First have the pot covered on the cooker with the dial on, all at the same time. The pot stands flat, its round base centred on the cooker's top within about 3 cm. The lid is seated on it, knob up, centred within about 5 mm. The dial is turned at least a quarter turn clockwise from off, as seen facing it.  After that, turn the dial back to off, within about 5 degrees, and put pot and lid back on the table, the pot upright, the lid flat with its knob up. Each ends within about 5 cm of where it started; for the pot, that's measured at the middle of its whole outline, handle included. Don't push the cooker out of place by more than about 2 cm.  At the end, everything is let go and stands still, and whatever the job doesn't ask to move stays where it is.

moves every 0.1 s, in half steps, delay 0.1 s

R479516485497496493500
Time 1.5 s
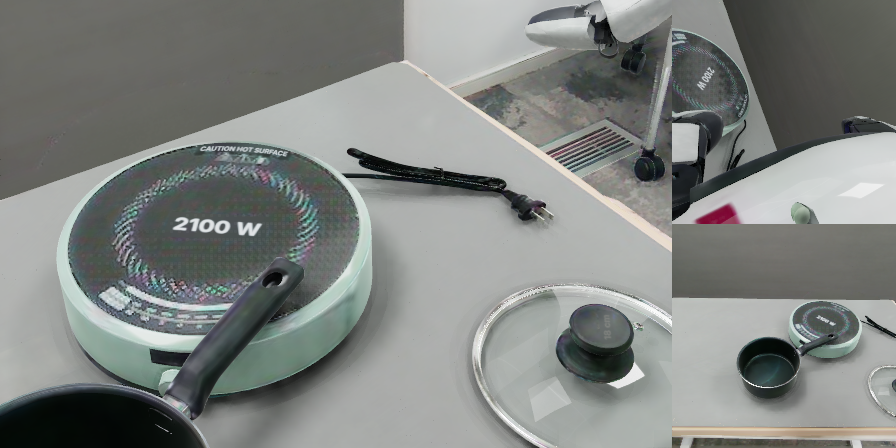C541 R535563396415537537498427568095e602589293

R459532472495492490500
R461532471495492490500
R463534472492490486500
R455540467491488480500
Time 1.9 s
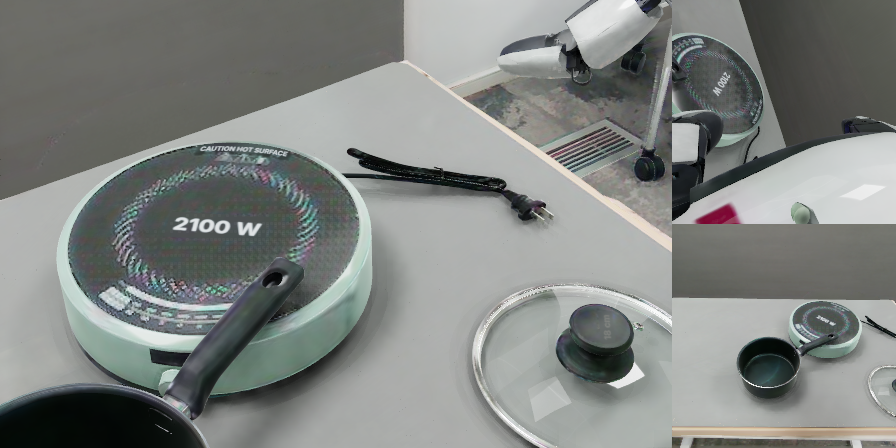C541 R529568392416543532490429570095e603589292

R453538466491486480500
R455538467489484479494
R451540465490482475494
R463530472491486480500
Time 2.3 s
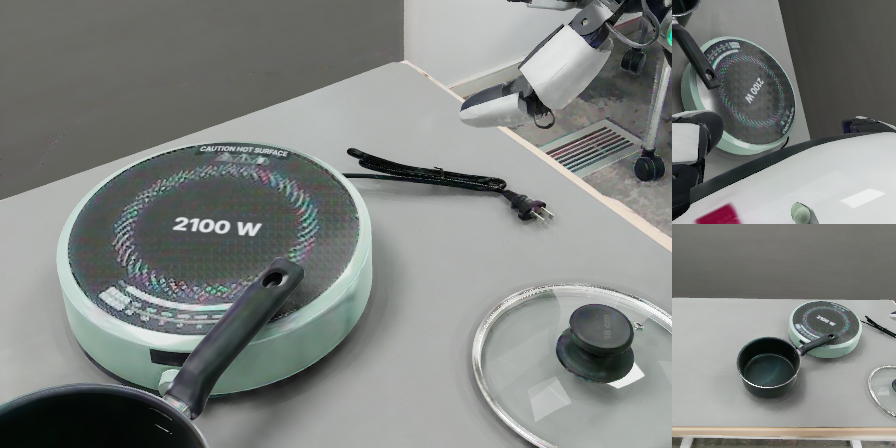C541 R519575386420556520474437573093e608584296

R464530471491486480491
R456538468488484474492
R467528474491486480495
R467528474493486481491
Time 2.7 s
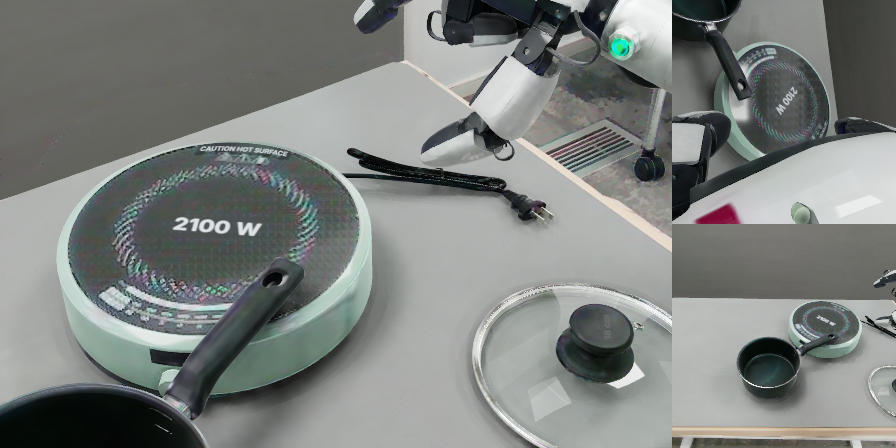C541 R511581380428569508458447573085e613576306

R458540469490484475492
R468526475493486481495
R467520477494486482491
R456532472489484476492
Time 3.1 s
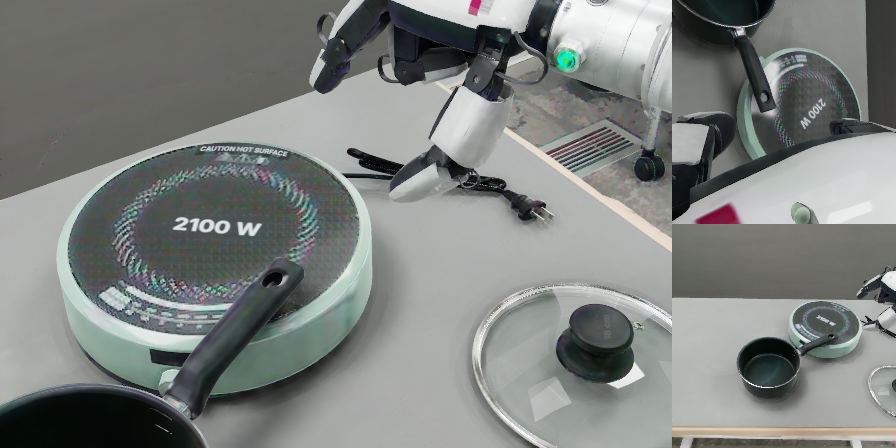C541 R504587374438578496444458572076e614567317

R468520483493488481494
R469516485496488483491
R457530475492484479492
R466518483496488483495
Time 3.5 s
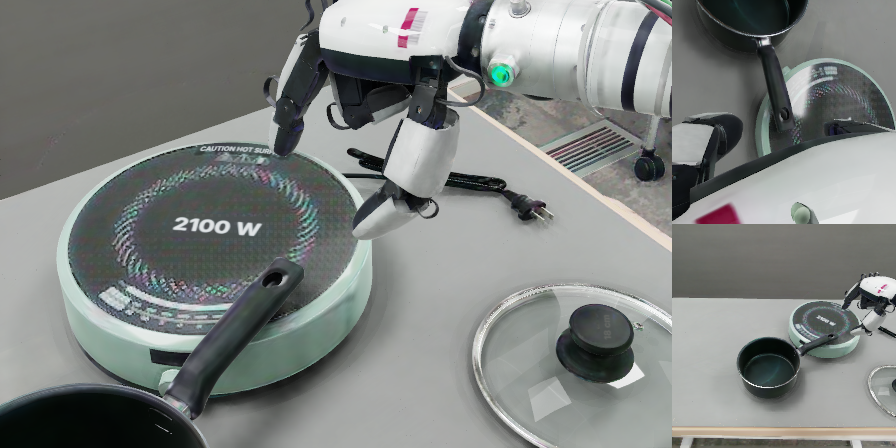C541 R497595368451585484431474568066e610557329

R465506492500490486490
R455520481493488484491
R464504489495490490493
R464492497497492493500
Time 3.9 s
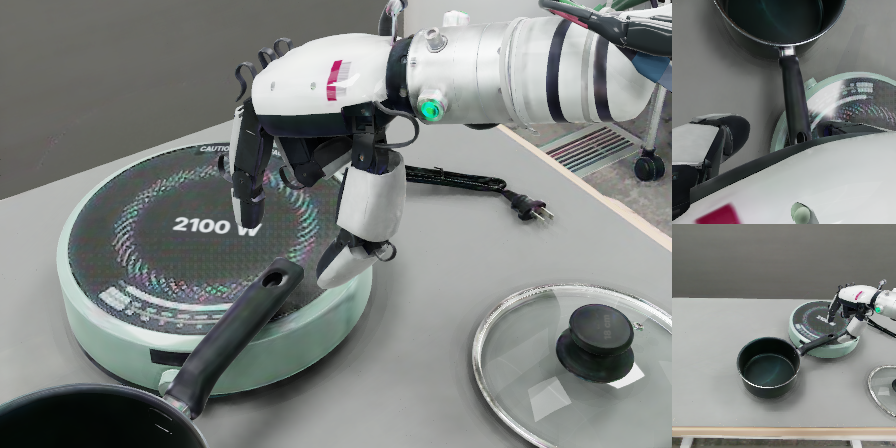C541 R491602363464590475423486562056e601551338

R456506487496492491495
R449518475493490489500
R450516474492490490500
R460510482495494492500
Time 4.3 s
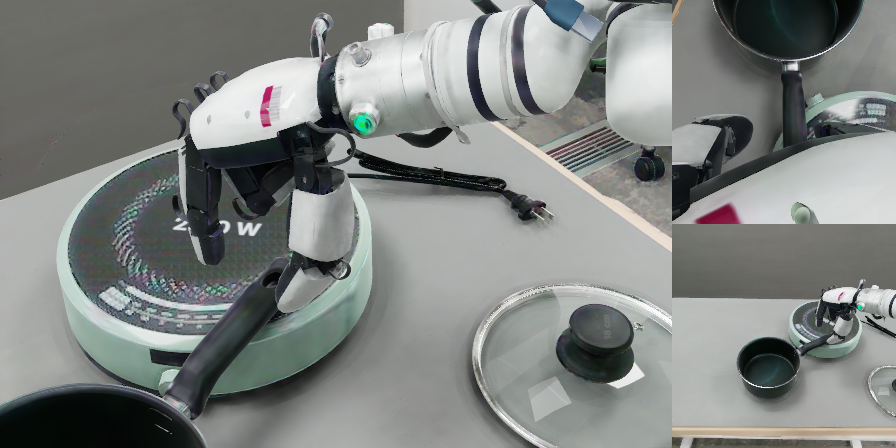C541 R484606359475592470418496557051e592554343

R472514487
R481518488
R489520491
R493520489497498498500
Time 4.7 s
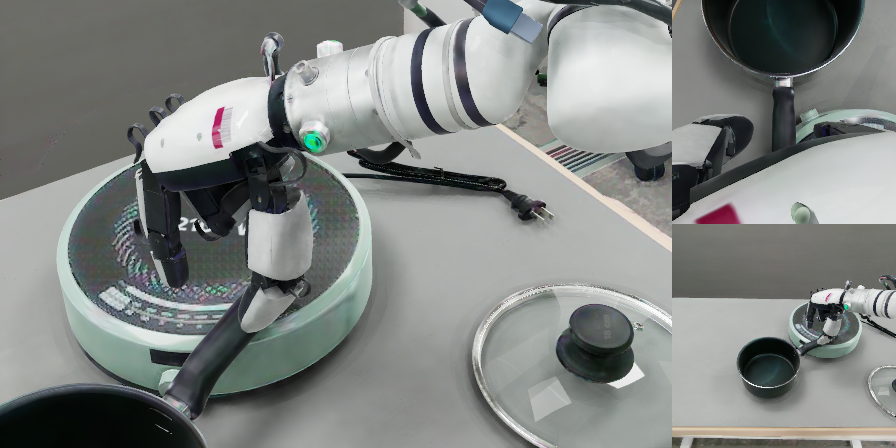C541 R479608357477592469417498555051e585557344

R494518491
R494516494
R494512494
R495516492
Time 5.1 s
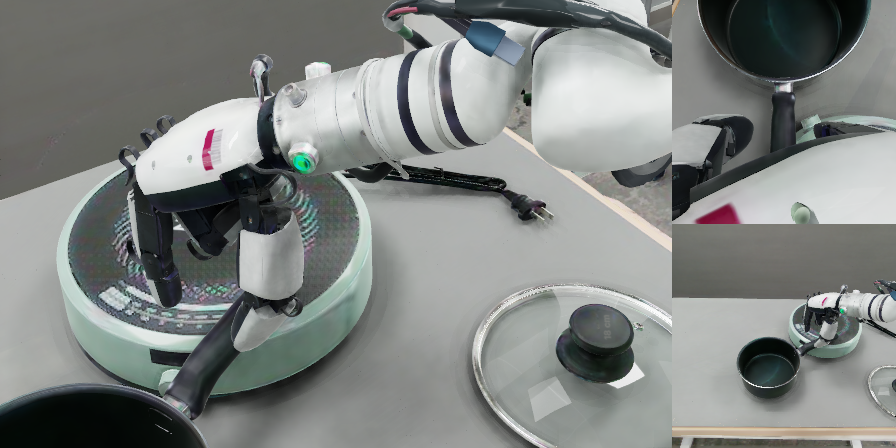C541 R477611356478592468416499555051e584559344

R497512493
R499506494
hold
hold
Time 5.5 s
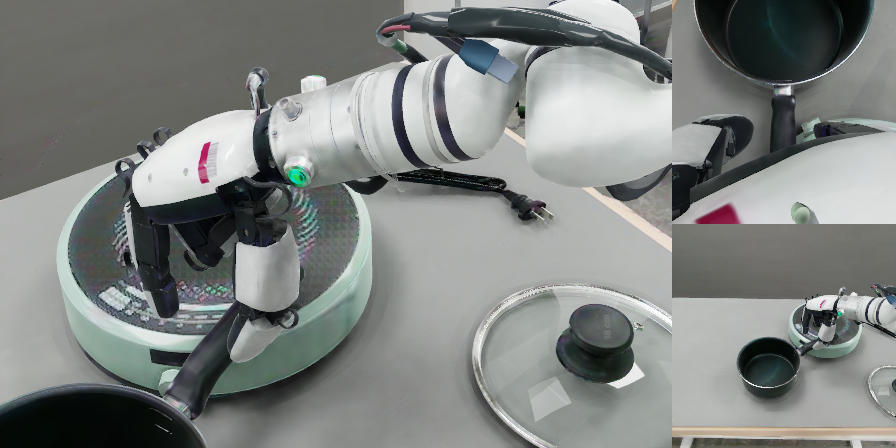C541 R477613355478592468416499555051e583561343

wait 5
R496522495
R493544489
R493556481
R493554481
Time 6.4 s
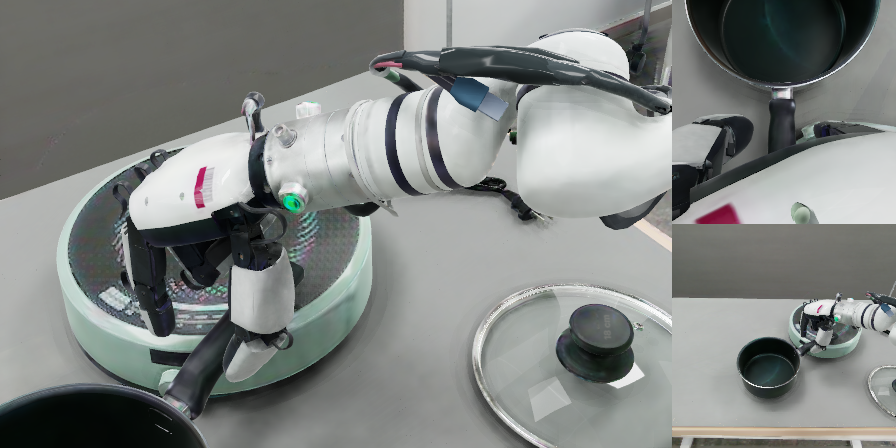C541 R476618353478592468416499555051e582564342

R493542484
R494534487
R497518493500498500460
R499506497498498499460
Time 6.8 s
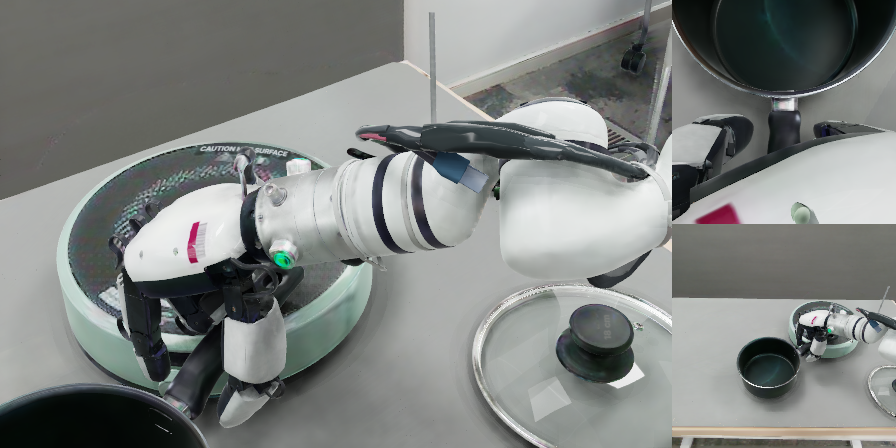C541 R474626351478592467416499555045e581570339

R502502501500500500465
R502502504501500498477
R502502504501500498477
R501502503501500498477
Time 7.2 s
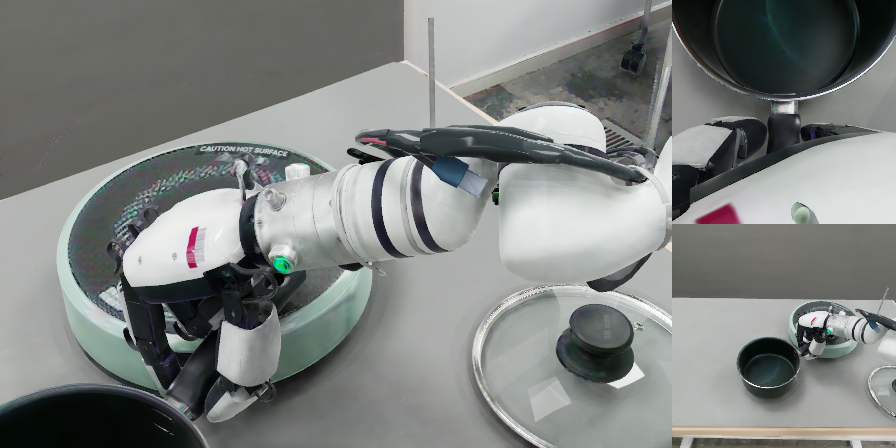C541 R474626350478592467416500554028e581570339

R502486501500500500490
R502472501497500501490
R498456503498500503490
R492444505499500506490
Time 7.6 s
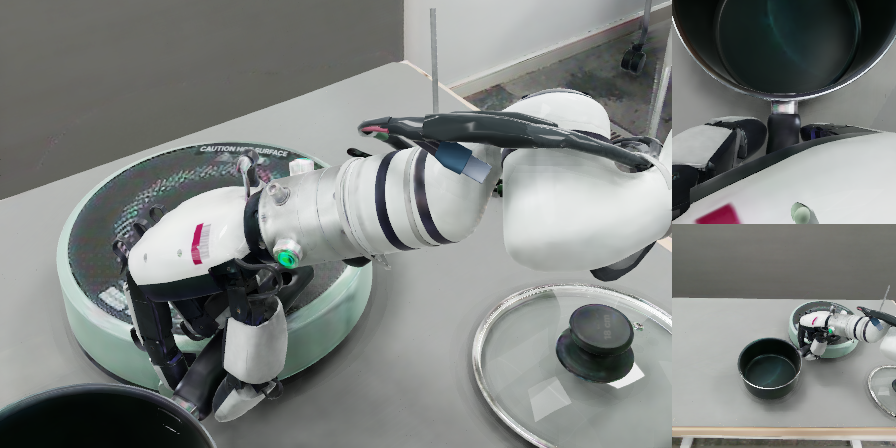C541 R476625350480592465416502554027e581568340

R491458504499500506490
R489476503
R489484498
R489486498
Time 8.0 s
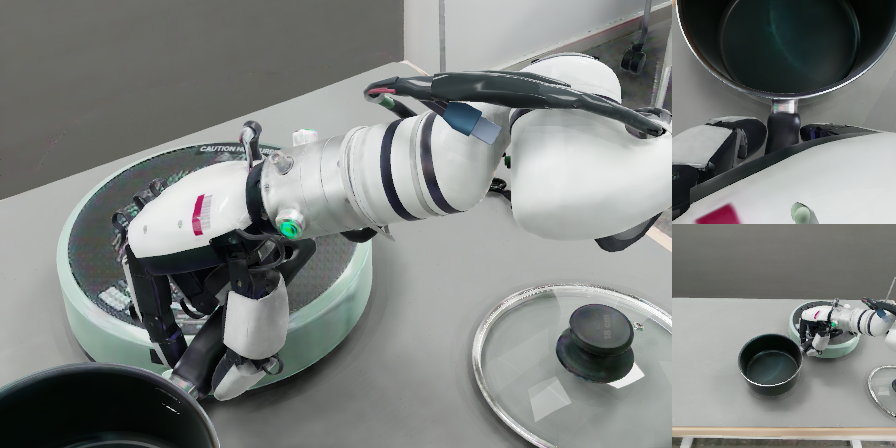C541 R476620351479591465416502555027e582566341

R489486498
R488484500
R491486499
R494490499
R497496501
hold
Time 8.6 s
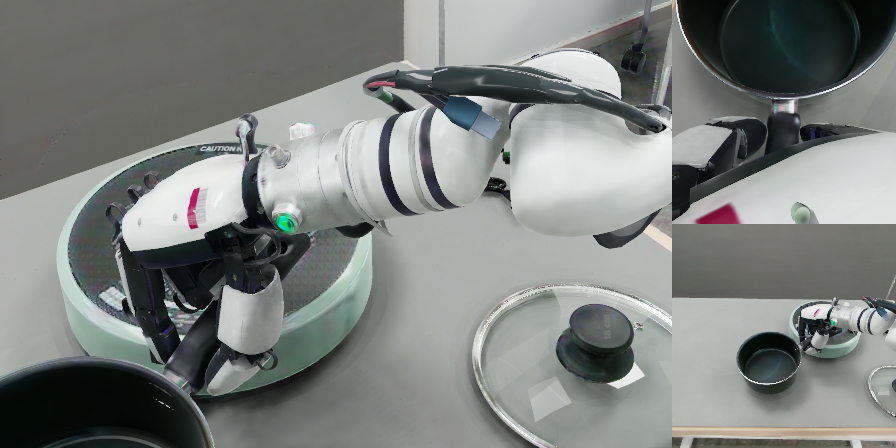C541 R475619350478591465416501554027e582565341

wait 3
R508474517500502500490
R518448532500506500490
R528432557503512499490
R532434570503514499490
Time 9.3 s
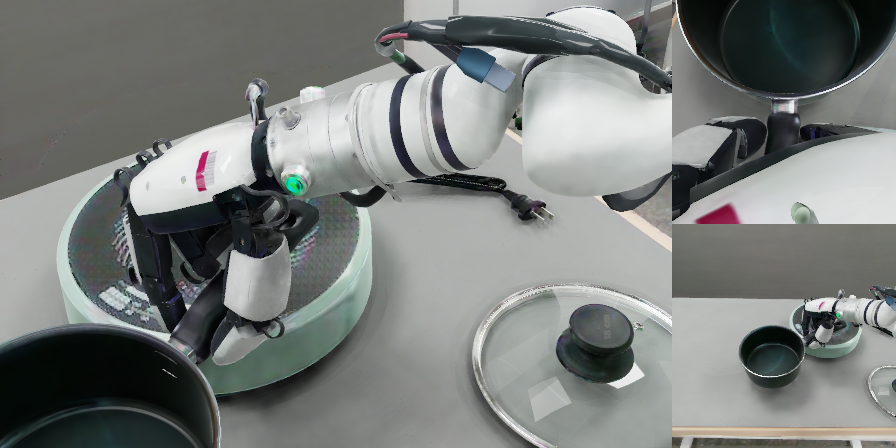C541 R477612354476590464418501557027e584561343

R532446574504514500490
R529460570502516501490
R527472559500514500490
R527482559501514498490
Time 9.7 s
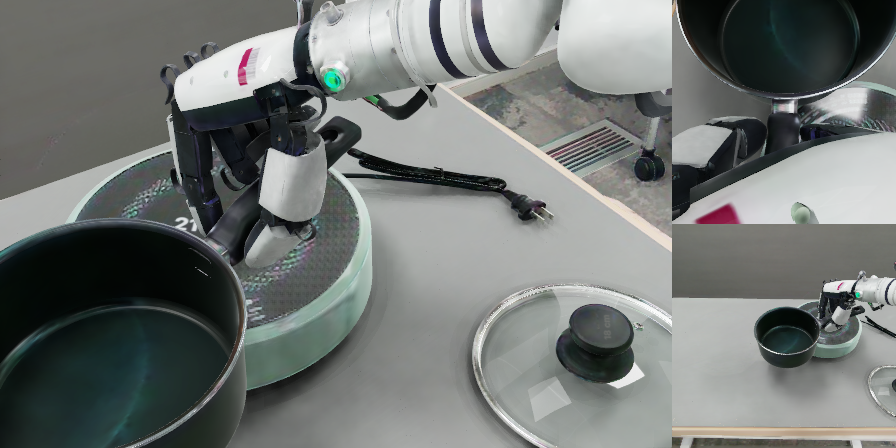C541 R482602367473590467423500564027e587554344

R527488566501514498490
R528492565501514498490
R527496566500514500490
R527500566502514501490
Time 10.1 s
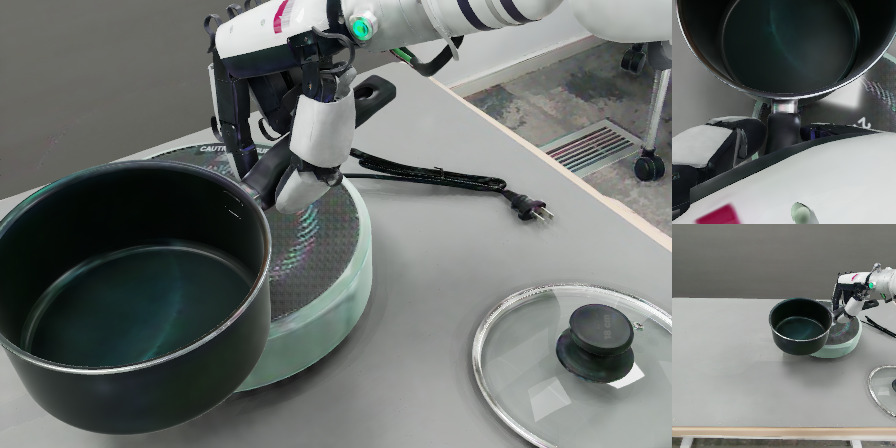C541 R487600379471591470429501571027e589552344

R526502564500514500490
R526506564500514500490
R525510565499514502490
R523508561500512500490
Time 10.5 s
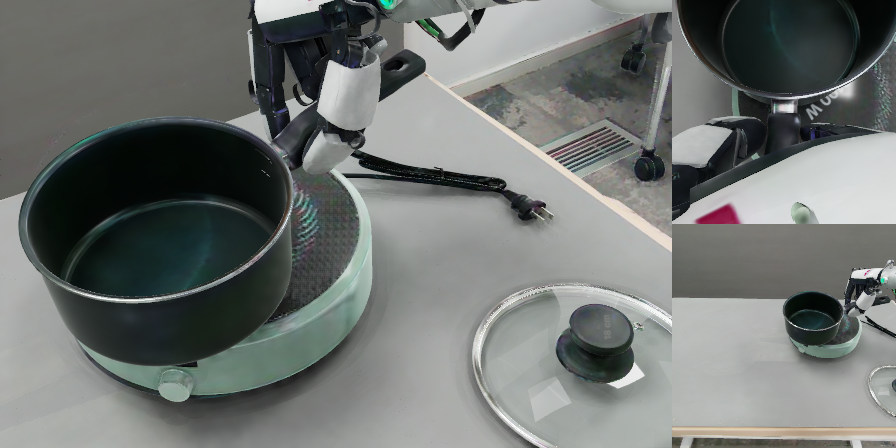C541 R493601392468591473436500577027e589552345

R522508559499512502490
R520510555499510502490
R518510551499508502490
R510506537499506502490
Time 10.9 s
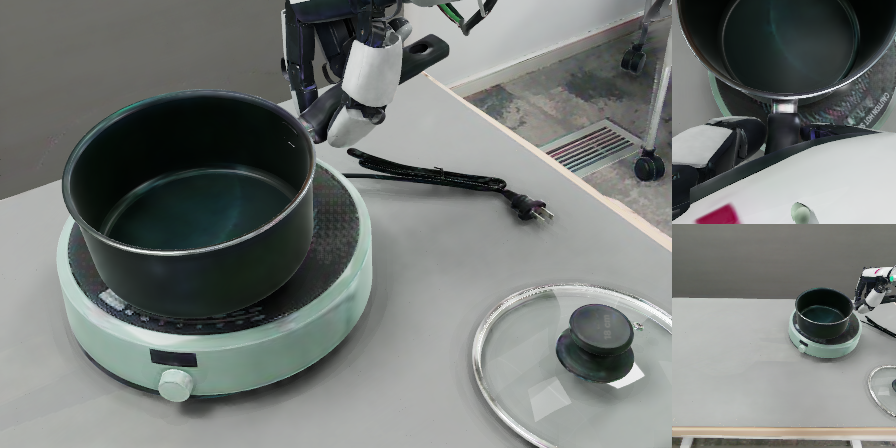C541 R497604404467591476442500581027e587552345

R506506528
R507508523500504500490
R506510520
R504508517
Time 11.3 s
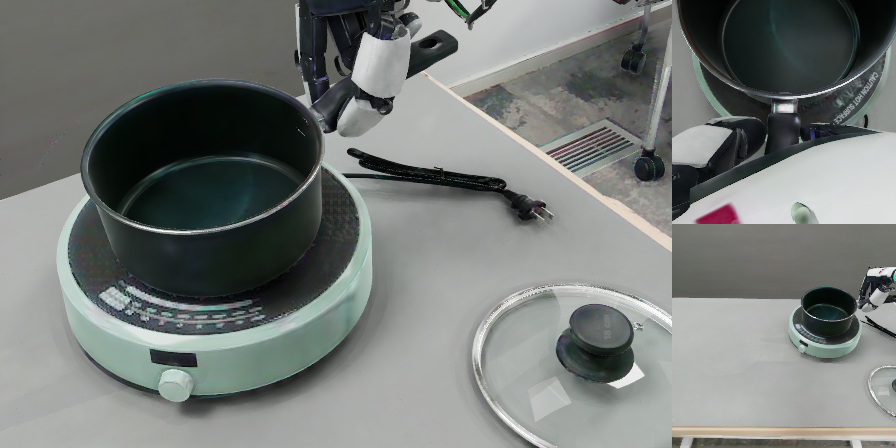C541 R499605409465591477444500583027e584553345

R505508508
R505512503
R504516500
R506522499
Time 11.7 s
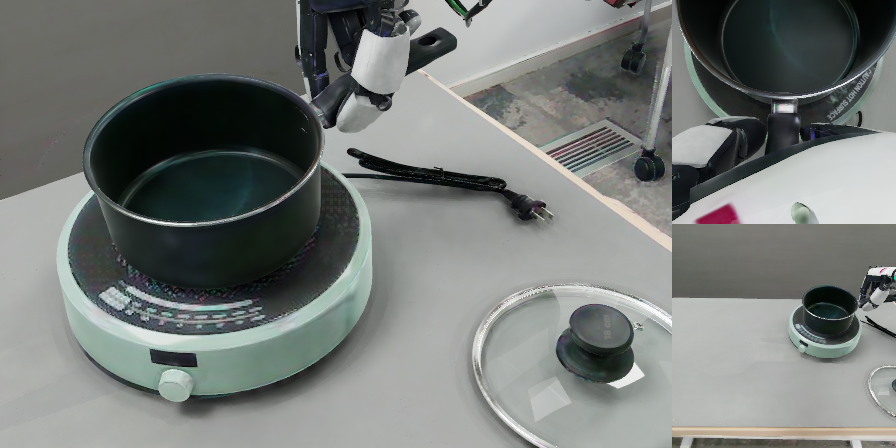C541 R499605411464591477444499583027e583554346

R507524497
R507524497
R506522494
R506518494498500496534
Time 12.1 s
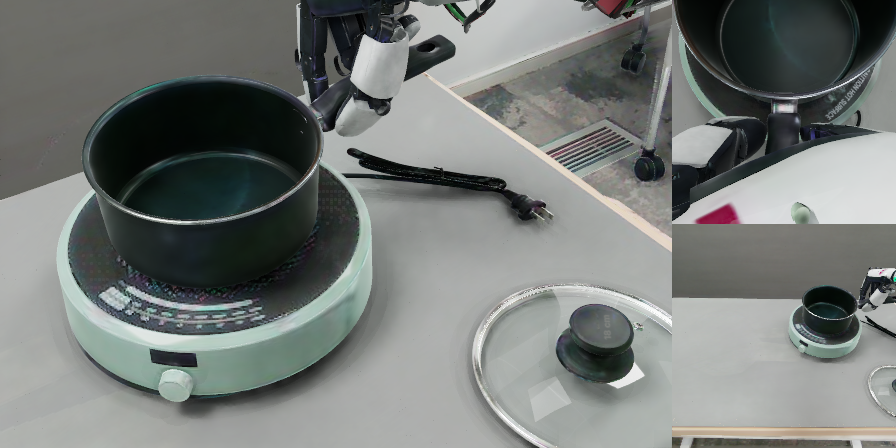C541 R499607412464590477445498583027e583555345

R508516495498500496534
R506514494498498496525
R508516495498498496516
R508516495498500496510
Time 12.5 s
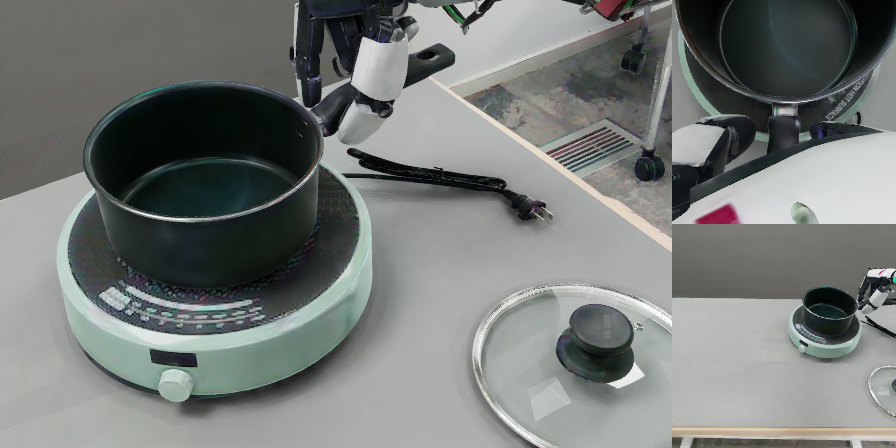C541 R498607412464590477444499583046e583555345

R507512497499500497507
R505510496499498497506
R504506498499500497505
R504504498
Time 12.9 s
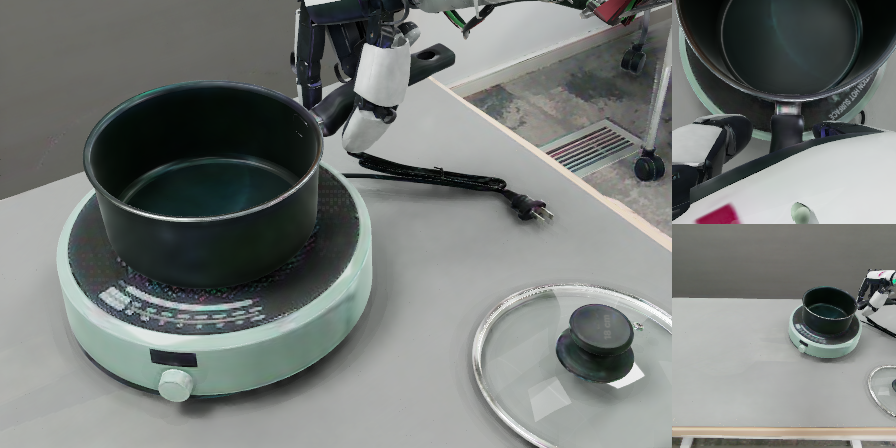C541 R499608411464590477445499583050e583555345

R501502498
R501502498
hold
hold
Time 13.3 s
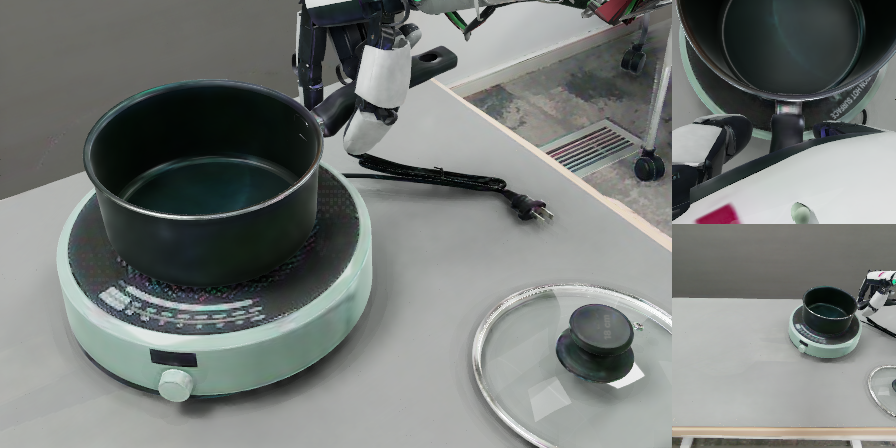C541 R499609411465591477445500583050e583555345

R512472507
R524444515
R543416503504500500500
R559408485507500500500
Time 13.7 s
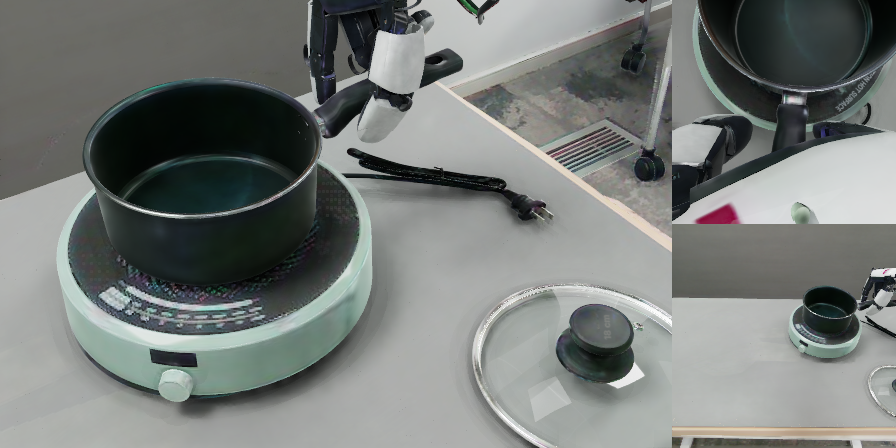C541 R503603411466591475444502583050e586552345

R565444468508498495506
R561482458507500493506
R560498453505498492505
R542500470505496492500
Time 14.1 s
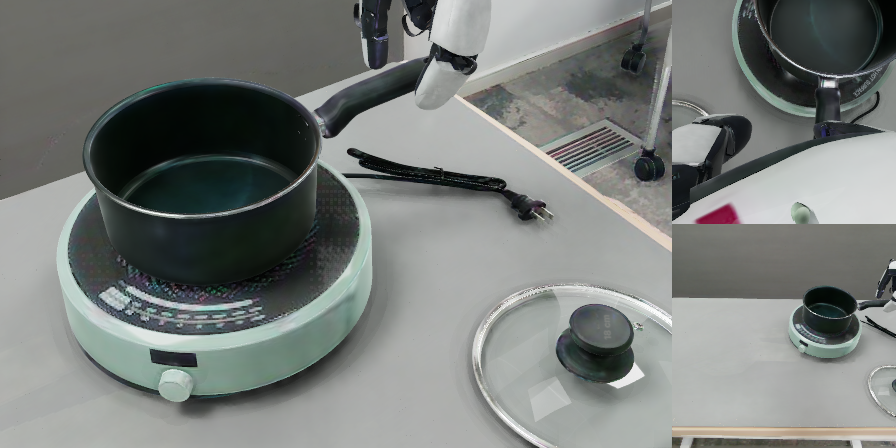C541 R514593404467592478444500583051e599543341

R539512472504500493508
R542520460506500494508
R553530453509496489507
R537520467507494493506
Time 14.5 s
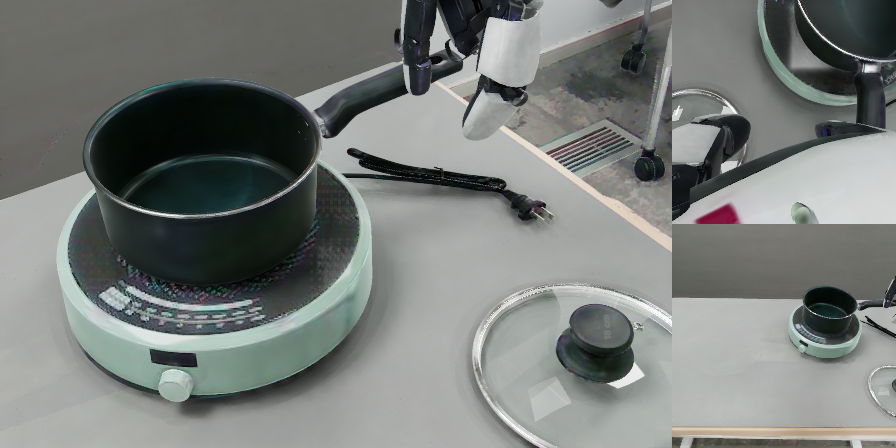C541 R523596397471594481445500584054e608532336

R534520469507494493509
R537522464506498494509
R539520461509496494507
R519502477508496498506
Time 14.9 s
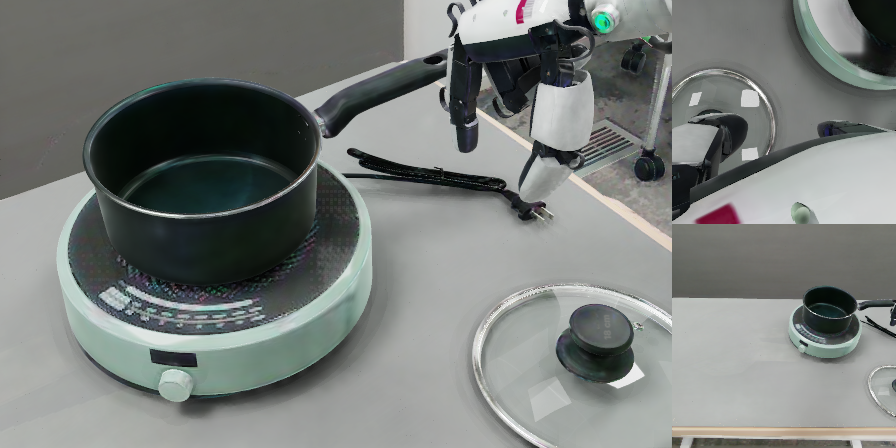C541 R533604388478596482444503583058e613527331

R519504477507498500509
R530516467507498500508
R542526460508496495507
R535524467507494493505
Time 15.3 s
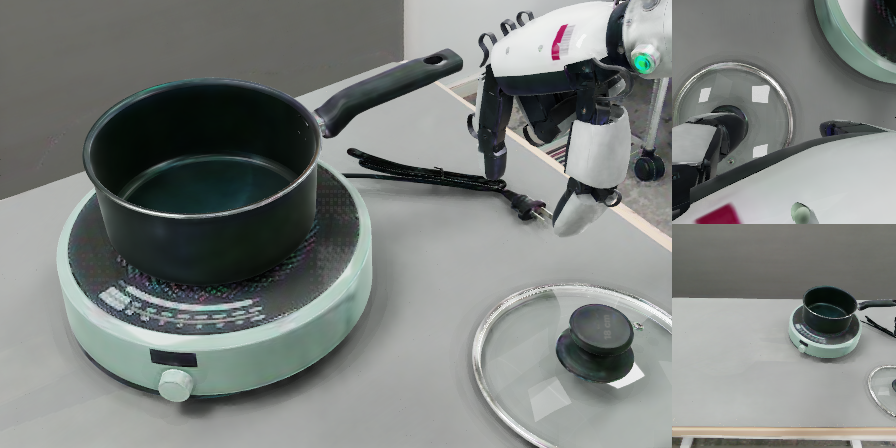C541 R538607383478596485444500583062e617526326

R542536460506494490508
R547540459505496489507
R547540459504496490506
R537532467503498492505
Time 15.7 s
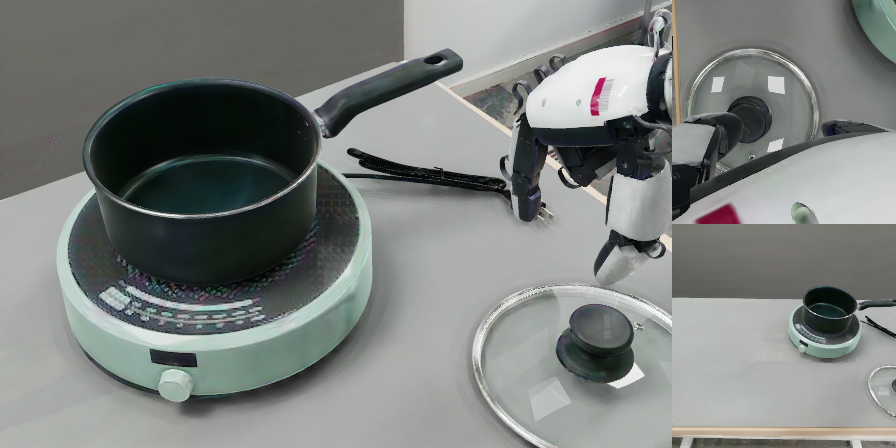C541 R545613376482598489443499582065e615518325

R524520480501498494505
R514518485499498497505
R513522487
R511524486
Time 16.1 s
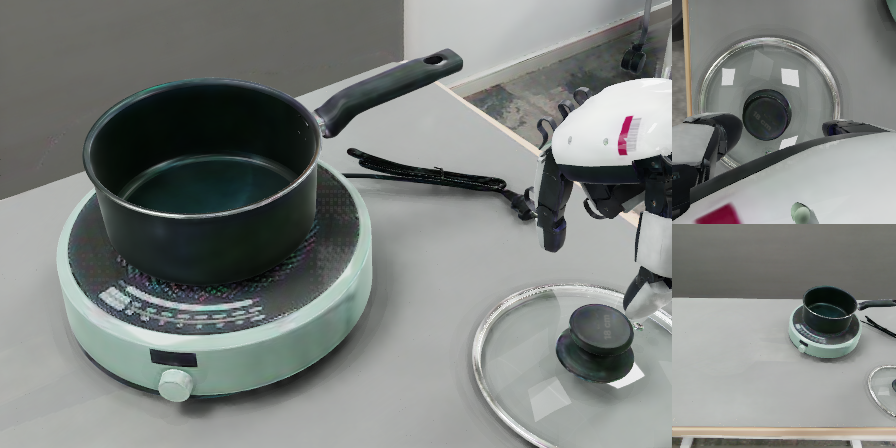C541 R549617372484598490442499581066e612515327

R510520487
R508516491
R505514492
R505514492e482500517
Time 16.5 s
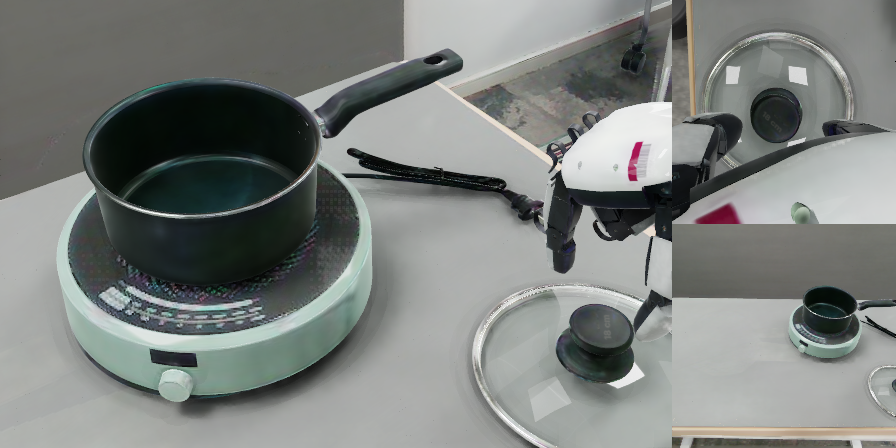C541 R551620370485598490442500581067e609515330

R505514492501500498500e479500518
R508514491
R502508489
R498502496
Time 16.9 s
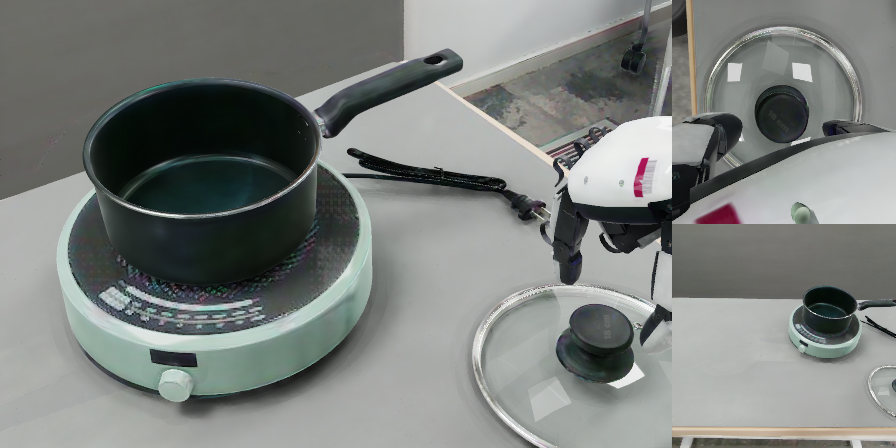C541 R552622369486599491442499582067e607516333

R498502496
R498502496
R498502496
R498502496
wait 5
R501522503
R501544503
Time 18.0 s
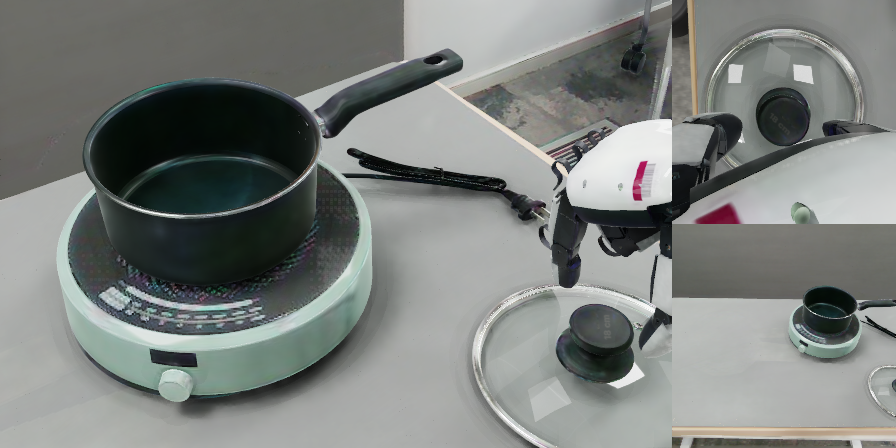C541 R552623369485598490442499581067e607517333

R504536500
R503528499
R502528504e488522516
R504522500498500499460e487514513
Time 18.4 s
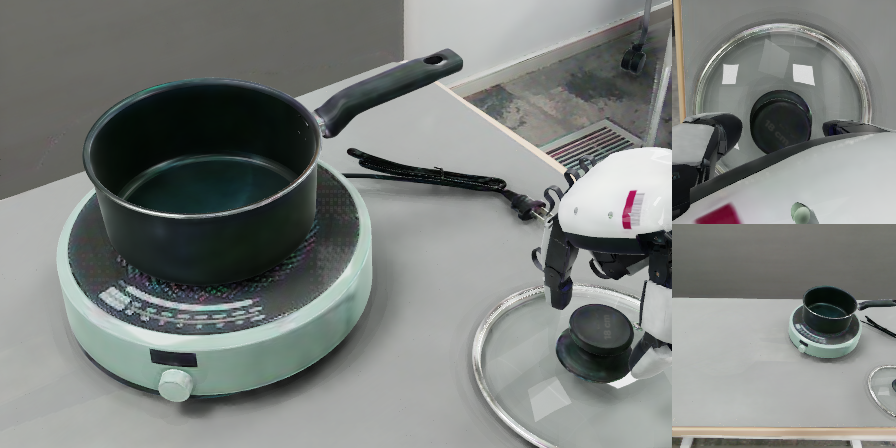C541 R551630369485598490441499581067e607523335

R509512496497500498460
R506504501499500497460
R502500504503500499460
R501498503502502501460
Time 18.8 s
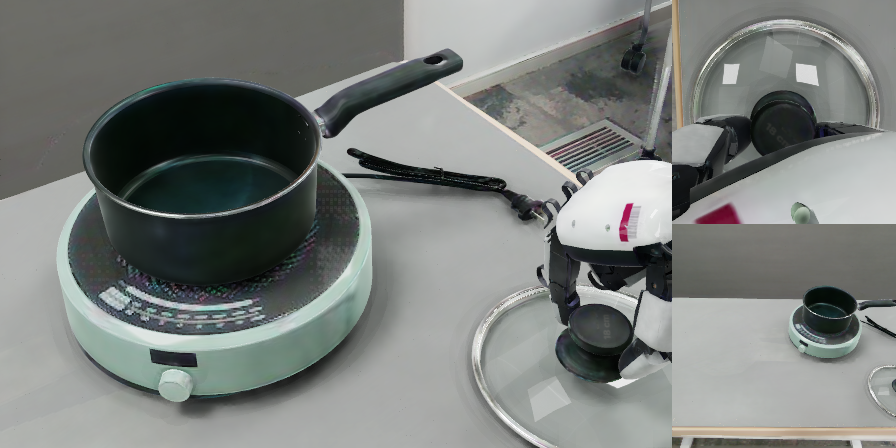C541 R552632369486598489441500581047e605524337

R502500501500502500460
R502486501
R500472500
R498460503
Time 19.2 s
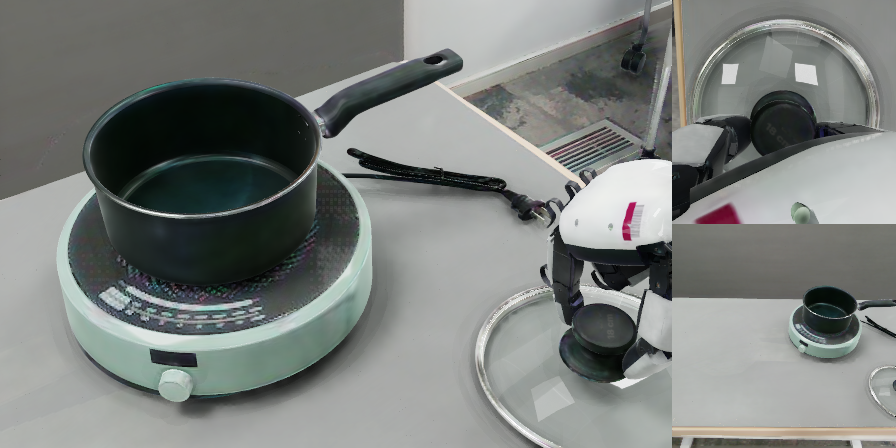C541 R553631368487598489442501581047e605523337

R497456505
R495468508e482470503
R494482510e484486507
hold
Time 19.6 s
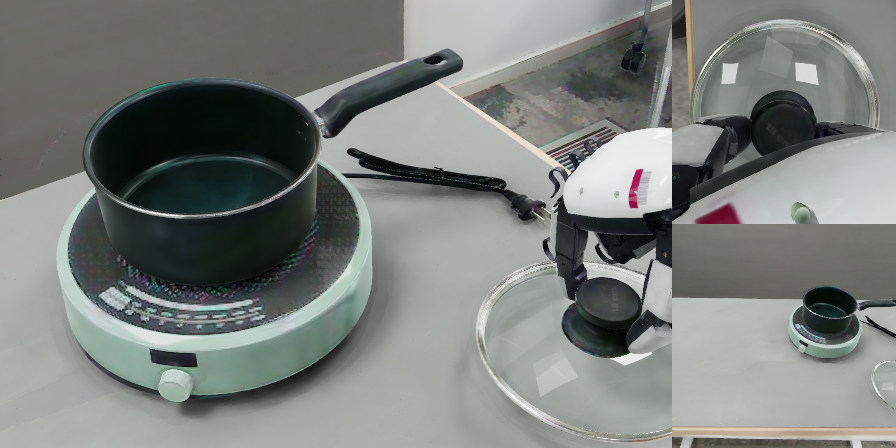C541 R552624369486598489442500581047e603517336

hold
R498498503
R498498503
R498498503
hold
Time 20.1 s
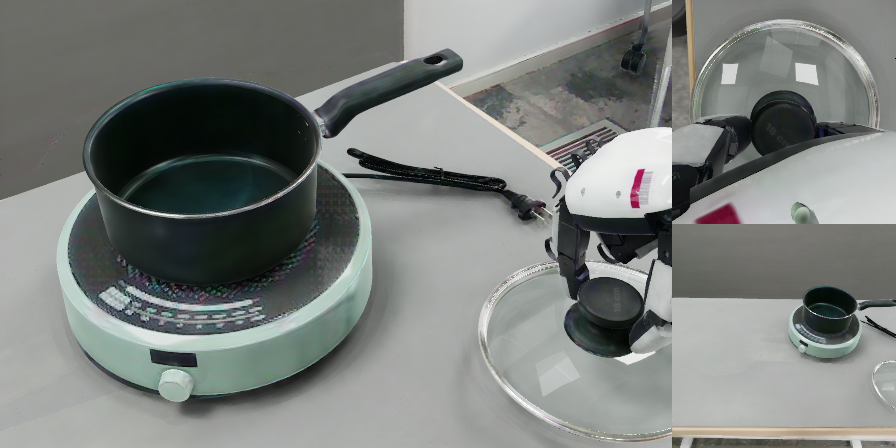C541 R552625369486598489442501581047e602516336

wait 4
R480472506
R461442513500498500490
R438420520502494501490
R431414523502494501490
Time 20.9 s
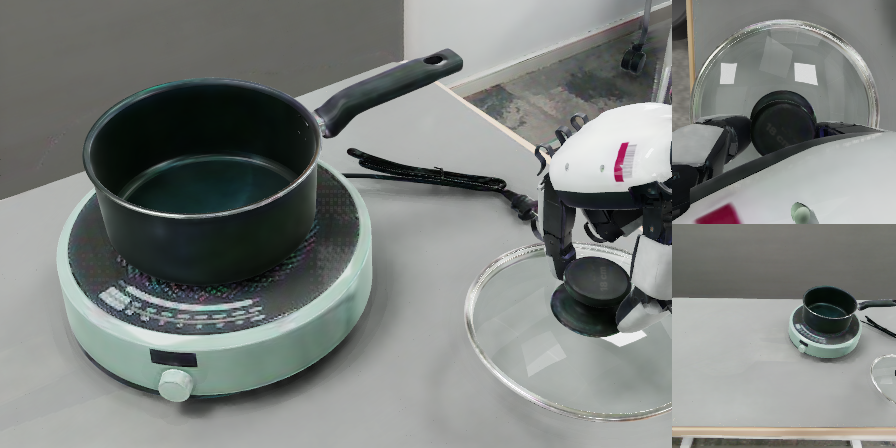C541 R548618371487598489442502581047e601510334

R428414521502494501490
R428416521502494501490
R428420521502494501490
R431426520501494498490
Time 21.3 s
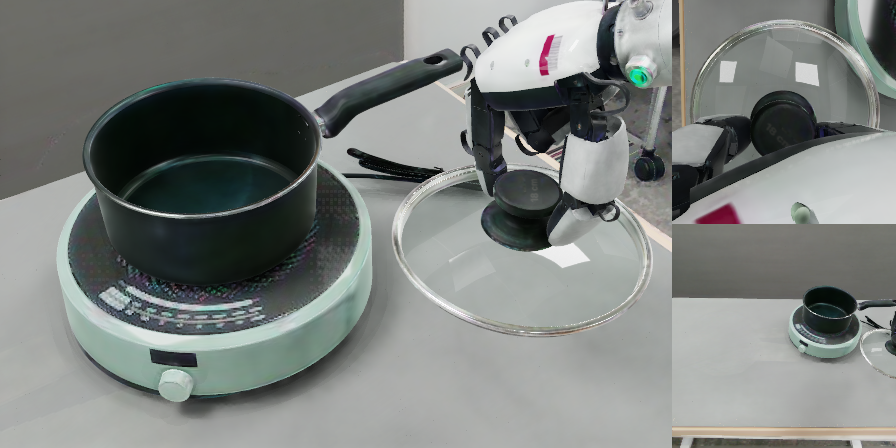C541 R533601375485598489439500579047e596499330

R426434527502492497490
R423440529502492497490
R428462528
R435480528501496498490
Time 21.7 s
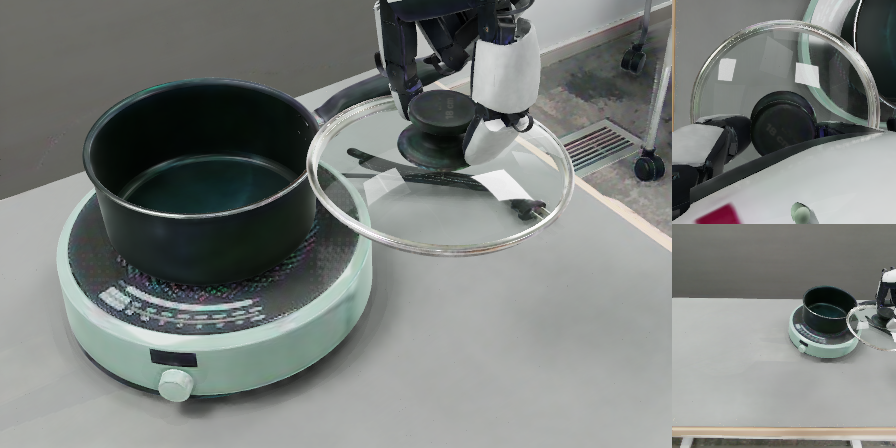C541 R516587380486598489436500577047e586492329

R442490525e453504518
R441492527499496497490
R434494527
R436498526501496498490
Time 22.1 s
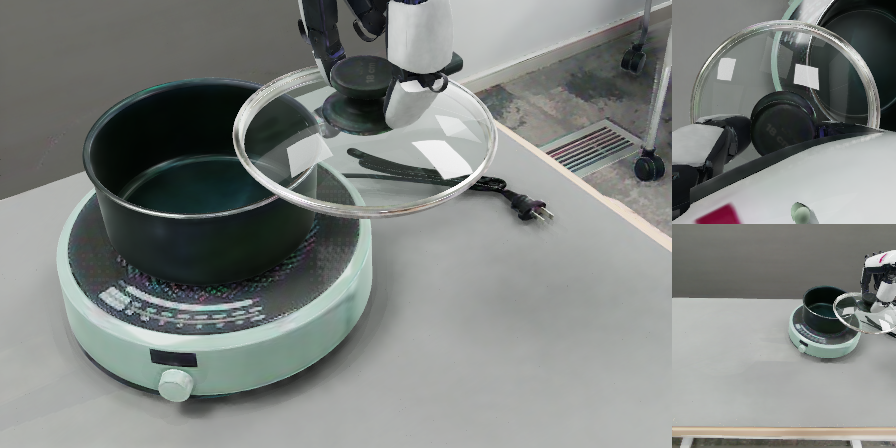C541 R503585385486598488434500575047e575492332

R436502526
R436504526
R436504526501496498490
R440506524
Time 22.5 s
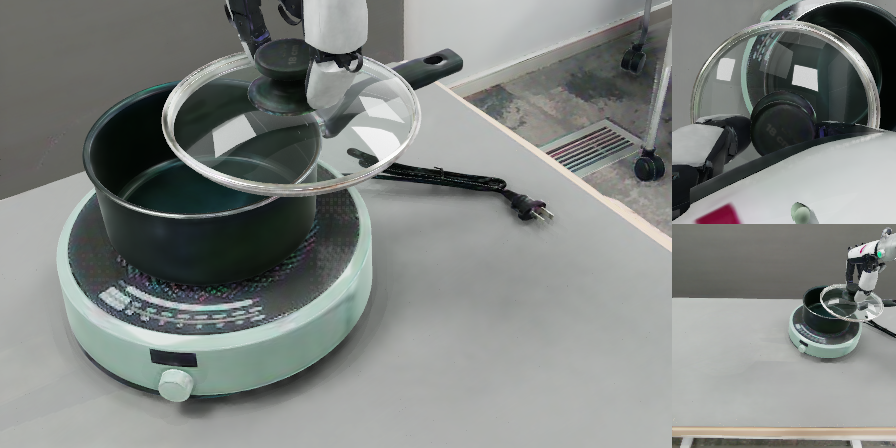C541 R490584390487598488432500574047e564495336

R447506521
R456506517
R464504515498498499490
R474504512
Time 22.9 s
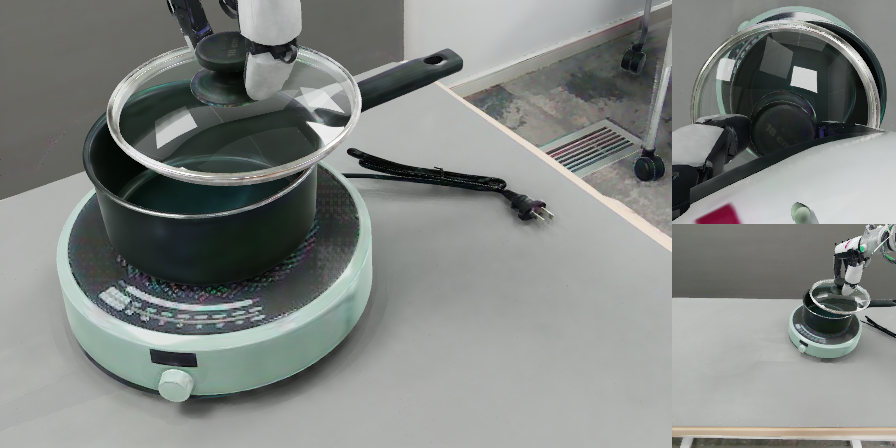C541 R479585394487598488431500573047e556500338

R483508508
R489514507
R488512504
R490510505
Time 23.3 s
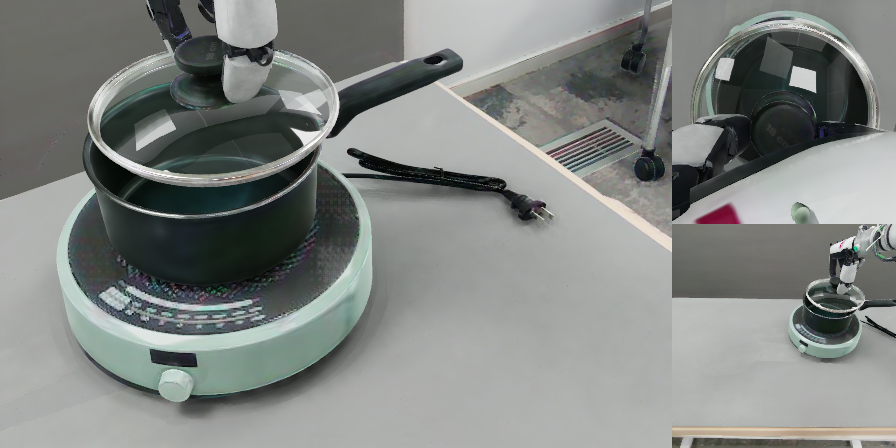C541 R476587396488598487431501572047e553503339

R490508505
R488508504
R489508503
R494504501
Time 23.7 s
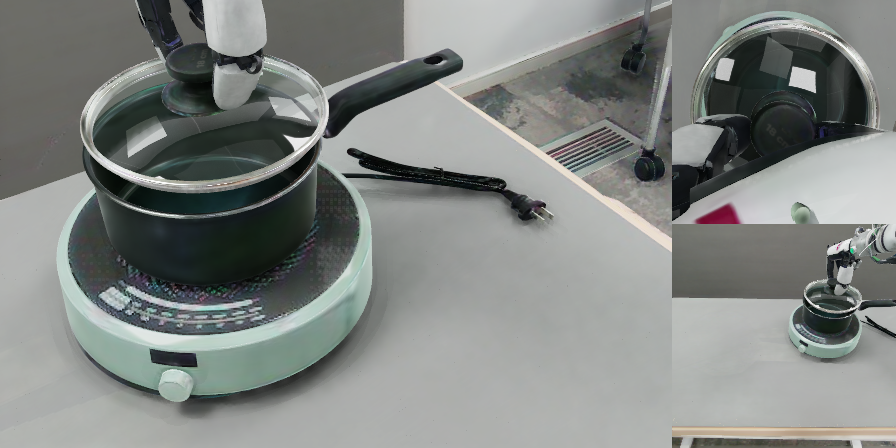C541 R474589397488598487431501572047e551506340

hold
R498498503
hold
hold
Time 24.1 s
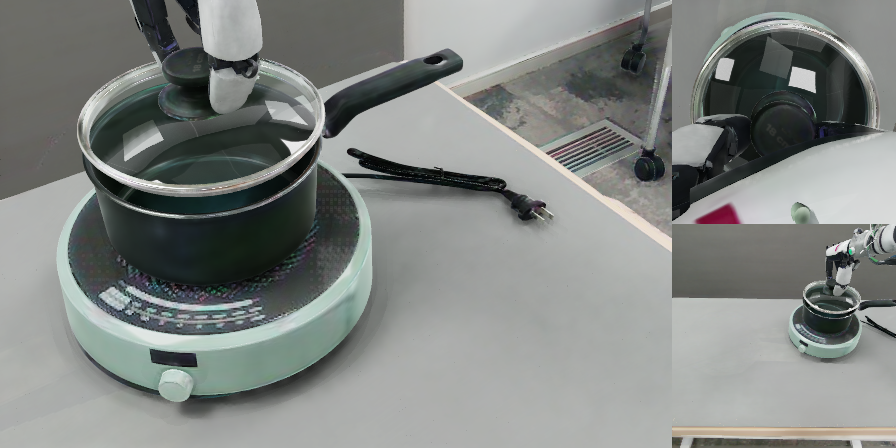C541 R473590397488598487431501572047e550506340

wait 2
R500506500
R498514499
R499516497
R499518497
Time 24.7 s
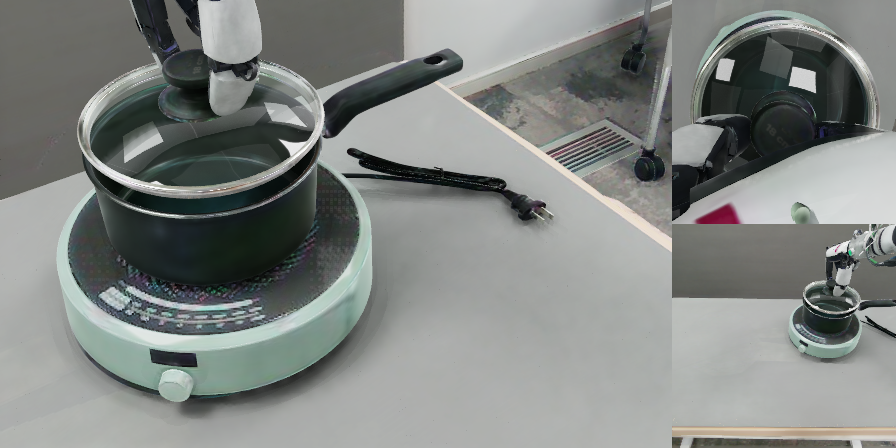C541 R473591397488598488431500572047e550507341

R499516497
R499512497
R500510500
R500514500
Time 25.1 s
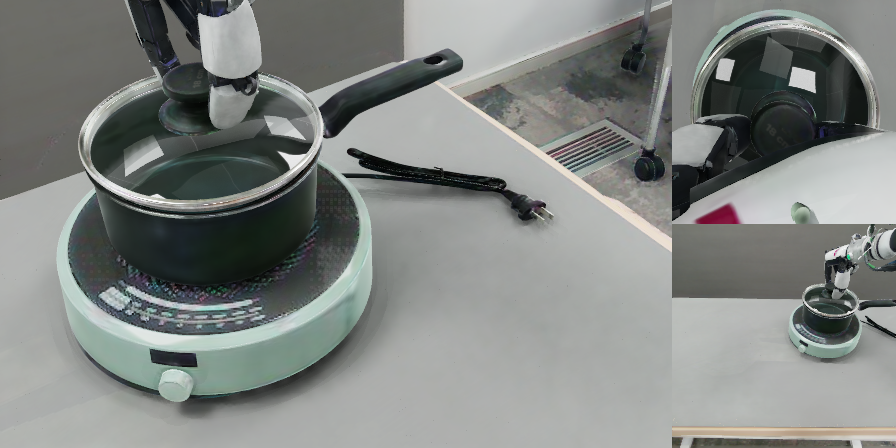C541 R473594397488598487431501572047e549508341

R500510500500500500524
R502504501502500501524
R500500500502500501520
R504504498498500499512
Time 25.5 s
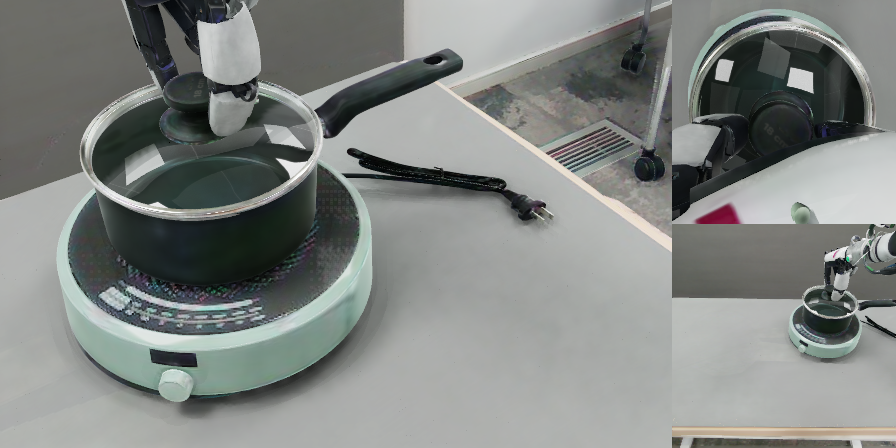C541 R472595397487598488431499572054e549509341

R504504498499500497508
R503502499501500498506
R503502499500500500505
R501500498500500500505
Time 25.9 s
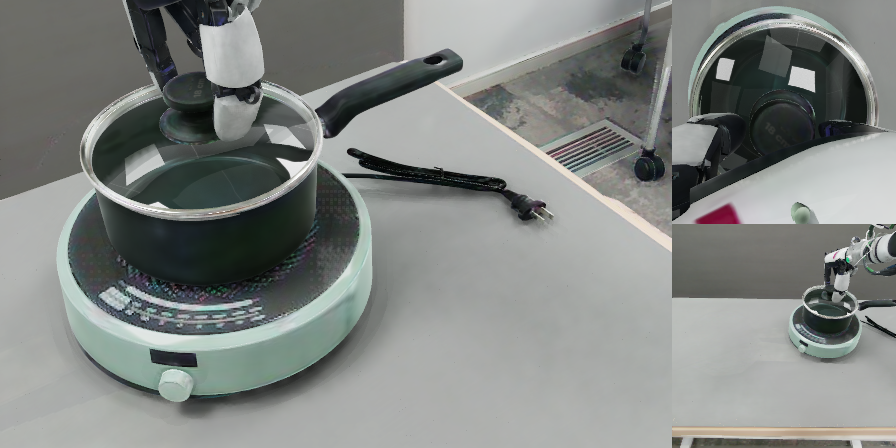C541 R473595397487599488431500572060e549509341

hold
hold
hold
hold
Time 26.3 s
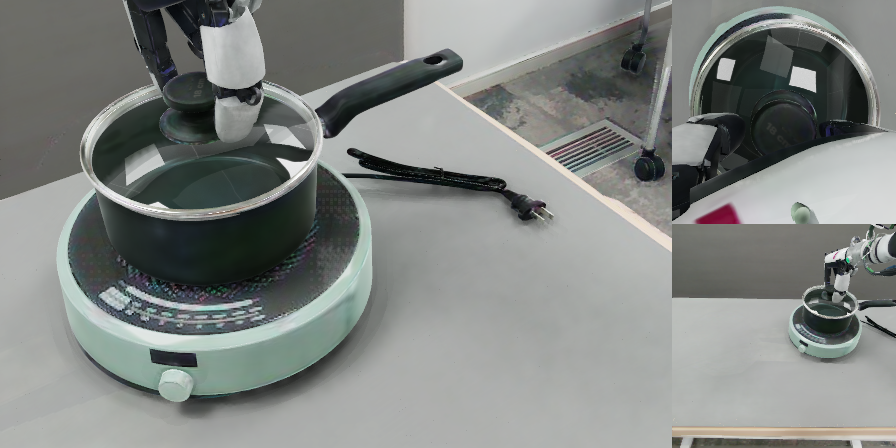C541 R473595397488599488431500572061e549508341

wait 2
R498472499
R498442496
R486440473503490492500
R481458448505482484500
R484476450505484484500
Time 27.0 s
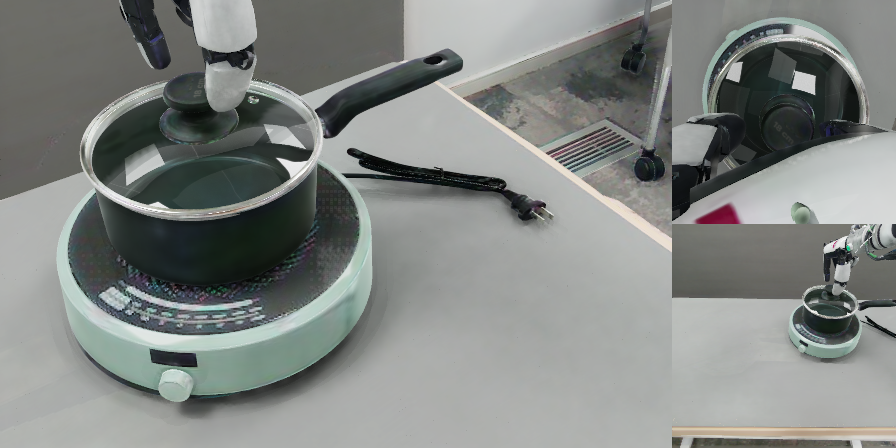C541 R472586393491599488428502570061e548503337

R485494448506484483500
R484508438508480479500
R488510452505484484500
R489518460506484483500
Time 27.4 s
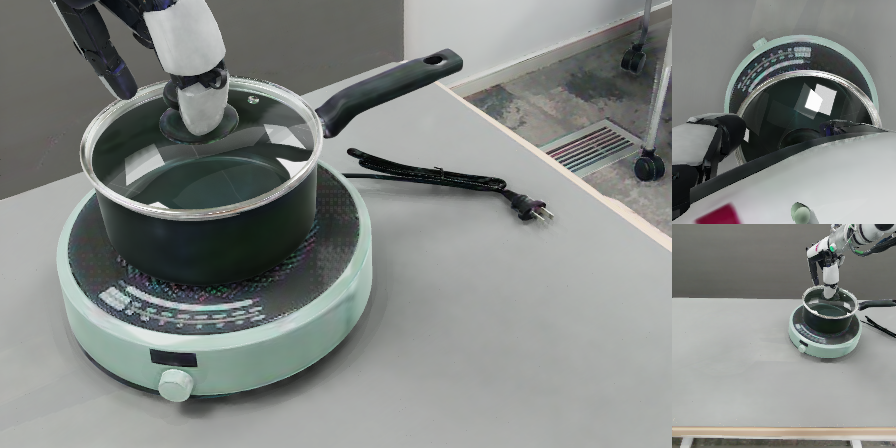C541 R468586382505600492421509561061e542498331

R485526453508478476500
R483540444508474472496
R486550447507474474500
R490554451507474474495
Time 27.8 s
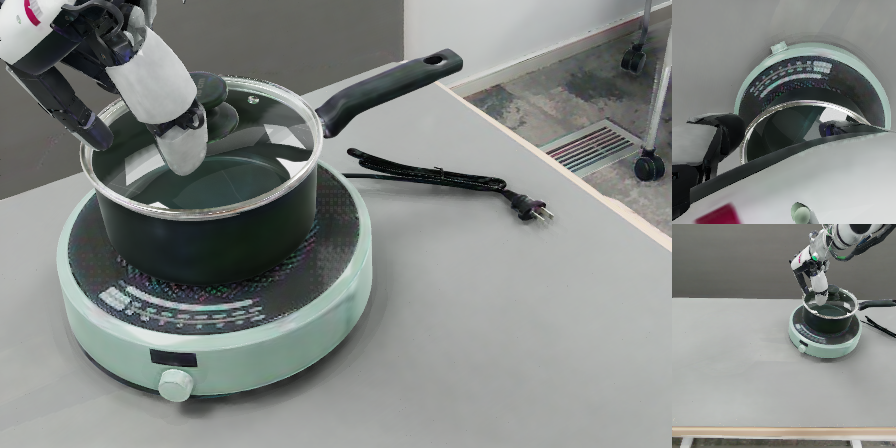C541 R465590373521598500415518549061e535498326

R492556453507474474500
R493558455508476472494
R493562458508476472495
R496566462507474474493
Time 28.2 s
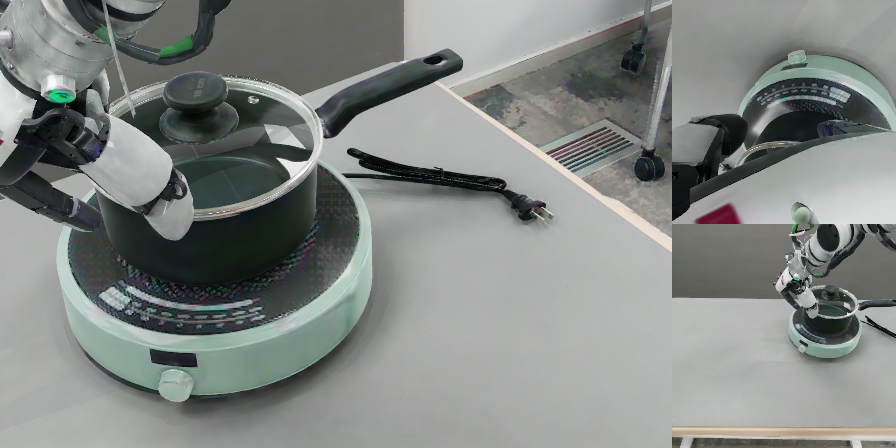C541 R463600364537592512412531536057e526503322

R499570464505474473495
R501574468505476473493
R503578469505476473495
R504554479503486483500
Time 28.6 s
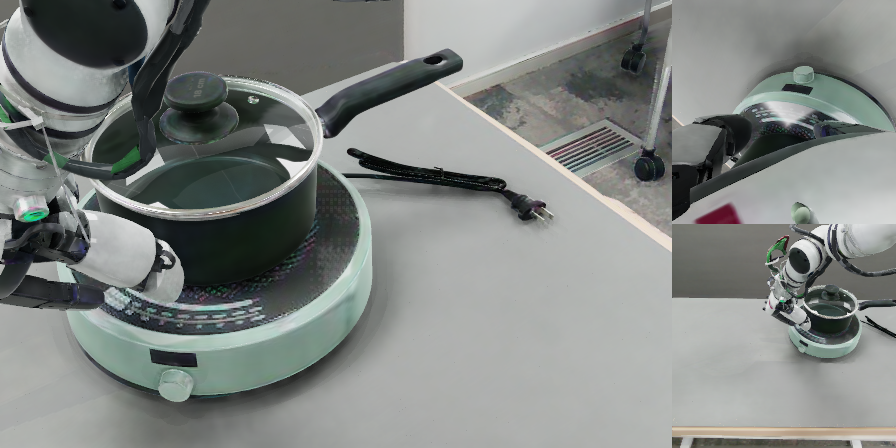C541 R463612359550583525414546522050e518512319

R506552480501490487500
R503552488505486484500
R507558481503486483500
R506546483502490489500
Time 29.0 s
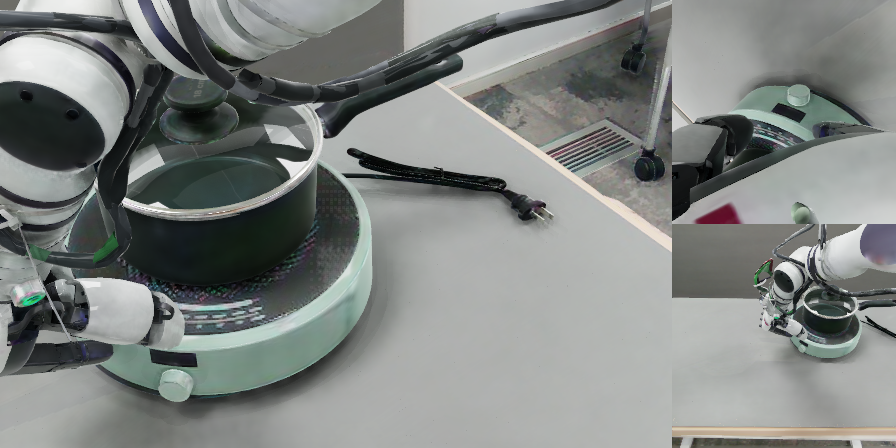C541 R463621356556576533417554515048e513521317

R507536493500494493500
R509532501501496494500
R510530499
R511526497500498496500
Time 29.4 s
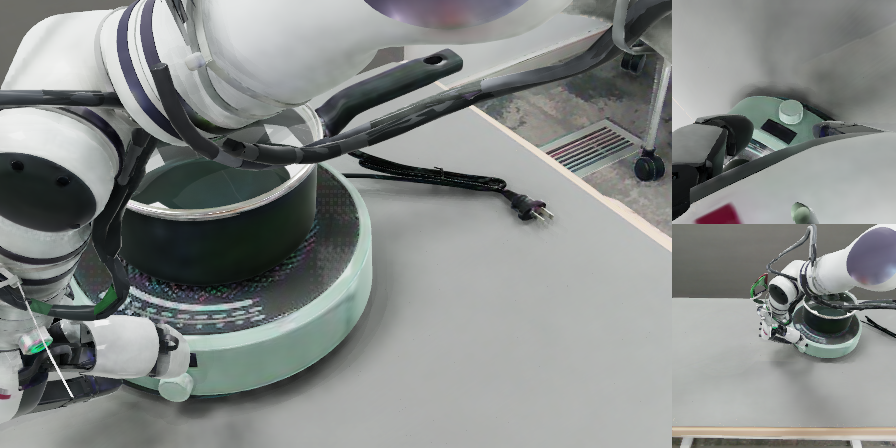C541 R464627355558573536419557513048e512526316

R508522498
R508522498499498497500
R507522500499496497500
R507520500
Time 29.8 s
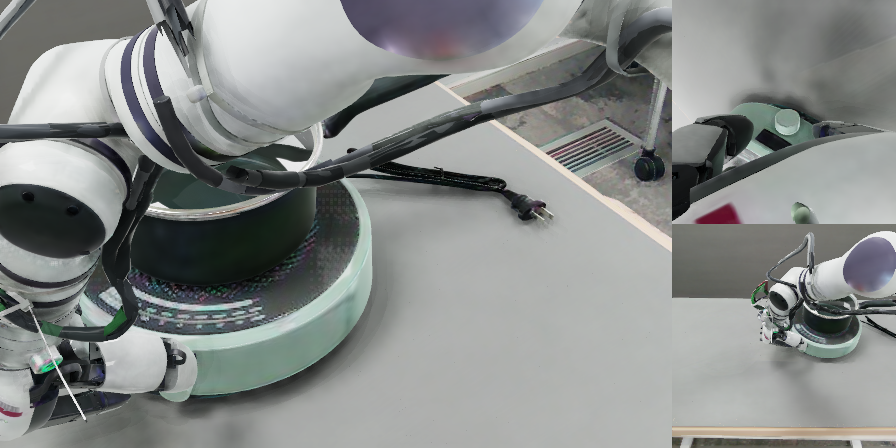C541 R465630355558572537420558512048e511529316

R507516500
R506510499
R506508499
R506508499
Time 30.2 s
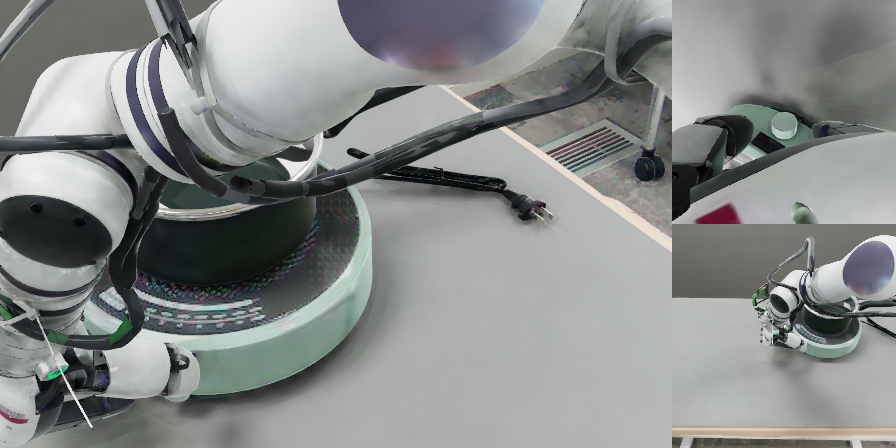C541 R465632355558572538420559511048e511530316

R506508499
R506508499
R504506500
hold
hold
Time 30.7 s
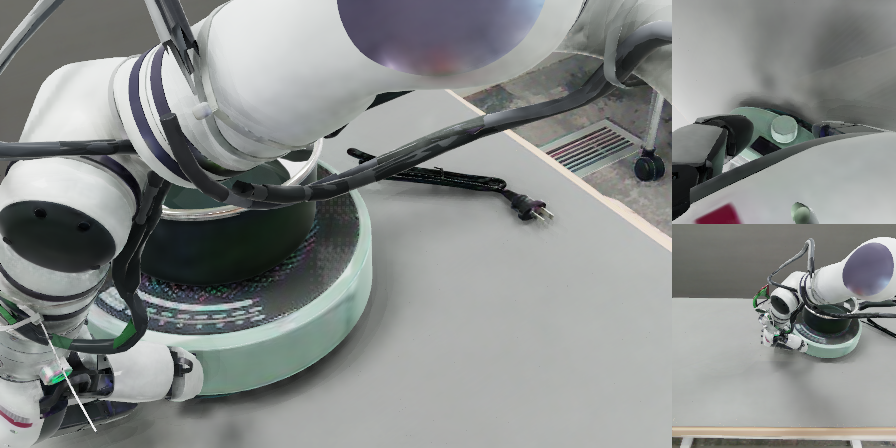C541 R465632355558572537420559511048e511530316

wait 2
R504506505501500498494
R509510508501500498494
R511510509
R510508511
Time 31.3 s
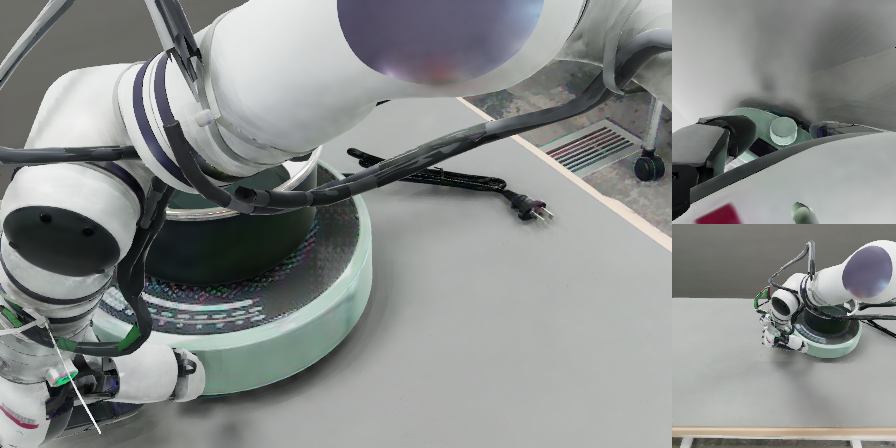C541 R466634356559572538420559511044e511531317

R508510510
R511512509
R509510508
R507506507500500500495
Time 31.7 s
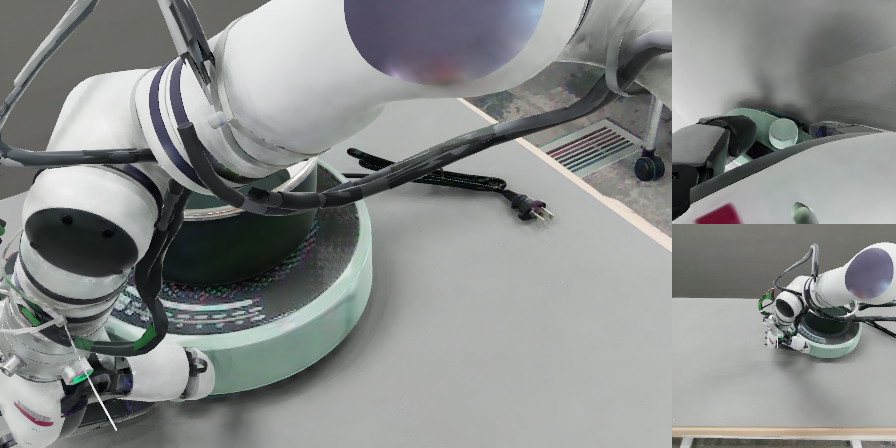C541 R468635358559572538420559511043e512532318

R504504505500500500495
R503502502500500500461
R501500503500500500463
R500498504500500500478
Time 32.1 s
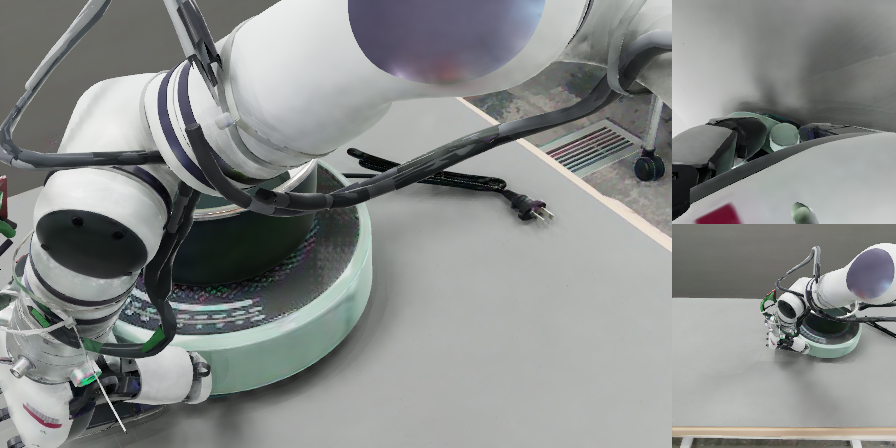C541 R469636357559572537421560511023e512532319

R500498507502500501483
R500498507502500501483
R500498507503498499483
R500498507
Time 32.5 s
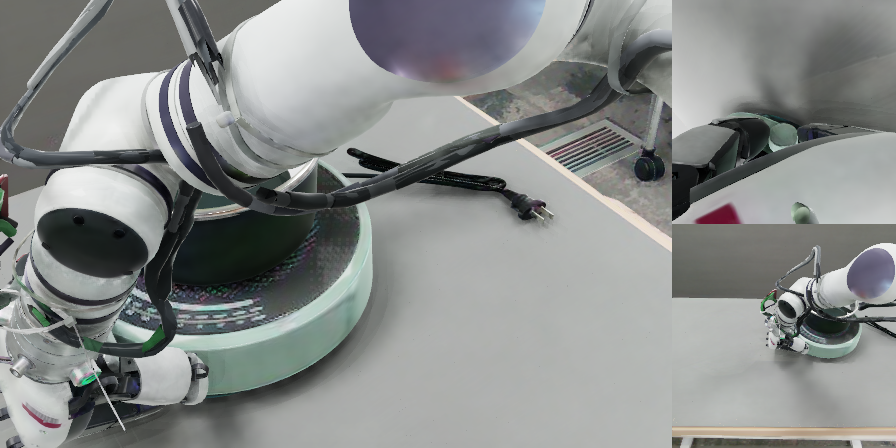C541 R469636357559572536420559511021e512532319

R500498507
R500498507
R500498507
R500498507
R500498507
R500498507
R500498507
R500498507
R500498507
R500498507
R500498507
R500498507
R500498504502498501490
R500498504502498504490
R500498504503500507490
R500496504502500508490
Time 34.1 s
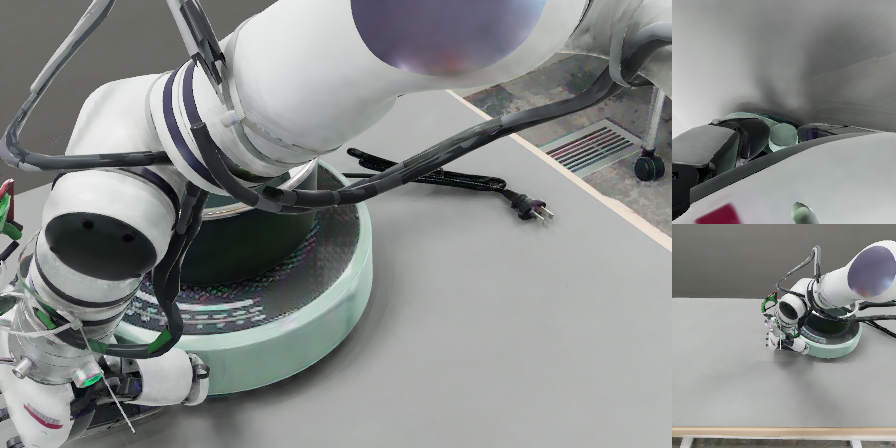C541 R469637357558573537419558511021e512531319

R500496504504498509490
R500498504504498509490
R500496504504498509490
R500496504502498508490
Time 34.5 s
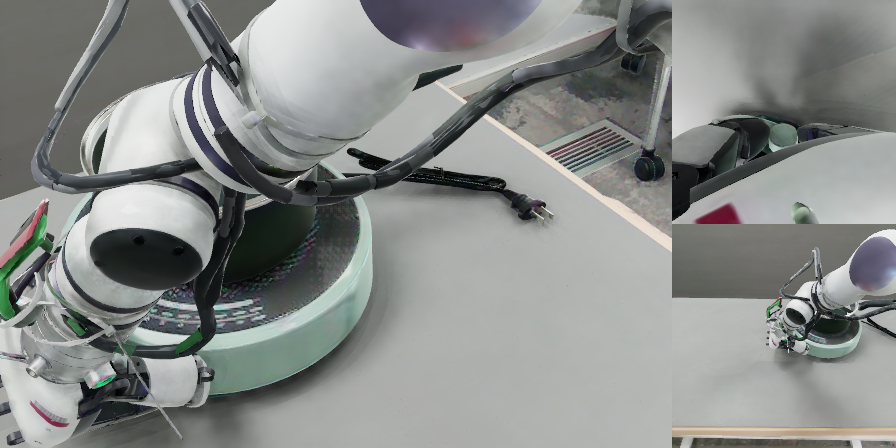C541 R469637357553576537416552512021e512527317

R500496504502498508490
R500496504504500509490
R500496504504500509490
R500496504504498509490
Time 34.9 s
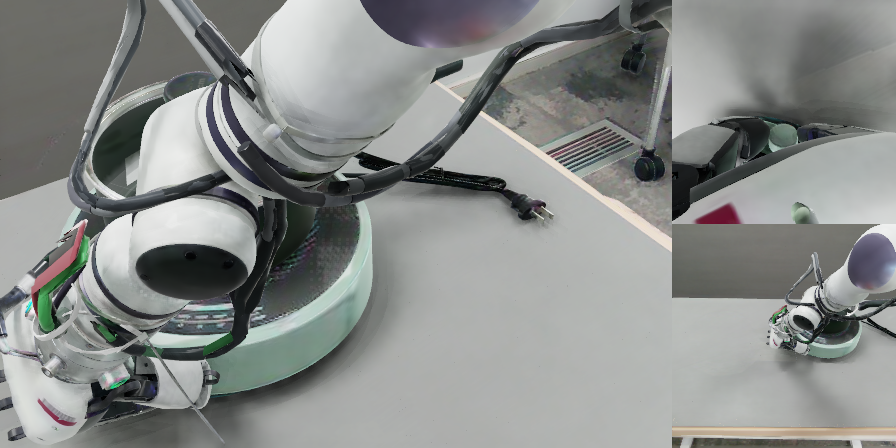C541 R469637357548579538413547512021e511525315

R500496504504500509490
R500496504504500509490
R500496504503498511490
R500496504503498511490
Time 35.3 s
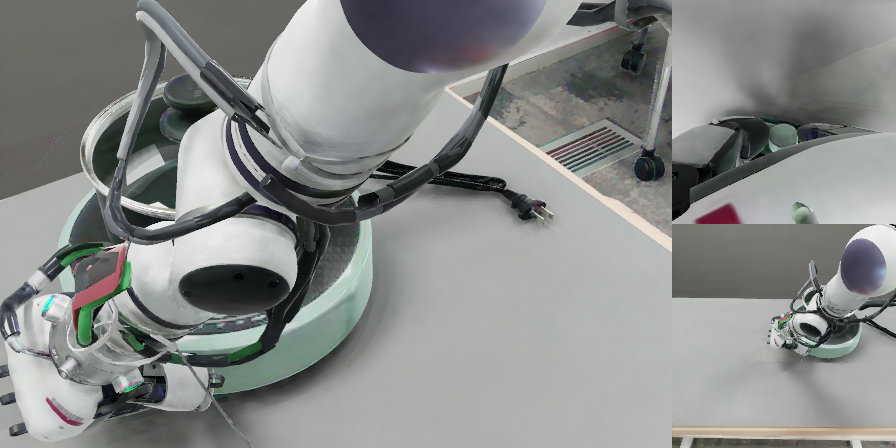C541 R469637357542582539409540513021e510524312

R500496504503500511490
R500496504503500511490
R501496506504500512490
R501496506504500512490
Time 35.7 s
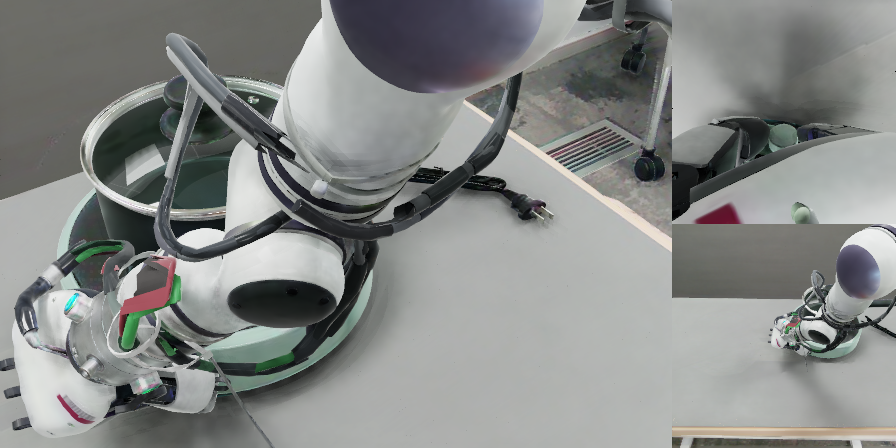C541 R469637357535585540406533513021e509524310

R501496506504500512490
R501496506504500512490
R501496506503500511490
R500496504503500511490
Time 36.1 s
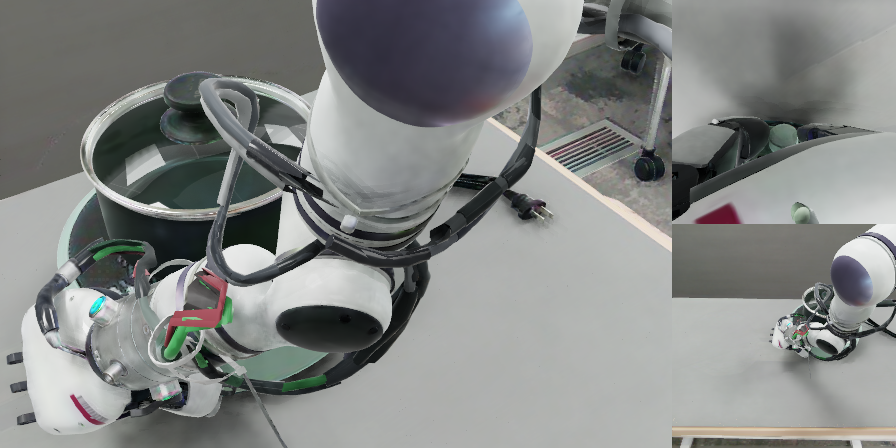C541 R469637357527587541404524513021e508526309

R500496504503500514490
R500498504503500514490
R500498504503500514490
R500496504503502514490
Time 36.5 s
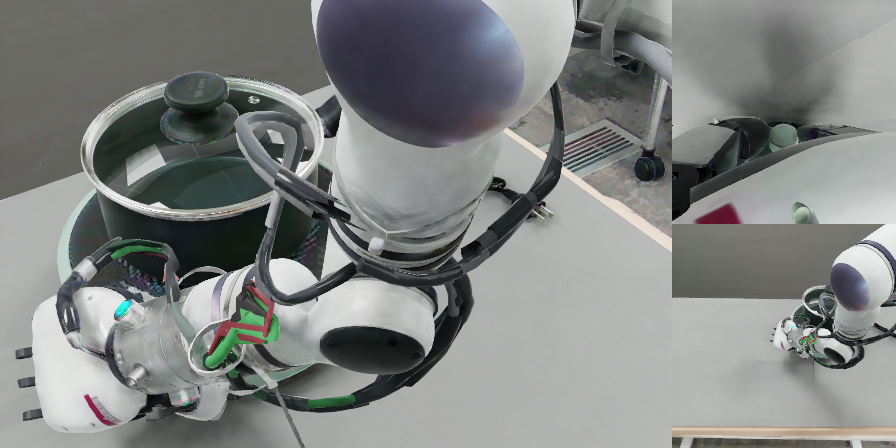C541 R469637357520588543402515513021e508528309

R500496504503502514490
R500498504502500515490e506514520
R500496504502500515490e508516521
R501496506502502515490
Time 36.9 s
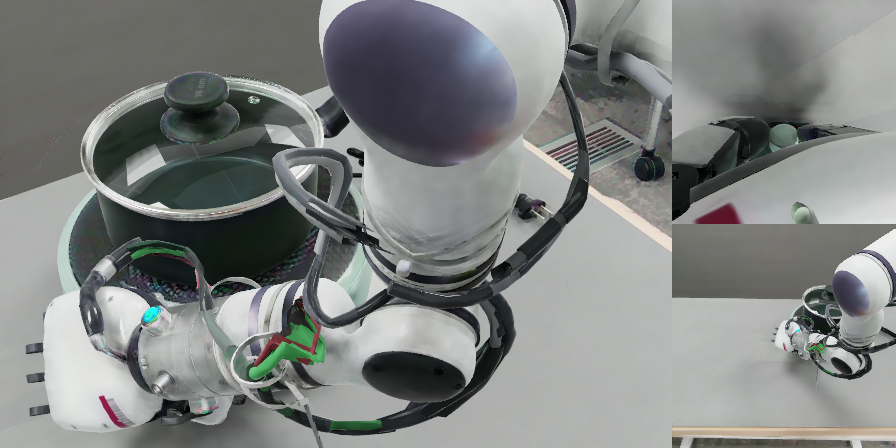C541 R469637357511589544401506513021e509531311

R500498504504502517490
R500498504504502517490
R500498504503502518490
R500498504503502518490
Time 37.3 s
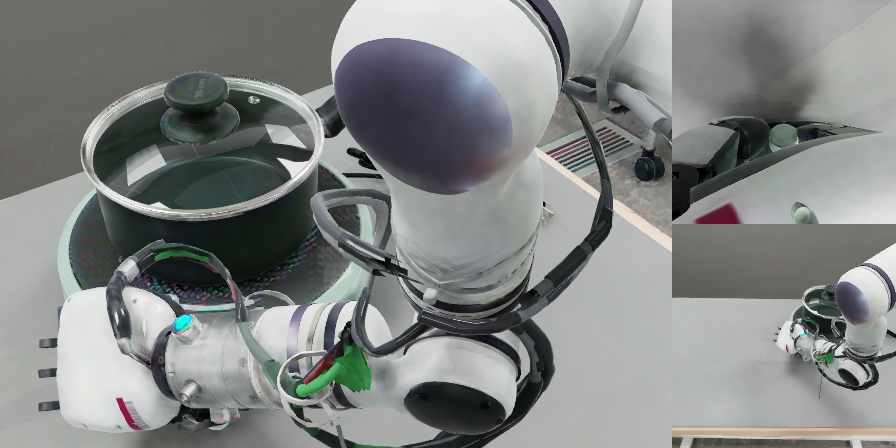C541 R469637357501589545401495513021e510536314

R501498506503502518490
R501498506503502518490
R500498504503502521490
R500498504503502521490
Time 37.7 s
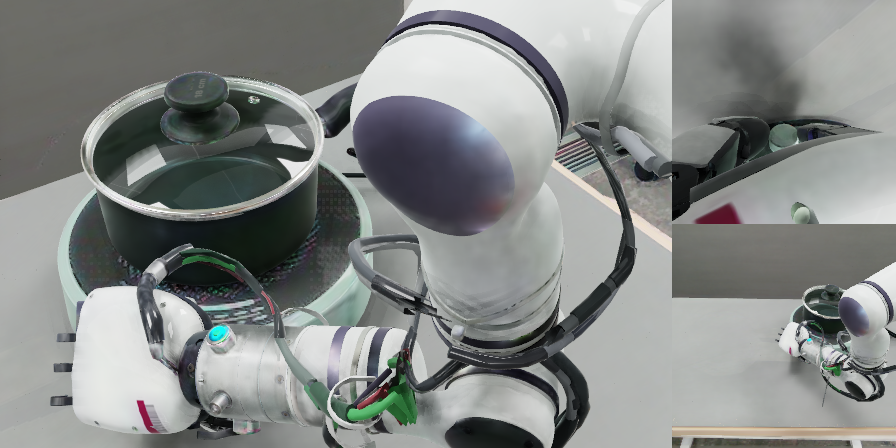C541 R469636357490588547402482513021e512543317

R501498506502502523490
R501498506504502524490e525550520
R501498506504502524490
R501498506504502524490
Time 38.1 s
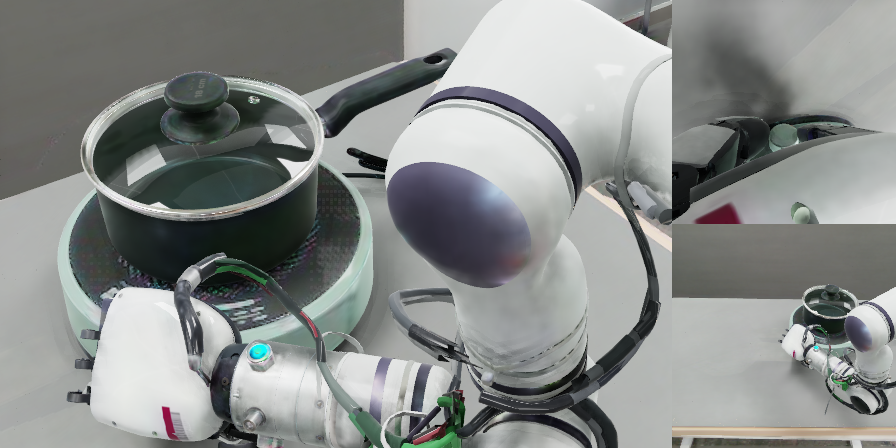C541 R469636357477584549406467512021e516552320

R501498506503502521490
R501498506502502515490
R500498507502502508490
R500498507
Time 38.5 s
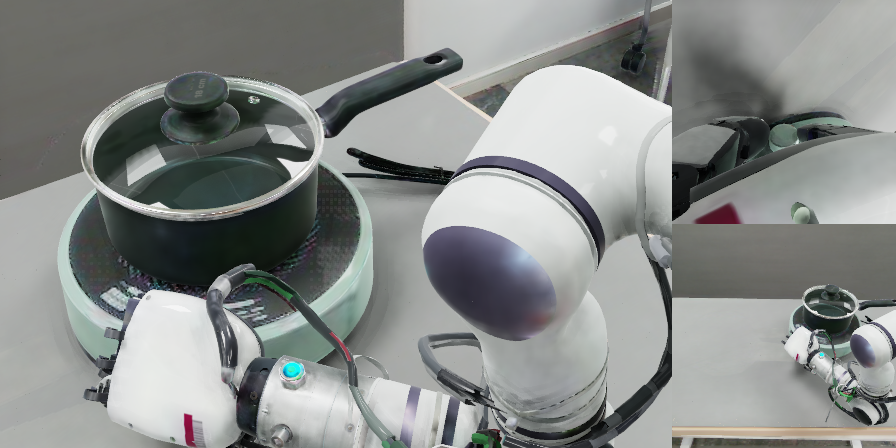C541 R468636357466580550411455512021e519560321

R501498506
R500498507
R500498507
R500498504
R500498504
R500498507
R500498507
R500498504
R500498504
R500498507
R501498506
R500498504500502500518
R500498504500502500518
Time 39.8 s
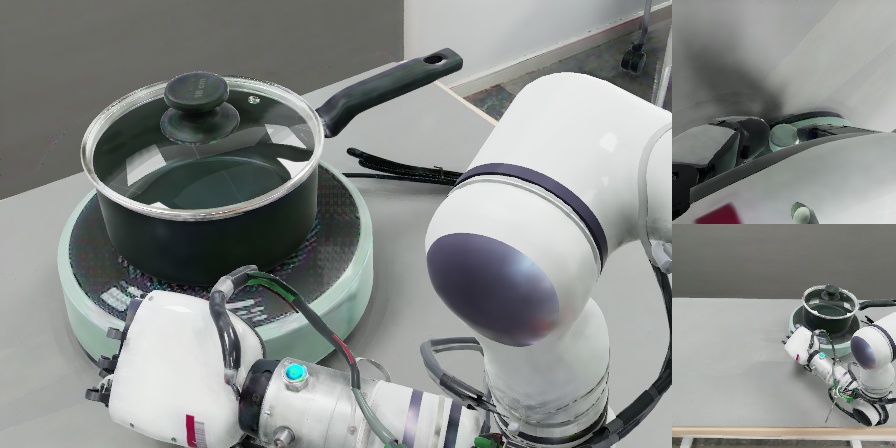C541 R468636357466580550412455512021e520561321

R501498506500502500515
R501500506500502500509
R501500506501502498507
R502500504501500498506
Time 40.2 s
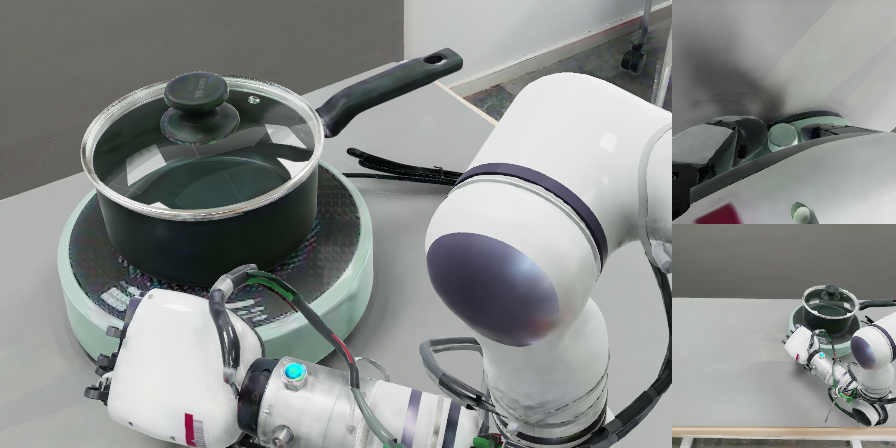C541 R468636357466579550412454512027e520561321

R502500504501500498506
R502500504500500500505
R502498501500502493510
R502498497500502486510
R499496494498500477513
R494492491496498472511
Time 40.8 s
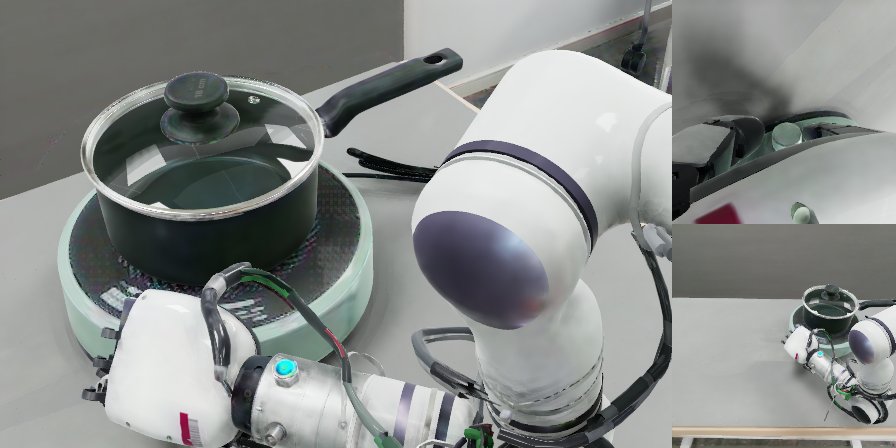C541 R469637358473582550409462514032e517556320

R489488491495496471508
R488488493495496471506
R490490496496498472505
R490490494496498472505
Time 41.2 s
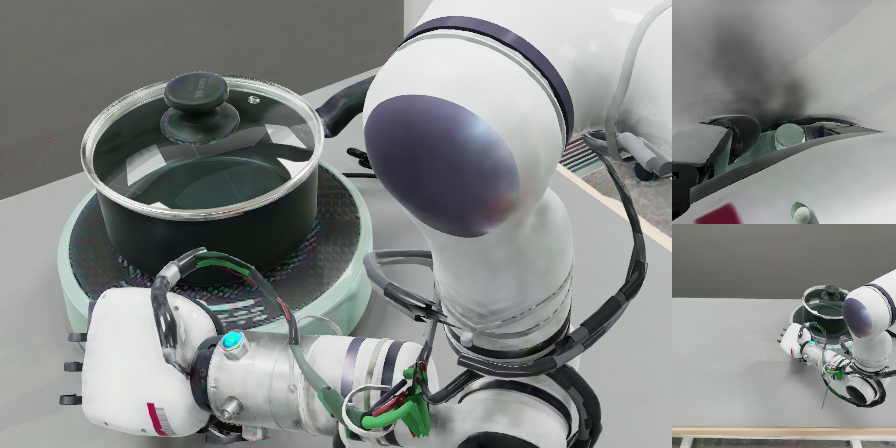C541 R470637357492588547403483515037e512542318

R490492494496496472505
R489490495495496473505e496442488
R490492496497498475500e499450490
R489490495496498476500
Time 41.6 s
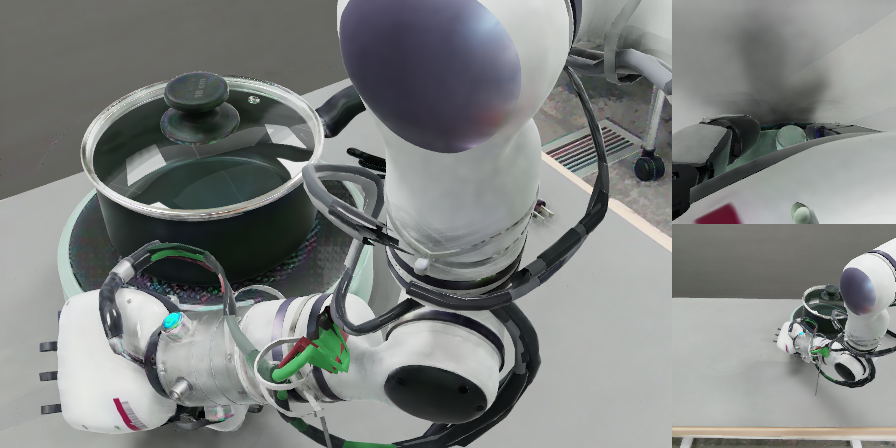C541 R470637357511589544401505515038e510531314

R489492495496496476500
R488490497498496477500
R489492495498498480500
R487494494498496480500
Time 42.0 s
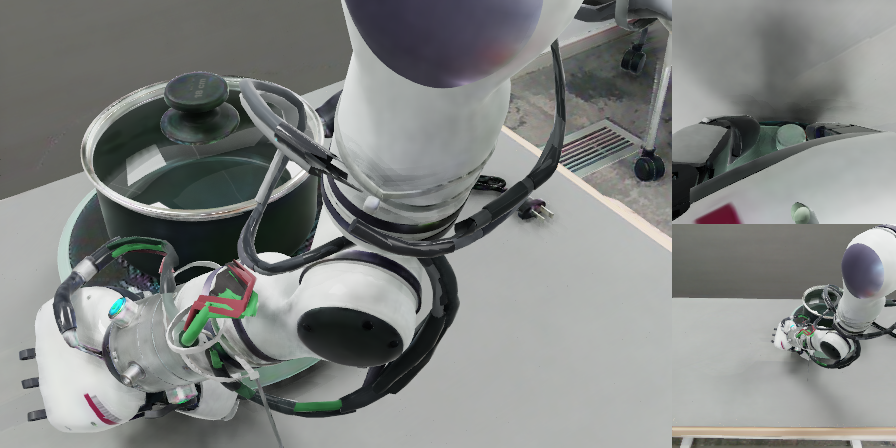C541 R470636357527587541404523515038e510525312

R489494495498496477500
R489494498498498477500
R490494501498498480500
R492496505497498482500
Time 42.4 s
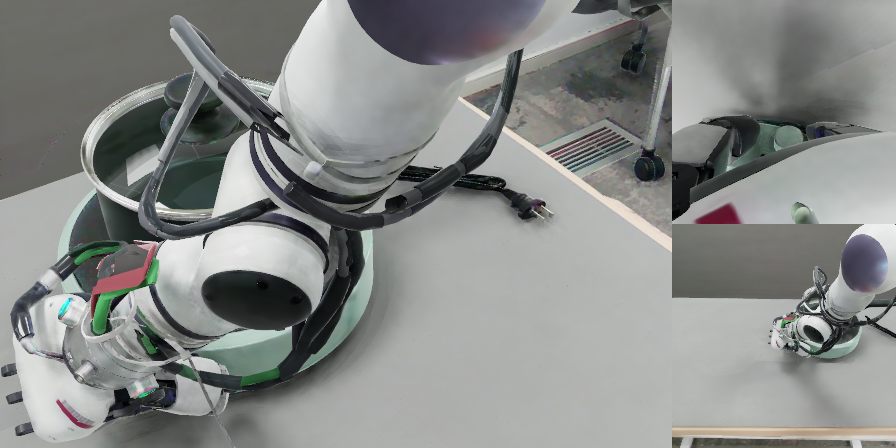C541 R469636357541582540409539514038e510523312

R496500507497498486495
R500506507498500492495
R502508501499500494462
R501506498499498497464
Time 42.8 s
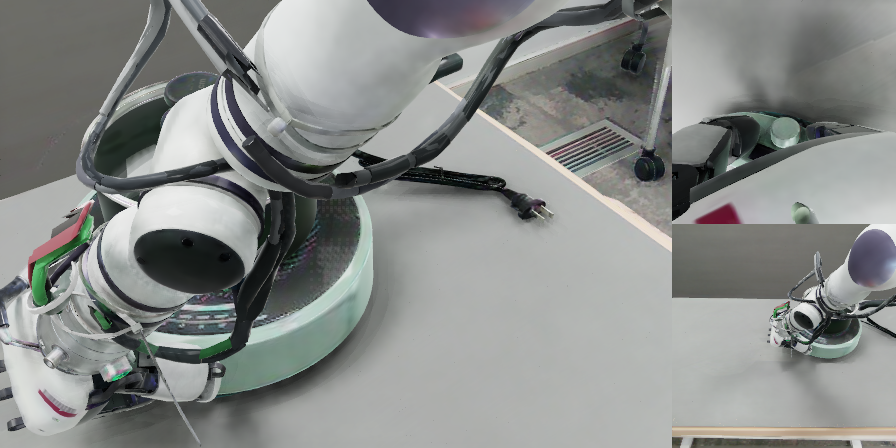C541 R469635358548579538413547513032e512524315

R499502502502496501478
R499502502502496501482
R498502503503498499482
R498502503501498498482
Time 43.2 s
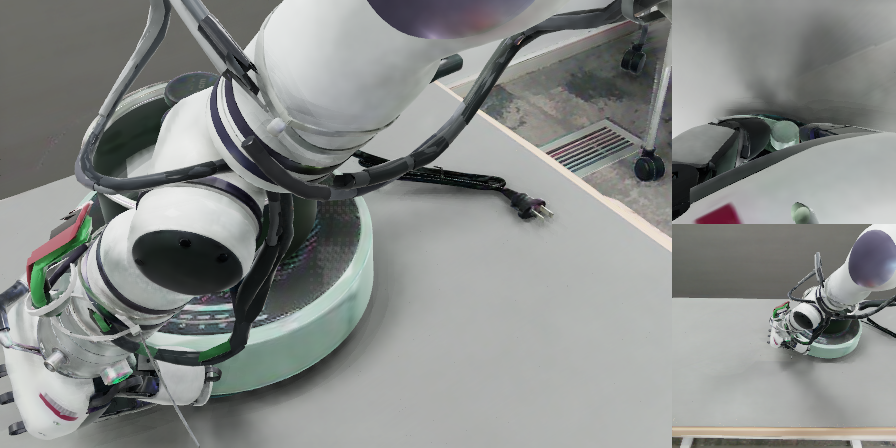C541 R469636358548579538413547513023e512524315

hold
hold
hold
hold
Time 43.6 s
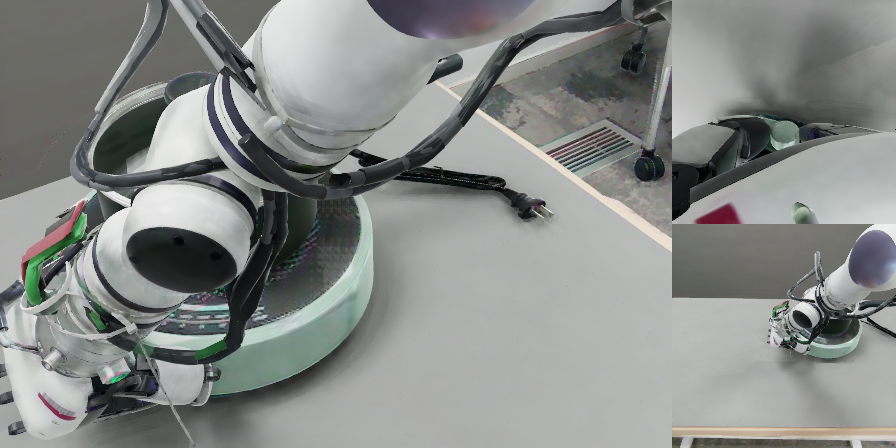C541 R469636358549579537413547513023e512524315

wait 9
R499502502503496502490
R499502502502496504490
R498502503503496507490
R498502503504498509490
R499502502503498511490
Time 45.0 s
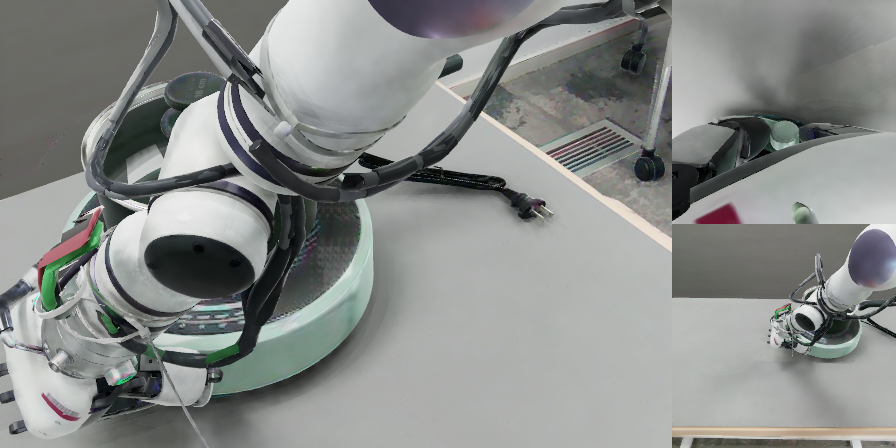C541 R469636358546580538411544513022e512524315

R499502502503496511490
R499502502503498511490
R498502503504498512490
R499502502504498512490
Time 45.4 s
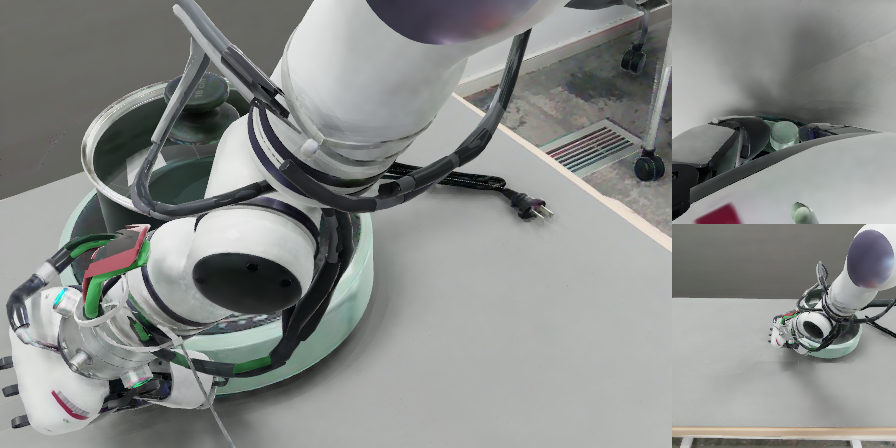C541 R469636358539583539408537514022e511523313

R499502502504496512490
R499502502504496512490
R499502502504496512490
R499502502504496512490
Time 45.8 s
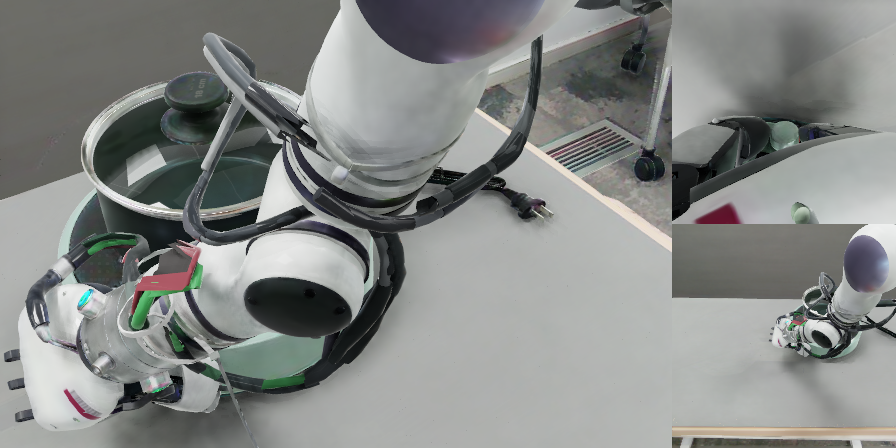C541 R469636358531586540405528514022e510523312

R499502502504498512490
R499502502503498511490
R499502502501498513490
R499502502503498514490
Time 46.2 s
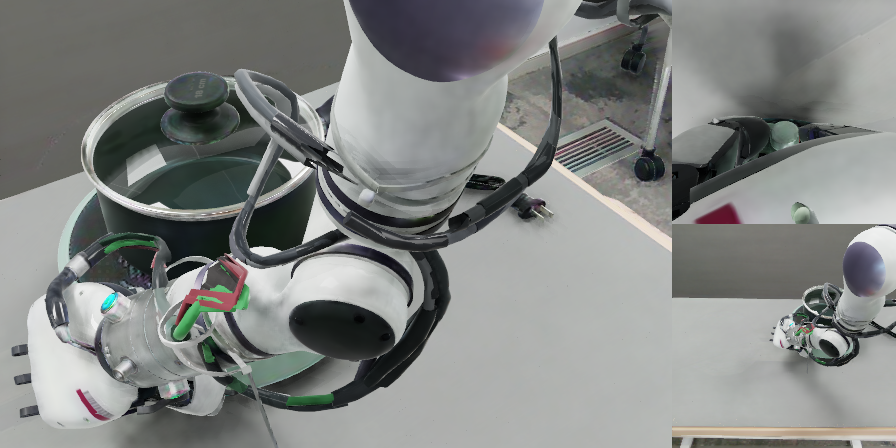C541 R469636358524588541403520515022e510525313

R499502502503498514490
R499502502503498514490
R499502502503498514490
R499502502503498514490
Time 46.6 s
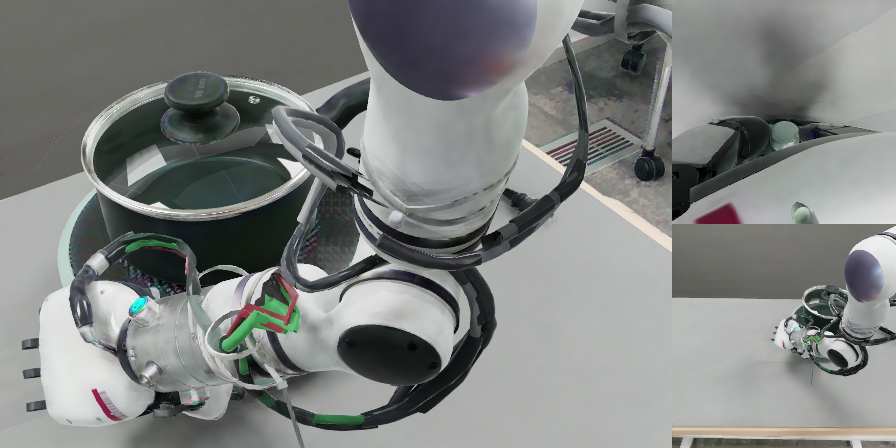C541 R469636358515589543402510515022e511528315

R499502502505498515490
R499502502505498515490
R499502502502498515490e511526524
R499502502502498515490e515528526
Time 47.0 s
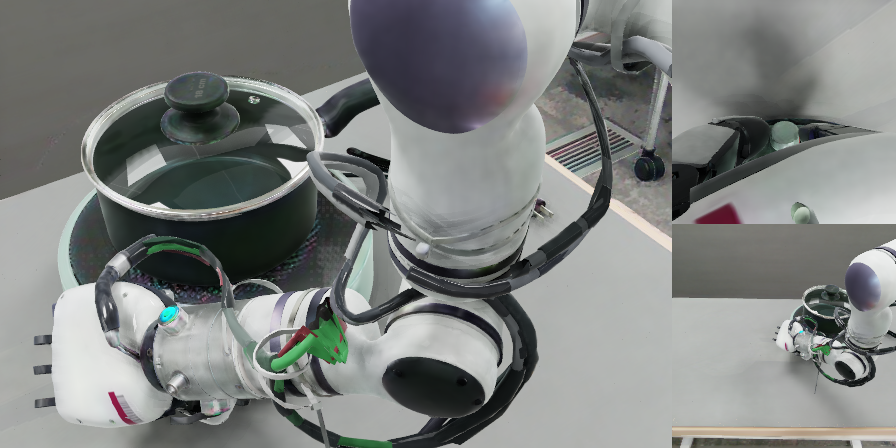C541 R469636358506589545401500514022e511532317

R500500500500500500490
R500500500500500500490
hold
hold
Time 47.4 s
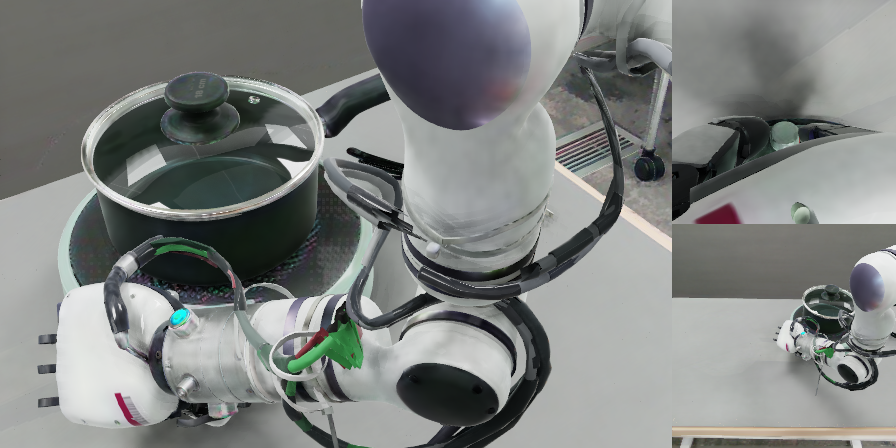C541 R469636358504589545401498514022e512533319

hold
hold
R500500500500500500526
R500500500500500500526
R500500500500500500520
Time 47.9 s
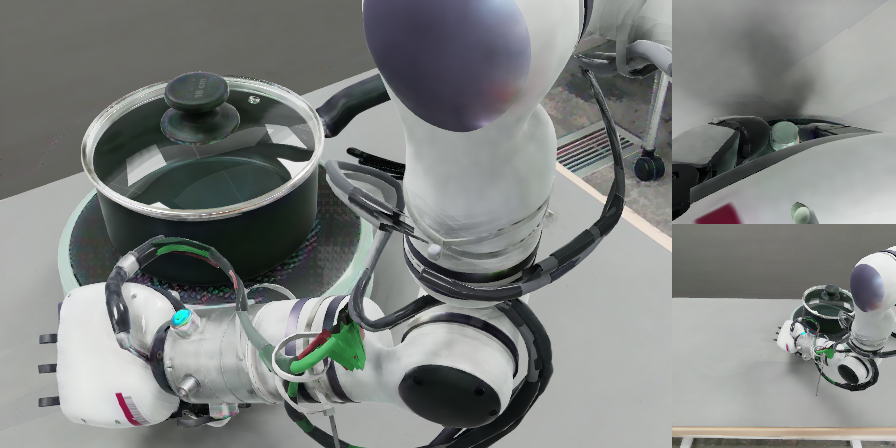C541 R469636358504589545401497514026e513533319

R499500497500500500513
R499502497500498500509
R498502496500498500506
R499502497500500500505
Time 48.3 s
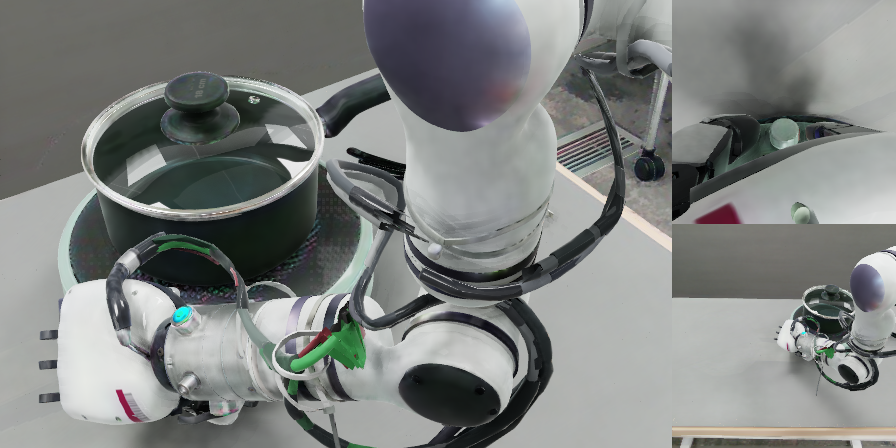C541 R469636358503589545401497514037e513533319

R499500497500500500505
R499502497500498500505
R499502497
hold
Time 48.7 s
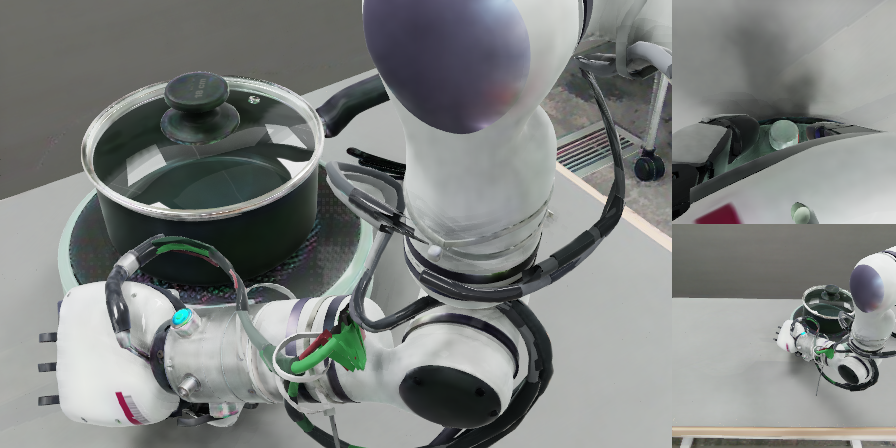C541 R469636358503589545401497514038e512533319

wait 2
R499500497499502494500
R499500497497502489500
R493492496497500482500
R489486498498500477500
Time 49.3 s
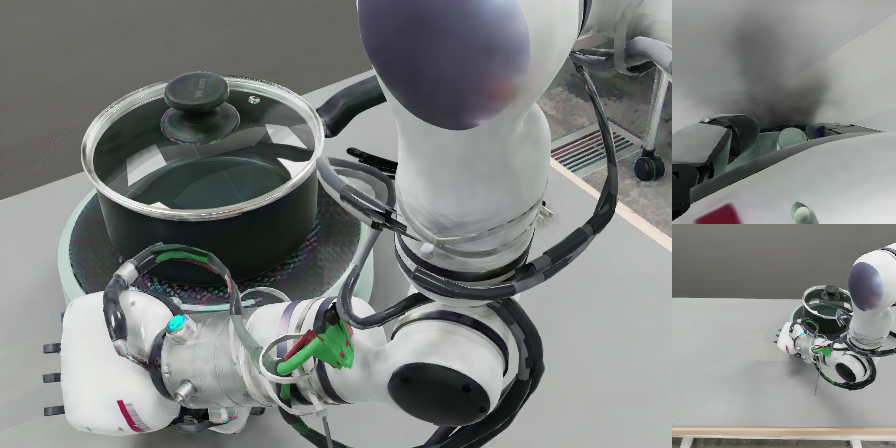C541 R470637357510589544401504515038e512531317

R487486499498500477500
R487488501497498479500
R490488501497498479500
R492488502498500477500
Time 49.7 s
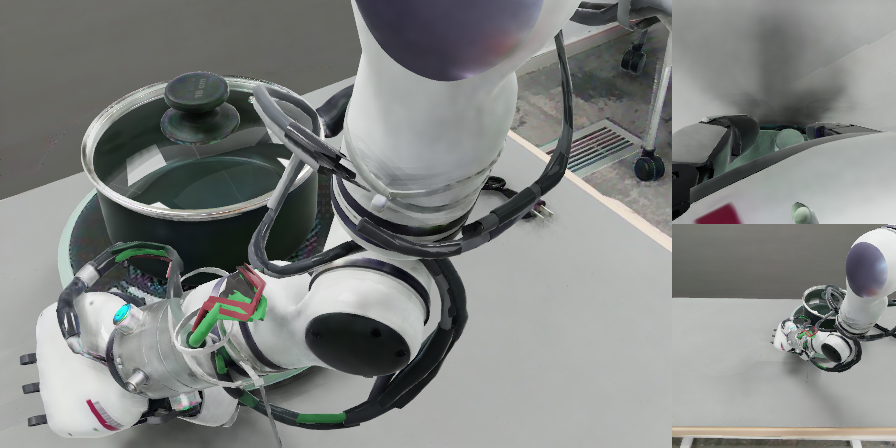C541 R470637357526587541403522514038e511525314

R489490503498500477500
R490492505498498477500
R491494506498500485495
R495494508499502490495
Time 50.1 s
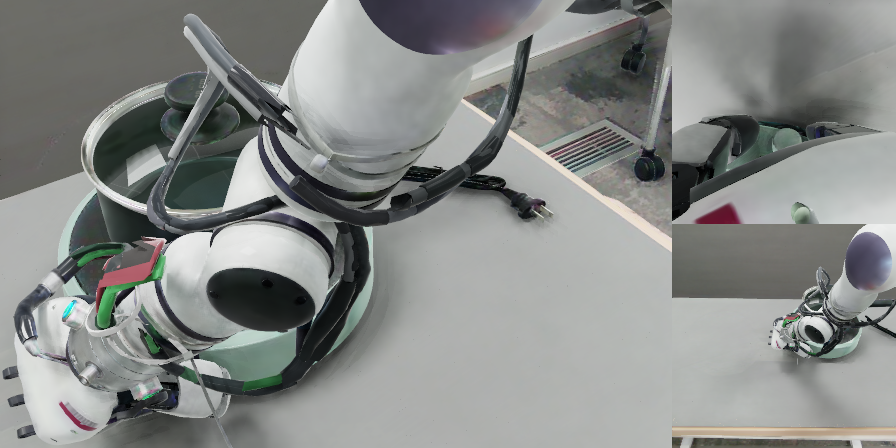C541 R469637357540583540408538513038e511523313

R498498503499500494462
R498500499498500499464
R500500500500500500479
R501498498500500500483
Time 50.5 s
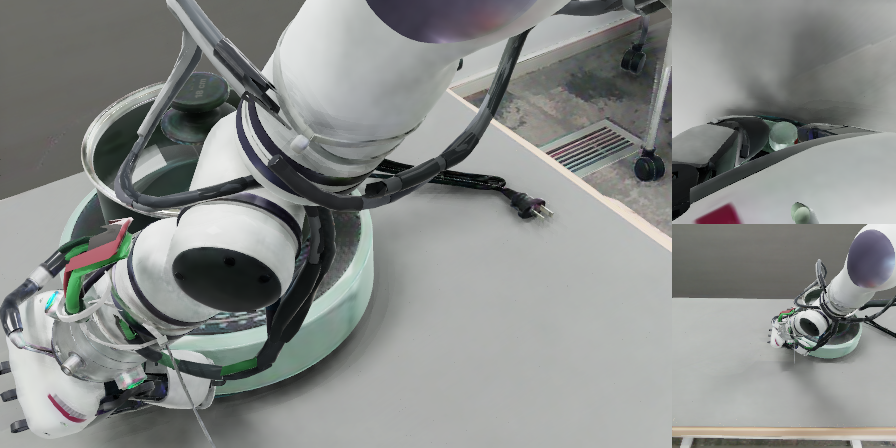C541 R469636358542582539410541513022e511523314

R501496498500500500483
R500498500500500500483
R500498500
R501498498501500503490
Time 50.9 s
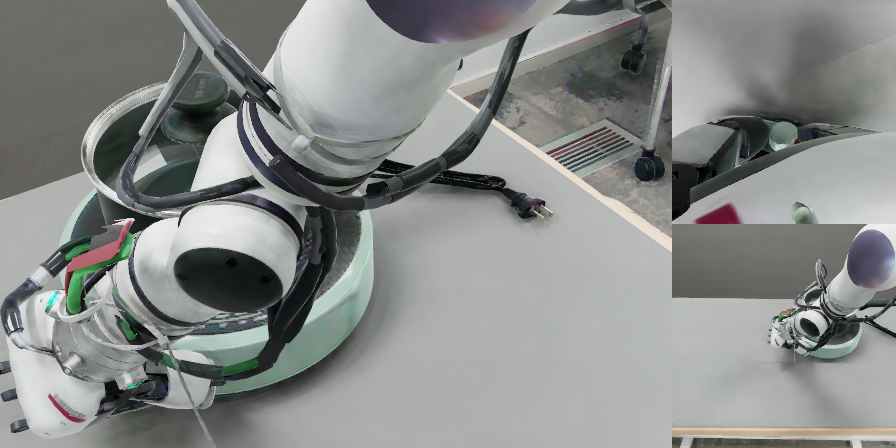C541 R469636358542582539409540513022e511523314

R500496500502500508490
R500498500501500510490
R501498498501500510490
R500498500501500513490
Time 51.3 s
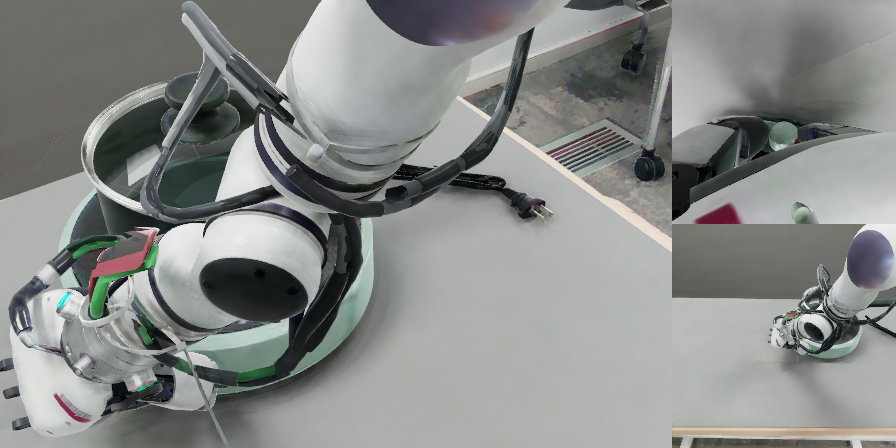C541 R469636358538583540408536513022e511523314

R502498501501500513490
R502498501503500511490
R500498500501502513490
R499498502501500513490
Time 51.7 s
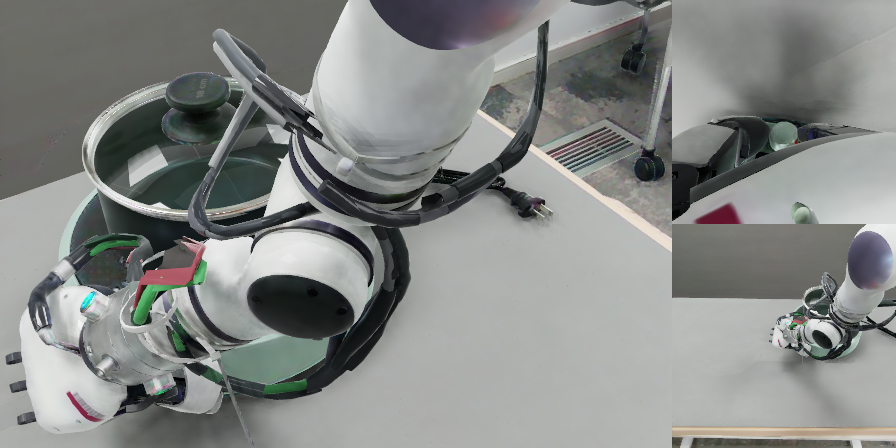C541 R469636357531586541405528514022e511523314

R497498501501500513490
R497498501503500514490
R497498501503500514490
R497498501503500514490e509510520
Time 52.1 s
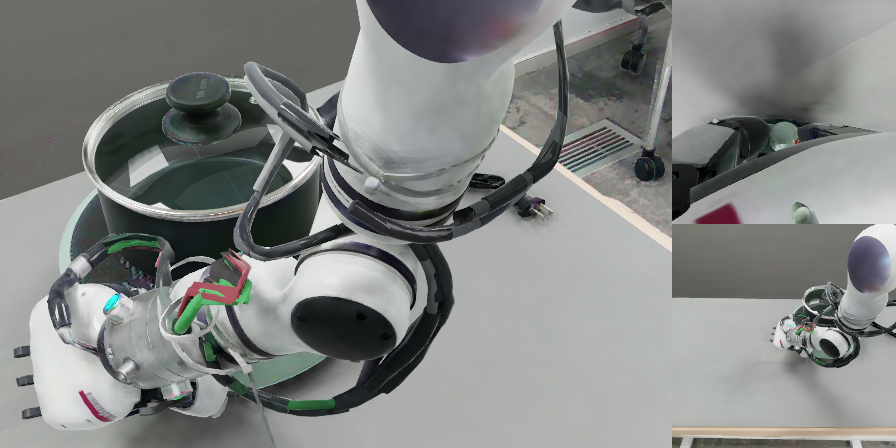C541 R469636357524588541403520514022e511524315

R496498502503500514490e510510522
R498500503500502514490
R498500503500500512490
R498498503502500508490
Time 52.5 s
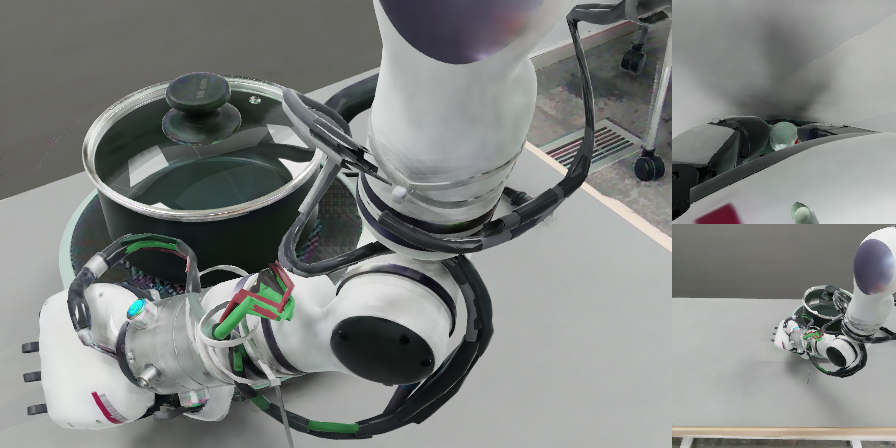C541 R469636357517589543402512514021e512526317

hold
hold
hold
hold
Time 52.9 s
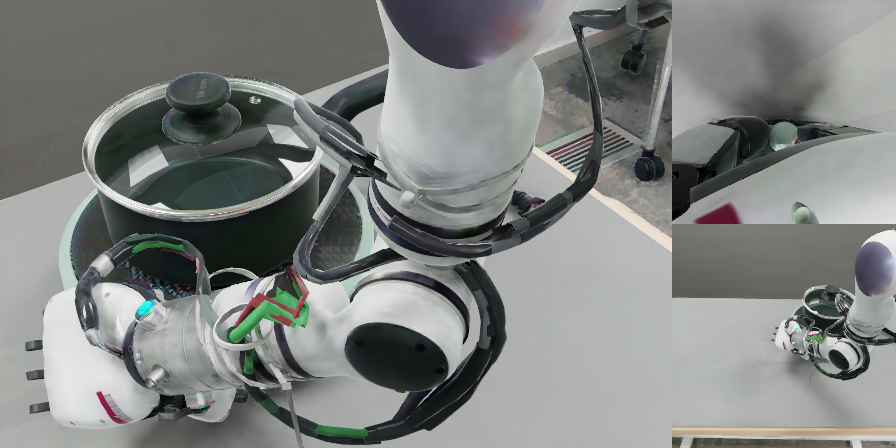C541 R469636357515589543402510514021e513527318

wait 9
R500498504501500503518
R501498506501500503518
R500498500502500508520
R501498494503500511514
R505502492503500518514
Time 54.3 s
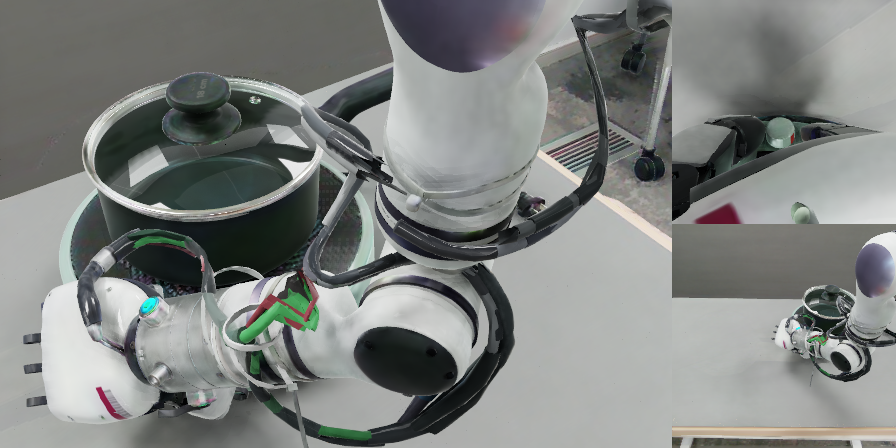C541 R469635357511589544401505514030e513529319

R504502493503500525511
R506506494502500527508
R508508495503502530506
R508506498504502531505
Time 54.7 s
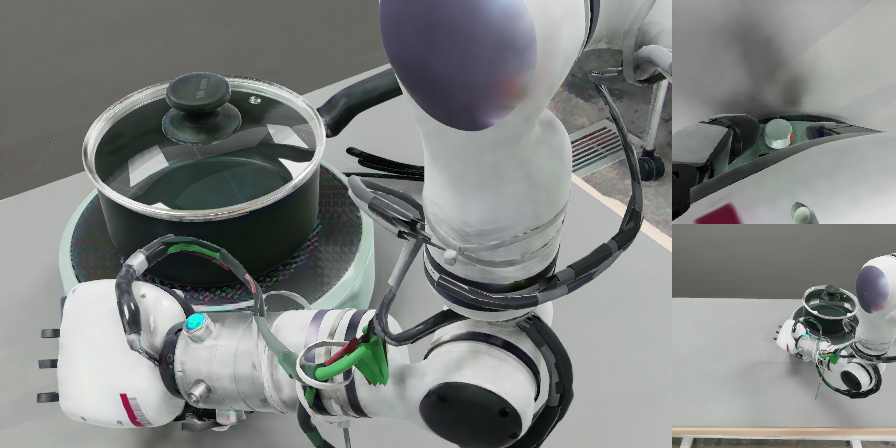C541 R468634357495588547402487514037e515537322

R507508497503500530505
R504508500503500530500e534576521
R507508504503500533500e539580517
R509508508503502525495
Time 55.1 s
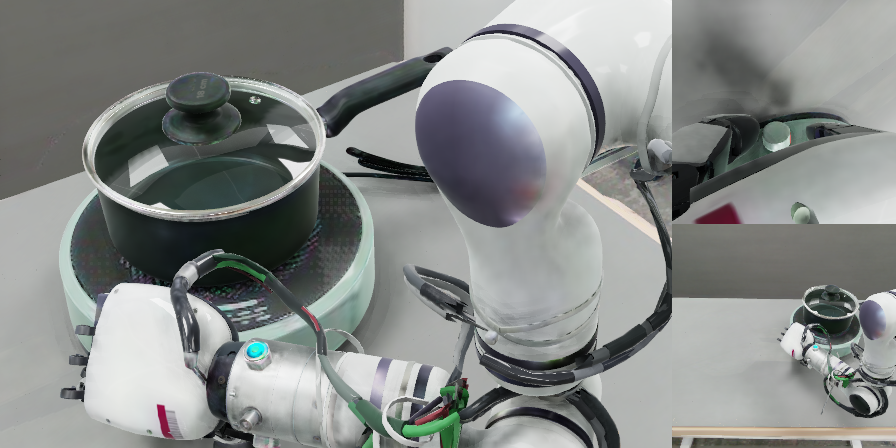C541 R468634357475583549407465513038e519551326

R509510508503502518495
R503506502501500510462
R506504501499500502464
R503498502500500500480
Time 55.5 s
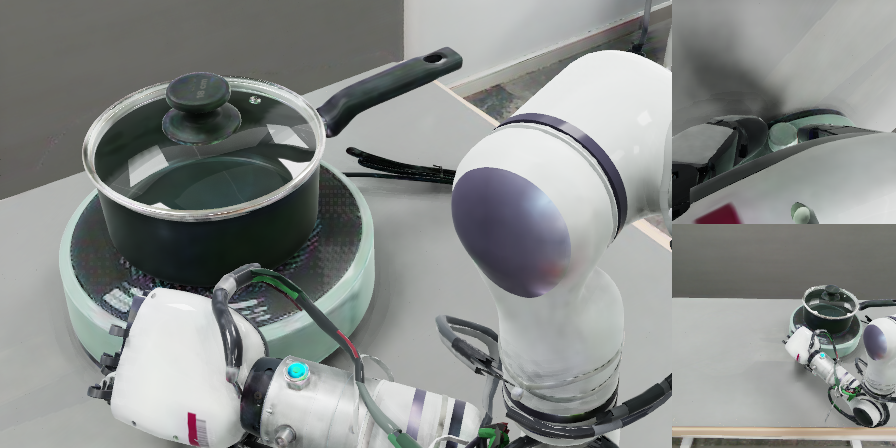C541 R469636357467580550412455513023e523560326

R501498503500500500483
R501498503500500500483
R501496503500500500483
R501496503
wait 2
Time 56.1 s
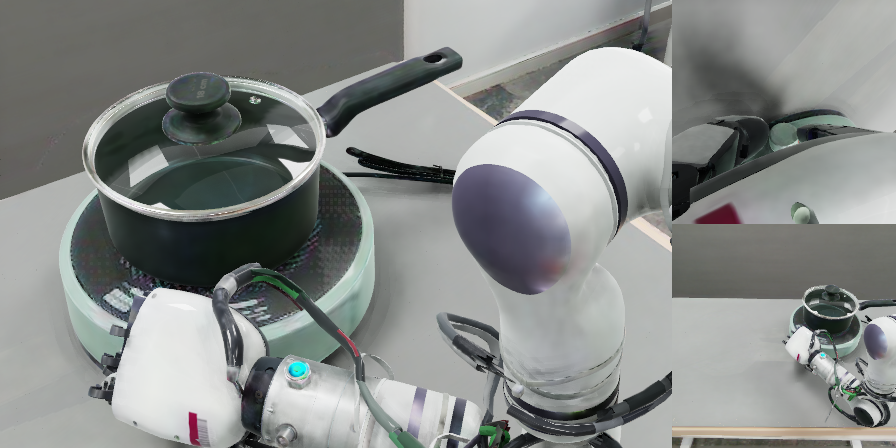C541 R469636357467580550411455513022e523559326

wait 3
R501498503499502497490
R501498503500502493490
R499498502498500485490
R499498502498500477490
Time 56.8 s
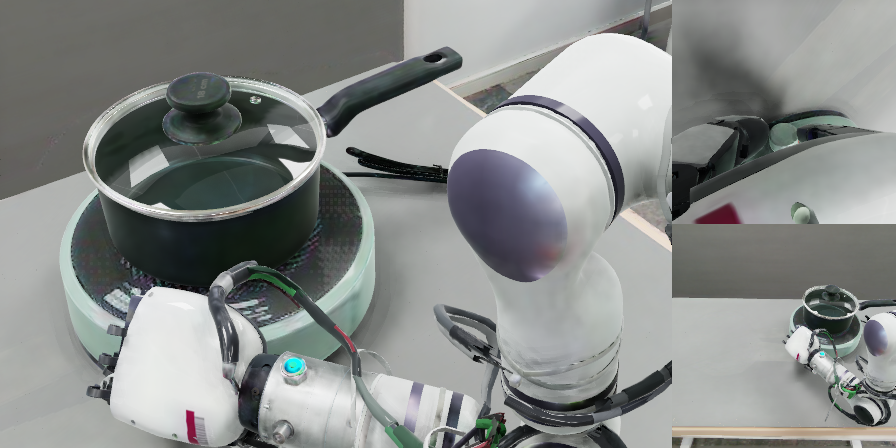C541 R470636357470582549410459513022e522557326

R499498502499500476490
R499498502499500476490
R499498502498500477490
R499496502498500477490
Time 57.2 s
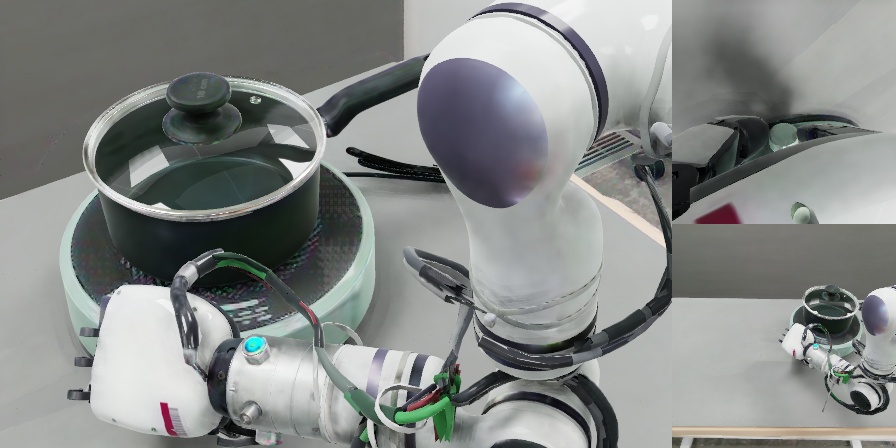C541 R470636357484587547404474514022e519546326

R499496502498500480490
R499496502498500480490
R499498502499500483490
R499496502499500483490e496464495
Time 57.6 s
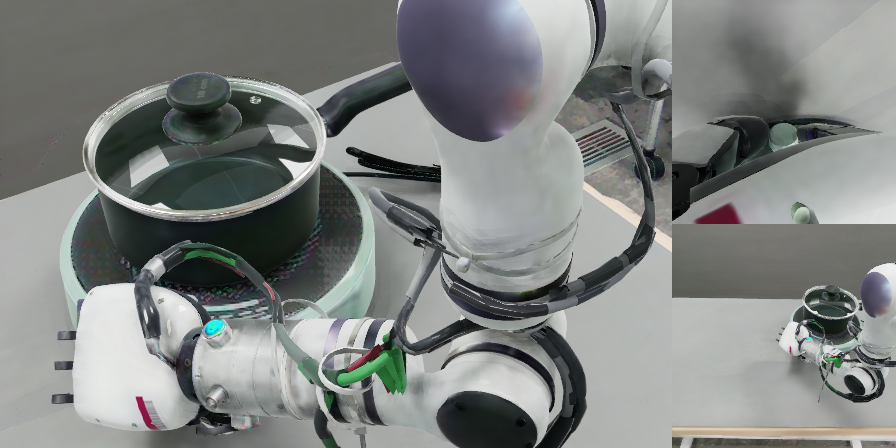C541 R470636357496589545402488515021e516537324

R499496502499500483490
R499496502498500485490
R499496502500500486490
R499496502500500486490
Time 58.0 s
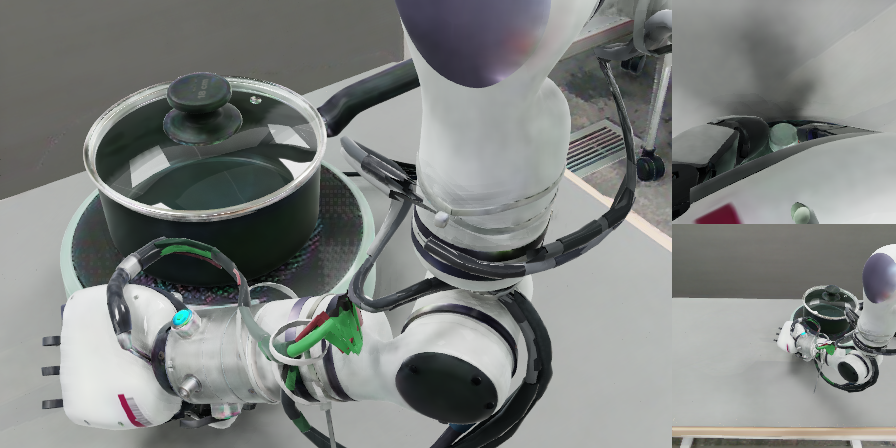C541 R470636357507590544401500514021e515531323

R496496502500500486490
R496496502500500486490
R496496502499500487490
R496496502499500487490
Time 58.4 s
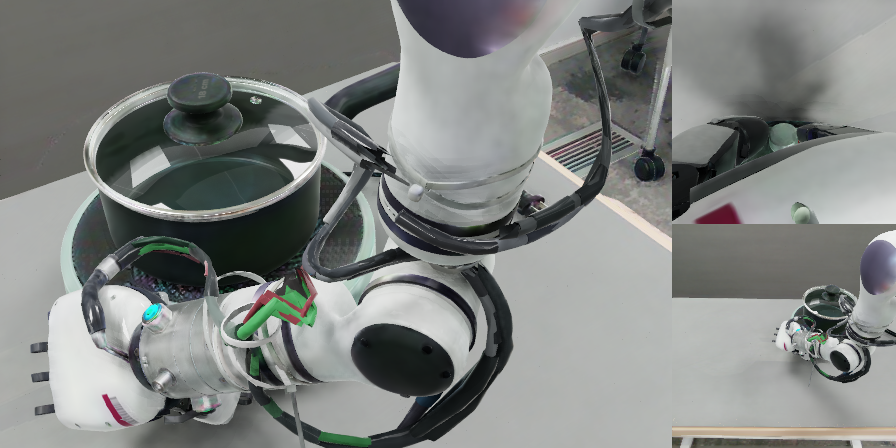C541 R470636357516589543402510514021e514527320

R496496502499500487490
R496496502499500487490
R496496502499500487490
R496496502499500487490
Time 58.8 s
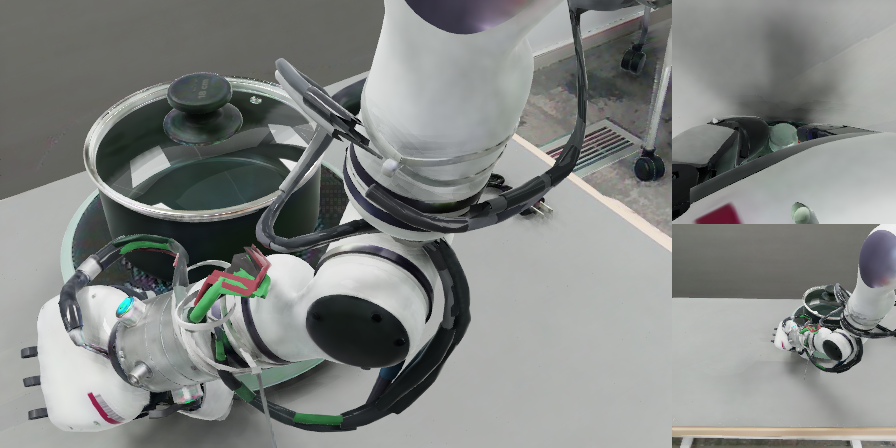C541 R470636357524588541403520514021e513524318

R496496502499498487490
R496496502500498488490
R496496502501498487490
R496496502501498487490
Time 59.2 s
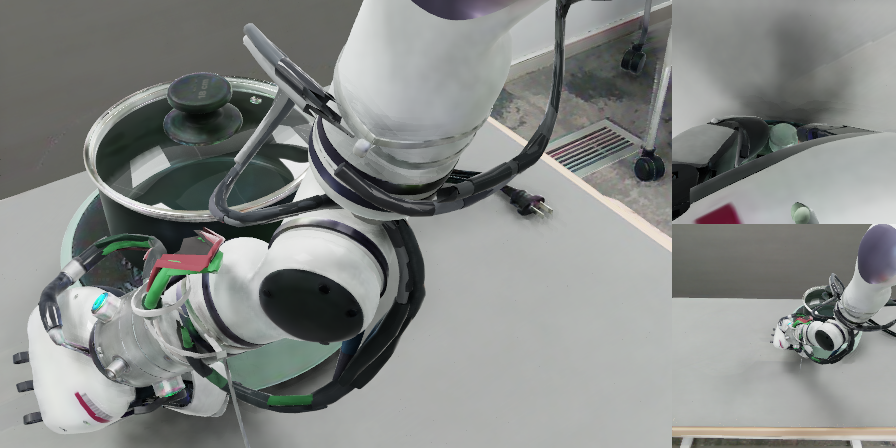C541 R470636357531586540405527514021e513523317

R496496502499498487490
R496496502499498487490
R496496502500500488490
R496496502500498488490
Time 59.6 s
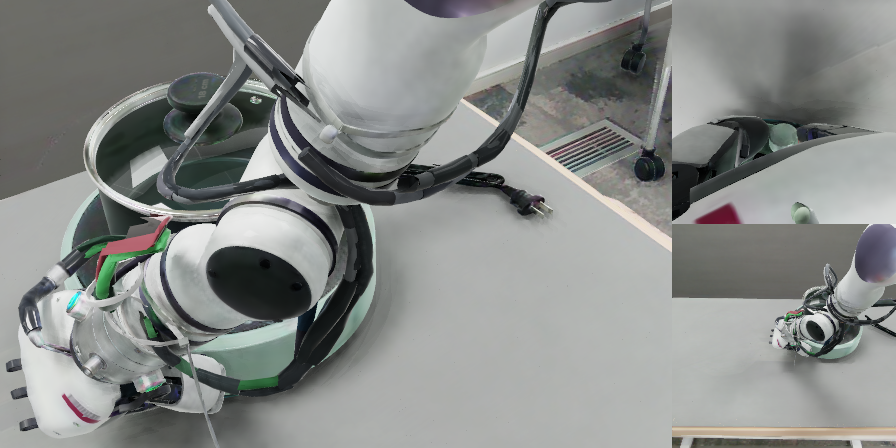C541 R470636357539583538408537514021e512522316

R496496502500498488490
R496498502499498490490
R496498502501498491490
R496498502501498491490
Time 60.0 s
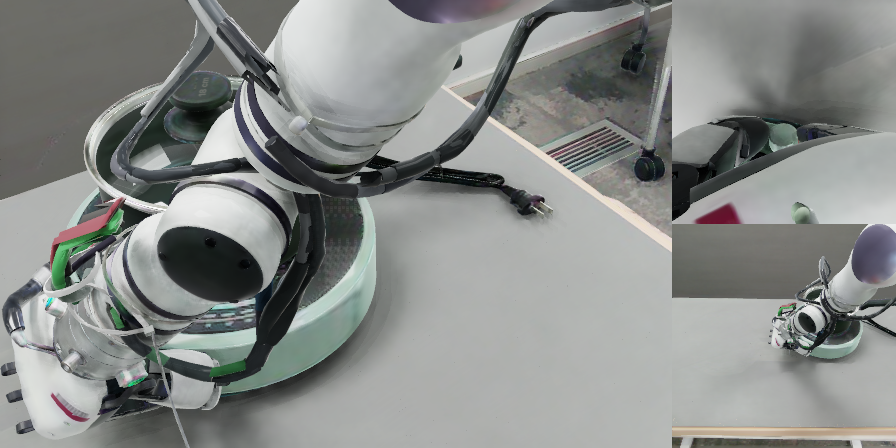C541 R470636357546581537411544514021e512523315

R496498502502496489490
R496500502502496489490
R496500502499496490490
R496498502499496490490
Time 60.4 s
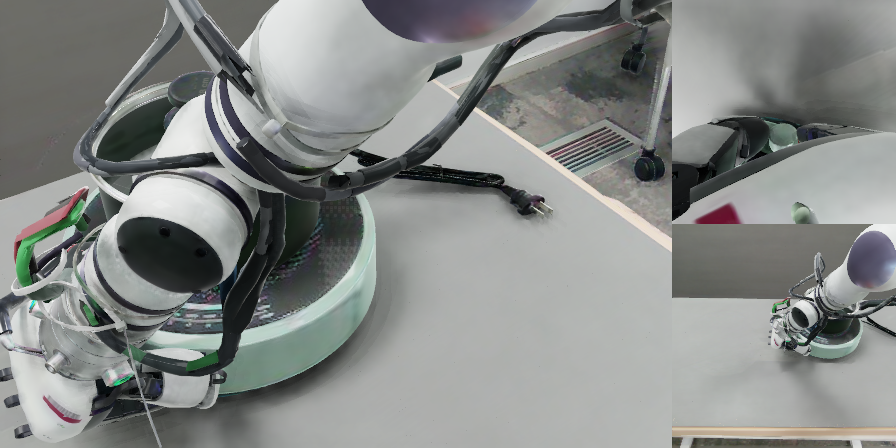C541 R470636357551578537414550513021e511525315

R496498502501498491490
R496498502502498489490
R496498502502496489490
R496498502501496491490
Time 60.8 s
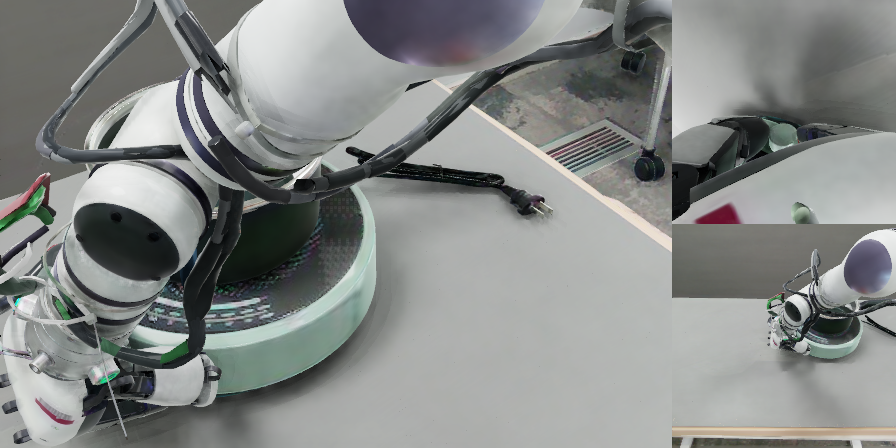C541 R470636357556575536418556513021e511527315

R496498502500496493490
R496500502501498494490
R496500502
R495498504
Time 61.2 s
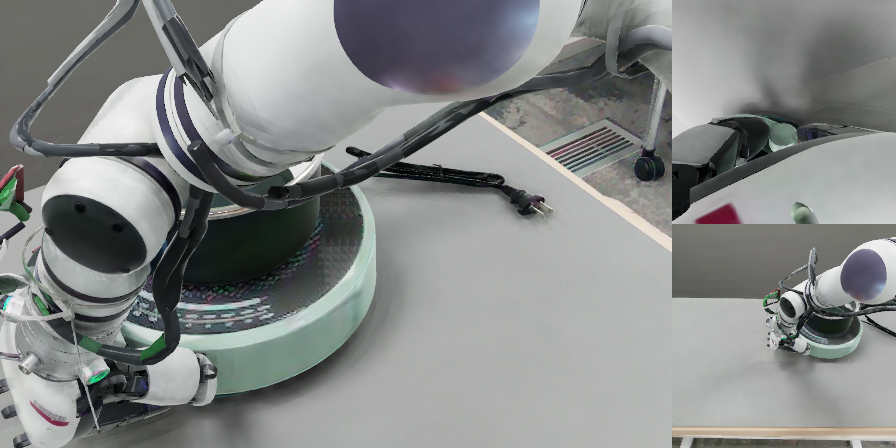C541 R470636357559572535420559512021e511530315

R495496504
R495496504
R496498502
R496498502
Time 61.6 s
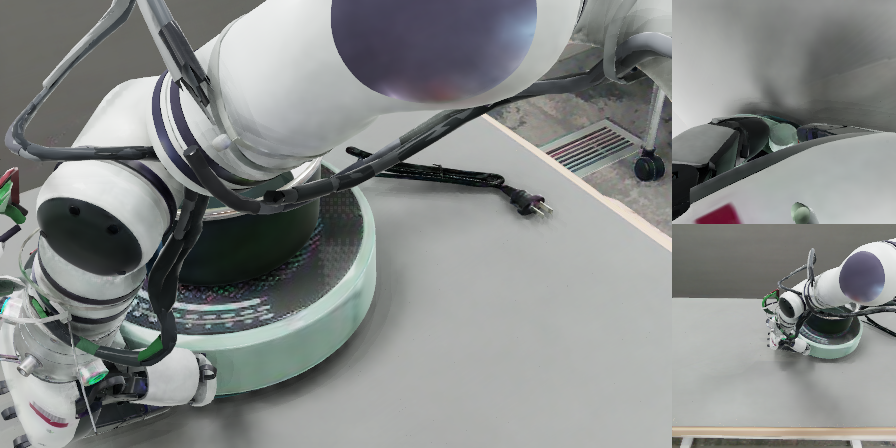C541 R470636357560572536421560512021e511530315

R498498503
R498498503
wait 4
R499500502500498500518
R500500500500498500518
R501500498501502503520
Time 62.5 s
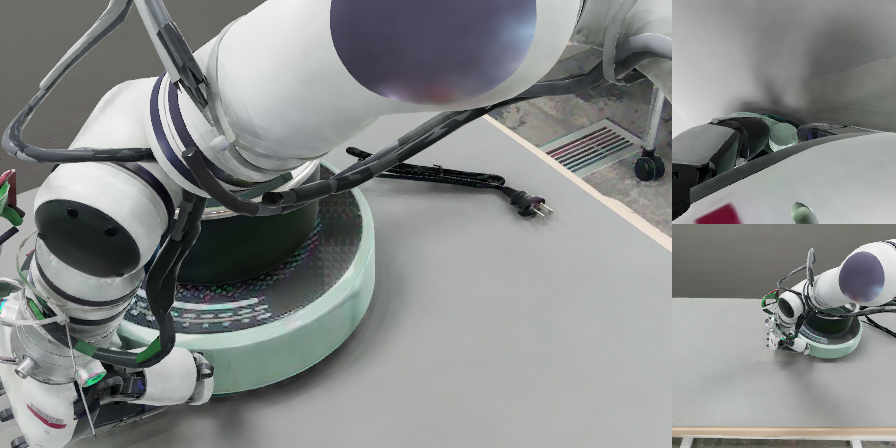C541 R469636357559572537420559511023e511530315

R506500490499502506514
R507500488499500509514
R507500485500502514511
R506502487501502517509
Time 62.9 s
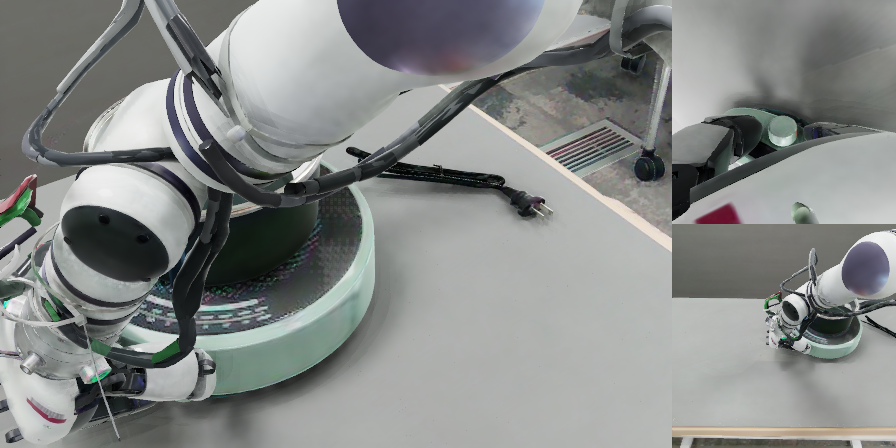C541 R469635358555574539417555512033e511527315

R506504487498502518507
R506506487498502518505
R508504491498504518505
R509506489500502519505
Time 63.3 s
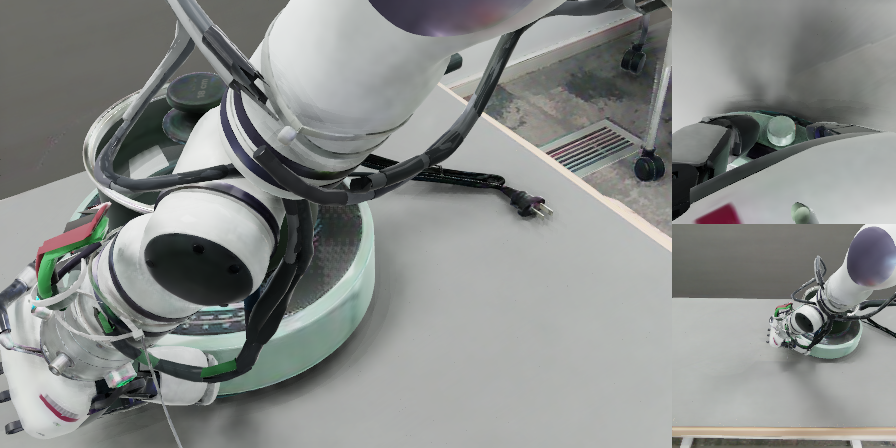C541 R468635357543580541410542512038e511523314

R508506491501502522500
R511506490500504523500
R508506491500504523500
R513508491500502523500
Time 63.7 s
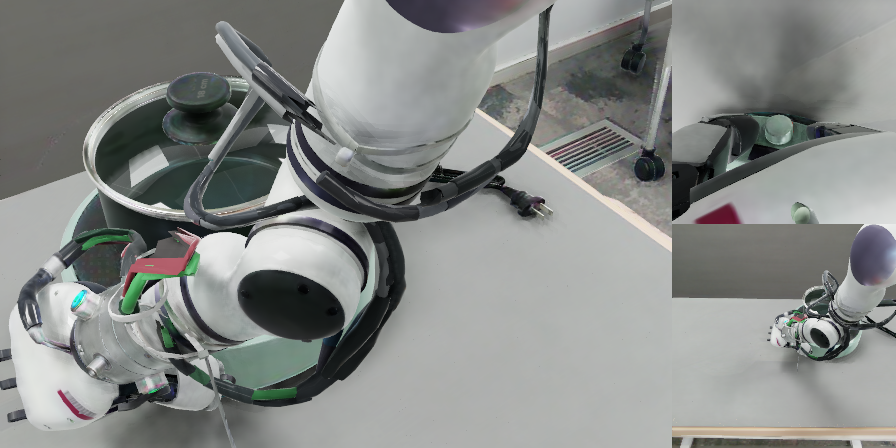C541 R467634357529585543404526513038e512522314

R515514488498502522500
R519518488499504521500
R516516489500504523500
R516516489499502525500e514544535
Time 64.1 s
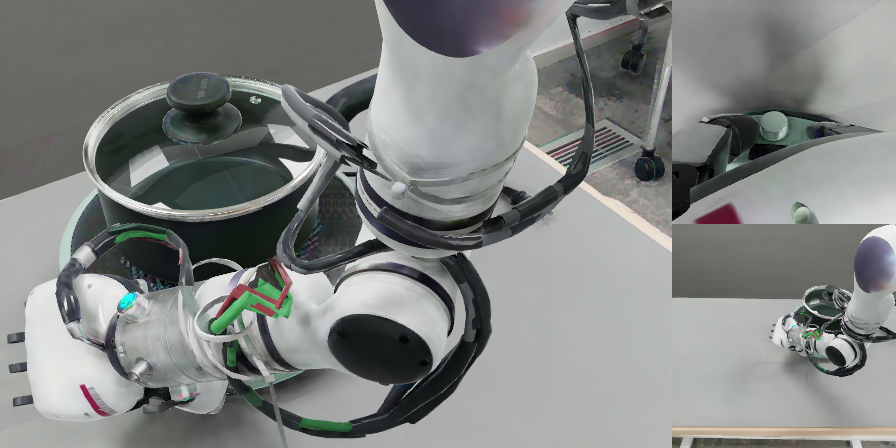C541 R467633358513588546401507513038e513527318

R517516492499502525500e517550537
R516518489497504527500
R516518489499504528500
R515518488498504529500
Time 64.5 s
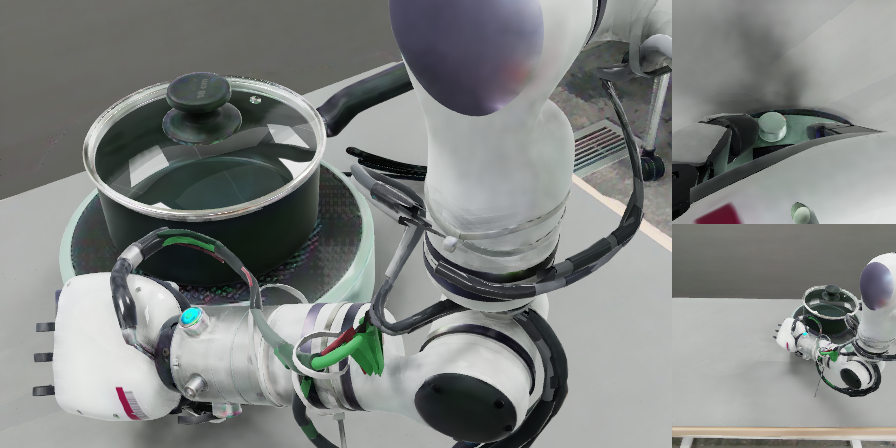C541 R467633358494587548402486513038e516537324

R514516490500502531500
R514516492500502531500
R512518496498502529500
R512518500498504522494
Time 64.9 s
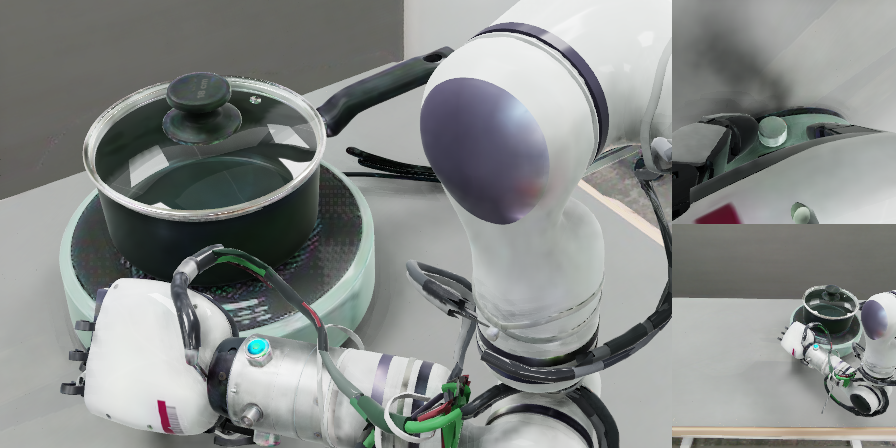C541 R468634357474582550407464511039e520551326

R512516503498504518494
R513514499496502510461e522532507
R513512499497502501464e513512506
R506504501497504501479
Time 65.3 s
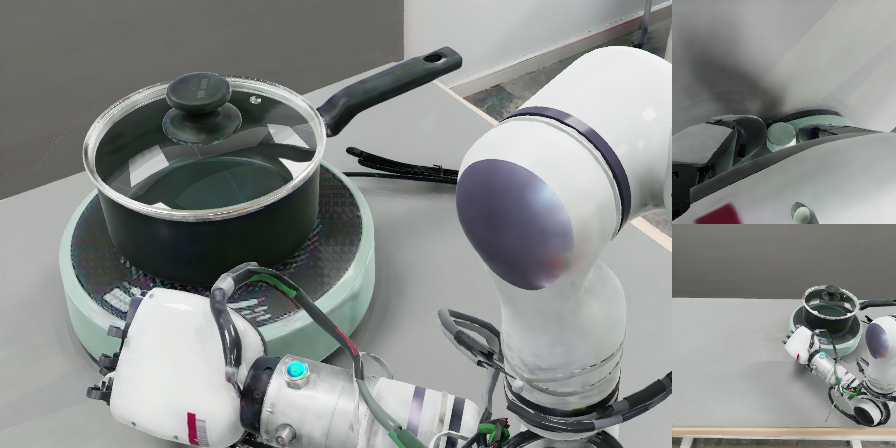C541 R469636357466580550411455511023e524560327

R503500502499504502483
R503500502499504502483
R503500502497504501483
hold
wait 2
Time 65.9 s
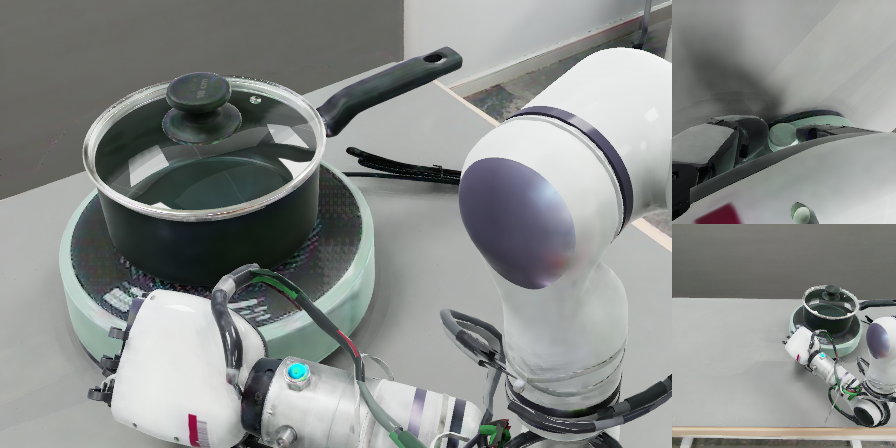C541 R469636357467580550411455512021e524560327

hold
hold
hold
R502500501500500496490
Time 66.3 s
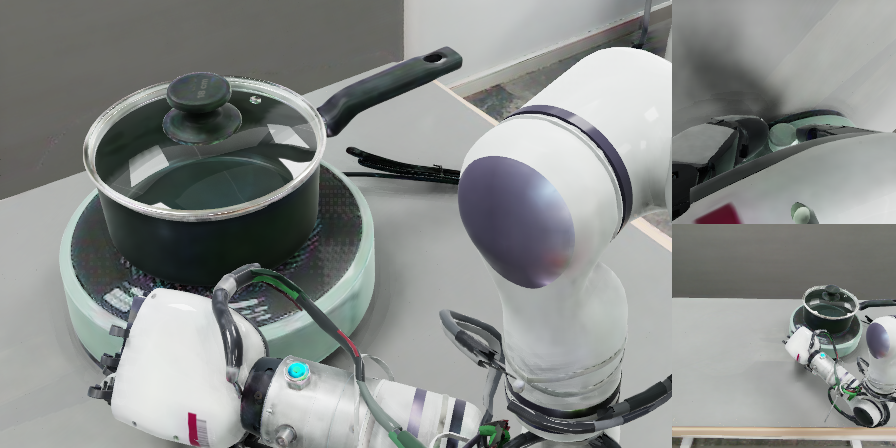C541 R469636357467580550412455513021e524559327

R502500501499500490490
R501500503497500482490
R501500503498500477490
R502500501497500475490
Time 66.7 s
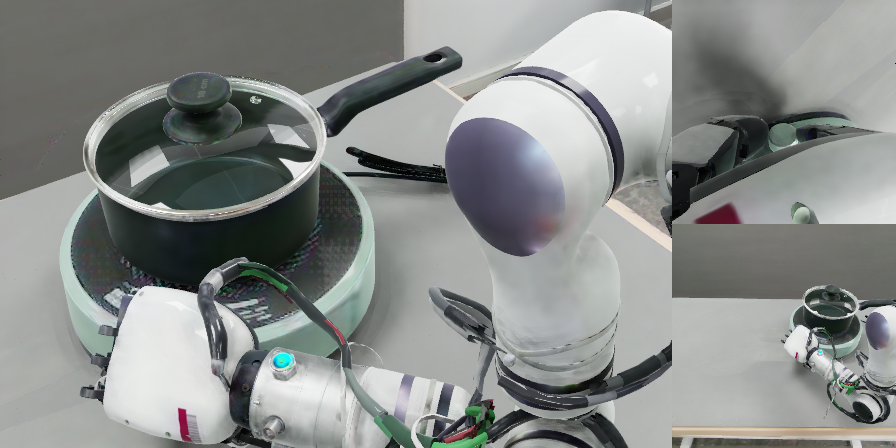C541 R469636357474583549408463514021e522554327

R502500501497500475490
R501500503497500475490
R502498501497498475490
R502498501497498475490
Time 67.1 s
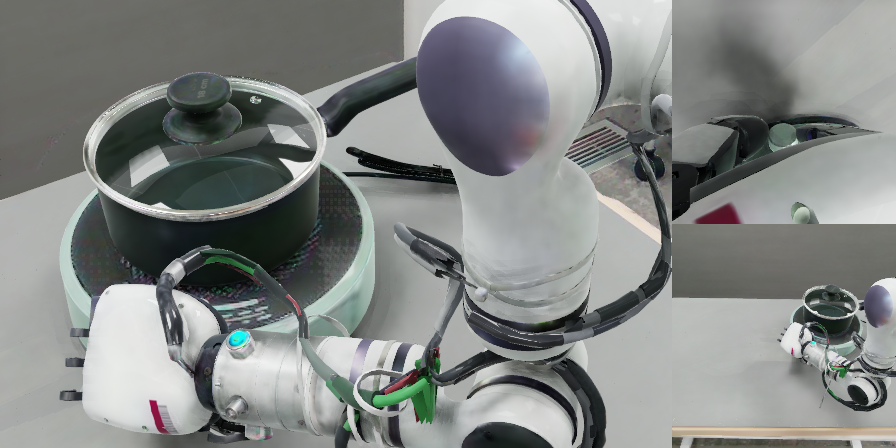C541 R469636357489588547403480515021e518543327

R501498503498500477490
R501498503498500480490
R502498501498500480490
R502498501498500480490
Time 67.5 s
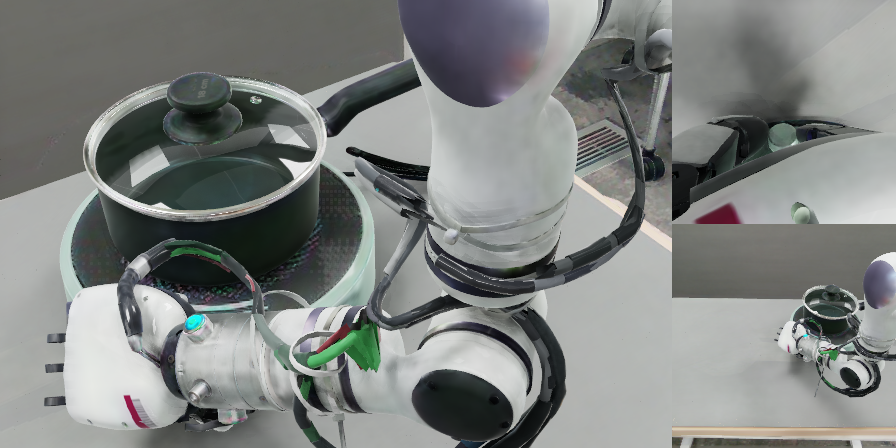C541 R469636357502589545401495515021e516534324

R499498502498498480490e500468496
R499498502499498483490e502472497
R499498502498500485490
R499498502498500485504
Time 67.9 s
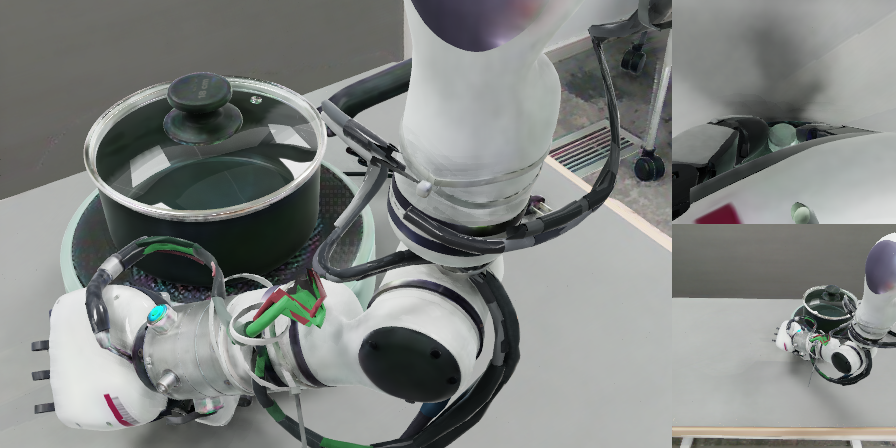C541 R470636357514589543401508515021e515528322

R499498502499498483500
R499498502499498483500
R499498502498498485500
R499498502498498485500
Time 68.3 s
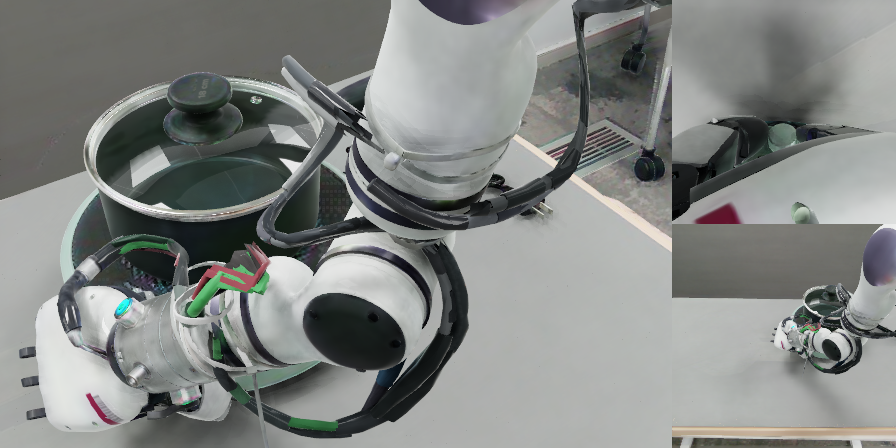C541 R470636357524588541403519514021e514525320

R499498502499498483500
R499498502501500484500
R499498502500500486500
R498498503498498485500
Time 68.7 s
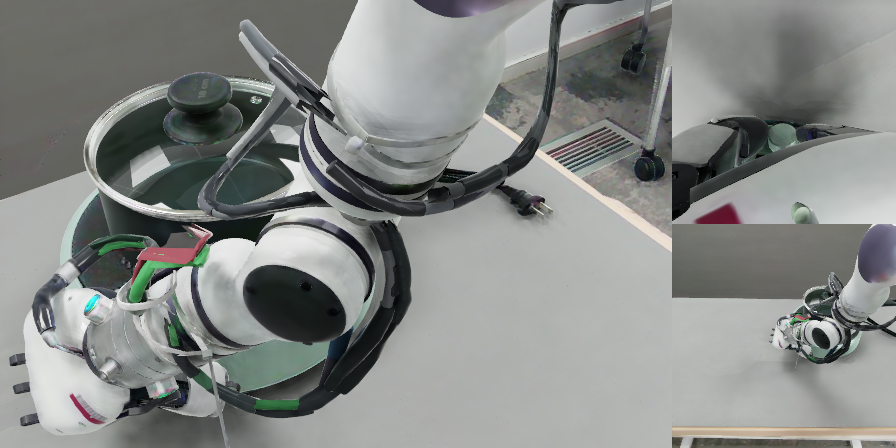C541 R470636357533585540406530515021e513523317

R498498503498498485500
R499498502500498486500
R498498503500496486500
R498498503501496487500
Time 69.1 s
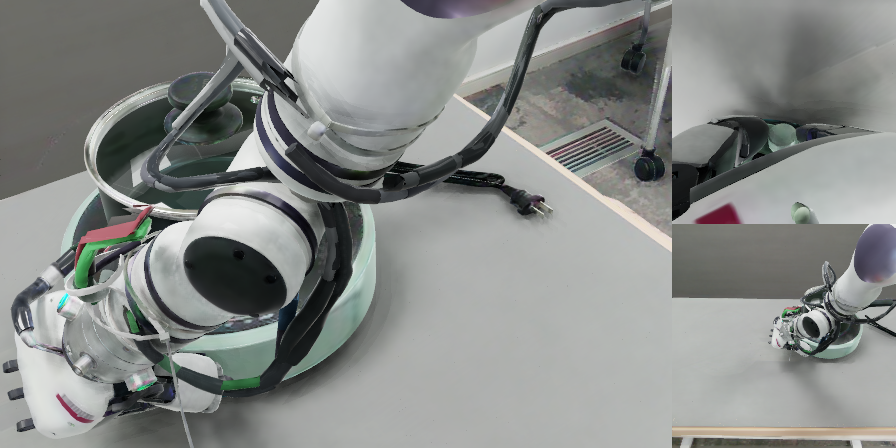C541 R470636357542582538409540514021e512523316

R498498503500498488500
R498500503500498488500
R498500503500498488500
R498500503500496488507
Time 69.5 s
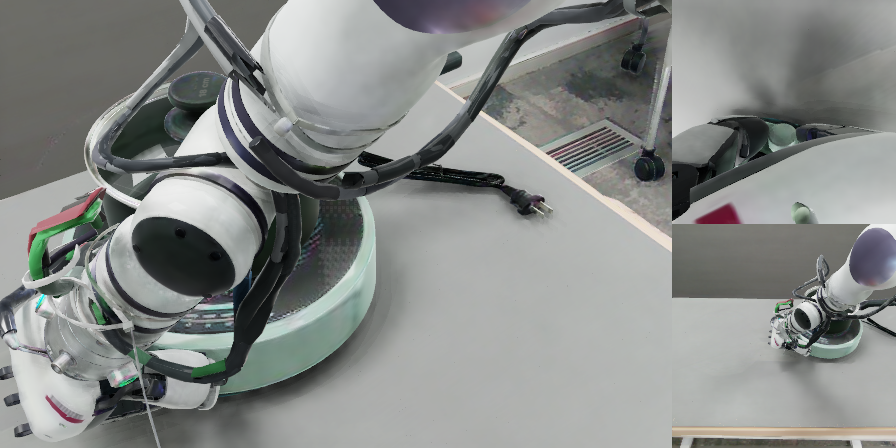C541 R470636357549579537413547513021e512524315

R498500503500496488500
R498500503500498488500
R498500503501498487500
R498498503501496487514
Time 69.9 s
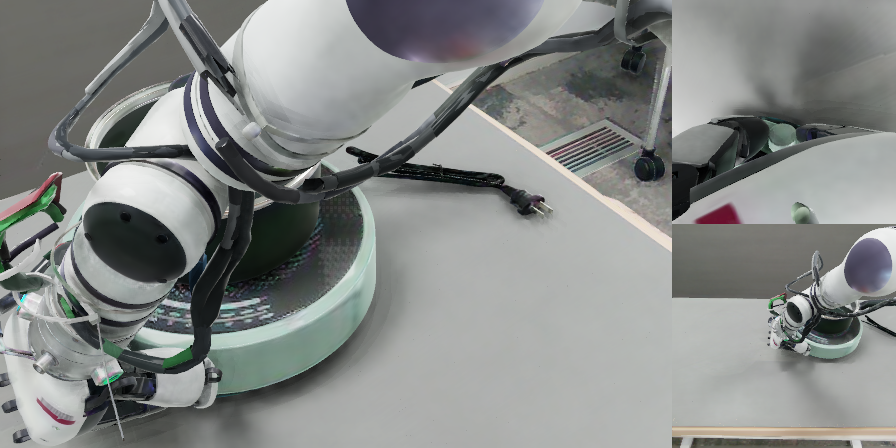C541 R470636357555576536417554513021e511527315

R498498503500496486510
R499498502500498486513
R503502495499498487512
R505504496501498491510
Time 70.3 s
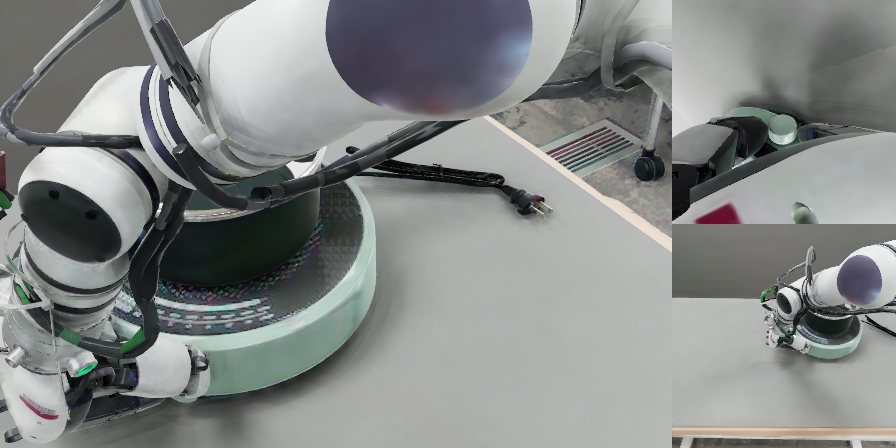C541 R469634358560571536421561512025e510531314

R508506495500498496507
R509506496500498496506
R508504498500500496505
R503502502
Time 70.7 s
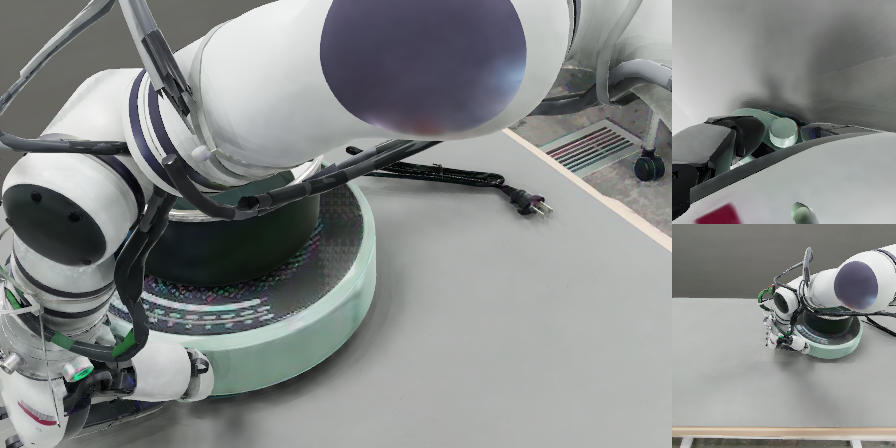C541 R469635357562570536423562511029e510532314

R507506500
R508506498
R506504499
R503502499
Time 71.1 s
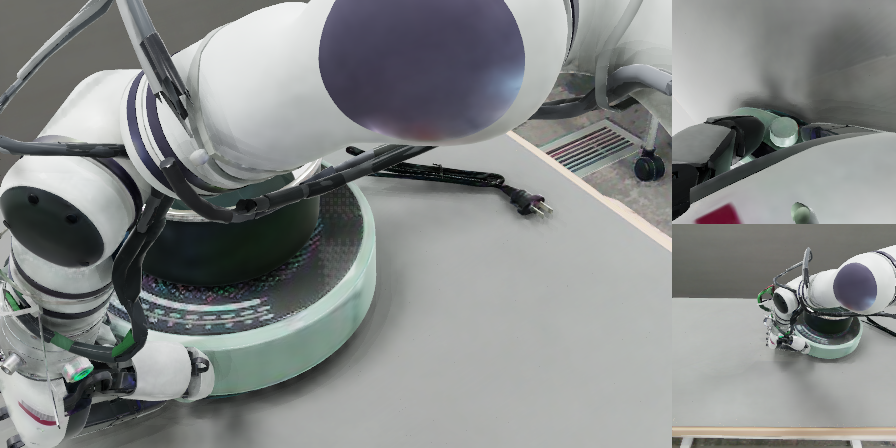C541 R469635357562569536423563511029e510533313

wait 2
R484482480
R468464461
R459430472496508514500
R461404494496518526500
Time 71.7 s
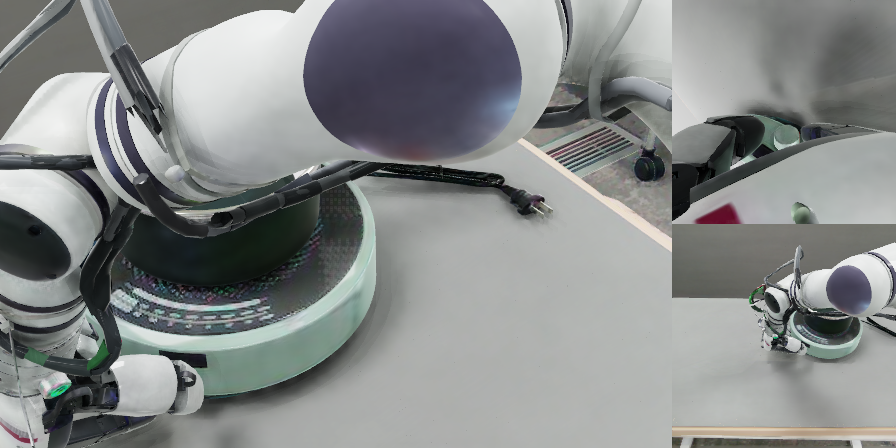C541 R467632352563570534423563512029e509530311

R477398521496524528505
R489408533495524530505
R496418537494526529510
R493422538494526529510
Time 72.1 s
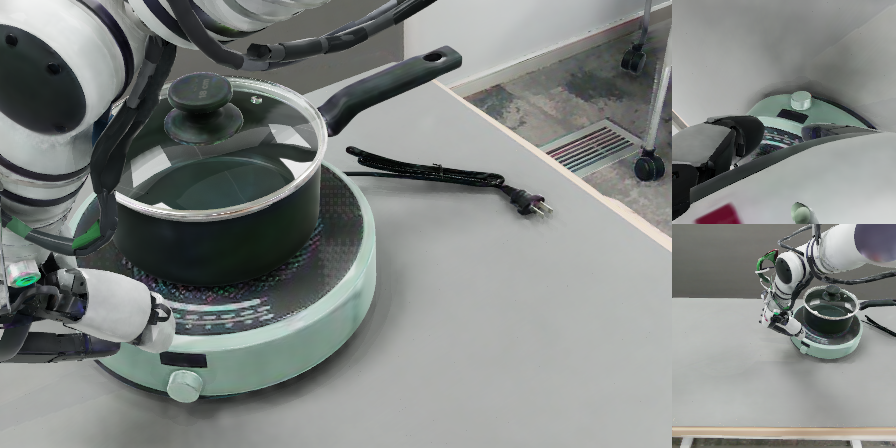C541 R464615355553582521416549523030e513514313

R491428537494526529514
R492432540494526529512
R492436542494526529514
R496440545493526531512
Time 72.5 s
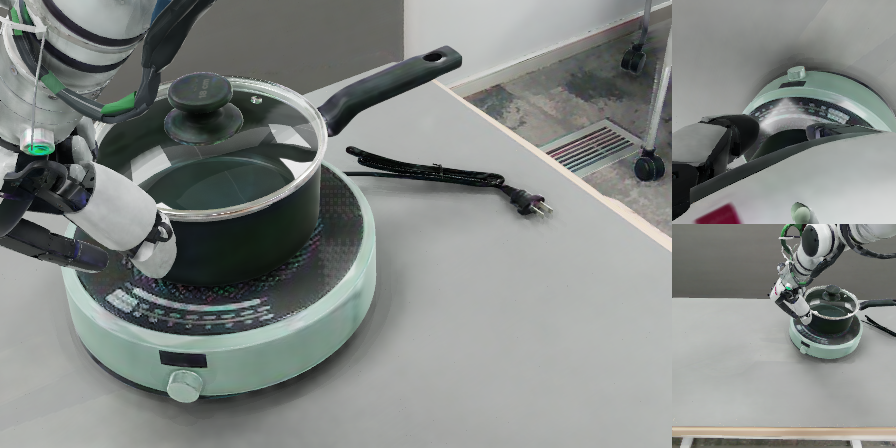C541 R463603362540591508413534537039e521505317

R501444550493524531514
R505448553492526528512
R510452556492526528515
R514454561494526529513
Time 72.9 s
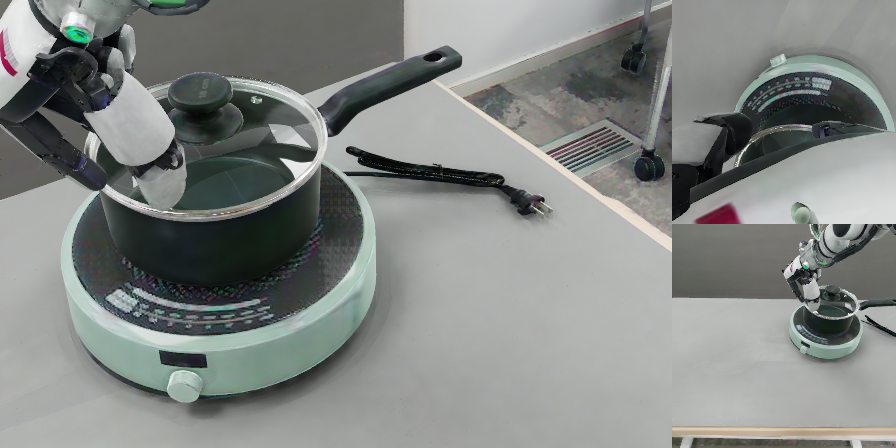C541 R464594372522598497416520550050e530500324

R519458564494526529516
R519462564494524529513
R512474541496516518510
R513478536496512514510
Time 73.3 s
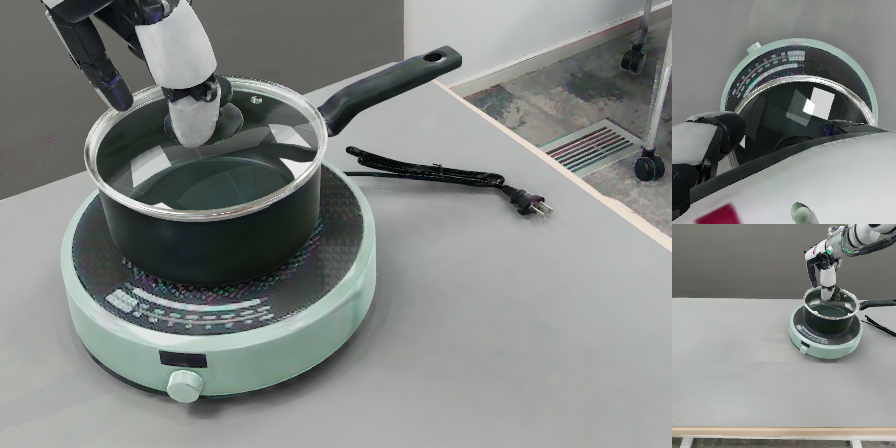C541 R468587384503600491423508563061e540499331

R513478539497512517509
R516478546498514515507
R512480534497510512506
R507484523498506511505
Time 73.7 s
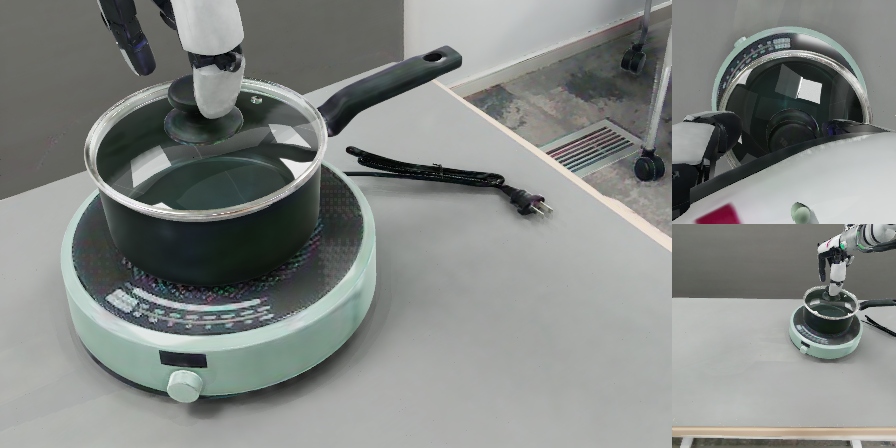C541 R471585391494599488428504569066e546500335

R504492519500504507500
R504498517
R505502515500502504500
R506506513
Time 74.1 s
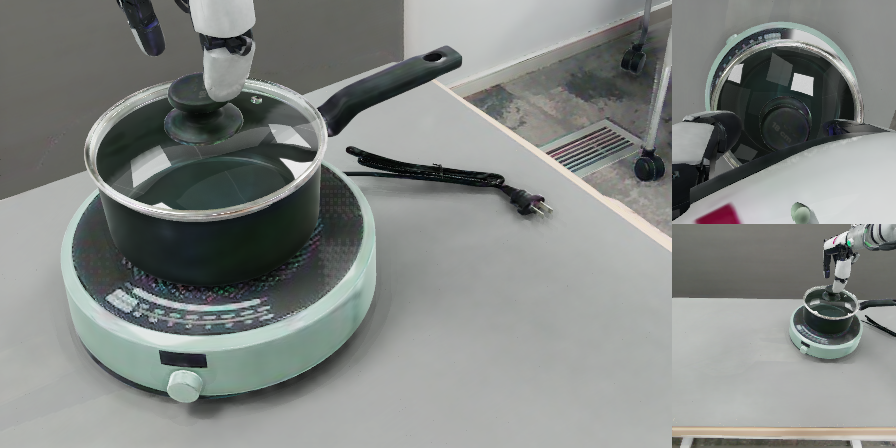C541 R472584394490599488430501571066e549502337

R506506513499504502500
R504506512
R504506509499502502500
R502502504
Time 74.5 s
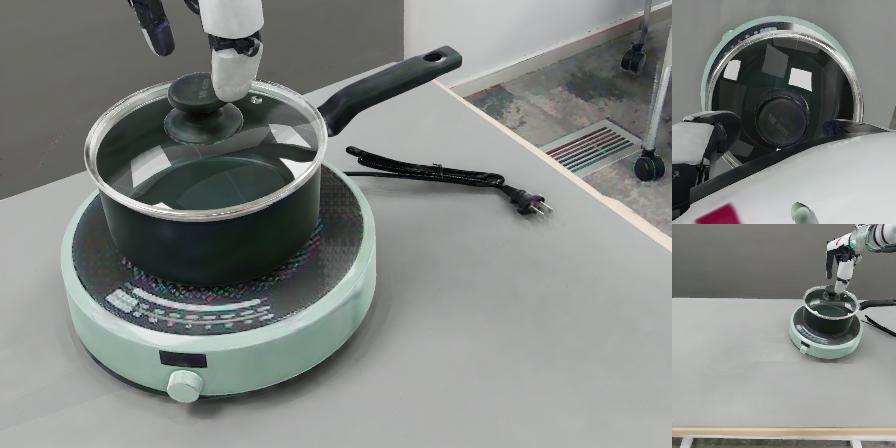C541 R473586397488599488431501572066e550503339

hold
hold
hold
R488496474506496501500
R477496446512492503500
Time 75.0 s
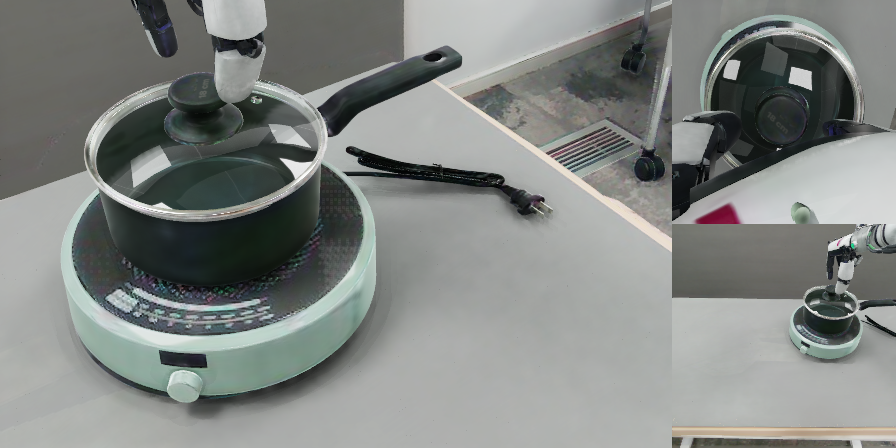C541 R473586396488599488431500572066e550504339

R478492448511492502500
R483498452514490504500
R486506444521488504500
R484512431518486504500
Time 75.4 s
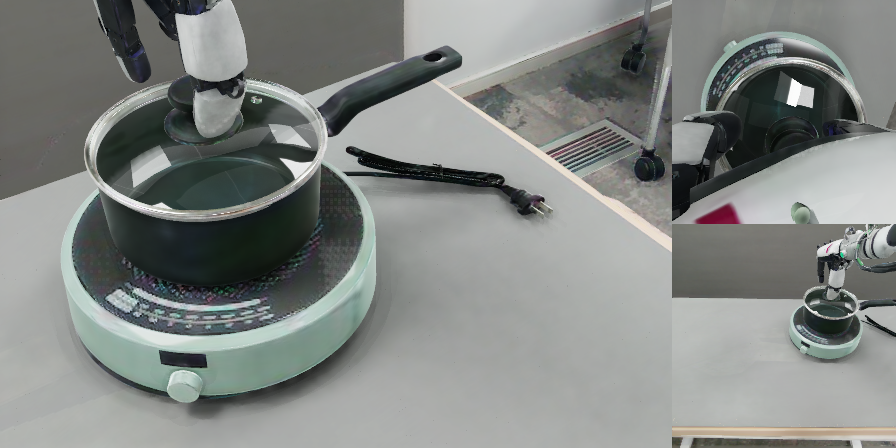C541 R470588386487599497427493568066e550500336

R488520436521484504496
R492528441525484506500
R500534451517488503500
R504544453516488501500
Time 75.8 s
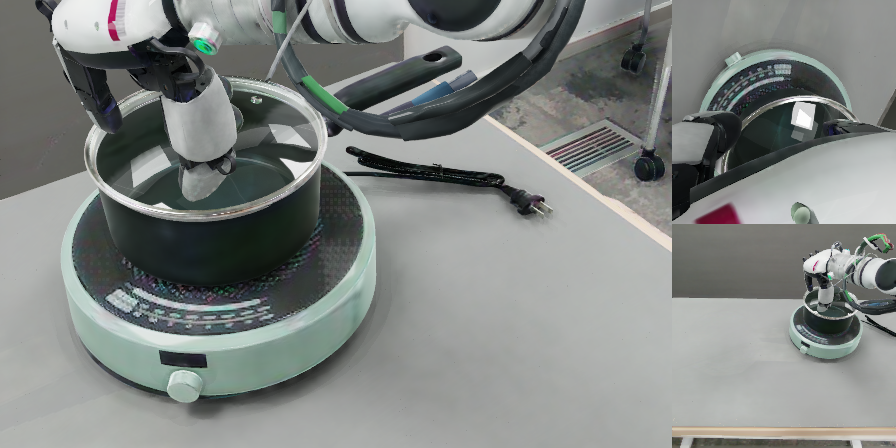C541 R468592374483598511420480557066e547502336

R502548452524484503500
R503544457516486501500e478548517
R507548462516488501491e478560517
R504552463523486505491
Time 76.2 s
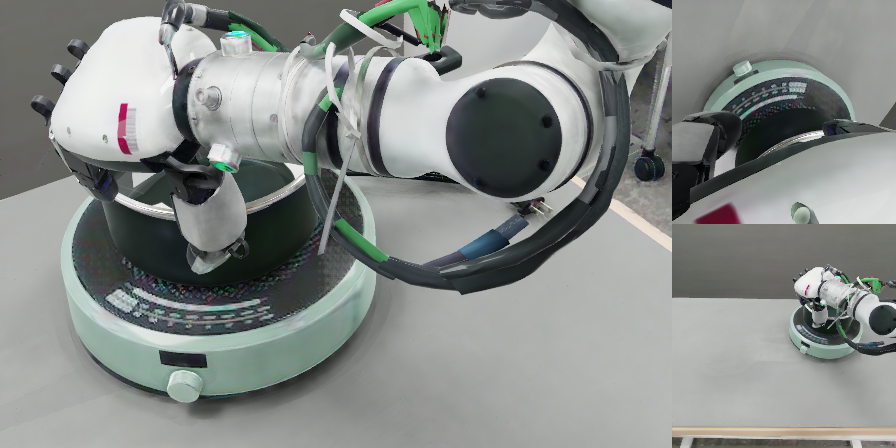C541 R468599366480595524416471545065e541511339

R509552463513488501494
R510556466513488501492
R508558472522486502493
R510560469517488499495
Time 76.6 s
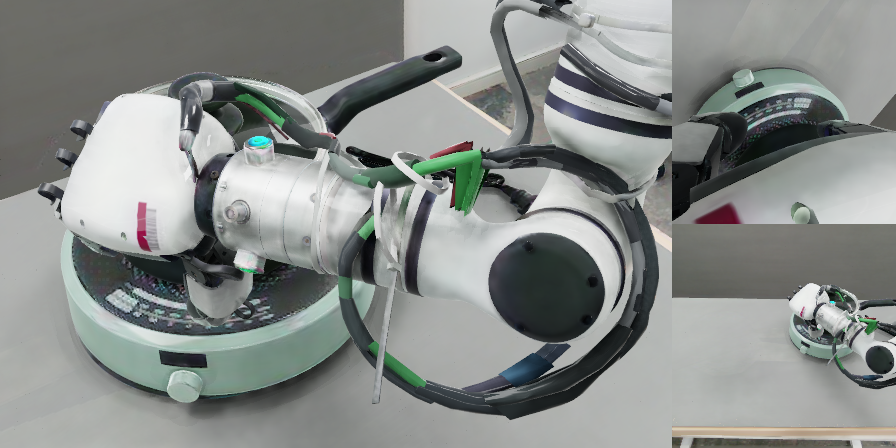C541 R468608360474590535413462532056e536525340

R511562474516490501493
R509564478520488503494
R513572475519488500500e497596489
R512564481513490501500e505582489
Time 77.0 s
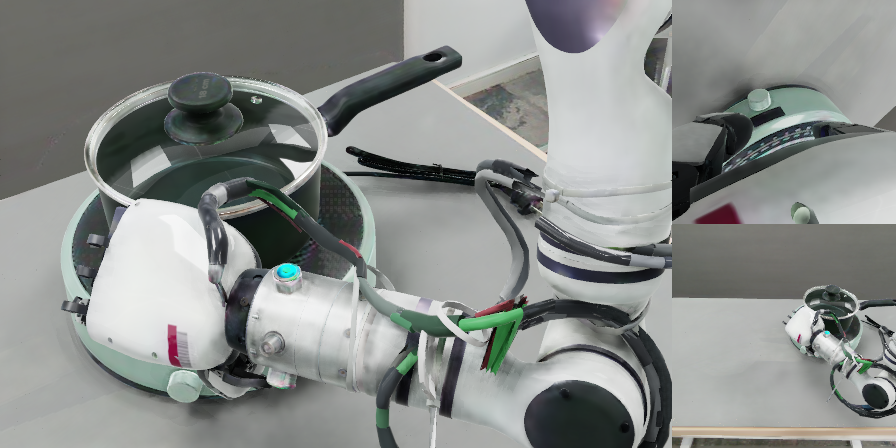C541 R470620354470584545411458518049e531542338

R509556489506494501500
R508544495507496500500
R504534493507496500500
R503522495
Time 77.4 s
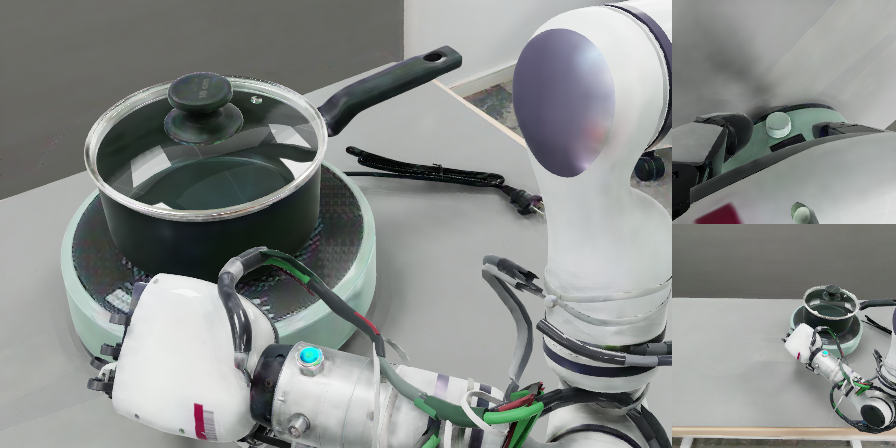C541 R471630353467581549411456512048e532554336

R501516503
R496512510
R497512512
R497510512
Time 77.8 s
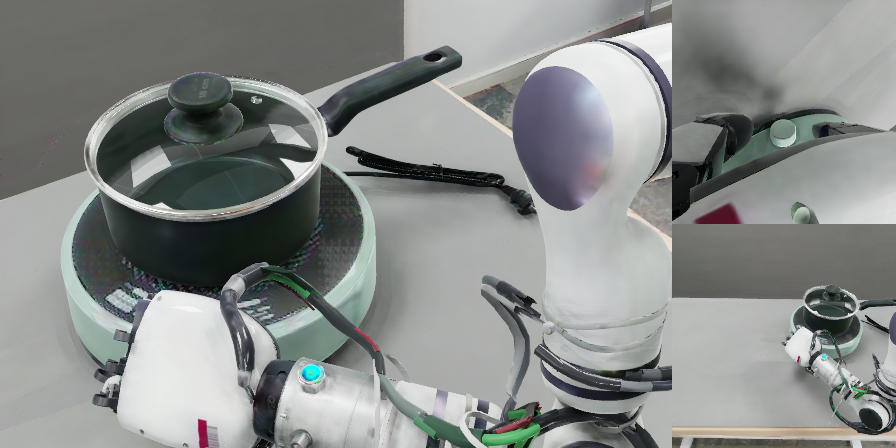C541 R471632353466580549411456511048e532557335

R499510513
R500510512
R501510510
R501506506
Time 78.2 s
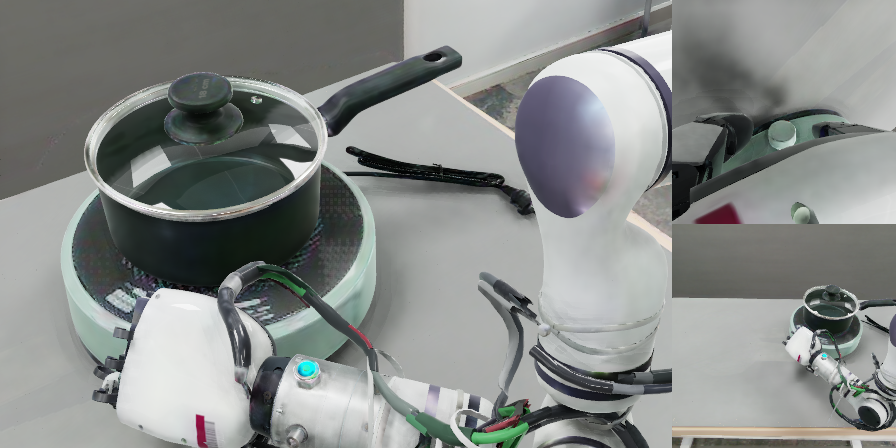C541 R470634355466580549411456511048e532558335

R502502504
hold
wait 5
R500504504501498503500
R499508509
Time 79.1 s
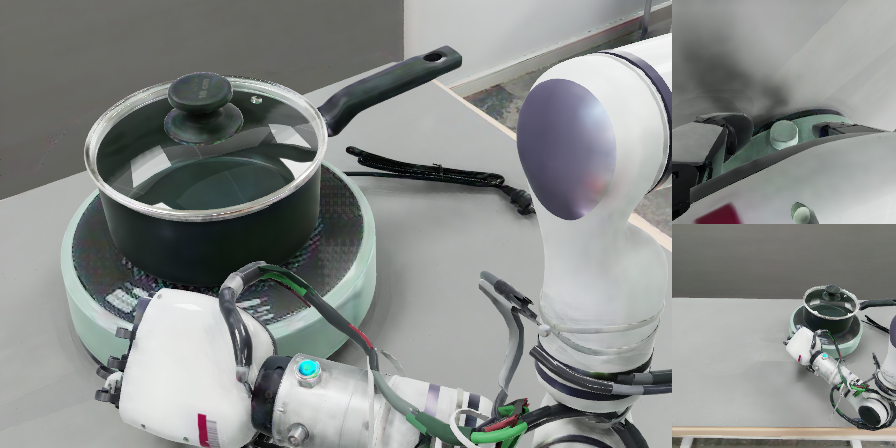C541 R470635356466580549411456510048e533559335

R504510509
R501508506500500500491
R500506504499500502491
R501504503500500500460
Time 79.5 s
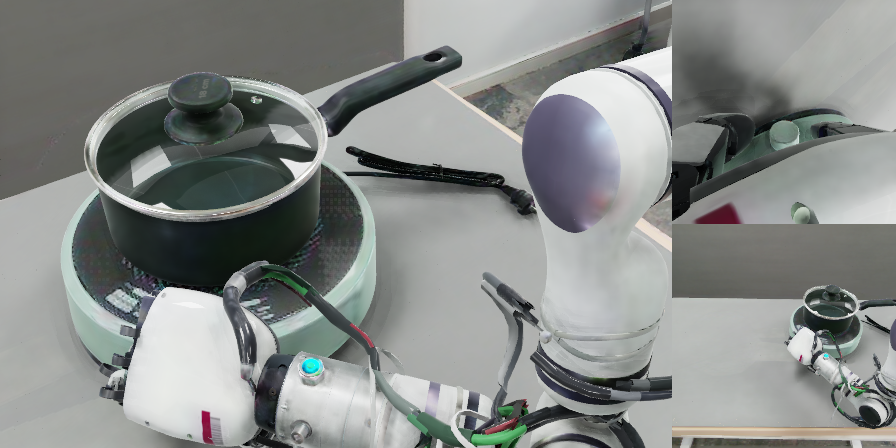C541 R470636358465580549411455510043e533560335

R502502501500500500461
R498496503502502501476
R498496503502502501476
R498496503502500501476
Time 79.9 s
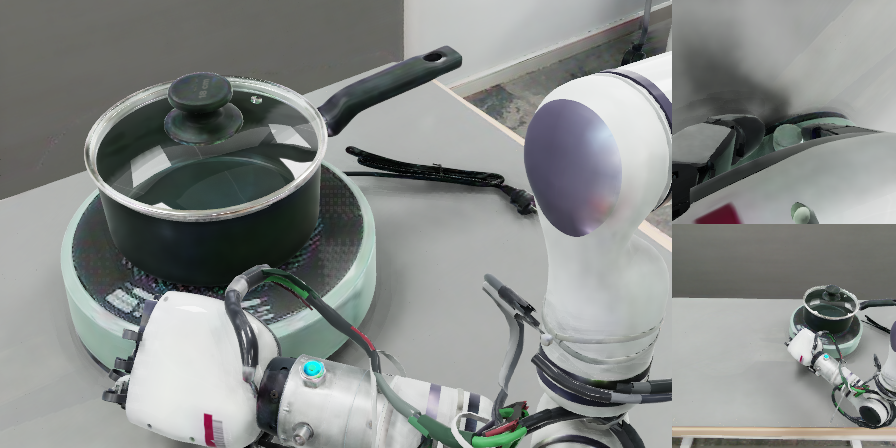C541 R471637357465580548411455510029e534561335

R499496502
R499496502
R499496502
R499496502
R499496502
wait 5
R499498502502502501514
R499498502502502501512
R499498502499500502508
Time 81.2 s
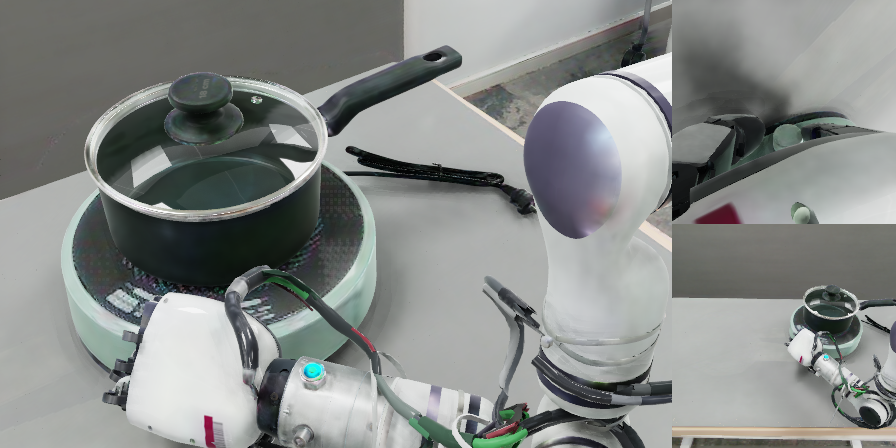C541 R471637357465580549411455510029e534561334

R499502502498500499505
R502504501
R502504501
R503502499
hold
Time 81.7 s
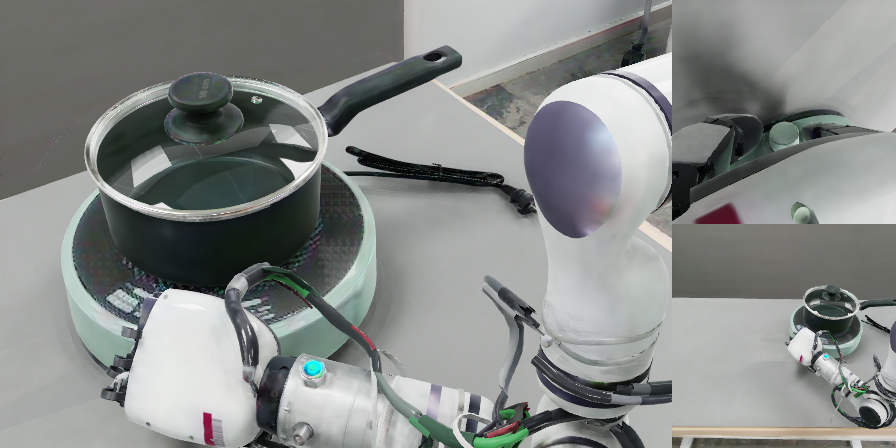C541 R470636358464579549412454510031e534561335

R503502499500500500468
R501502498500500500468
R501502498500500500479
R503504499498502499483
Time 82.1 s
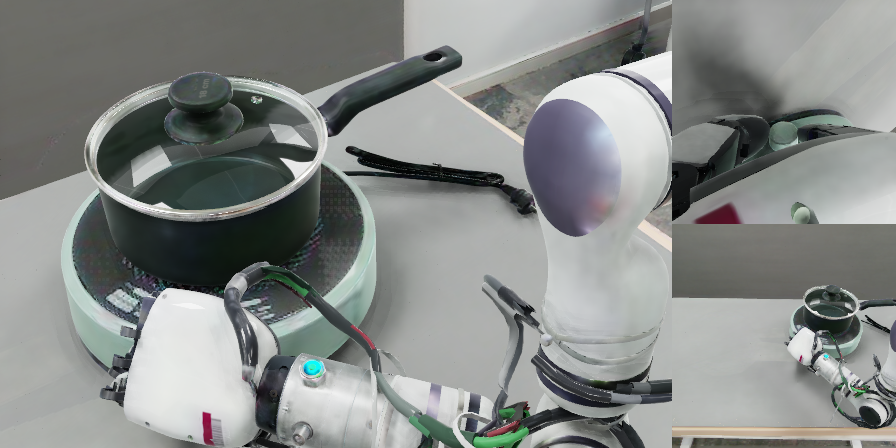C541 R470636357464579549412454509021e534560335

R503504499498502499483
R503504499498500499483
R503504499
R503504499
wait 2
R502502501499500494490
R502502501500500488490
R502502501498500480490
R502502501498500477490
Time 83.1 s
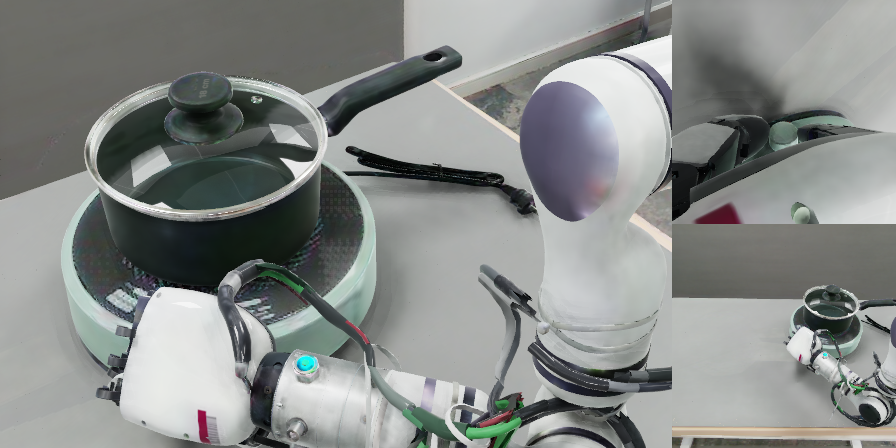C541 R470636357466581549410457510021e533559335

R502502501497500475490
R502502501499500476490
R500502500498500477490
R503502499498500477490
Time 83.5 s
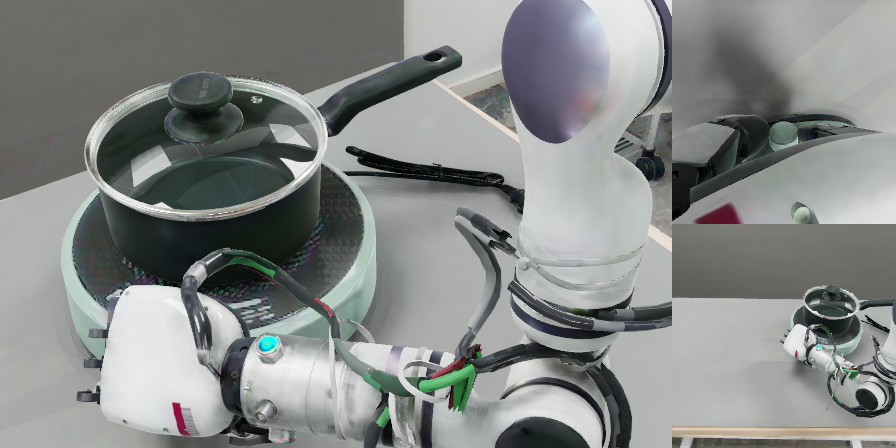C541 R470636357481586547404473511021e529548336

R503502499498500477490
R502502501498500480490
R502500501498500480490
R503500499498498480490
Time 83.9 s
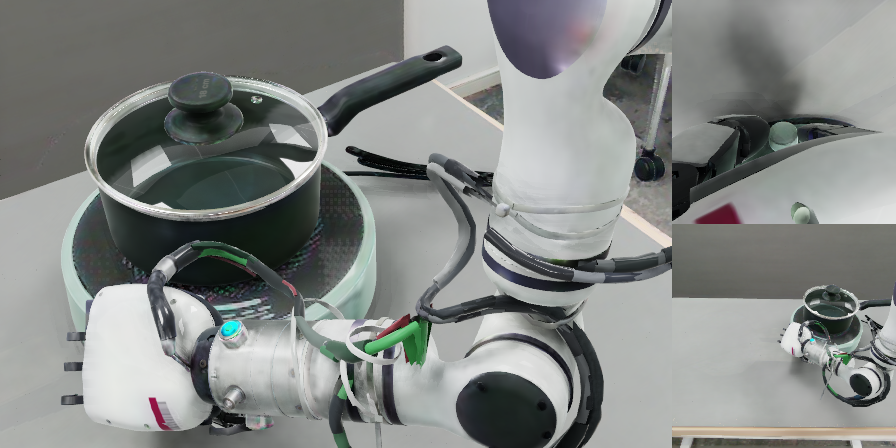C541 R470636357493589546402486511021e527540335

R503500499498498480490
R502500501498500480490
R502500501498500480490
R503500499498498480490
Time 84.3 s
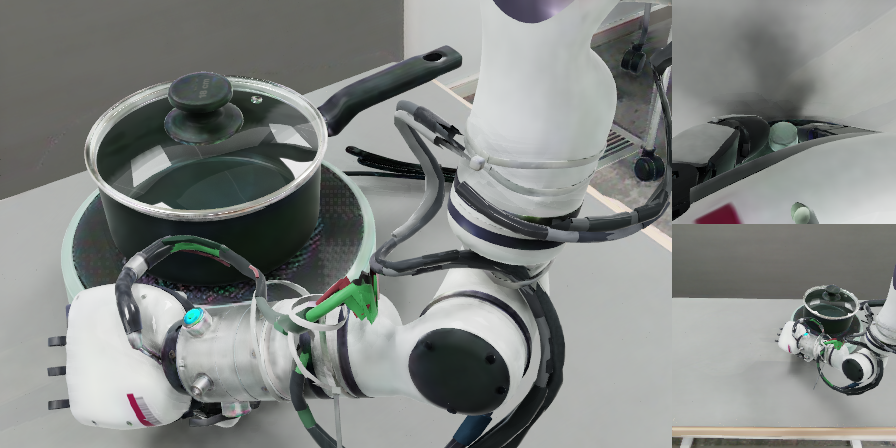C541 R470636357504590544401499512021e524533333

R503500499498498480490
R503500499501498479490
R503500499501498479490
R503500499498498480490e493480489
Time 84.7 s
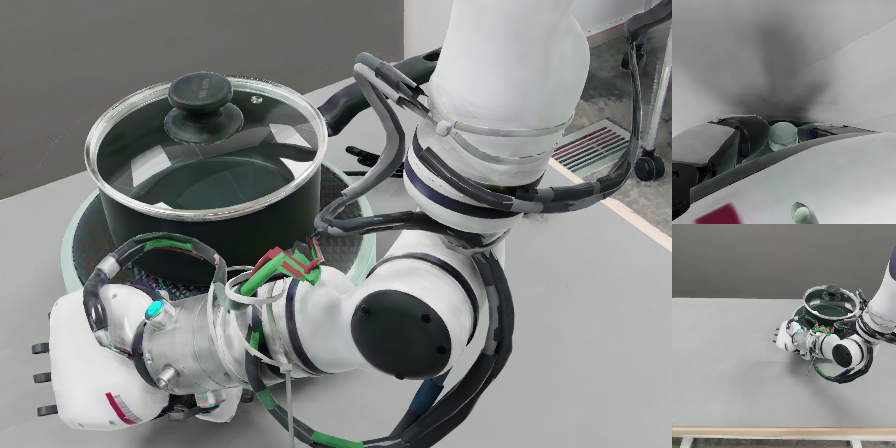C541 R470636357516589543401512512021e521527330

R502500501498498480505e495482490
R503500499497498482500
R502500501500498481500
R502500501500498481500
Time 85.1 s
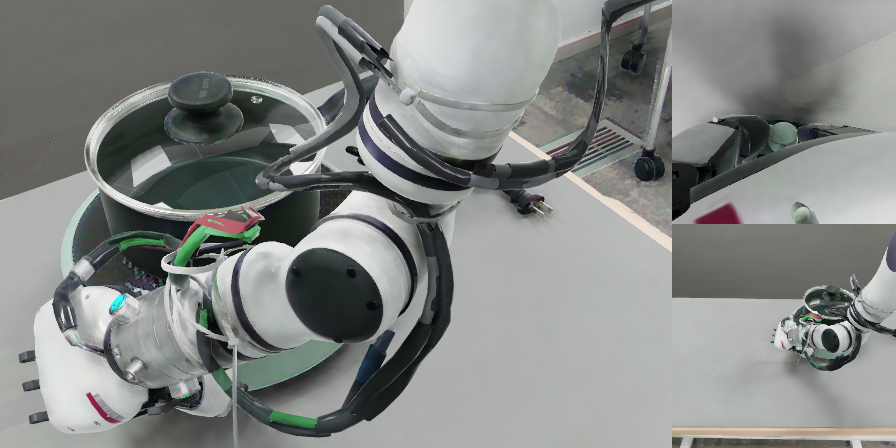C541 R470636357527587541404524512021e520524327

R502498501498498480500
R502498501498496480500
R502500501500496481500
R502500501500498481500
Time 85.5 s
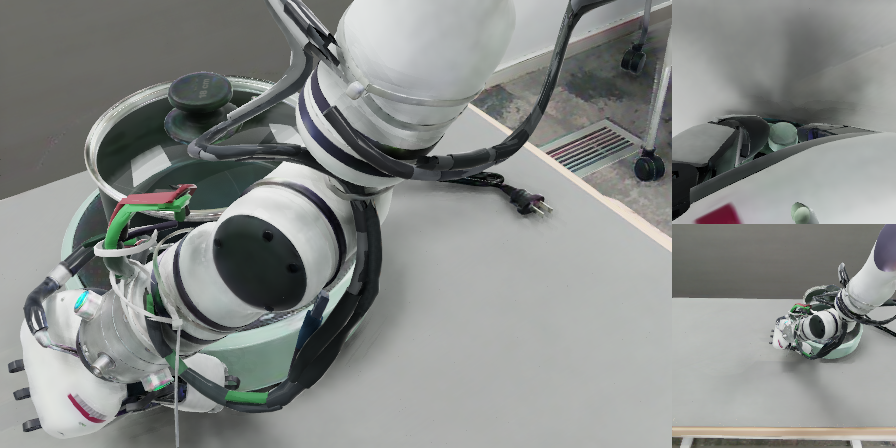C541 R470636357538584540408536511021e516523322

R502498501500498481514
R502498501502496482500
R502500501502496482509
R503502499500496481506
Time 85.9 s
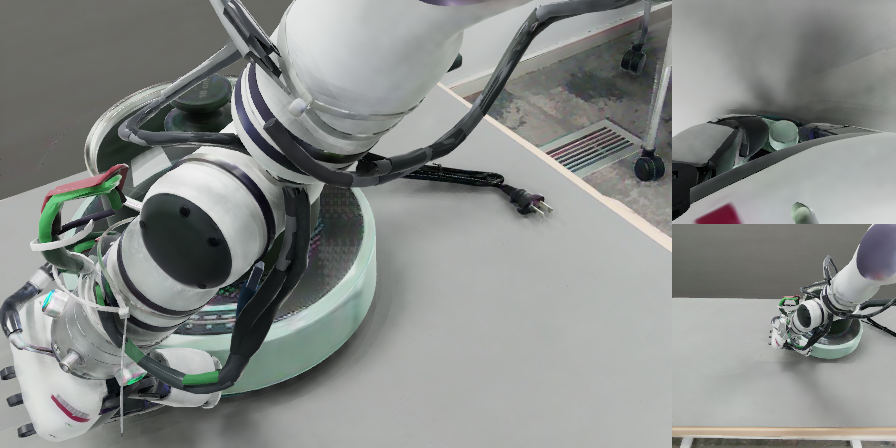C541 R470636358547579539412547511024e513523317

R503502499500496481517
R504504498499496483517
R500504496499496490516
R500502493500496496512
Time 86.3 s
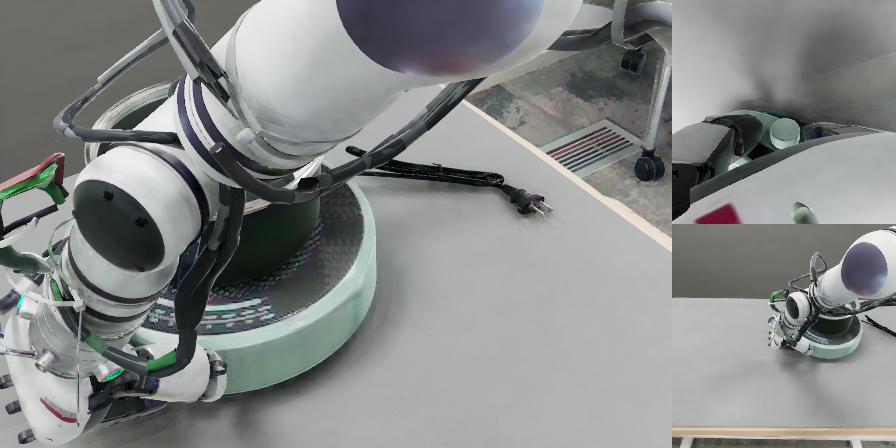C541 R470636358555574538418556510034e510526314

R501502494501496498509
R503502495501498498507
R500500496501498498505
R499500497501496498505
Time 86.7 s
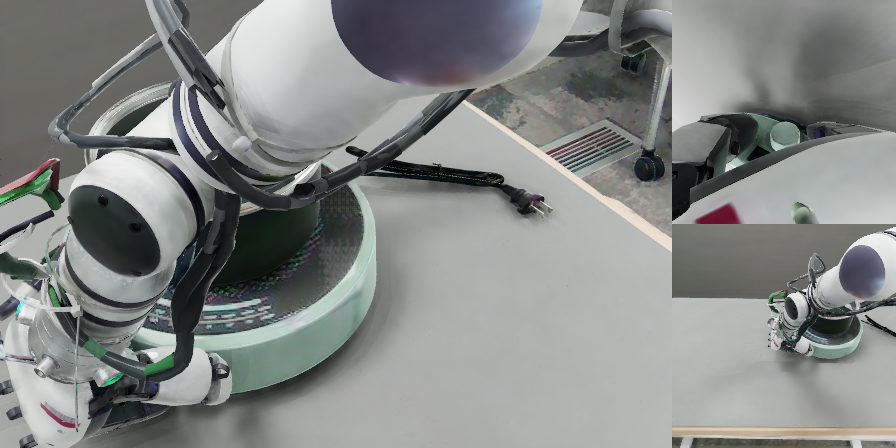C541 R471636357556574538418557510040e510527313

hold
hold
hold
hold
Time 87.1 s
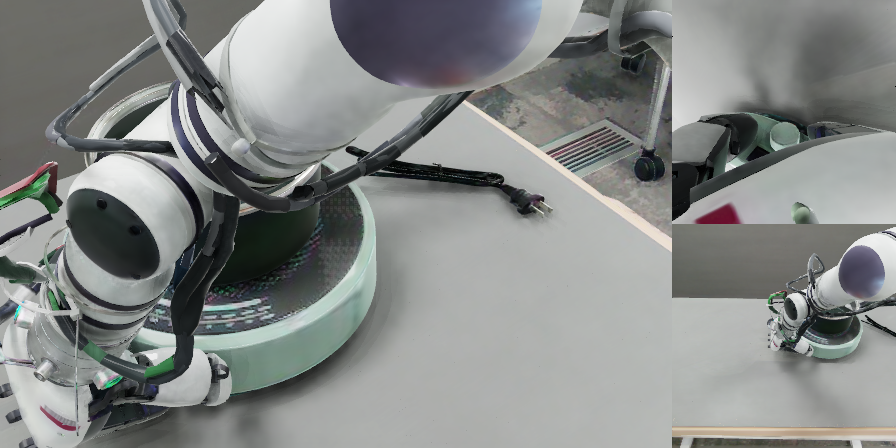C541 R471636357556573539418557509040e510526313

hold
R495486473500502500500
R492474448499502502500
R487436461497510512500
R487406483493520522500
R487398513495524527505
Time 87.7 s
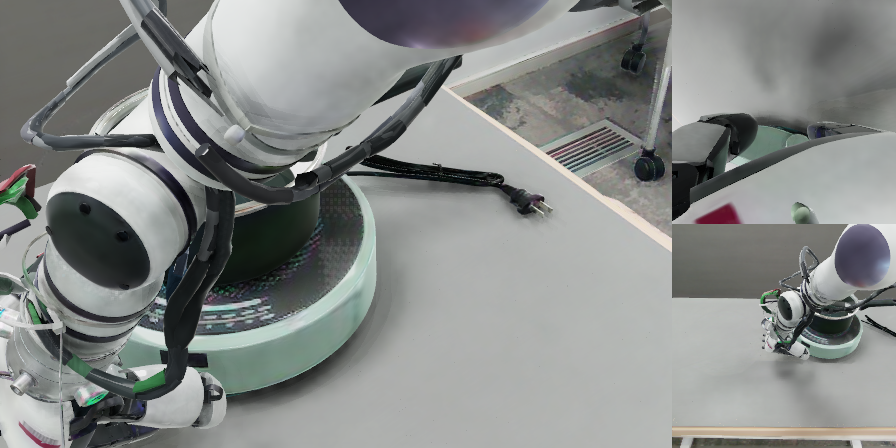C541 R470629349555577533417554512040e510518308

R491406530493526526505
R497418538491528525508
R498424541492528528508
R501430540492526528511
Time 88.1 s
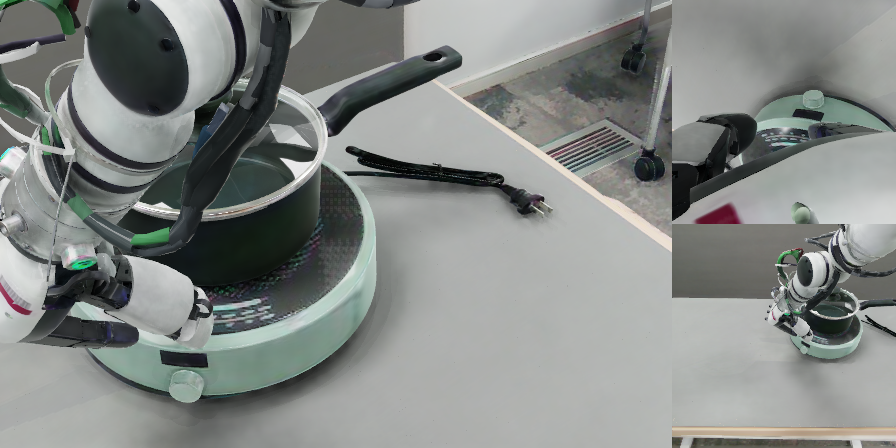C541 R469612354545587520412539525042e519504312

R501434540490526527510
R502436542490528527511
R502436542490528527510
R506438544490526527511
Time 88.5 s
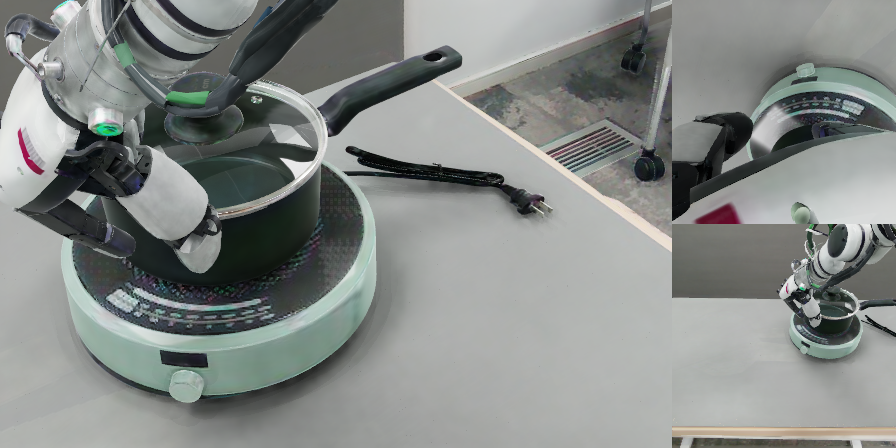C541 R469599362530595507412525540049e529497319

R508440547490526527510
R510446556490528527512
R509452565491528525510
R510464570491526525512
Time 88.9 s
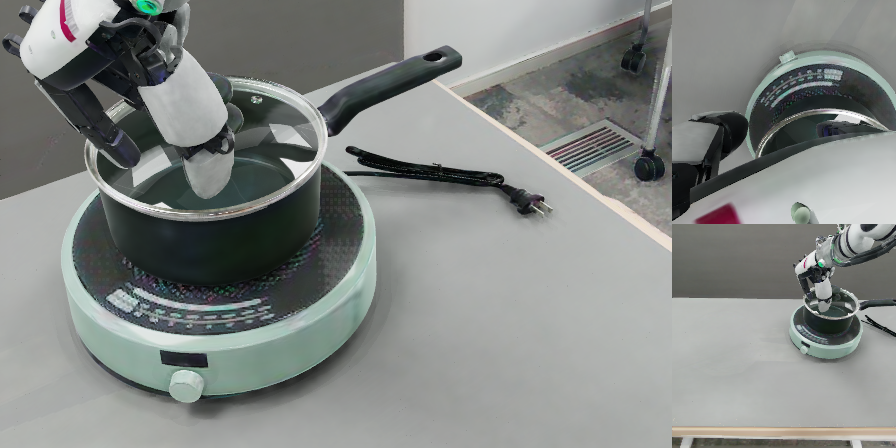C541 R471589371513599496417513554057e540493325

R510470575492524524510
R508480555494518517508
R508490547496514514508
R507500545494512513507
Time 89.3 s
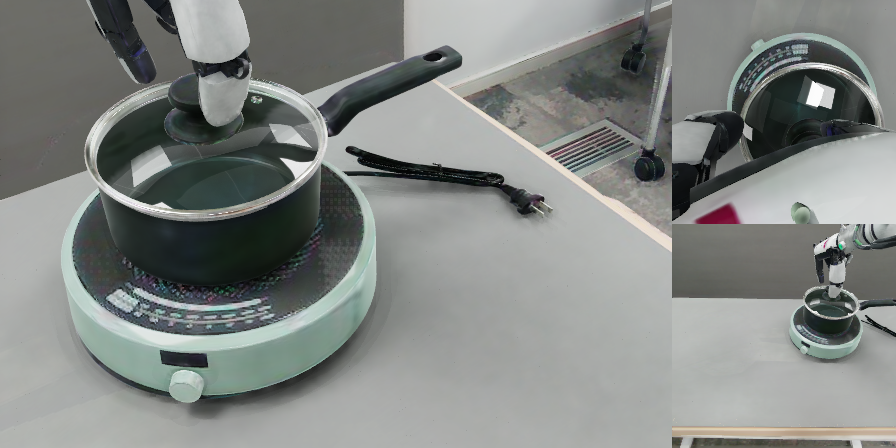C541 R472583384498600491424504565064e547495331

R510500549495512511506
R509502539495510508505
R506504525497508505505
R504510519498506503500
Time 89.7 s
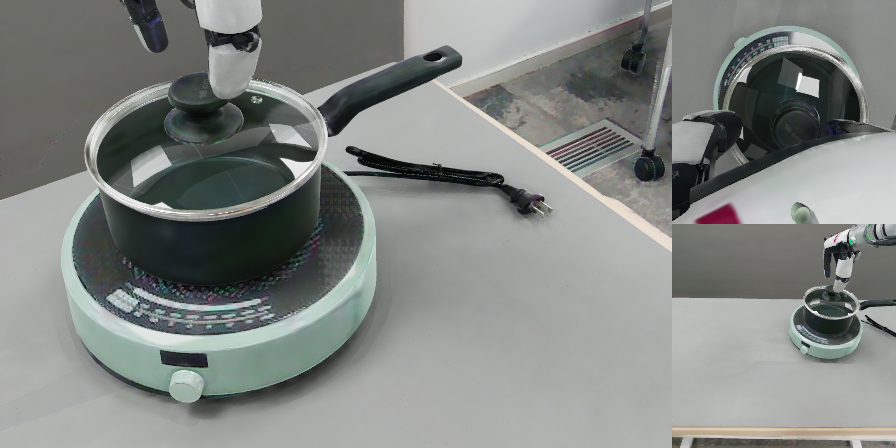C541 R473582392490599489429500570066e551499336

R505516515
R505518515
R503516514
R504514512499502502500
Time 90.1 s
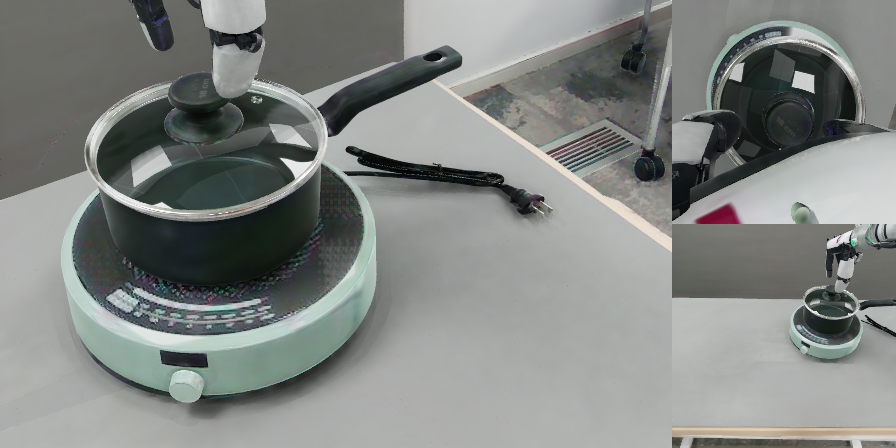C541 R474583395488599489430500571066e552501338

R504516512
R505514510
R505510508
R503506502
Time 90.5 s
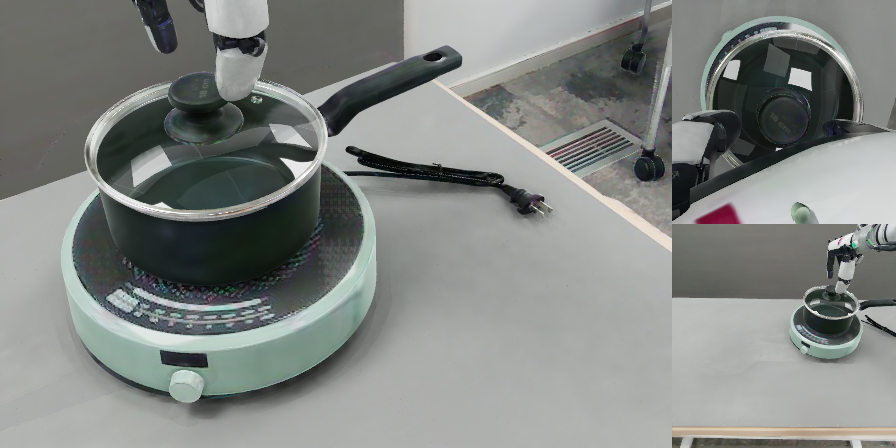C541 R474585396487598488431499572067e552503339

R502504501
R502504501
R502504501
R502504501
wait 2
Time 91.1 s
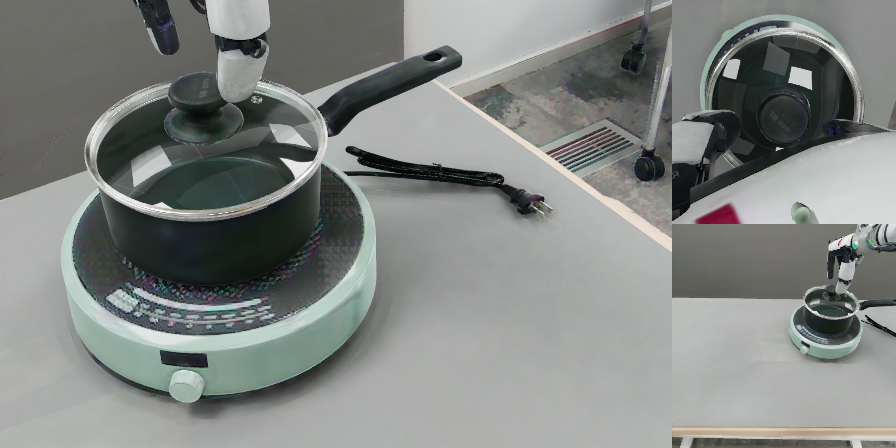C541 R474586397487598488431500572067e552504340

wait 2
R502524501
R502546501
R503538499
R502530497
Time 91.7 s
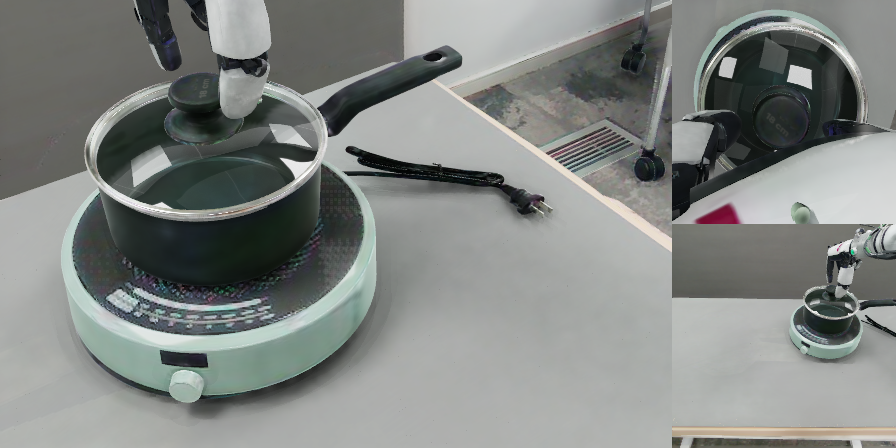C541 R474591397487598488431500572067e553507341

R500526500
R501520498498502499460
R501510498498502499460
R499500502500500500460
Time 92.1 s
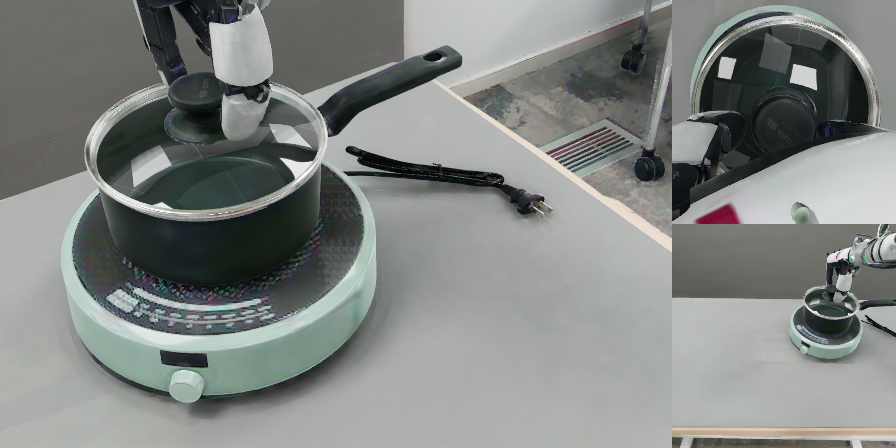C541 R475595397487598488431500573053e553510343

R500500500500500500460
R500500500500500500460
R500500500500500500460
R500486500
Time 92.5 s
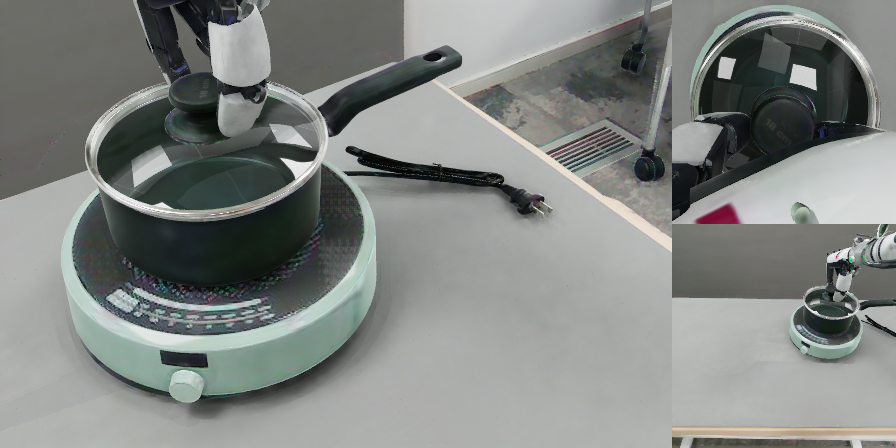C541 R475595397487598488431500573047e552510343

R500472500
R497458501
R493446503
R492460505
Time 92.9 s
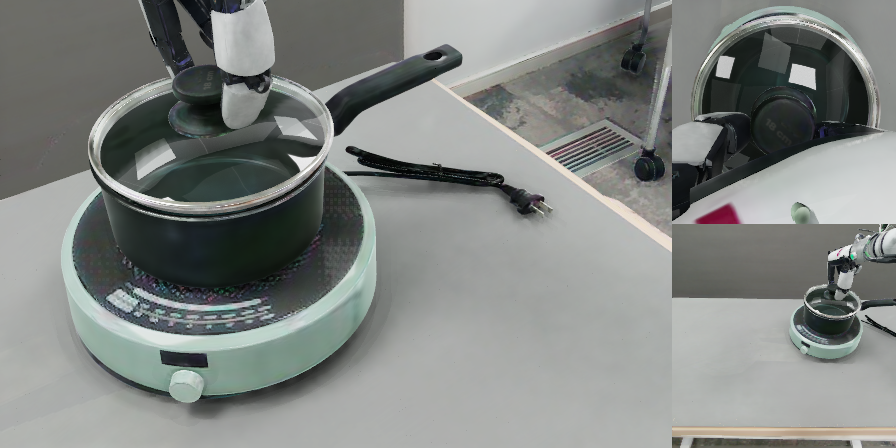C541 R476592396489598486431502573042e552507341

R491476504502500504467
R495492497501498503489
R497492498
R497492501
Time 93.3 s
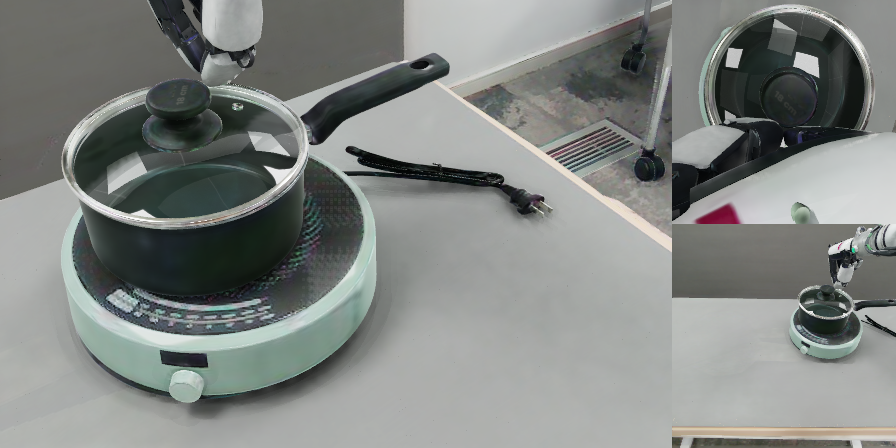C541 R475589397488598487431501572000e552505340

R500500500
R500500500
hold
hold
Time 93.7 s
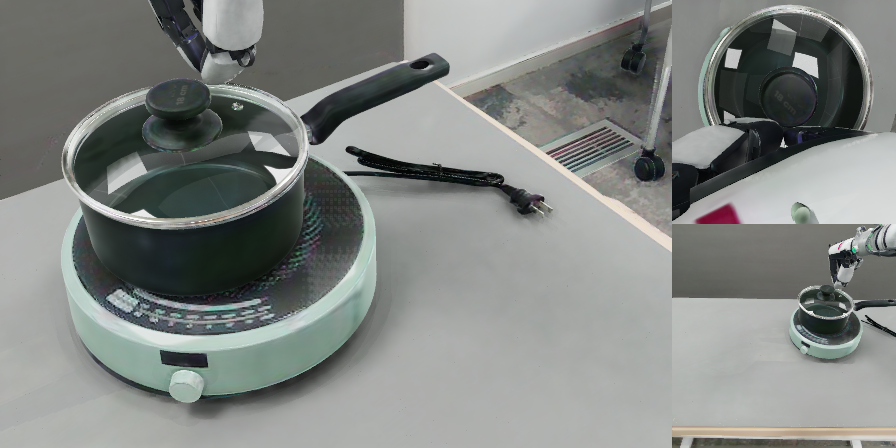C541 R475588397487598488431500572000e552505340

hold
R495492497498500499518
R490484494498500499518
R486482496503500499533
R488488497502500501528
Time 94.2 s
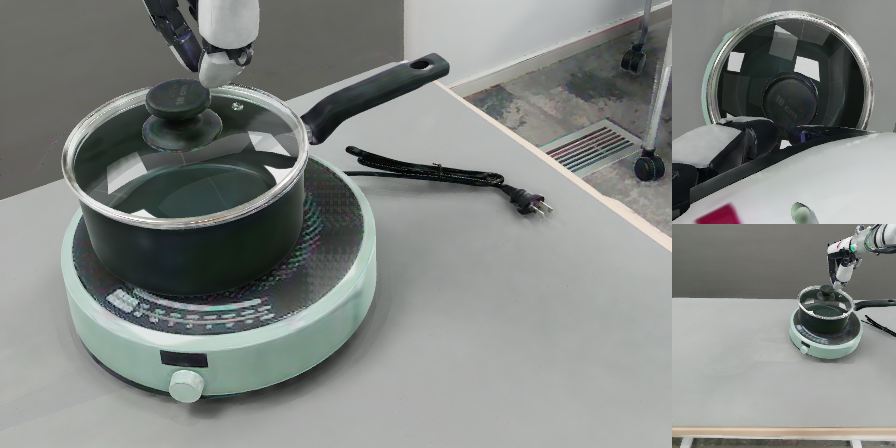C541 R474587396488598487431501572010e551504339

R489494495500500500539
R489496495500500500531
R489498495501500498540
R492500495500500500531
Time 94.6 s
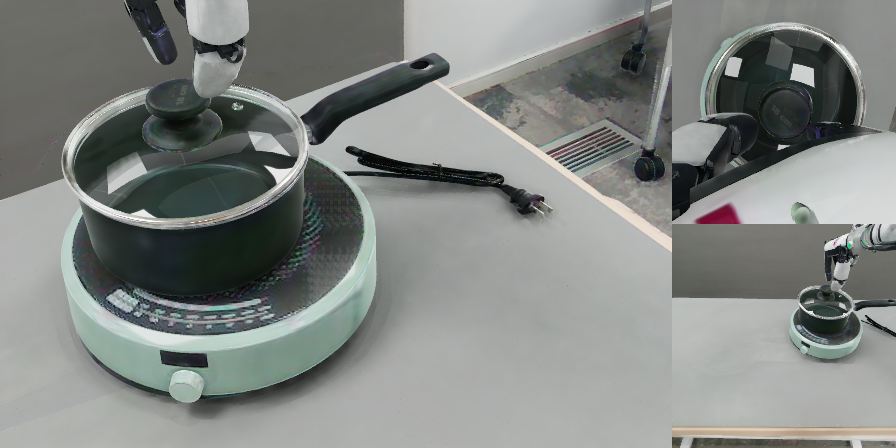C541 R471586395488598487431501572044e549503338

R495502497500500500522
R498502499500500500513
R498504499500500500508
R500504500500500500506
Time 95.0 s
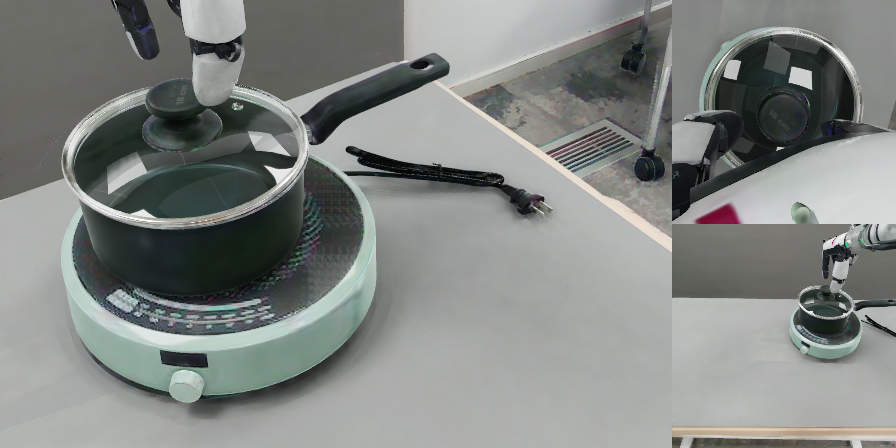C541 R470585395487598488431500573065e548503337

R501504498498500499505
R501506498499500497505
R500504500501500498505
hold
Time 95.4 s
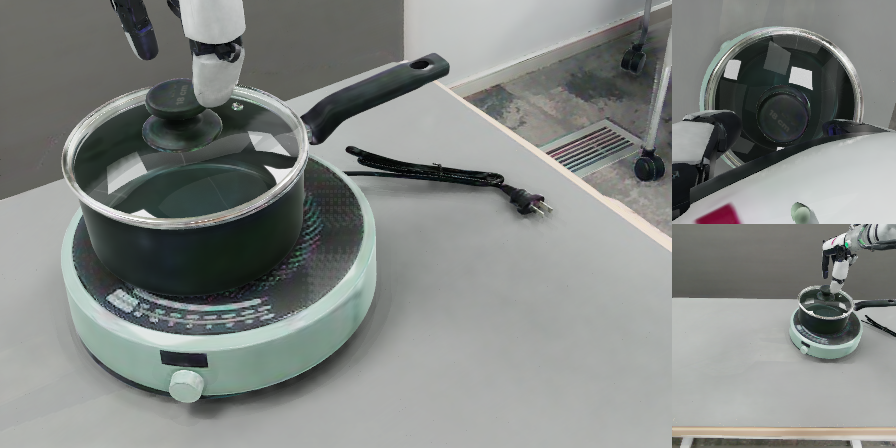C541 R470585395488598488431501573066e547503337

hold
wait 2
R501524498
R501546498
R502538497
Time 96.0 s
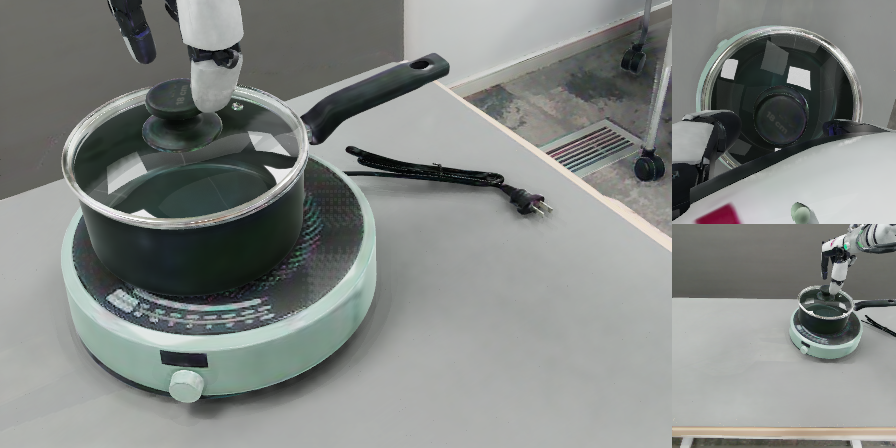C541 R470588395488599488431500572067e547504338

R501528498
R499526502
R502520501499500502460
R502508501499500502460
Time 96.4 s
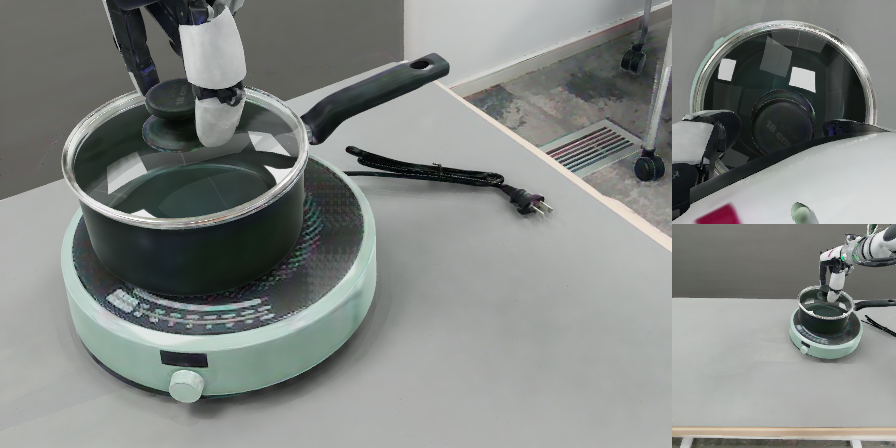C541 R470594394488598488431500572063e548508341

R499500502500500500460
R500500500500500500460
R500500500500500500460
R500500500500500500460
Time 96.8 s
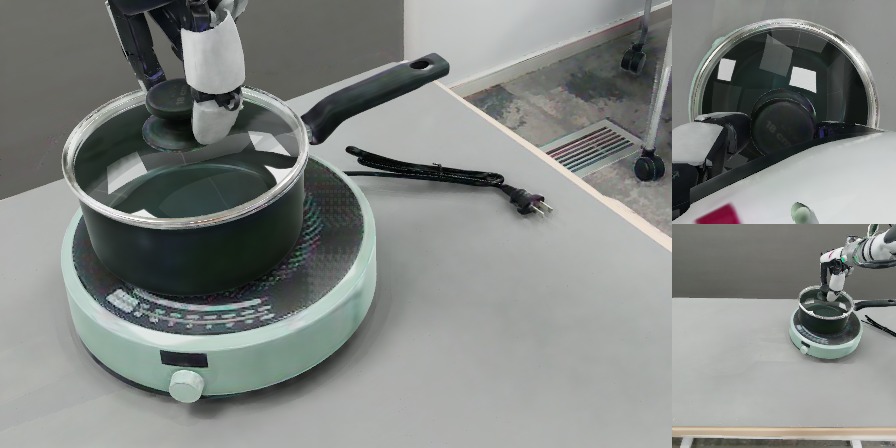C541 R470595394487598487431500572047e548509341

R500486500
R500472500
R499458502
R493446503
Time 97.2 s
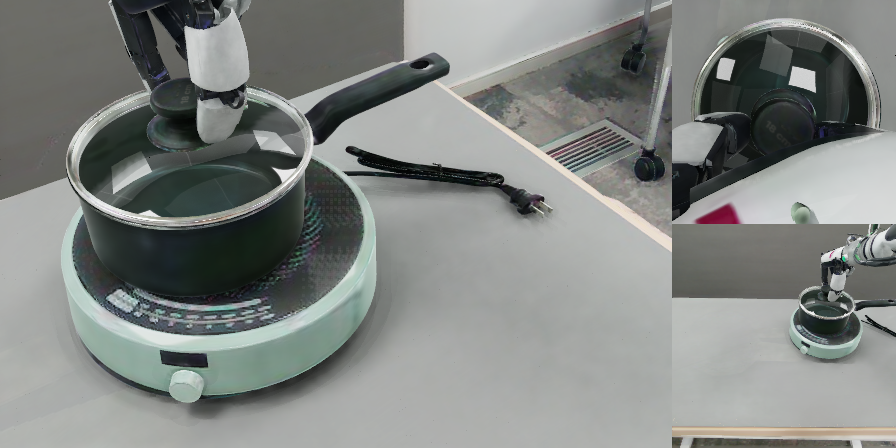C541 R471594394489598486431502572047e548508340

R491458506
R493474507
R497484505
R495486504
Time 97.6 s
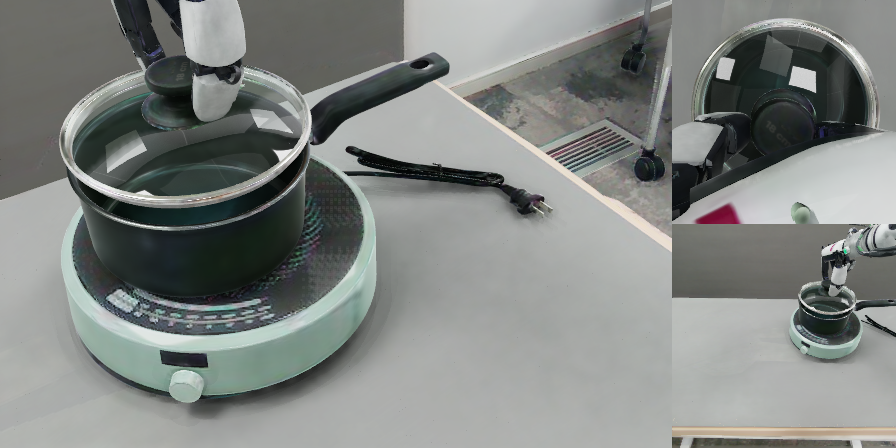C541 R471589394489598486430502572047e548505339

R494486506
R495486504
R497488505
R498494503
hold
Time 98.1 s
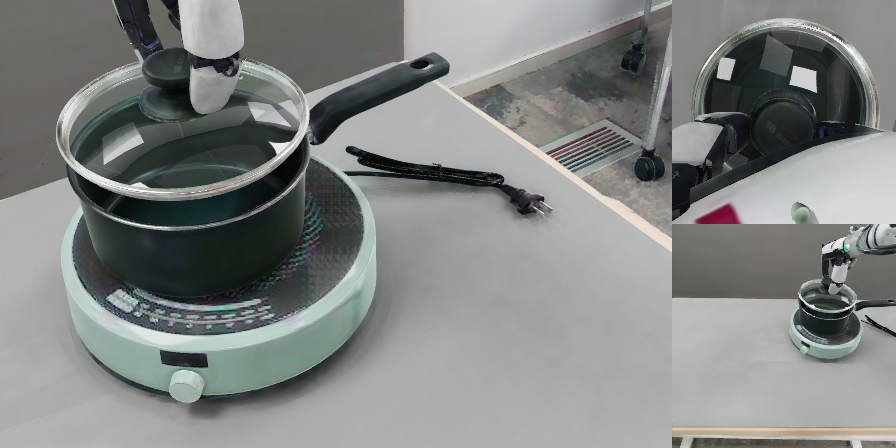C541 R470588394488598487431501572047e548504338

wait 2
R527496491
R557494481
R553496483500502500490
R554494485
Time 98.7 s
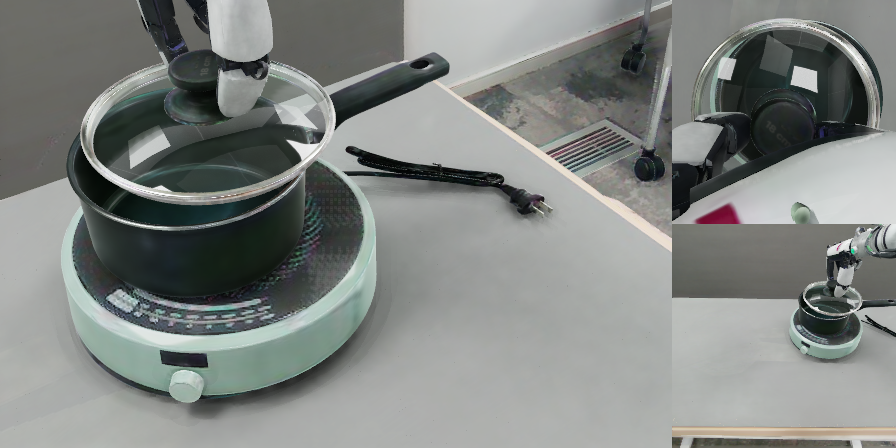C541 R477587392488598487431501572047e555502339

R564494481500502500490
R570494478
R569494477499504502490
R569496477
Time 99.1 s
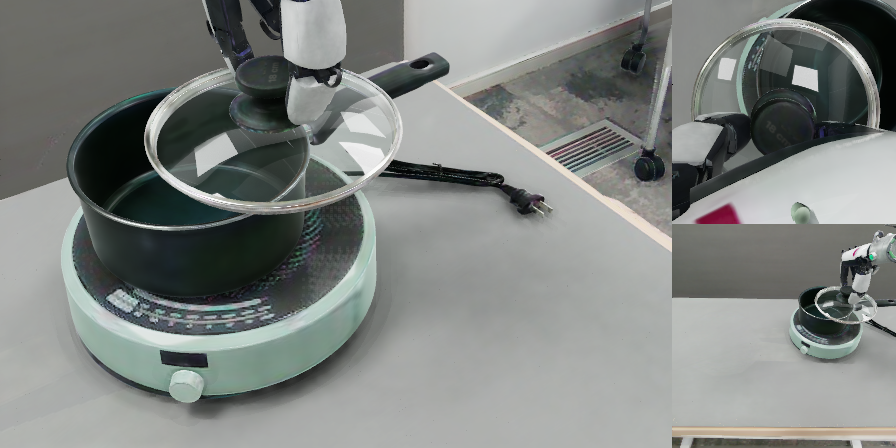C541 R490587388488599488432501574047e567498338

R568496479500504500490
R567500476
R567500476501502503490e576506484
R565504475
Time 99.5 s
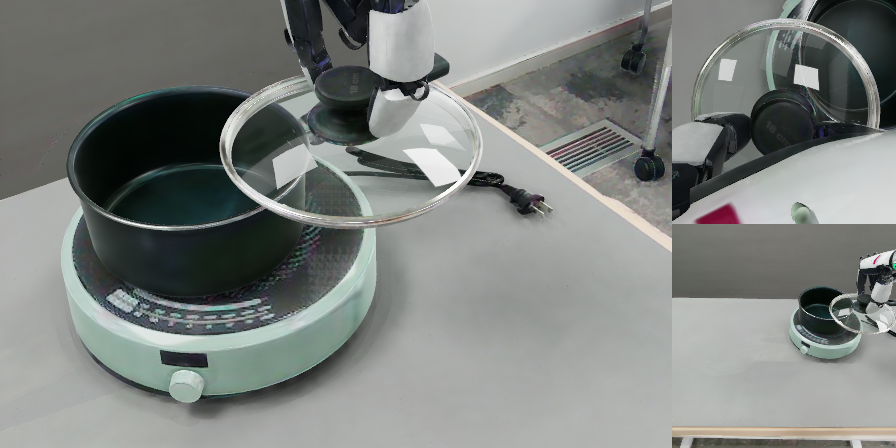C541 R504587384488599488434501575047e580497335

R561510474499504502490
R561514474
R562518473499502502490
R554528475501502503490
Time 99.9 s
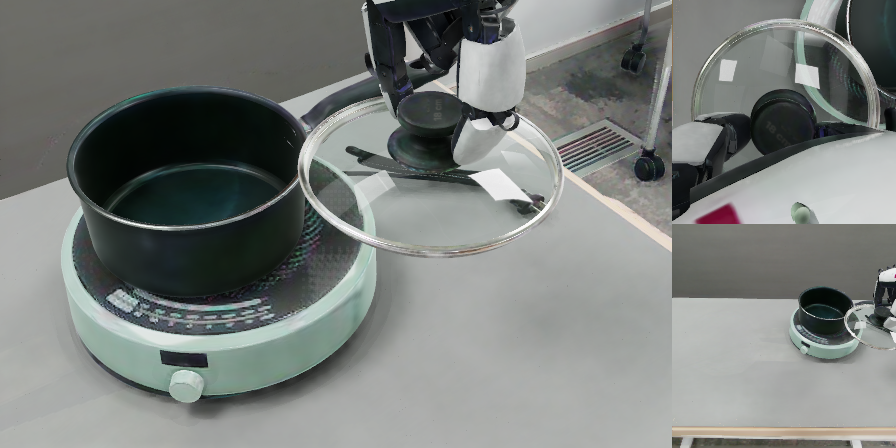C541 R519590380488599488436502577047e594499331

R548536476501502503490
R545540474
R541544476499502502490
R536548480501504503490
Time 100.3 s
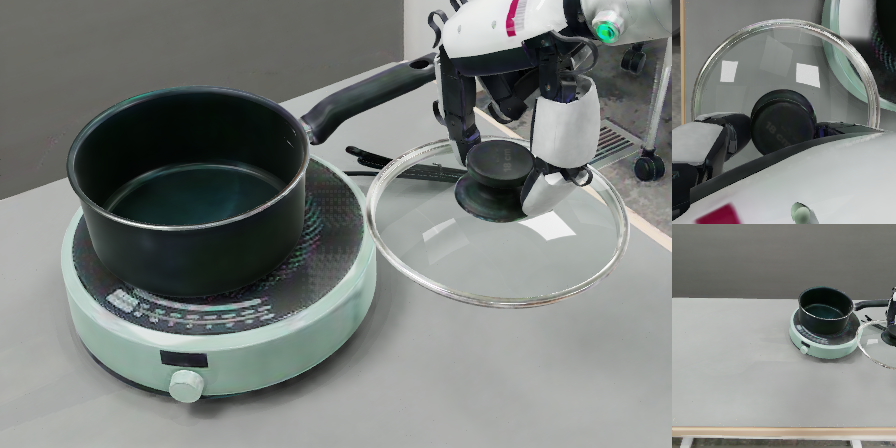C541 R531598376488599489438501578047e606507328

R536552480e539550491
R533552481
R528552485501502503490
R531552489
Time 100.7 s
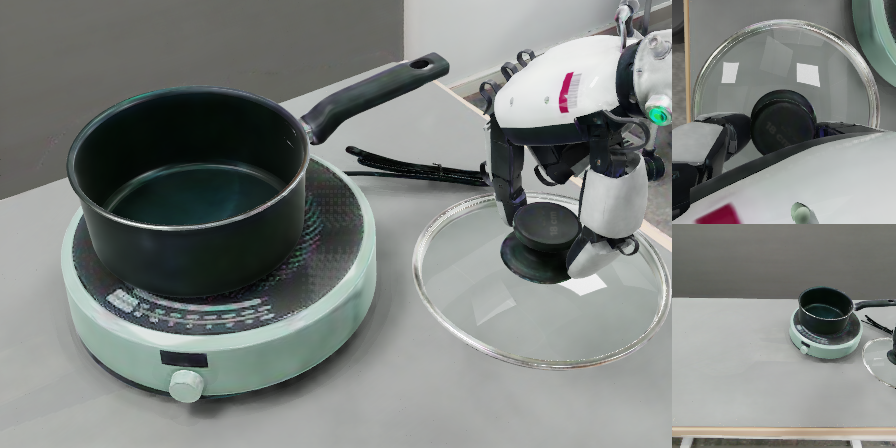C541 R539609372487599489440501580047e612515327

R538554488499502502490
R537552490
R543554492
R538548484499500494490
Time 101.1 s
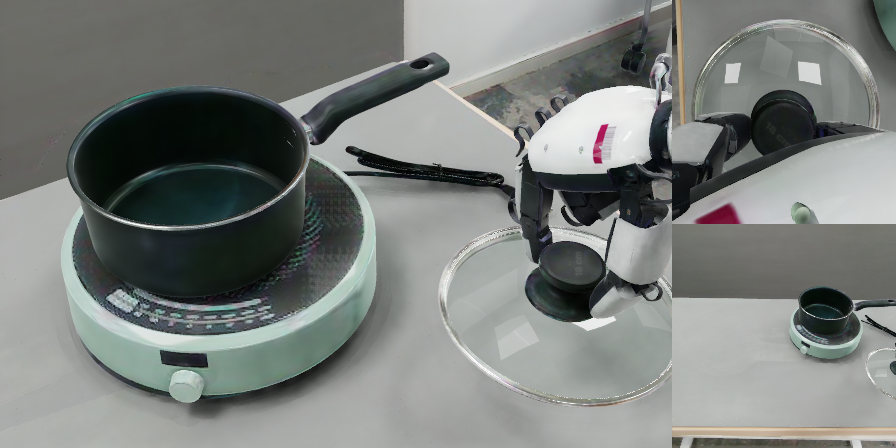C541 R545619371484598490441499581047e612518329

R530540486
R522534488
R519532488
R516526489
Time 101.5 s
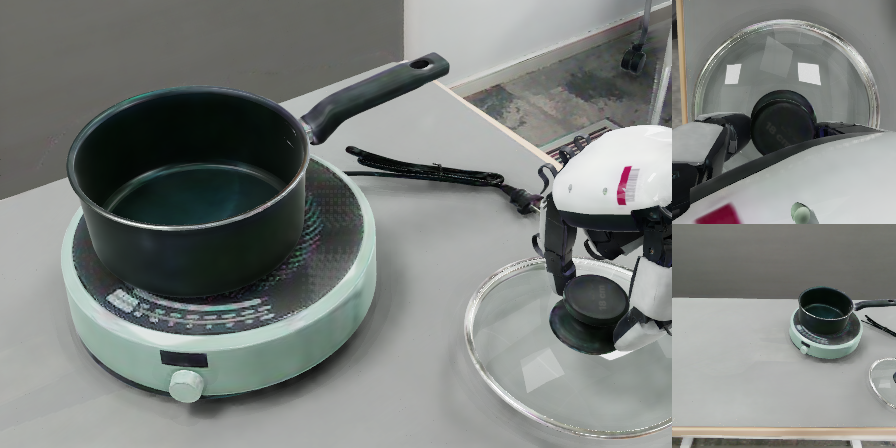C541 R550625370485598490442499581047e608520333

R513520491
R507518493
R504518493e486508515
R503518492e483510515
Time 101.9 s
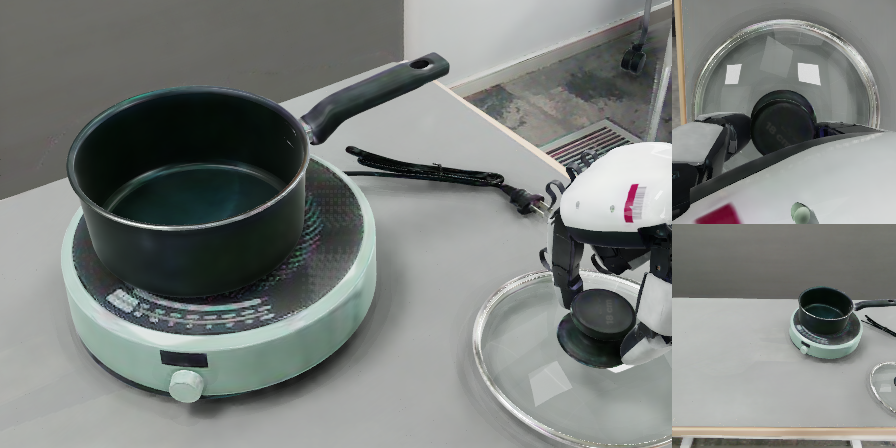C541 R552628370485598490442499581047e607522334

R508522491
R506520490
R501510494
R499506494498500499524
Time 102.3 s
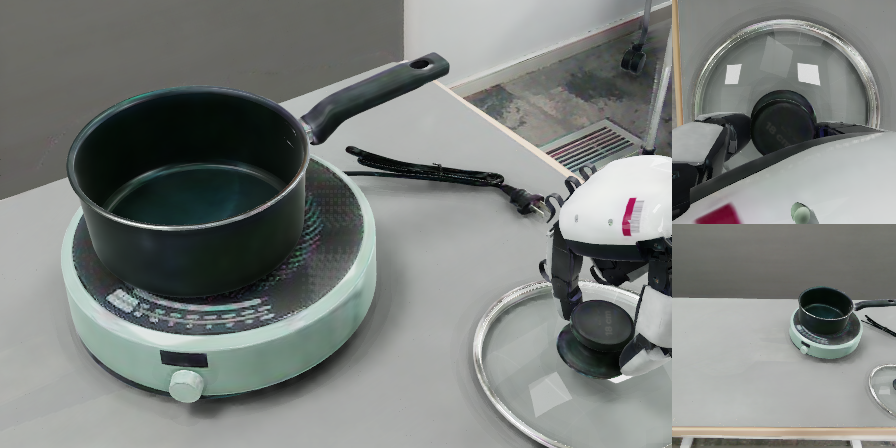C541 R552631369486598490442500581047e606524336

R501504494498500499524
R500504493500500500520
R501504491498500499512
R503508488497498498508
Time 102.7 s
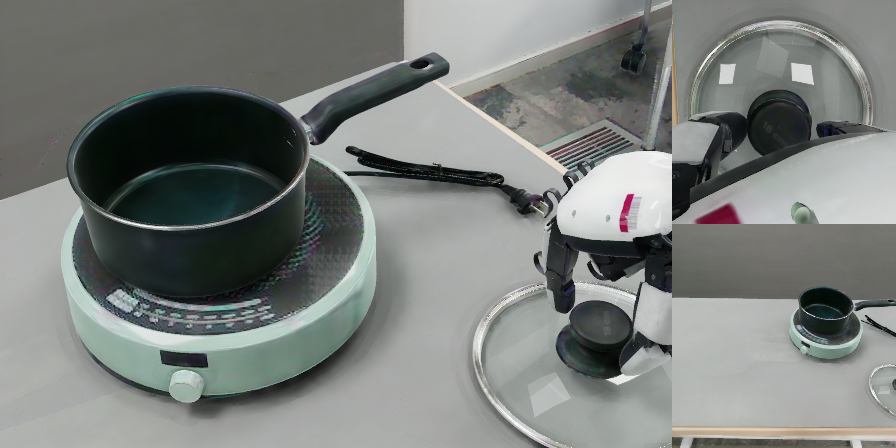C541 R552631370485598491442499582057e606524336

R504506493498498499506
R504502498500500500505
hold
hold
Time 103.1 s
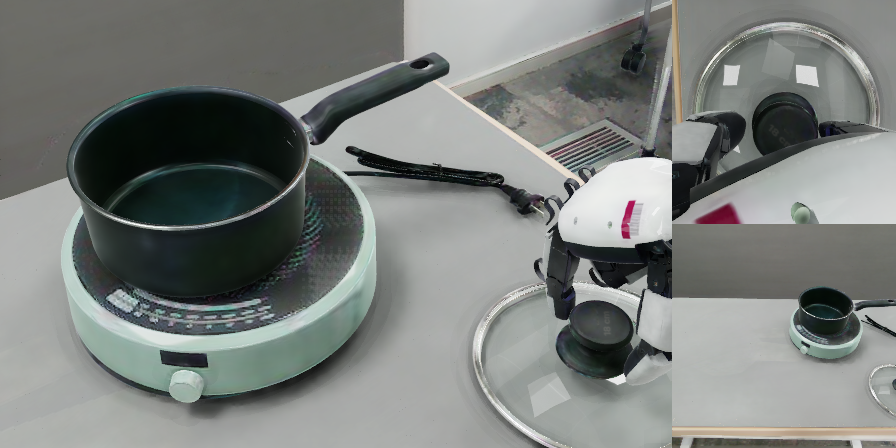C541 R552632369485598490442500581060e606524336

hold
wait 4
R496466502
R495432504
R474408531501502503500
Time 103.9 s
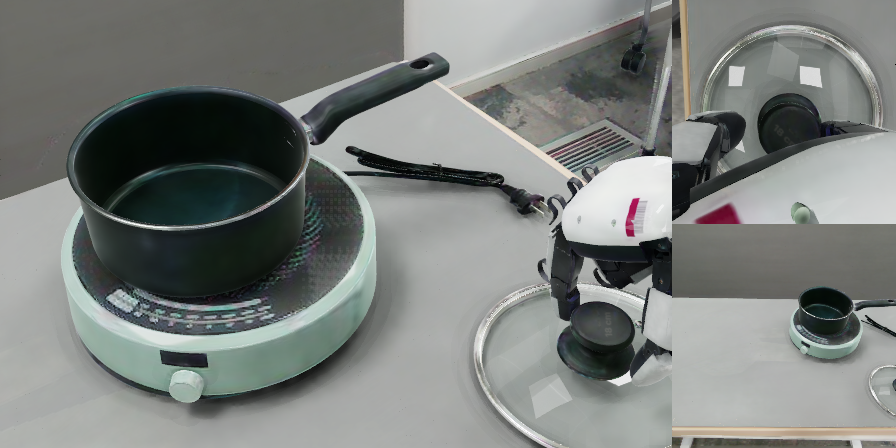C541 R553628368486598488442502581060e605521335

R452400550499504506500e479420477
R435406563499504509500e481442486
R438426565499502506500
R445446558496502507500
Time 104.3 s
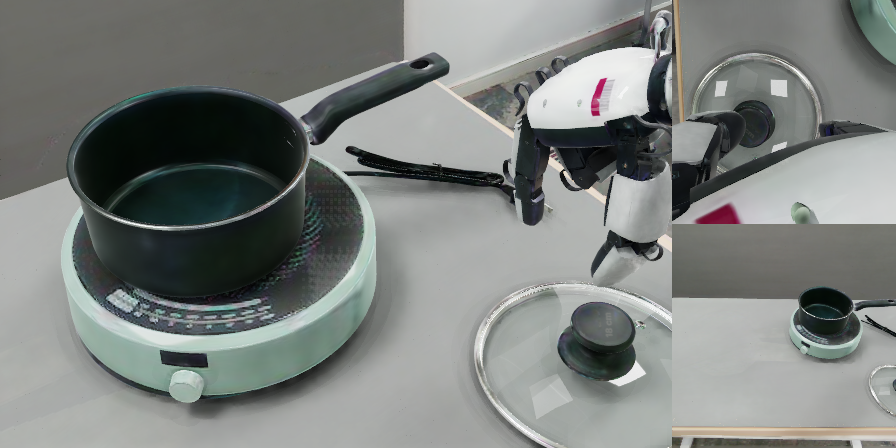C541 R542610377480597486444500583060e603508332

R452456555499502506500
R456464548497504505500
R470476529
R459466538497502505500
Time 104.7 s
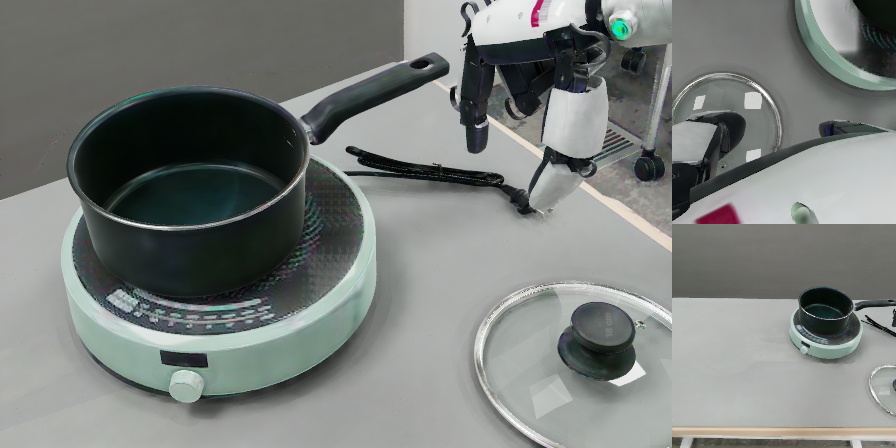C541 R532602387476596485446500584060e601508333

R441452557494504506500
R437456567497506508500
R451482556497504505500
R458496549495502504500
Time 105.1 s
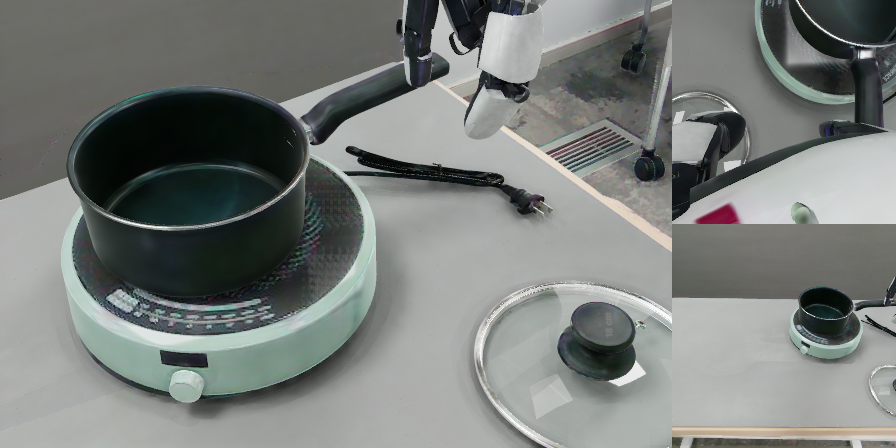C541 R521593398470594483448499585060e595509337

R472498534
R472504534497504501500
R465504537496504502500
R466502540
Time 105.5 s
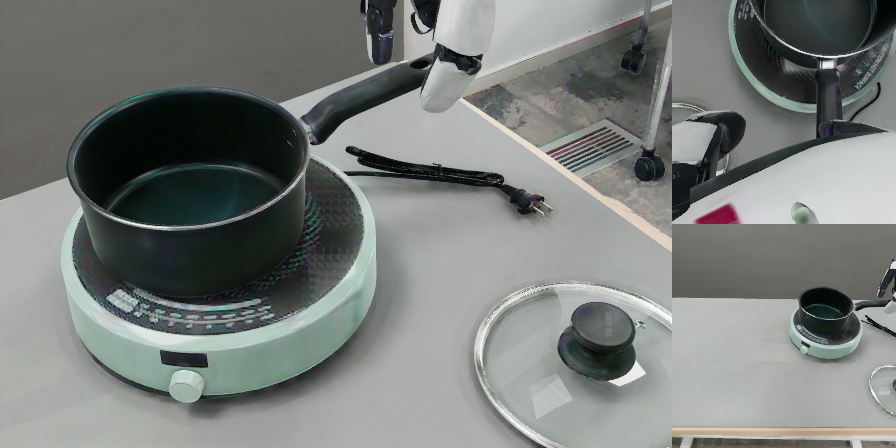C541 R513592406467593481449500586060e590513342

R475508532
R483508520497500501500
R486512510
R490518505
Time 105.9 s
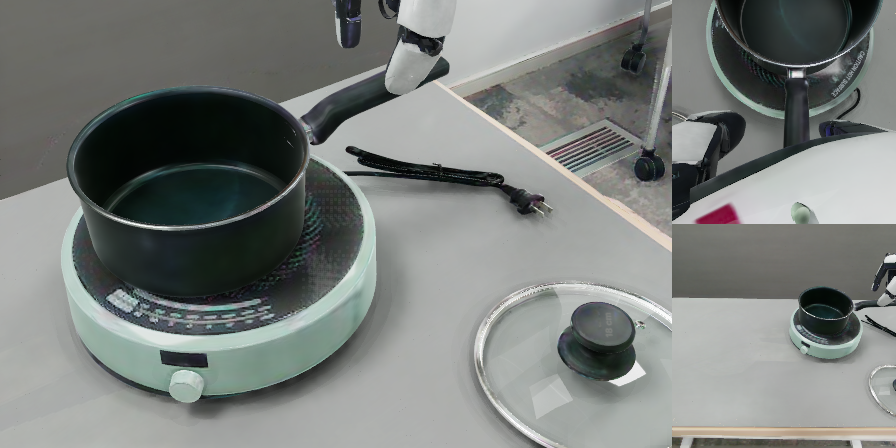C541 R508593411466592481450500586060e585518345

R491520504
R489512503
R489508503
R488508504
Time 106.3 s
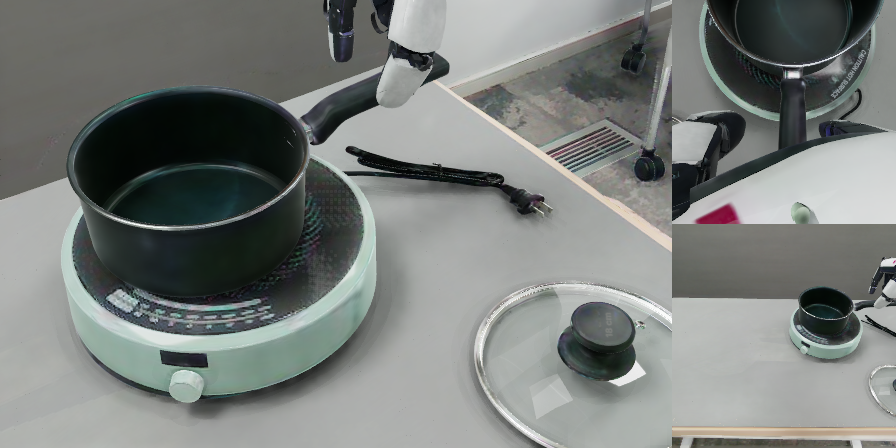C541 R506597412467592480450501586060e583521346

R488508504
R491508504
R494504501
R496498502
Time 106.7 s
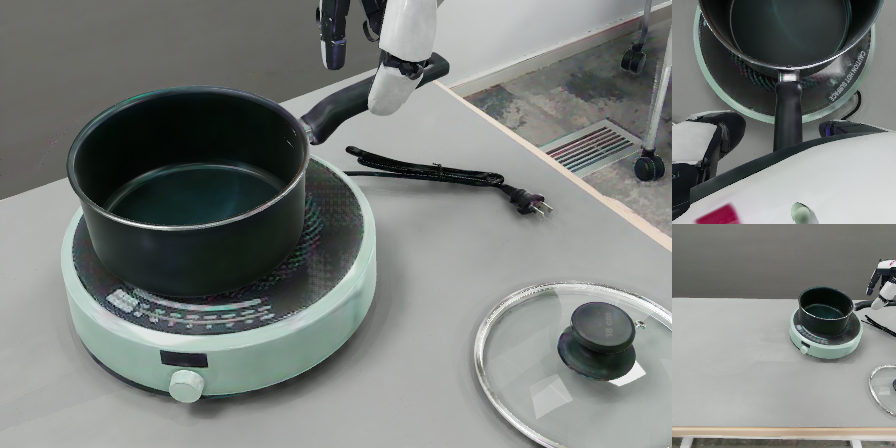C541 R505599412467592480450501586060e582522347

R496496502
R496496502
R497496501
R497496501
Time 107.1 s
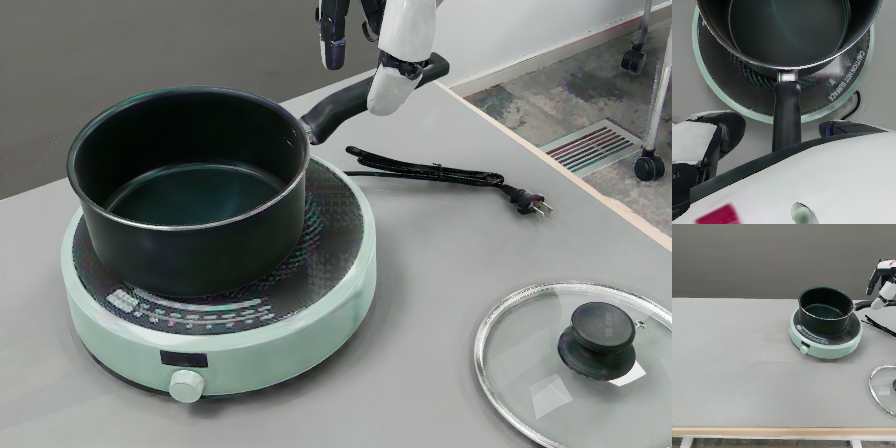C541 R504599412466592480450501586060e581522347

R497496501
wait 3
R484508495500502500496
R471520486
R468534483
R476548485
R491542487
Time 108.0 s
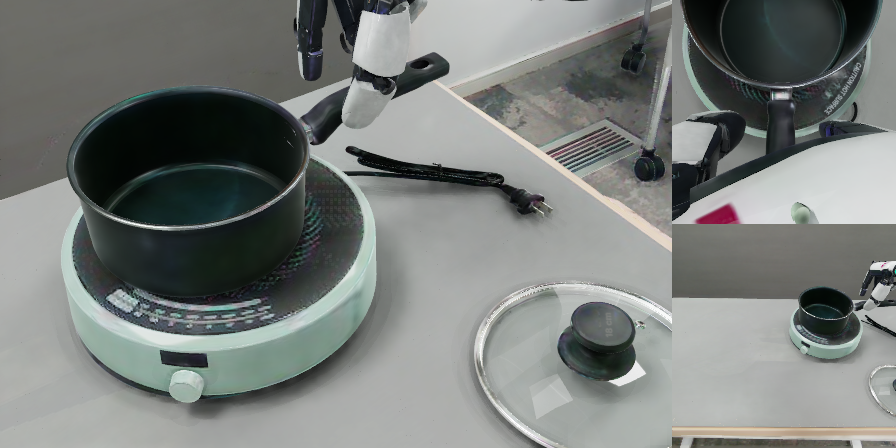C541 R499602411466592481451499587060e576521348

R494532491
R492526495e495522504
R497522493500498500460e498518503
R500514496496500502460
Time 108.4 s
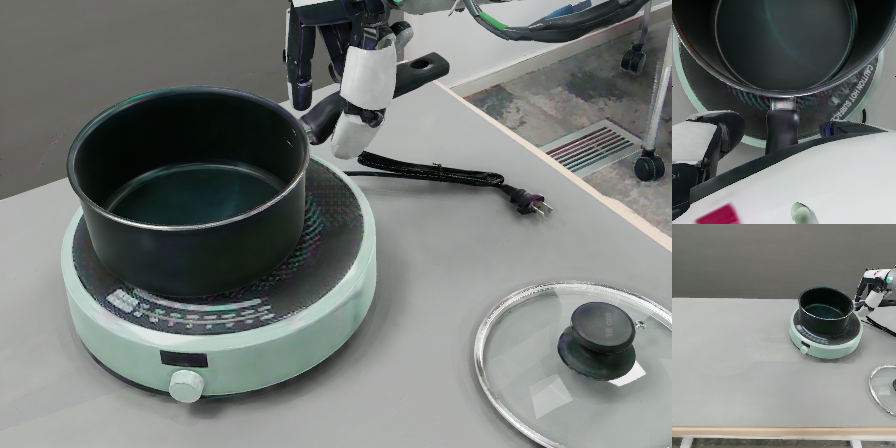C541 R497608409466592481450500586055e573524349

R506508501501500498460
R504506500498502499471
R504506498498500499478
R504506498498500499478
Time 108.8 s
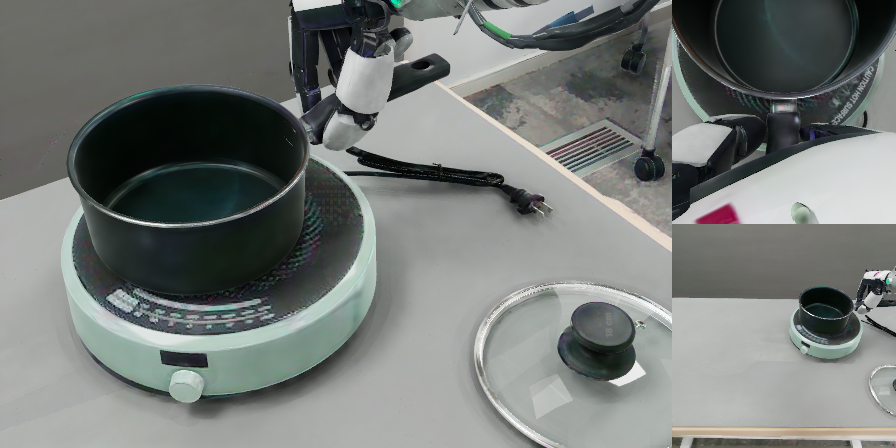C541 R497608409466592481450500587026e573525349

R504506498498500499478
R504490498
R504476498498500503490
R500460500
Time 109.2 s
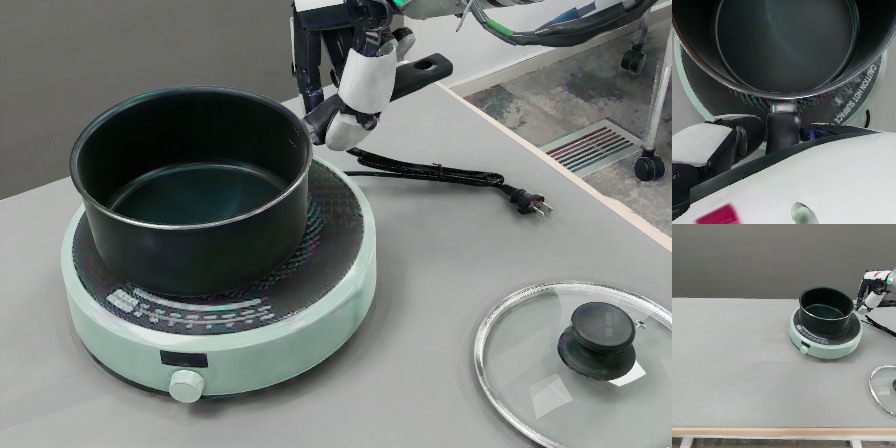C541 R498608409466592479450501587026e574524349

R492446505499500506490
R489454507500502507490
R490472508503502507490
R491482506
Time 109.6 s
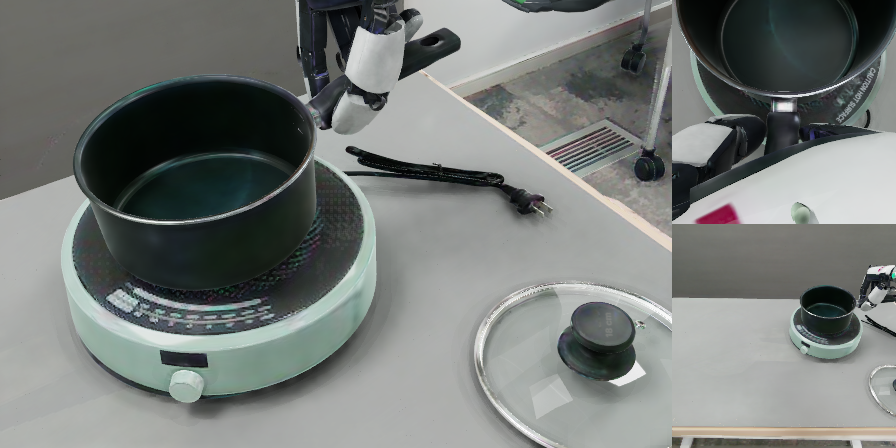C541 R499604408466591478450502586026e576522348

R490482505
R489482507
R489482507
R491486506
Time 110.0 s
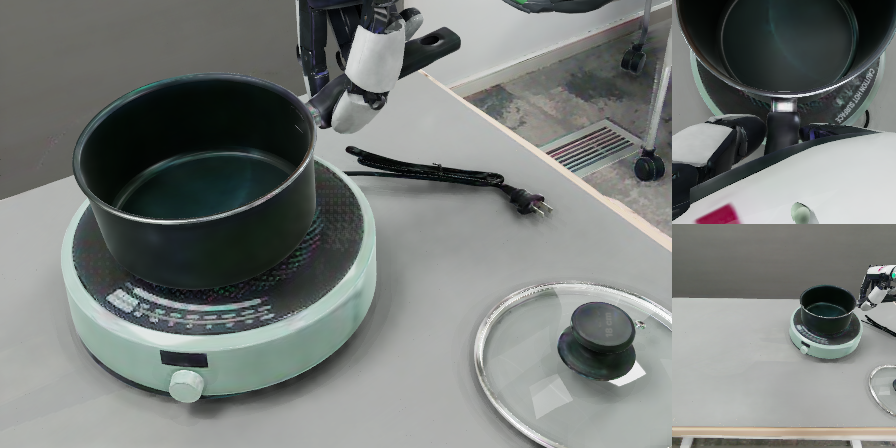C541 R498603408465591478450502586026e576521348

R495490504
R498496503
hold
hold
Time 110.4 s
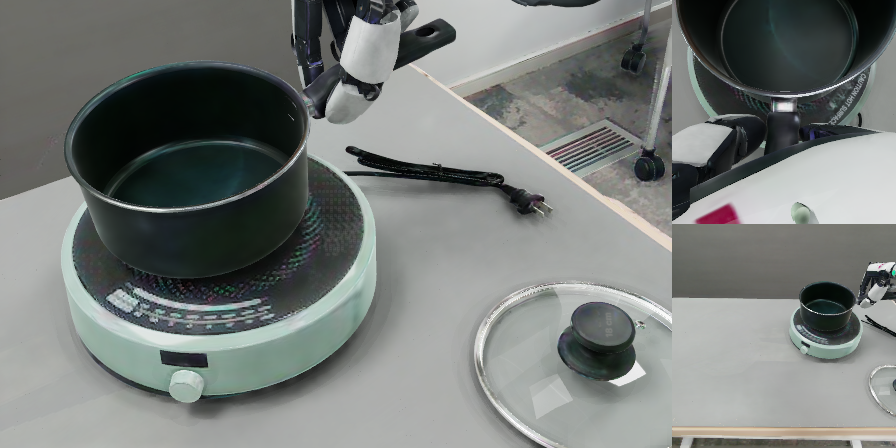C541 R497601409464591479450500587026e576521348

hold
hold
hold
hold
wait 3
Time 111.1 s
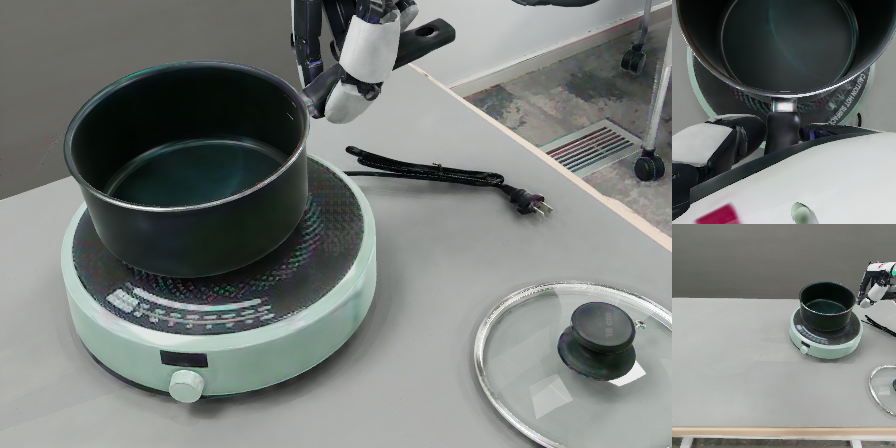C541 R497601409464591479450500587026e576521348

hold
R492494471500496500490
R481488443499494502490
R477482450499492502490
R475476454502490501490
R476482445502488501490
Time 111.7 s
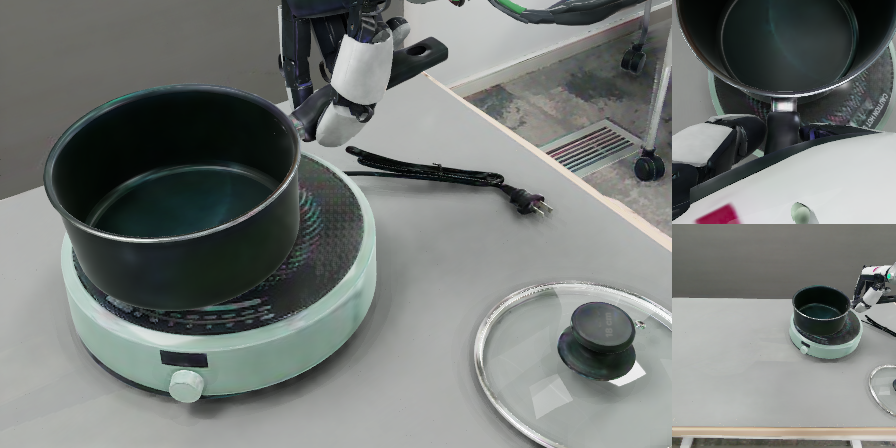C541 R495601400465590476447502585026e575516347

R473486434502486501490
R474488436501486503490
R474490436501486503490
R477492439502486501490
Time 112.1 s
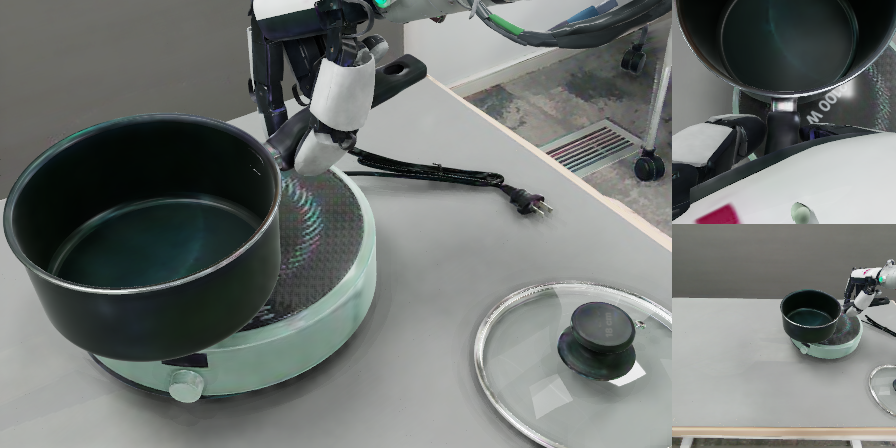C541 R490600387466590472440502580026e574512345

R476496436502484501490
R475500435499484502490e504502500
R475500437499484502490e503506502
R476510436498486503490
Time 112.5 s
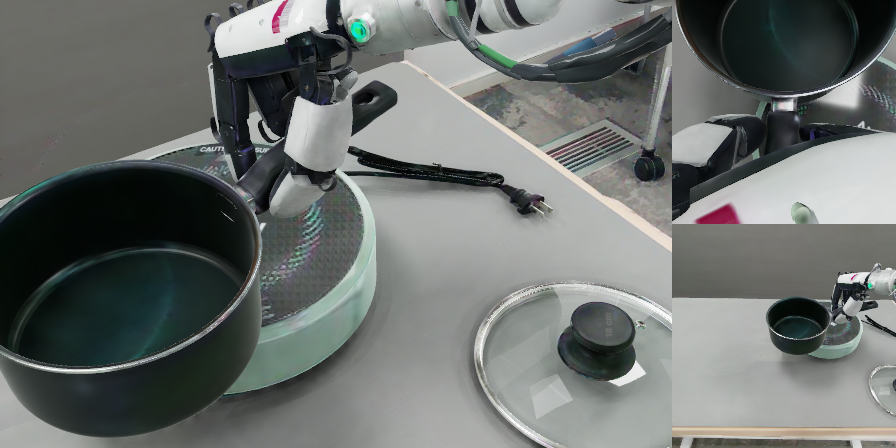C541 R486599374469590469431501572026e574511345

R480524433500484500490
R479526435498484499490
R479536442498484499490
R479546447500484500490
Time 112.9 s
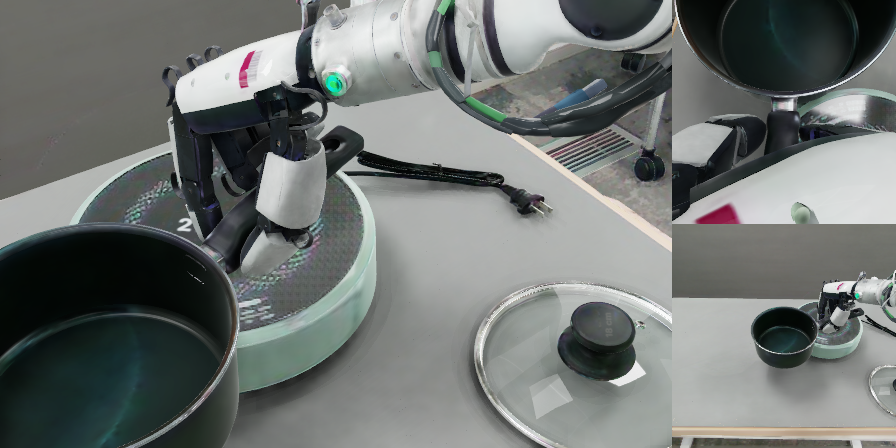C541 R481603362471589465424500565026e571513346

R484552450498486499490
R485556455497488498490
R487554464498490499490
R490548468500492500490e485544509
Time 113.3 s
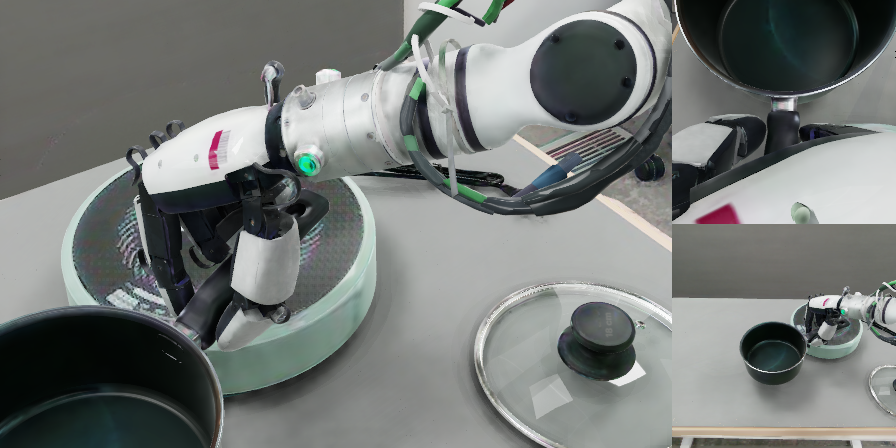C541 R477612353474589462418501558026e566520348

R493538474500494500490e489536507
R496532483
R499530490
R497524489498498499490
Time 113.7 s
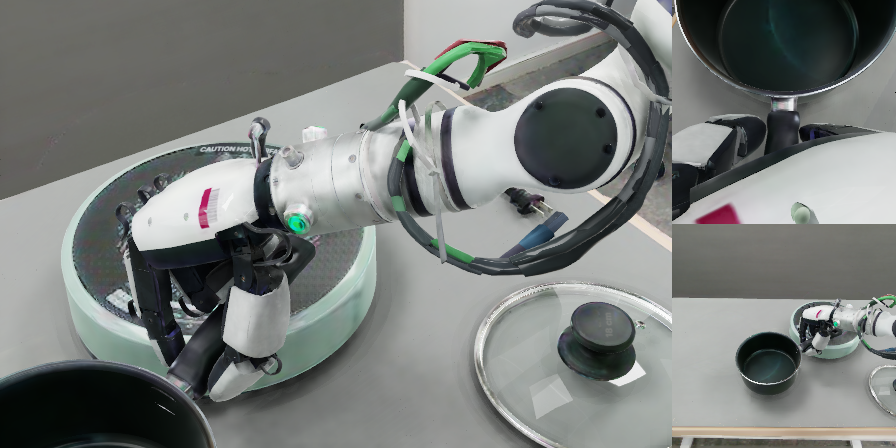C541 R476620349475589462417501555026e563526349

R497518489
R497516493
R499516494
R499516497
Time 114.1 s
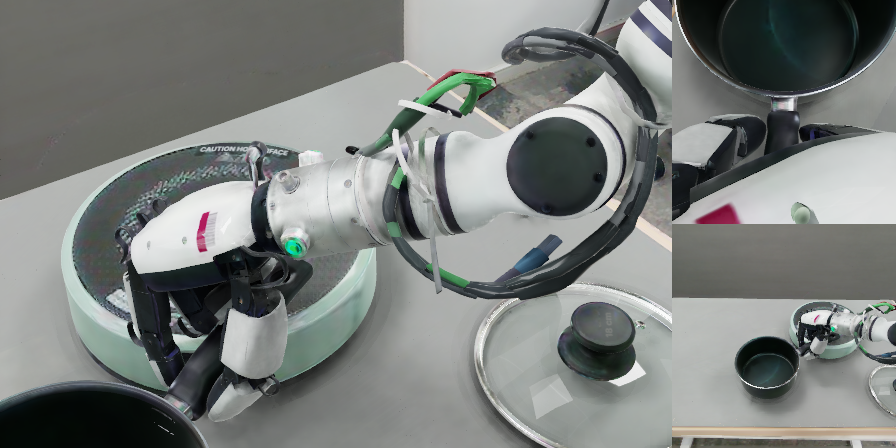C541 R475623348476589461416501555026e562529350

R499514497
R500510496
R499506494
R499504497502498501531
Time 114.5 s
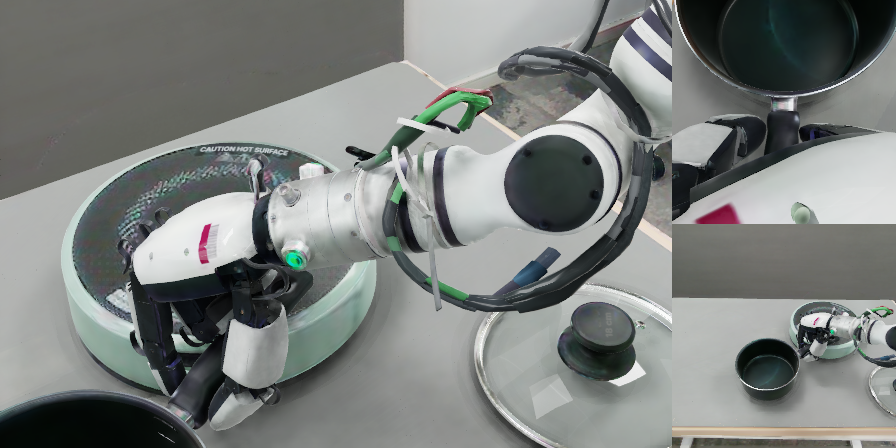C541 R475625348475589461417501555026e561531350

R499504497500498500531
R502504497500498500522
R508508495501498498514
R509510494500498496509
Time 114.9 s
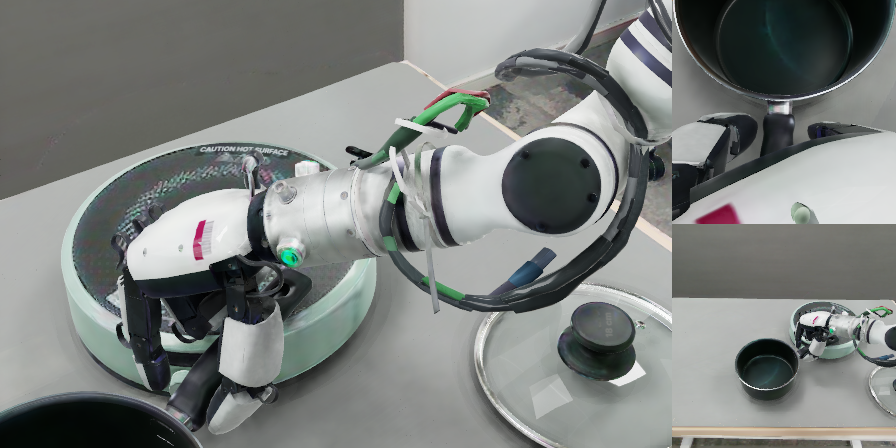C541 R474625349474588461416499555042e561531350

R509508494500498496507
R505506496499498497506
R500500500500498500505
R502500501500500500505
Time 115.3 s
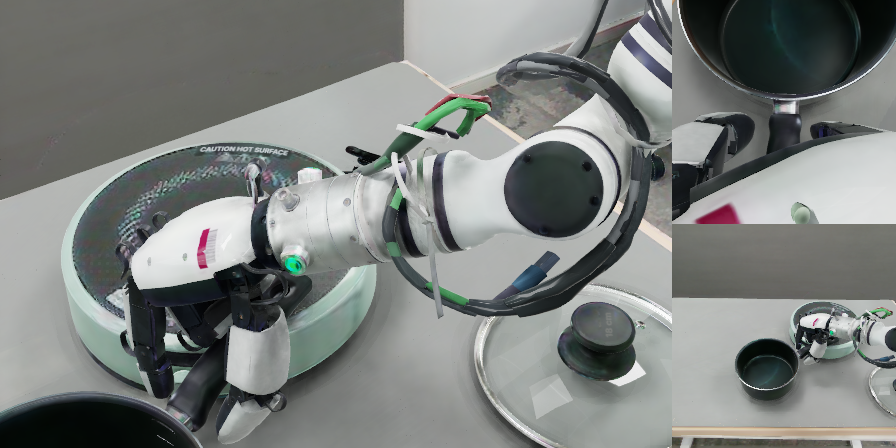C541 R475626348476589460416501554046e561531350

hold
hold
hold
hold
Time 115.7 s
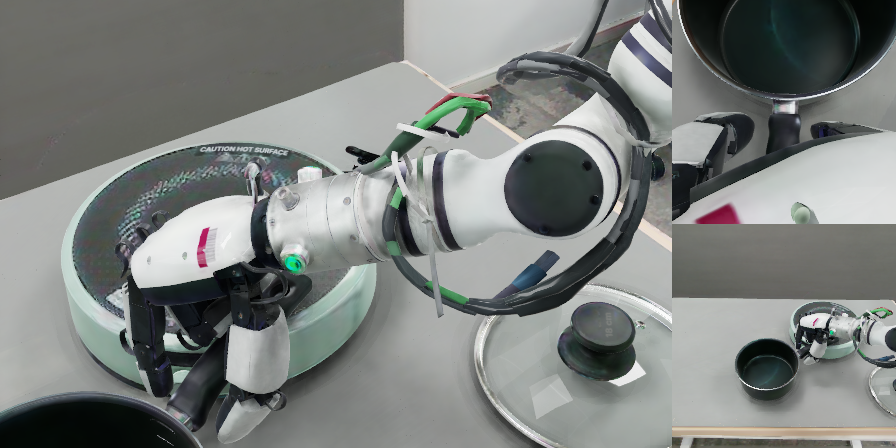C541 R475626348475588460416501554046e562531350

R506480509
R512458519
R511436531
R510428532
R511430531
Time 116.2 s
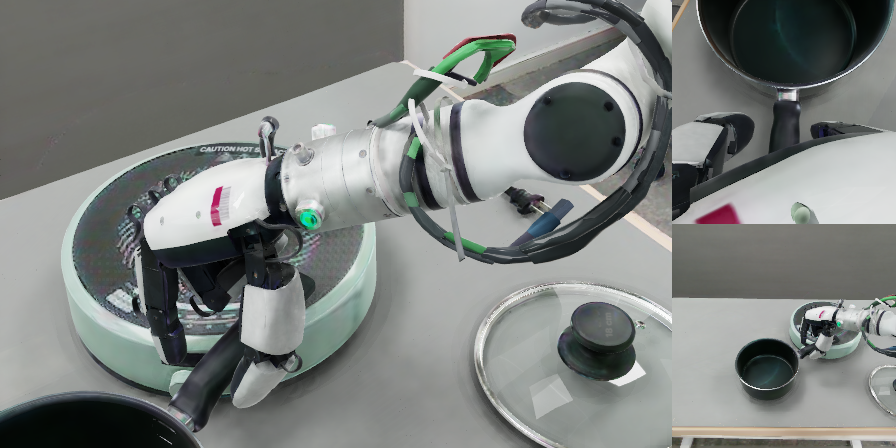C541 R478618351476589460416502554046e567526349

R511432528
R506458518
R500482507
hold
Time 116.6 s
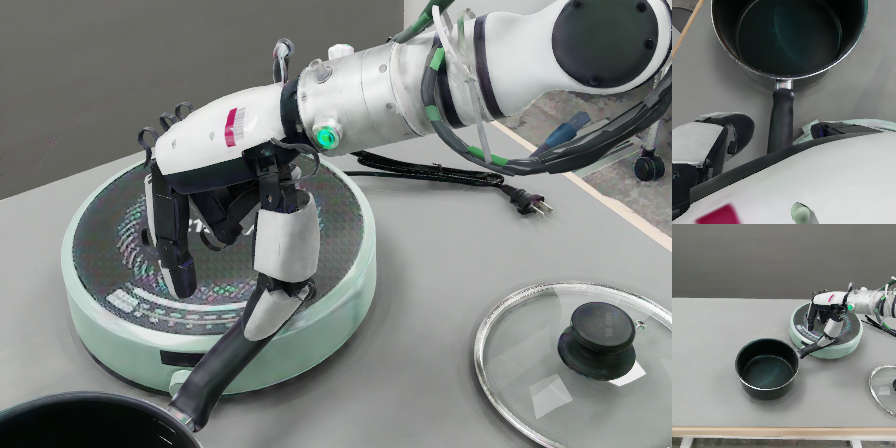C541 R480608356476589460416501554046e575522348

R497496501
R497496501
R497496501
R497496501
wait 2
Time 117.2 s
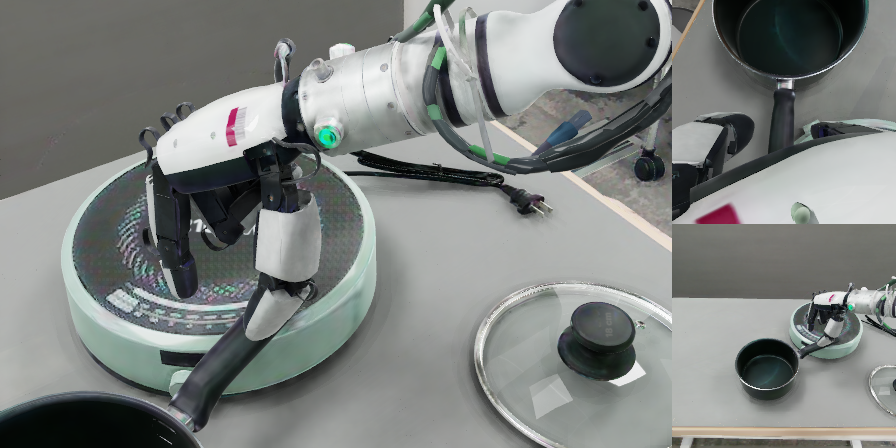C541 R480608356476589460416501554046e575522348

hold
hold
hold
hold
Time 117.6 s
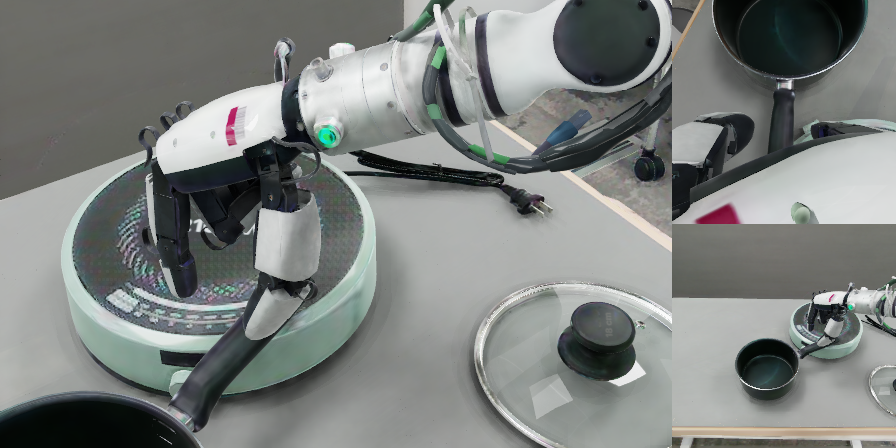C541 R480608356476588460416501554046e575522348

hold
hold
hold
hold
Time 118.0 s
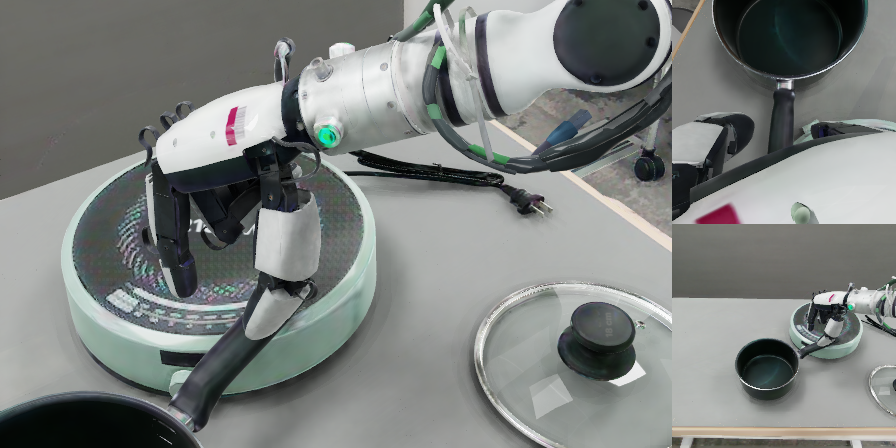C541 R480608356476588460416501554046e575522348

hold
hold
hold
hold
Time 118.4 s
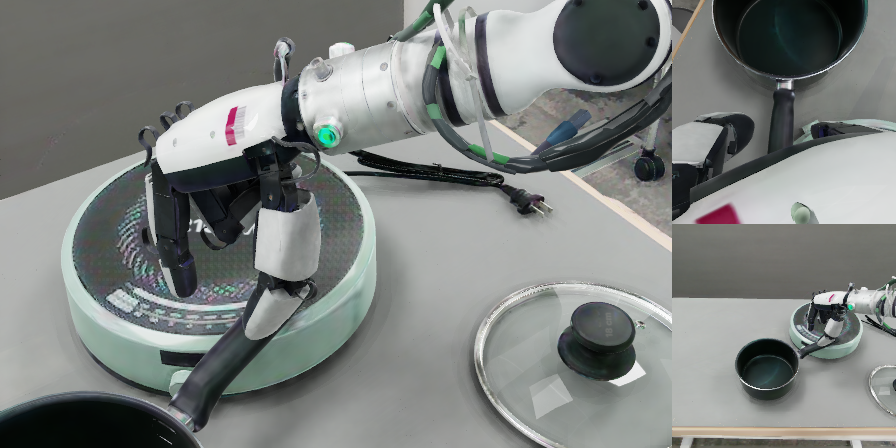C541 R480608356476588460416501554046e575522348

done
